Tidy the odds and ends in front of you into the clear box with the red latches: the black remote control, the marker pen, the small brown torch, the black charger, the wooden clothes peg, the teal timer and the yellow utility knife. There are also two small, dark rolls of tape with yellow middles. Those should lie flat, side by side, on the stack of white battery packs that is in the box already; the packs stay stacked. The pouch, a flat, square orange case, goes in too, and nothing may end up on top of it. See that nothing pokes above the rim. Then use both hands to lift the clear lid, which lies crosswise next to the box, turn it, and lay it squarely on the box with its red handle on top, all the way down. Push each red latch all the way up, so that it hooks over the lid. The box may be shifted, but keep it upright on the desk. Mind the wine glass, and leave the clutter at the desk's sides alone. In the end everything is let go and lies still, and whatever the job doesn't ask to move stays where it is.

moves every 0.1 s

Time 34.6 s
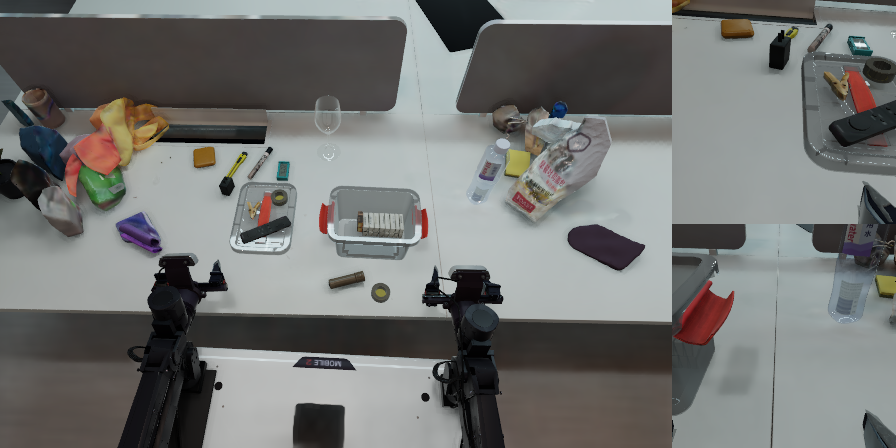C558 R567715353504524597600498497088 L415722361502531595600494500088

L499500514498502501500
L498500529496505502500
L499490539499507502500
L501480543503508502500
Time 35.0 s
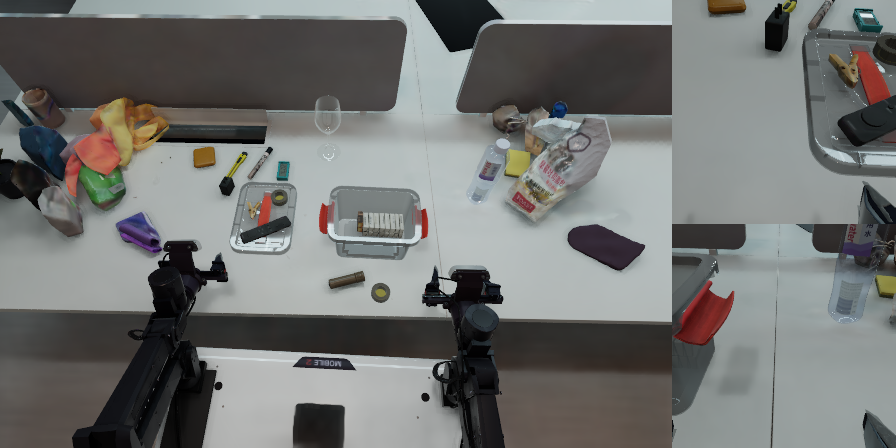C558 R567715353504524597600498497088 L415725371506542590600495495088

R497495509493500500500 L500483542501507503495
R494491519486501501500 L499488540500507503495
R492481527485502501500 L499491539499507503483
R493479529484503501500 L499493538498508503485
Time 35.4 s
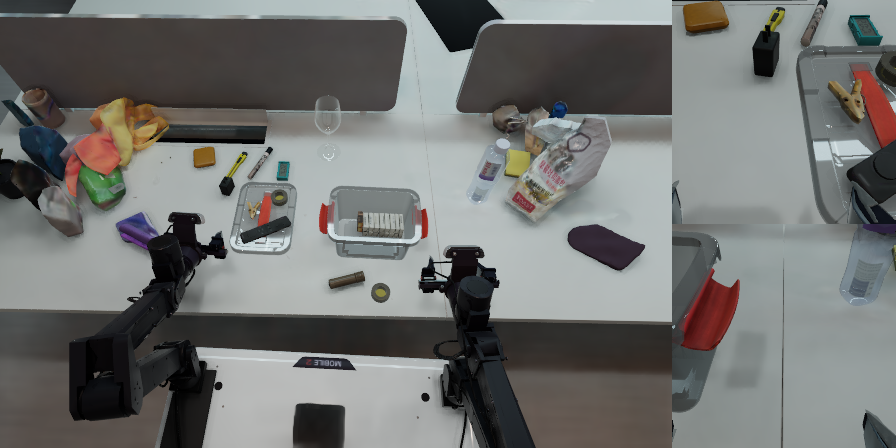C558 R564713360503543590600498498088 L415724385512547588599497487074

R492483528482503501480 L499493538497508503478
R492488526480503501480 L499495537496507502484
R490492524479502501467 L499498535495507502486
R489494524478502501476 L499500534495507502493
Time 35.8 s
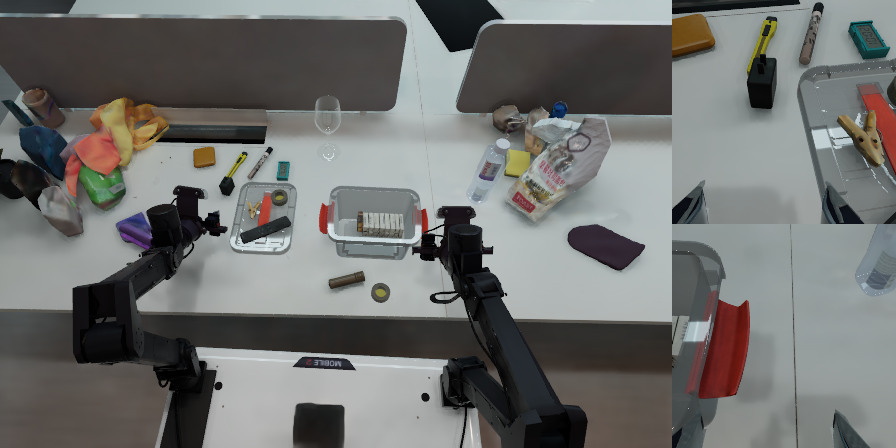C558 R560707372503565576600499496053 L414723400518552583598499479051

R487496523478502501484 L499499534495507502500
R485497522478502501494 L500500534495507502500
R491500511486502500500 L500500520497505501500
R491501508487502500500 L501501517497504501500
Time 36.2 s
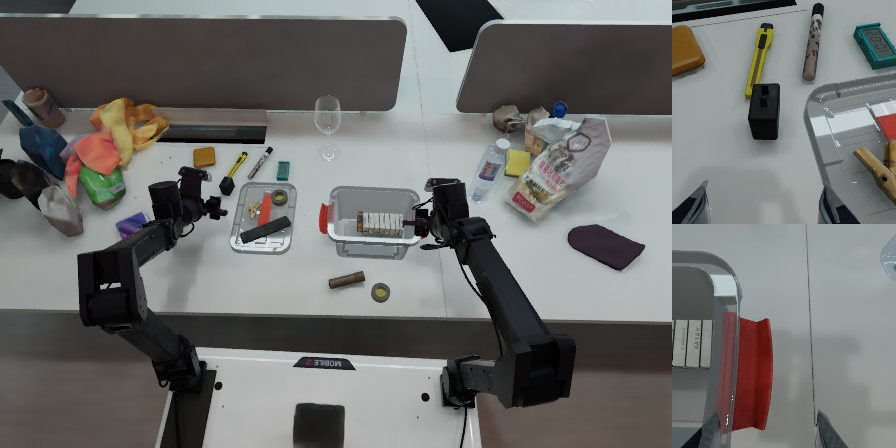C558 R556706380503581559600500495043 L414724411522558579596500473050

R490499511486501500500 L500500520497504501500
R490498514487501500500 L500500522497504501500
R494500505491501500500 L502500512498504501500
R495500503492501500500 L503502508499503500500
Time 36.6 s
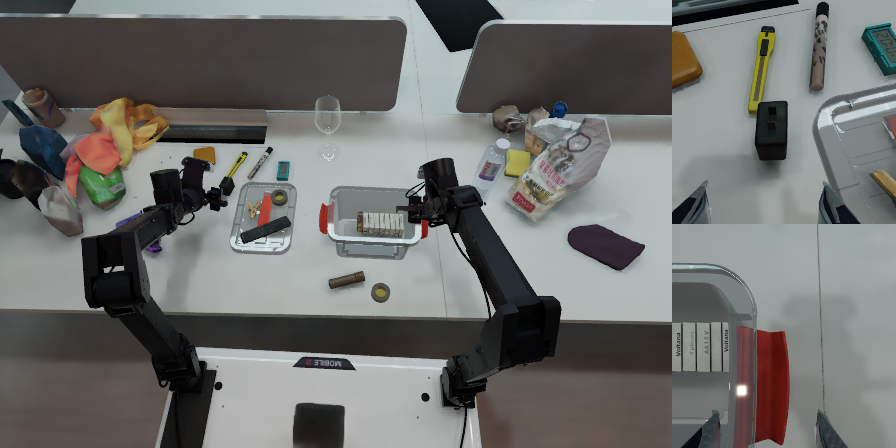C558 R553705385503588547600499494043 L414725418524561576595500470050

R494499505492501500500 L503503509499503500500
R494499506493501501500 L502502510
R495500503493500501500 L502501509
R496499502494500500500 L503501508
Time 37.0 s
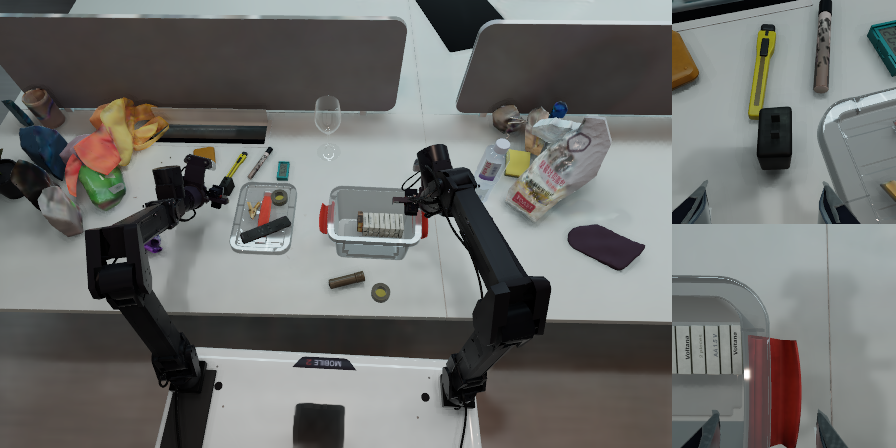C558 R551705388503592540600500494043 L414727421524562574595500469050

R496499502494501500500 L503500508500502500500
R496500503494501500500 L502499508
R496500502495501500500 L502499507
R498500499497500500500 L501499504
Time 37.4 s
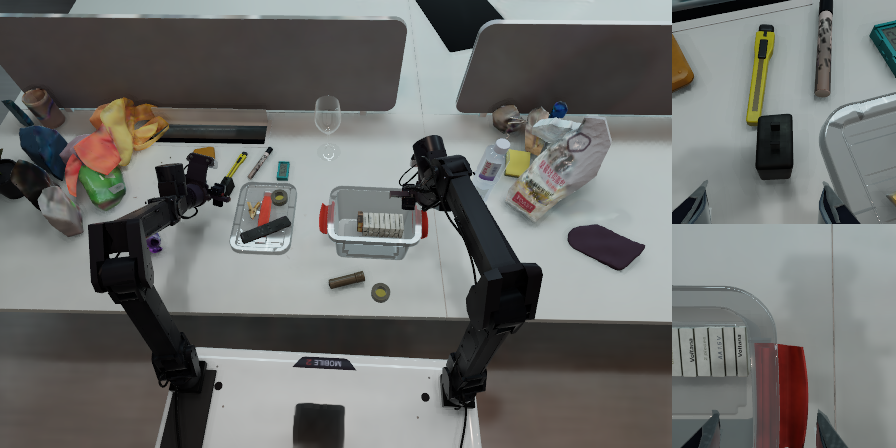C558 R550705390503594535600499493043 L415728423525563574595499468050

R499499498 L501497502
R499499498 L501496502
R500499498 L501496502
L501496502
L501497501
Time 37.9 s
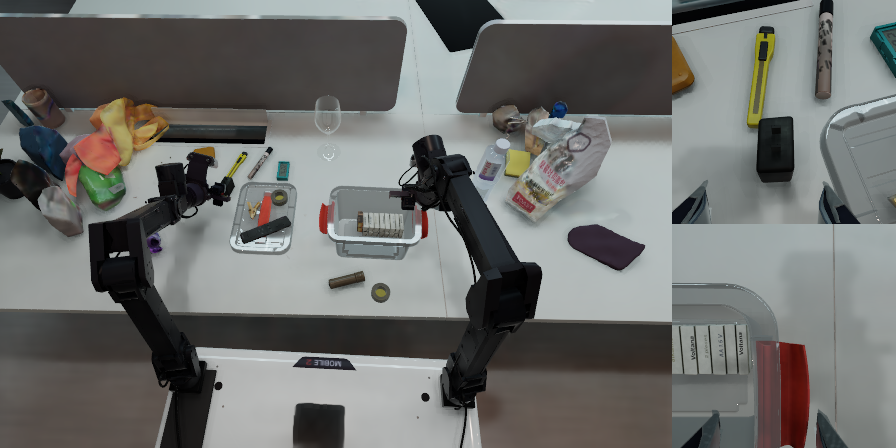C558 R549705390503594534600500493043 L415728423525563574595500468050

L501498501
L501498501
L501498500
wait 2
R499513504
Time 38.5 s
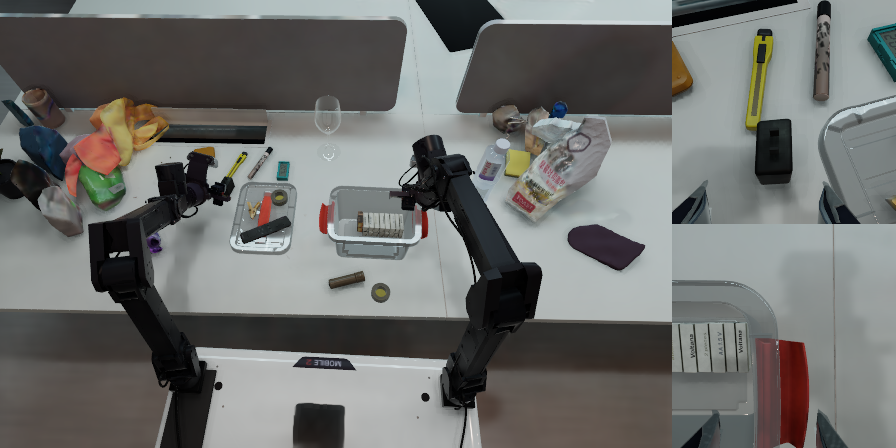C558 R550705390503594534600499493043 L415728423526562574595500468050

R499526508
R499530509
R499526509
R500513507501501500460
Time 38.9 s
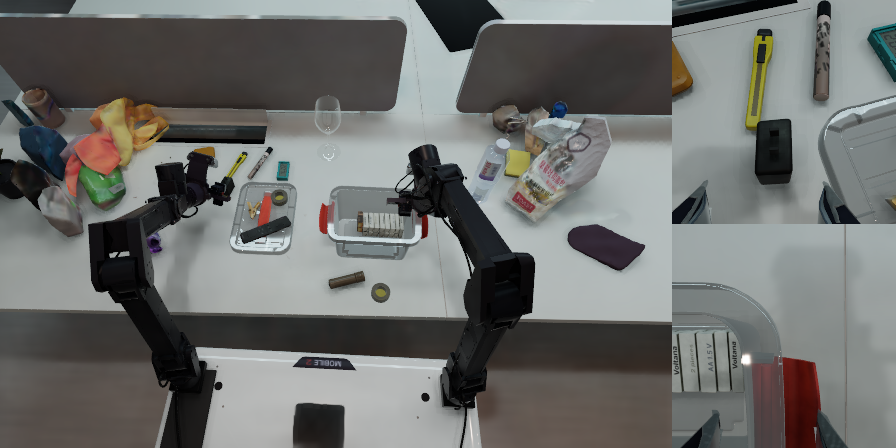C558 R549715392503594533600499494035 L415728423526562574595500468050

R501505504501501500460
R501501502501500500472
R503501502501501499485
R503501502501501499485
R503501502501501499485
R499501502
R495501502
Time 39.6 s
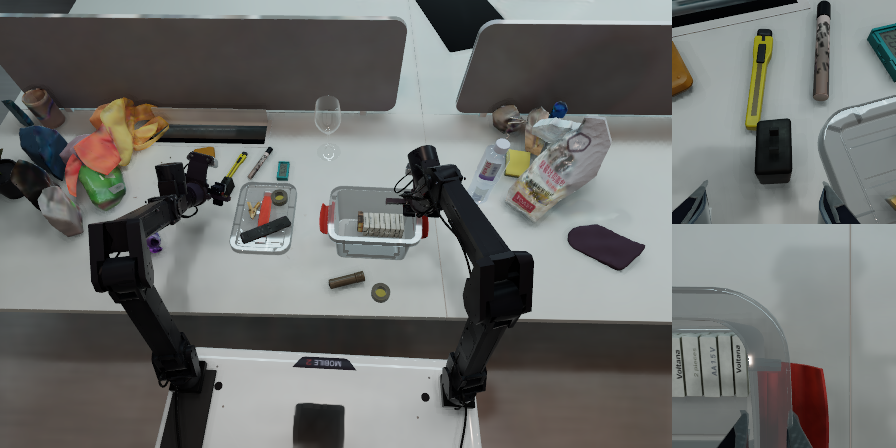C558 R548715392502594533600500494016 L415727423526562574595500468050

R490501502
R485501502
R482501502 L503509506
R481501501 L505517512
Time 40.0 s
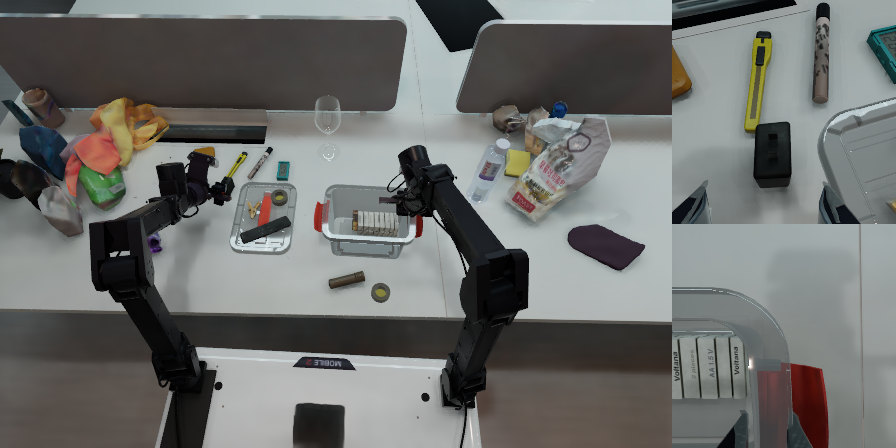C558 R544715393504594535600499492016 L416729424526562574594500467050

R481501500 L505523515
R481501499 L503522516
R482501499 L501516515
R482501499 L500513513
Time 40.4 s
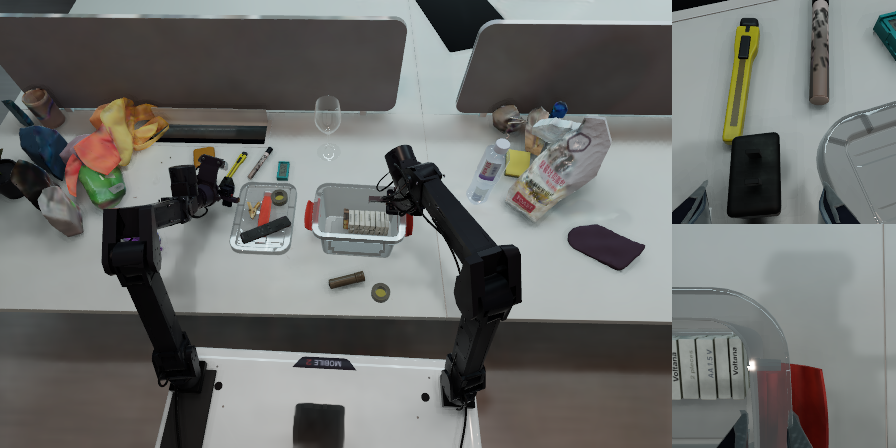C558 R538715394503594535600499492016 L419737429527562573594500466050

R485501498 L499507508
R488501498 L498503504
R492501497 L497501503500499501460
R496501497 L497502502500499501460
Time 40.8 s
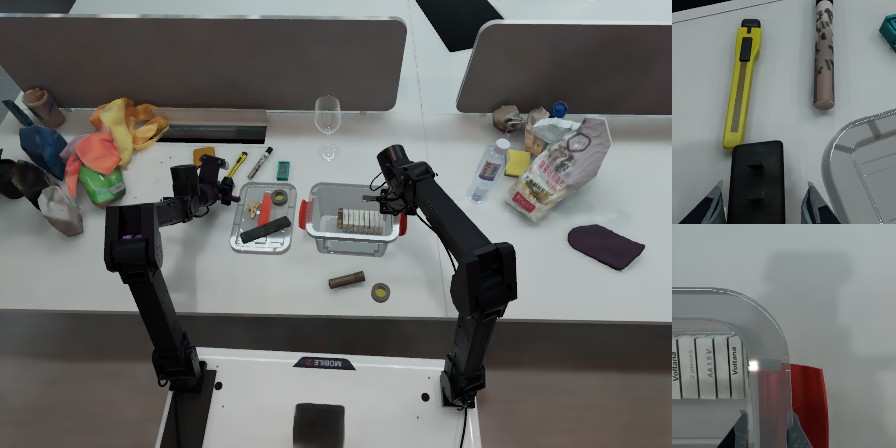C558 R535715394503594535600500491016 L419737430527562574594500466030

R497501497 L498502502500499500464
R497501497 L499503500499499500476
R497501497 L499503500499499500476
R497501497 L499503499499499500476
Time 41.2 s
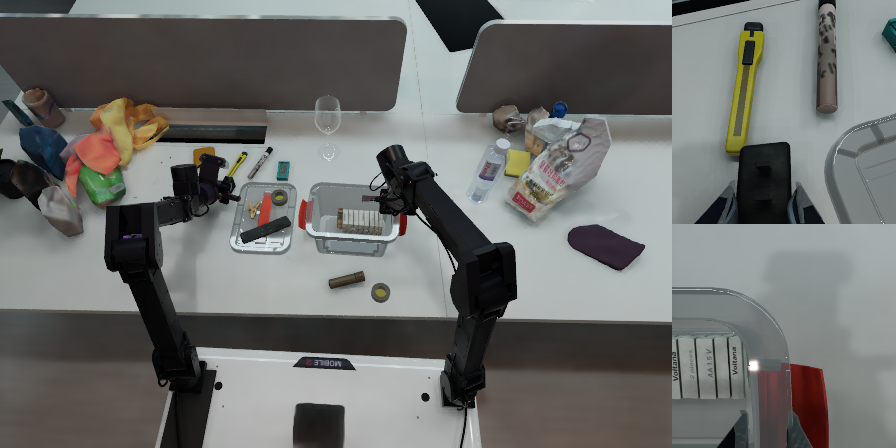C558 R535715394503594535600500491016 L419737431526561574594500466025

R498501498498498500527 L497488494
R499501498499498500527 L496474490
R499501498499499501520 L496465488
L498469492
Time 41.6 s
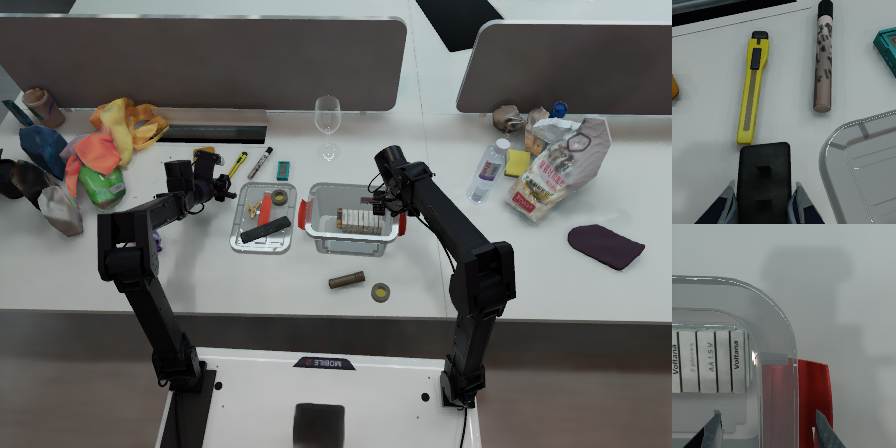C558 R534716393503594533600499494041 L417730428525563574595500468025

R501490499 L500484496
R501482497 L501494498
R501482497 L501495500
R501485496 L501494501
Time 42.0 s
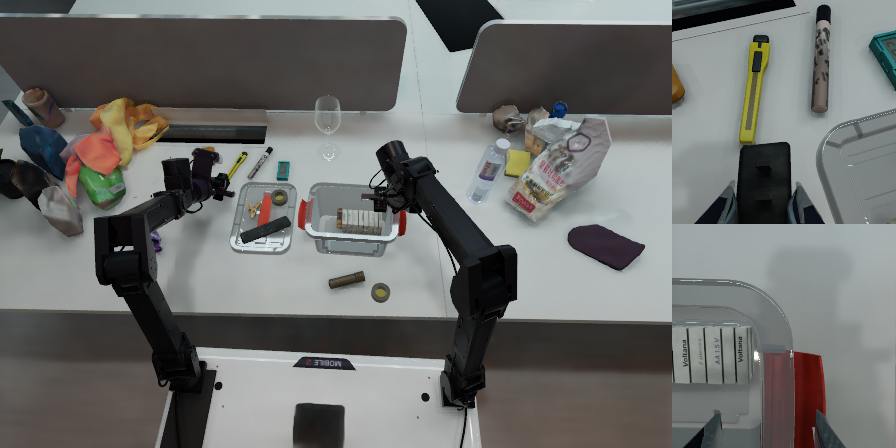C558 R534711392503594533600500494041 L417728427525563573595499468025

R500487496 L501494501
R500487496 L501494501
R500488497 L501494501
R500490498 L501495501
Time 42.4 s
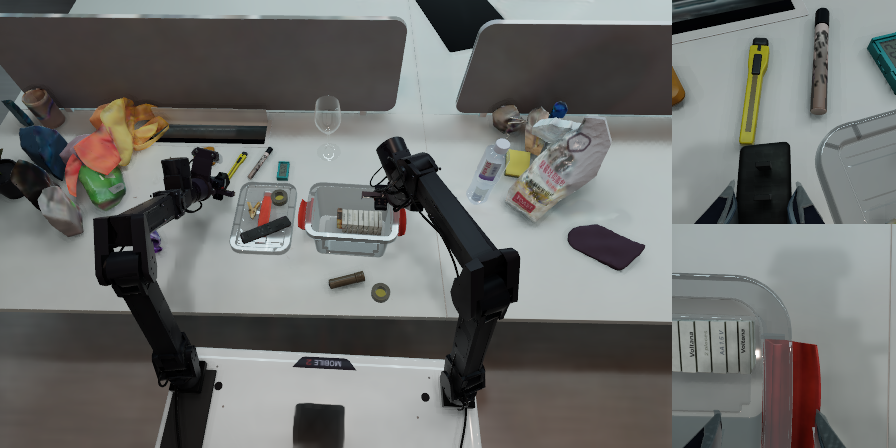C558 R534707391503594533600499494041 L417727427526563574595500467025

R500490498 L500497500
R500490498
R501491498
R501494498
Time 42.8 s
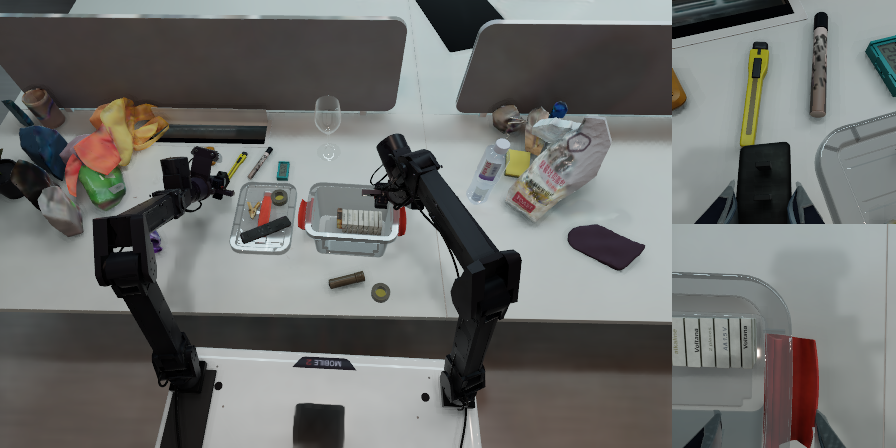C558 R534705391502594533600499494041 L417727427526562574594500467025

R500496499
R500497500
R500497500
R501497500
R501498500
R500498500
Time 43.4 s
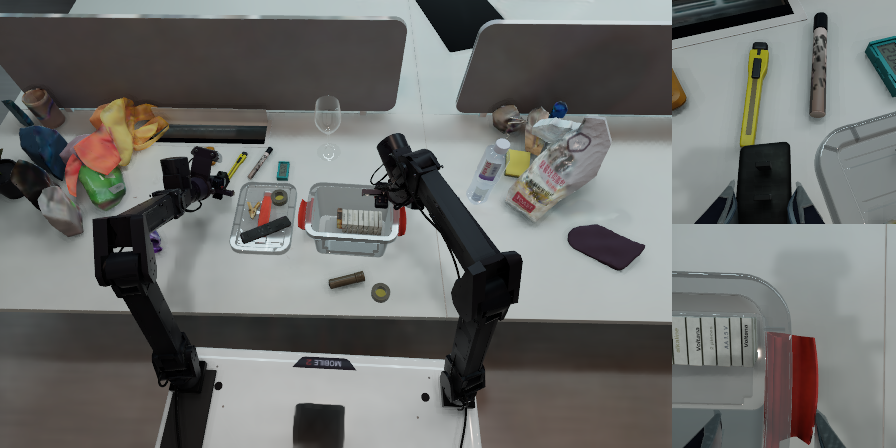C558 R534704391502594533600500494041 L417727427526562574594500467025

hold
hold
hold
R504492493504494500500 L513495496499498500490
R508485486507488501500 L525489492498495500490
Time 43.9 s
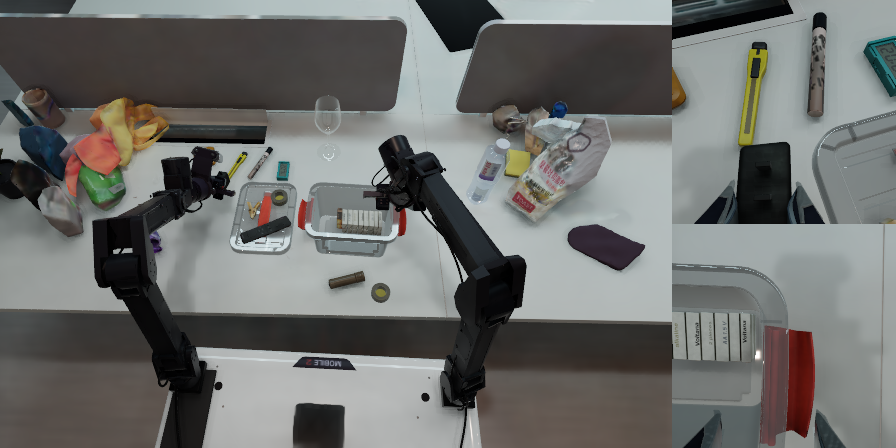C558 R535703388501593536600500497041 L419725426525563574595500468025

R510479482509482503500 L532485490497493500490
R509478482510480503500 L530487490496492500490
R509479481510479503521 L527489489496491500490
R508479481511478503521 L526489490496491500490
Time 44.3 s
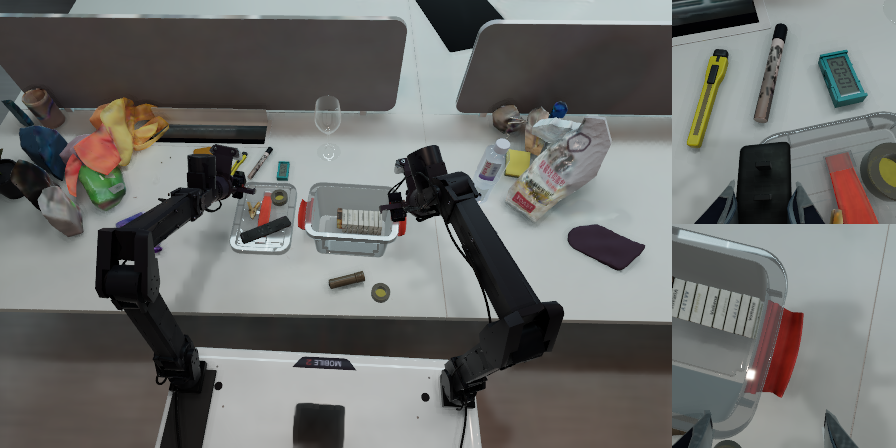C558 R540693380488588546598503520055 L432720422520565573597500474025

R507479480511478502521 L527486491497491500490
R507479479510478502512 L528485491497491500490
R508478478509480502506 L525487491497491500490
R509478476508481502500 L521488492497491500490
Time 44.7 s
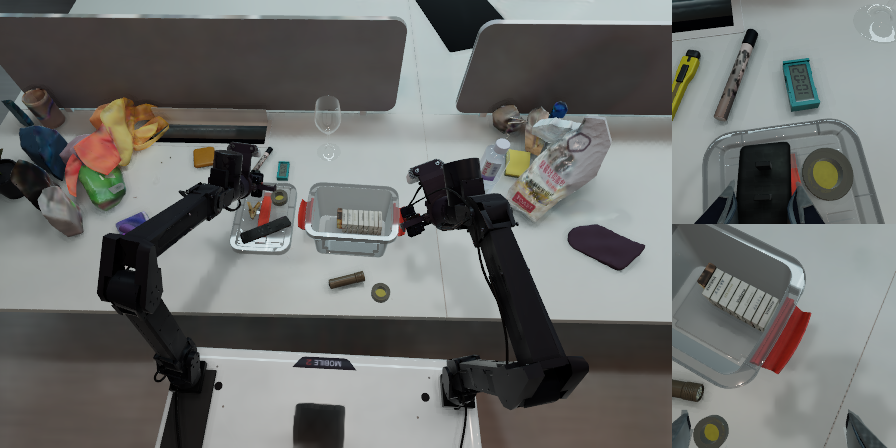C558 R544683371474580554591501542071 L445714417515568572598499481025

R507483479506485501500 L515491494497492501490
R506483479503489501500 L514491494498493501490
R508481477501492501500 L516491494498493501490
R508479477501494501500 L516492494498493501490
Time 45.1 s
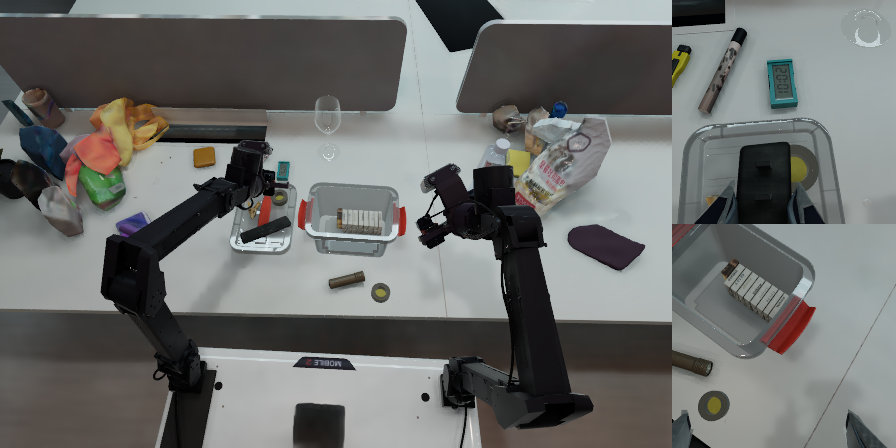C558 R548675362468577555586499552071 L452709415510569571599499487025

R503489486500495501500 L521490493498492501490
R499499495499496501500 L524491491496491501490
R498503500 L527490490496491501490
R498502501 L526490489496490501490
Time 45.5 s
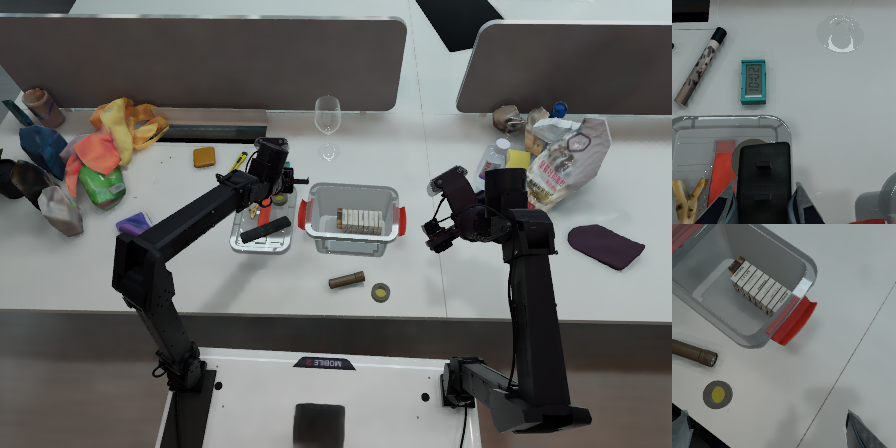C558 R549673360466577554584499554071 L464704411506571570600498494025

R497502501 L525492489496490502490
R497502501 L526493489496490502490
R498501501 L526494489496489503490
L526495489496489503490
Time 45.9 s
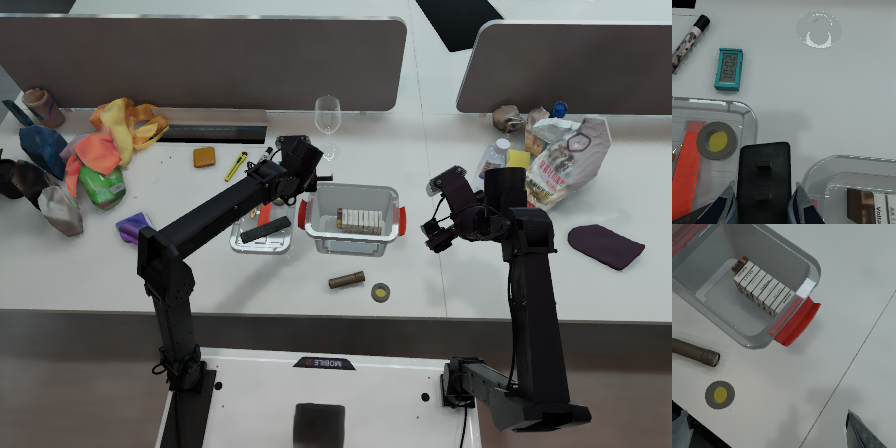C558 R549673360465577554584500555071 L477699407499574567600498503025

L525497487496489503490
L525498487496489503490
L525503486495488504490
L524507485495488504490
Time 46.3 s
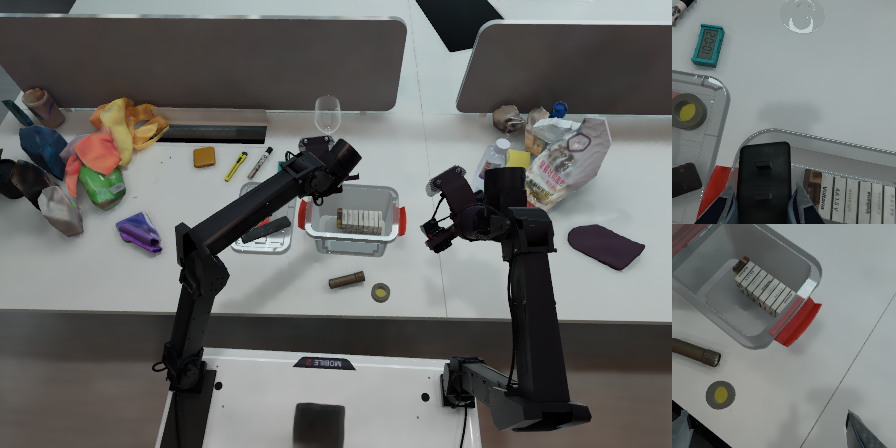C558 R549673360465577553584500555071 L490698402492578562599499513025

L516519485494487506490
L510527487494487507490
L501535492494487507490
L496537496495488507490
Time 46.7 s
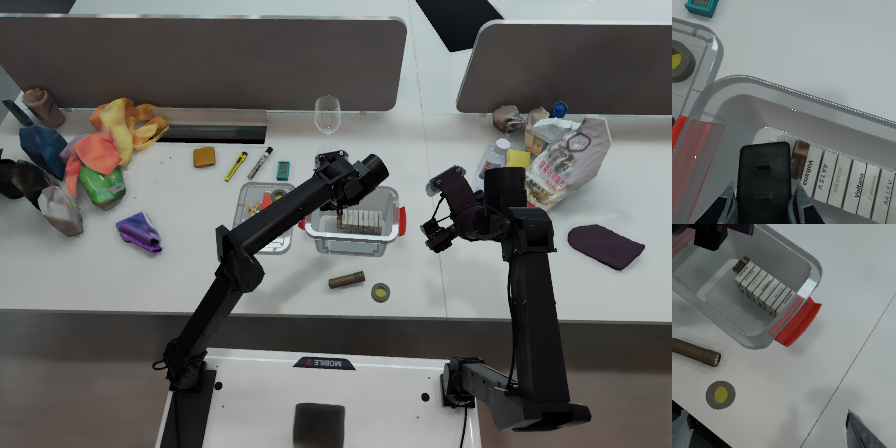C558 R549673360465577553584500555071 L496709398481583553596505526025

L494535499496490506490
L493530501497492506490
L494522502498495505490
L493519501499496504490
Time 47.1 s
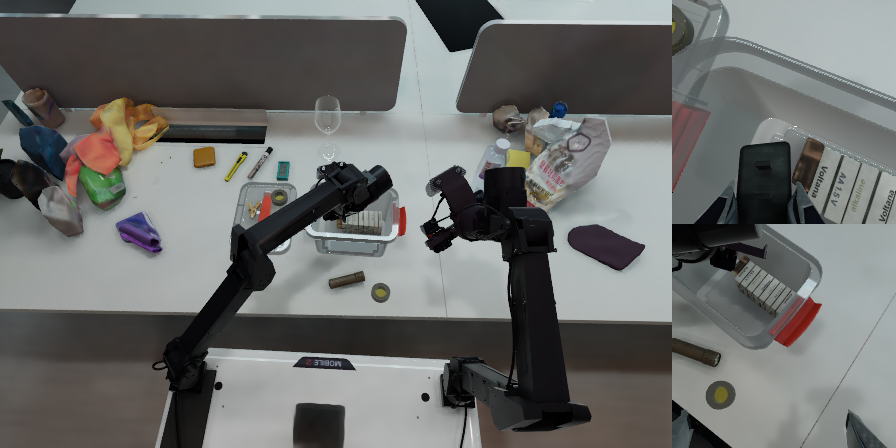C558 R549673360465577553584500555071 L495719398474584547594511533025

L493516501499497503490
L495514502500497503490
L496510503500497502490
L496508501500498503490
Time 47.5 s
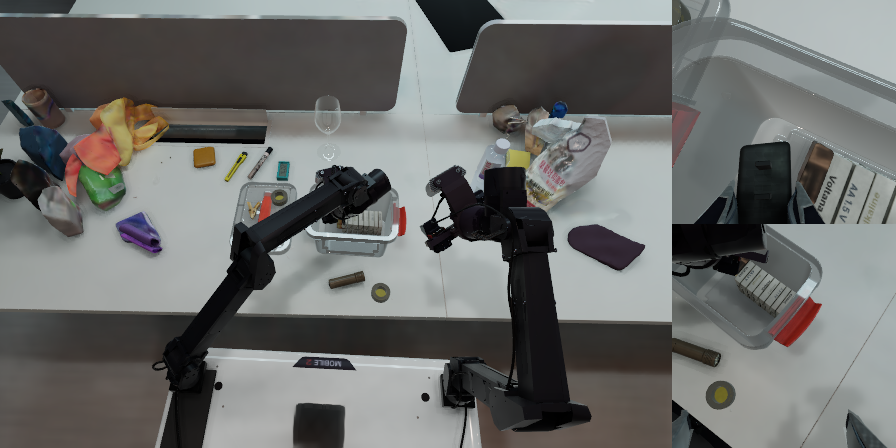C558 R549673360465577553584500555071 L494724398472585545593512535025

L496508501500499503490
L496508501501499503490
L495509501500499503490
L495505502501499503490
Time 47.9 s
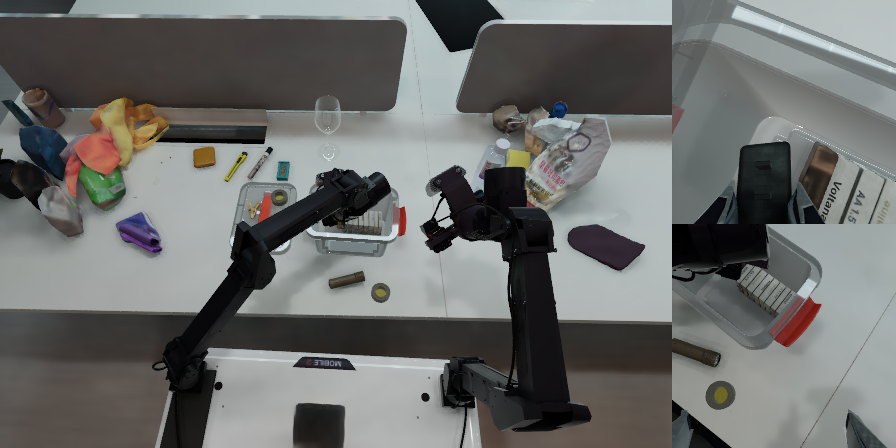C558 R549673360465577553584500555071 L494727398472585544593512536025

L495504502501499503490
L495505501501499503490
L495503501501499503514
L495501501501499503512
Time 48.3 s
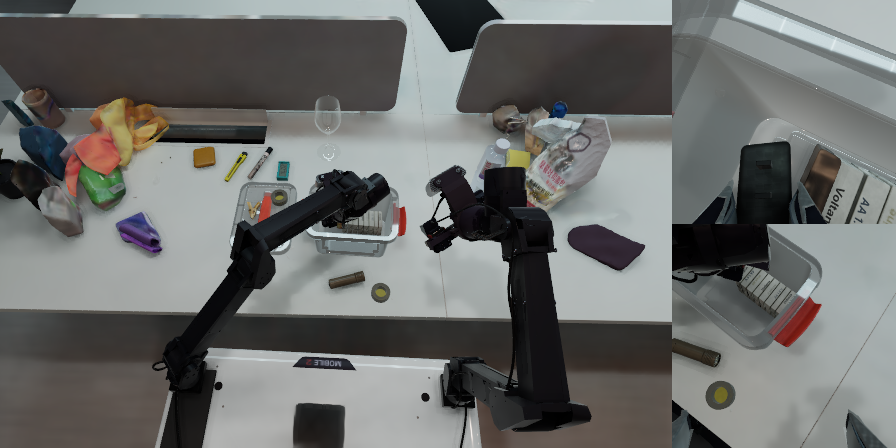C558 R549673360465577553584500555071 L494729399471585544592513536030

L495499501501499503509
L496499501
L495500500
L494502499500499503500
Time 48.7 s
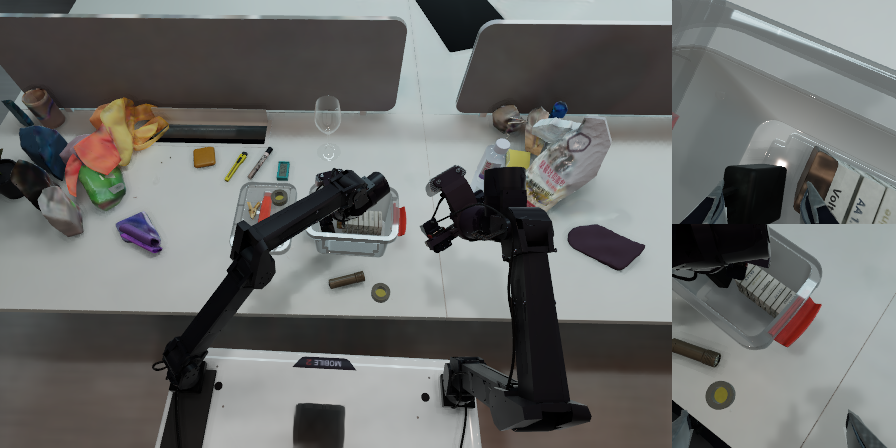C558 R549673360465577553584500555071 L494728399471585544592512536035

L495502500500499503500
L497500500
hold
hold
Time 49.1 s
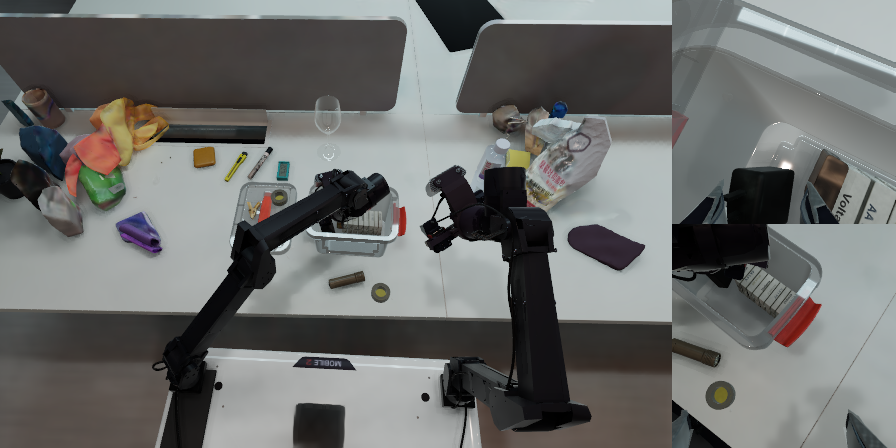C558 R549673360465577553584500555071 L493728399469584544592514537035

hold
hold
L503484496501505500500
L506468493501509499500
L508461490502516498500
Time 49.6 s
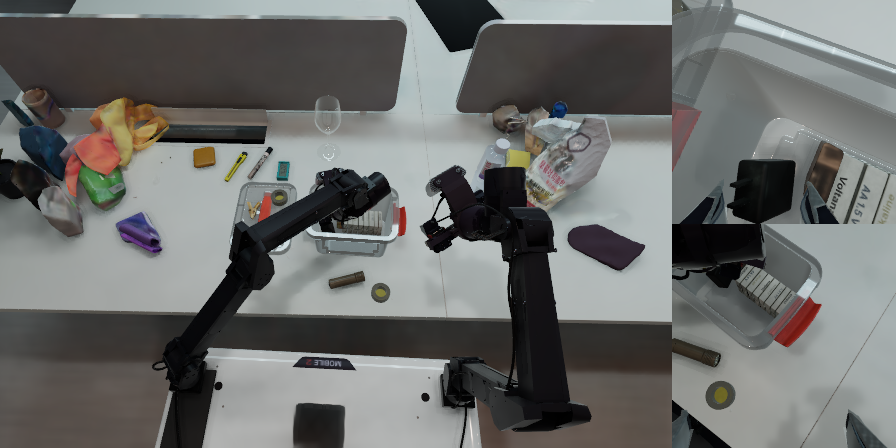C558 R549673360465577553584500555071 L493723397472584546594514531035

L507462488503520497500
L506471486503522496500
L506479483503523495500
L505483479504523494500
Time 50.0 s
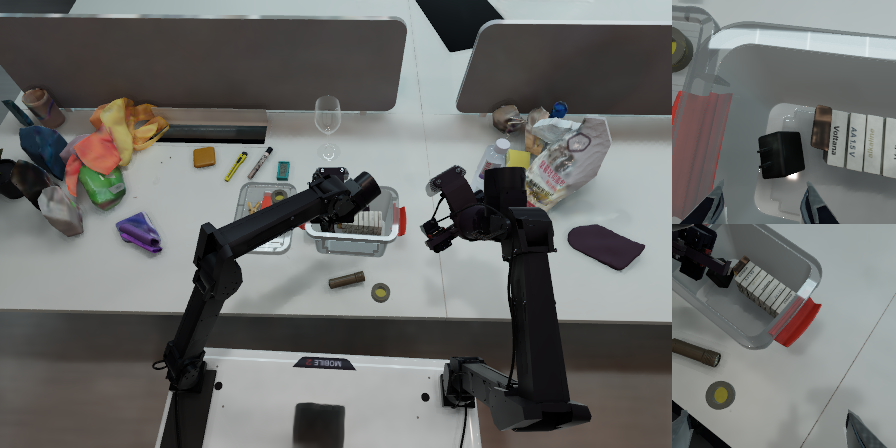C558 R549673360465577553584500555071 L492713390487583554599512506035

L506483479505523493500
L506485478505523493505
L506487478505523493505
L506488478505524494508
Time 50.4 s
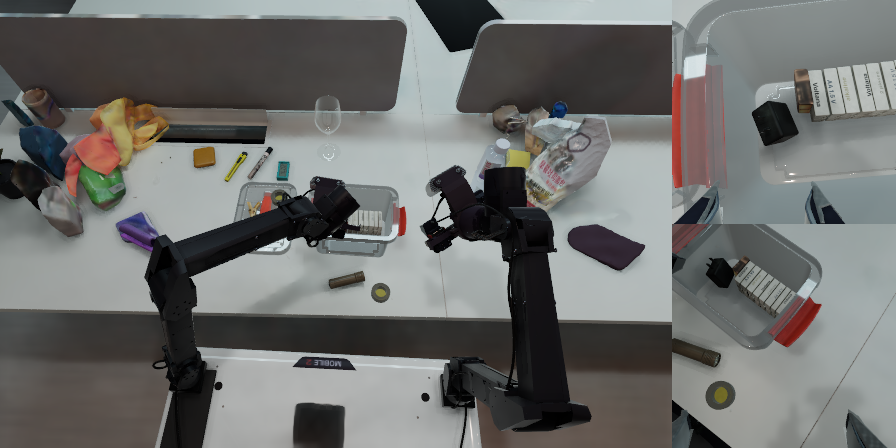C558 R549673360465577553584500555071 L491709381507581559598506480040

L506489478505524494506
L506491478505524494508
L506493478505524494506
L506497478505524494500
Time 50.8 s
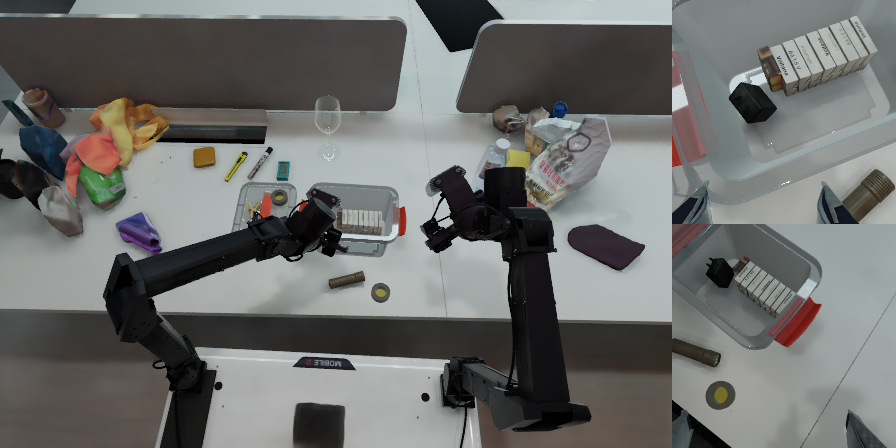C558 R549673360465577553584500555071 L489708372527577557589503454049

L506499477505524494500
L506503478505524493500
L507505479505524493500
L507509482505524493500
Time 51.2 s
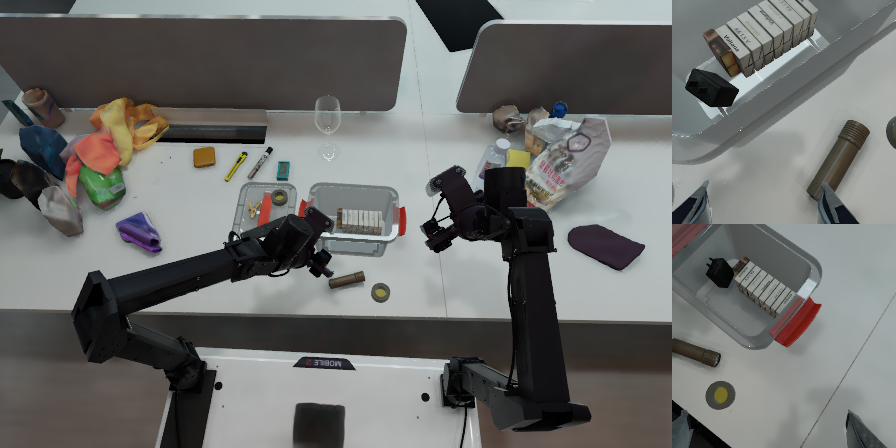C558 R549673360465577553584500555071 L488712363546574550573501431049

L507512483505524493500
L507515484505524493500
L508516484506524492500
L509516486506523492500
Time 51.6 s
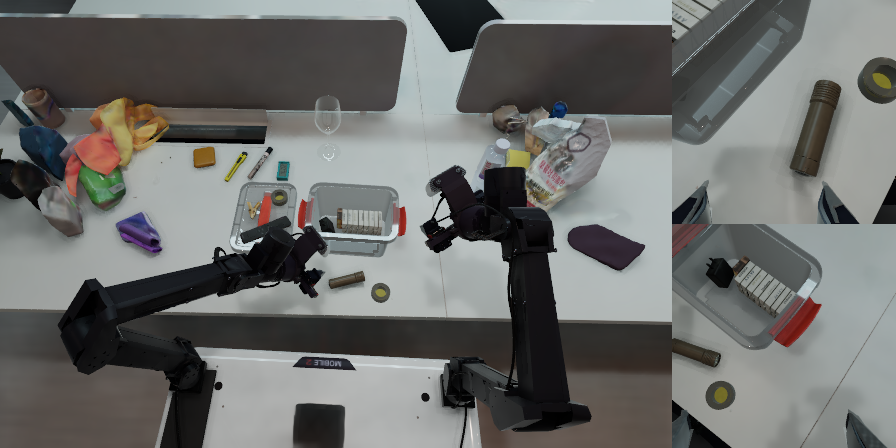C558 R549673360465577553584500555071 L487722357560570538553500415049

L509512488505521492500
L510508490505518493500
L510507493504514494500
L510505496503510495500
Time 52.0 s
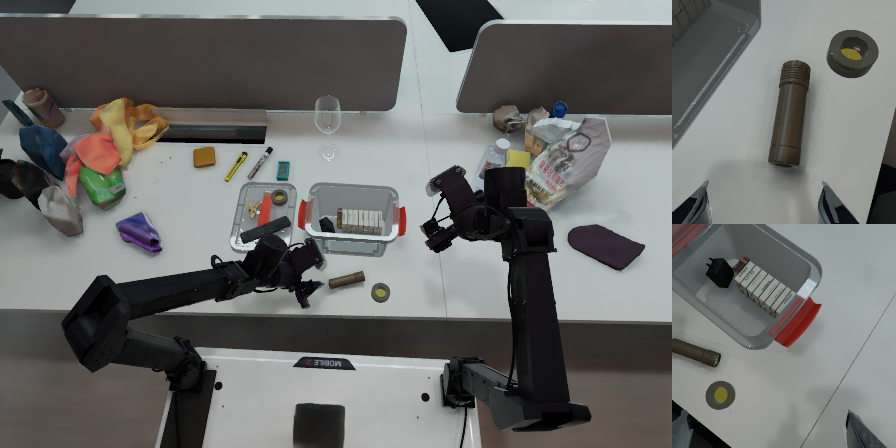C558 R549673360465577553584500555071 L488728354569566529538501407049

L510503497503508495500
L509502497502507495500
L508502497502507496500
L508501497502506496500
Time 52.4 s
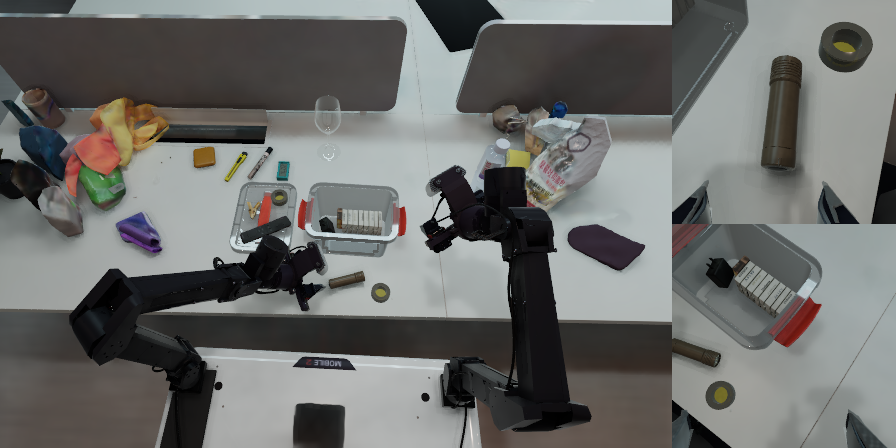C558 R549673360465577553584500555071 L489731354571565526533501406049

L508501497502506496500
L508500497502506496500
L507498498501505496500
L506496498501504496500
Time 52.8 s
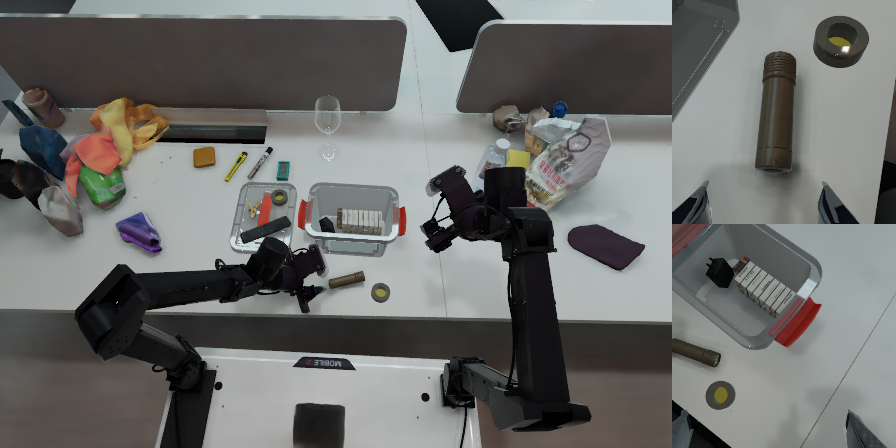C558 R549673360465577553584500555071 L489733353572565524531502405049

L505495498501504496500
L505494498501504496500
L505495498501503497500
L505495497501503497500
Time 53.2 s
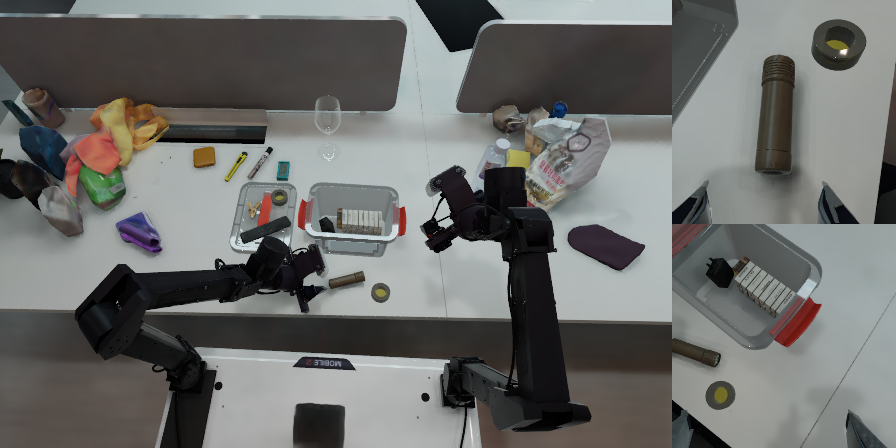C558 R549673360465577553584500555071 L490732353573564524530501404049

L504496498501502497500
L503497499
L502498500
hold
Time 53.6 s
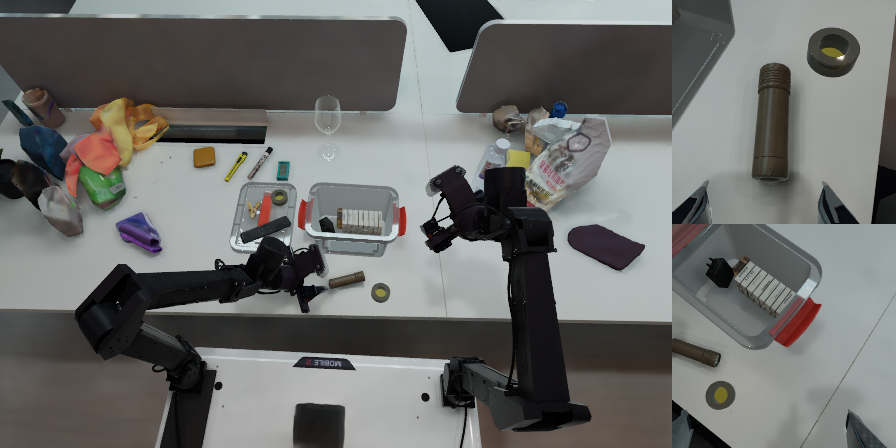C558 R549673360465577553584500555071 L490731353575562523528501404049

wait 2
L506509502
L511518505500501500500
L514522506
L515519507
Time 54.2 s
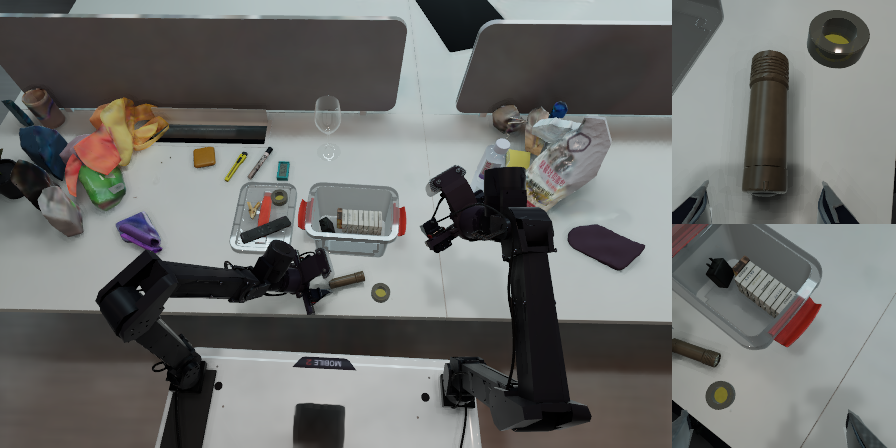C558 R549673360465577553584500555071 L494739354575563521527501404049

L514513507
L511510507
L506505506
L503501504
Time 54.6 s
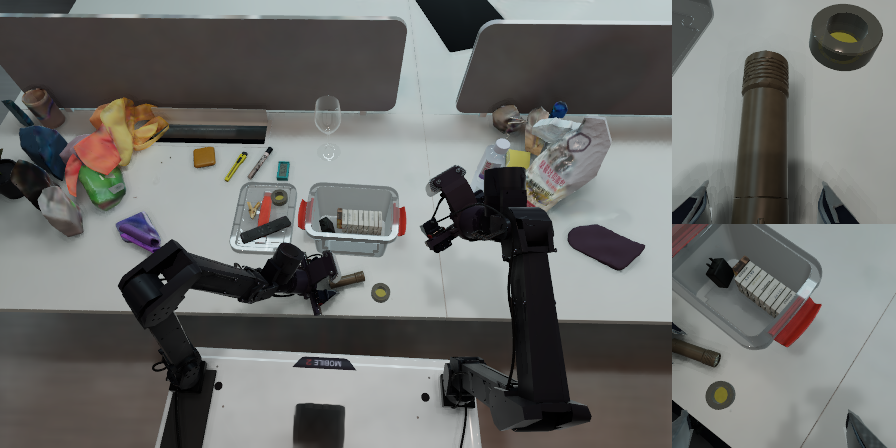C558 R549673360465577553584500555071 L498743355576562521526501403049

L501499503501499500460
L500499502501499500460
L500500502501499501464
L500500502500498501476
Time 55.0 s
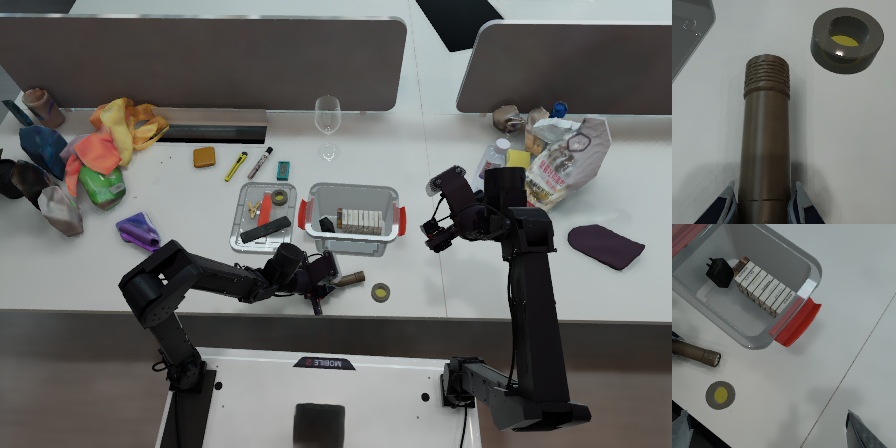C558 R549673360465577553584500555071 L498743355576562522526502404025

L499500502500499500476
L499500501500499500476
L493477497
L486455495
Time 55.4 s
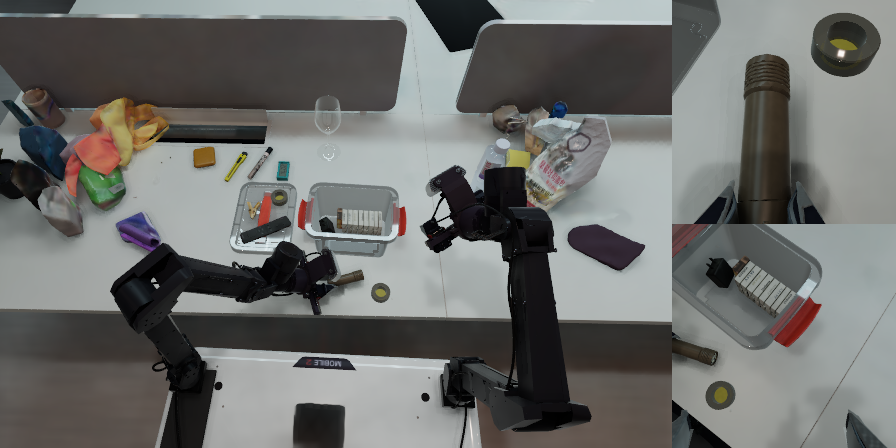C558 R549673360465577553584500555071 L496737355575562523527502404025

L490465496
L495489497
L497504496497502502490
L499501497
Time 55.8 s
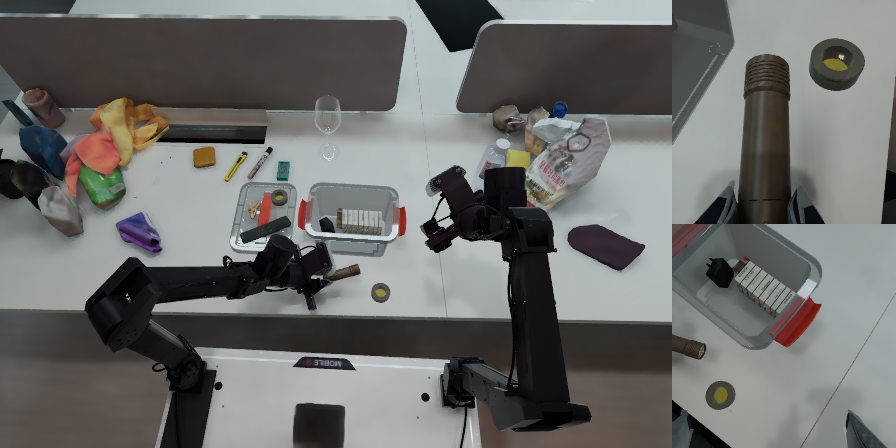C558 R549673360465577553584500555071 L494732355575563523528502404025

L501499498
L502498499
L501498500
hold
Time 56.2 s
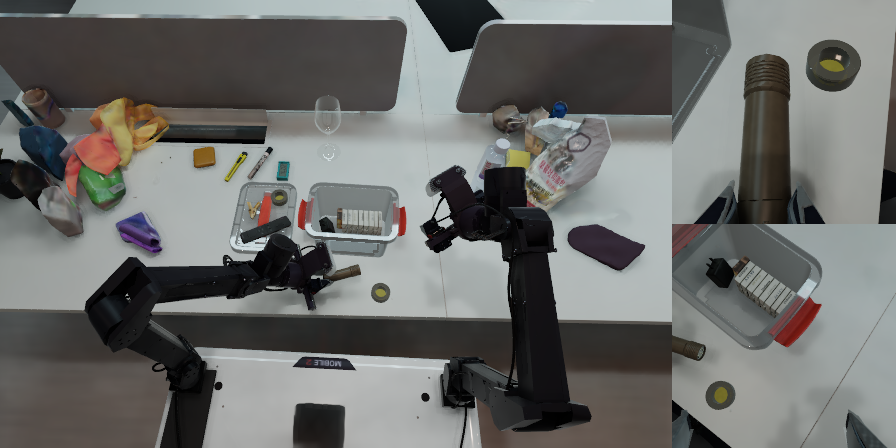C558 R549673360465577553584500555071 L494731354575562522527502404025

hold
hold
L500480503500503503490
L501460506500506505490
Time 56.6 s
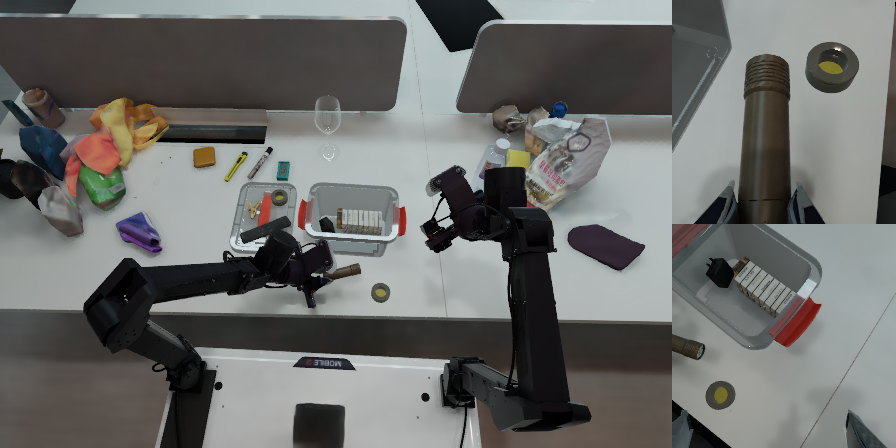C558 R549673360465577553584500555071 L495726356574564520525502403025

L501447508500509507490
L499450507499511510490
L497457512498511513490
L497463518497510514490
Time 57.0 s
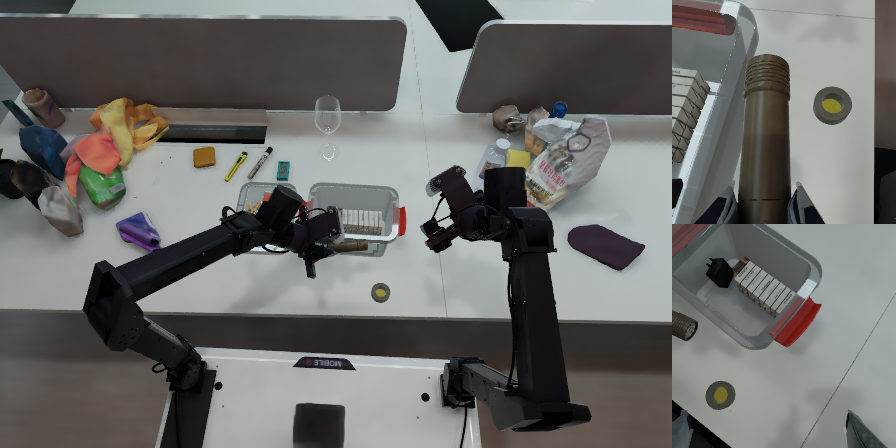C558 R549673360465577553584500555071 L497704363570570513512506401025

L497477522497508513490
L497488522497507512490
L498498524497506513490
L499501527497505513490
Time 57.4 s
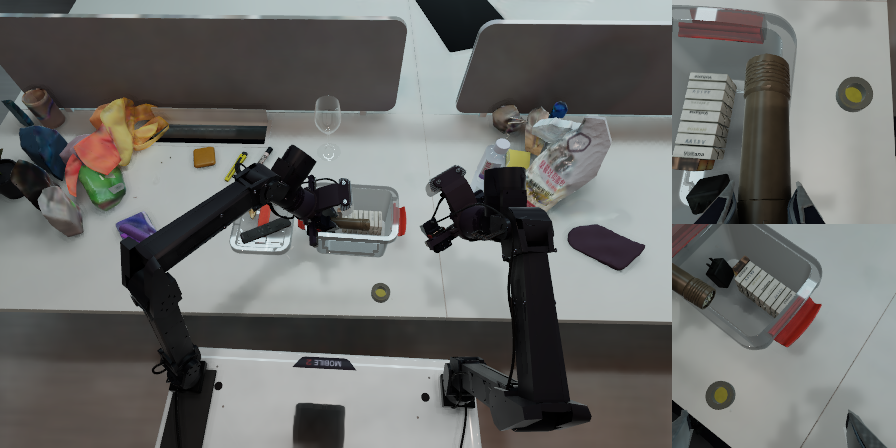C558 R549673360465577553584500555071 L499698375560580506503506400025

L498509527498506515490
L496516526498506517490
L495527516497507519490
L495533507497508520490
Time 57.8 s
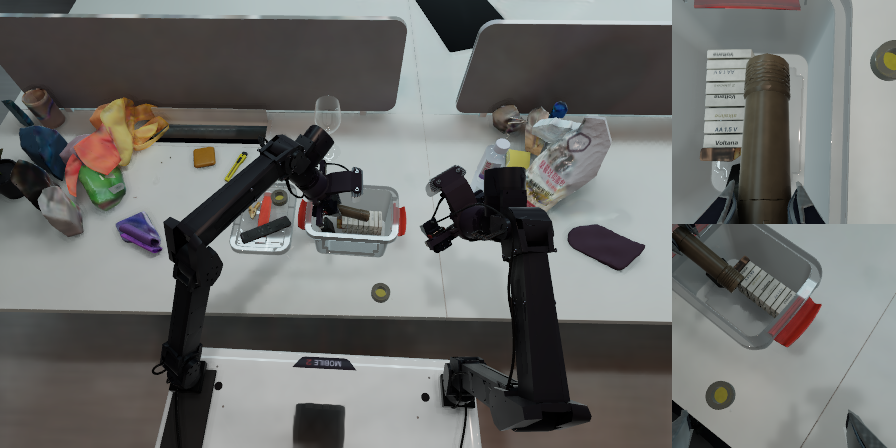C558 R549673360465577553584500555071 L500704385544590502495504400025

L496536502497508518490
L497536502497508516490
L496533505498506514490
L495528506499504511490
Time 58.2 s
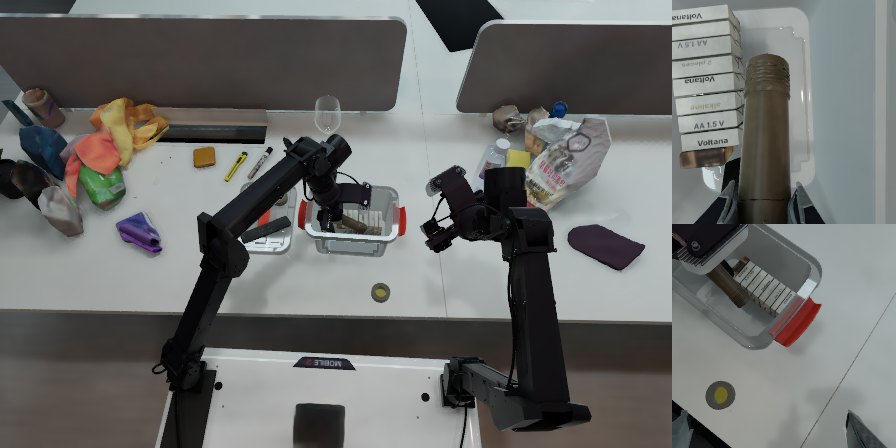C558 R549673360465577553584500555071 L500717388528596496485500401025

L496521504499503509490
L497516503500502506490
L497515500499501505490
L498513501499501504490
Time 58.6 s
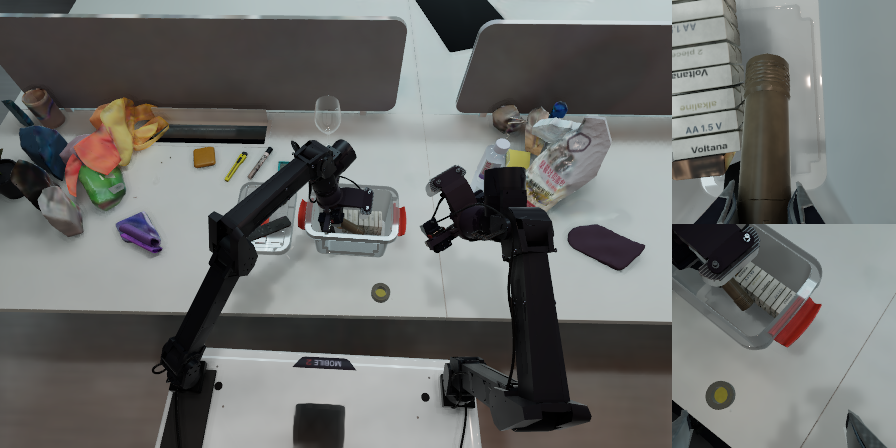C558 R549673360465577553584500555071 L500723389522597496483499401025

L498511501500501504490
L498509500500501503490
L498508499
L498509499
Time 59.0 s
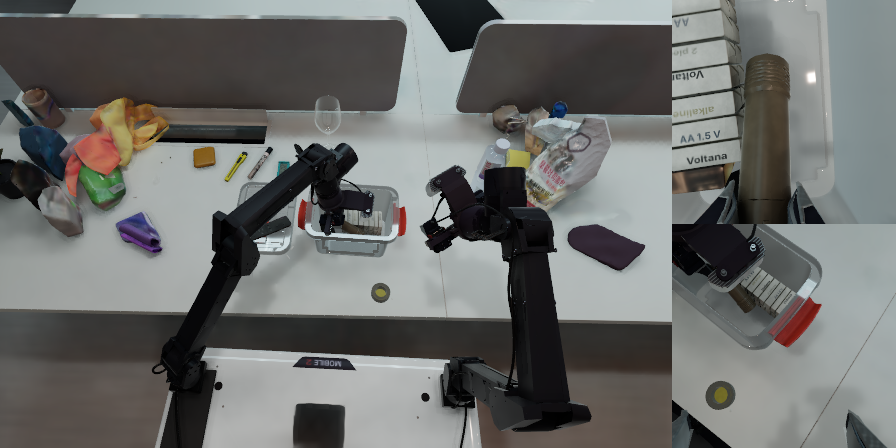C558 R549673360465577553584500555071 L500727390521598495482499402025

L498507499
L499505499
L498504498500500502514
L497501498500500502513
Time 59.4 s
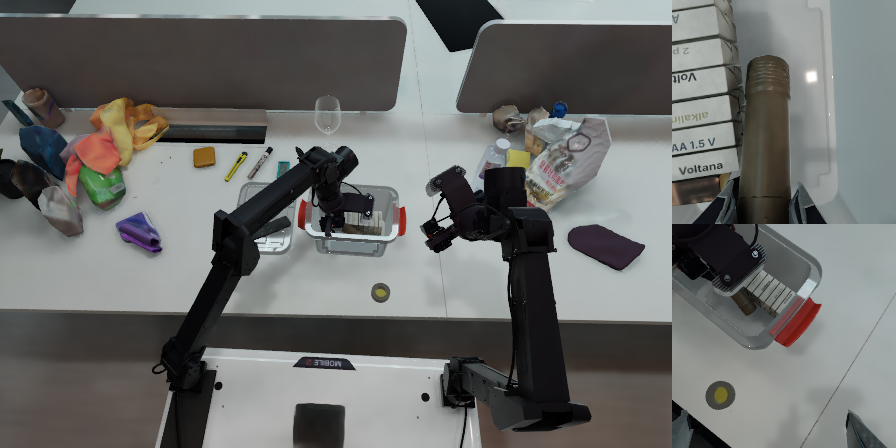C558 R549673360465577553584500555071 L500729390520598495482499402031

L497499498500500502510
L497499498
L497499498
L496500497
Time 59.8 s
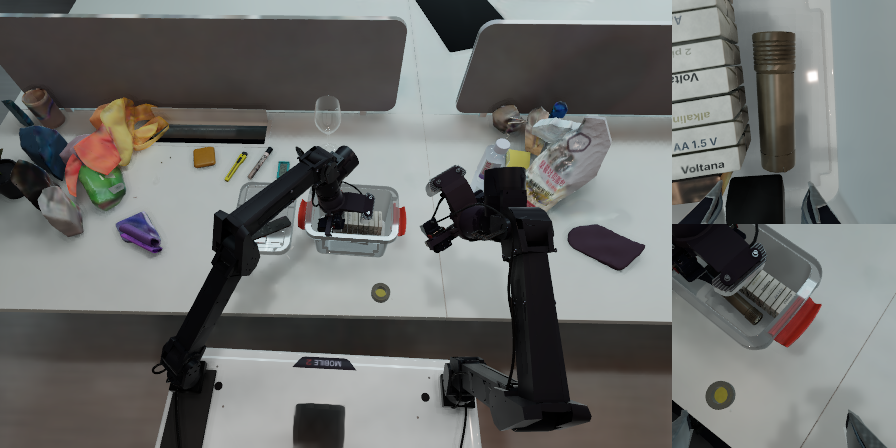C558 R549673360465577553584500555071 L500728390520598496482499402036

L497500498
L498500499
hold
hold
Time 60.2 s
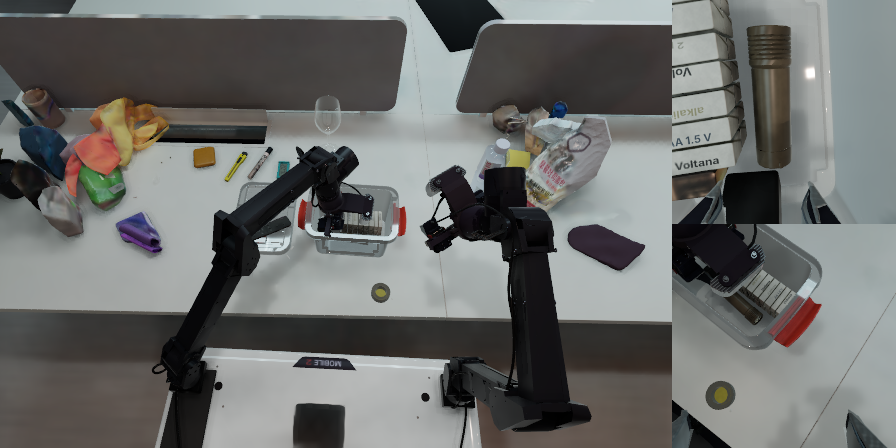C558 R549673360465577553584500555071 L499729390519598495482499402036

hold
L495483502501497499500
L489466504502495498500
L479455510504490495500
L471452515505485494500
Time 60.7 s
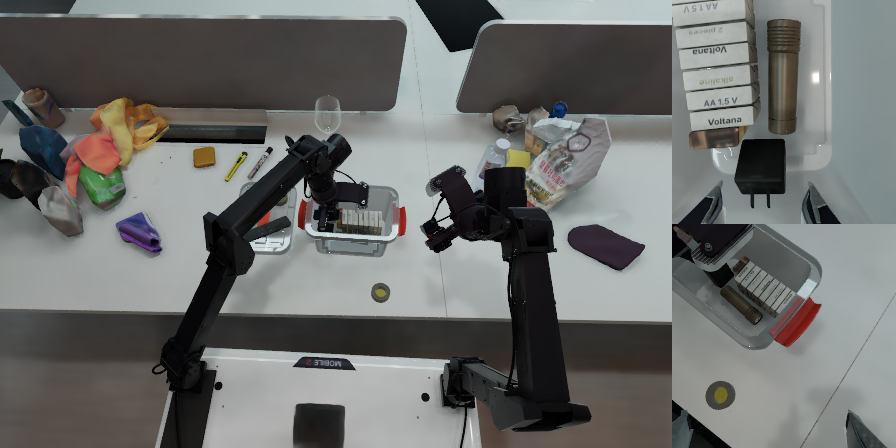C558 R549673360465577553584500555071 L495716392523597501489503401036

L471462520504483493500
L474473520502483494500
L476484520500484494500
L476489520500484494500
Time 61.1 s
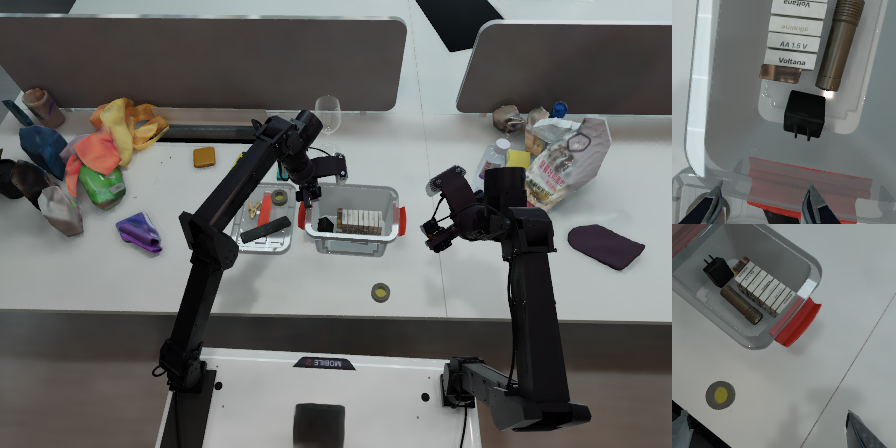C558 R549673360465577553584500555071 L484707401527596510511507401036

L476495521501484493500
L476499524502484493500
L476503525503485493500
L476505523503485493500
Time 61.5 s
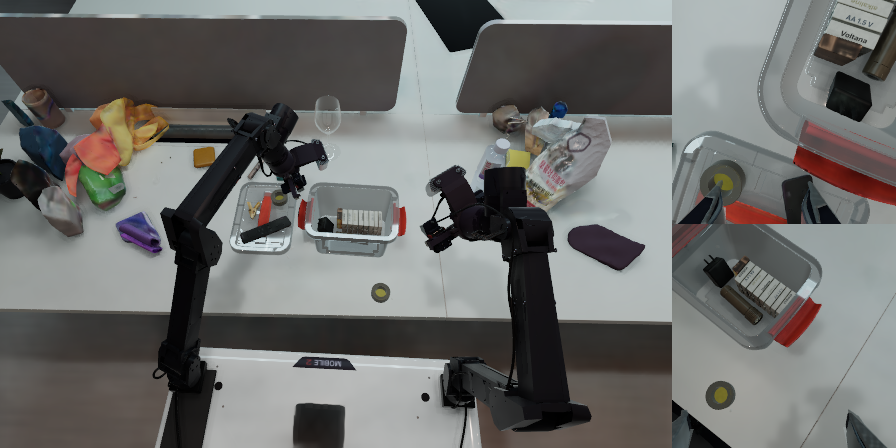C558 R549673360465577553584500555071 L474708409530594516531507405036

L476506522504485493500
L476506523505485493500
L476507523505485493500
L475508523504485493500
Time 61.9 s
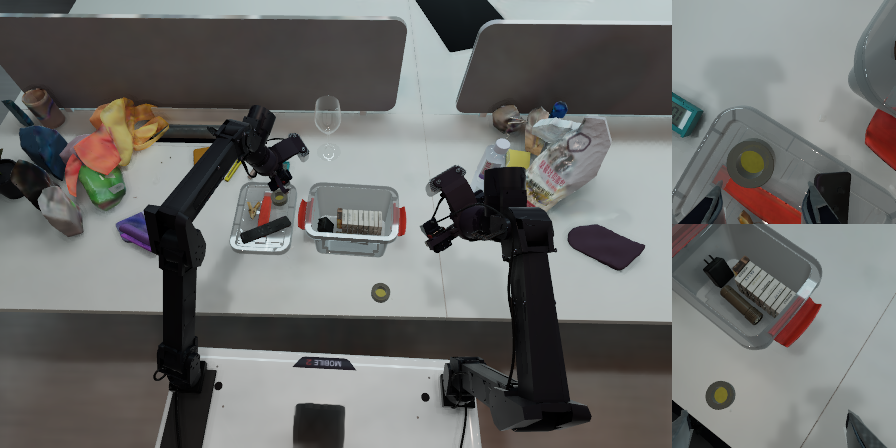C558 R549673360465577553584500555071 L463712416531591526550507414036

L475508522504485493500
L475508522505485493500
L476508522505486493500
L475508523505486492500
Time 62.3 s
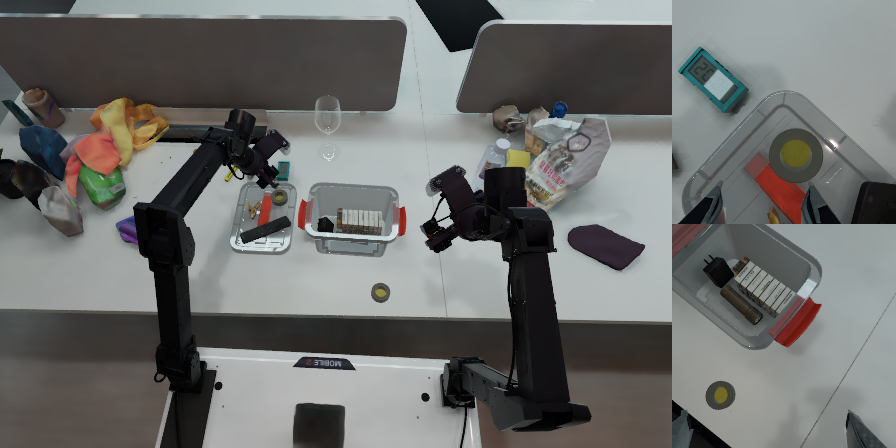C558 R549673360465577553584500555071 L453717423531589535566506425036

L475509522505486493500
L475509522505485493500
L475508522506486493500
L475508522506486494500
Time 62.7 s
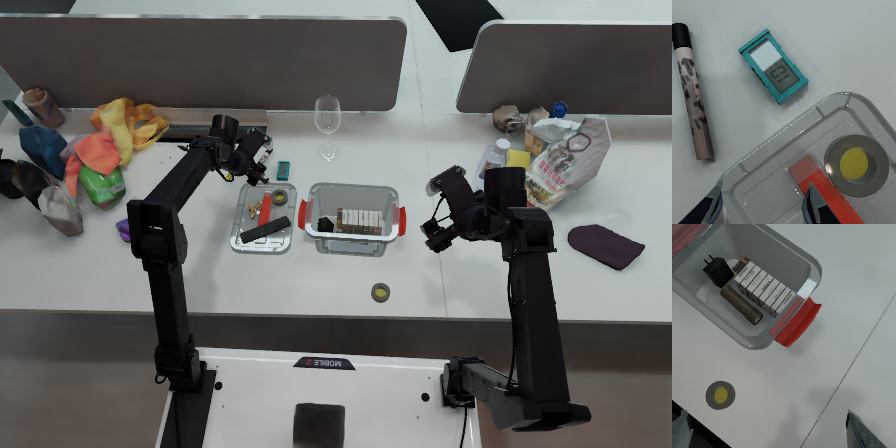C558 R549673360465577553584500555071 L443722430529585544579504439036

L484504516504491496500
L487505515503492496500
L486510514503492496500
L486511514503492496500
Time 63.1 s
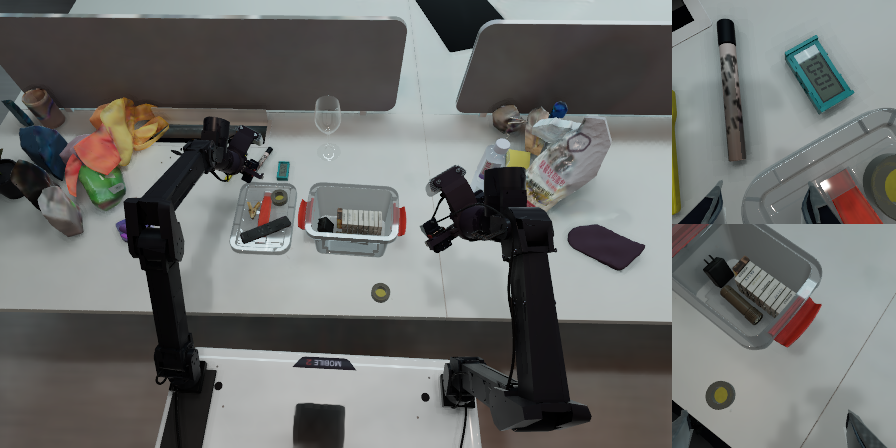C558 R549673360465577553584500555071 L437725435528582549585503448036

L489507511502494497500
L494507509502496498500
L496508509502497498500
L496509509502497498500
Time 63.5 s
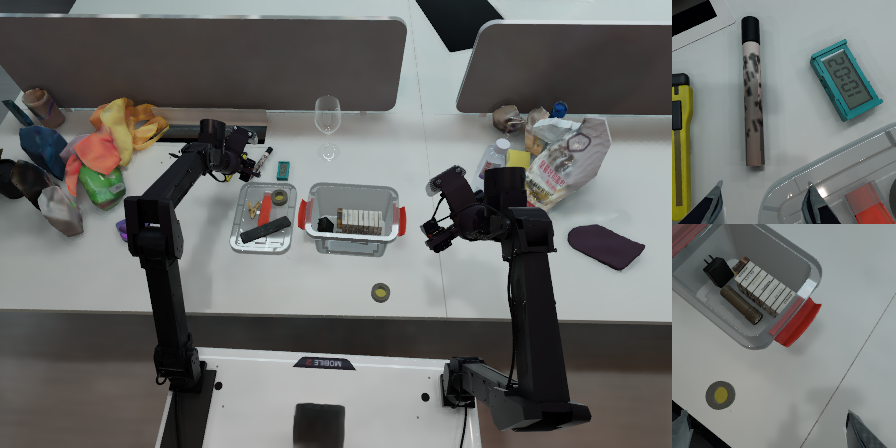C558 R549673360465577553584500555071 L435727437527581552588501452036

L496509508501497499500
L495508507501497499500
L495507508501497499500
L495506508502497499500
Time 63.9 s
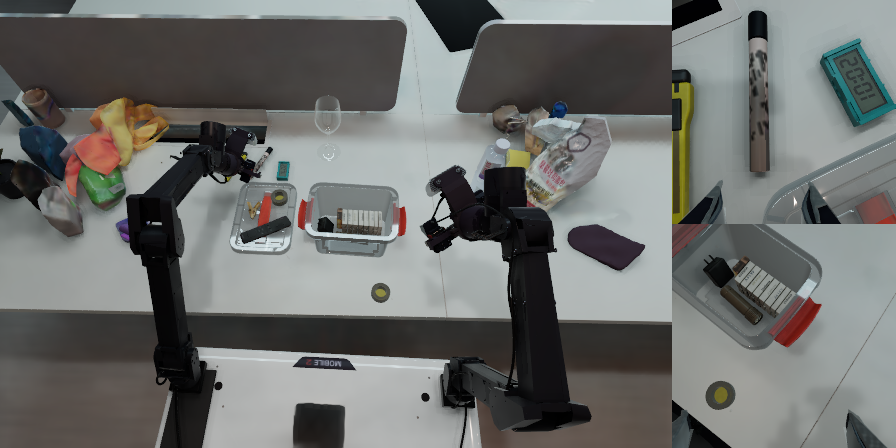C558 R549673360465577553584500555071 L434730439526581552589500455036

L495505507502498499500
L496502506
L497502504
L499502503
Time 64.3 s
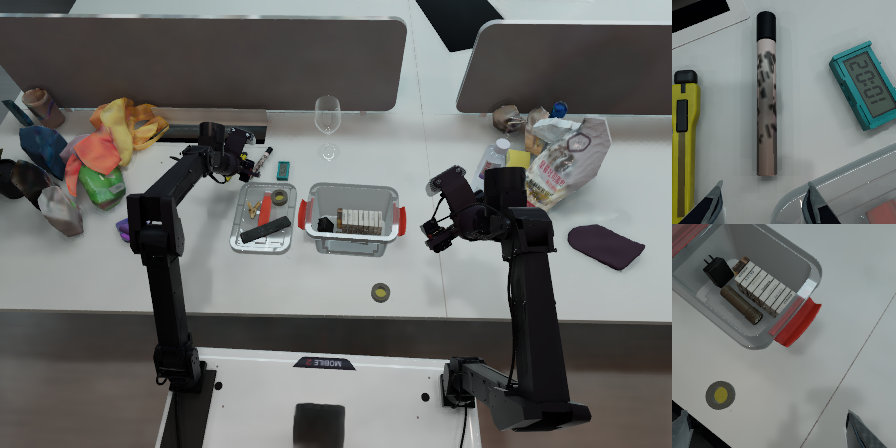C558 R549673360465577553584500555071 L433731440526581553590500456036

L499501503
L499501503
L499502502
hold
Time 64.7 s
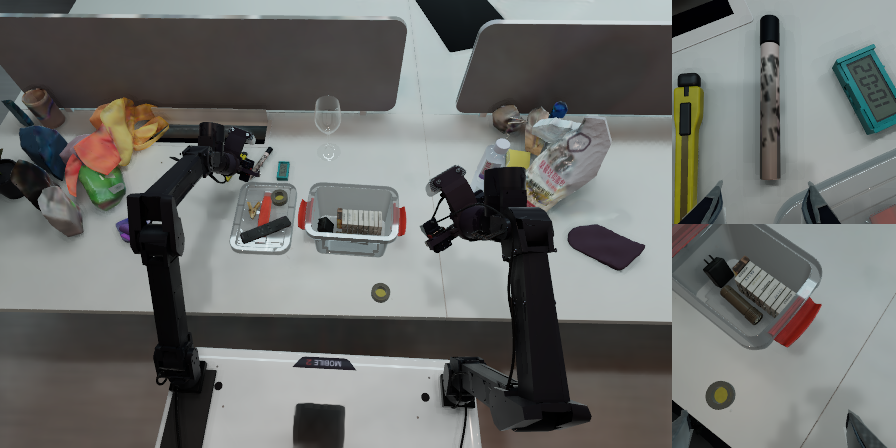C558 R549673360465577553584500555071 L433731440526580554590501456036

hold
hold
hold
L502510504
L503520509
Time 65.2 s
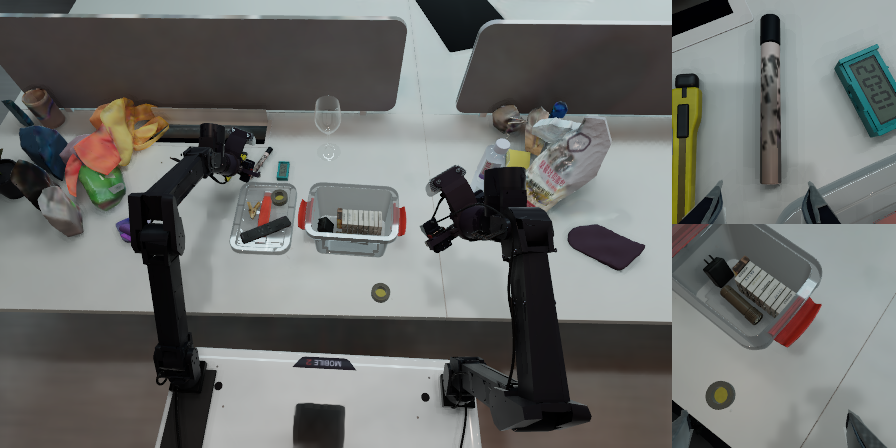C558 R549673360465577553584500555071 L433734441526580554590500456036

L504525511500499500500
L505521512
L504513512
L503510510
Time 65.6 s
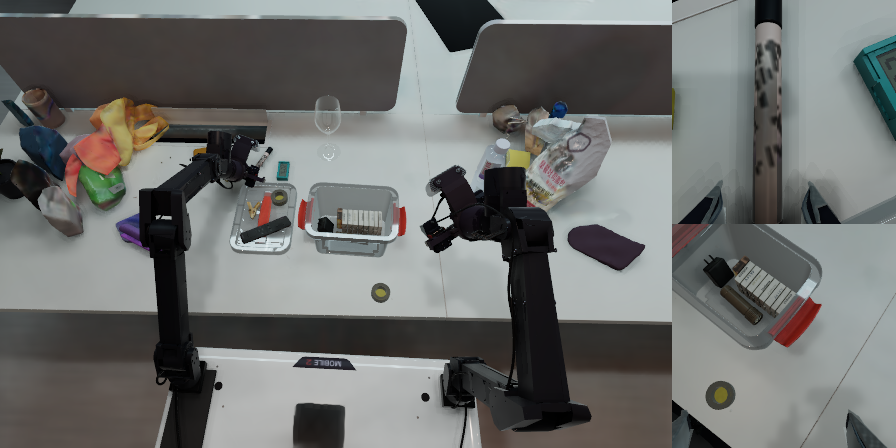C558 R549673360465577553584500555071 L434743444526580553590499457036

L501504506
L500500504
L500498503501499501463
L500498502501499501463
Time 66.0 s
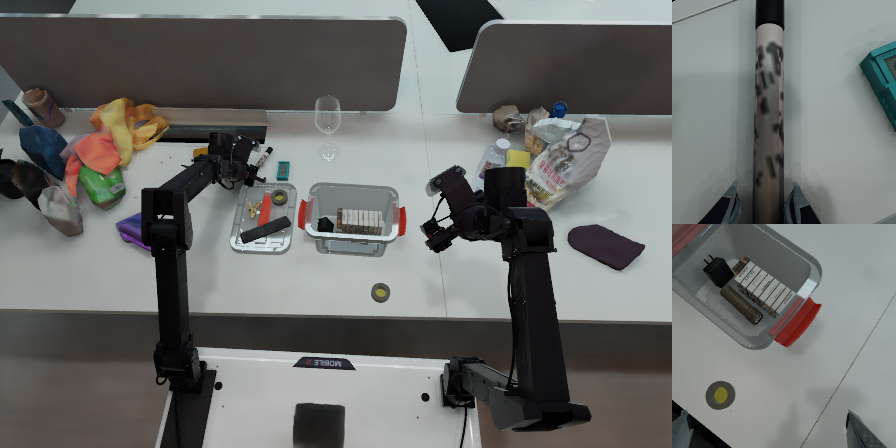C558 R549673360465577553584500555071 L435744445526580554590499457018

L500498502500500501478
L499498502500500501486
L499499500500500501486
L500500499500500501486
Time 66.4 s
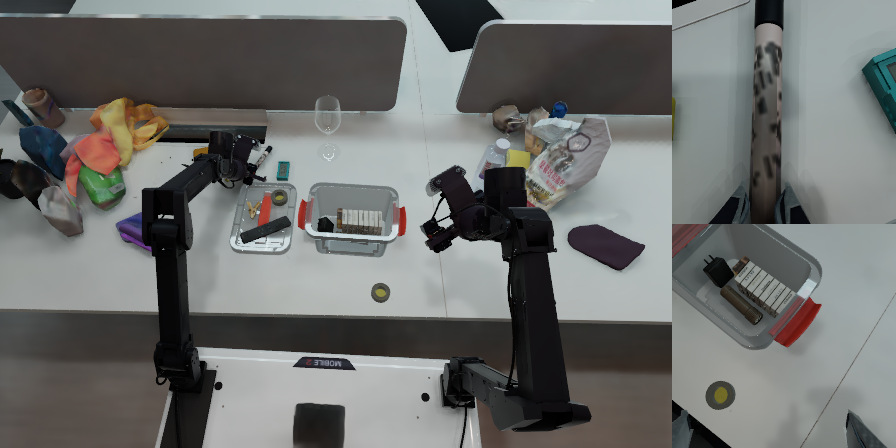C558 R549673360465577553584500555071 L434744446526580554591500458014

L498477494
L496453489
L497459492
L499477499
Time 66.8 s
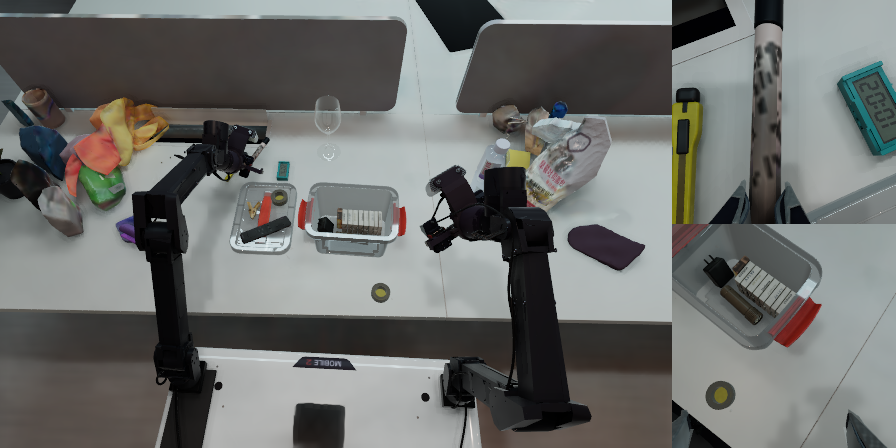C558 R549673360465577553584500555071 L434732444525579555591501458014

L499499498
L499502498
hold
hold
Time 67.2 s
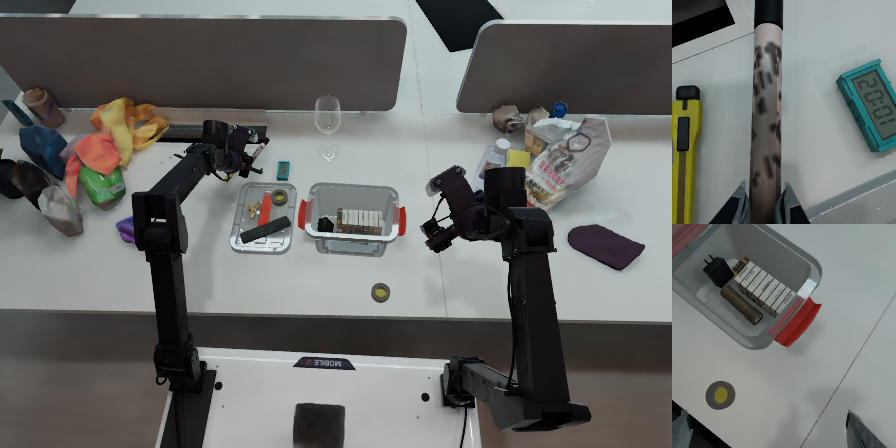C558 R549673360465577553584500555071 L434732443525580555590500457014

hold
hold
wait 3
L511492492499505500490
L520485485499511501490
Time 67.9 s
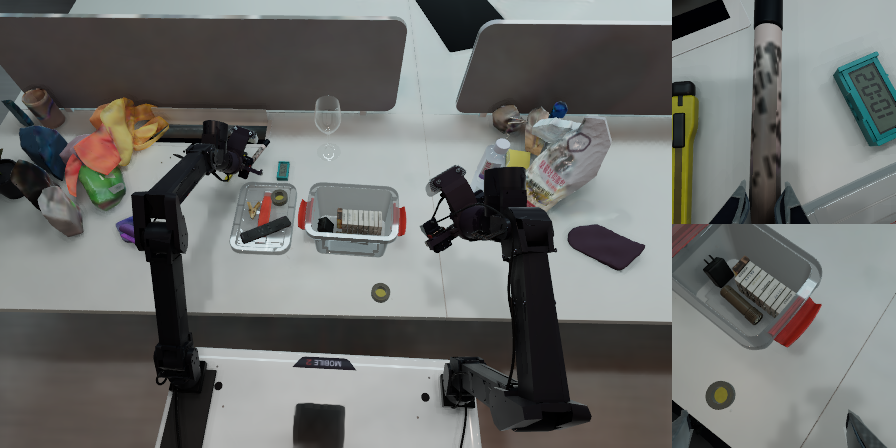C558 R549673360465577553584500555071 L435732442527581552589500454014

L526479480499514502490
L530475480500515502490
L529476479499515502490
L527478478498515503490
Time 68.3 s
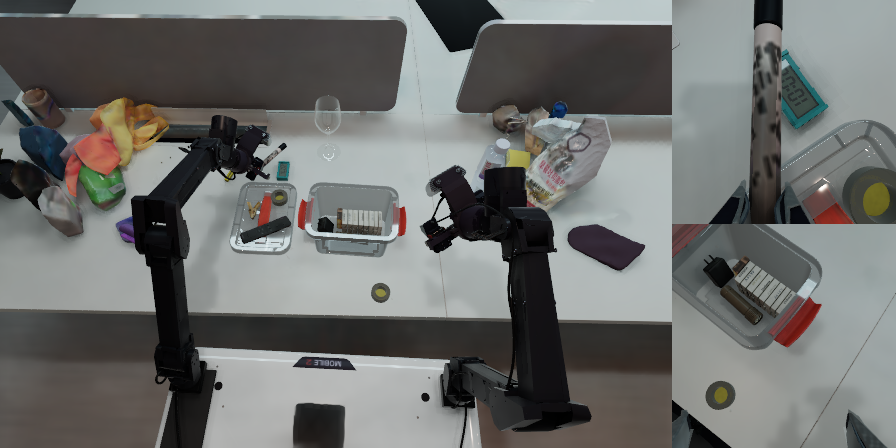C558 R549673360465577553584500555071 L445724434534583545579501439014

L526478478498515503490
L526478478499515502490
L526478477499515502490
L526477477498515502490
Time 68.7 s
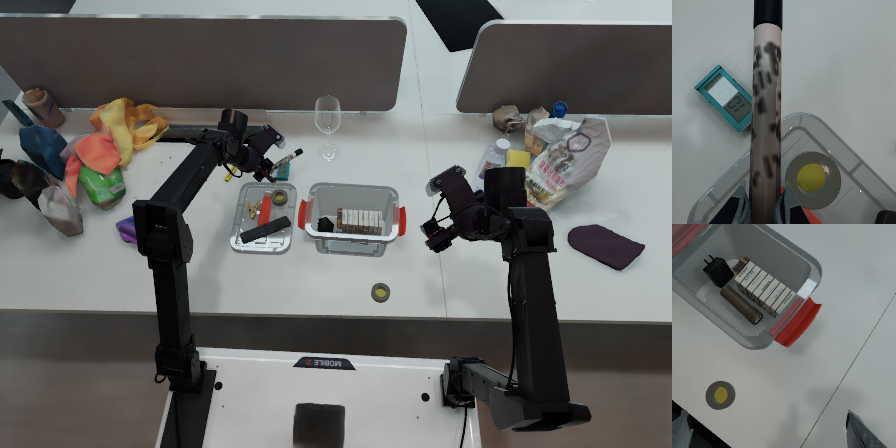C558 R549673360465577553584500555071 L455717427539585536566502425014

L527478477498515502490
L527479476498515502490
L527481475498515502490
L527482475498515502490
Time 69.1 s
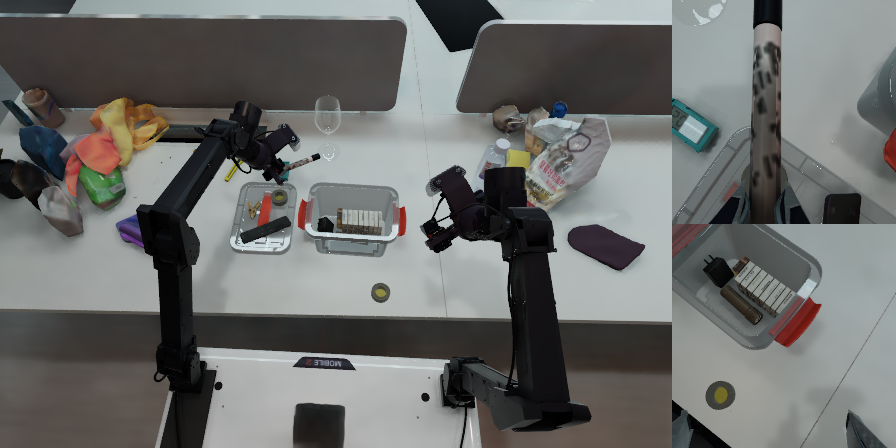C558 R549673360465577553584500555071 L465708419543586528550503414014

L527484475497515503490
L526487475497515503490
L526490473496515503490
L527491473496516503490
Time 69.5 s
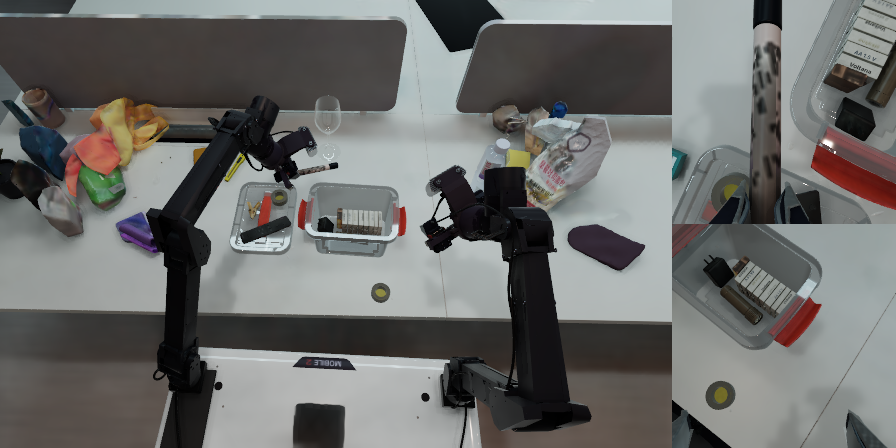C558 R549673360465577553584500555071 L475702411544588518533503406014

L528496472497516504490
L528500471497516505490
L527507473497516506490
L524513475497515508490
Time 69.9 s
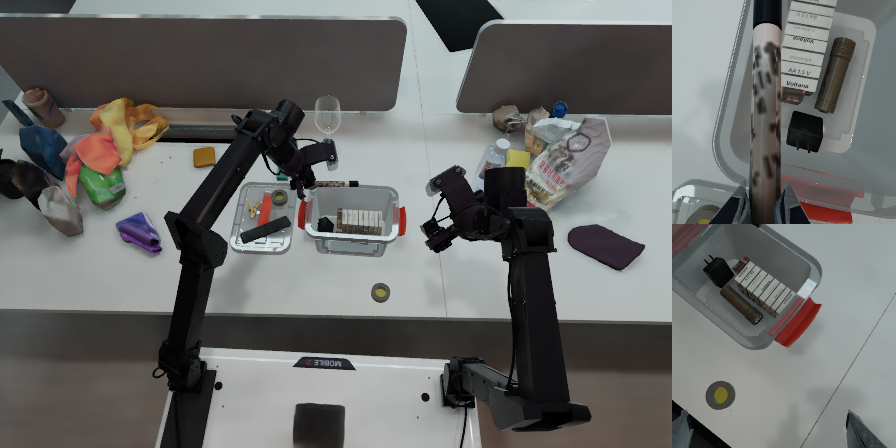C558 R549673360465577553584500555071 L486701401542590507512502401014

L521521478498513509490
L520524480499513509490
L519526483499512509490
L518529484499512509490
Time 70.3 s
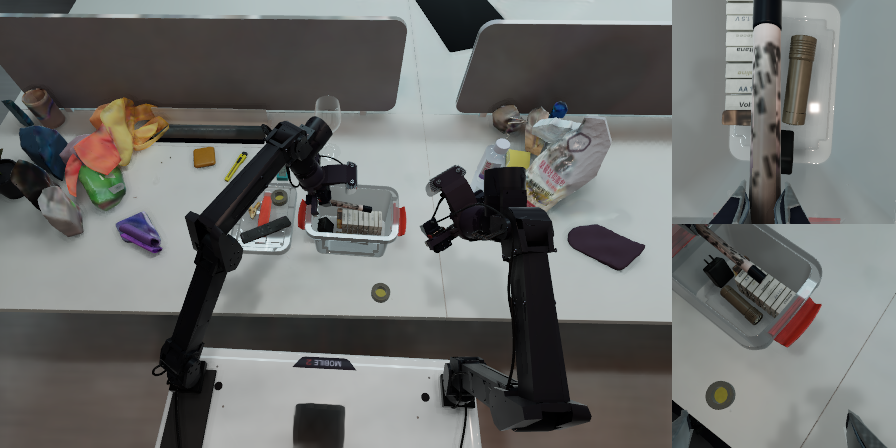C558 R549673360465577553584500555071 L494710393533594499495501400014

L515529485499511509490
L512526488499510508490
L508521493499507506490
L505518495500505505490
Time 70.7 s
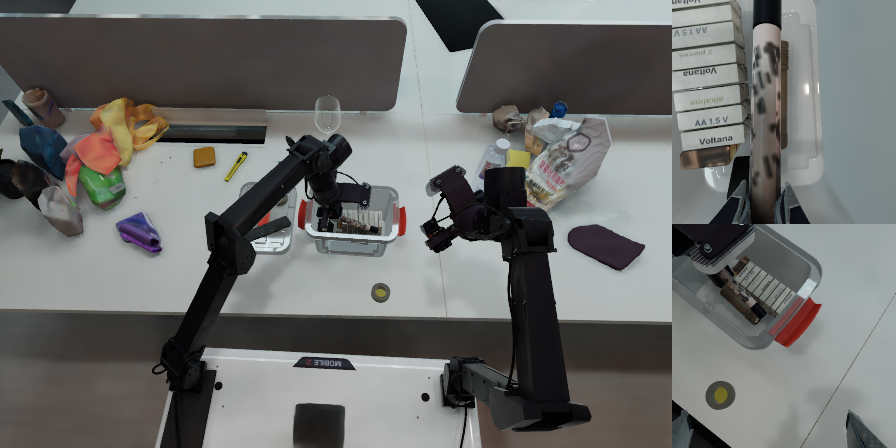C558 R549673360465577553584500555071 L499719389525597494483499401014

L503514495500504504490
L504513496500503504490
L503512496500503503490
L500508497
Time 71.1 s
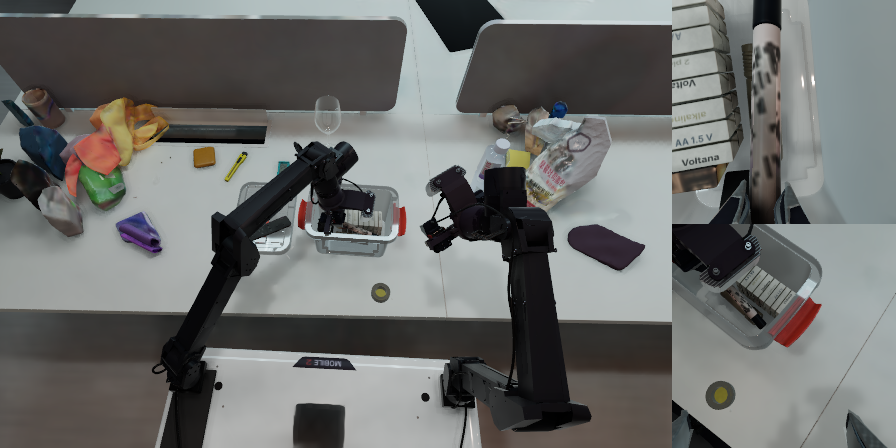C558 R549673360465577553584500555071 L501724388522597493479498402014

L500506498
L500505499
L501505498500501502490
L501502499
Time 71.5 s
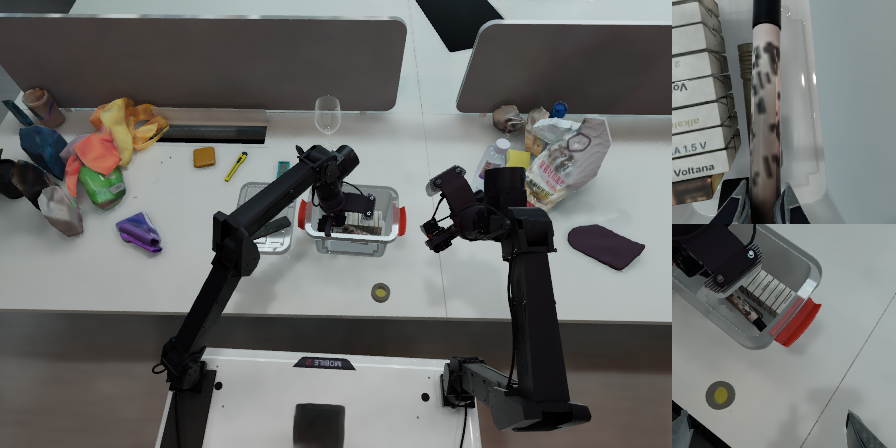C558 R549673360465577553584500555071 L501726388522597493479498402014

L500504498
L498507497
L499506498500500501514
L499502499500500501514
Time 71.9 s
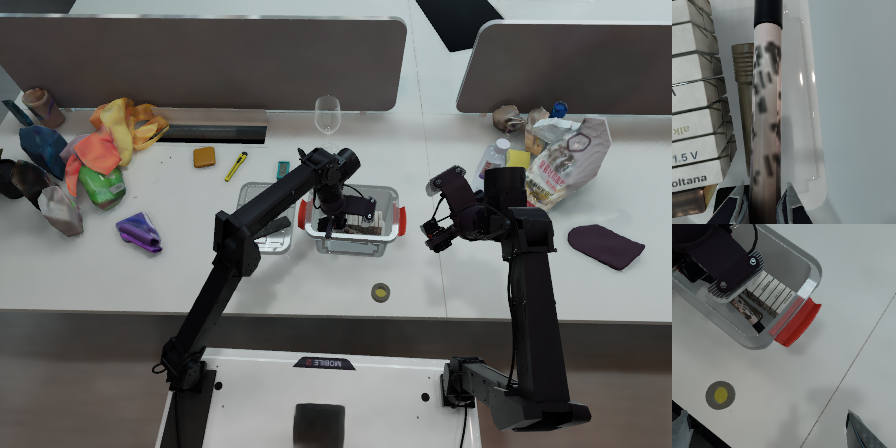C558 R549673360465577553584500555071 L501729388521598492478497402021

L499498499501500501510
L499497498
L498498498
L499497498
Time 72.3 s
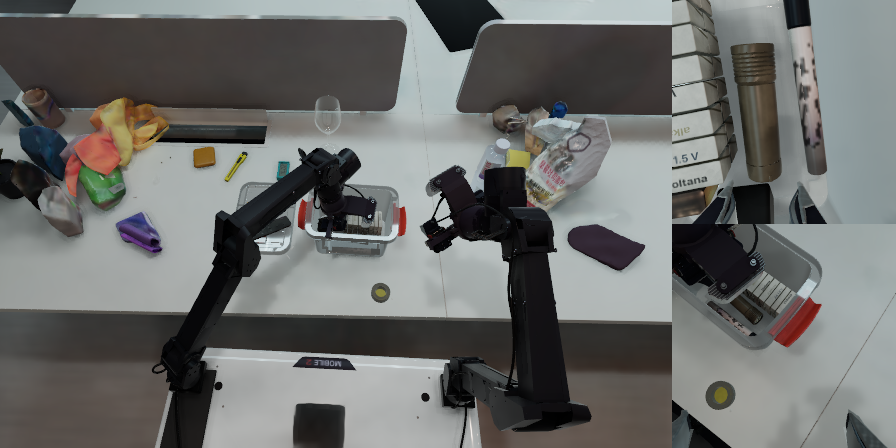C558 R549673360465577553584500555071 L501729388520598493478497402026

L499497499
L499499499
hold
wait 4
L494483502501498498500
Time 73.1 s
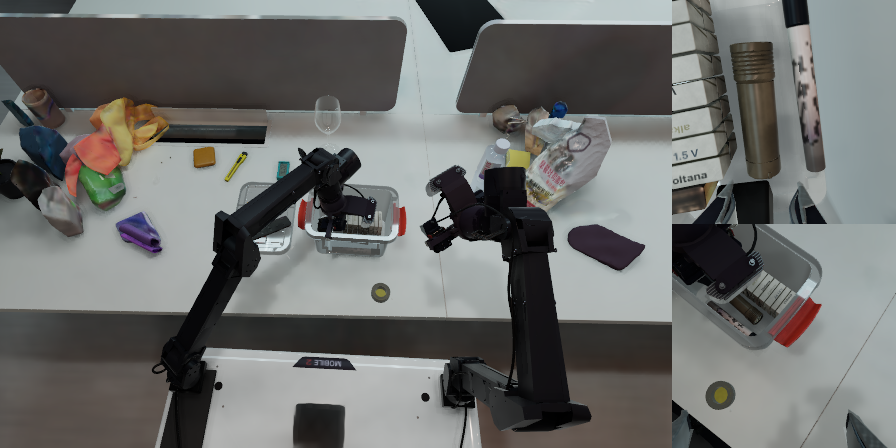C558 R549673360465577553584500555071 L501728387520598493478498402026

L489466505502496497500
L480454512503491494500
L471454516504486493500
L469466517503484493500
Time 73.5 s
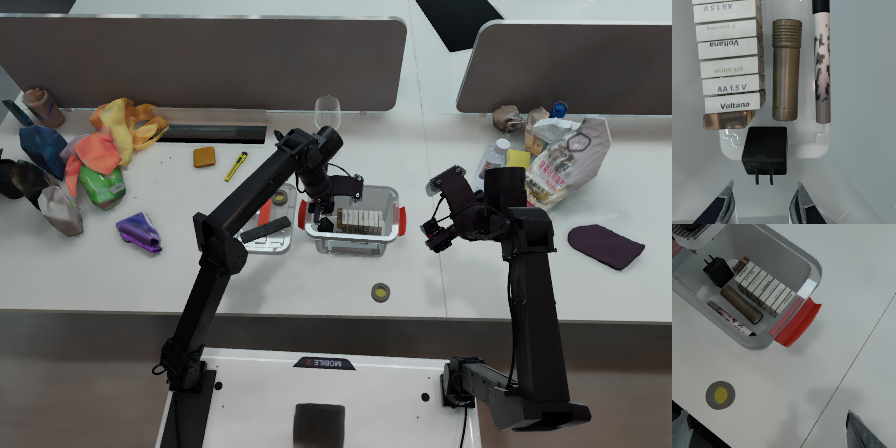C558 R549673360465577553584500555071 L492711393526596502491504401026

L472476516503485493500
L475488517503486492506
L475493518503486492506
L474497520504486492509
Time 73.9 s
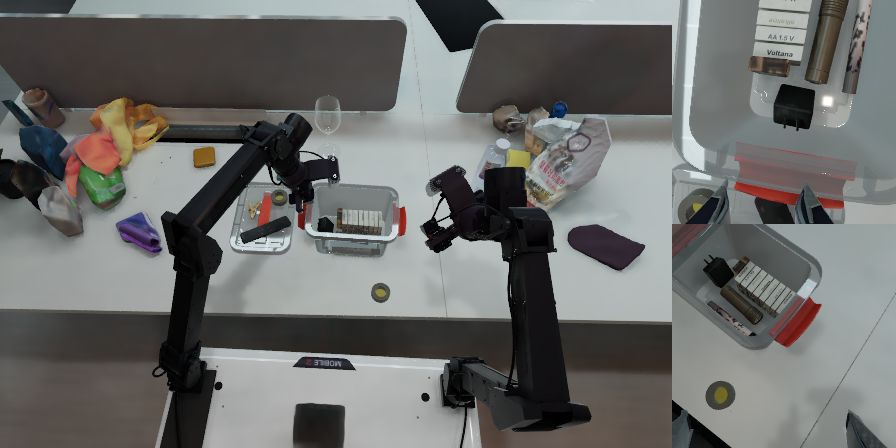C558 R549673360465577553584500555071 L481706398532594510510508401032

L473501520504486492507
L473504520504486492510
L474505520504486492507
L474506521504486493500
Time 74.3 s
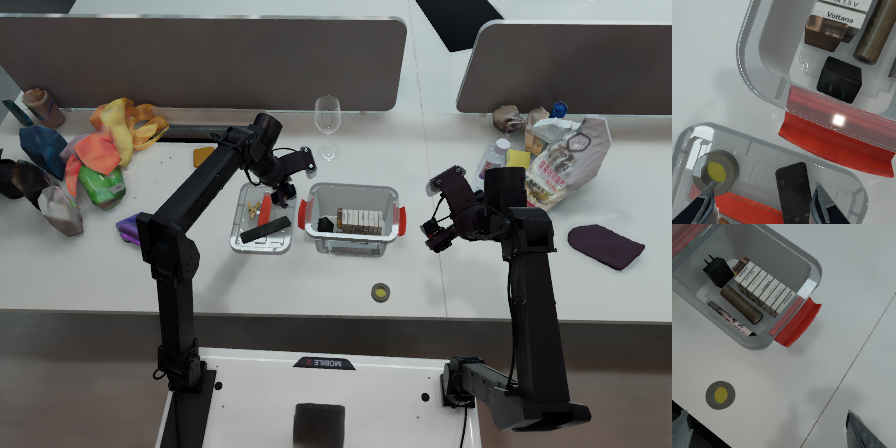C558 R549673360465577553584500555071 L469708404536591520529510405043

L474506520504487493500
L474507520504487493500
L473507520504487492500
L473507520504487492500
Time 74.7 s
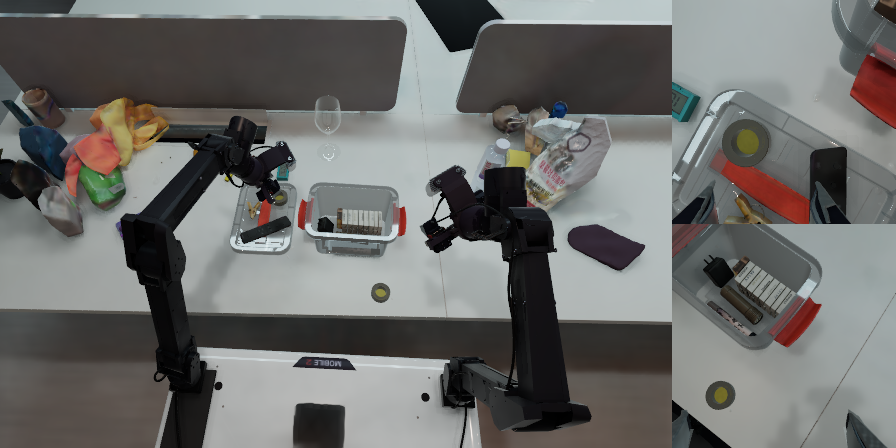C558 R549673360465577553584500555071 L457712411537588529546510412043

L472507520504487493500
L473507520504487493500
L473508519505488493500
L472508519505488493500
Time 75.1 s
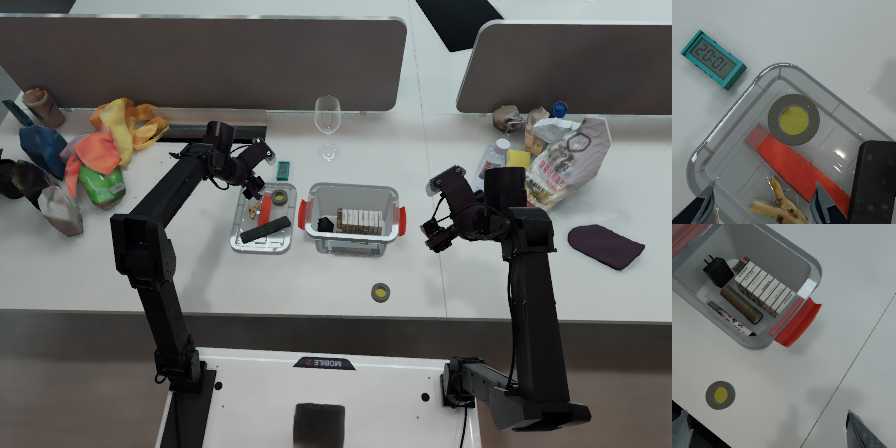C558 R549673360465577553584500555071 L446716417537585539561509421043

L472507520505487493500
L472507520505487493500
L472508520505488493500
L472509520504488493500
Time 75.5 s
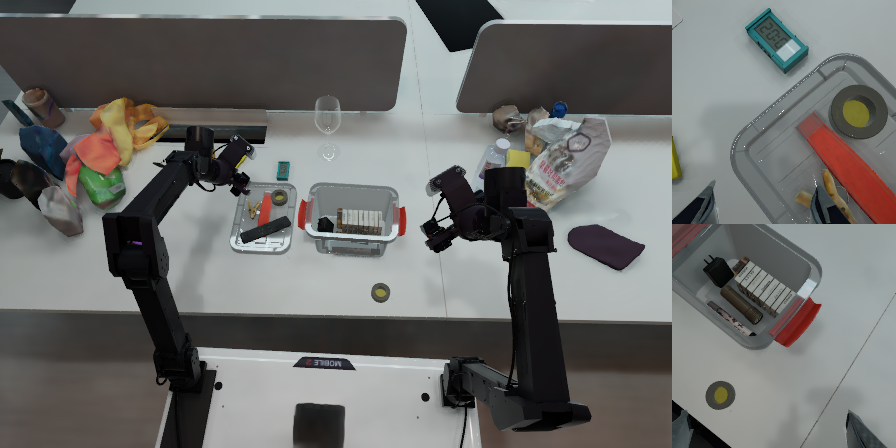C558 R549673360465577553584500555071 L434719423535580549574508433043

L472511521504488493500
L472514520503487493500
L472514519504487494500
L484508514503492496500
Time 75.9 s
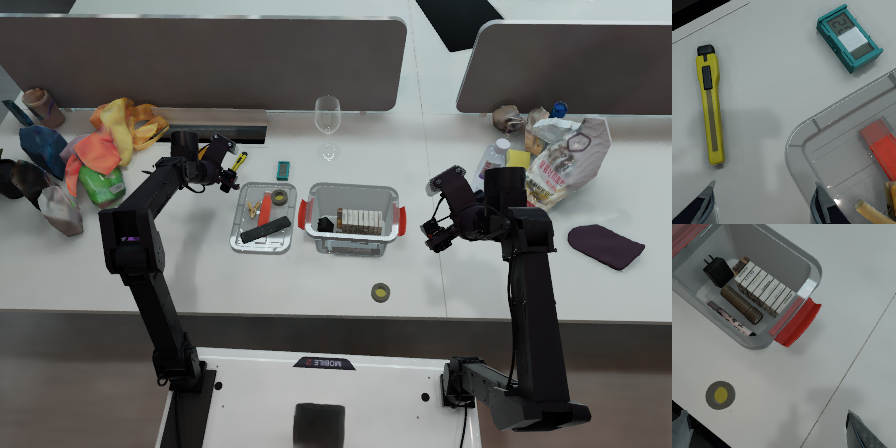C558 R549673360465577553584500555071 L423724429531577556585505447043

L486507513503494496500
L484508514503493496500
L483509514503493496500
L488507510502495497500
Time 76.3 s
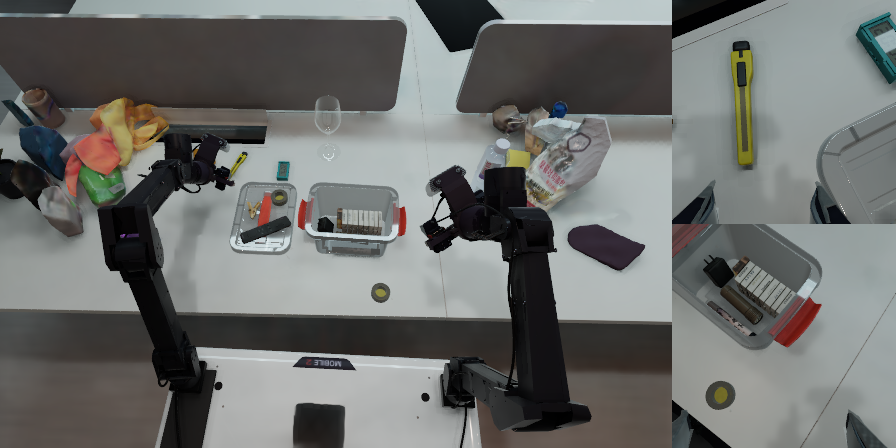C558 R549673360465577553584500555071 L418726433529574560589502454043

L493508509502497498500
L495509509502498498500
L494510509501497498500
L494509508501497498500
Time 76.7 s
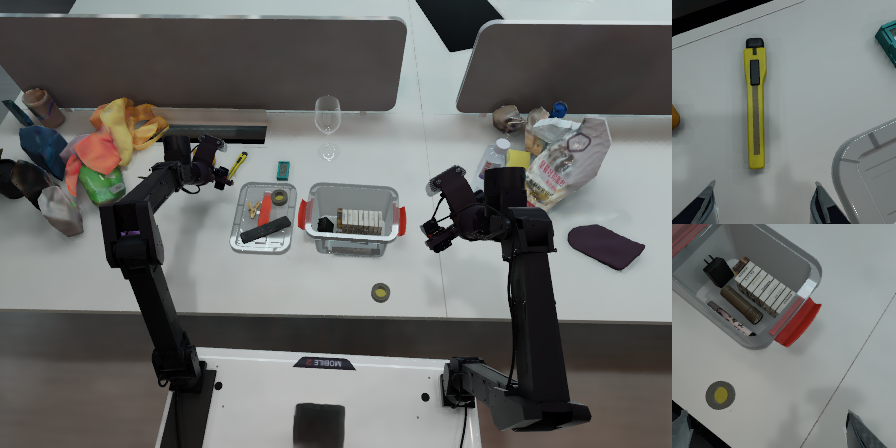C558 R549673360465577553584500555071 L417729435528574562590501457043

L495507508502498498500
L495506509502498499500
L495506508
L496506507502498499500
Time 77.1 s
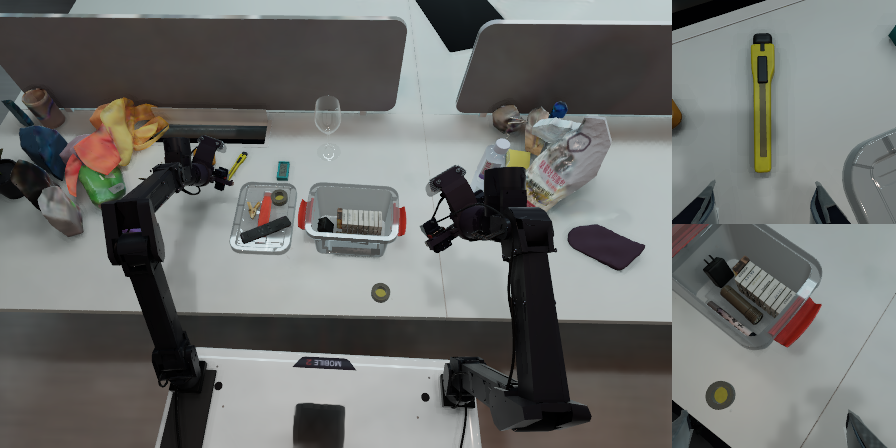C558 R549673360465577553584500555071 L415731436528573562591500459043

L496502507
L497501505
L497503503
L498503503
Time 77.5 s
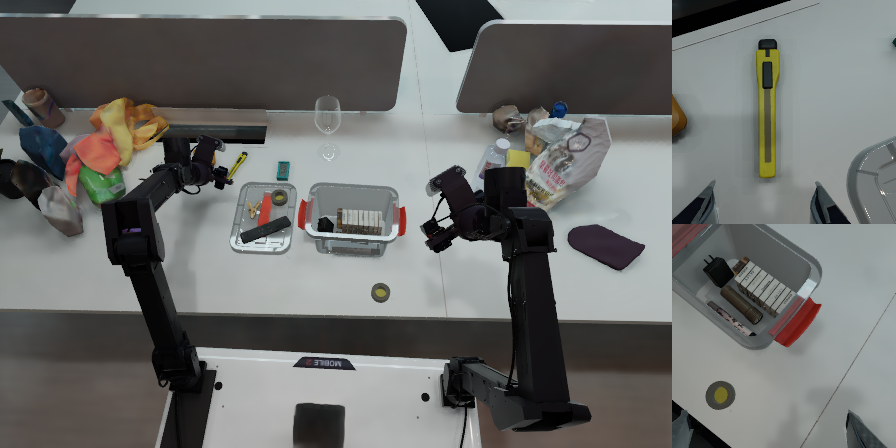C558 R549673360465577553584500555071 L415731437528572564592500460043

L498503503
L498503502
L499501501
hold
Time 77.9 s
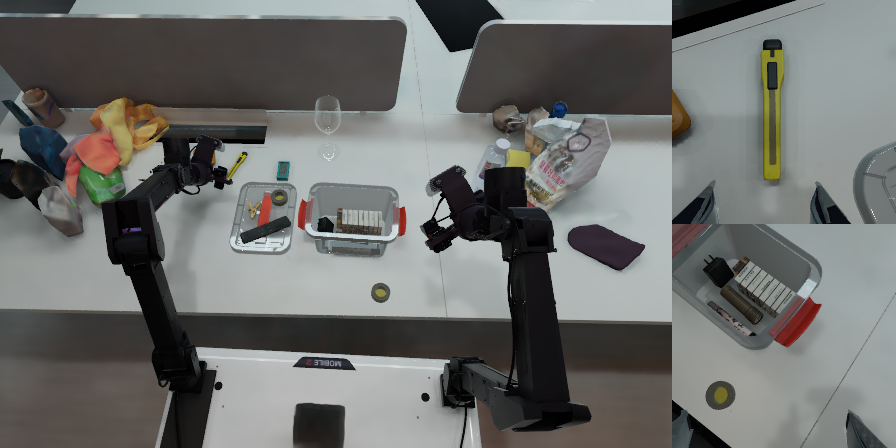C558 R549673360465577553584500555071 L415731438527572564592501460043

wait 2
L502510505
L504520510499500500500
L505524513
L505520514
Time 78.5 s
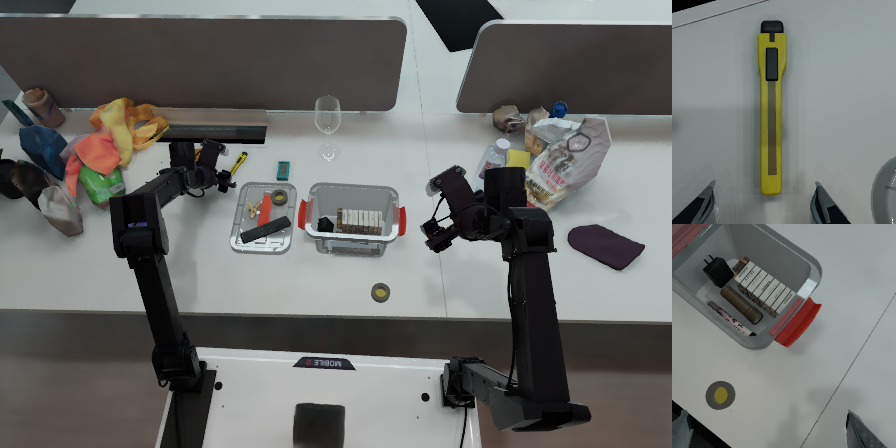C558 R549673360465577553584500555071 L416740440527573563592499461043

L504513514
L503511511
L502504507
L500499504
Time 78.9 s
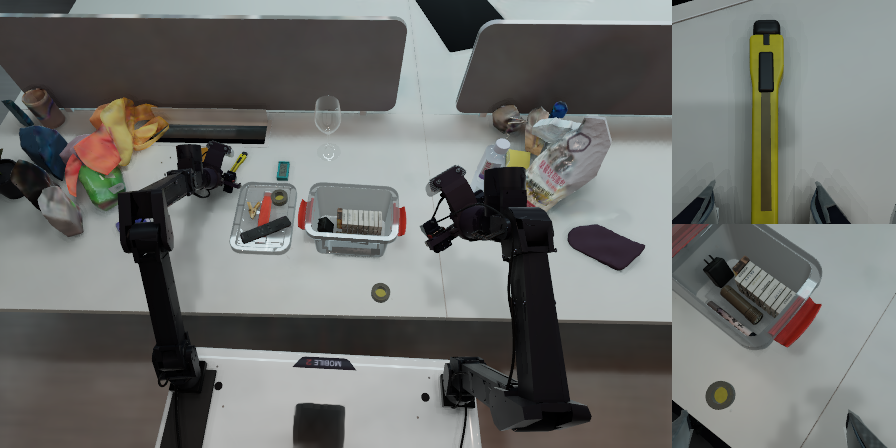C558 R549673360465577553584500555071 L417744443528572563592500460043

L500499502500499501460
L500499502500499501460
L500499501500500500471
L500499501500500500489
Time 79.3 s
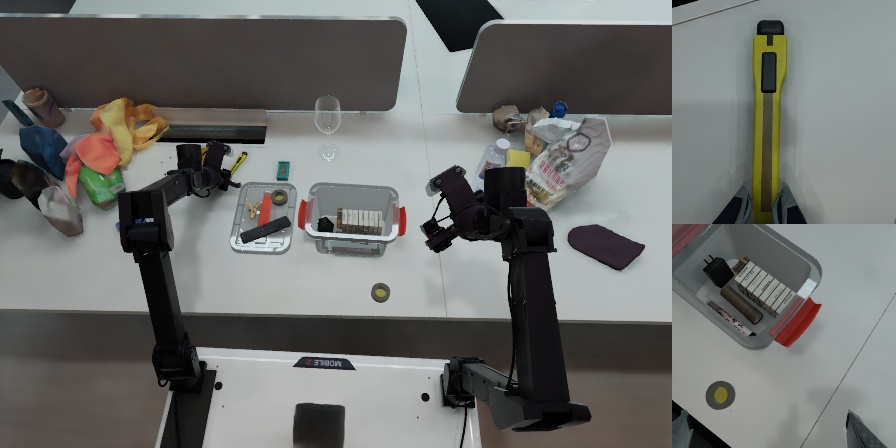C558 R549673360465577553584500555071 L417744443527573563592500461012

L500499501500500500489
L500499500500500500489
L498476493
L496454487
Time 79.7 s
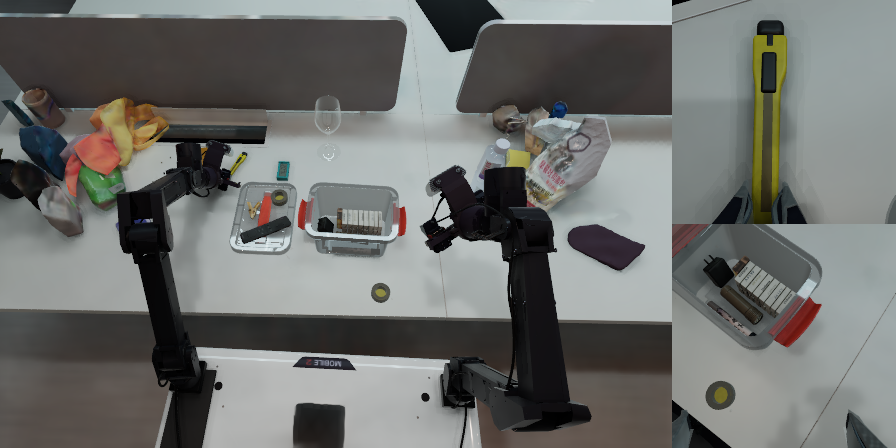C558 R549673360465577553584500555071 L417740442527574562592499461012

L497460491
L498480498
L500500497
L501502497
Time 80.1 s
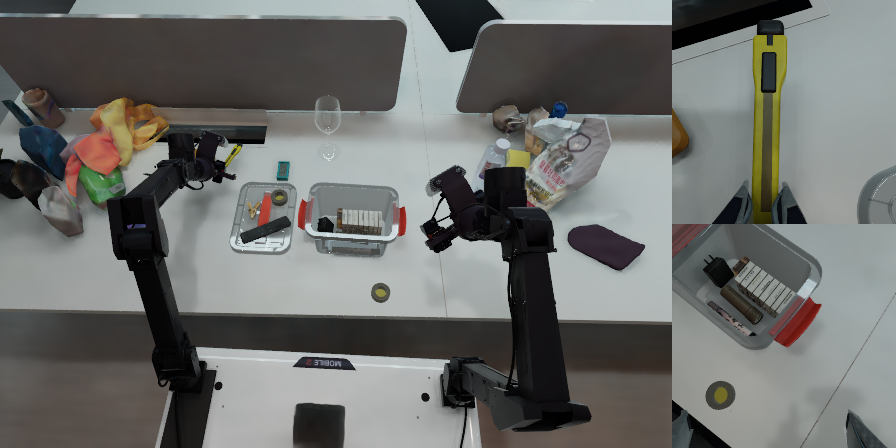C558 R549673360465577553584500555071 L416732441526572564592500462012

L501501498
hold
hold
hold
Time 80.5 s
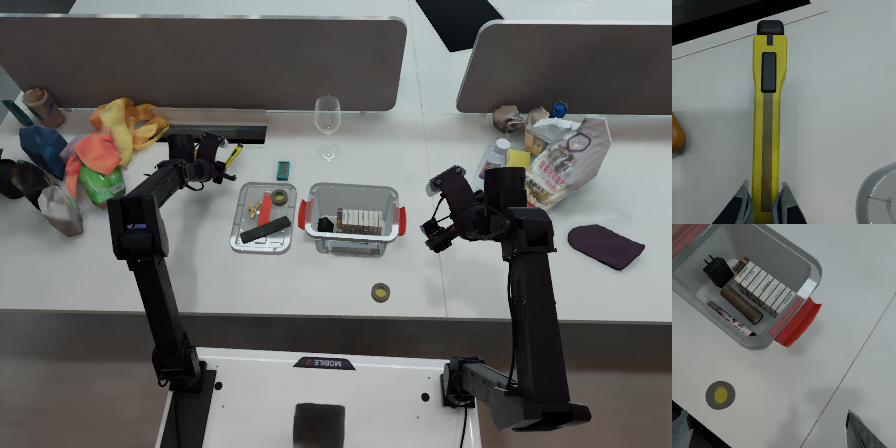C558 R549673360465577553584500555071 L416732441527573563592500461012

hold
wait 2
L511492494499505501490
L522485487498510502490
L529480483498513503490
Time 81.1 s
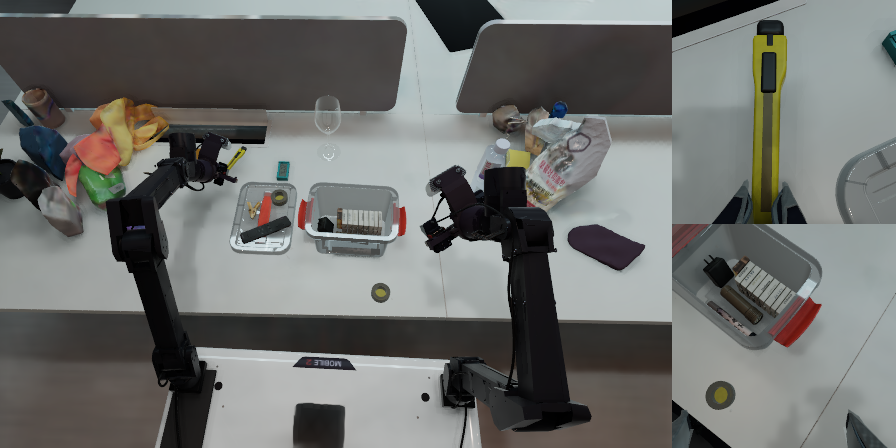C558 R549673360465577553584500555071 L420730437530575560589500455012

L532478484498514503490
L530479484498513503490
L529480483497513503490
L529480482497513502490
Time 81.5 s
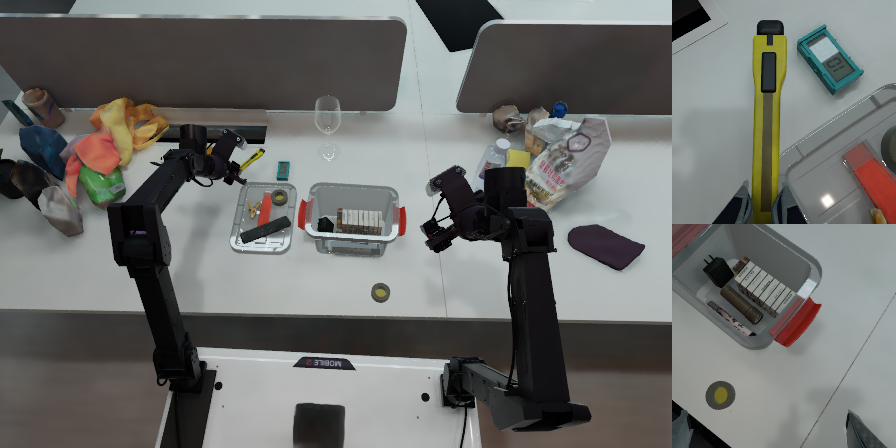C558 R549673360465577553584500555071 L431722431537577552580502440012

L529480482498513502490
L529480482498513503490
L530480482498513503490
L530481481497513503490
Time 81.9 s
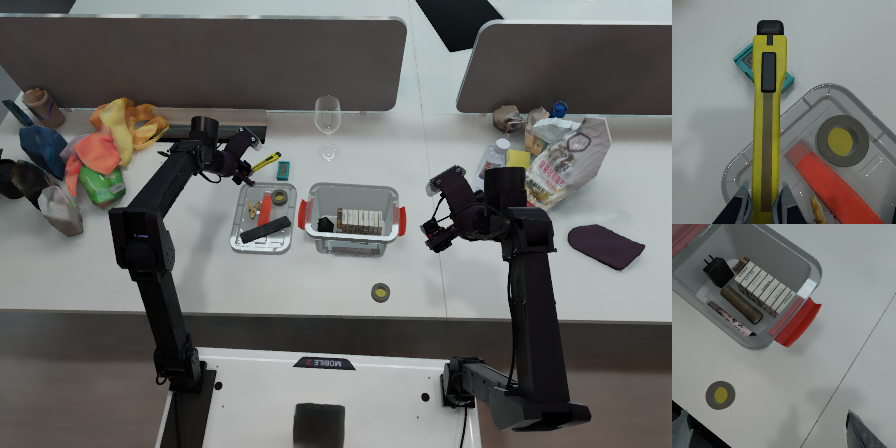C558 R549673360465577553584500555071 L442715425542580543569503428012

L529481481497513502490
L529481481497514502490
L529481480497514503490
L530483480497514503490
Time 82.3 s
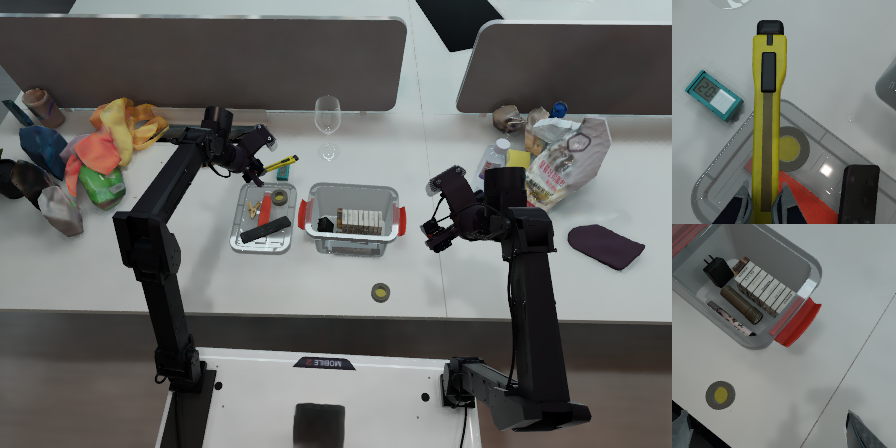C558 R549673360465577553584500555071 L453706418546582534555503417012

L530486479496513503490
L530489479495513503490
L530490479495514504490
L530492479495514505490
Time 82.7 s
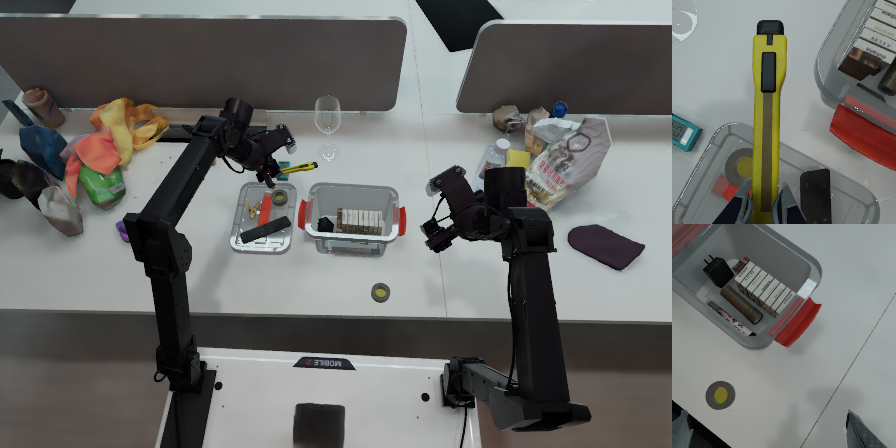C558 R549673360465577553584500555071 L465700411548585523539502408012

L530494478495514505490
L530499478495514506490
L529502478495514507490
L528507478495514508490
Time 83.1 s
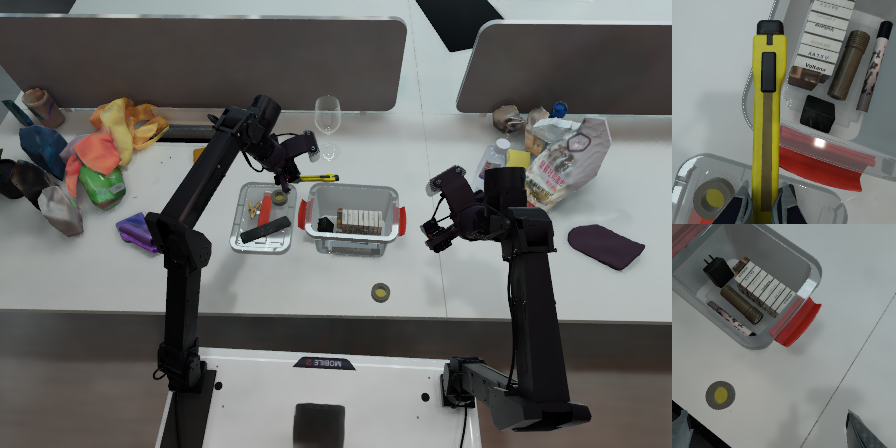C558 R549673360465577553584500555071 L477698404546588510521500402012

L527510477495514508490
L526515478496513508490
L525519478497512508490
L524522481498512508490
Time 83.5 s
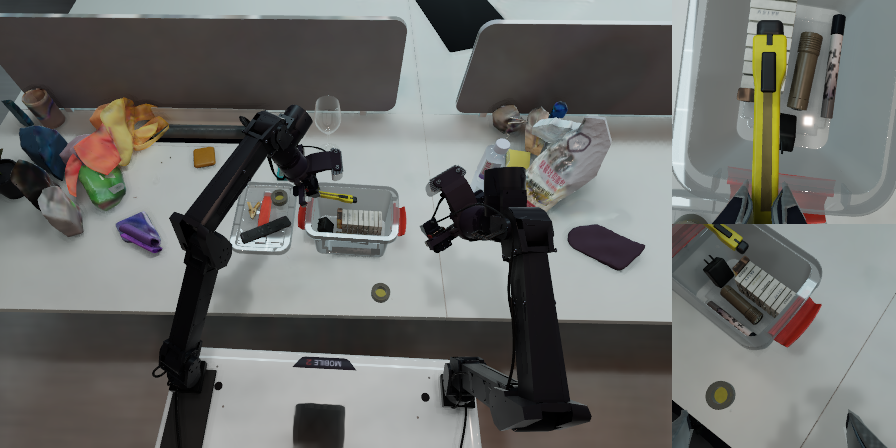C558 R549673360465577553584500555071 L488703395540592500504498400012

L523524484499511508490
L521527486499510508490
L521529489500510508490
L520530493501509507490
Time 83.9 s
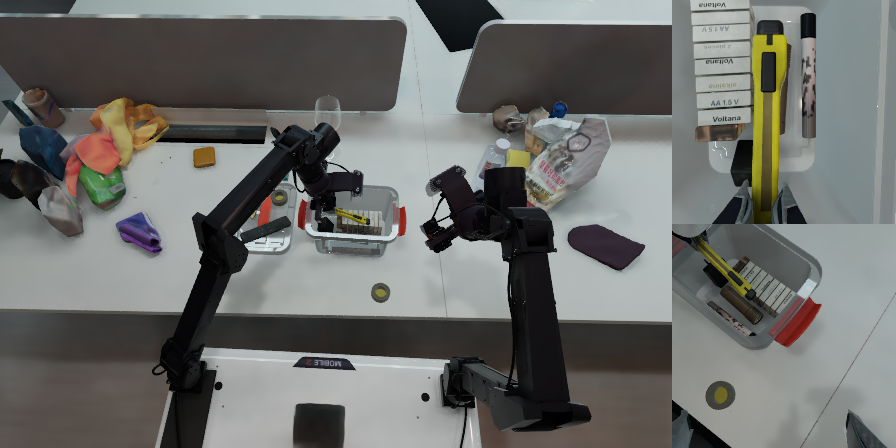C558 R549673360465577553584500555071 L497712390532595494490497401012

L517528496502507506490
L511520498502505504490
L508519500501504503490
L506518500501503503490
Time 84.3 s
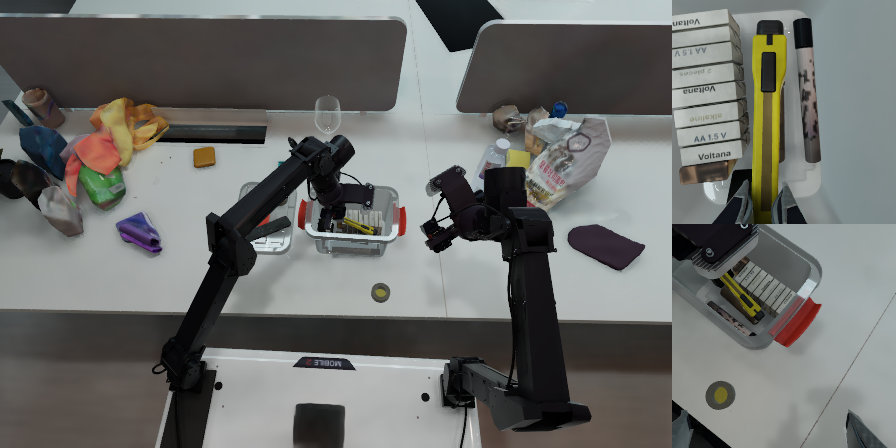C558 R549673360465577553584500555071 L502719389528596494483499401012

L505517500500502503490
L504514499500502503490
L502509499
L501508500
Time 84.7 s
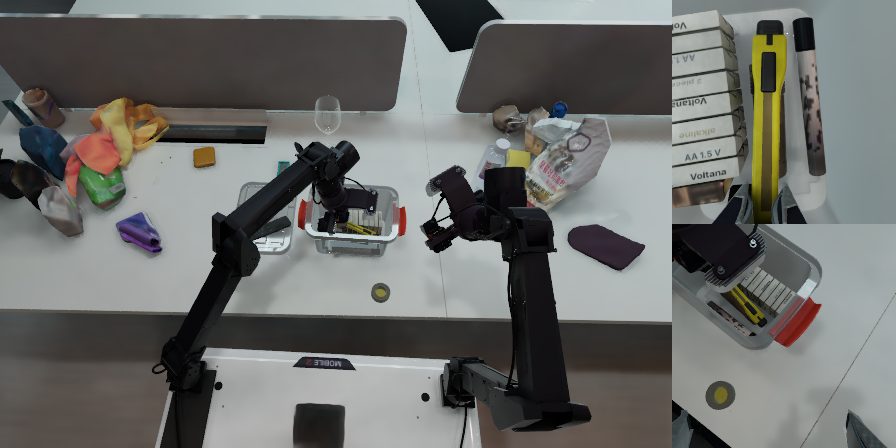C558 R549673360465577553584500555071 L504723388527596494481499402012

L501510499
L501511499
L501507499
L501505500
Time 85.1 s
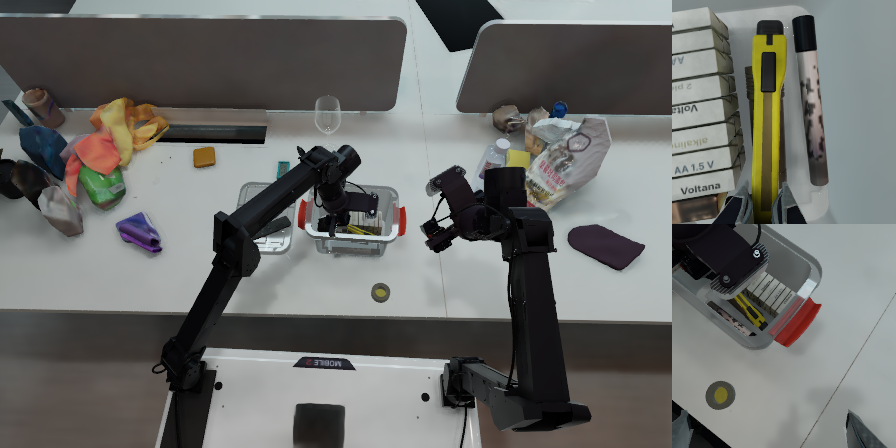C558 R549673360465577553584500555071 L504726388526596493481498402012

L500506500501500502490
L500505499501500502520
L500502499501500502520
L499499499500500501514
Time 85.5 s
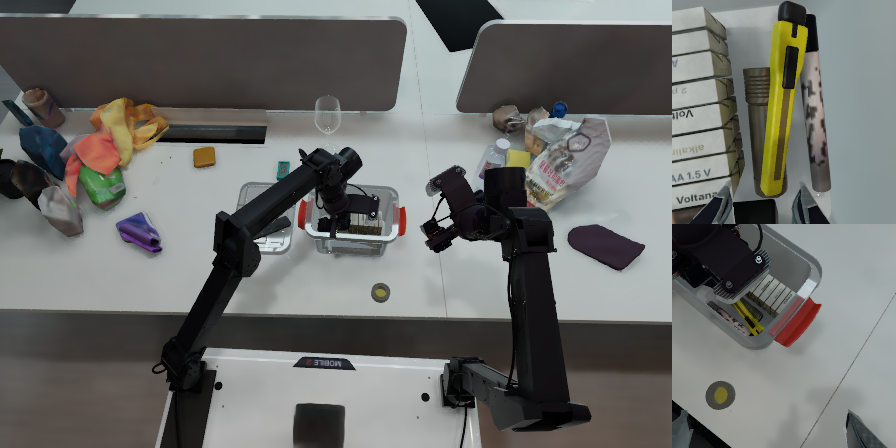C558 R549673360465577553584500555071 L505728388525596494480499402029

L498499500
L498500499
L498501499
L498501499
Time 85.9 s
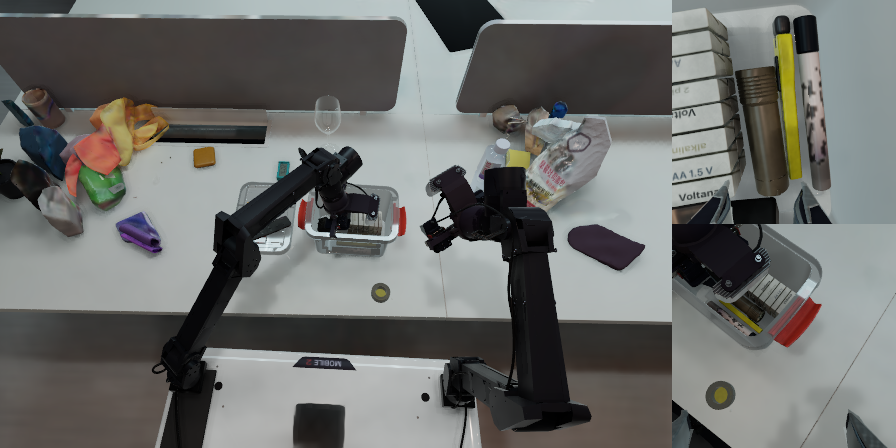C558 R549673360465577553584500555071 L504727388525597494480499402030

hold
hold
hold
hold
L493485501500498499500
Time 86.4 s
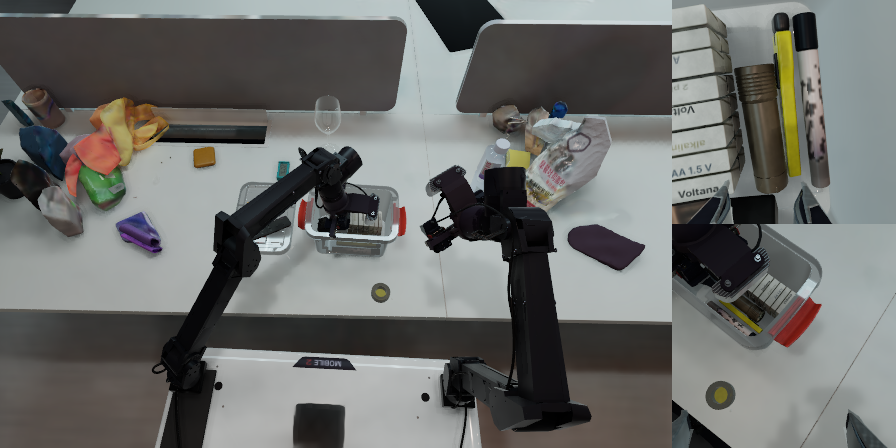C558 R549673360465577553584500555071 L504727388525597494481499402030

L487468502500497498500
L475458501501494495500
L465454500501491493500
L466463499501490492500
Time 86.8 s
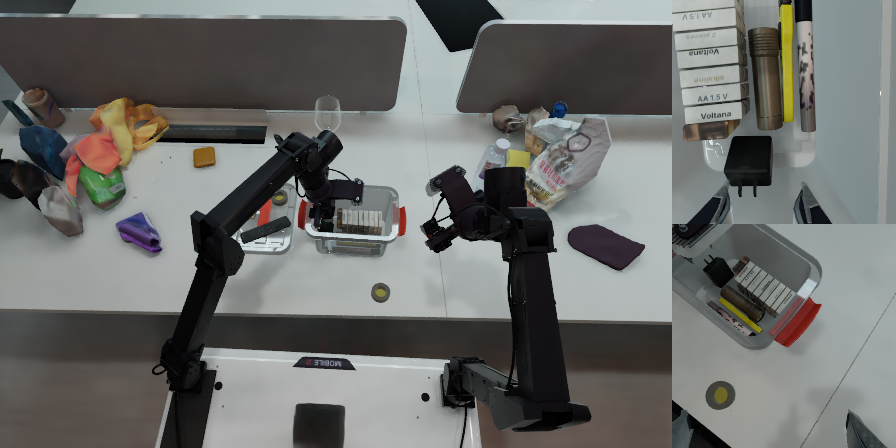C558 R549673360465577553584500555071 L493713389529596497489500401030

L471473498501490491500
L473484496501491492510
L473489497502491491510
L471494499502492491516
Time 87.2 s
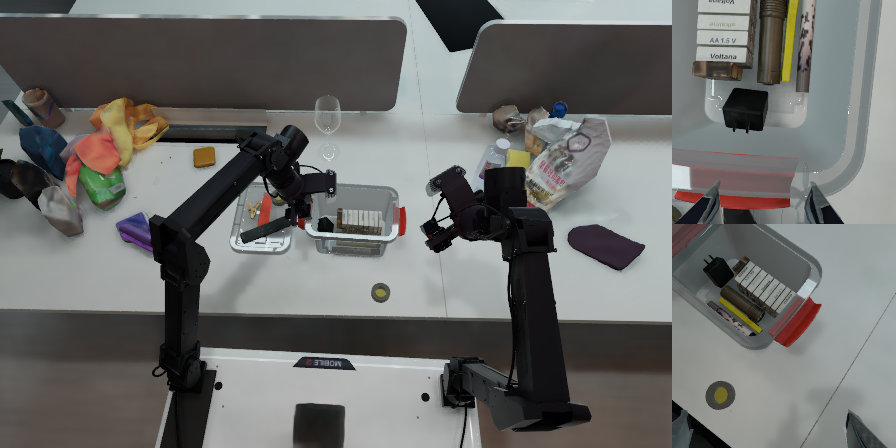C558 R549673360465577553584500555071 L480707387537593501502501400041

L471499500502492492511
L471503500502492492515
L472505499503492492511
L473505499503493492506
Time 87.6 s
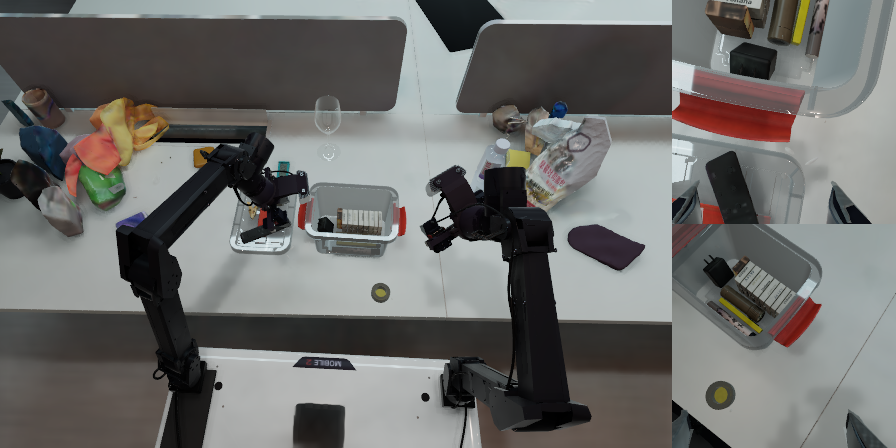C558 R549673360465577553584500555071 L467710386543590507514501401058

L472506500503493492500
L472508500503494493500
L472508500503494493500
L473509500503494493500
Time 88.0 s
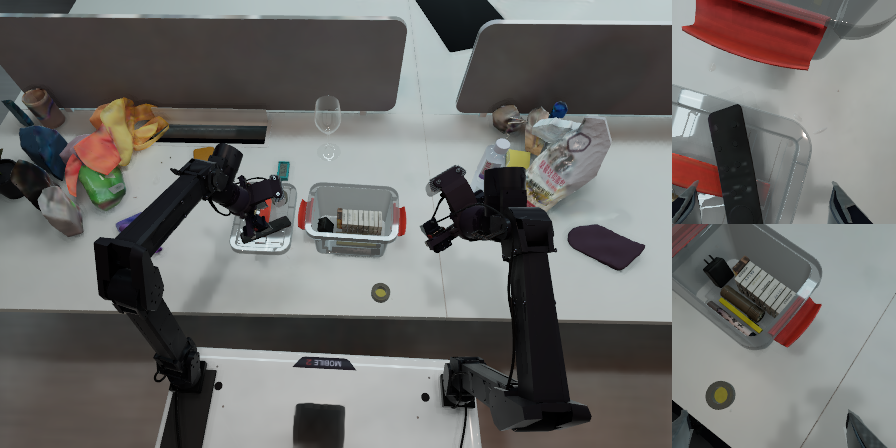C558 R549673360465577553584500555071 L455714386547587513525501403059

L472509500503494492500
L473510500503494492500
L473510500504494493500
L485505500503497495500
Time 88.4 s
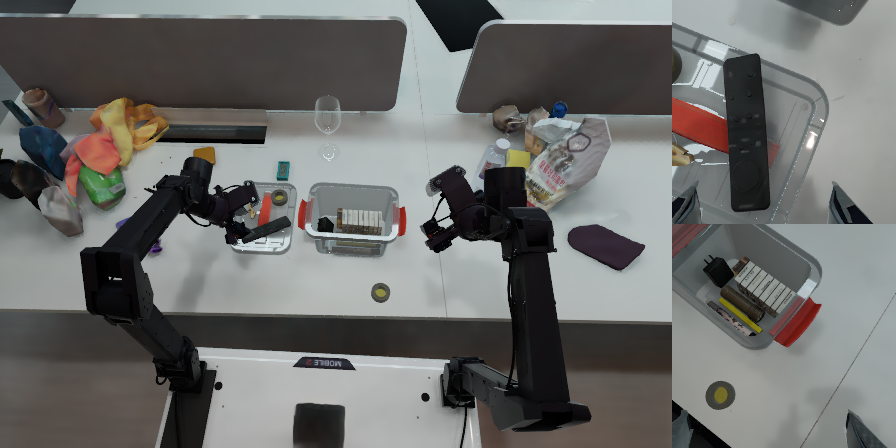C558 R549673360465577553584500555071 L443719386551584519535500406059

L488503501503498495500
L488505500503498495500
L485506500502497495500
L491503501503498496500
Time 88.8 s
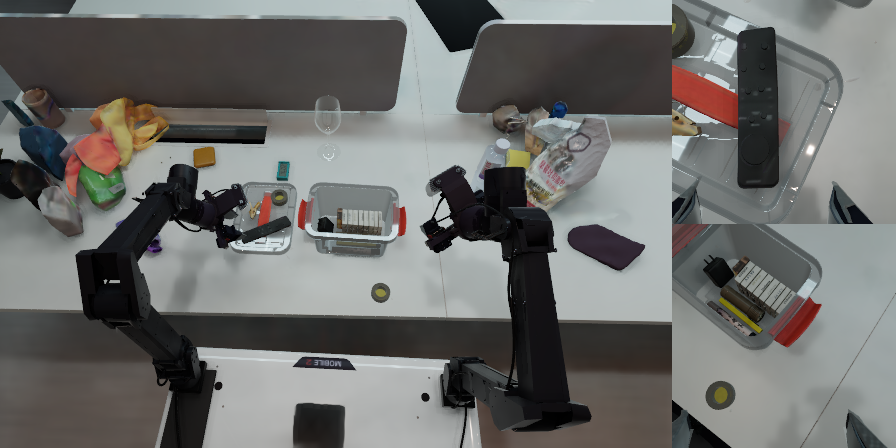C558 R549673360465577553584500555071 L437722385553582522539500408059

L496503502503499496500
L498505502502499497500
L498506502502499497500
L499506501502500497500
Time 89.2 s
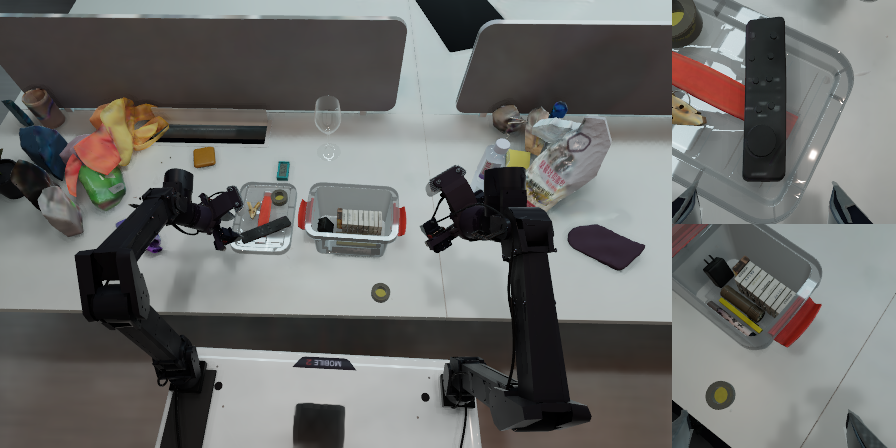C558 R549673360465577553584500555071 L435724386554580525541500409059

L499506501501500497500
L499505502501500497500
L499506502501499497500
L500504501502500497500
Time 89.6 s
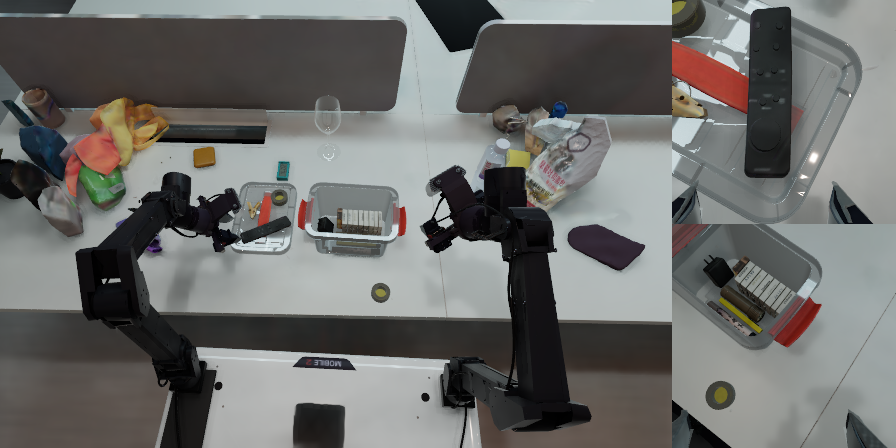C558 R549673360465577553584500555071 L434727386555580526542500409059

L501501501
L502499501
L503499501
L503499501
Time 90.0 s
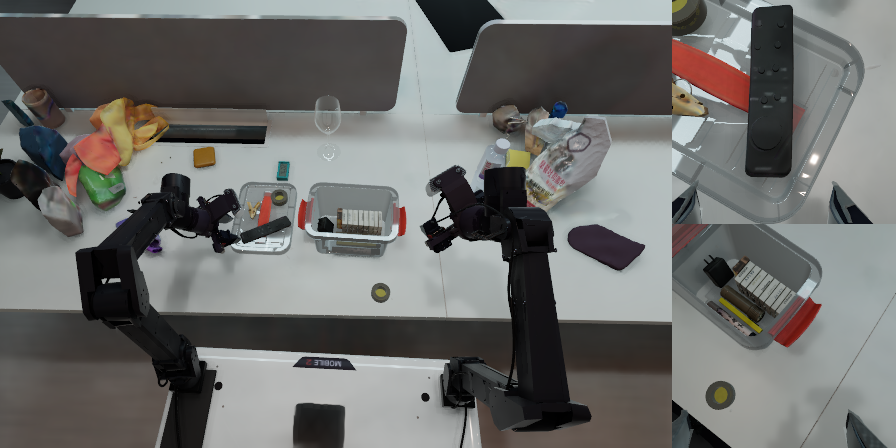C558 R549673360465577553584500555071 L433727386555579526543500409059

L503499500
L502500500
hold
hold
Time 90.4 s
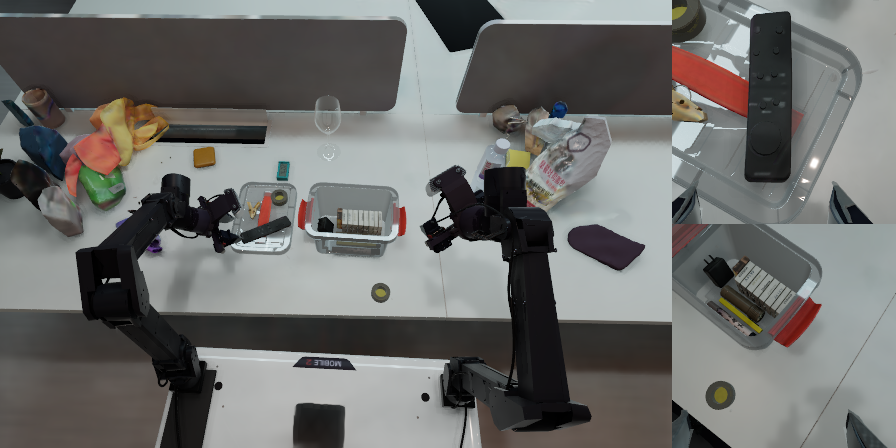C558 R549673360465577553584500555071 L434727386557578526542500409059

hold
hold
L504511503
L509521506499501501500
L510525507
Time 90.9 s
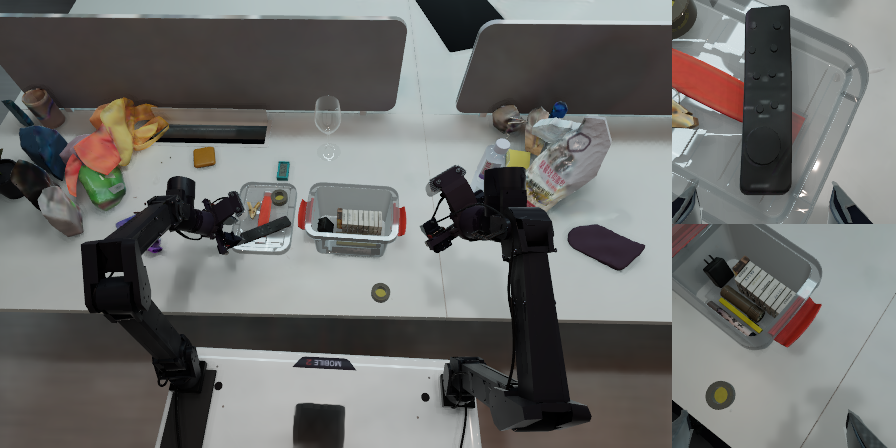C558 R549673360465577553584500555071 L436732387557578525540499408059

L509524508
L506520507
L505517506
L502509504
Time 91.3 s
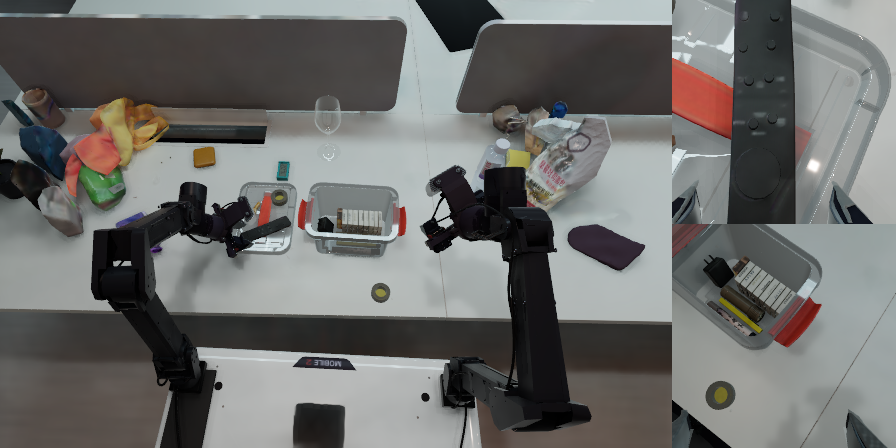C558 R549673360465577553584500555071 L439739389557578525540499408059

L500504503
L498501502500499501460
L498501501500500501460
L498501501500500501460
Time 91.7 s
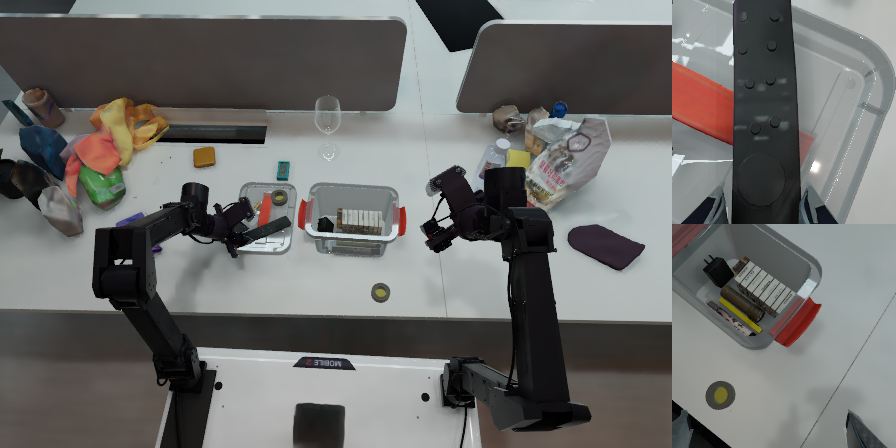C558 R549673360465577553584500555071 L440739389557578525540500408034

L499500501500499501467
L499500501500499501467
L498501501500500501467
L494477498
L489454495
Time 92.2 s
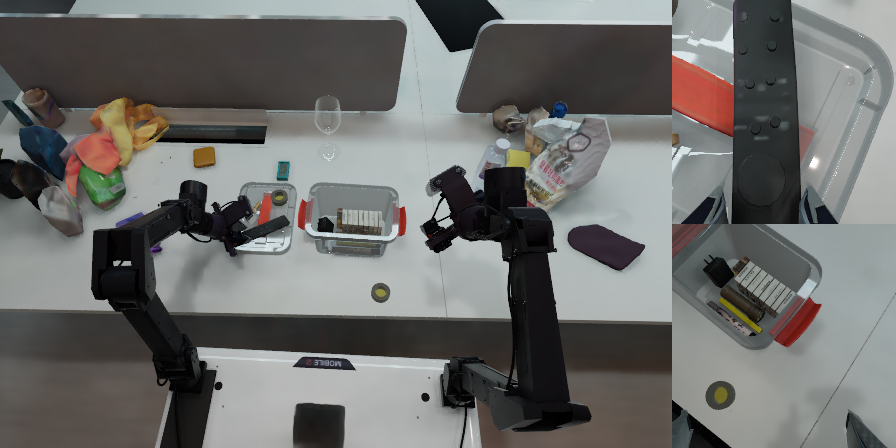C558 R549673360465577553584500555071 L438735389556579525541500409034

L493461495
L500484495
L503500494
L503499497
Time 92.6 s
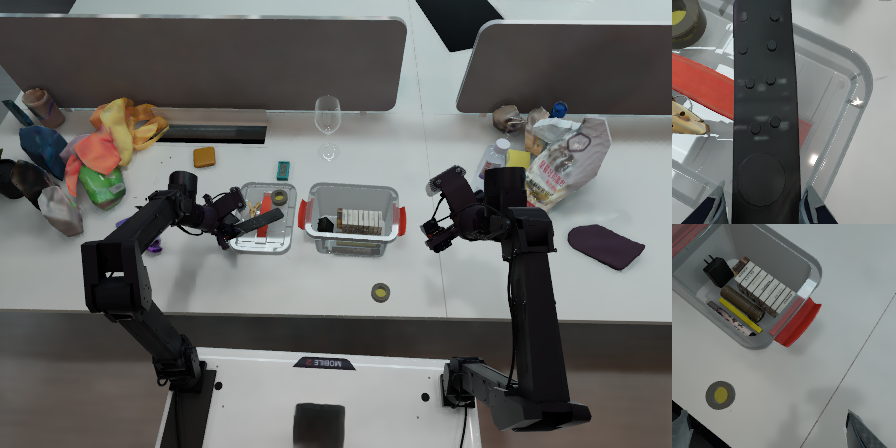C558 R549673360465577553584500555071 L436728388555579525541500409034

L503498499
L504498498
L503498499
L502499499
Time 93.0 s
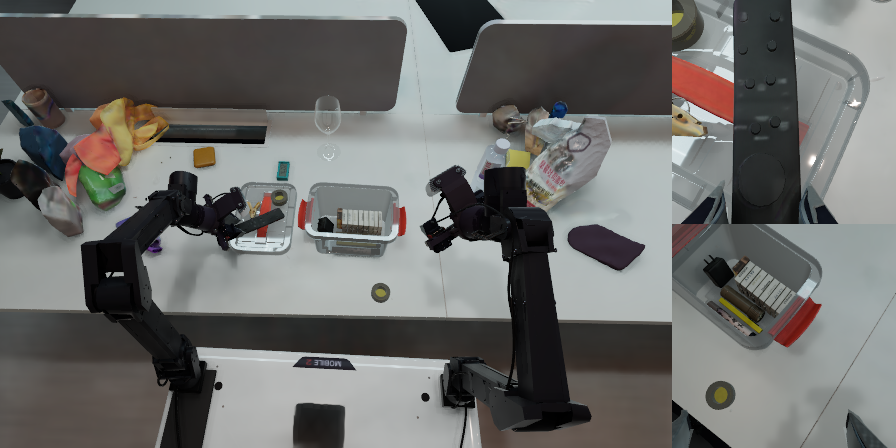C558 R549673360465577553584500555071 L437728388556579525541500409034

L502499500
hold
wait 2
L504479501500502500490
L508459502500505499490
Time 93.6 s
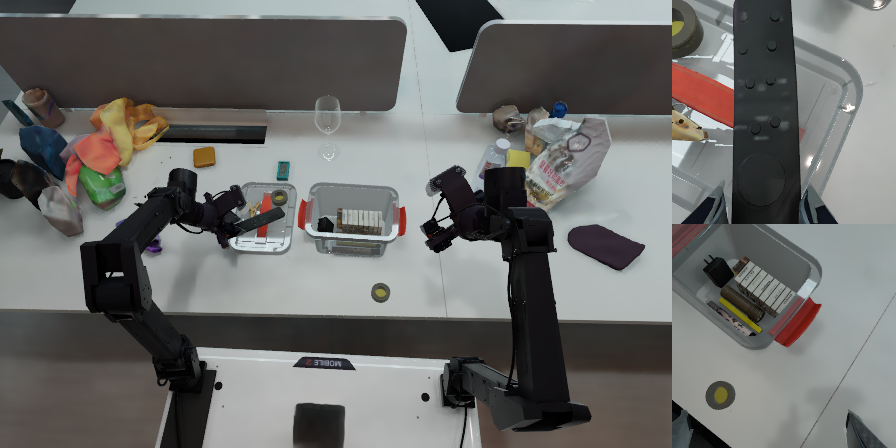C558 R549673360465577553584500555071 L437724389557579524539499408034

L518448502499508500490
L526449499498510501490
L530465496496510502490
L529480496495508504490
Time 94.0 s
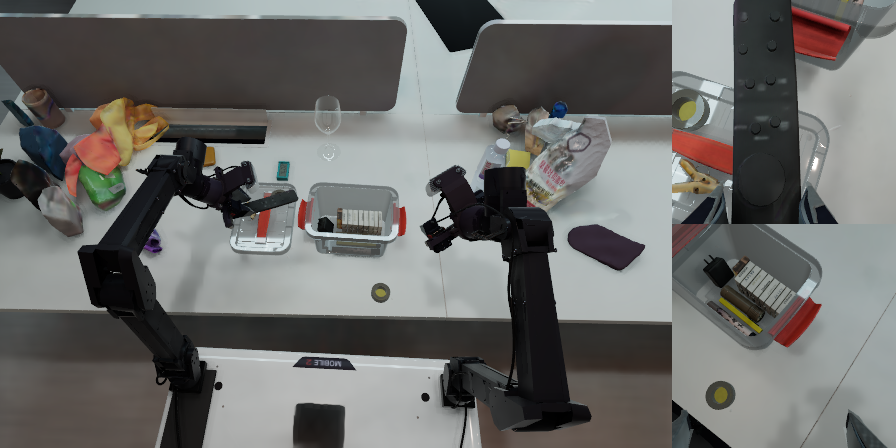C558 R549673360465577553584500555071 L448705390560578516526500404034

L529491497496507506490
L530494499497506507490
L530497500497506508490
L530500501497505509490
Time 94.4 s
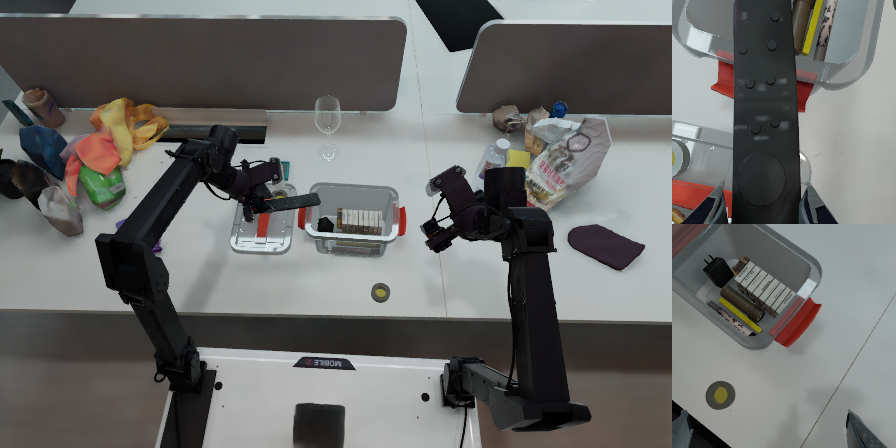C558 R549673360465577553584500555071 L462702389556583507515498401034

L529502501497505509490
L529503502498505509490
L529505502498505509490
L530505502498505509490
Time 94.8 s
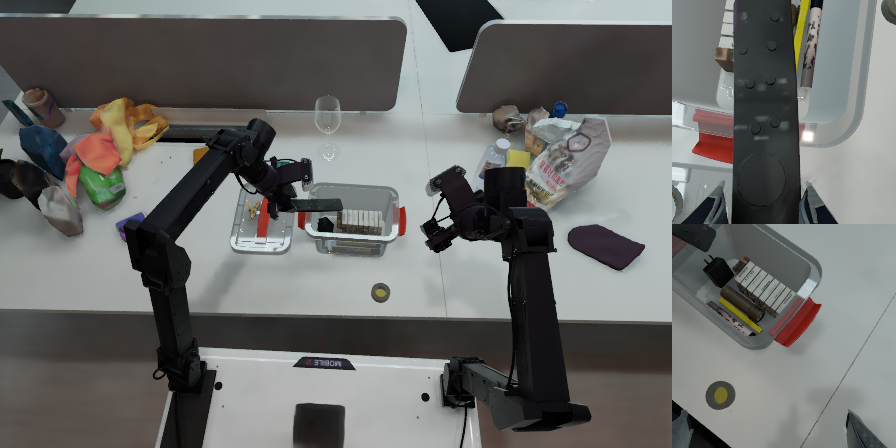C558 R549673360465577553584500555071 L475703389549587500506497400034

L529506500498506509490
L528506498498506509490
L528508495498507510490
L527511494498507510490
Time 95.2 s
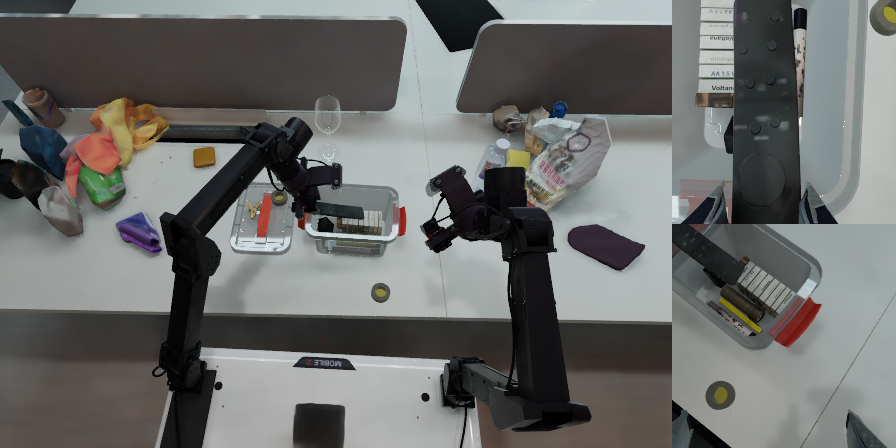C558 R549673360465577553584500555071 L489705388541591494495495400034

L523519496498506510490
L518525499498505510490
L511528503499503509490
L506526505500502508490
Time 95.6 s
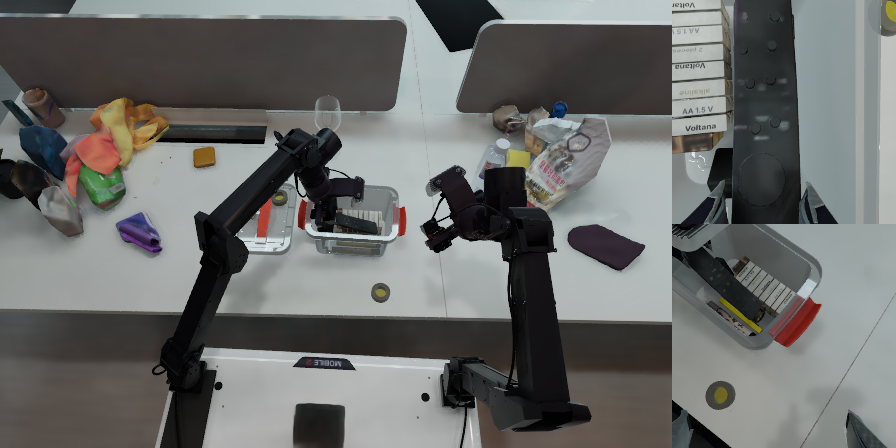C558 R549673360465577553584500555071 L497714387532594488488491401034

L503520506502501506490
L501516505502500505490
L501514505502500504490
L500514505502500503490
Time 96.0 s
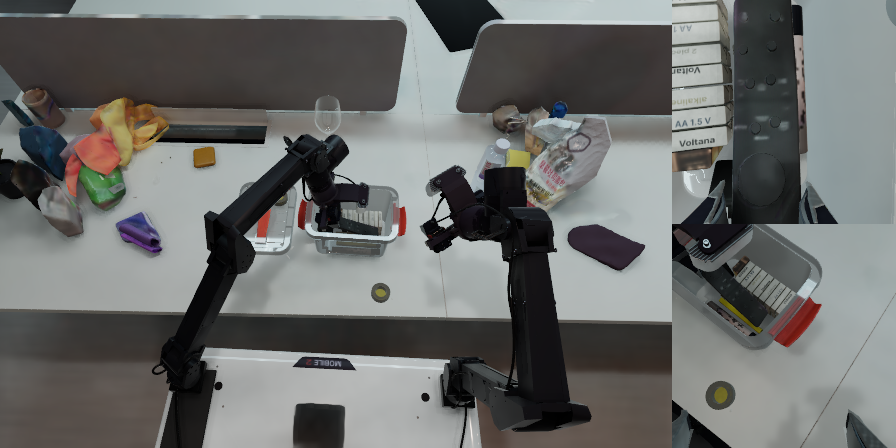C558 R549673360465577553584500555071 L499720387528595488487491401034

L499513505501500503490
L499510505502500503490
L499508504502500503490
L499509503502500503490
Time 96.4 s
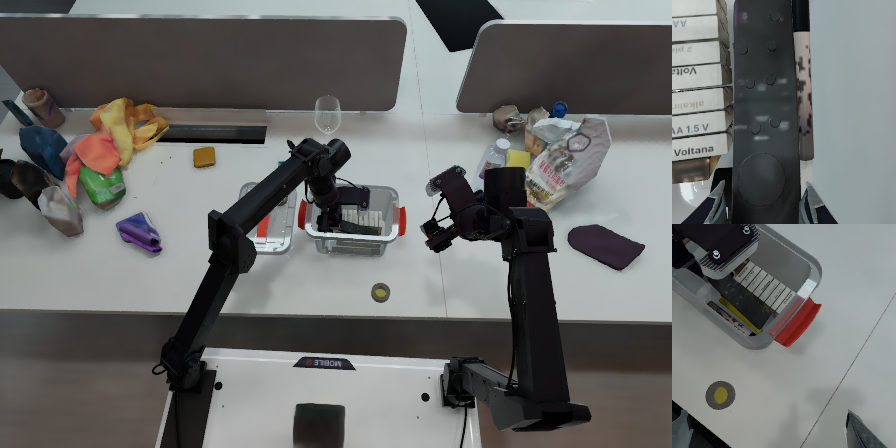C558 R549673360465577553584500555071 L499724388527596488487491401034

L498506502
L498506503
L498505503
L498504503502499502514
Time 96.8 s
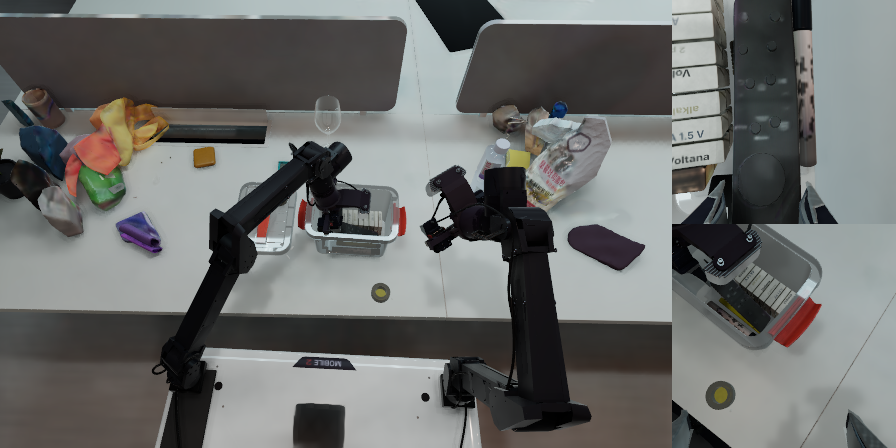C558 R549673360465577553584500555071 L500726388526596487487490401035

L498501502502499502514
L498499503502499501511
L497499502
L497498502
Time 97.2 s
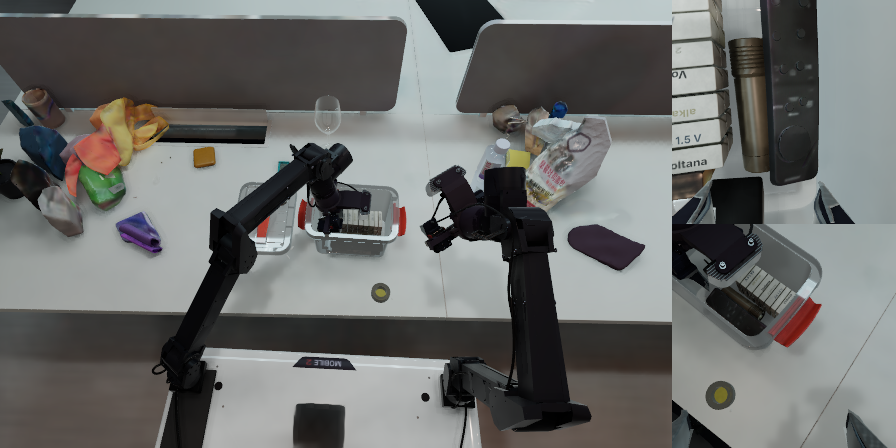C558 R549673360465577553584500555071 L500727388526596487487491401046

L497497502
L497498502
L498500502
L498500501
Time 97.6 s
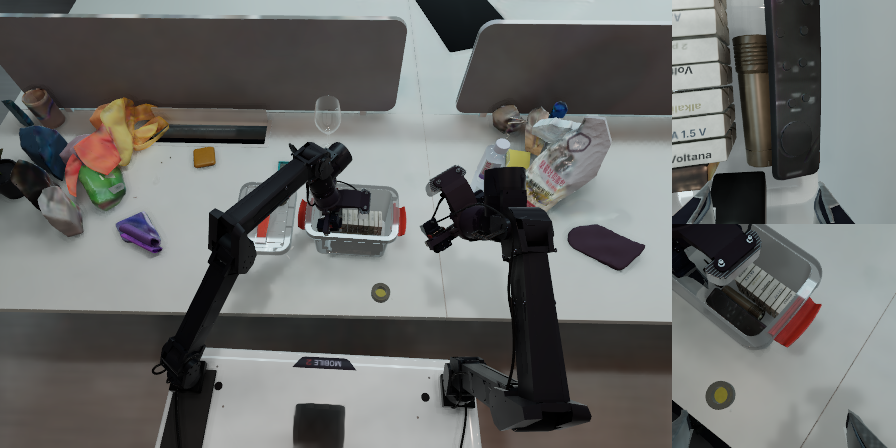C558 R549673360465577553584500555071 L499726388526596489487492401046

hold
hold
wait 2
L496484505502496499500
L492468509503492498500
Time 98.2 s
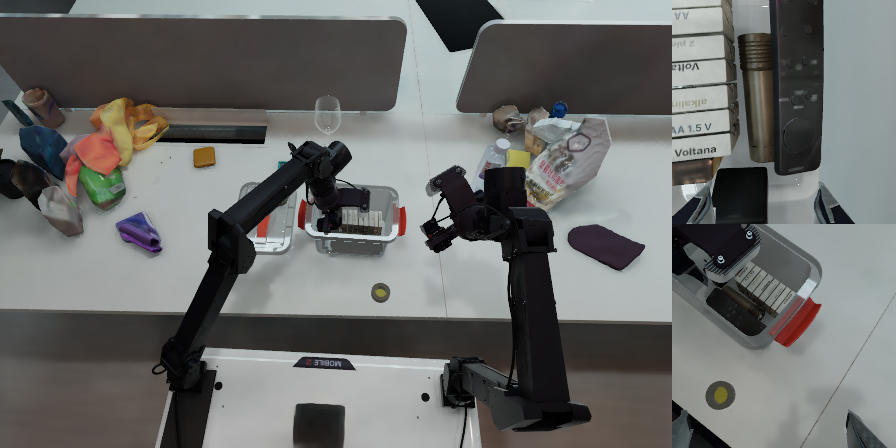C558 R549673360465577553584500555071 L499723390526596491490494401046

L488463513504486497500
L483467516504482497500
L483476519504479498500
L485479521504479497500
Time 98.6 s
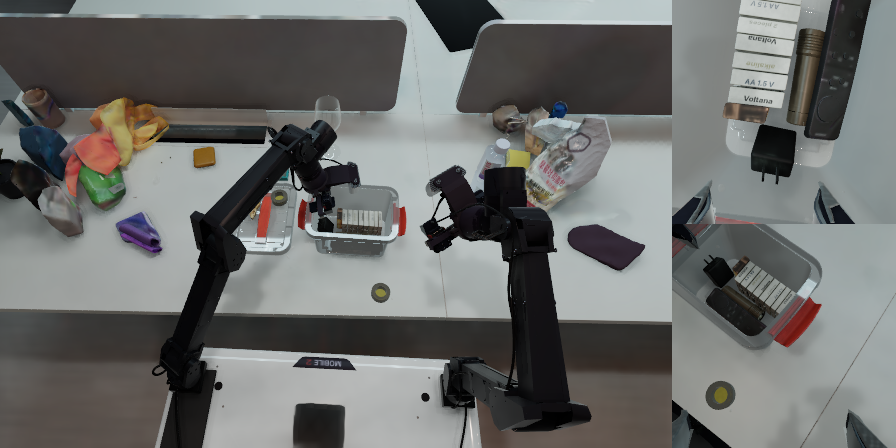C558 R549673360465577553584500555071 L493711396531595504513500401046

L484482523504478497500
L484484523503478497500
L483488525503478497500
L482492526503479497500
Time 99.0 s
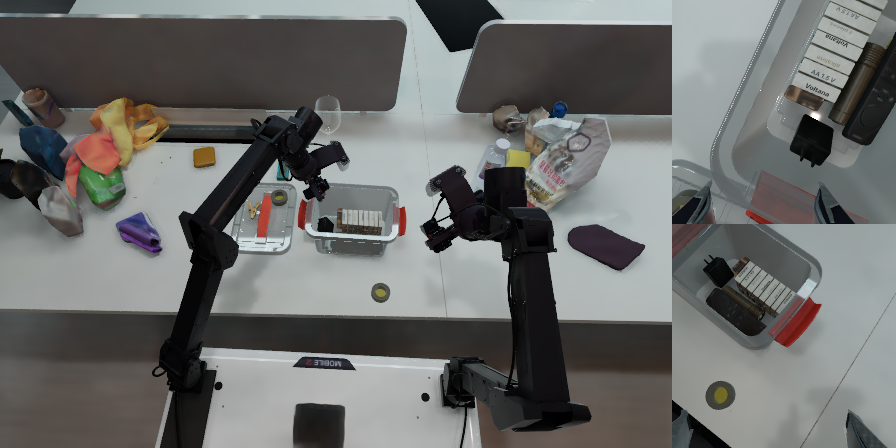C558 R549673360465577553584500555071 L487706405531594516539502408046

L481496527503479497508
L480498528503478497508
L481501528503478497508
L481504528502478497500
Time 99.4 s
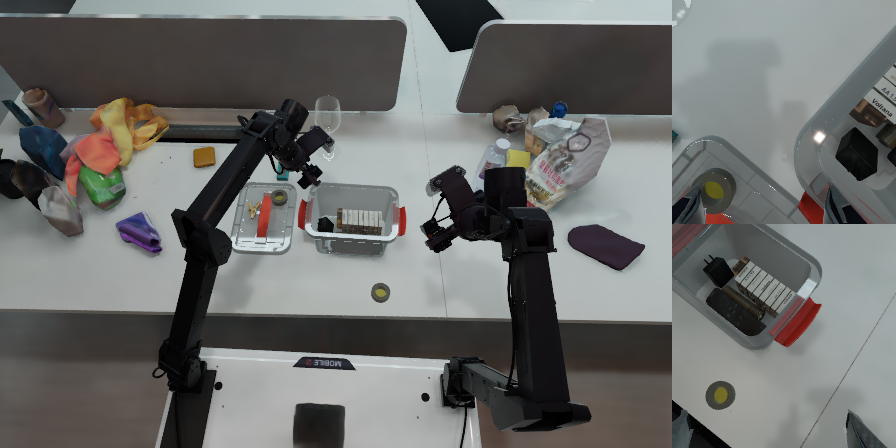C558 R549673360465577553584500555071 L479706415528592527563504423056

L482507529502478497500
L482510531502478497500
L483516531502478498500
L482518530502478498500
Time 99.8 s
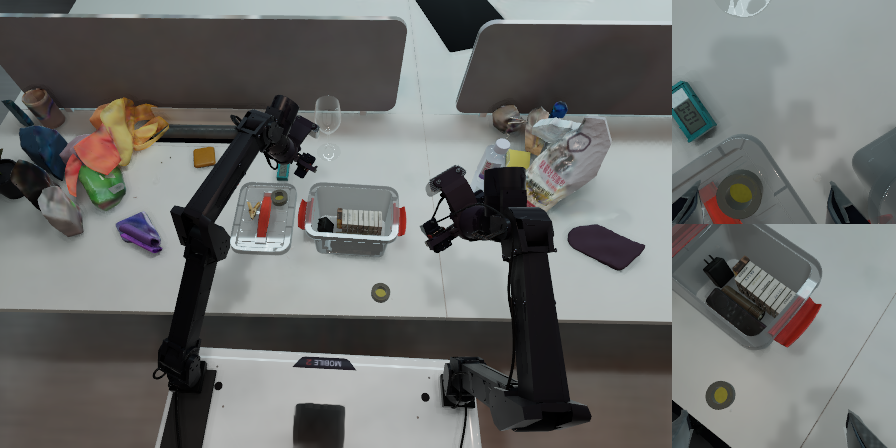C558 R549673360465577553584500555071 L472709425521591536582503443057

L482518530502478497500
L482521529502478497500
L481523528503478498500
L481523528504479498500
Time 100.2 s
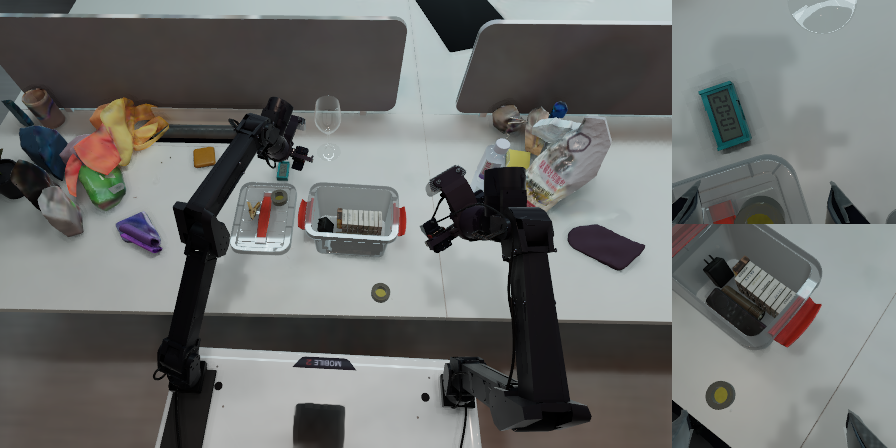C558 R549673360465577553584500555071 L465716435514589543595501468057

L489516519503486499500
L490516515503488499500
L488516515503488499500
L489515516503488499500
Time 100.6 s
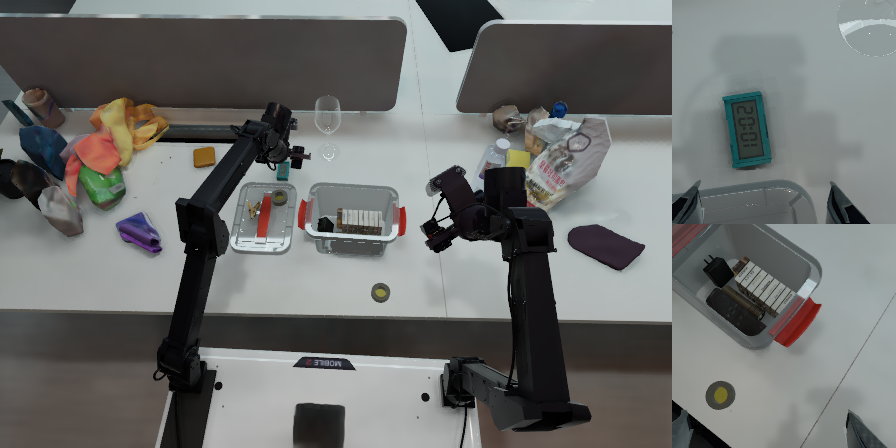C558 R549673360465577553584500555071 L461722440508588547599500483057

L492508513503492500500
L494511509502494500500
L496511508502496500500
L496511509502496500500
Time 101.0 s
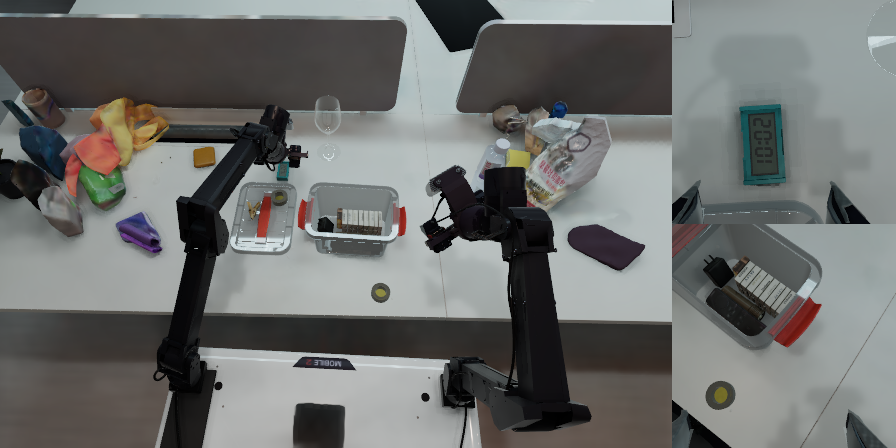C558 R549673360465577553584500555071 L459725443505587549600500490057

L497509508502496500500
L497511507501497501500
L497511506501497501500
L496511507501497501500
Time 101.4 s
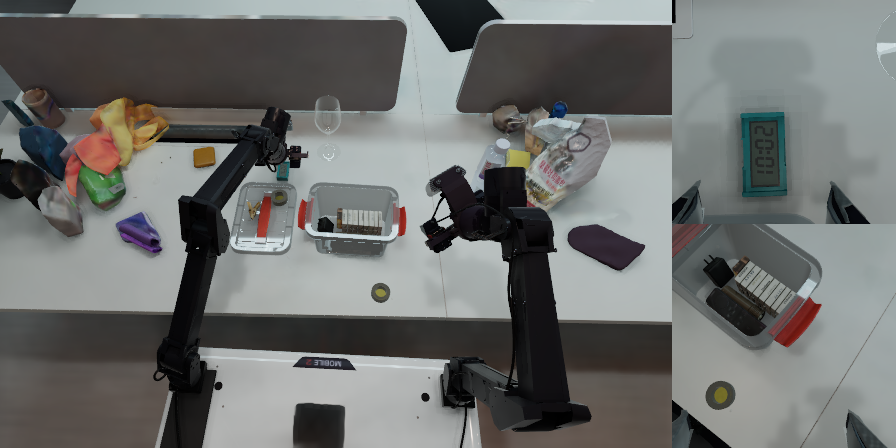C558 R549673360465577553584500555071 L459728444504587550600500493057

L496509507501497500500
L497507505
L498504504
L500502503
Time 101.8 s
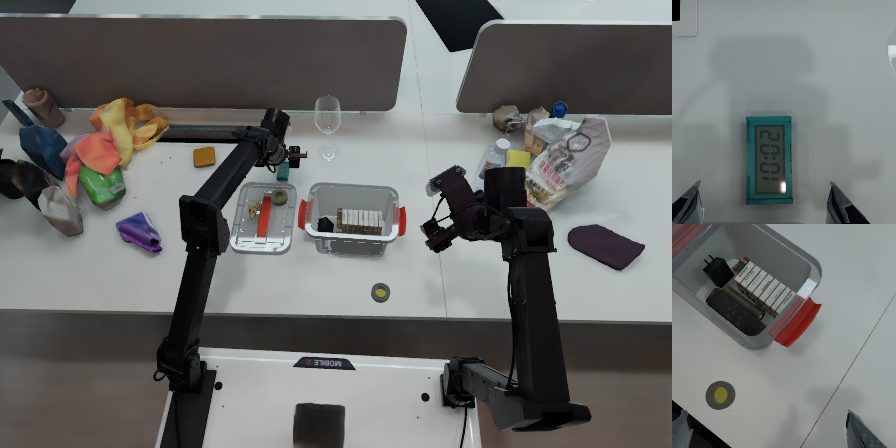C558 R549673360465577553584500555071 L458729445503587550600499495057

L500502503
L500502503
L500502503
L500501502
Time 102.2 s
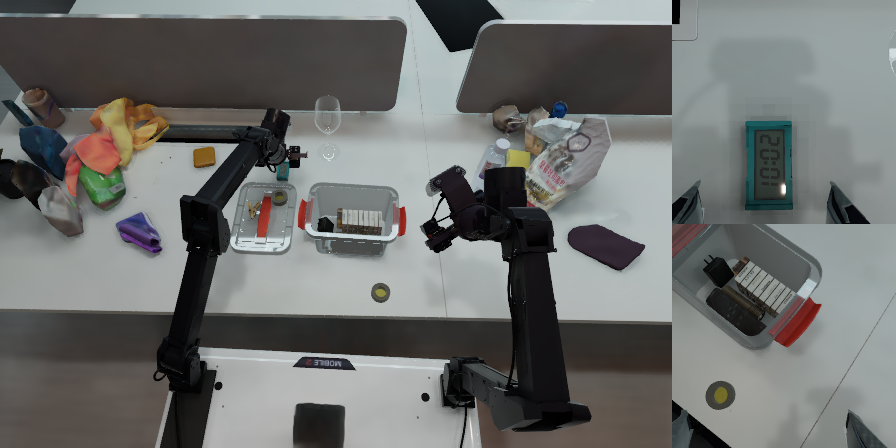C558 R549673360465577553584500555071 L458730446503586550600500496057

hold
hold
hold
L500511504
L499521507
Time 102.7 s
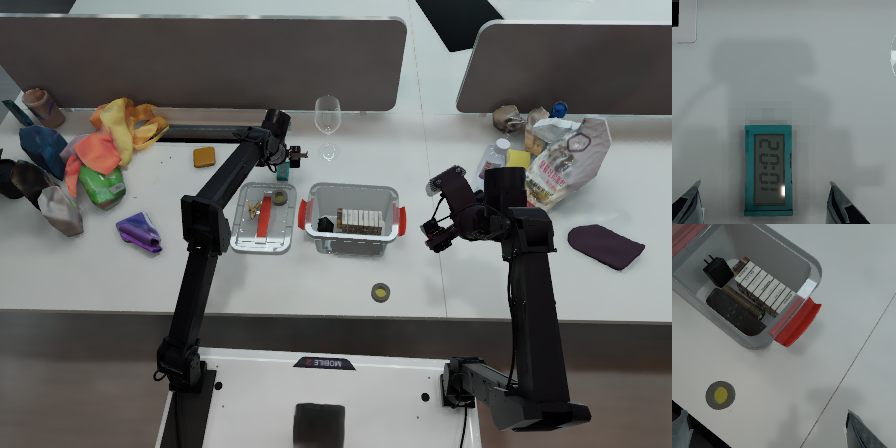C558 R549673360465577553584500555071 L458732447502586551600500496057

L500527509
L499527509
L500521508
L501515508
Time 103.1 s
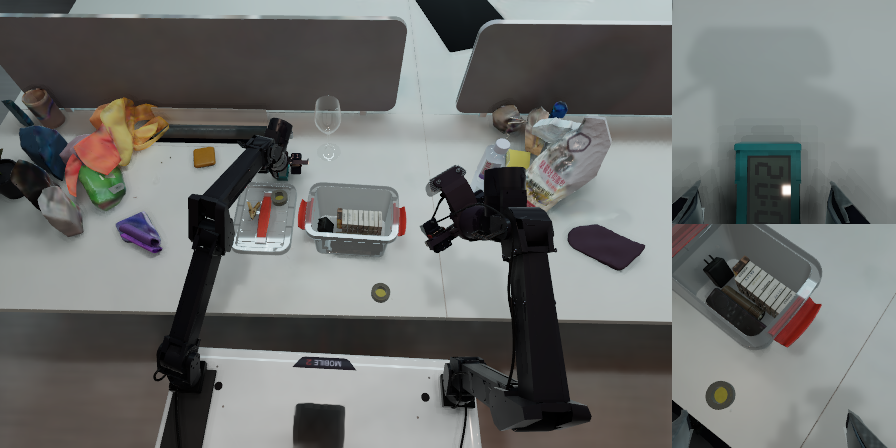C558 R549673360465577553584500555071 L458742449502587550600500497057

L501506505
L501501502
L501499501500501500460
L501499500500501500460
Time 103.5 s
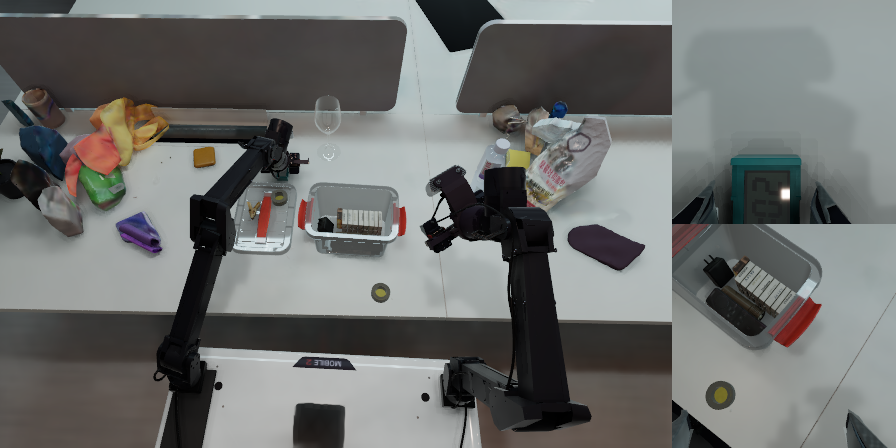C558 R549673360465577553584500555071 L458742451502586551600500497038

L501500499500501500460
L501501498499501500468
L500501499499501500468
L500501498499501500468
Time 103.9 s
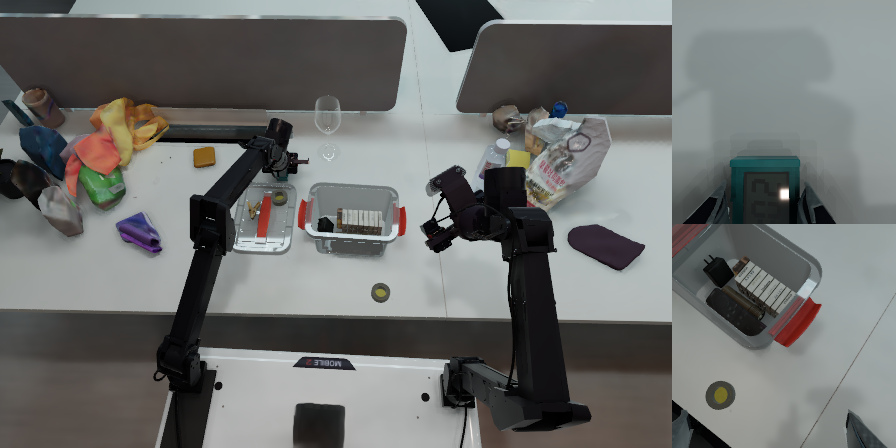C558 R549673360465577553584500555071 L458742450502586551600500496033

L500477494
L500454490
L500459492
L500474498
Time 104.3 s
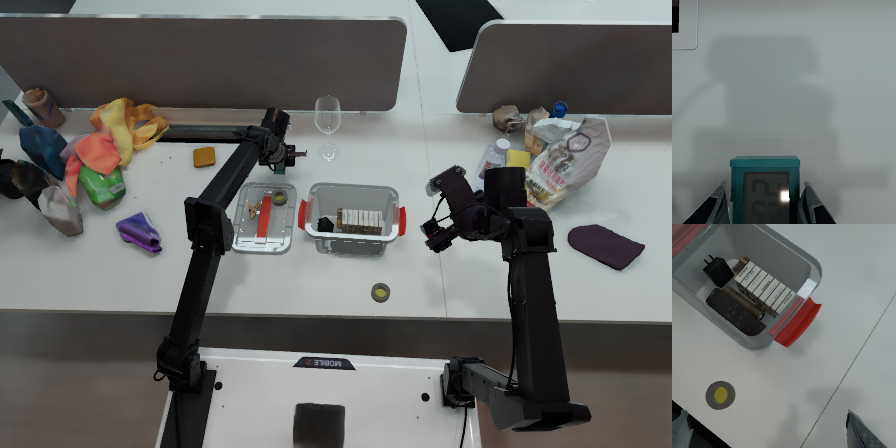C558 R549673360465577553584500555071 L457731449502586550600500496033

L500494499
hold
hold
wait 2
L508488488
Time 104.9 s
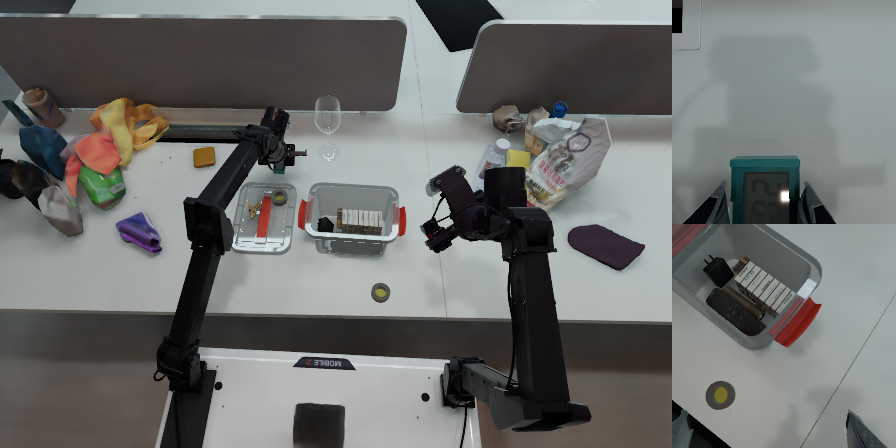C558 R549673360465577553584500555071 L457731447502587549600500496033

L516477477498501500490
L523466472
L522463470499501499490
L517467469498500500490
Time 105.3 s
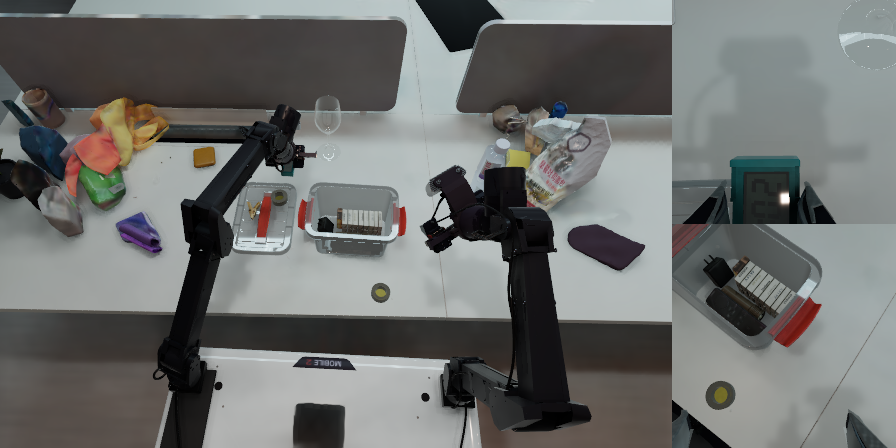C558 R549673360465577553584500555071 L466720437504588547600499493033

L516471468497500500490
L514474470497499500490
L515476472
L516479473498500500490
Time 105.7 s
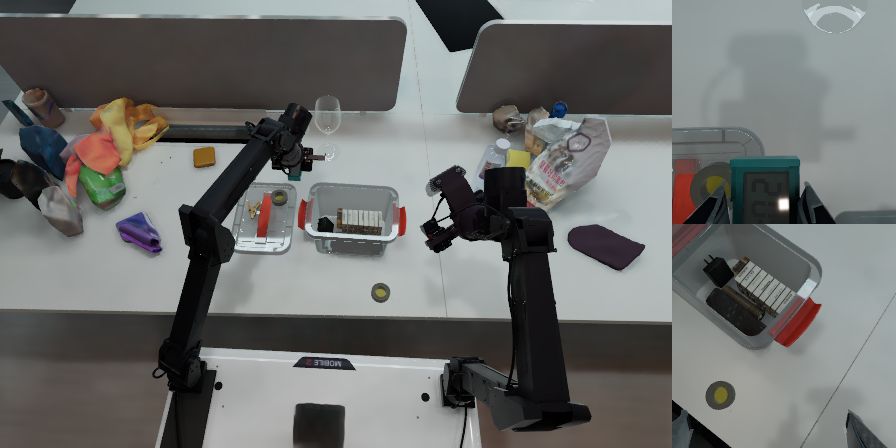C558 R549673360465577553584500555071 L472711426505590544600499492033

L516480474
L517484474498499501490
L518486474498499501490
L519491473
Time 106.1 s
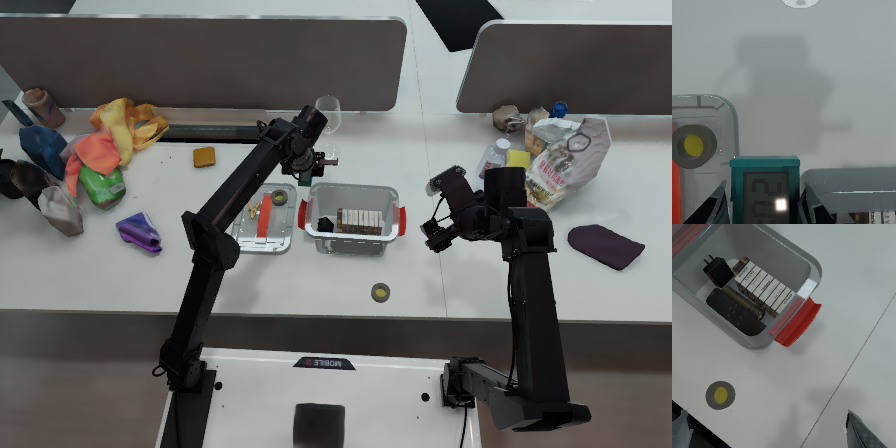C558 R549673360465577553584500555071 L480706416505591542600498491033

L519495473497500501490
L520495474498499500490
L520497475498499500490
L521505476497499501490
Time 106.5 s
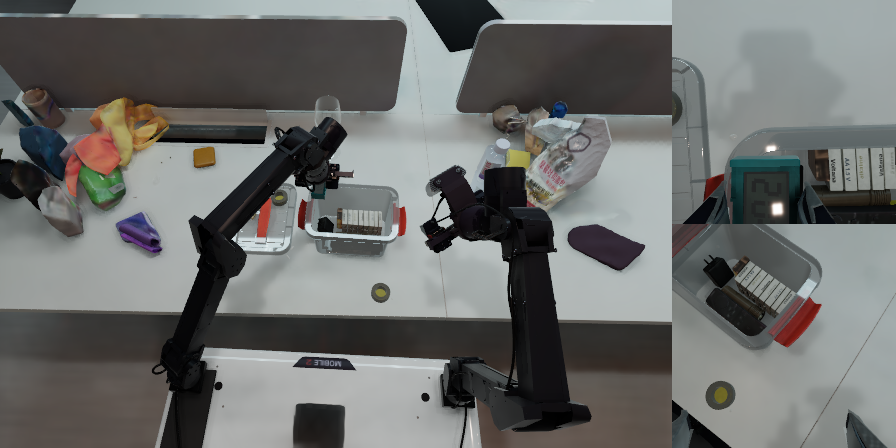C558 R549673360465577553584500555071 L489705406506592538599498490033

L521509477496499501490
L518517481495498502490
L517525484494498503490
L515528484493498504490
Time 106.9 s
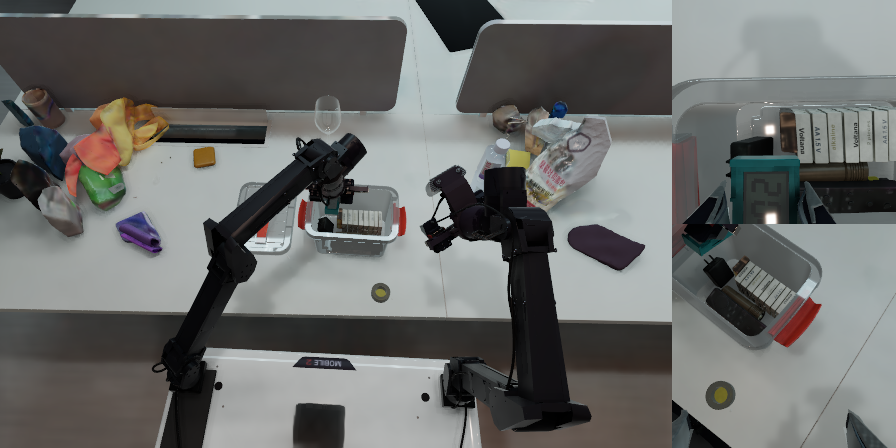C558 R549673360465577553584500555071 L497711398504595532600499490033

L514527483493498503490
L512525482494498503490
L510523483495498503490
L508519487496499503490
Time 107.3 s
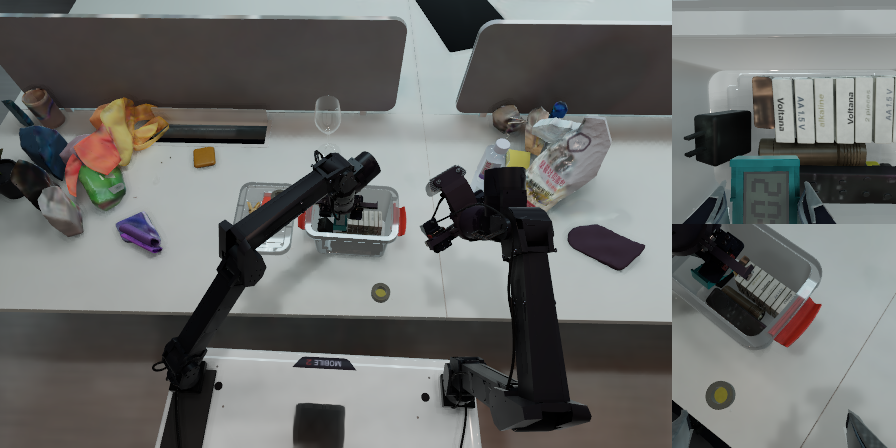C558 R549673360465577553584500555071 L501720391499597526600503491033

L505516491497499502490
L503515493498499502490
L503513495498499501490
L503510496
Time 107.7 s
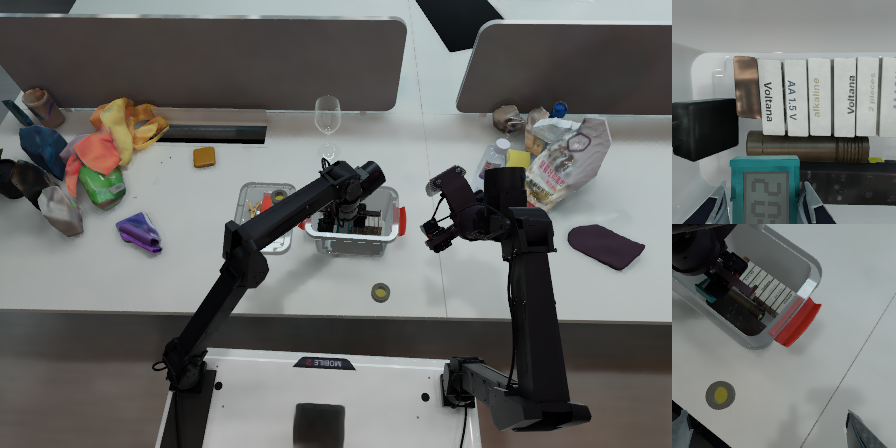C558 R549673360465577553584500555071 L503725389497597523600505492033

L502510497
L501509497499499501490
L502505498
L501506499
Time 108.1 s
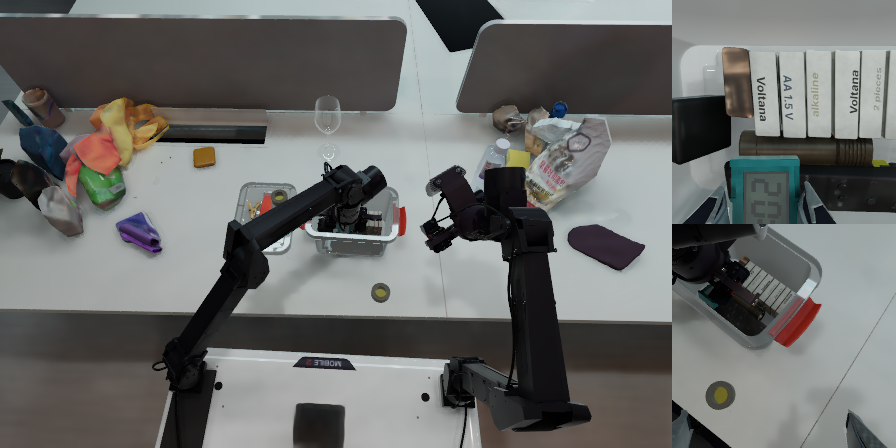C558 R549673360465577553584500555071 L503728388497597522600505492033

L500507500
L499505500500500501514
L499502500500500500513
L499502500500500500510
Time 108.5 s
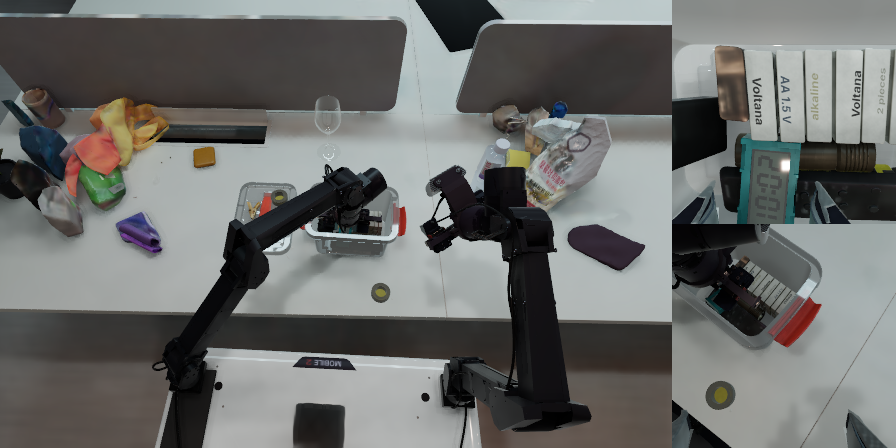C558 R549673360465577553584500555071 L503730388497597522600505492043

hold
hold
hold
hold
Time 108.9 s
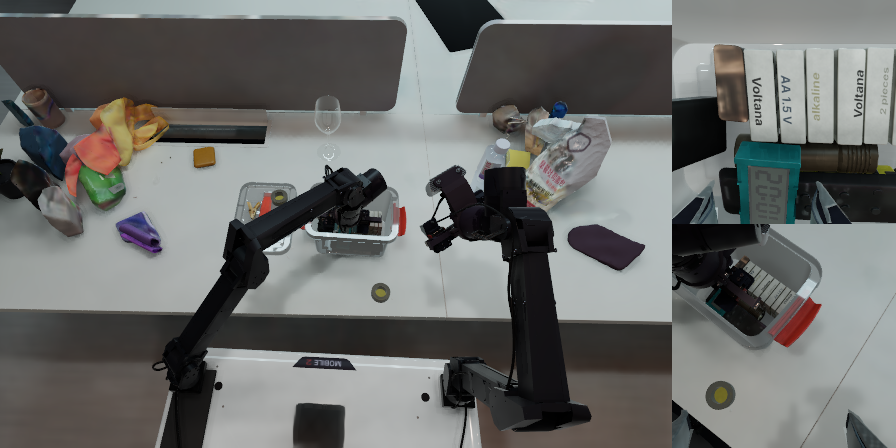C558 R549673360465577553584500555071 L503730388497597522600505492044

hold
hold
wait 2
L496485501
L493471502501499499500
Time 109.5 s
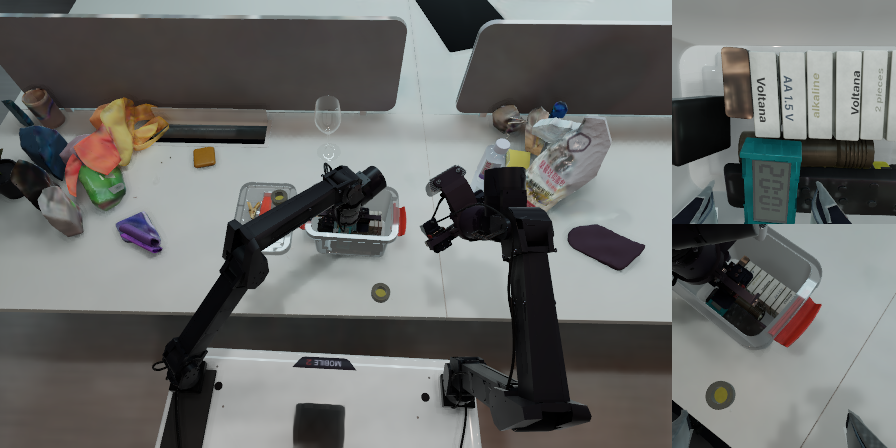C558 R549673360465577553584500555071 L503726388498597523600504493044

L492470502502500500500
L485473502502500500500
L480472505503500500500
L478468507504500500500
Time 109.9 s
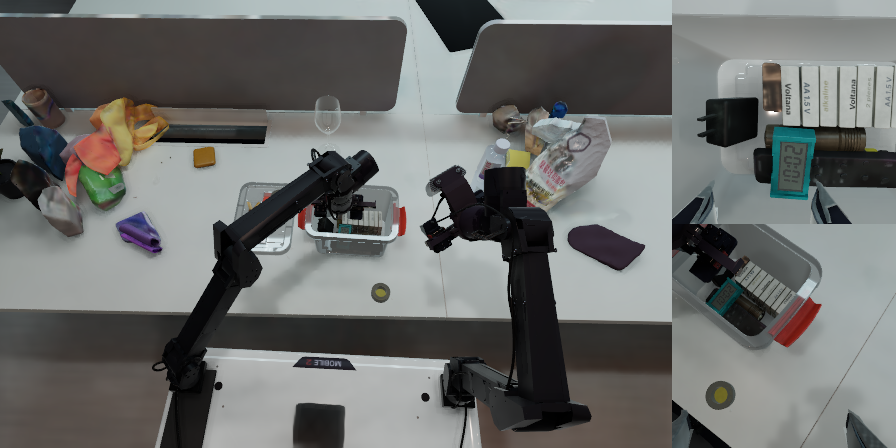C558 R549673360465577553584500555071 L498714390500596526600501494044

L484478506
R495511496499505500500 L479483503502500502500
R490522493498510499500 L472484501502500502500
R493518495498510500500 L478486502
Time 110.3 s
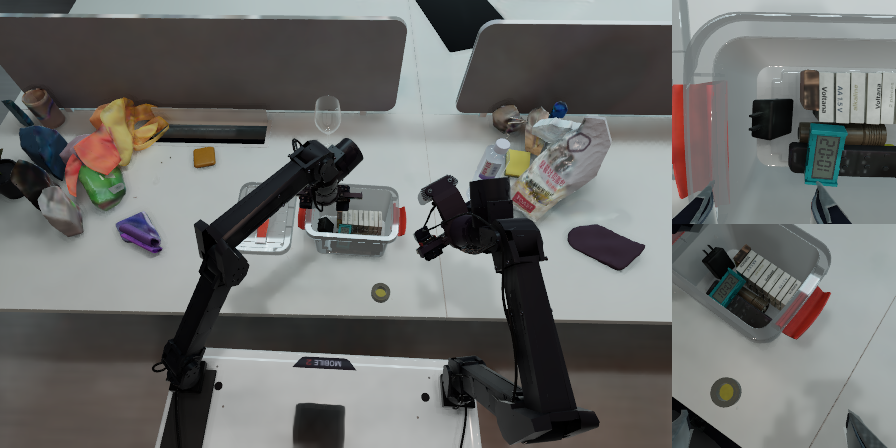C558 R546679357468579553586501551071 L490706391500596528600502495044

R494519497499513500500 L475491507
R491525494498515500500 L470499507502499500500
R489529492497517500500 L467502507
R489529493498518500500 L466503510
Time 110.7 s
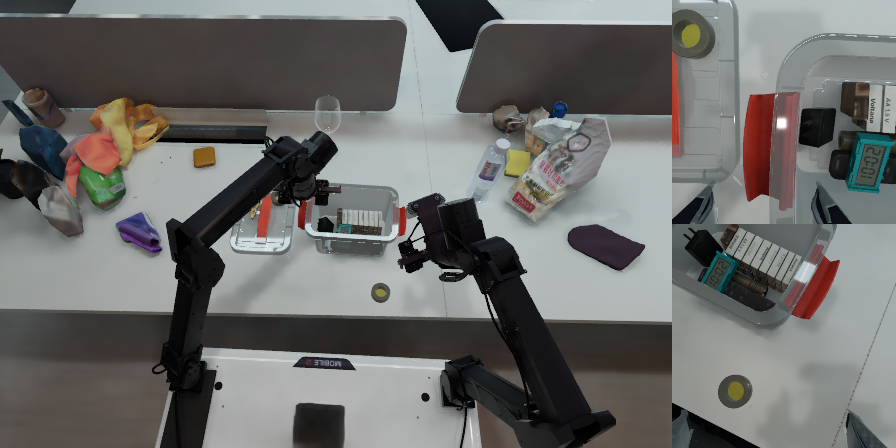C558 R541689354477581554593502537071 L477705394499595530600502497044

R489528494499518500500 L468508510502500499500
R489528494499518500500 L469510509
R490528494499519500500 L470511509
R490529493498519500500 L471513509502501499500
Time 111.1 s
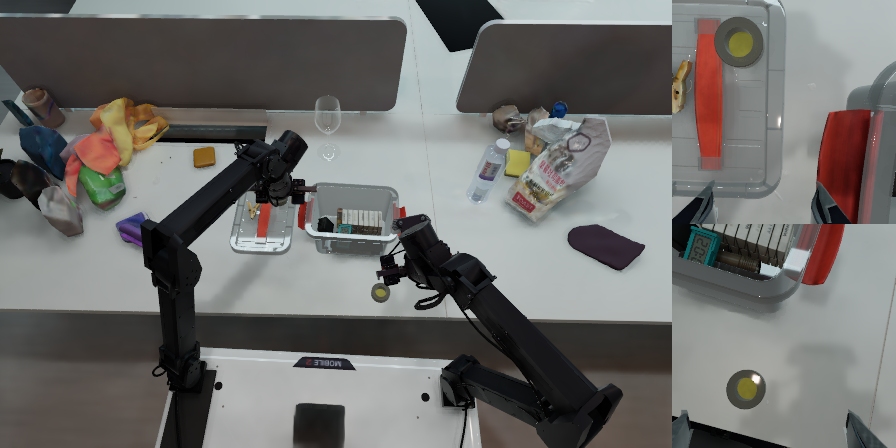C558 R535702350489584554598501519071 L464709397499595531600502498044

R489529493498519500500 L471515509
R489529493499518500500 L471515510502500499500
R490529493499518500500 L471516510
R490529494499518500500 L472517510
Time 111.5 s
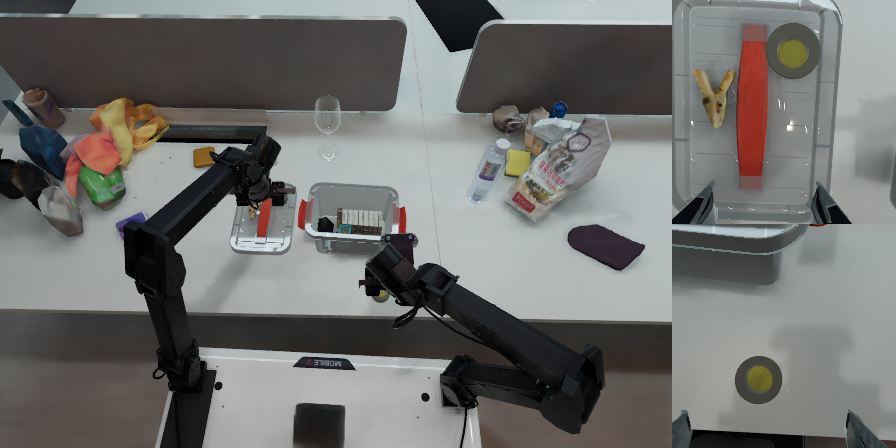C558 R530714346500586550600501500071 L451716400499595532600501500044

R495517498501513500500 L484511507
R496515499501511500500 L487509507501501500500
R496516499501510500500 L487510506
R495519497500510499500 L484512506
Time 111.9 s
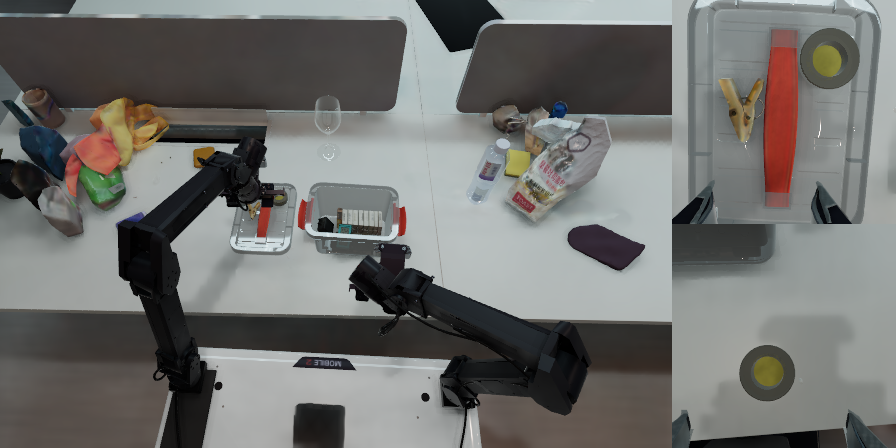C558 R527722344505588548599501488071 L444720402499595532600501500044

R498510499501507499500 L489508505
R500508502502505499500 L495508505501501499500
R502509503502504499500 L497509505
R501510503502504499500 L497509504
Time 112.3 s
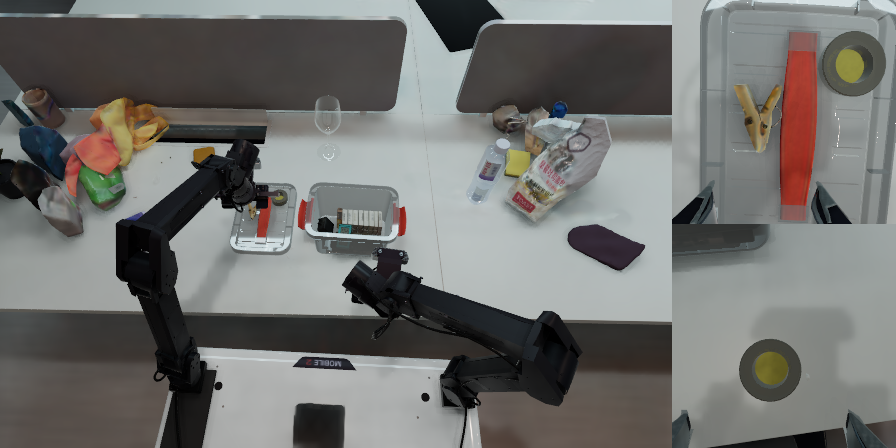C558 R526726344508588547598501482071 L441723403500595533600500500044

R501508503502503499500 L496508504
R501506503502503499500 L497509504
R502506503502503498500 L498509504
R502506503502502498500 L498510504
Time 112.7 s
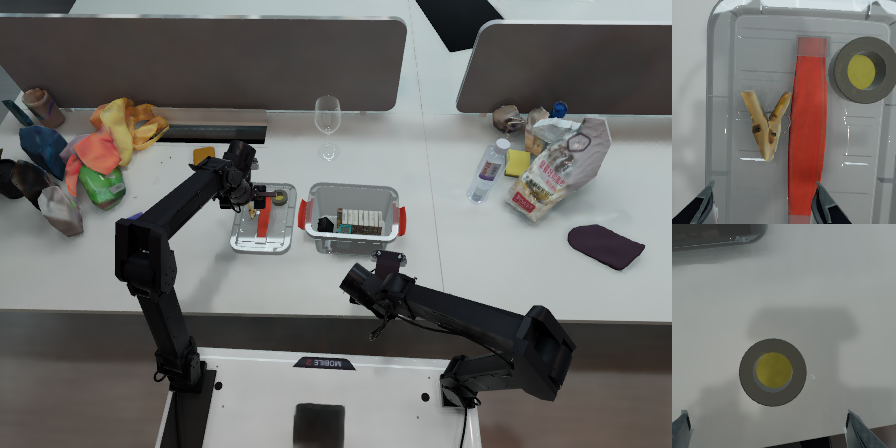C558 R525729344509588546598501480071 L440724404500594533600500500044

R502506503502502498500 L498511503500500500500
R502503503502502499500 L499508502
R503500502 L500505502
R503499502 L501503502
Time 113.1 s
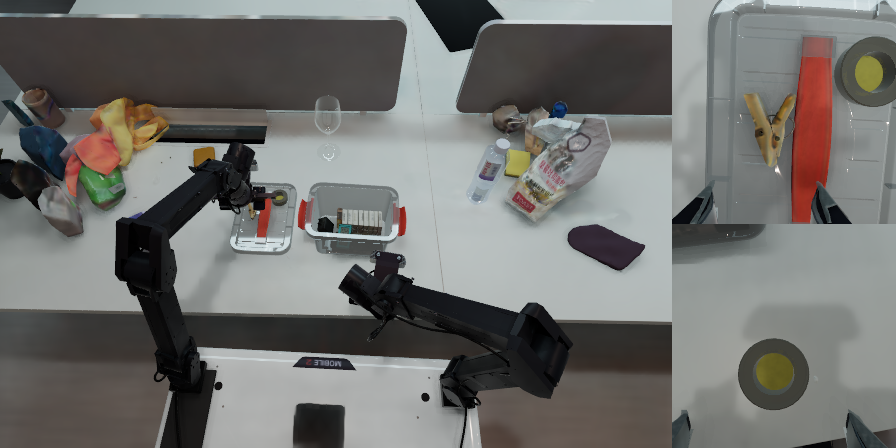C558 R525730344509588546598501479071 L439726404500594534600500500044

R503499502 L501503501
R503499502 L501503501
R503499502 L501502501
R503499502
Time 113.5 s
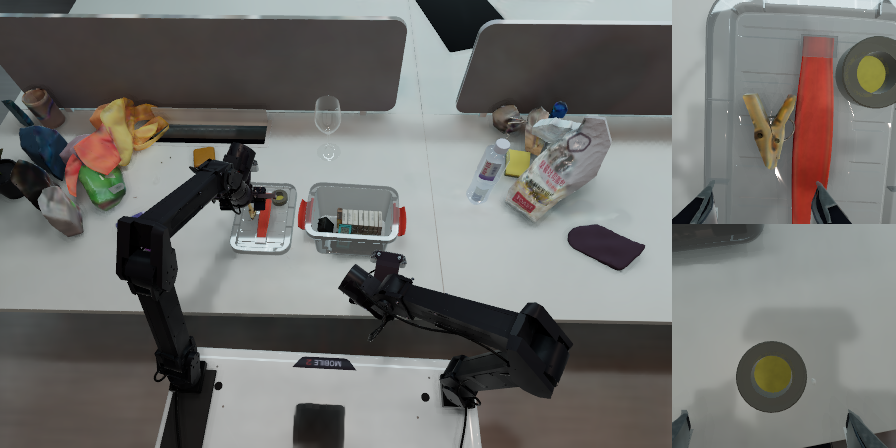C558 R525730344510588547598500478071 L439727404500594533600500500044

R502499501
hold
hold
hold
R501510504 L499510503
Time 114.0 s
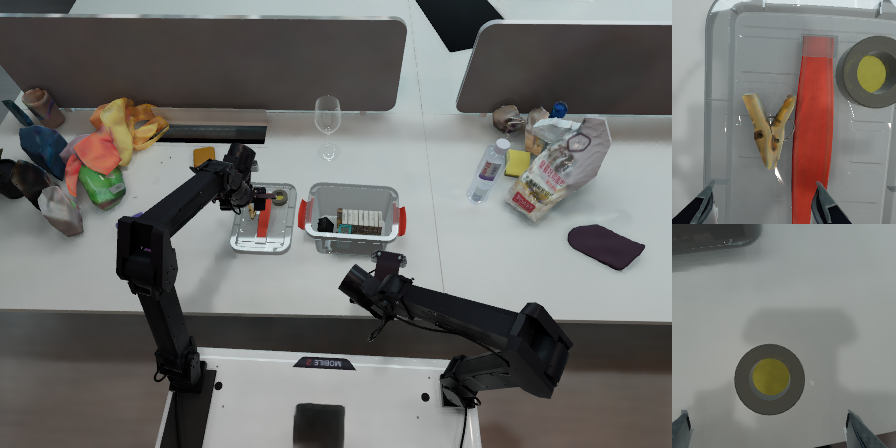C558 R525731345511587548598500478071 L439727405500594533600500500044

R502521508 L499521506
R501526510 L499527506
R499524510 L499527506
R497519509 L499521506
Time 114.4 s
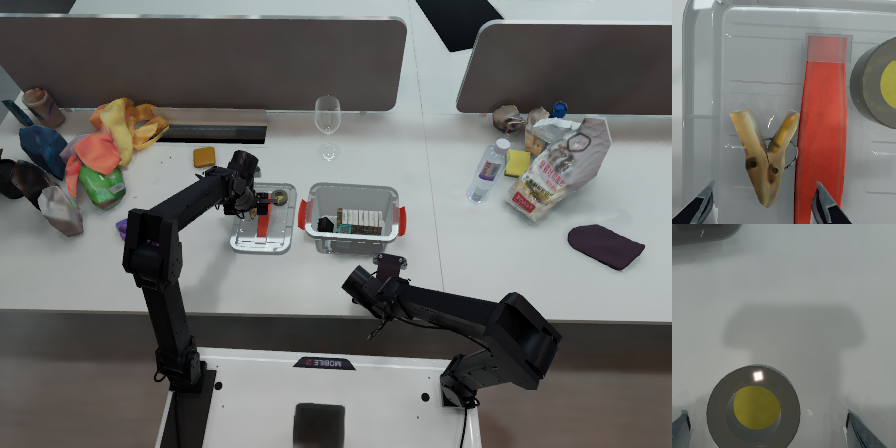C558 R528740348513587548597499476071 L439737407500594533600500500044

R496516507 L499517505
R496509504 L499509502
R496504501 L500504501
R497502500499499501460 L499501500500500500460
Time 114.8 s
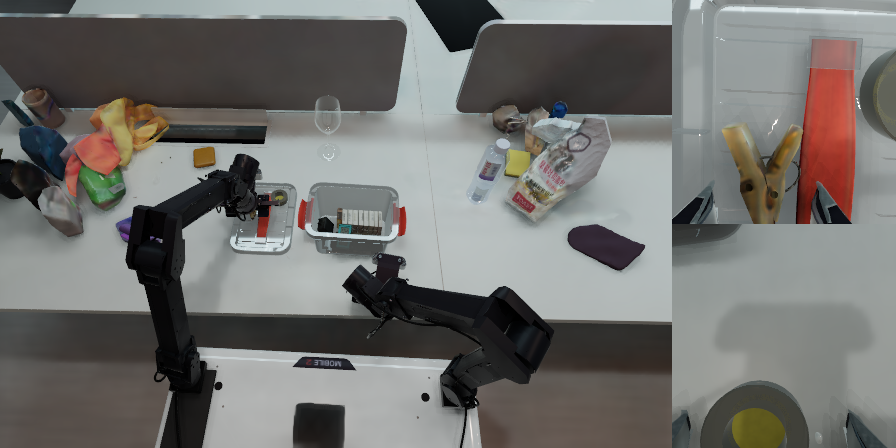C558 R527742349512587549597500477065 L439740408500594534600500500037

R497502499499499500460 L499501499500500500460
R497502499499499501460 L499501499500500500470
R497501499499499501460 L499501499500500500480
R497501499499499501460 L499501498499500500480
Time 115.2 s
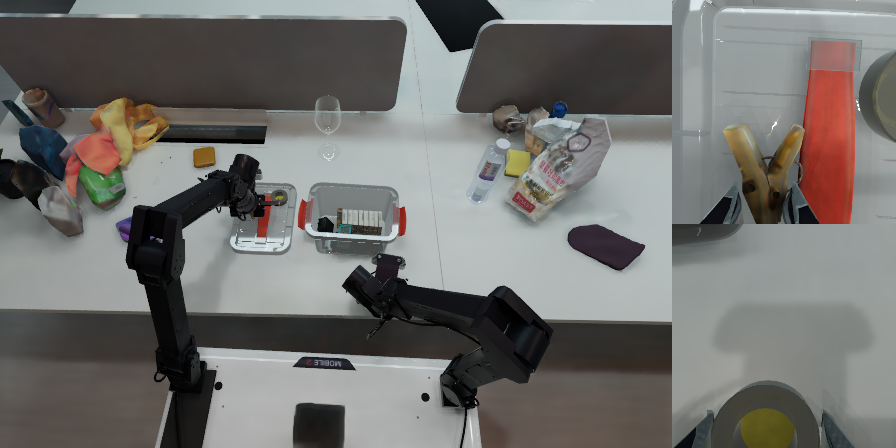C558 R527743350512587549597499477047 L439740408500594534600500500021

R498501499499499501460 L499500499499500500480
R498478495 L499477495
R497454490 L499453492
R501462493 L500460495
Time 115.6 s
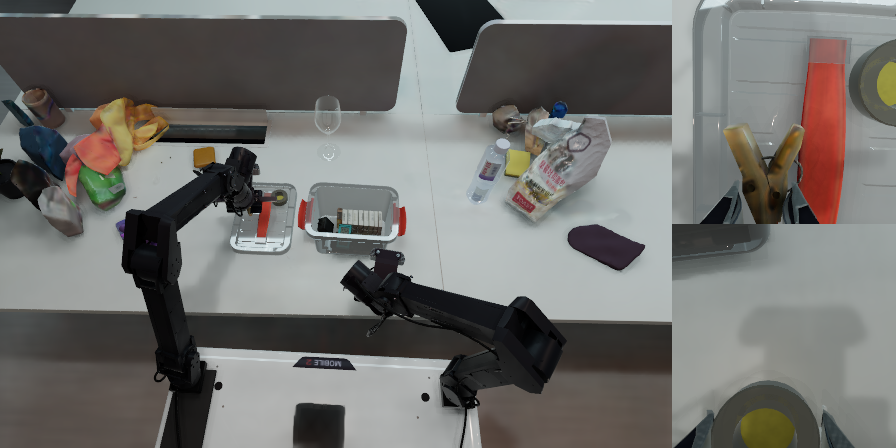C558 R525733348508587548598502479047 L439730407500594533600500500021

R506487496 L501481498
R508500498500502496490 L500500497
R504499500 L500501498
R503498501
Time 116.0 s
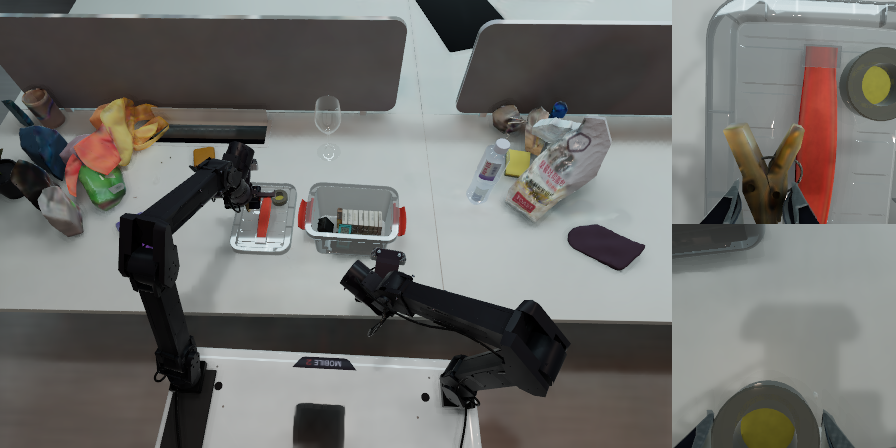C558 R525732347510588547598500479047 L439728406500594533600500500021

R503498502
R503498502
R501498502
hold
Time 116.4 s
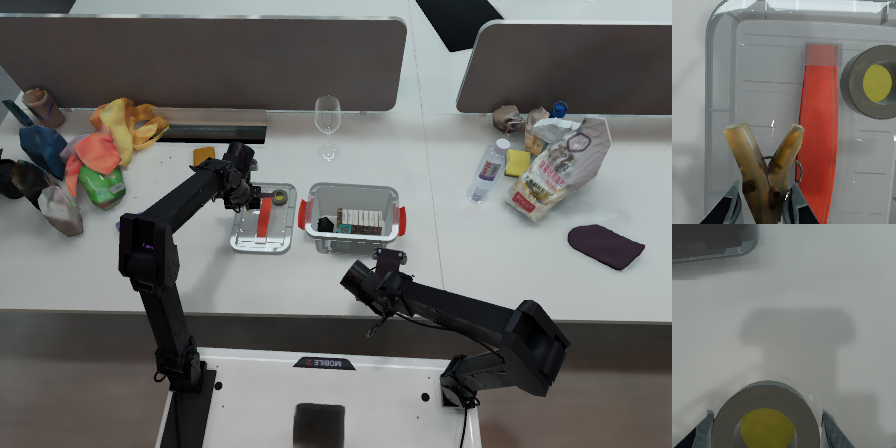C558 R526731347511587548598500478048 L439728406500594533600500500021

hold
hold
hold
L512491499499501498490
L525482497497502496490
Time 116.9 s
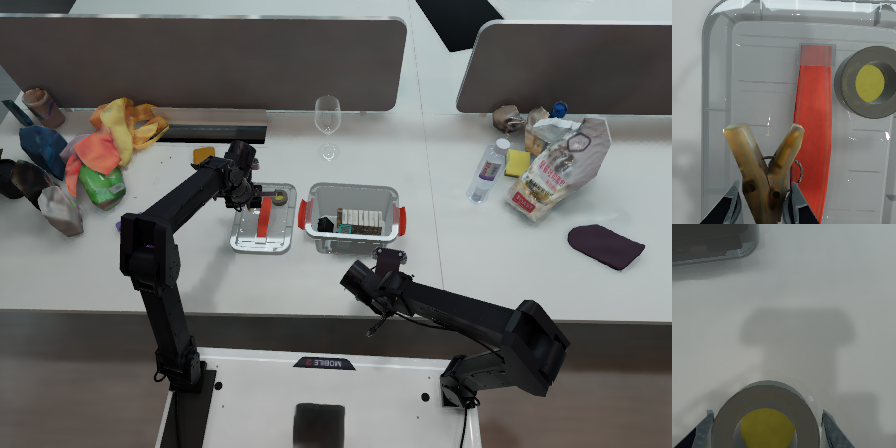C558 R526731347511587548597499478048 L441726406501595532600499499021

L533477495495503494490
L533479493494503493490
L531481492493503493490
L530481492494503493490
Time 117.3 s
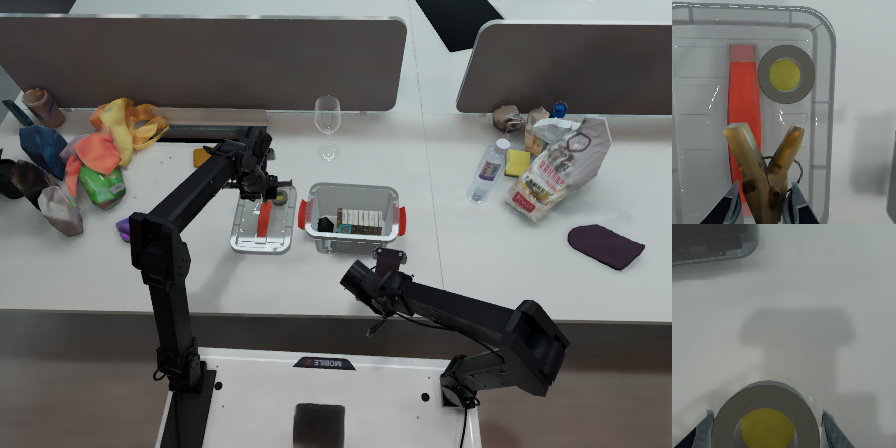C558 R526731347512587548597499478048 L453717405509596527600492495021

L530482491494503494490
L530482491494503494490
L531483491494503494490
L531483491494503493490
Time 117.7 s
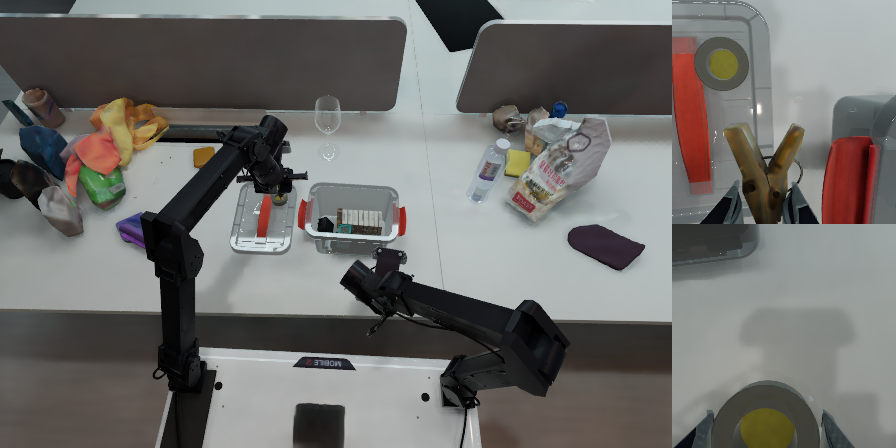C558 R526731347512587548597499478048 L465710403517596521599485492021

L531484491494503493490
L531485490494503493490
L532488489494503494490
L534490489494503493490
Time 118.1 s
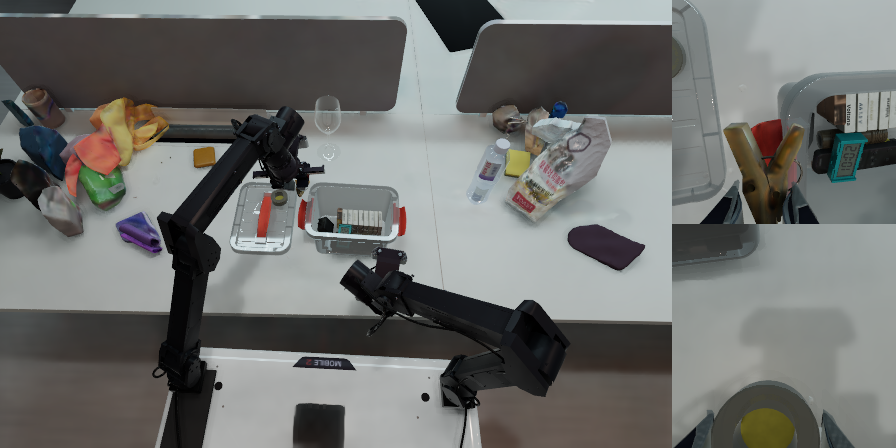C558 R526731347512587548597499478048 L477704401524596515597477489021

L535495488494503493490
L535498487495503493490
L534503486495503494490
L534505487496503494490
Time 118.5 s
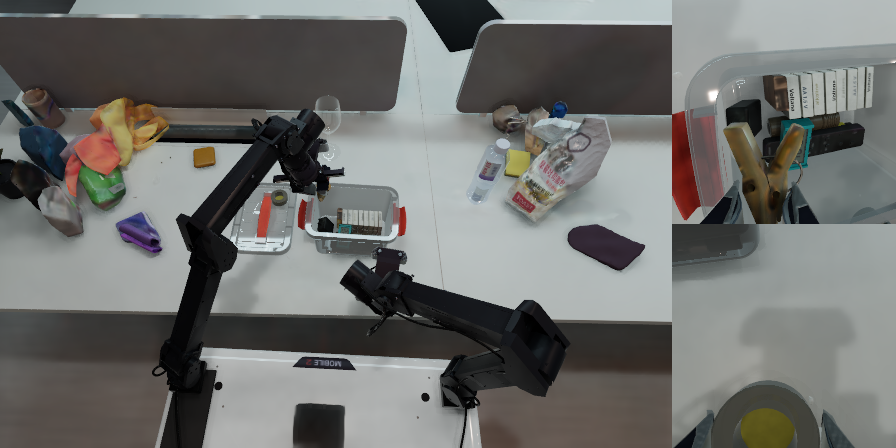C558 R526731347512587548597499478048 L490704396531595509594470487021

L533510487496502495490
L533511488497502496490
L532515488498502498490
L530518487498503500490
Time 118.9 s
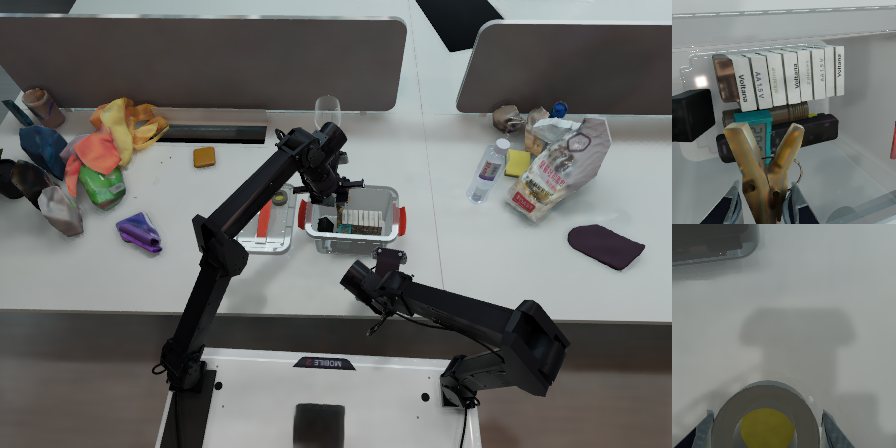C558 R526731347512587548597499478048 L502709391533594505593468485021

L527520488498503501490
L525521489498502502490
L522521490499501502490
L519519491499501501490
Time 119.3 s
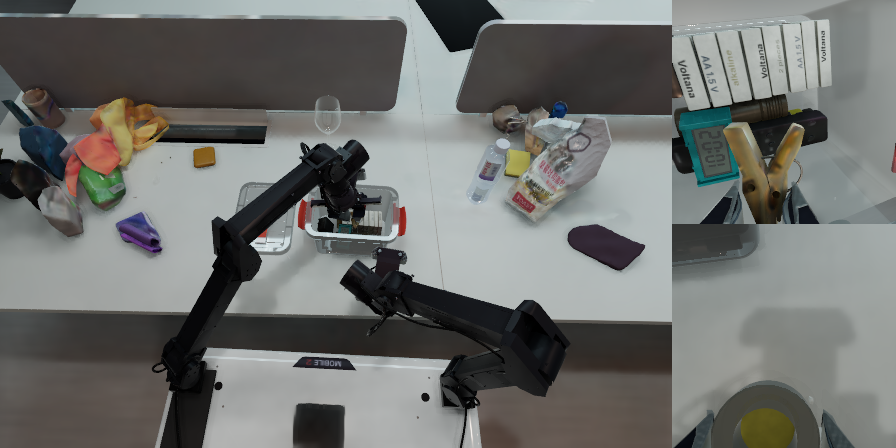C558 R526731347512587548597499478048 L510718385530595501594471483021

L514515494499501501490
L510514497
L507512498
L507509498500501500490
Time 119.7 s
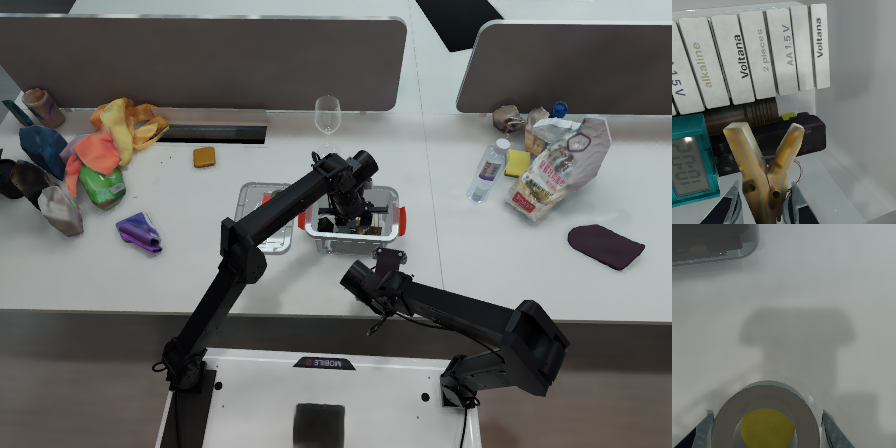C558 R526731347512587548597499478048 L514724384528596500594472482021

L506507498
L505506498
L504507499
L504506500
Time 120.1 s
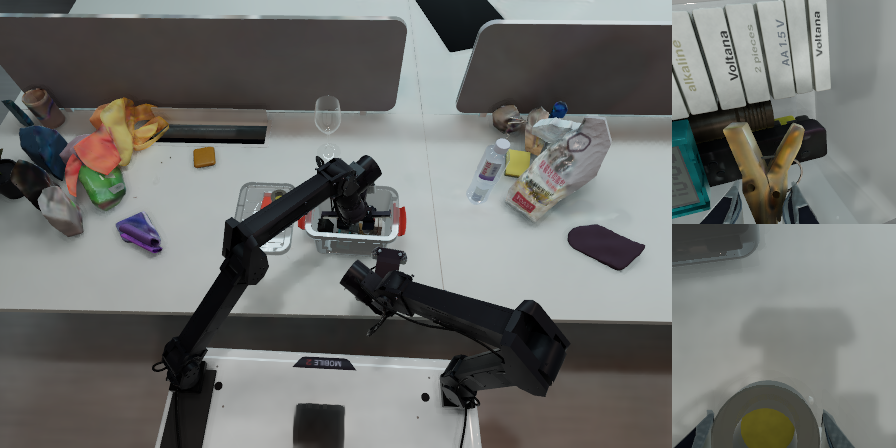C558 R526731347512587548597499478048 L515727383528596500594473482021

L503503500
L502502500
L502504500
L502502500500500499522
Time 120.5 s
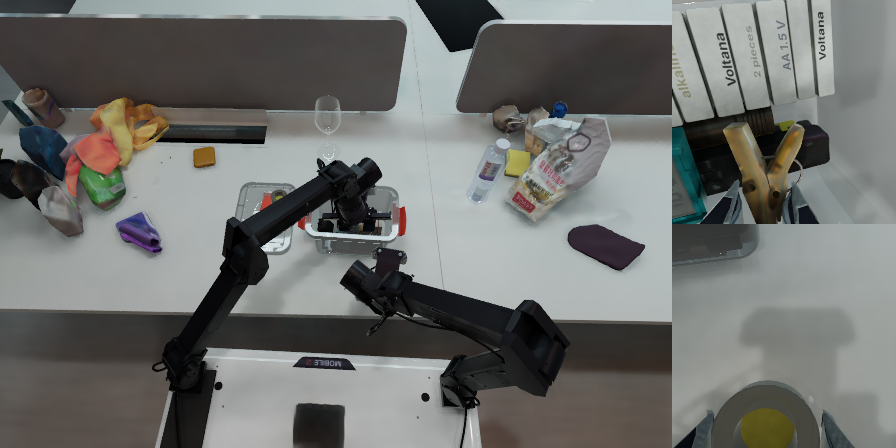C558 R526731347512587548597499478048 L516728383528596500594473482022

L502499500500500499522
L501499499500500499517
L501498499
L501498499
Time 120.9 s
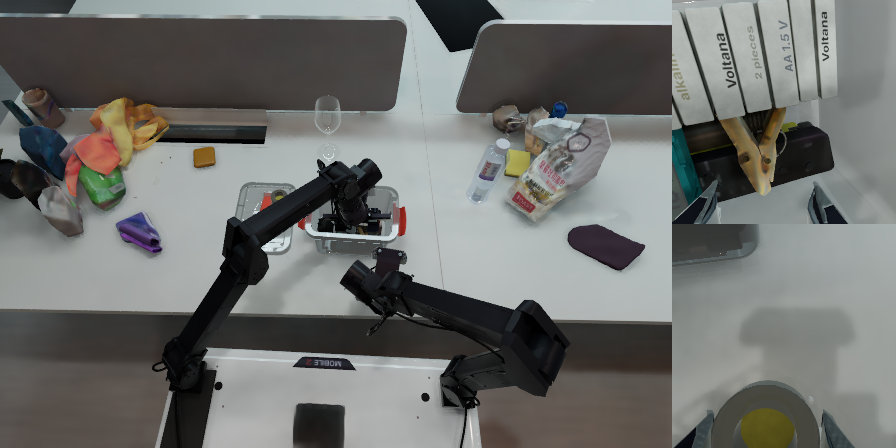C558 R526731347512587548597499478048 L516729383527596500595473482041

L501496500
L501497500
L501497499
L501497499
hold
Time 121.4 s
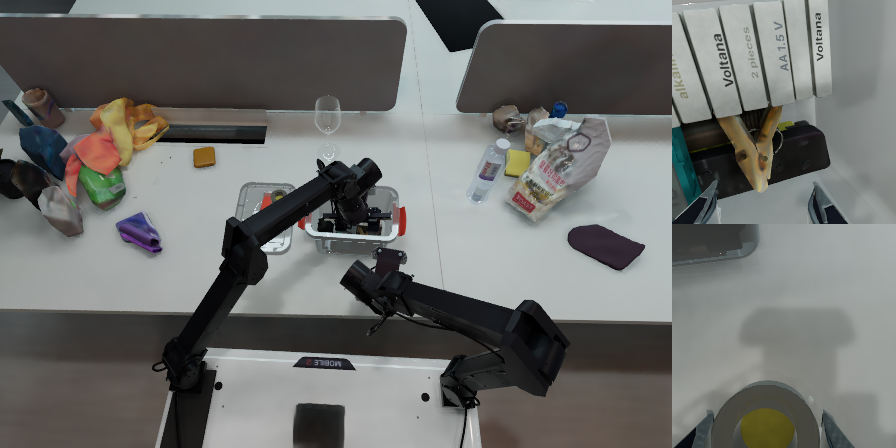C558 R526731347512587548597499478048 L516728383528596500594472482041

hold
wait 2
L494487502501501500500
L487473505502502500500
L487473505
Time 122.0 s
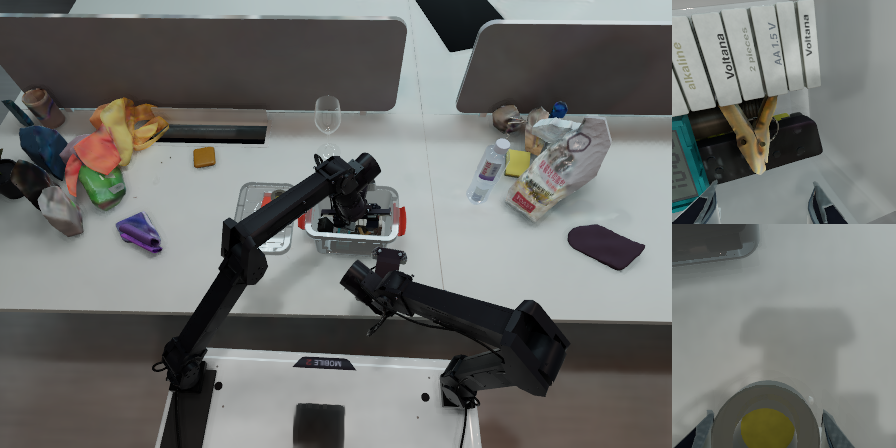C558 R526731347512587548597499478048 L515722384530596501594471481041

L480476508504503501500
L474479510505505502500
L474479511506505502500
R499487506500502500490 L476481510506505502500
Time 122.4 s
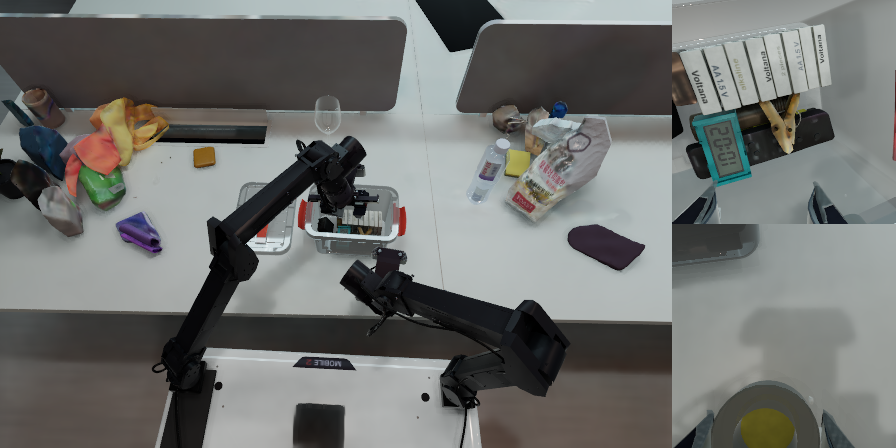C558 R526730348512587548597499477048 L507713388530595505593472475041

R498473512500505500490 L477485510505506503500
R497470514500507500490 L478489509504506503500
R500471513499507499490 L478491509504505503510
R500470513499508499490 L478492510504505503510
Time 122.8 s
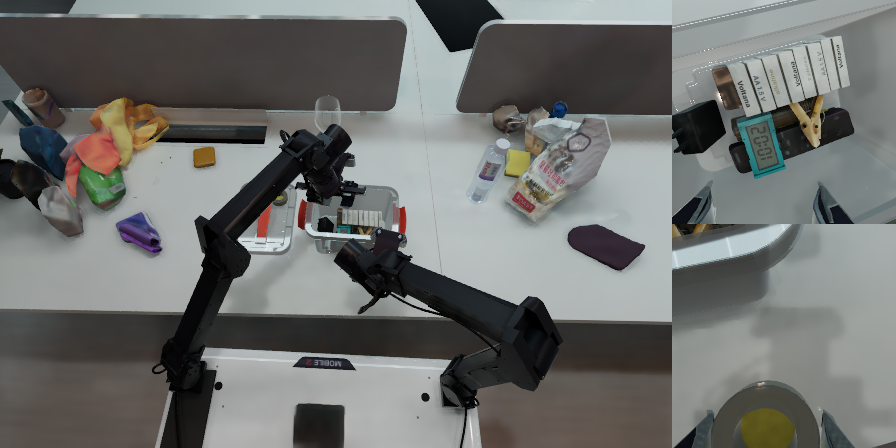C558 R524718354515587548595500470048 L500708392529595508591475468048

R500468515499508499490 L478492510504505503506
R501482508499506499490 L485496506503504502500
R501484512499506499490 L483496508503504502511
R499480519498508499490 L478495512504506503511
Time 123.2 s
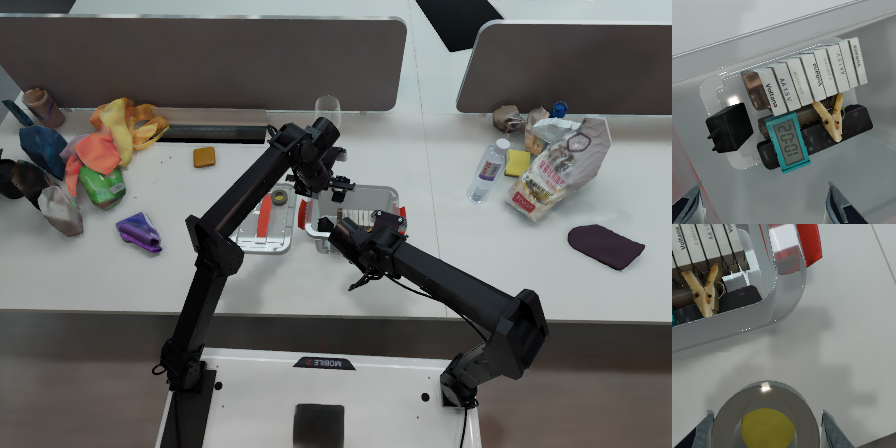C558 R523709360519587546592500462048 L494706395529595510590477462058

R498480519499507500490 L479496511503506503506
R500488521499507499490 L474498514503506503511
R499493526498508499490 L470501516504507504510
R498498531499509500490 L468503517504508505506
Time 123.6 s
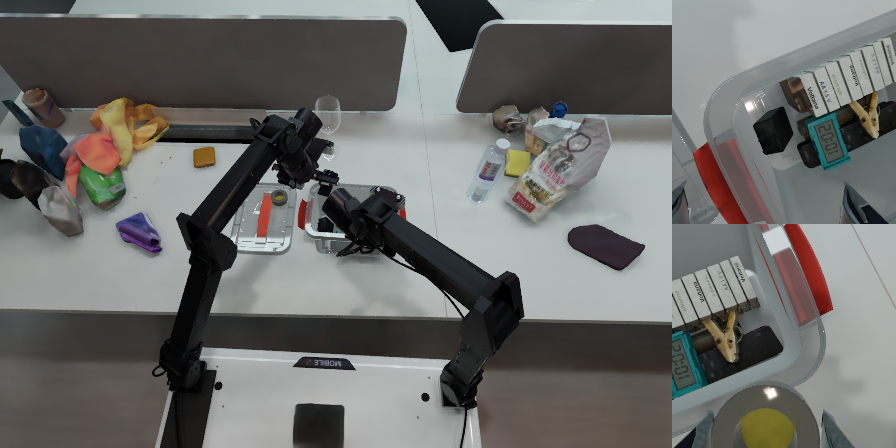C558 R522704370524587543588499453048 L484705400527596512587481455070

R499501532499509500490 L468504519504508505500
R498505531499508500490 L468507519504508505500
R498507531499508500490 L469511519503508505500
R498510530498508500490 L470515520503508505500
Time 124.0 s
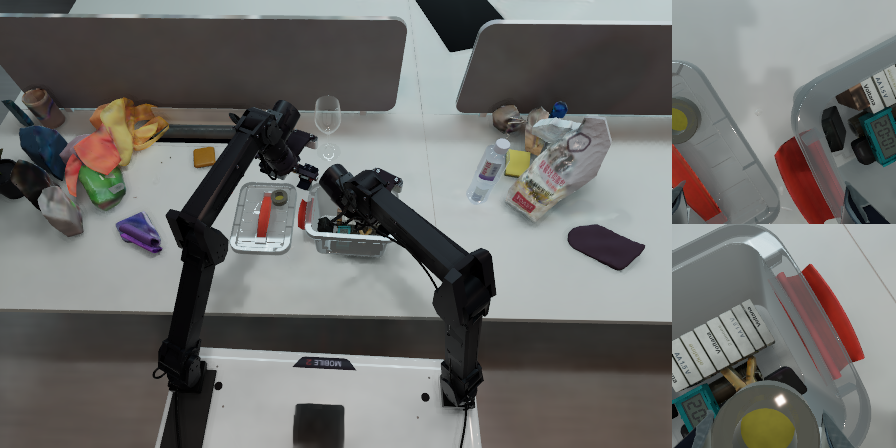C558 R522706383529587539582498443048 L472706408524596515584487447071

R498512530499508500490 L471517520503508505500
R498517527499508501490 L473522519503508506500
R498519526499508501490 L474525518504508505500
R499524521500508501490 L475527515506507504500
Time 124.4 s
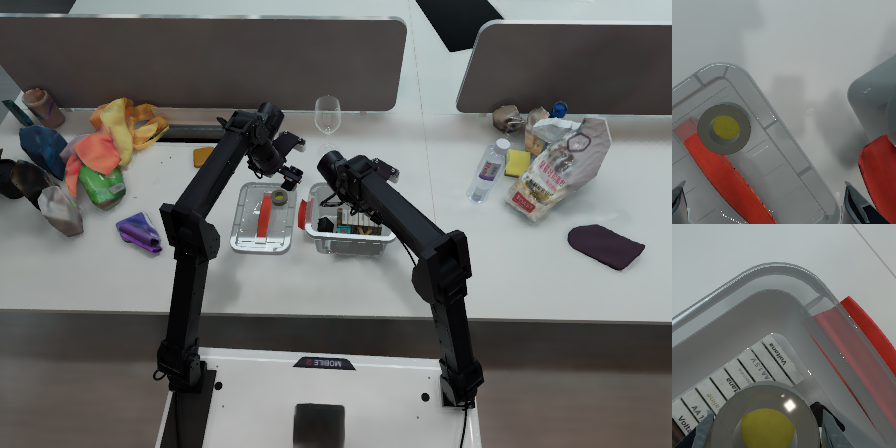C558 R521713394533587535576497435048 L462715414521597515579492440071

R500526514501507501490 L478522513507506503500
R500518508502505501490 L485511511507504502500
R501512506502503501490 L491512509506503502500
R502510504 L493514506504502501500
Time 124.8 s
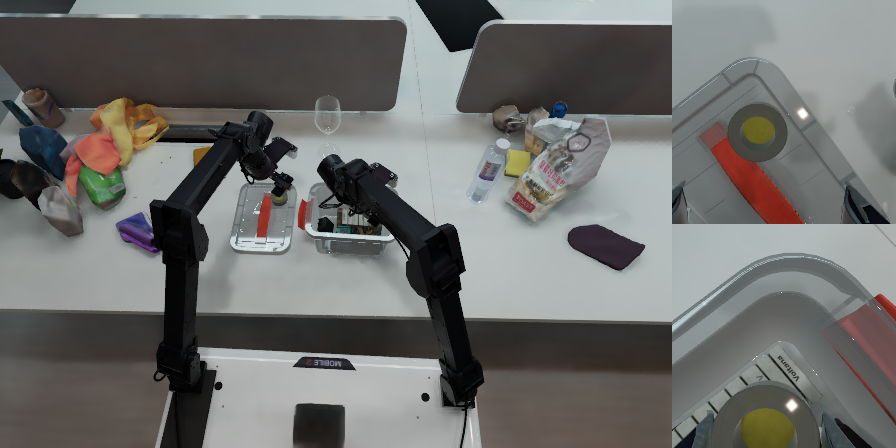C558 R521720397534587534573499431048 L457721416520596520577497436071

R502511503501502500490 L494514506504502501500
R501509503 L495511506503502501500
R501507503 L495508506503501501500
R501504502 L496504504
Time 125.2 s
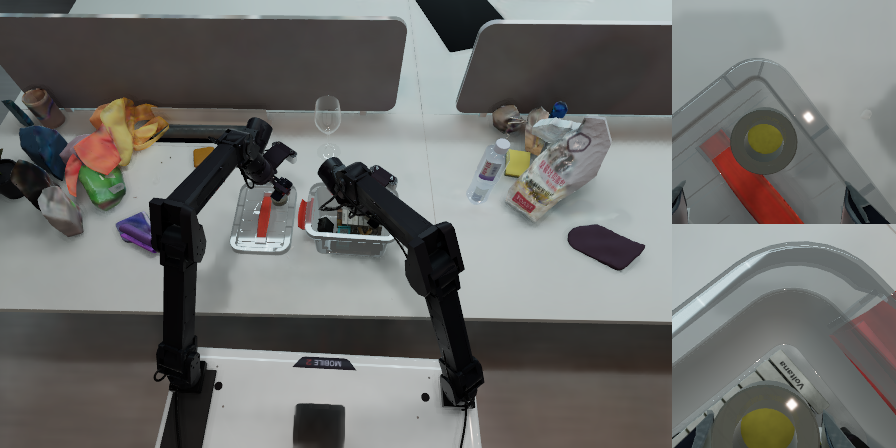C558 R522723398535587534572499430048 L456725417520595522576499435071

R502505501 L497502503
R502507501 L498500502
R502508502 L498500502
R502506502501501500490 L497500502
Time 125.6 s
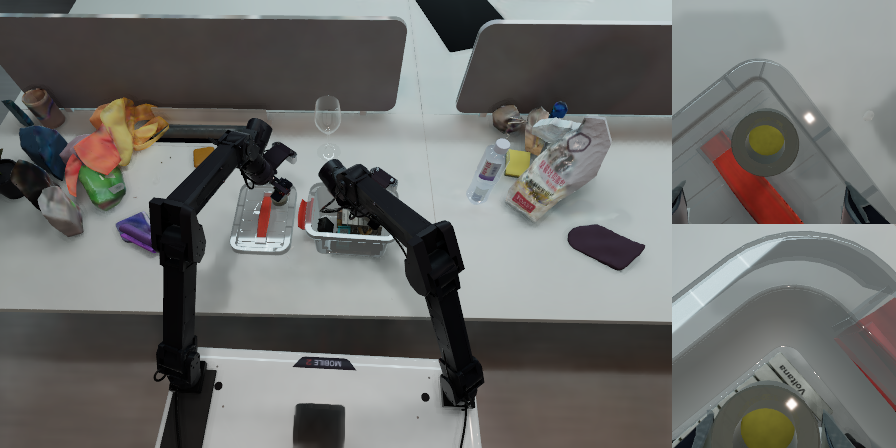C558 R522726398535587534571499430048 L456726417520595522576499435071

R502506502 L497500502
R502504501500501500514 L498500501
R501502501500501500512
R501501500500501500510
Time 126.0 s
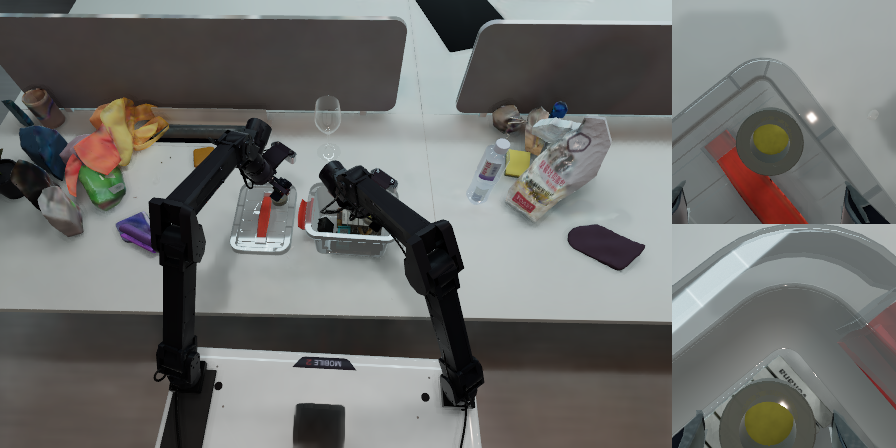C558 R522727399535587534571499430058 L455726418520595523576500435071

hold
hold
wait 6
R498485498500496500500 L500508501504500497500
R495470496500493500500 L501517501507500494500
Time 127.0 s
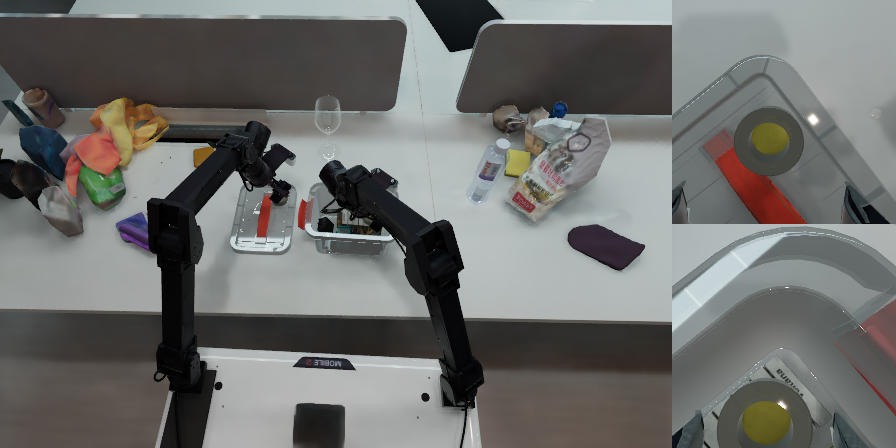C558 R522725398535587534572498430058 L455728417521595525576501435071

R494468496501493500500 L502515504508501493500
R495468494501487500500 L505515508508501493500
R499469491500482499500 L506518509507501494500
R503470488502478500500 L507519508504500496500
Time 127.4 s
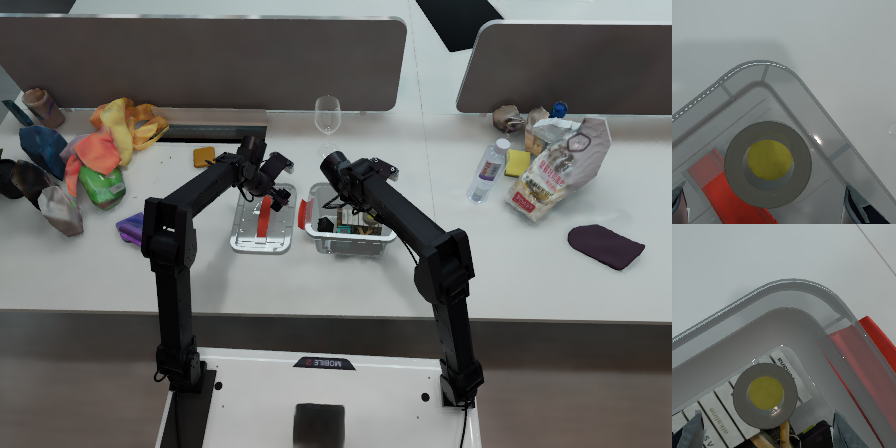C558 R522713396530586541582499443059 L455735418527591532575501434071

R505473486503477501500 L506517507502500498500
R508478485503476501494 L505511505
R509480485503476501494 L503508501
R508480486503476501490 L502505500499500499460
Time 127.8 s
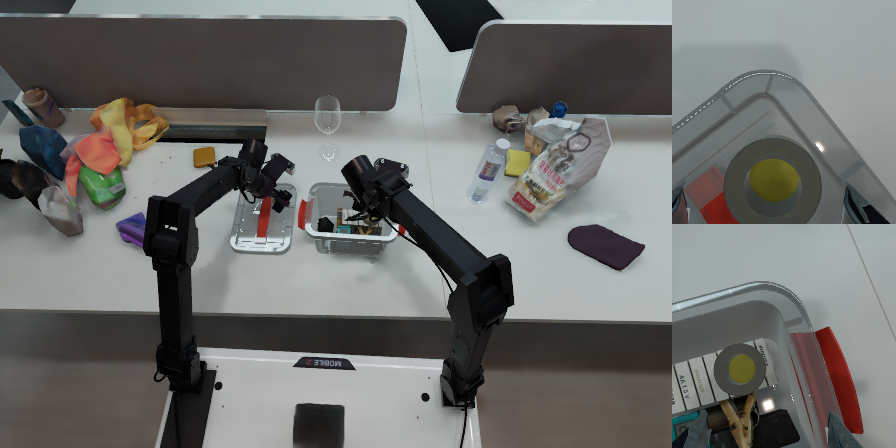C558 R528704389518584550594500467052 L456738420527590534576502434064

R507480486503476502493 L502504499499500499460
R505483488503479502490 L500489497499500499460
R504486490503482501493 L498475495499500499460
R502489491503483501500 L497463493499500499460
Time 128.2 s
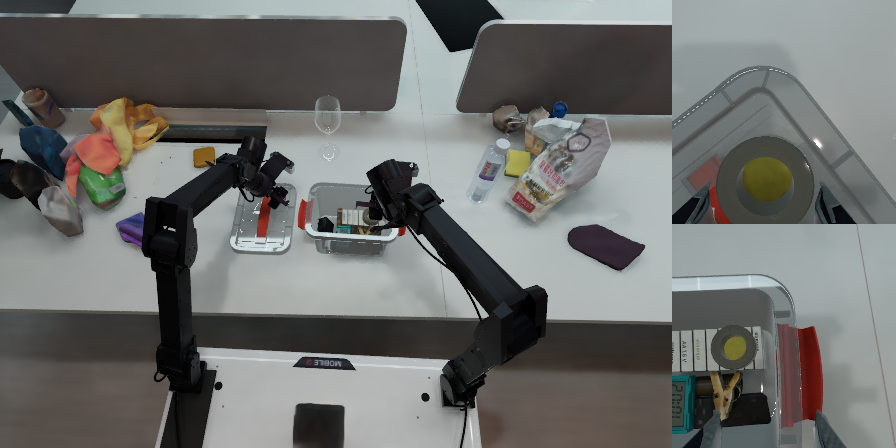C558 R532698383506583556599500489041 L456733419527590533575501434047

R500492495502487502500 L499469496500500498460
R502488492502485502500 L500486497
R506485487503480502500 L500499497
R509480483504476502500 L501500498
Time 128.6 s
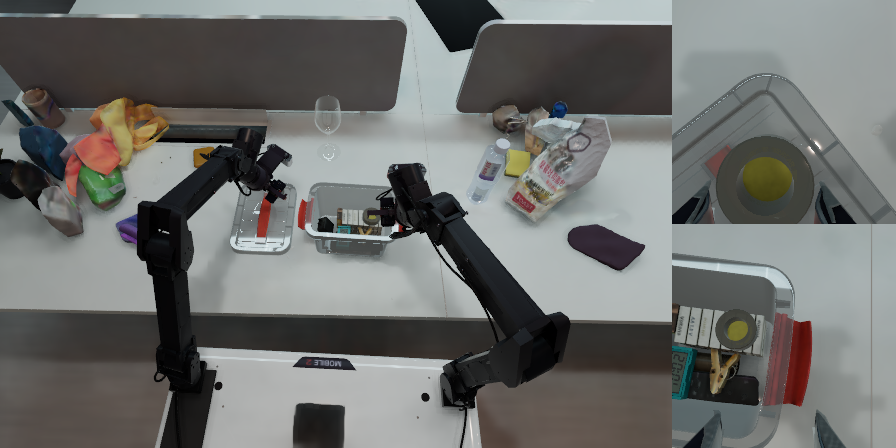C558 R536693379495581558600501507041 L455727418528590534575501434047

R509479482504475501500
R509479481503475501500
R509480478503474501500
R510479477503475501500
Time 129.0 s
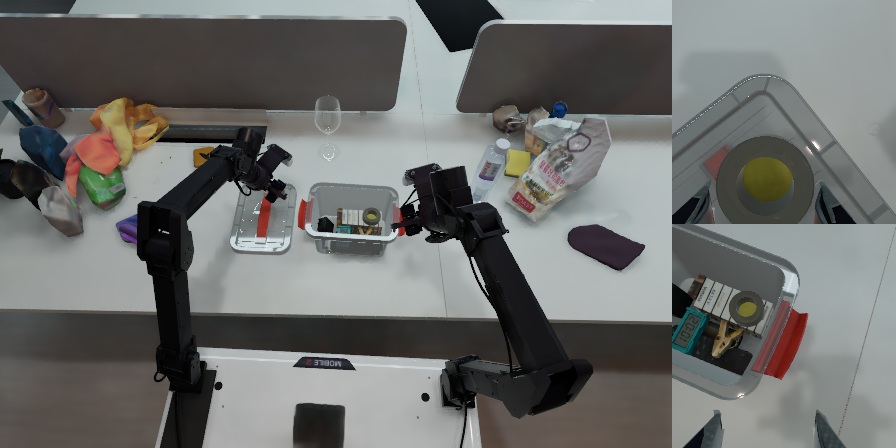C558 R542685371479579557594501533041 L456727418529590533575500434047

R508478479503478501500
R504482483503482501500
R502486486502487501500
R501487488501491502500
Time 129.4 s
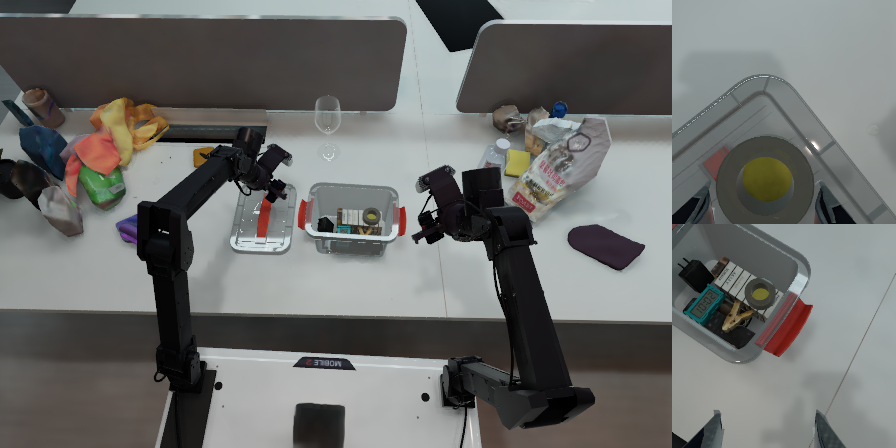C558 R547679365471578555588499548041 L456727418529590533575500434047

R500487490501493502500
R499489491501494502500
R498491493501495502500
R498492494501495503500
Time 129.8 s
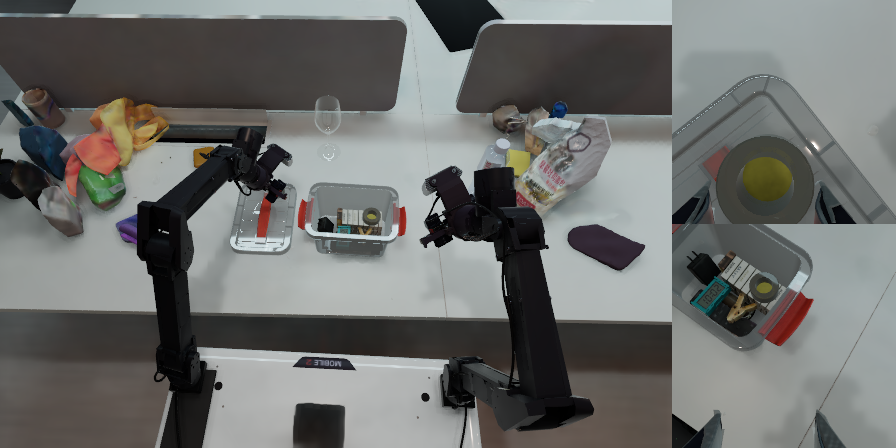C558 R549676362469579554586499551041 L456727418529590533575500434047

R498492495502495503500
R497491495502495503500
R497491496501496502500
R496493497501496502500
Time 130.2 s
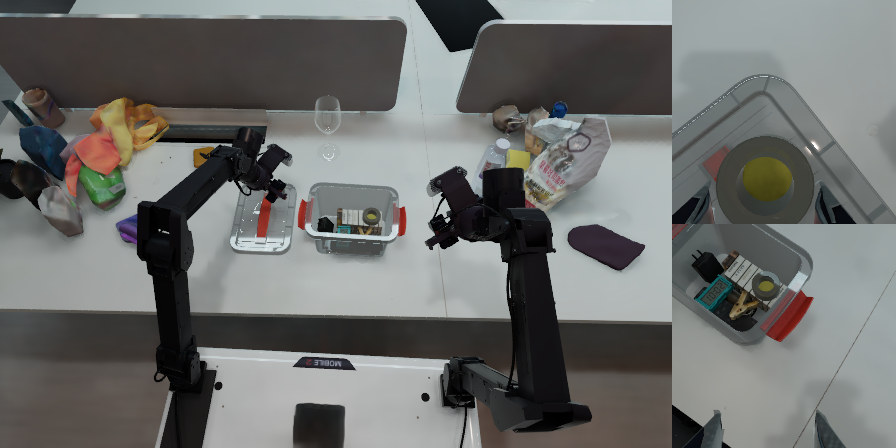C558 R550674360469578554585498552041 L456727418529590533575500434047

R495496499501496503500
R494497500501496503500
R494497500501497503500
R494498500501497503500
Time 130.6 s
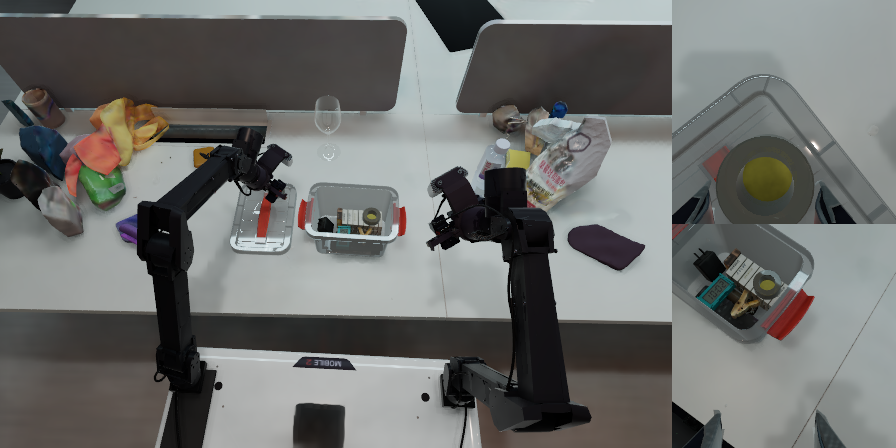C558 R550674360468578553585499553041 L456727418529590533575500434047

R494497501501497503500
R496498501501498502500
R498498501
R499498501
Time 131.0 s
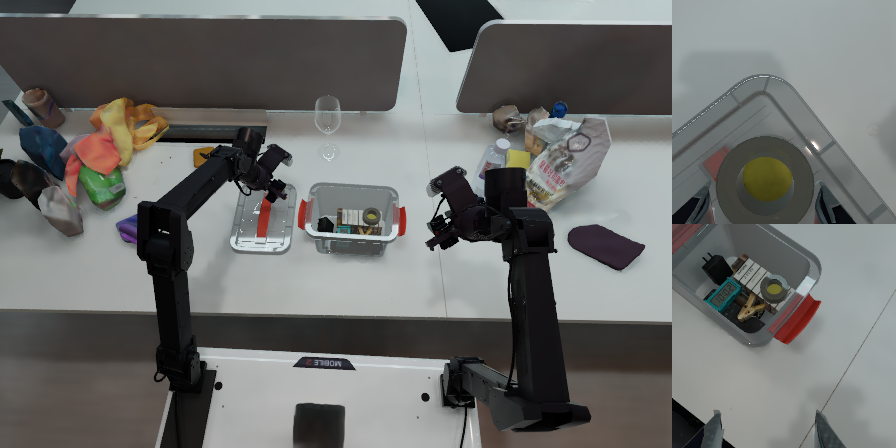C558 R549674360465577553584500554041 L456727418529590533575500434047

R499499501
hold
hold
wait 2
L511484494500501500490
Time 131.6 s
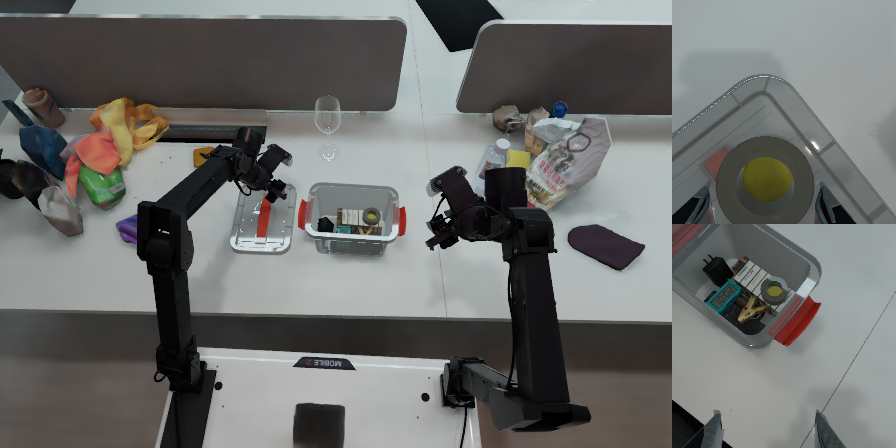C558 R549673360465577553584500554041 L456726418529590533575500434047

L522468489
L531456485501502500490
L533451482501503500490
L529460483
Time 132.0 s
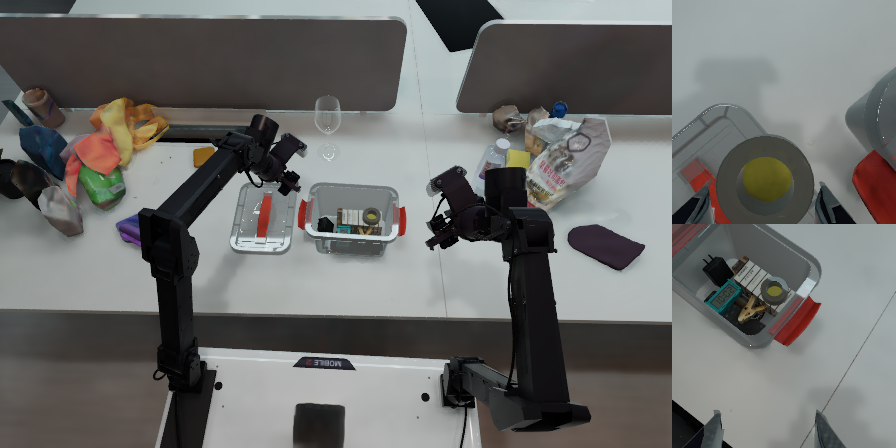C558 R549673360465577553584500554041 L468711413531589533573499431047

L526470483499501502490
L527482483
L528491484
L528499485499500502490
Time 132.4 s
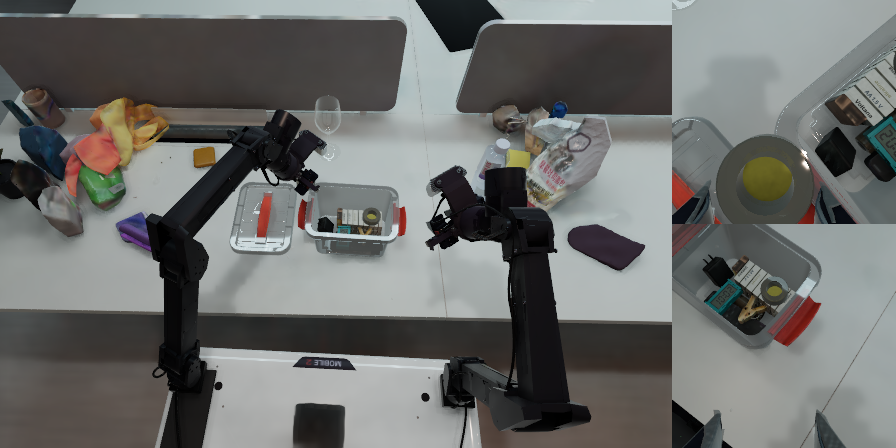C558 R549673360465577553584500554041 L480703407531590531571500430047

L529500487500501502490
L529503488
L530507488500501502490
L529511490
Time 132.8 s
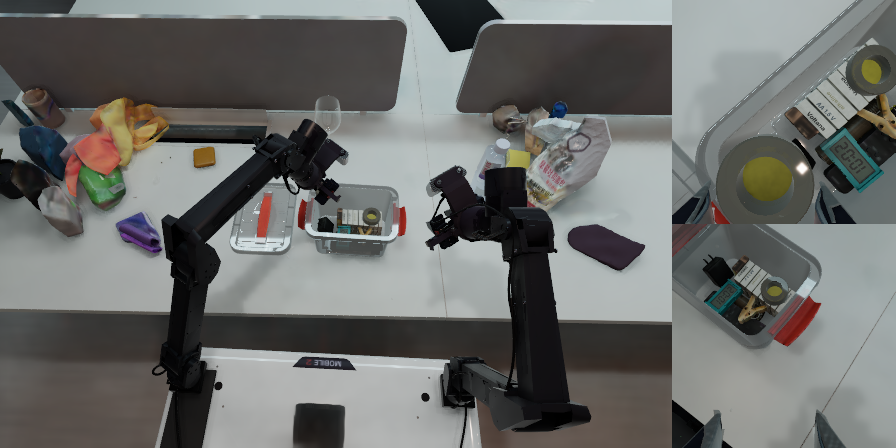C558 R549673360465577553584500554041 L491705401531590530569500428047

L528514492
L526518496502500500490
L524522498
L520525501502501501490
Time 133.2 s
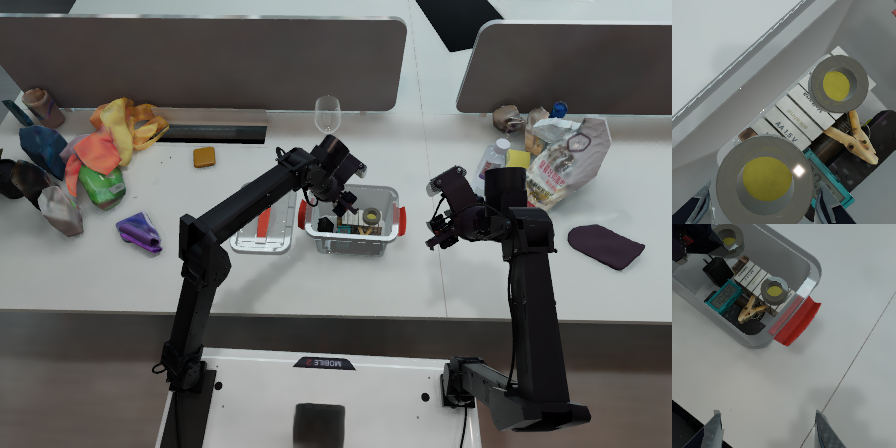C558 R549673360465577553584500554041 L501713397531591529568500427047

L516523503
L511518504
L508515505
L506513504
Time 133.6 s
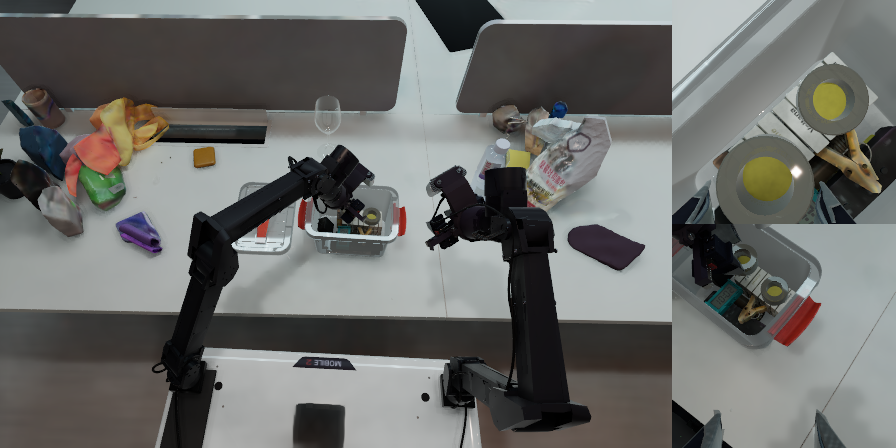C558 R549673360465577553584500555041 L506720398531590529568500426047

L504512504502500500490
L504510503
L503508503
L502508503
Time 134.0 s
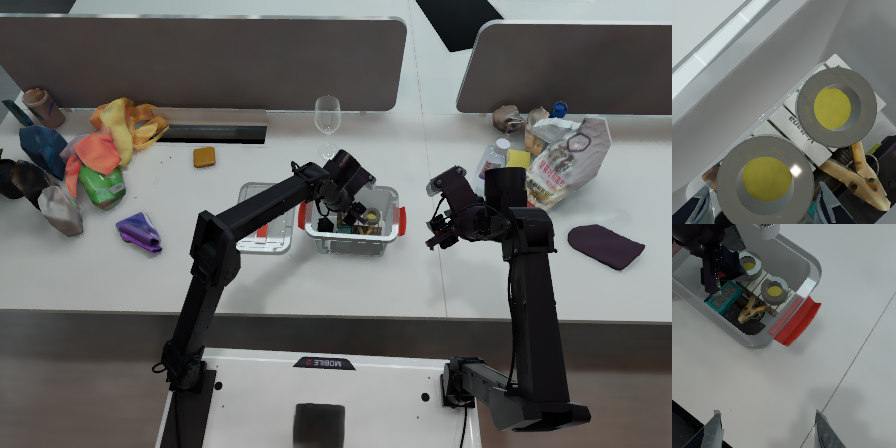C558 R549673360465577553584500555041 L507724398532590529568500426047

L502508503
L502505502
L501504502
L501505502
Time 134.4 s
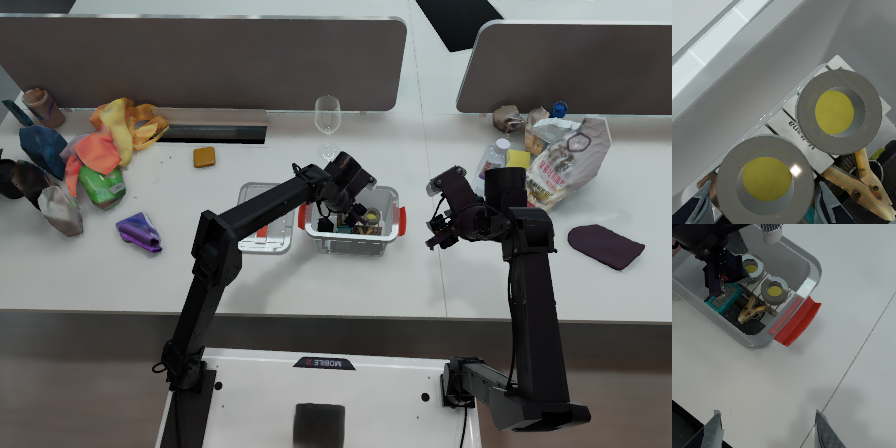C558 R549673360465577553584500555041 L507726399532590529568500426047

L501504502502500500514
L500503501501500501513
L500500501501500501510
hold
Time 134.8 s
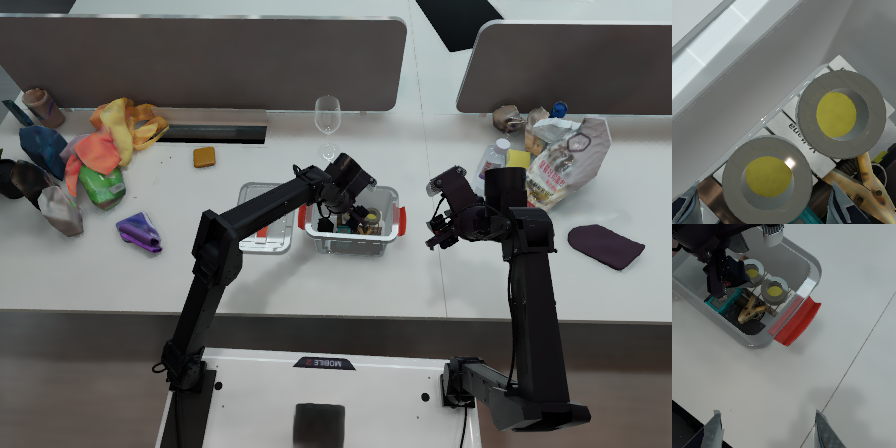C558 R549673360465577553584500555041 L508726399532590530568500426058

hold
hold
hold
hold
hold
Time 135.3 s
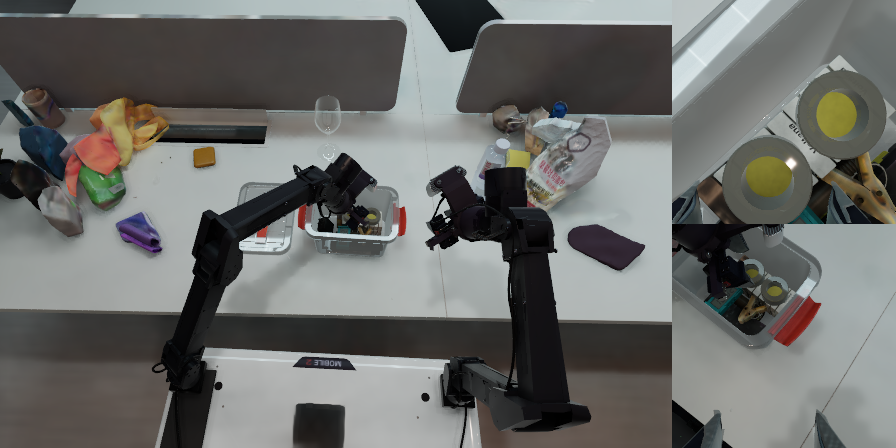C558 R549673360465577553584500555041 L508726399531590530568501426058

hold
hold
L493483498501498500500
L487466496501496501500
L475453498502492501500
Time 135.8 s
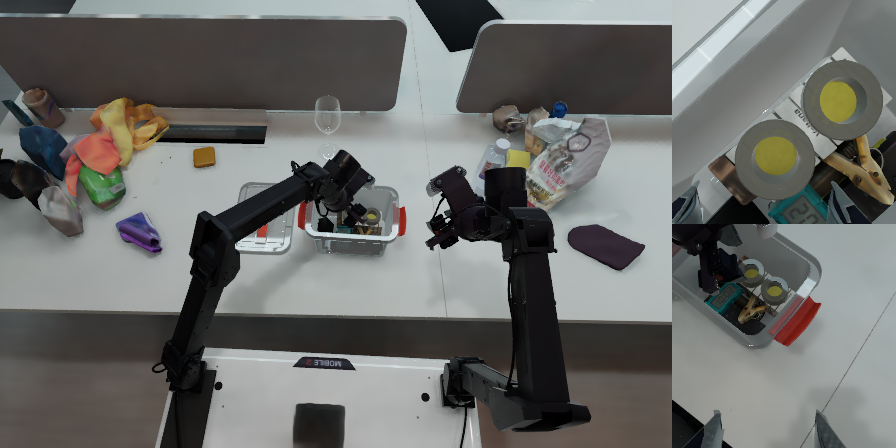C558 R549673360465577553584500555041 L505720398529591531569502428058

L466449502503488500500
L462464505501488501500
L462478509501488501500
L465488511500490500510
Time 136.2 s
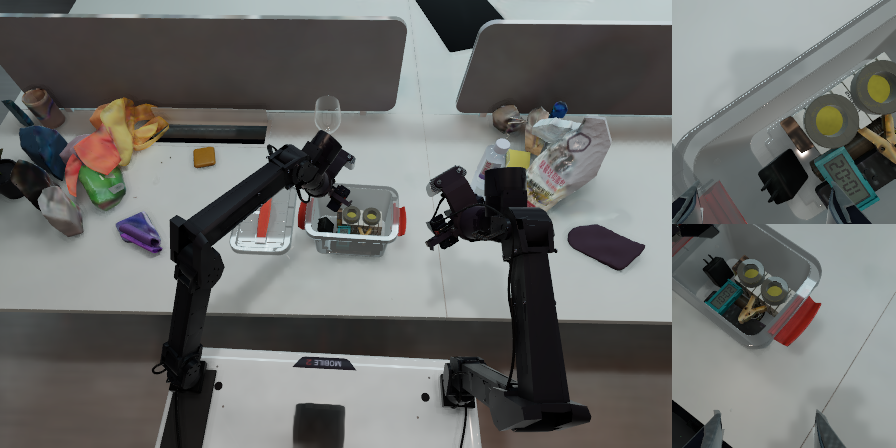C558 R549673360465577553584500555041 L492707401524590537579505439060

L466491513501491499510
L466494513501491499515
L466496515502491499511
L468498517502492498515
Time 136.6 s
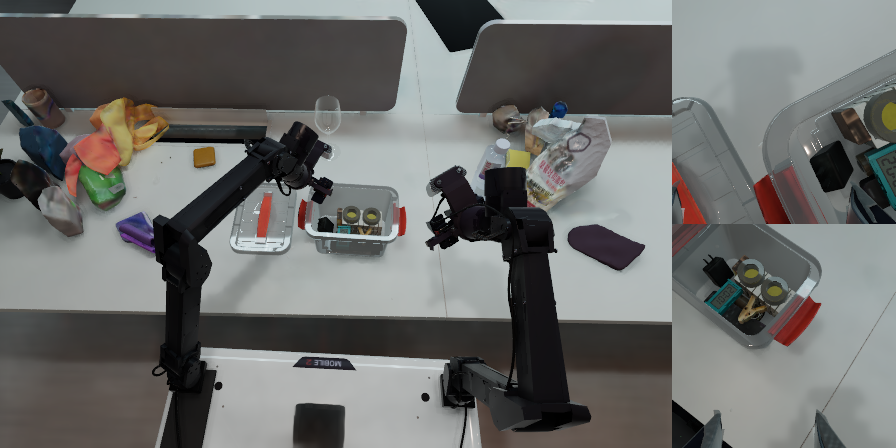C558 R549673360465577553584500555041 L479707407519590540585505448079

L468499518502492498511
L468500517502492498506
L469500517503492498500
L469500517503492498500
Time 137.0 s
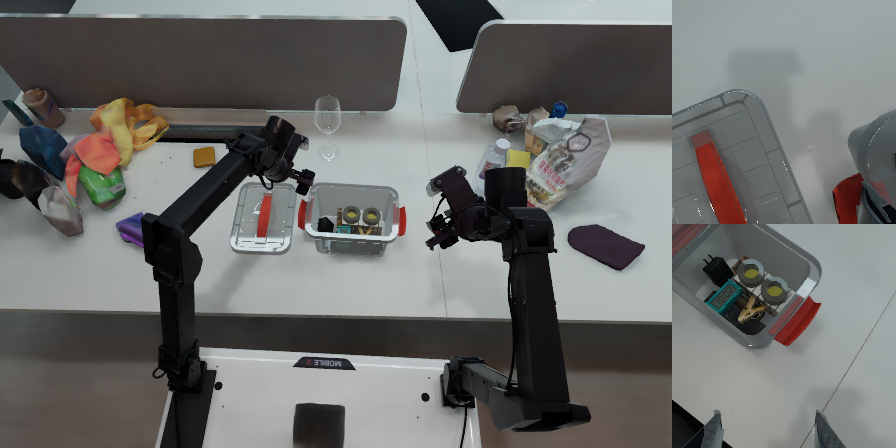C558 R549673360465577553584500555041 L466708413515589543591505459087

L469501517503492498500
L469502517503492498500
L470502517503492498500
L470503517502493498500
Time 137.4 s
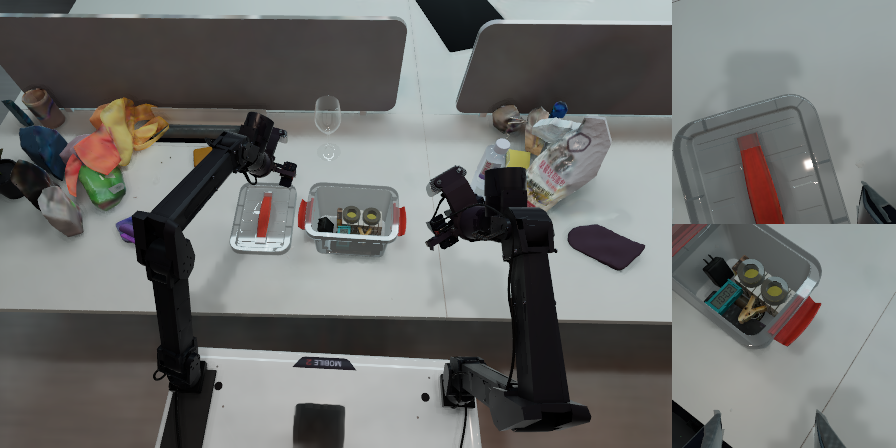C558 R549673360465577553584500555041 L454710420511588546595505469087

L470504517502493498500
L469507517502492498500
L470508518502492499500
L470508518502492499500
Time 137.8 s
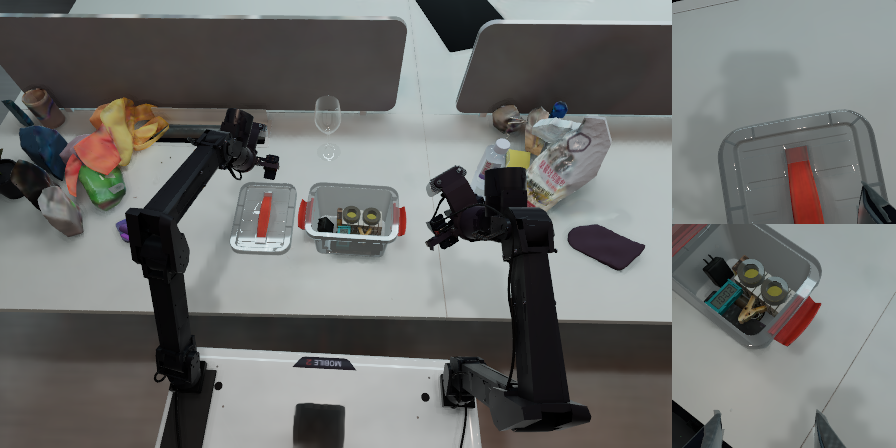C558 R549673360465577553584500555041 L442713426506587548598505479087

L470508518502492498500
L469506520503492498500
L470506520503492498500
L470506519502492498500
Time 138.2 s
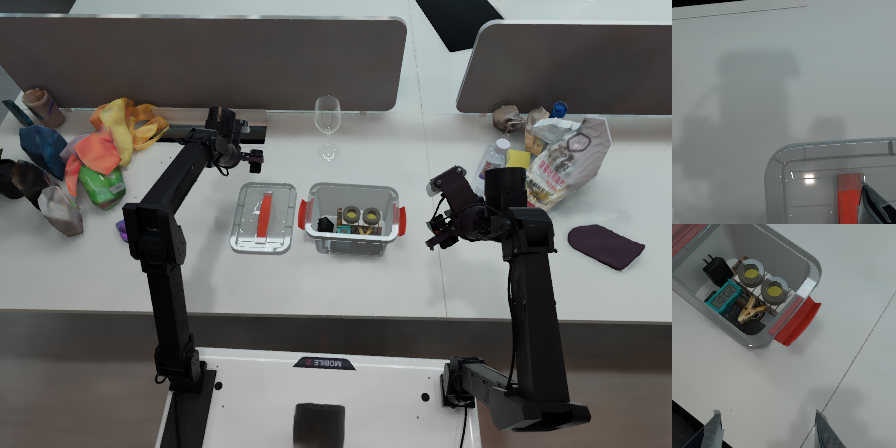C558 R549673360465577553584500555041 L430716433501587550599504490087

L470506519502492498500
L470507519503492498500
L470507519503492498500
L470507519503492499500
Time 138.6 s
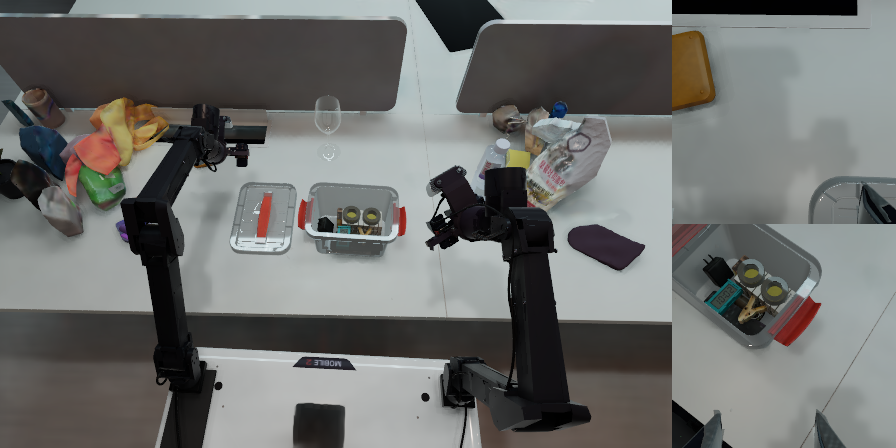C558 R549673360465577553584500555041 L418720440497586551600503501087

L469507519502492499500
L469507519502492498500
L469508517502492498500
L481505509501495499500
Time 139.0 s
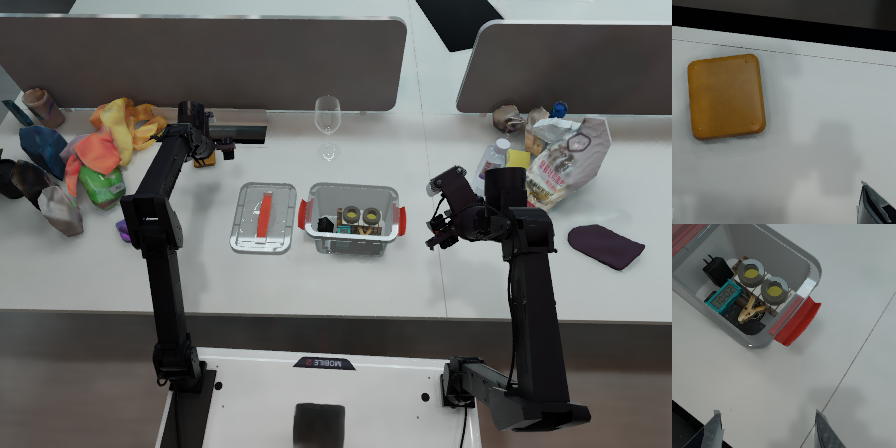C558 R549673360465577553584500555041 L407724447493585552599502511087

L485505509501496499500
L485504511502496499500
L484506511501496499500
L486504507501497499500
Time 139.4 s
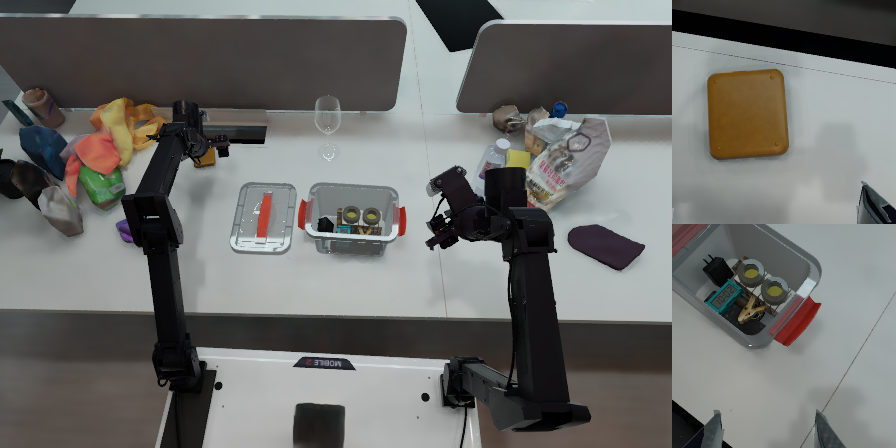C558 R549673360465577553584500555041 L402726450491584553599501515087

L490504505501497499500
L493505506
L494506506
L493505506501498499500
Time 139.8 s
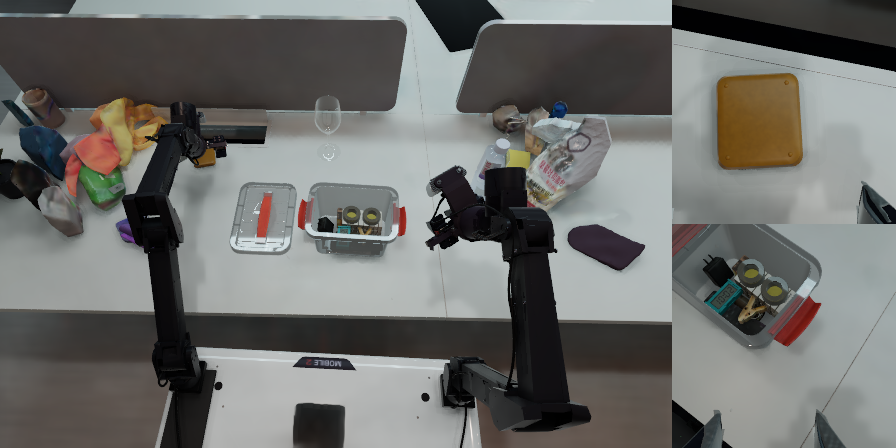C558 R549673360465577553584500555041 L399729452490585552598501518087

L493502506
L494502506
L494503505501499500500
L495504503
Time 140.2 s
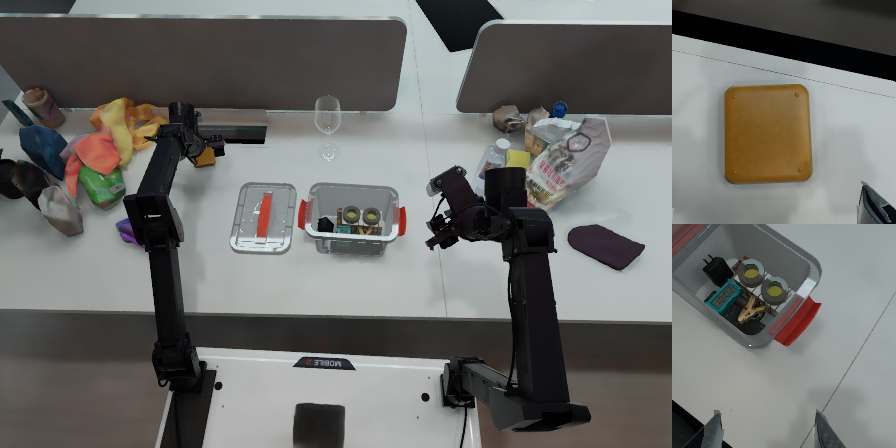C558 R549673360465577553584500555041 L398730454489584553598501519087

L497502502
L498499502
L498498502
L498498502
L498498502
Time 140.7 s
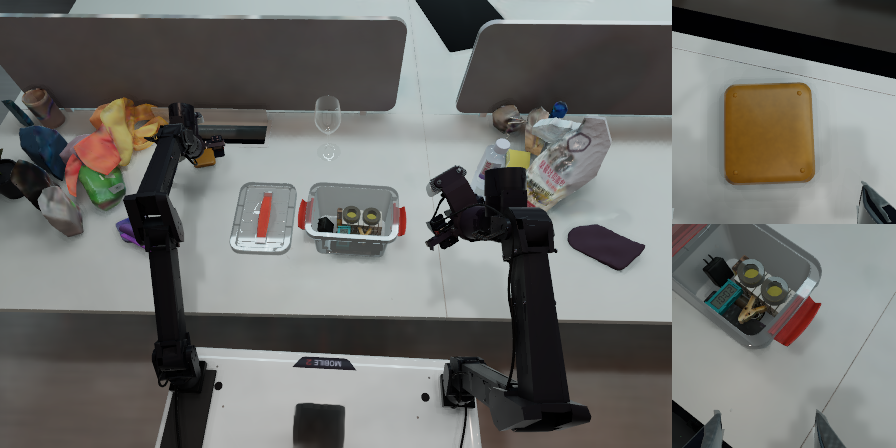C558 R549673360465577553584500555041 L397731454489584552598501519087

L498498502
L499499502
hold
hold
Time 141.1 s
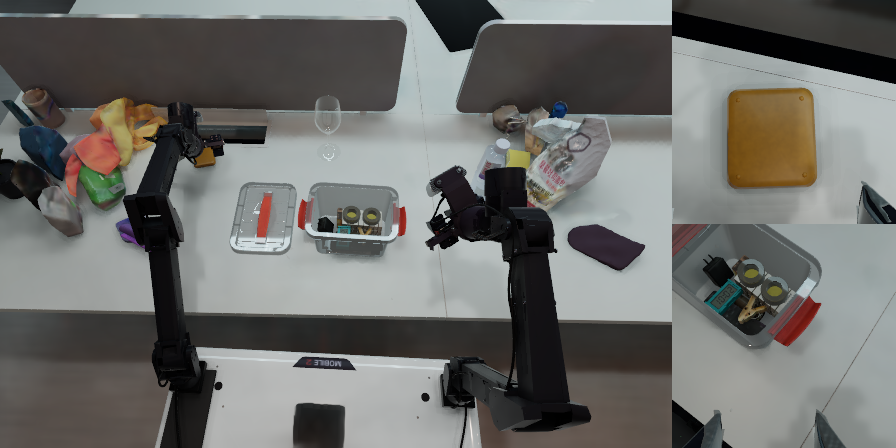C558 R549673360465577553584500555041 L397730454489584553598501519087

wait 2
L499510505501499499500
L497520510501497500500
L496526512
L496525511
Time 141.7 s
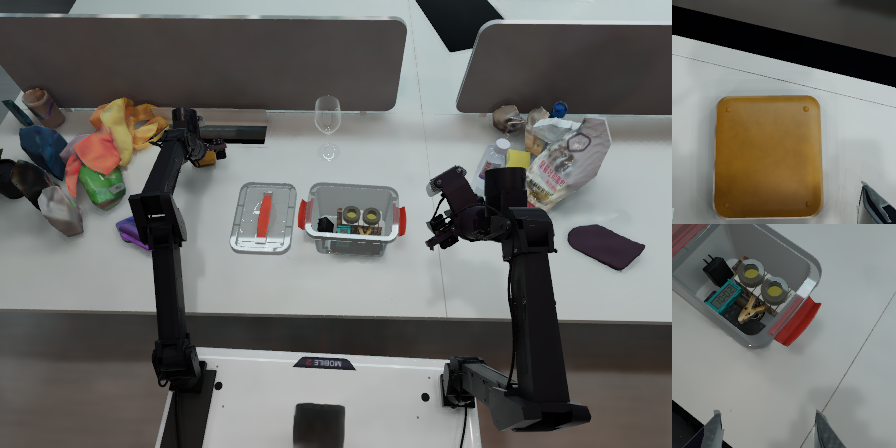C558 R549673360465577553584500555041 L396738458489584553598500521087

L496518510
L496514508
L497507504
L498502501
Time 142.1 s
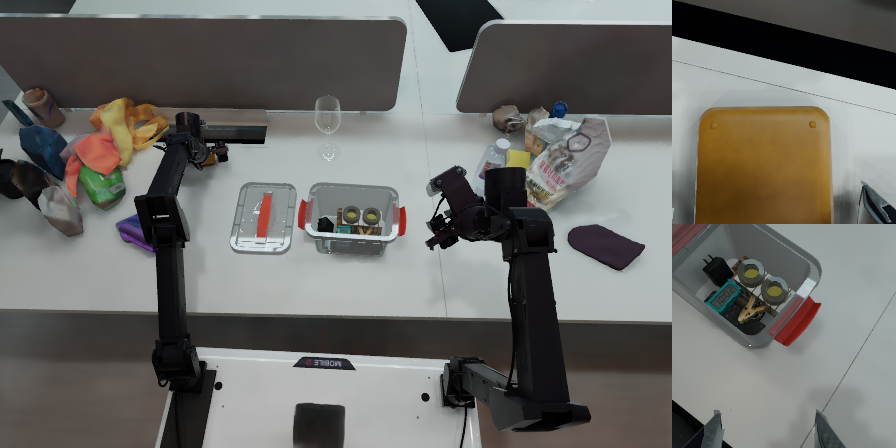C558 R549673360465577553584500555041 L396744460488584553598500521087

L499498501501499500460
L498498501501499500460
L499499500501499500460
L499499499500500500460
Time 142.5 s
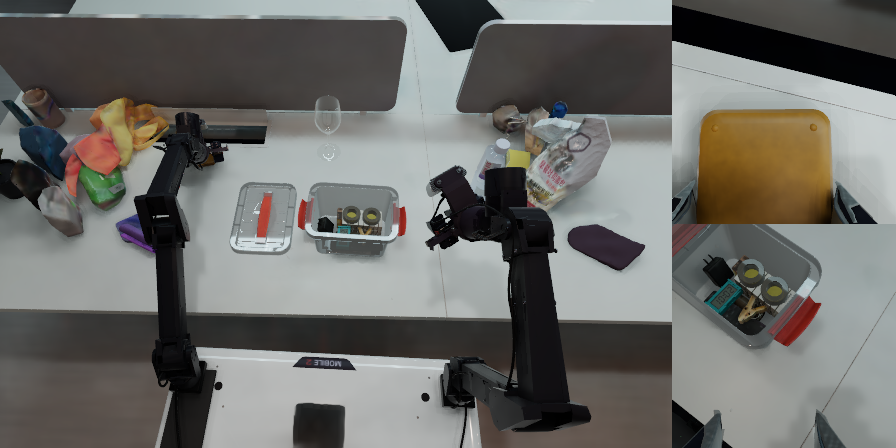C558 R549673360465577553584500555041 L396743461488583554598500522062

L499499499500500500460
L499499498500500500460
L501476493
L502453489
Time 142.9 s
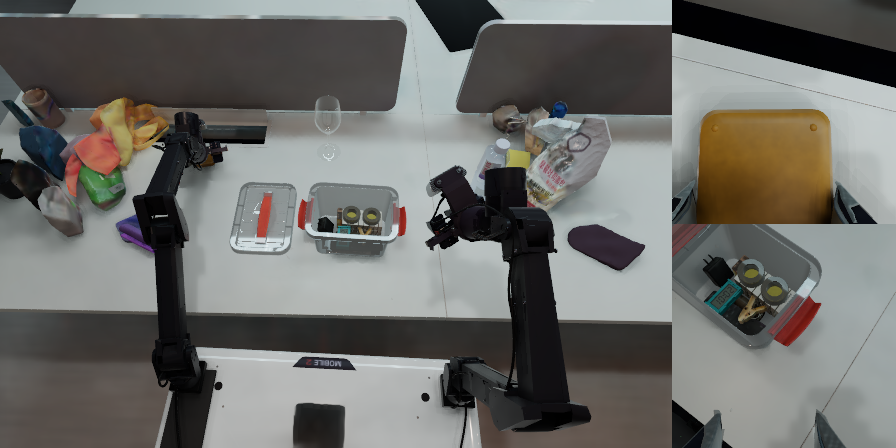C558 R549673360465577553584500555041 L396740459488584553598500522062

L502459493
L502477498
L501498498
L501504498
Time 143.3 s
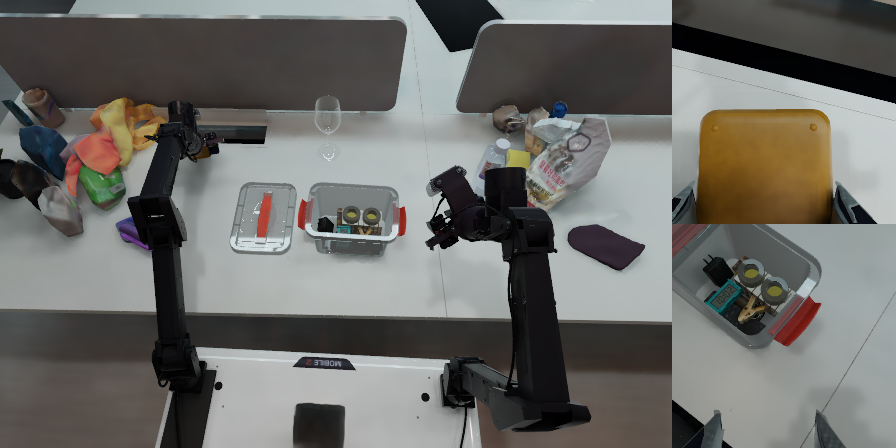C558 R549673360465577553584500555041 L396732458488583554598500522062

hold
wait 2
L513494496498501500490
L526489492497501500490
L533485489496502501490
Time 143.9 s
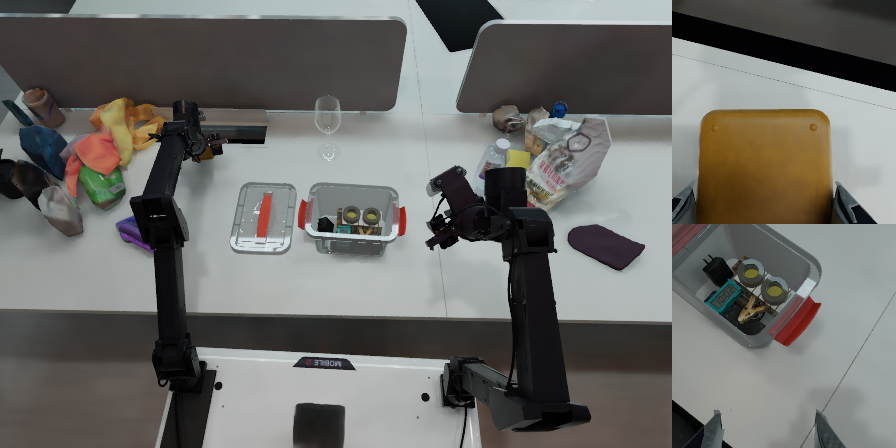C558 R549673360465577553584500555041 L401731456488585551598501521062

L536481489497503500490
L531482488497502500490
L528482487497501501490
L527482487497500501490
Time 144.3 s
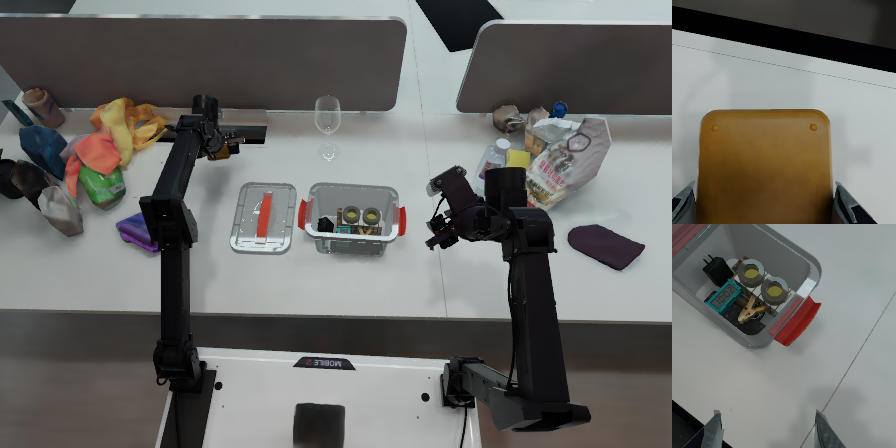C558 R549673360465577553584500555041 L414725451490587548598502517062

L528482486497501501490
L530484485
L530484485498502500490
L529485485498502500490
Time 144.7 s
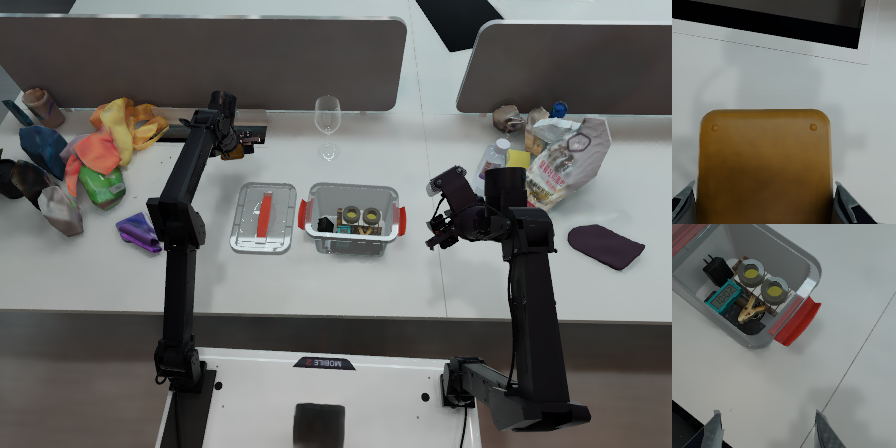C558 R549673360465577553584500555041 L426719446491589546599502514062

L528487483
L528487482499501501490
L528487483499502501490
L528488482499502501490
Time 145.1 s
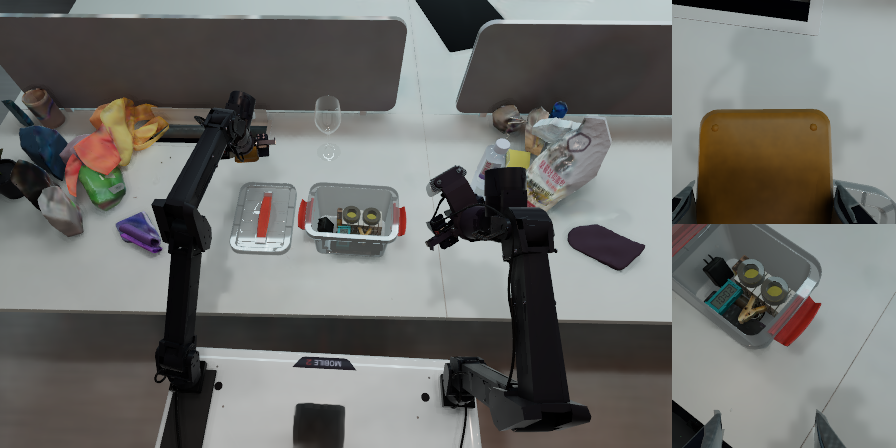C558 R549673360465577553584500555041 L438715439493589545599503511062

L527490480499502500490
L527490480500502500490
L527490481501502500490
L527490481502502501490
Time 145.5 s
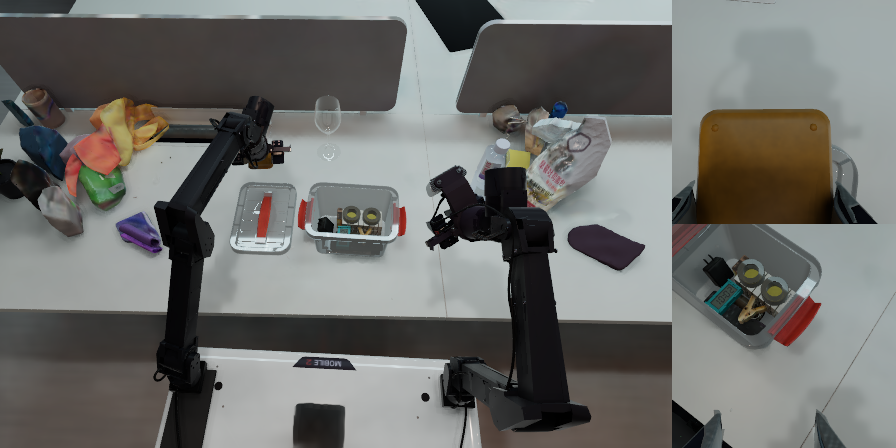C558 R549673360465577553584500555041 L449712431495590544600503507062

L527490481503502500490
L527490481503502500490
L526490482503502500490
L526492482503502500490
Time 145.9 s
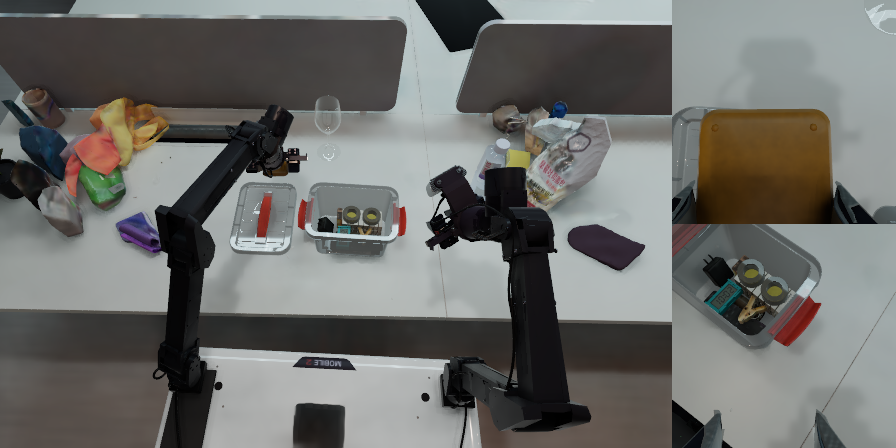C558 R549673360465577553584500555041 L460709422497589546600502502062

L527493481503502500490
L527493481503501500490
L527493481503502500490
L527493481503502500490
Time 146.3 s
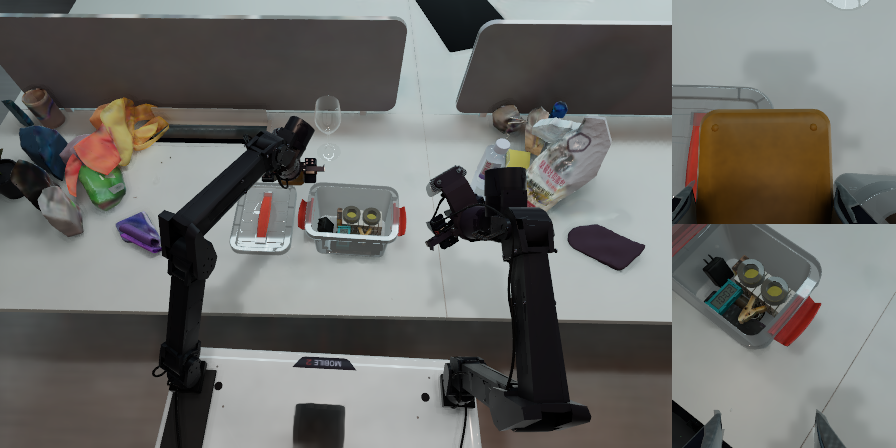C558 R549673360465577553584500555041 L471707414499588548600502498062

L527494481503502500490
L527495481503502500490
L527496482503502500490
L527497482503501500490
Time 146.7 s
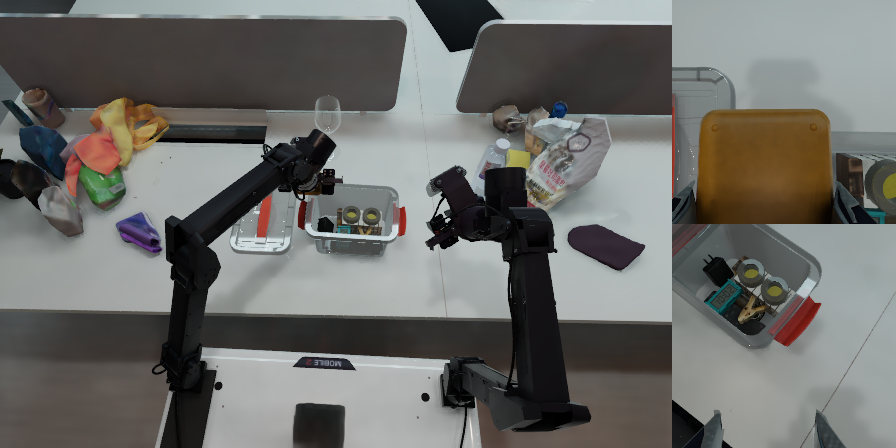C558 R549673360465577553584500555041 L482706406502587550600502494062

L527498482503501500490
L527499482503502500490
L527501484503502500490
L528505486503502500490
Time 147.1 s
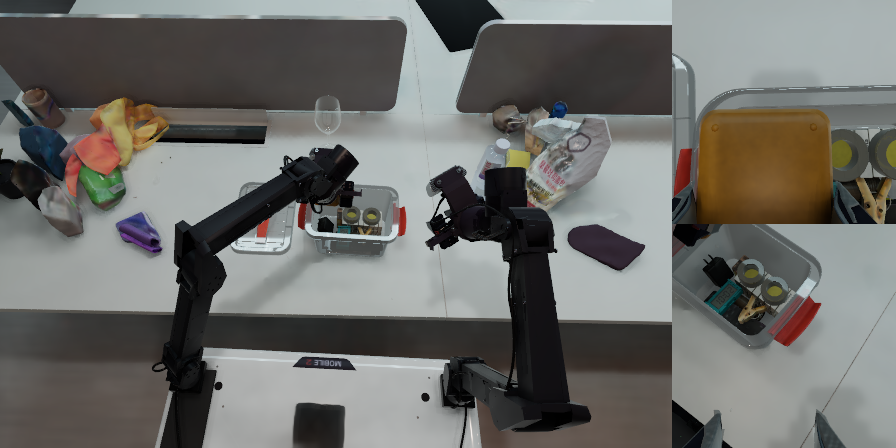C558 R549673360465577553584500555041 L493706398505585552599501489062

L530508489503502500490
L530515493502503501490
L530517496502503500490
L527518502502502500490
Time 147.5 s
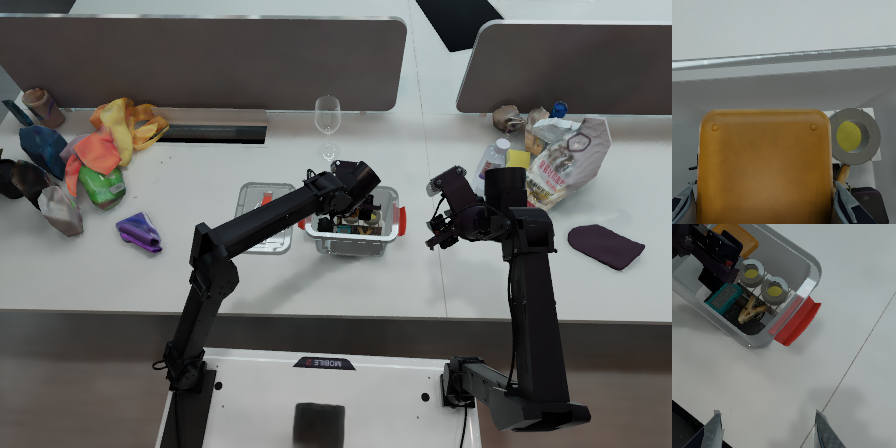C558 R549673360465577553584500555041 L505712393508584553599500484062

L523517504502502500490
L516514505
L512512505502501500490
L509511506
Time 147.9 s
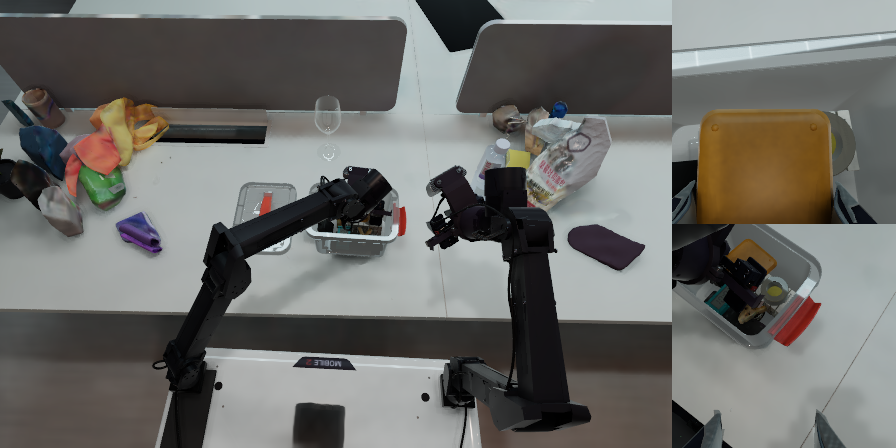C558 R549673360465577553584500555041 L511717394510584553598499482062

L508511505
L506511504
L503506503
L502504504501501500490
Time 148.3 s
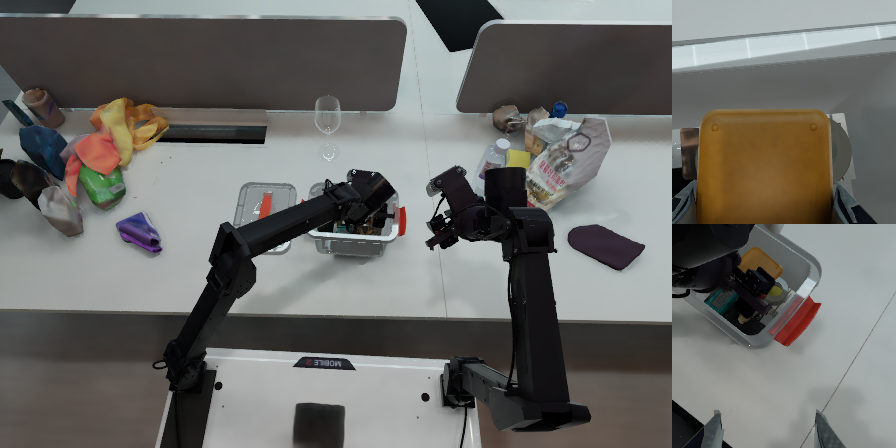C558 R549673360465577553584500555041 L513721395510584553598500482062

L502505504
L503507504
L502507503
L501507502
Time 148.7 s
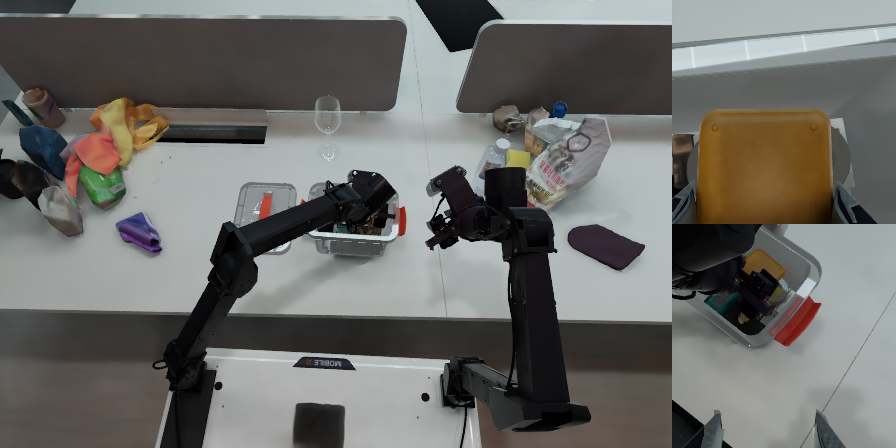C558 R549673360465577553584500555041 L514722396511584554598499482062

L501506503
L501505502501500501516
L500505501500500501516
L499504501500500501512
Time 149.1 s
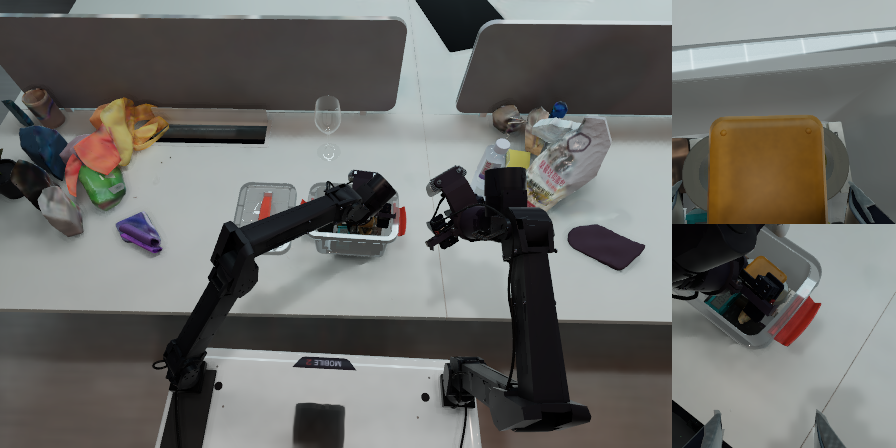C558 R549673360465577553584500555041 L514723396511583554598499482075

L499503501
L499504501
L499503500
L499503500
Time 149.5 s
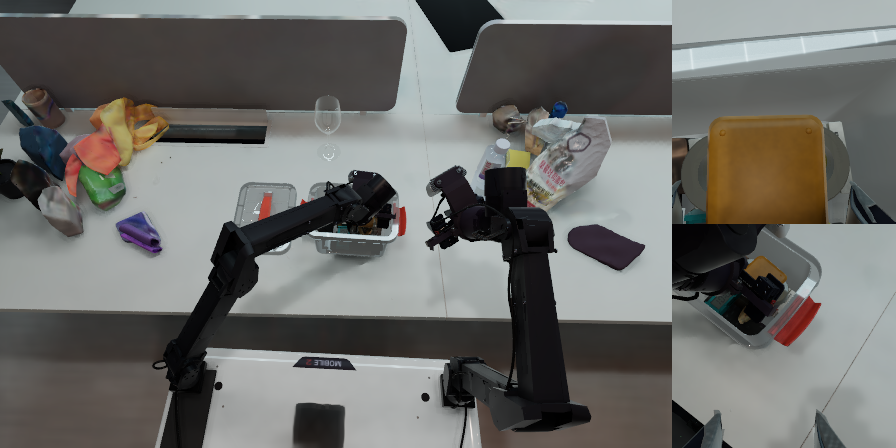C558 R549673360465577553584500555041 L514723396511583554598499482076

L499502501
hold
hold
hold
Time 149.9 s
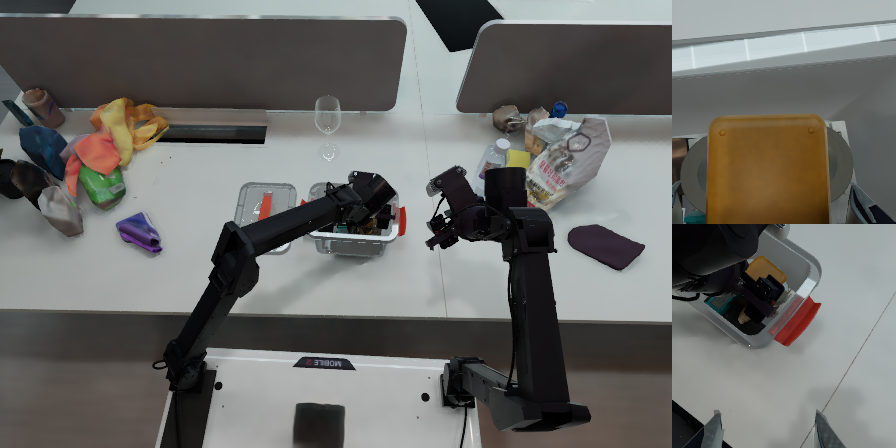C558 R549673360465577553584500555041 L514724396510584554598500482076

hold
R488506501498505503500
R477511502496511506500
R474514504495515508500 L494486499
R476513505496517508500 L489472498499500499500
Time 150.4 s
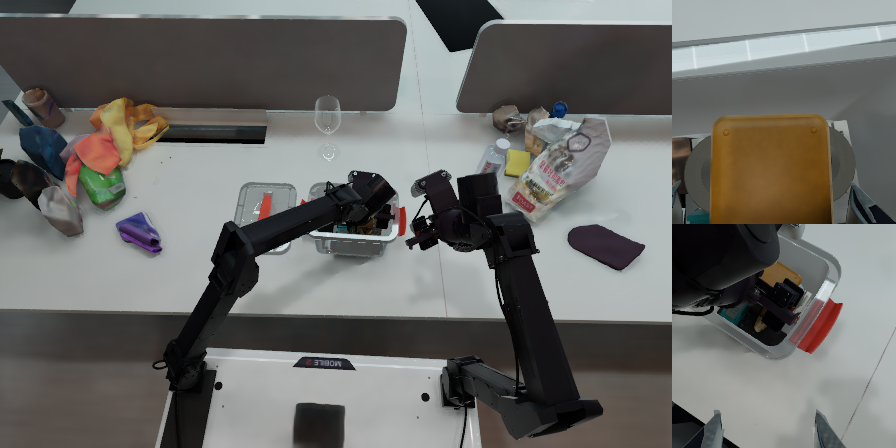C558 R540678360465577553589508546041 L513722396510584554598500481076

R482509505497514507500 L488470497
R483508505497515507500 L483470500497500497500
R479510505496515507500 L476475502495500497500
R482510504497513506500 L478481502495500498500
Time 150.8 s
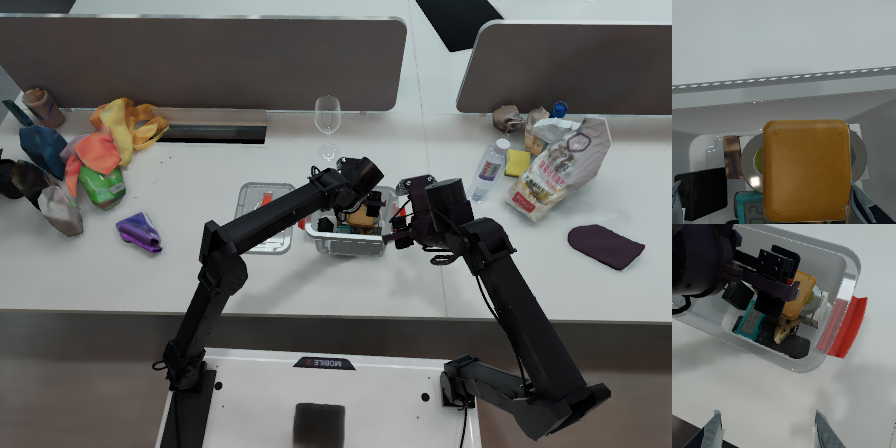C558 R531682361467577555593518531041 L506712398511585552599498483076

R480512505496515507500 L477482503496501498500
R475513506496517508500 L474485503496501497500
R471515506495519509500 L470488504495501497489
R471515506495520510500 L467491506495500497489
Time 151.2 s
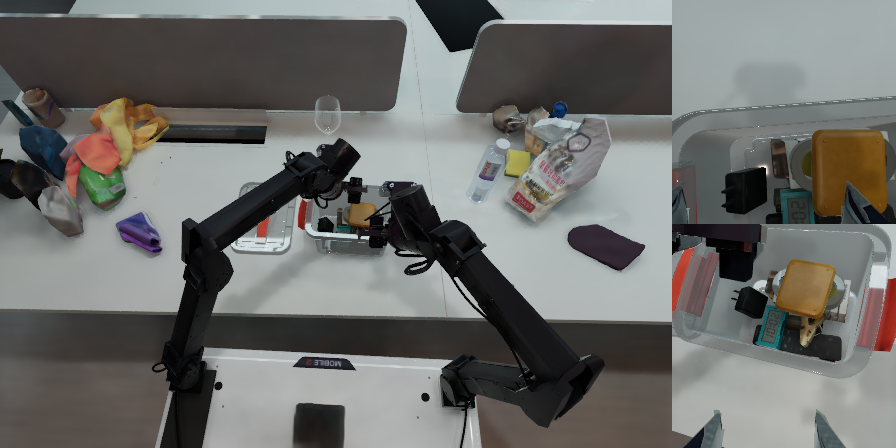C558 R520687363470577556595528513041 L495706402513586549599494485069

R471515507495520510500 L467496505495501496481
R471515507495520510500 L468499504495501496486
R471515506495520510500 L470500506496501495480
R471514506496520510500 L472501507496502495486
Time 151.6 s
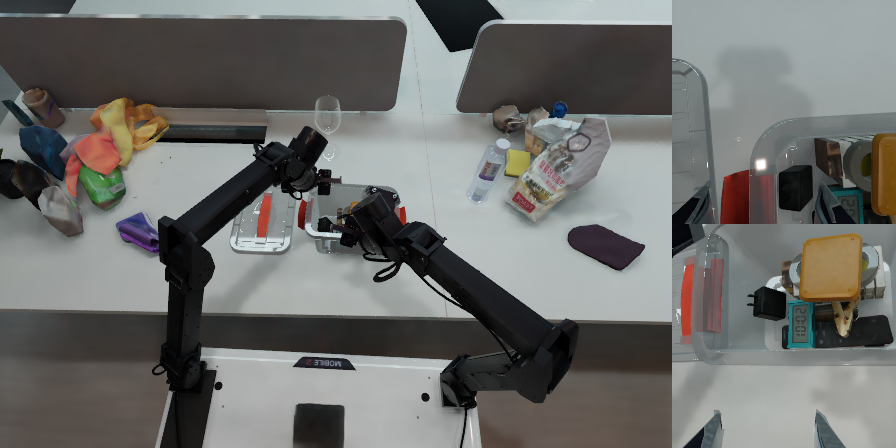C558 R508694364473579556592539489041 L481707405515589543599490486044

R471512507496520510500 L472503507496502495493
R471511507496520510500 L471504507496501495500
R471512507496520510500 L472505507497501495500
R471513506496520510500 L473506507497501494500
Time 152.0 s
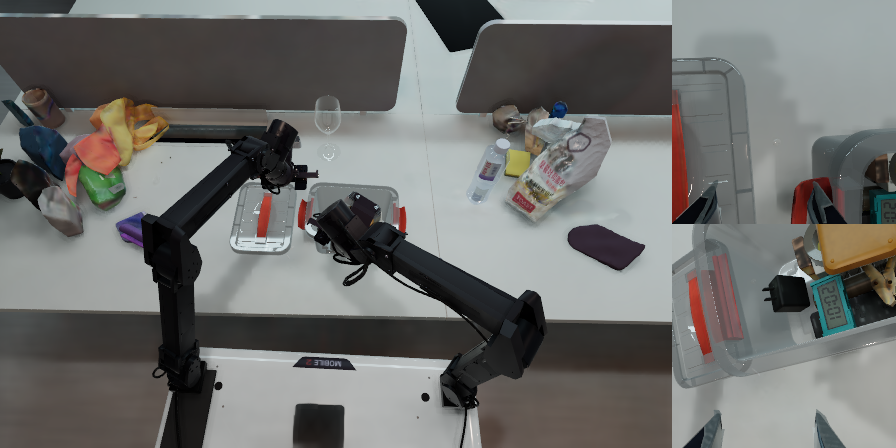C558 R495700366477580556582547467041 L469710410518590539598486488041

R471512506496520510500 L473506508497502494500
R471512506496520510500 L472506508496502495500
R471512507496519509500 L473507507496502495500
R472513506496519509500 L473510506496501495500
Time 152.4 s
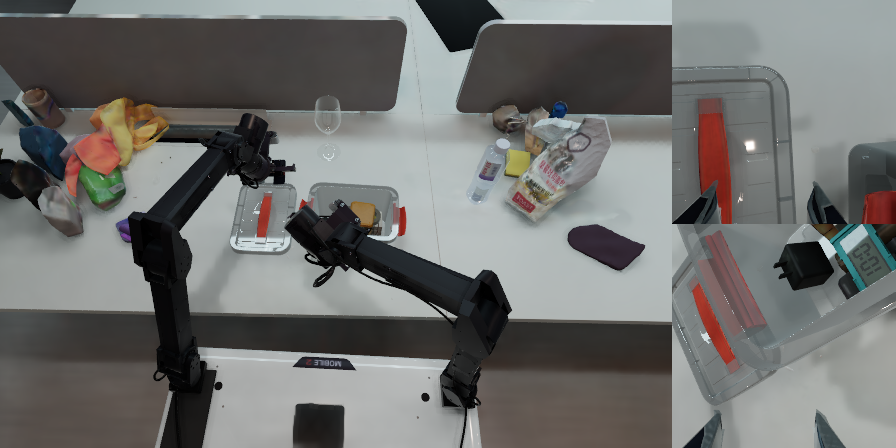C558 R483706368479581555566553447041 L456712414522591536598481490041

R472513506496519509500 L473514505495501495500
R472514505496519509500 L474515506495502495500
R473514505495519509500 L474515506495502495500
R474515505495519508500 L475514506495502495500
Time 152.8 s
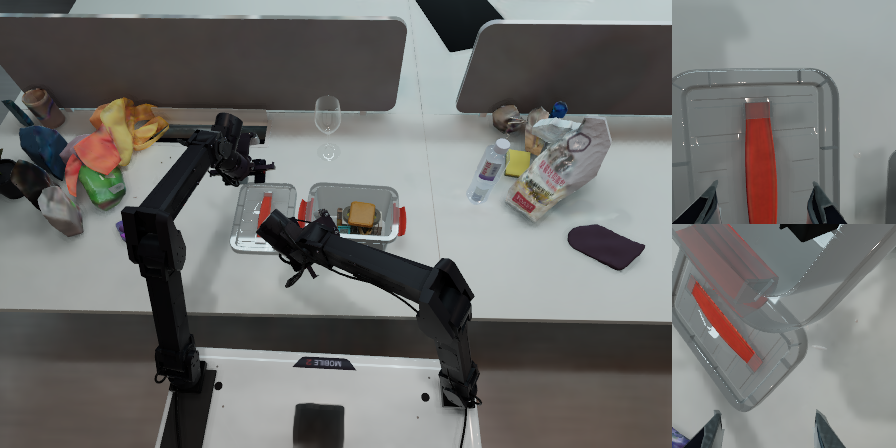C558 R470712370481582554546556431041 L444718418525592531597476492041

R474515505495519508500 L475513506496501494500
R474516505495519508500 L475514506496501494500
R475517505495519508500 L475515507496501494500
R476517505495519508500 L476515507496502495500
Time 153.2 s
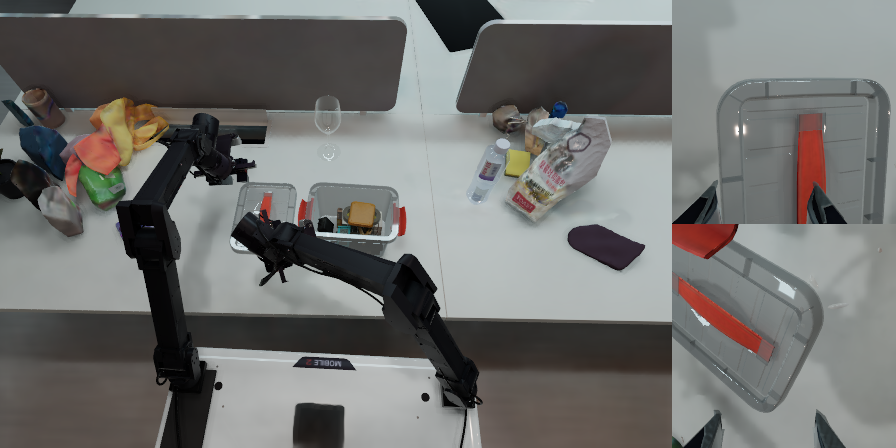C558 R457719372482584552522555419041 L432723422528592527596472495041

R488510504497512504500 L489509502497502496500
R491510504498511503500 L495511501497502496500
R489510505498511504500 L498514503498502495500
R488513505497511504500 L497517503498501495500
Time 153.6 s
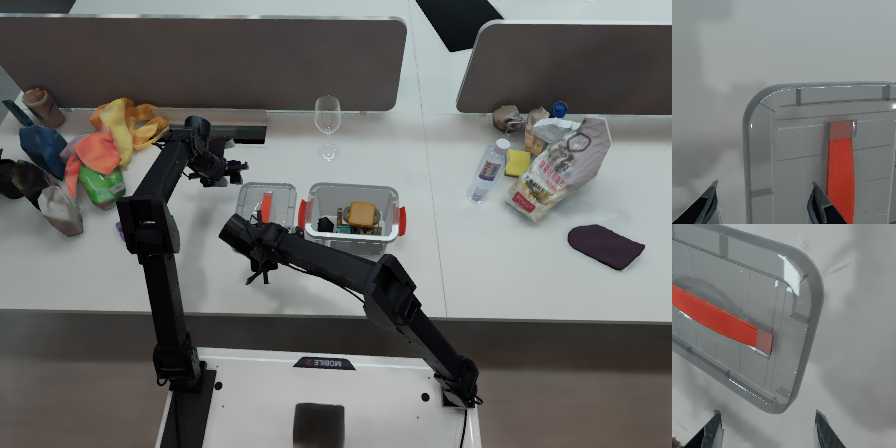C558 R451724374483584551507553415041 L427729424530592524595470495041

R496509502498507501500 L497510502499500496500
R498507502499505501500 L503502501500501497500
R498507503499504501500 L506500499500502497500
R497508503499504501500 L506500499499501497500
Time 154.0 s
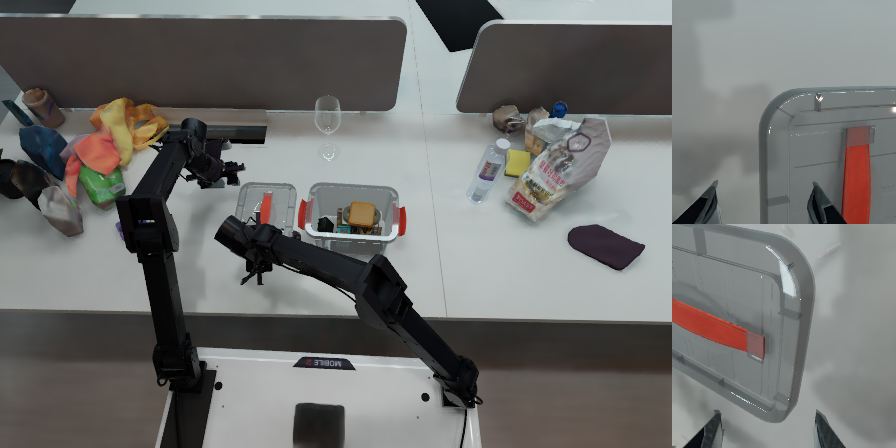C558 R449728375484585550501551414041 L425731425530592524595470496041

R498507503500504501500 L506499499499501497500
R498505503500503501500 L506499498499501497500
R498505504500503501500 L505499498
R498505504500503501500 L503500499
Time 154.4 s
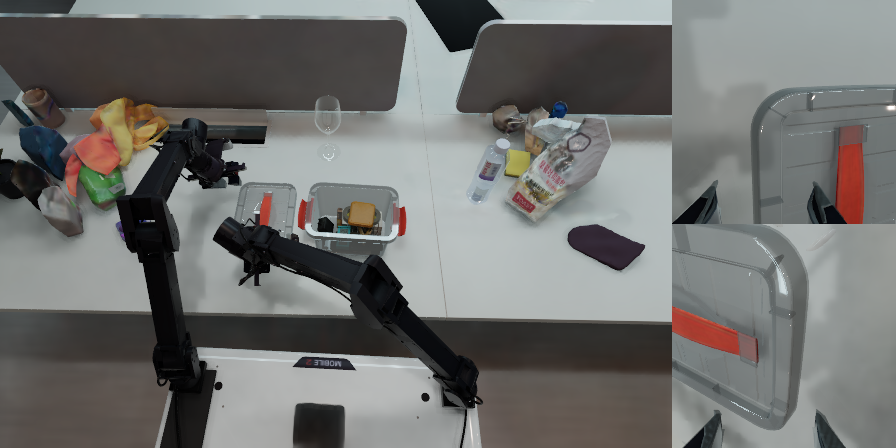C558 R447730375484585550497550414041 L426730424533592523595468495041

R499505504500503501500
R500502503
R501500502
R502499501
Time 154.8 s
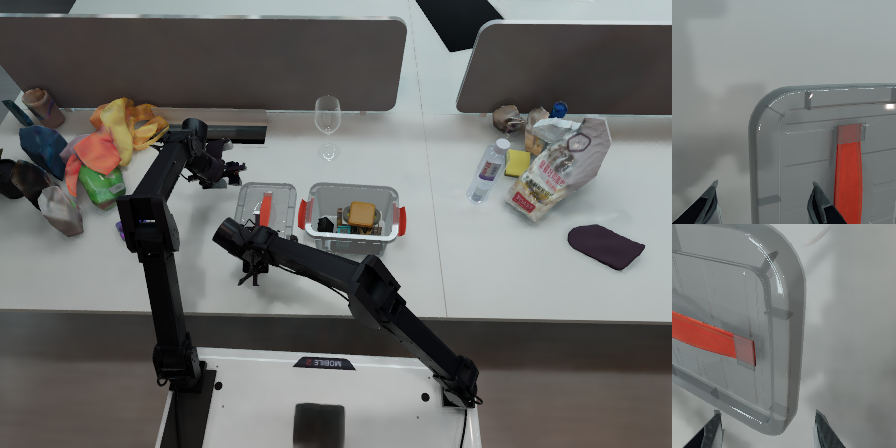C558 R447732376484585550495550413041 L427731424533592523594467495041

R502499501
R502499501
R502499501
R502499501
R502499501
R502499501
R501499501
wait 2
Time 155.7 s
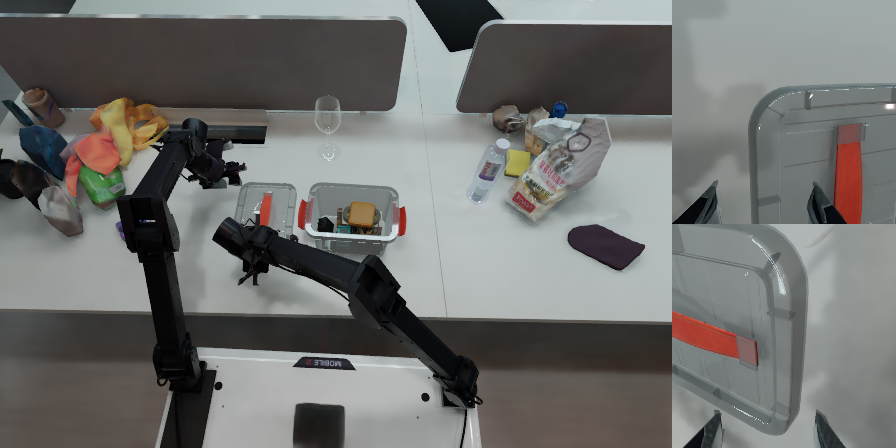C558 R447731376484585550495550414041 L427731424533592523594467495041

hold
hold
R500513503 L503512501
R499525507 L506525502
R498530508 L507530504
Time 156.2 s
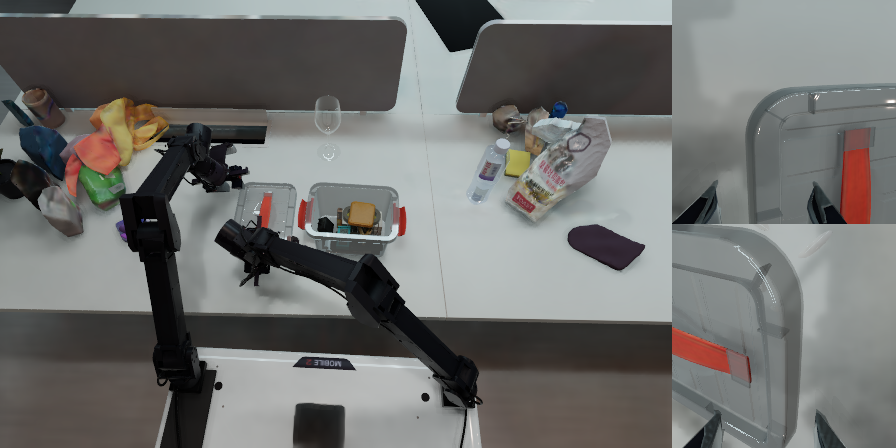C558 R448737378485585550494550414041 L428736424533592522594467495041

R497528507 L504528505
R495520505 L502520506
R495515503 L501515505
R498512501 L500508503
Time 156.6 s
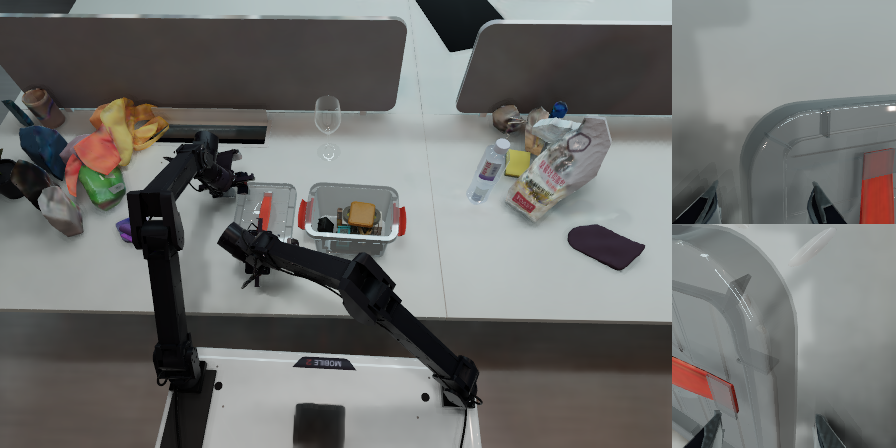C558 R446741380484584552493552415041 L430742425534591523594467494040

R500511499 L498506501
R501511497498499498460 L498506499500499501460
R502511497497499498460 L498506499500499501460
R502509497498499498474 L494507498499499503475
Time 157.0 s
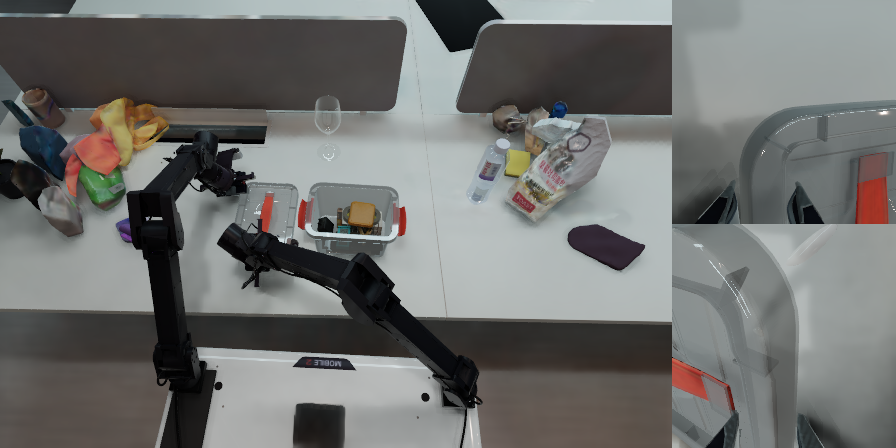C558 R446742380484584552493552415024 L431742426537590524593464494024

R502508497498499499476 L494507498499499504476
R501507497498499499476 L495507498499499504476
R501507497498499499476 L494507498499499503476
R501507497 L493507498499499503490
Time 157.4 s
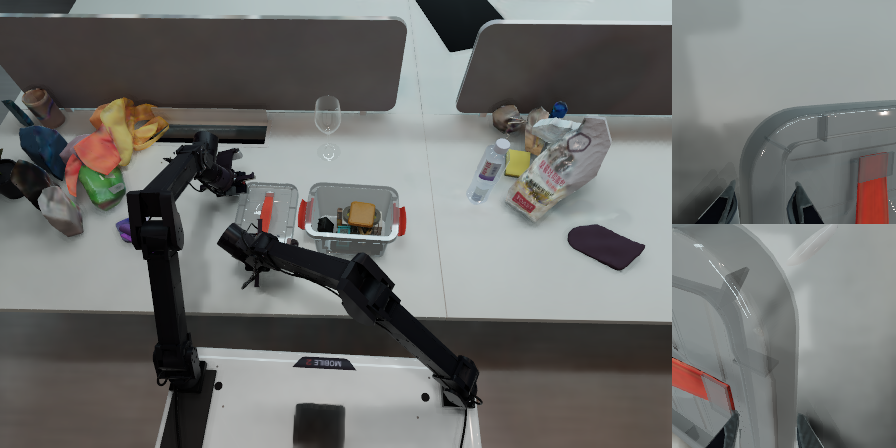C558 R446742380484584552493552415024 L431742426537590525593464494024

R501507498 L495507498498499504490
R501497497 L495497498498500503490
R501487497 L494487497498499503490
R502471497 L496471496
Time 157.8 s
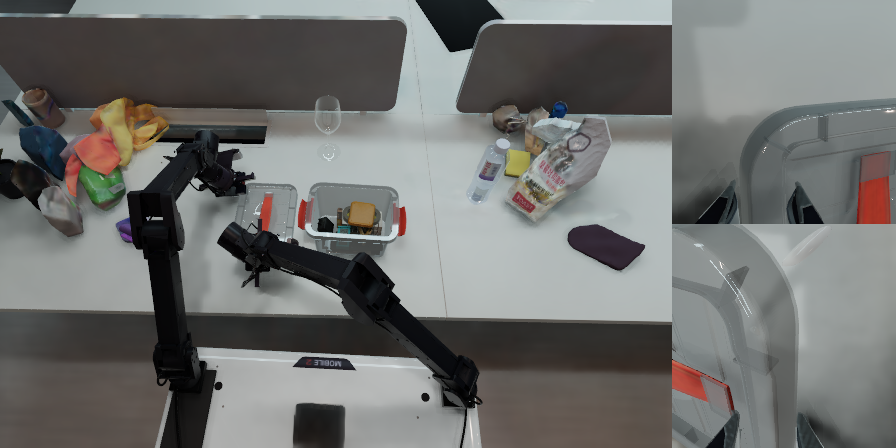C558 R446741379484585549495549413024 L430741425533592521594467495024

R503455499 L498455498
R503463502 L500462502503501499490
R503478501 L501476502503501499490
R503488501 L502488503503501499490
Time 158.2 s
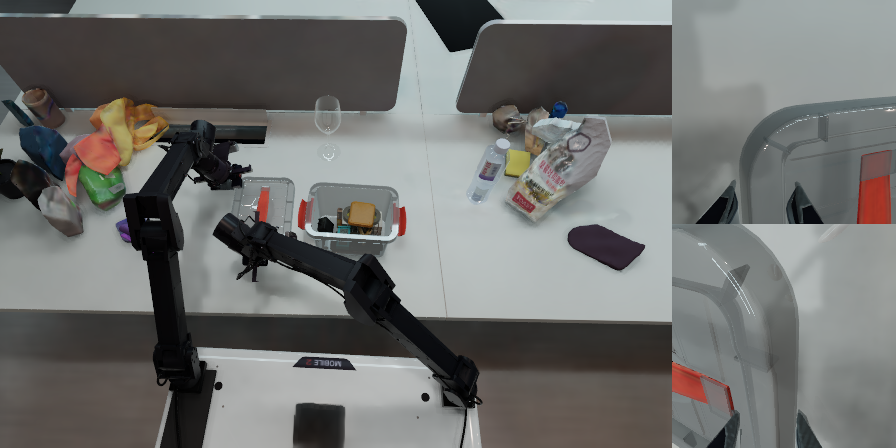C558 R446734379484586549495548413024 L429733424532593521595469496024

R502489501 L502489503503501498490
R502488502 L502489504503501498490
R502488502 L502489504503501498490
R502490502 L502490503503501498490
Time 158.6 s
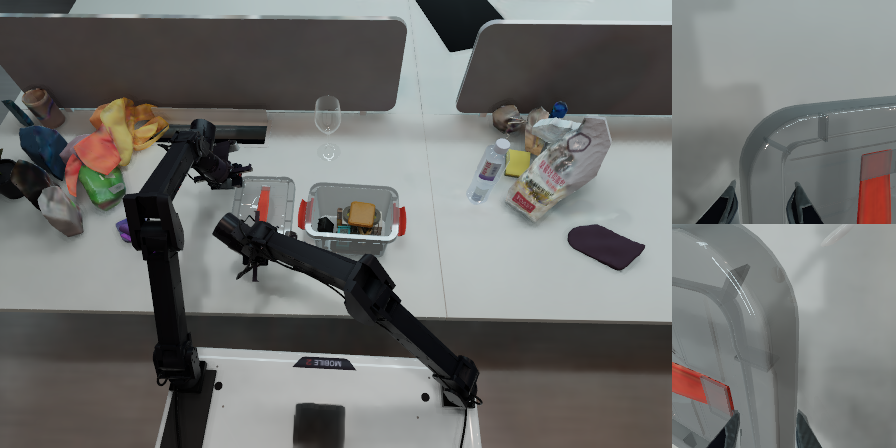C558 R446733379485586549496549413024 L430732424532592521595468496024

R501492501 L501493503503500499490
R500494501 L499495503
R500496501 L499498503
R499497501 L499500502
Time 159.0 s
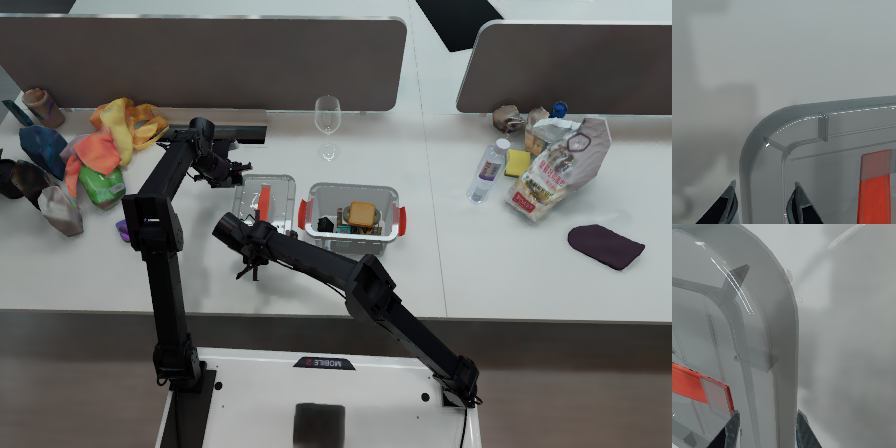C558 R447732379486585550496550414024 L430731425533592522594467495024

R499498500 L498500502
R499498501 L498500502
R499498501 L498500502
R499498501 L498500502
R499498500 L499500502
L499500502
hold
L498500501
hold
R496483501500499500490 L494484501
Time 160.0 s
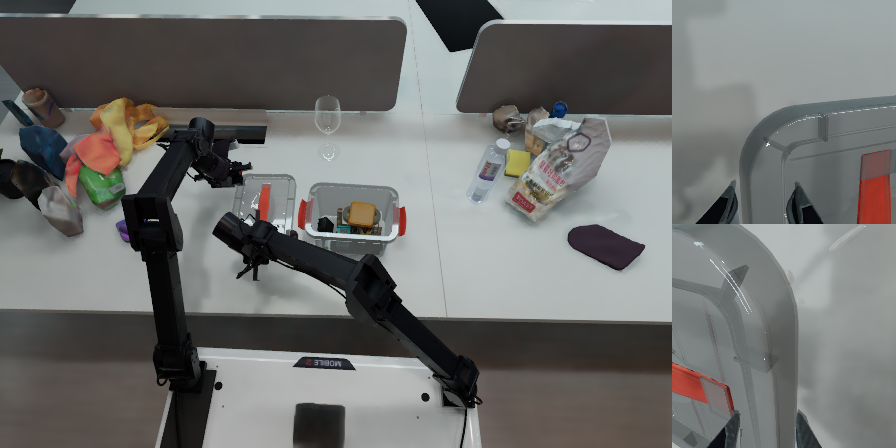C558 R447731380485585550495550414024 L430730425534591523594466495024

R494466501500497500490 L489468500500498500490
R502456500500492500490 L487456494499492500490
R512457497500486498490 L488456487498487501490
R523464497499482496490 L494462482497483500490
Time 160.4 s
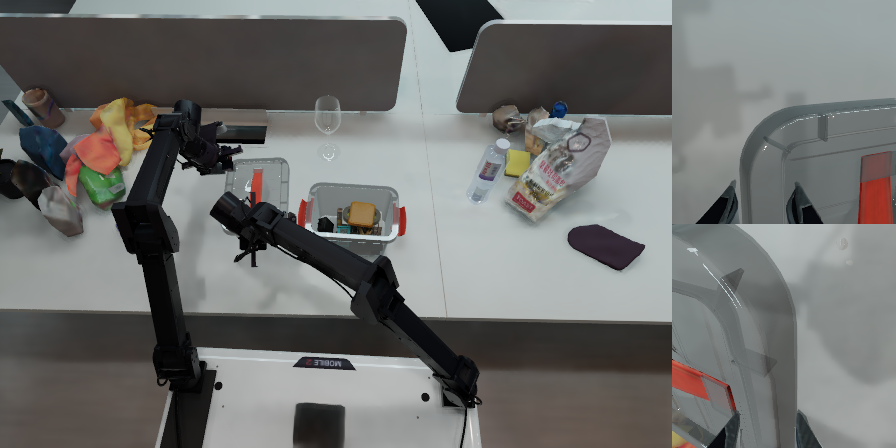C558 R447713380478584549502551414024 L427713424532590528594465503024

R529471498499480496490 L497469479497480500490
R533484498499479496490 L502482478497480500490
R534491499500480496490 L505489479497480501490
R534496501501480497490 L509493480497481501490
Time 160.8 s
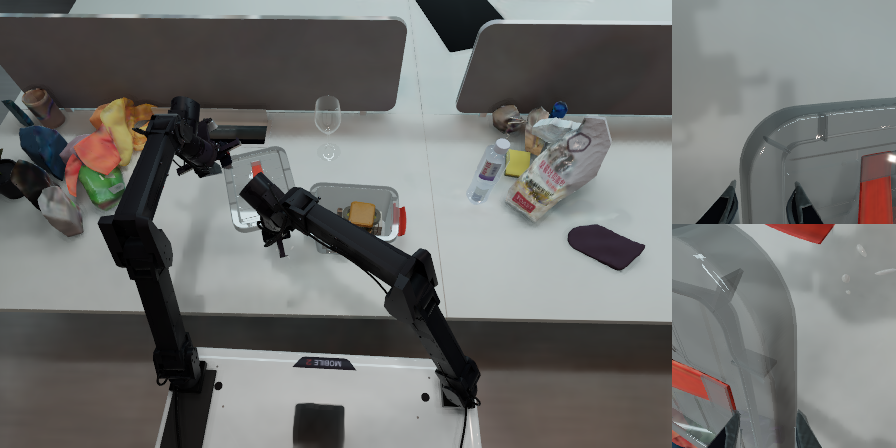C558 R459704379467584543522551417024 L429704417526590534590465525024

R535498502501480497490 L510494480498481501490
R535501502501480497490 L512497478498480501490
R535502502501480497490 L513499478497481501490
R535504503501481497490 L516501478497481501490
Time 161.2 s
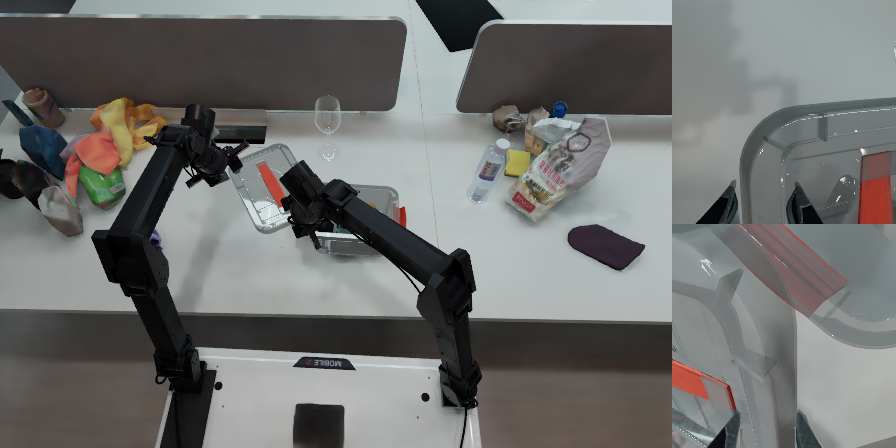C558 R473701379459584535540552424024 L435701410518590539583465544024

R536505503501481497490 L517502476497481501490
R536506503501480497490 L518503475497481501490
R535506503501480498490 L519503475497481501490
R536507503501481498490 L522504474497481500490
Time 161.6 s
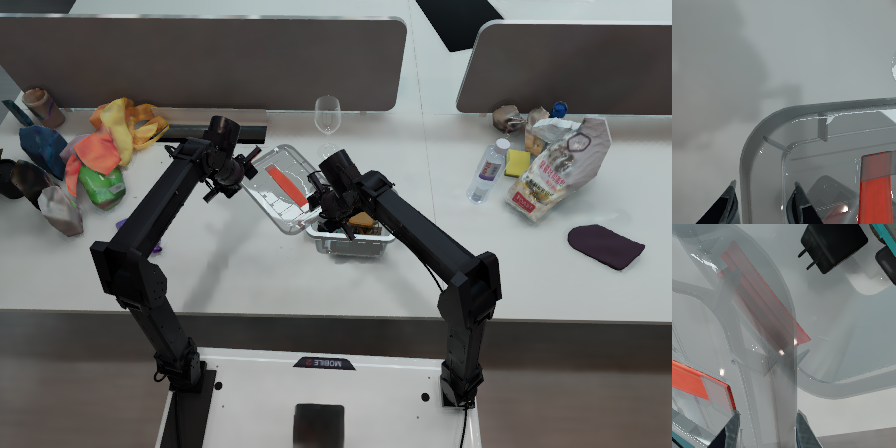C558 R487700380452584527555552435024 L444700402509590543572464560024

R536507503501481497490 L523505473497482500490
R535507503501481498490 L524505473497482500490
R535508503501481498490 L526505472497482500490
R534509502501481498490 L527506471496482500490
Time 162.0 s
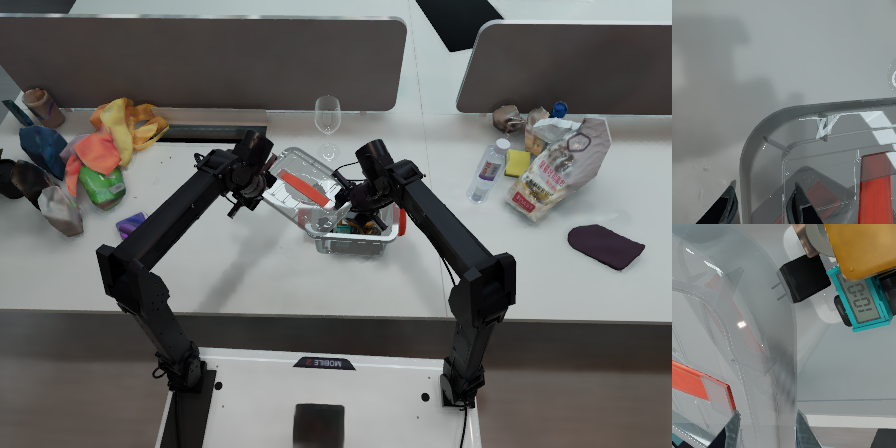C558 R501700382449584519567553448023 L454699395500589546558463572024

R533509503501481499490 L527507471496482500490
R533509504501481499490 L528507472497483500490
R532509504501481499490 L528507473497483500490
R530510504501482499490 L528507473497483500490
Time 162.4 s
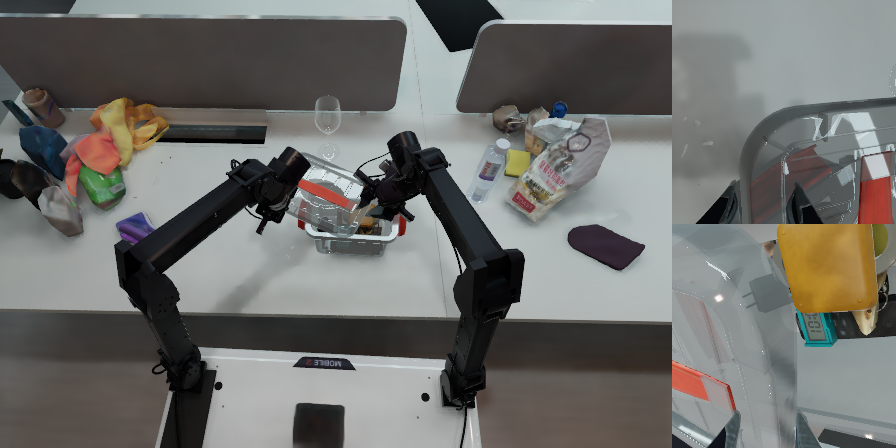C558 R515701384447584511576553463023 L466700387492588547543461581024

R529510504502482500490 L528507473497483500490
R529510504502483500490 L527507474498484501490
R528510504502483500490 L527507474498484501490
R516509502501488500490 L514506481498489501490
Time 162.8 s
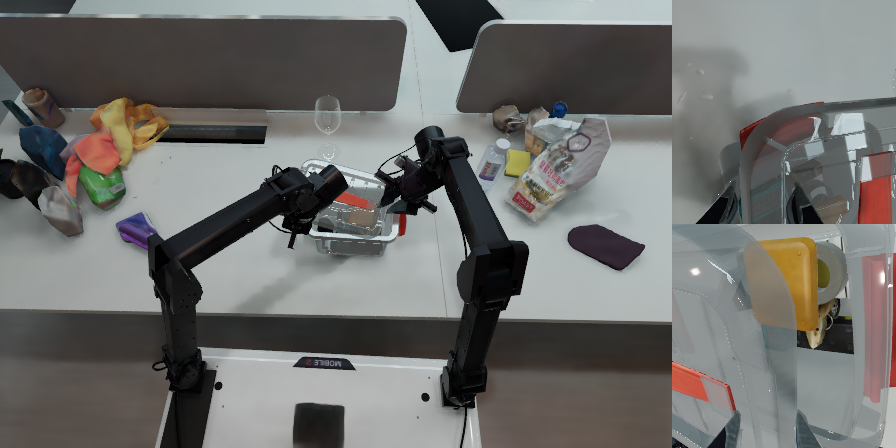C558 R526702385446584505582553478023 L478701381485587546528459587024

R512509502500489501490 L511506482498490501490
R513508503500489501490 L514504483498491502490
R514509501500489501490 L516505483499491502490
R509508499499492502490 L508505486498493502490
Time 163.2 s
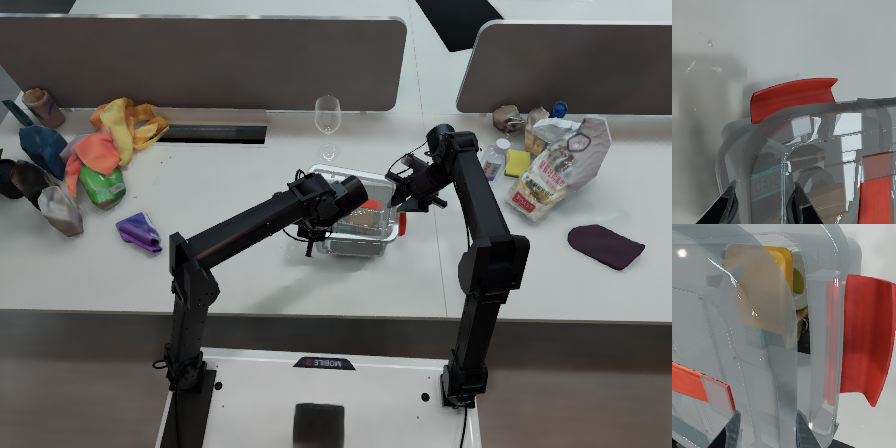C558 R532703386447585502584553487023 L484702377481587545519458589023

R505508500499493502490 L504504488498494503490
R504509501499493502490 L505505488499495503490
R505509501499493502490 L504506489499495503490
R504508500499494502490 L503505490499496503490
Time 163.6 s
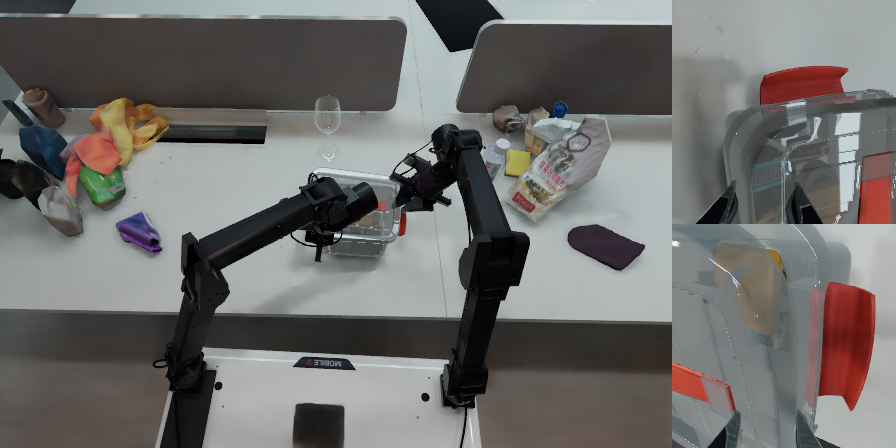C558 R535704387447585500585553492023 L487703375479587545514457589023

R503508499499495502490 L502504490499496503490
R503508499499495502490 L501504490499496503490
R503508500499495502490 L501504490499496503490
R502508500498495502490 L501504491498497503490
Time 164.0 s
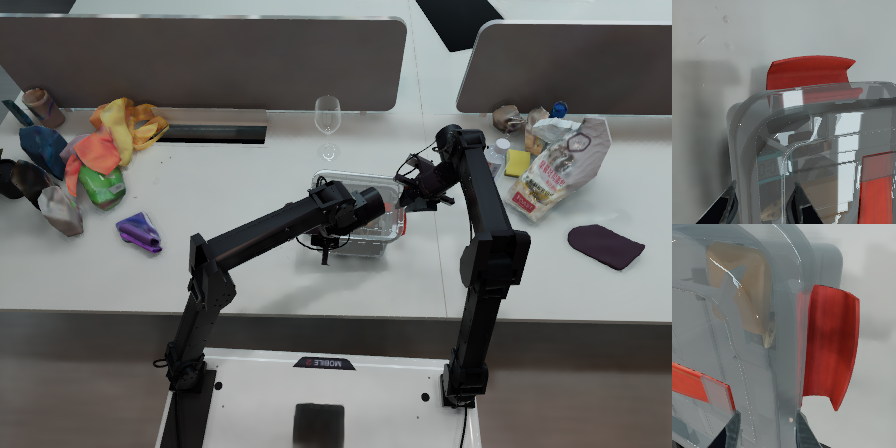C558 R537705387447585499585553495023 L490704374478587545512456589023

R500507499498496502490 L498502493498498503490
R499506499498497502490 L496502493498498504490
R498506498498497502490 L496502493498499504490
R498506498498497502490 L495502493498499503490
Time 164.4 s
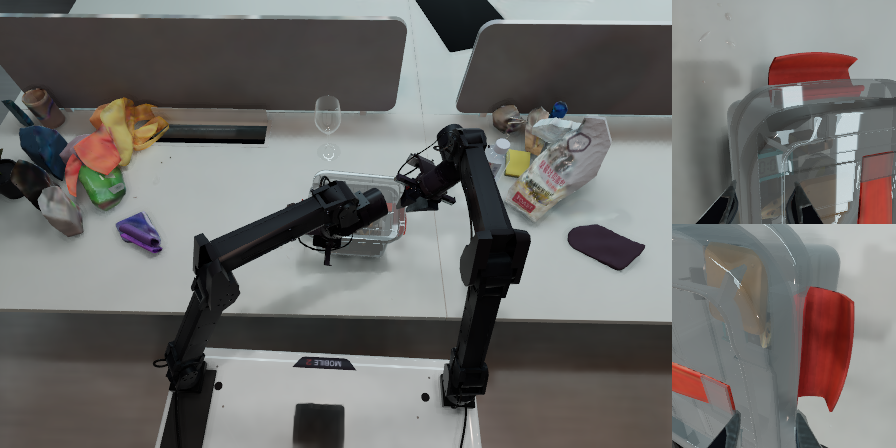C558 R538705387447585499585553496023 L491704374477587545511457589023

R497506498498497502490 L495502493498499503490
R497506498498497502490 L495502493498499503490
R498505499499498502490 L495502494499499503490
R500503499 L497501496
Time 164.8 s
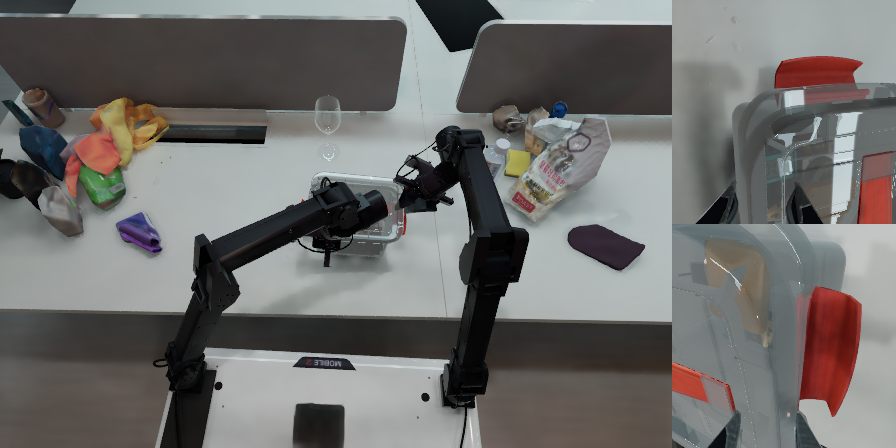C558 R537706387446584497584554497023 L490705372476587544510457590023

L497501498
L498500499
L498500500
L498500500
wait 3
R500505501499501499490 L499506500499501500490
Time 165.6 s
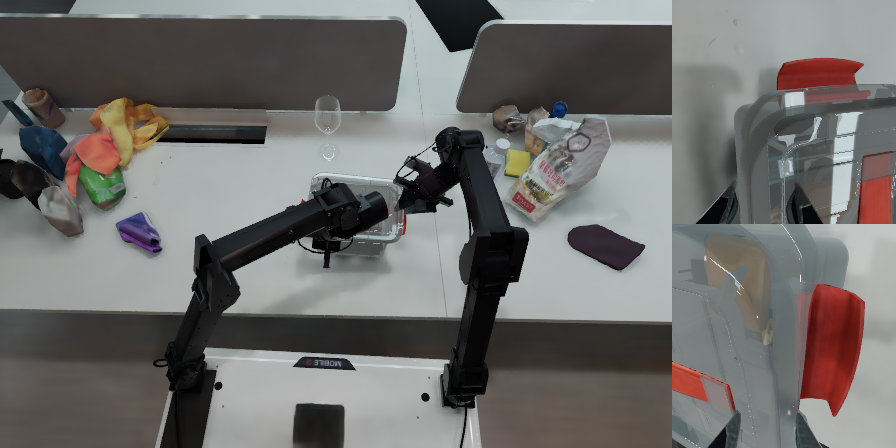C558 R537707387445584496584554497023 L490705372475586544510457590023

R500511500 L499512501
R500512501 L499513500
R500508502 L499509500
R497503505 L496504504
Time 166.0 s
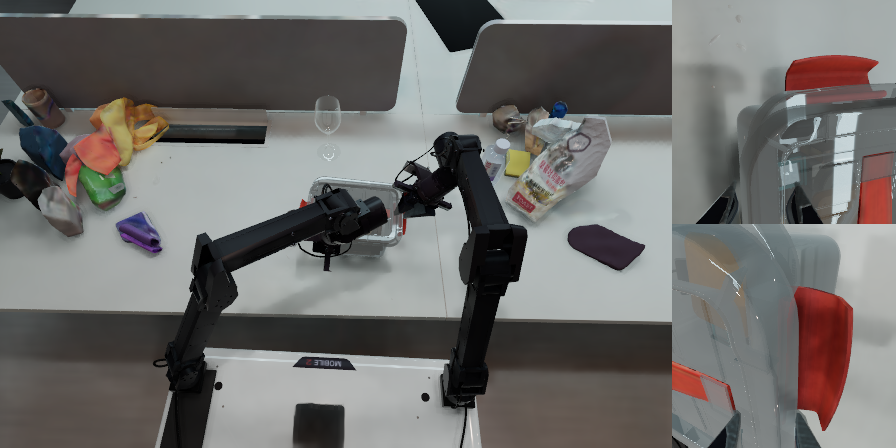C558 R537710386446584495584554496023 L490709372475586544511457590023

R493501509 L493501507
R491500512 L490501509
R491501512 L491501509
R495501508 L494501505
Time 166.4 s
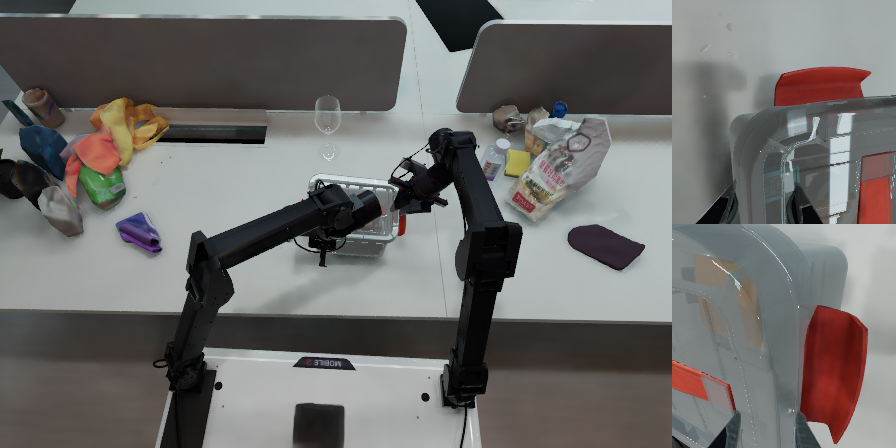C558 R534710389446584495584554495023 L487709375476587544511458590023

R497503506498501498490 L496504503496501498490
R498504505496501497490 L497506502494501496490
R498505504494501496490 L498508501492501495490
R499505504494500495490 L499509500492501495490
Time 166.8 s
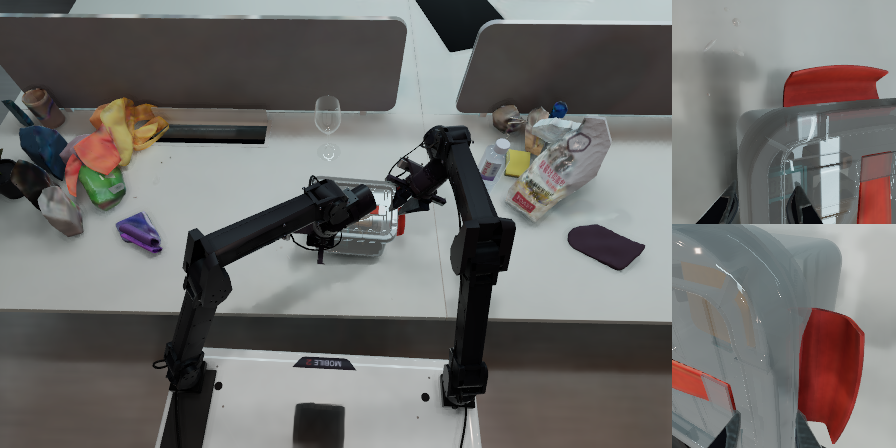C558 R534711389450586489586550492023 L487711376480590538510463593023

R499504503496500497490 L499506500494500496490
R500503502498501498490 L500504499495501497490
R501503501497501497490 L501504498495500497490
R501502501498501497490 L501504498495500497490
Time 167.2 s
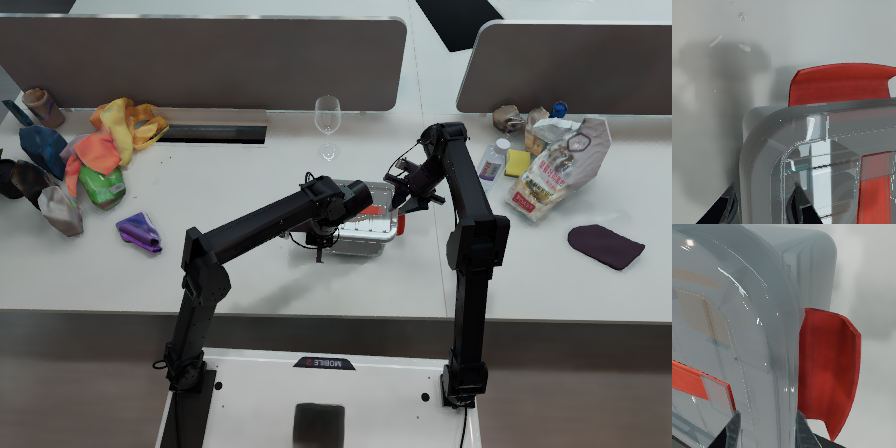C558 R534712389451586485587548490023 L487712376482592534509467594023

R501502501 L501504498496500498490
R501502502 L501504498497500498490
R501502502 L501504498497500498490
R501502502 L501504498497500498490
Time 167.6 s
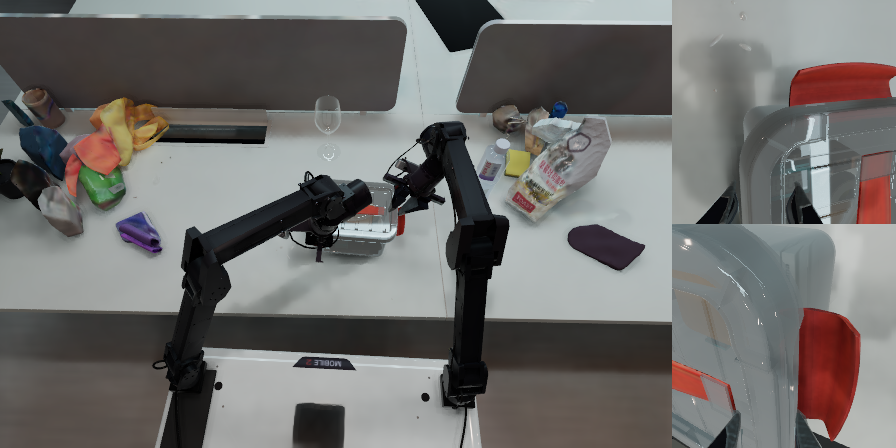C558 R534712389452586484588547489023 L487712376482592534510467594023

R501502502 L501504498497500498490
R501501501 L501503498
L501503498
L501503498
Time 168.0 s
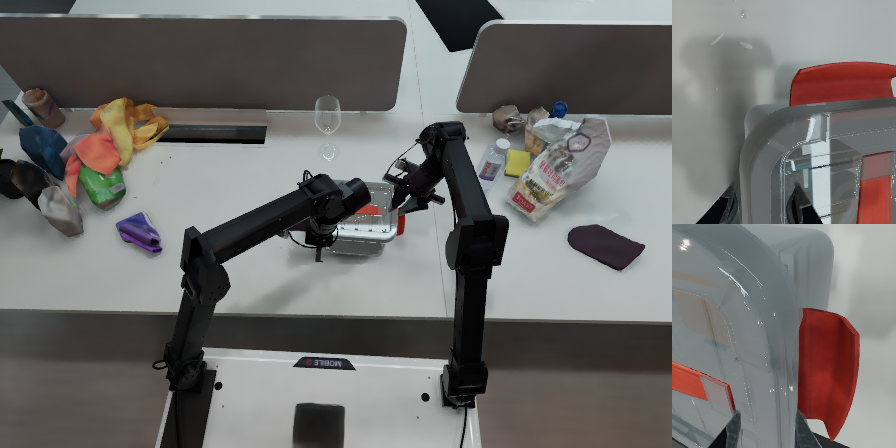C558 R534712389452586484588547489023 L487712376483593533509468594023

L501503498
L501502498
L500502498
L500502498
L501502499
L501502499
L500502498
L500502498
L501502498
L501502499
R500501501500500500518 L500502499499500500517
R500501501500500500518 L500502498499500500517
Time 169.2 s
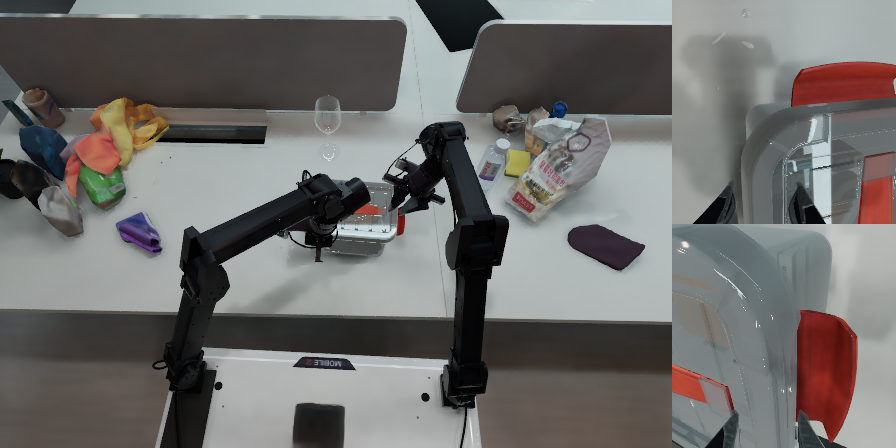C558 R535713390454587485589545489031 L486712375484594531509470595031

R500500500500499500514 L501501499500500500513
R496497496499499503500 L501500502
R496497496498499503500 L501500503
R496497497498499503500 L501500503
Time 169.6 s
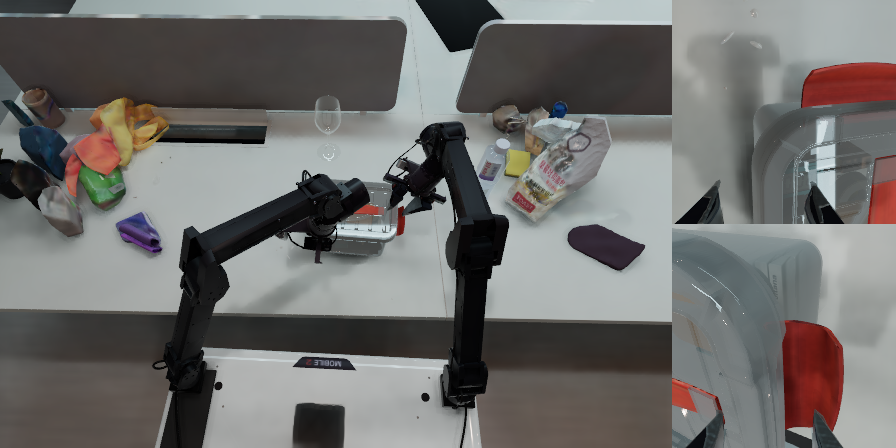C558 R535713391454588486589545489039 L486713375484594530509471595038

R497497497 L501500503
R502492497503501503500 L500491500503501499500
R506487498506502503500 L498482498504503496500
R509489499512504506500 L493478500508507491500
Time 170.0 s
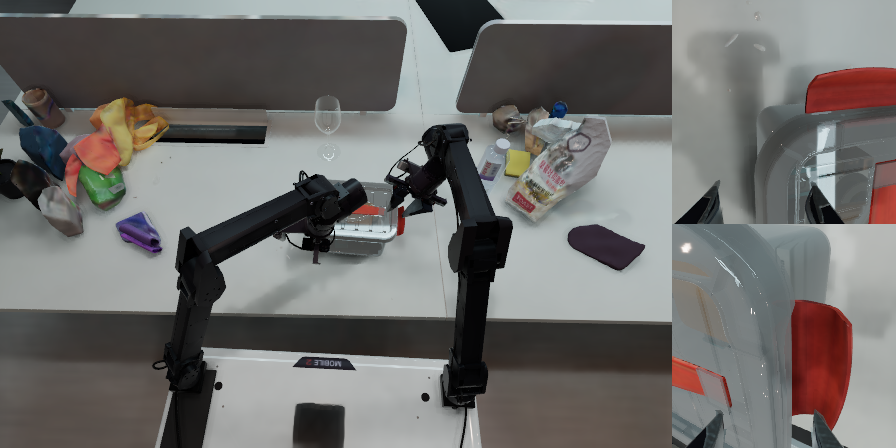C558 R535711388451586488587548489039 L485712374486594531509471595039

R510496500517505509500 L490475503511510487500
R511499504519505511481 L491477511514511484481
R512497509520504512481 L493481516515512484481
R512497509520503512469 L495485518515512484469
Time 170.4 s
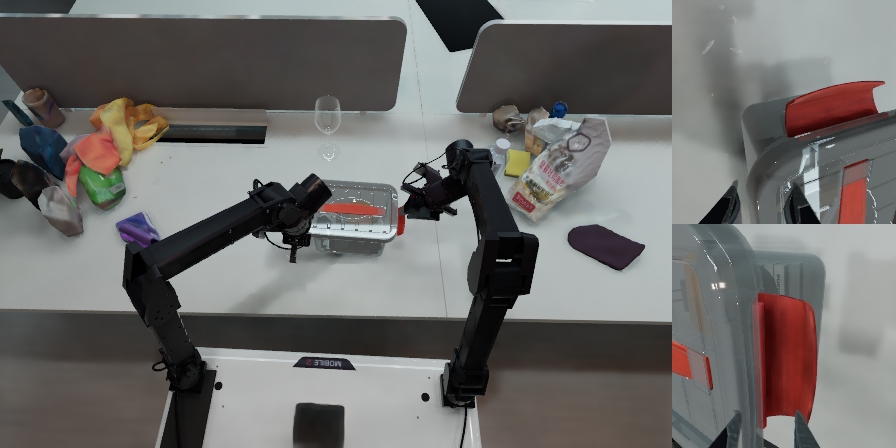C558 R540712387440580509580560494015 L478708376507591540513459591015

R511498508520503512478 L495486519515512484478
R511500507520503512492 L495489520515513483492
R512501507520504512500 L495491521516513483500
R510504507520504512500 L495494521517512484500
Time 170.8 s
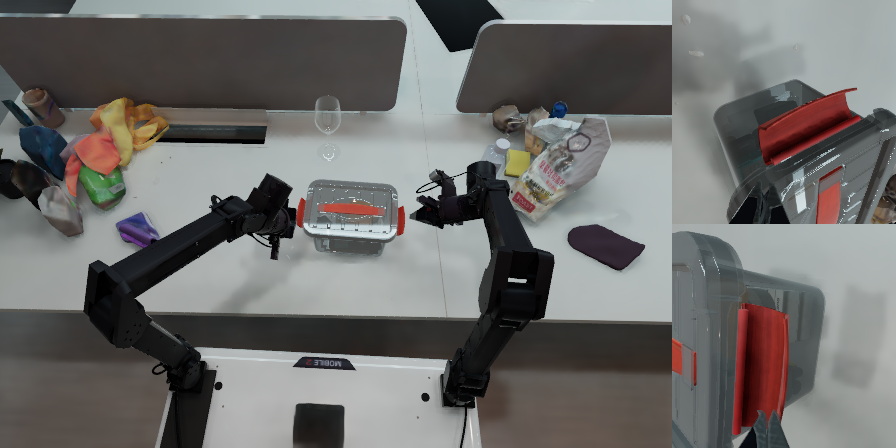C558 R545714387431567529570571504000 L472710381531583547514448584000

R509506507521503512500 L495496521517512484500
R506510508521503512500 L495497522517512484500
R504514508520504512500 L496498522518512484500
R502519508520504512500 L498499521519512484500
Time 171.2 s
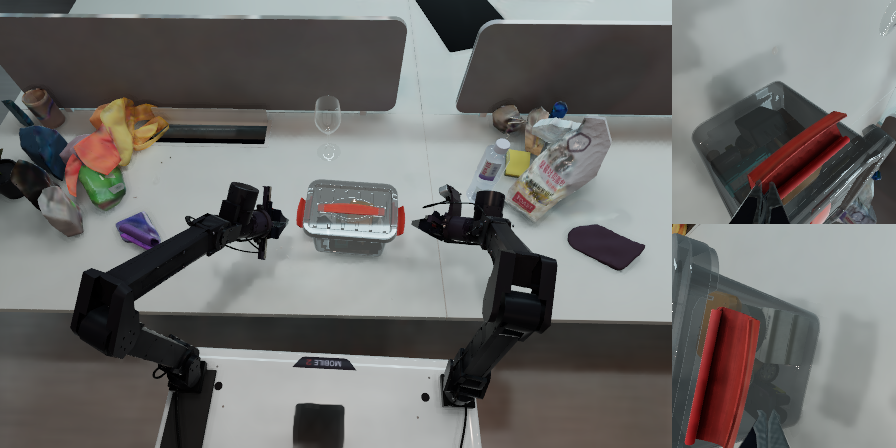C558 R547722387425548546560578517000 L467716386552569551511436576000

R502520508521504512500 L499500521519512484500
R502510508515503507500 L503492517515509489500
R502497508509501503500 L505494515514508491500
R501492506505500501500 L506498515514508490500
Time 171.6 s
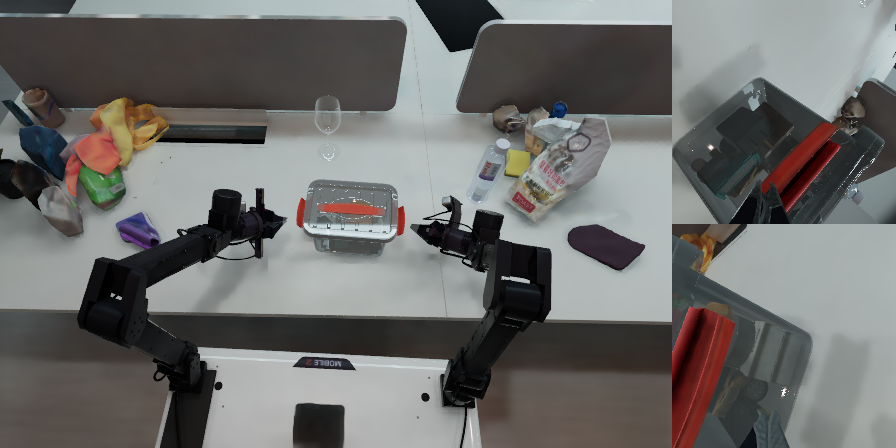C558 R547727388423535554555579526000 L466721390566555551508427568000

R501496503 L503502514513507491500
R501497502 L505497514513506492500
R501497502 L506493513513505493500
R501498502 L505493511511504495500
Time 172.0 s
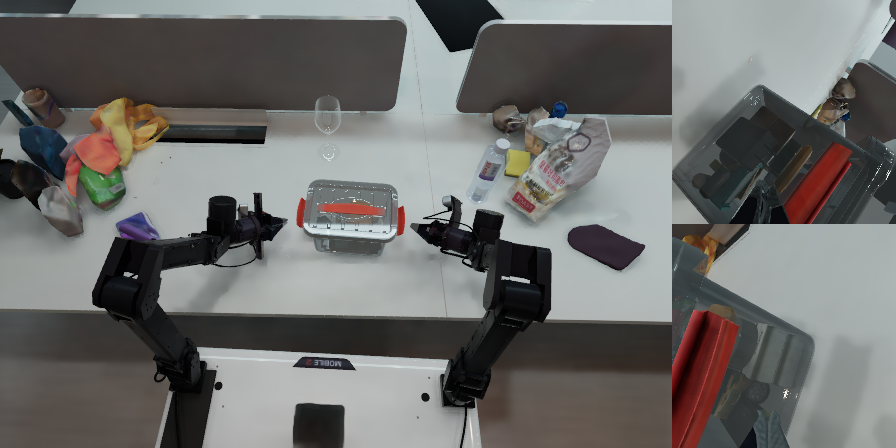C558 R547727389423534554555579527000 L466726393574545550504423563000

R501499502 L505493509510504496500
L505493509510504496500
L505494508509503496500
L505493509509503496500
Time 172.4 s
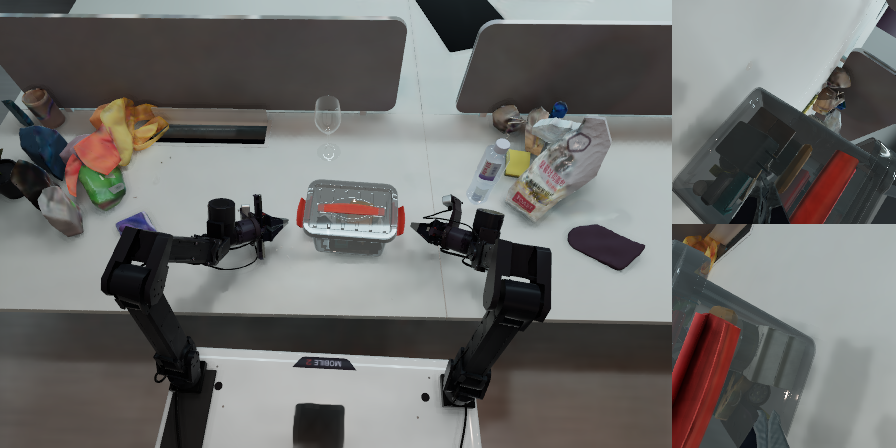C558 R547726389423534554554579528000 L467729394578539549502420560000

L505491508509502497500
L504489507508501498500
L504488506507501499500
L503489505506501499500
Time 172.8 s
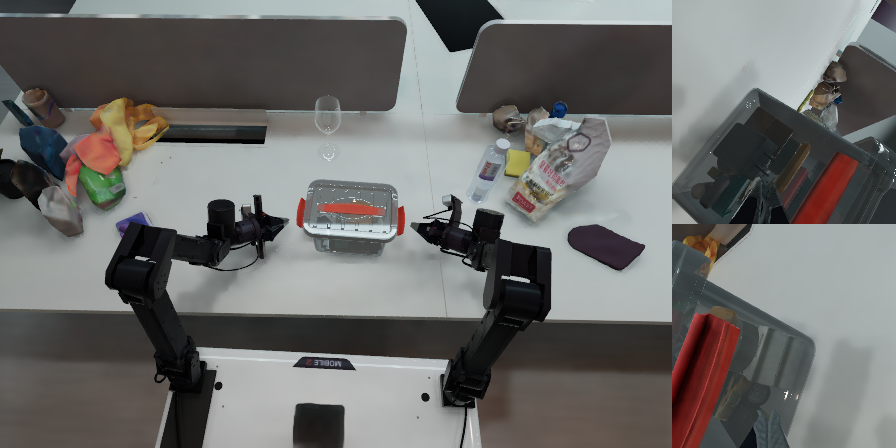C558 R547726389423534554554579528000 L467729395580536549501419559000

L503489505505500499500
L503489505506500500500
L503491504504500500500
L501493504503500500500
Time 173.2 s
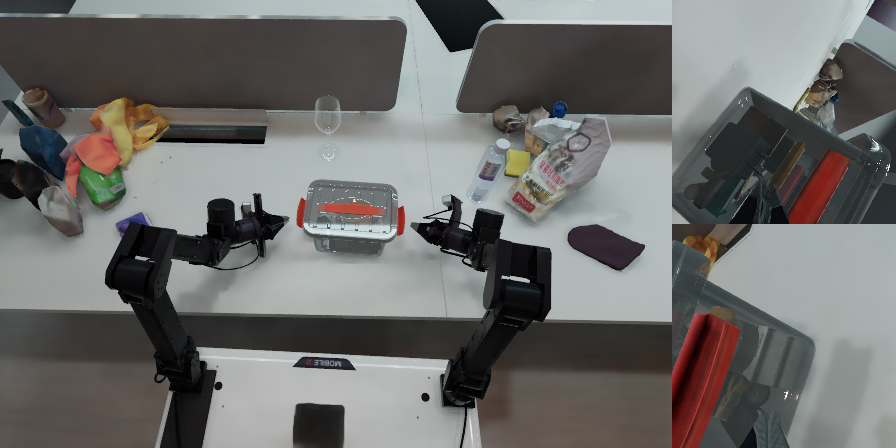C558 R547726389423534554554579528000 L467727396580534549501417556000

L501495503
L500498501
hold
hold
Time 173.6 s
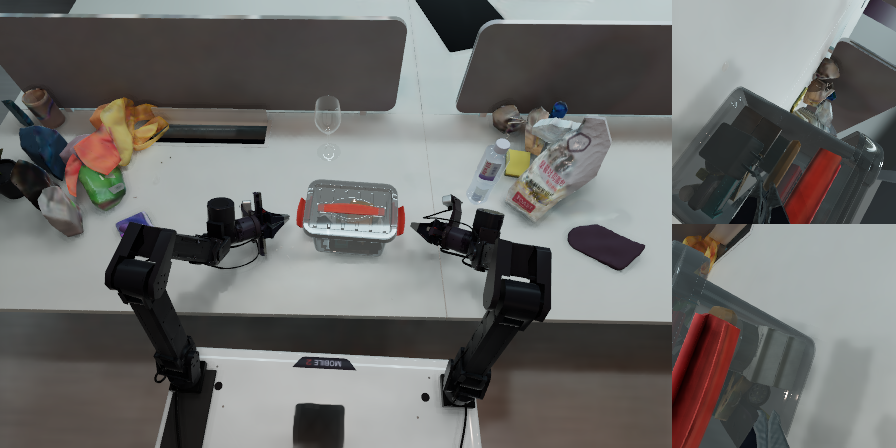C558 R547727389423534554554579528000 L467727396580534550501417555000

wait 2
R492498500 L508498500
R483497501 L516497499
R481494501 L519493498
R483490502 L517490499
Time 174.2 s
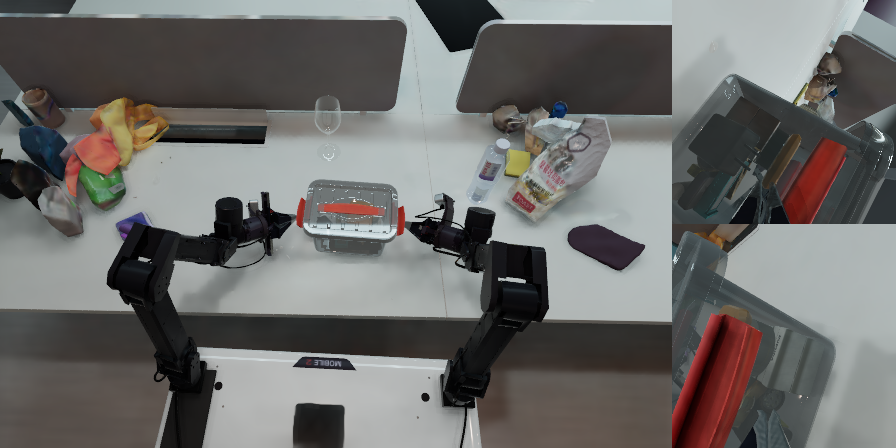C558 R541725389422533553553580528000 L473725395580533550502416554000

R492486502 L508486500
R499484501 L501485500
R502481500 L499482499
R501476500 L501479499
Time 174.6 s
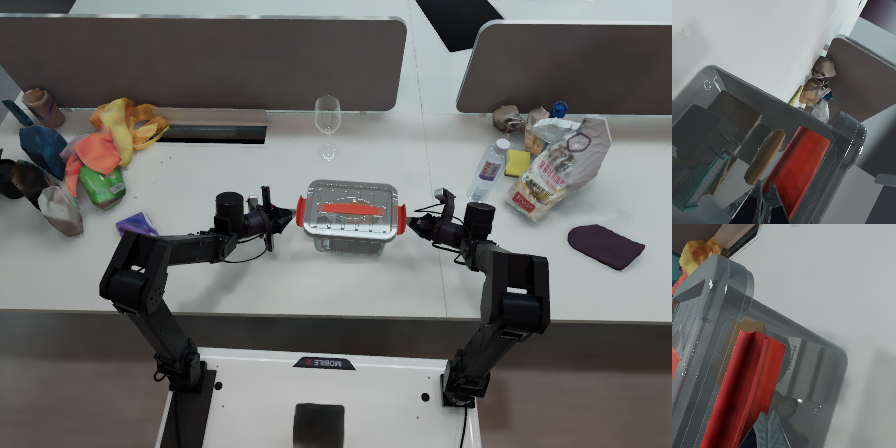C558 R542720390425535555556579525000 L473719396578535552501416555000

R494475499 L506477497
R488475498502498501500 L511478496
R482481497 L517484495499503499500
R479488497 L519491494497502499500
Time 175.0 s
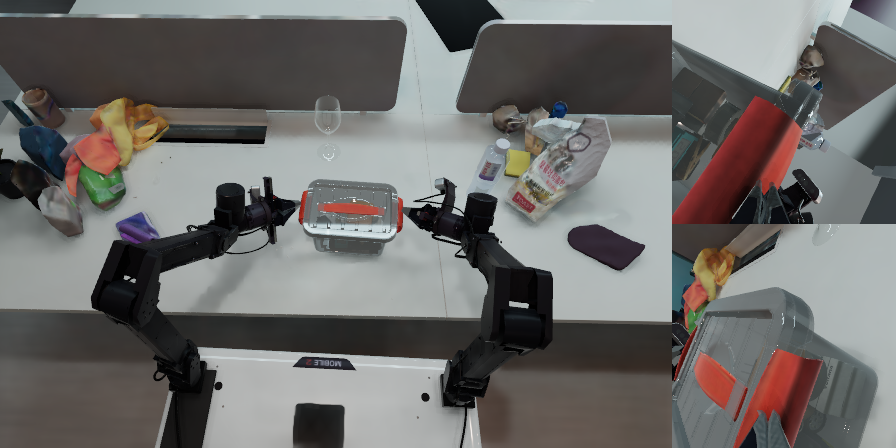C558 R538710391424533556555578529000 L477710396580532551501415552000

R482497497 L515499496497500500500
R486502498497500500500 L512503497497500500500
R494505499497501499500 L506505498496500500500
R498506499497501499500 L503506498496500500500
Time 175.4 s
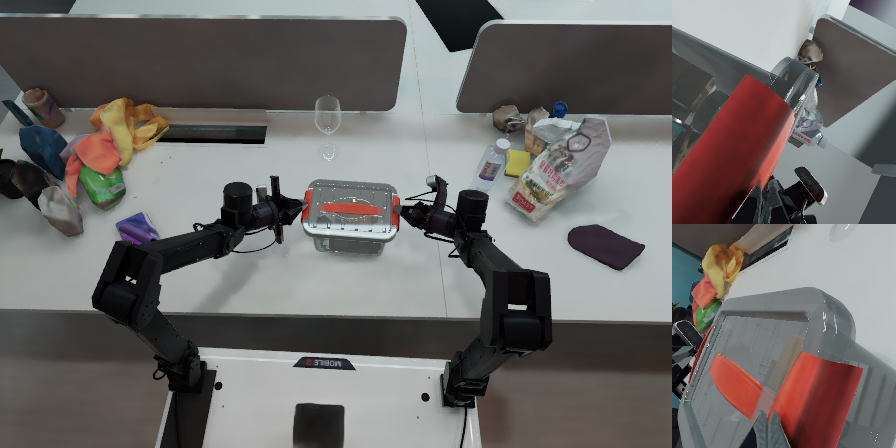C558 R534708391423532555553579530000 L481708395580532551501415552000

R500493499497501499500 L500494498497500500500
R501480499497501499500 L500481498497500500500
R512473498499501499540 L489473499498500500540
R523472498500501498540 L478473500498500500540
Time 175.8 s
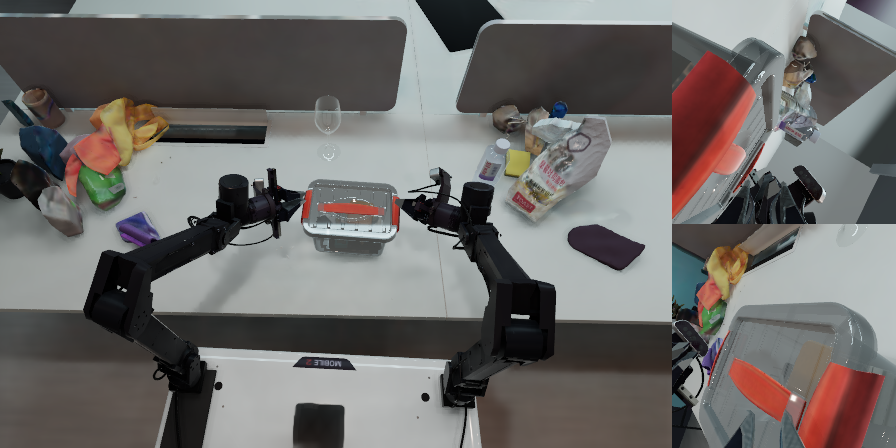C558 R536701390423533554554579528020 L478700395580532551500415553020

R528478496499501498540 L472480499497500501540
R527480495499500499540 L473482498497501501540
R515489495499499500540 L485490497498502500540
R504496496499499500529 L496498497498502500528
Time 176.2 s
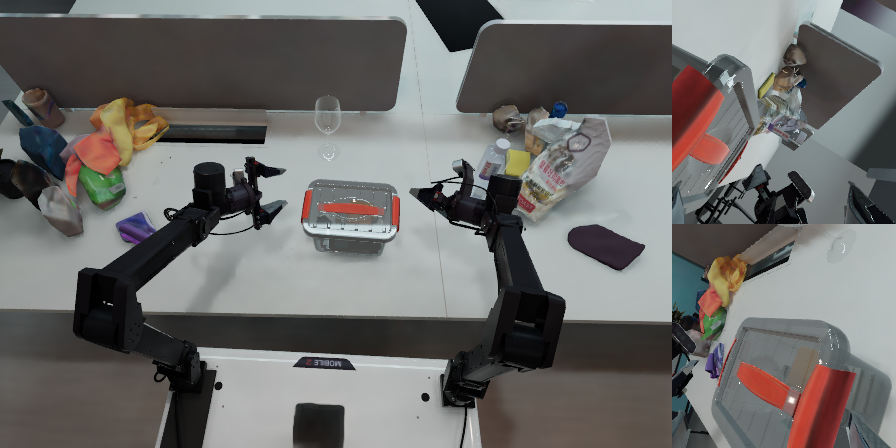C558 R545694390424534555554580527079 L469694396579533552500415553079

R499500497500499499513 L501503497498502500513
R499499498 L501502498
R499498499 L501501498
L502501498
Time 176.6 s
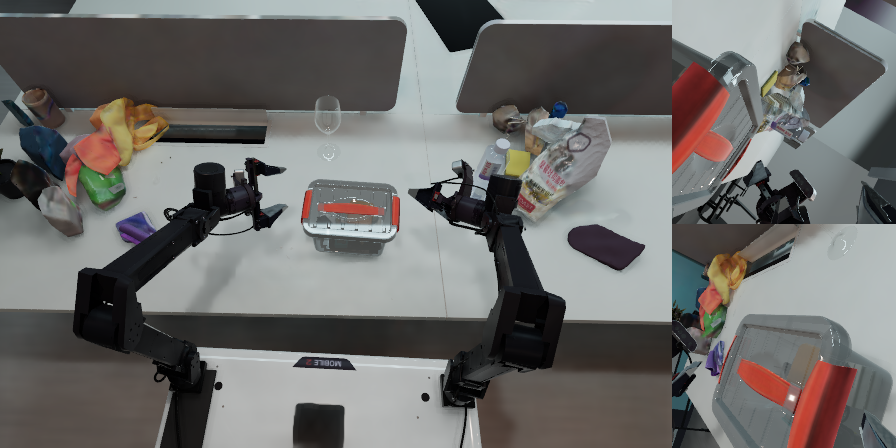C558 R545694389424534555555579527087 L470694396579534551501416554087

hold
hold
hold
hold
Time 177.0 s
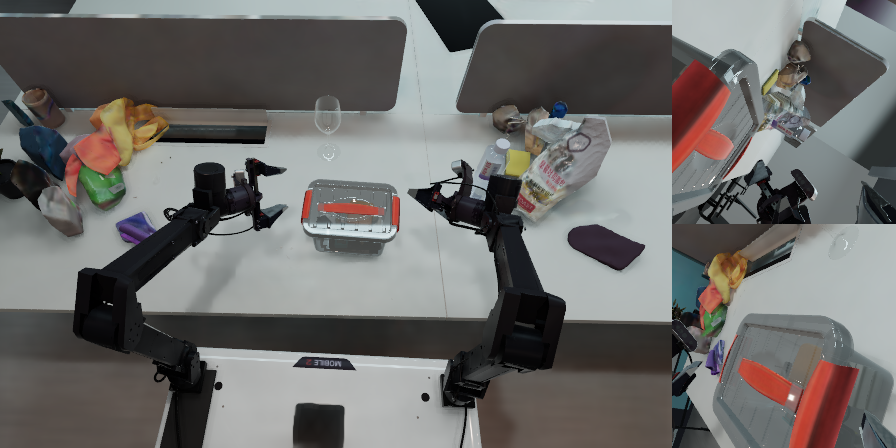C558 R545694389423534555555579527087 L470694396580534551501416554087

hold
hold
hold
hold
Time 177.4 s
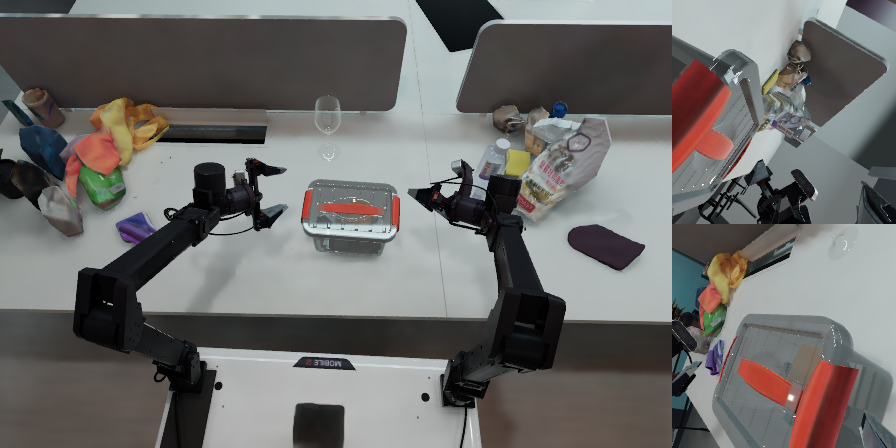C558 R545694389424534555555579527087 L470694396580534550501416555087

hold
hold
hold
hold
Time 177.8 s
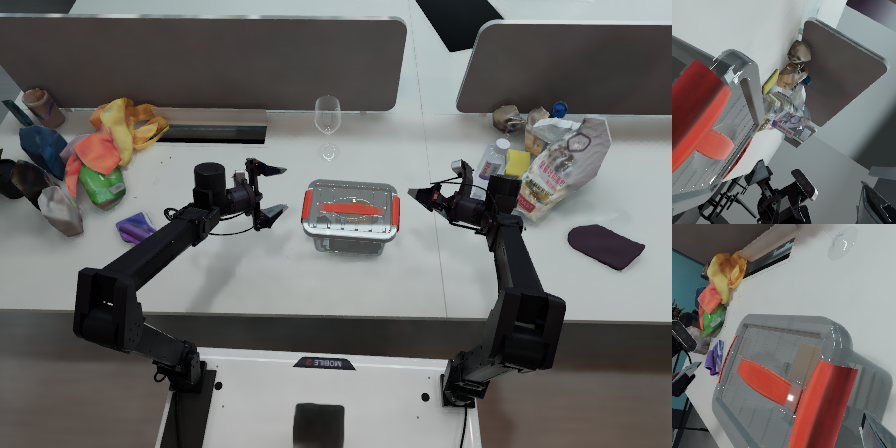C558 R545694389424534555555579527087 L470694396580534550501416555087

hold
hold
hold
hold
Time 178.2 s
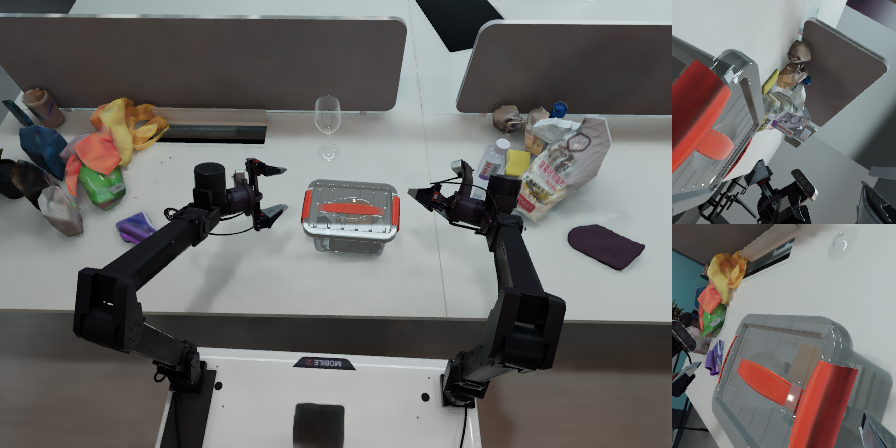C558 R545694389424534555555579527087 L470694395580534550501416555087

done
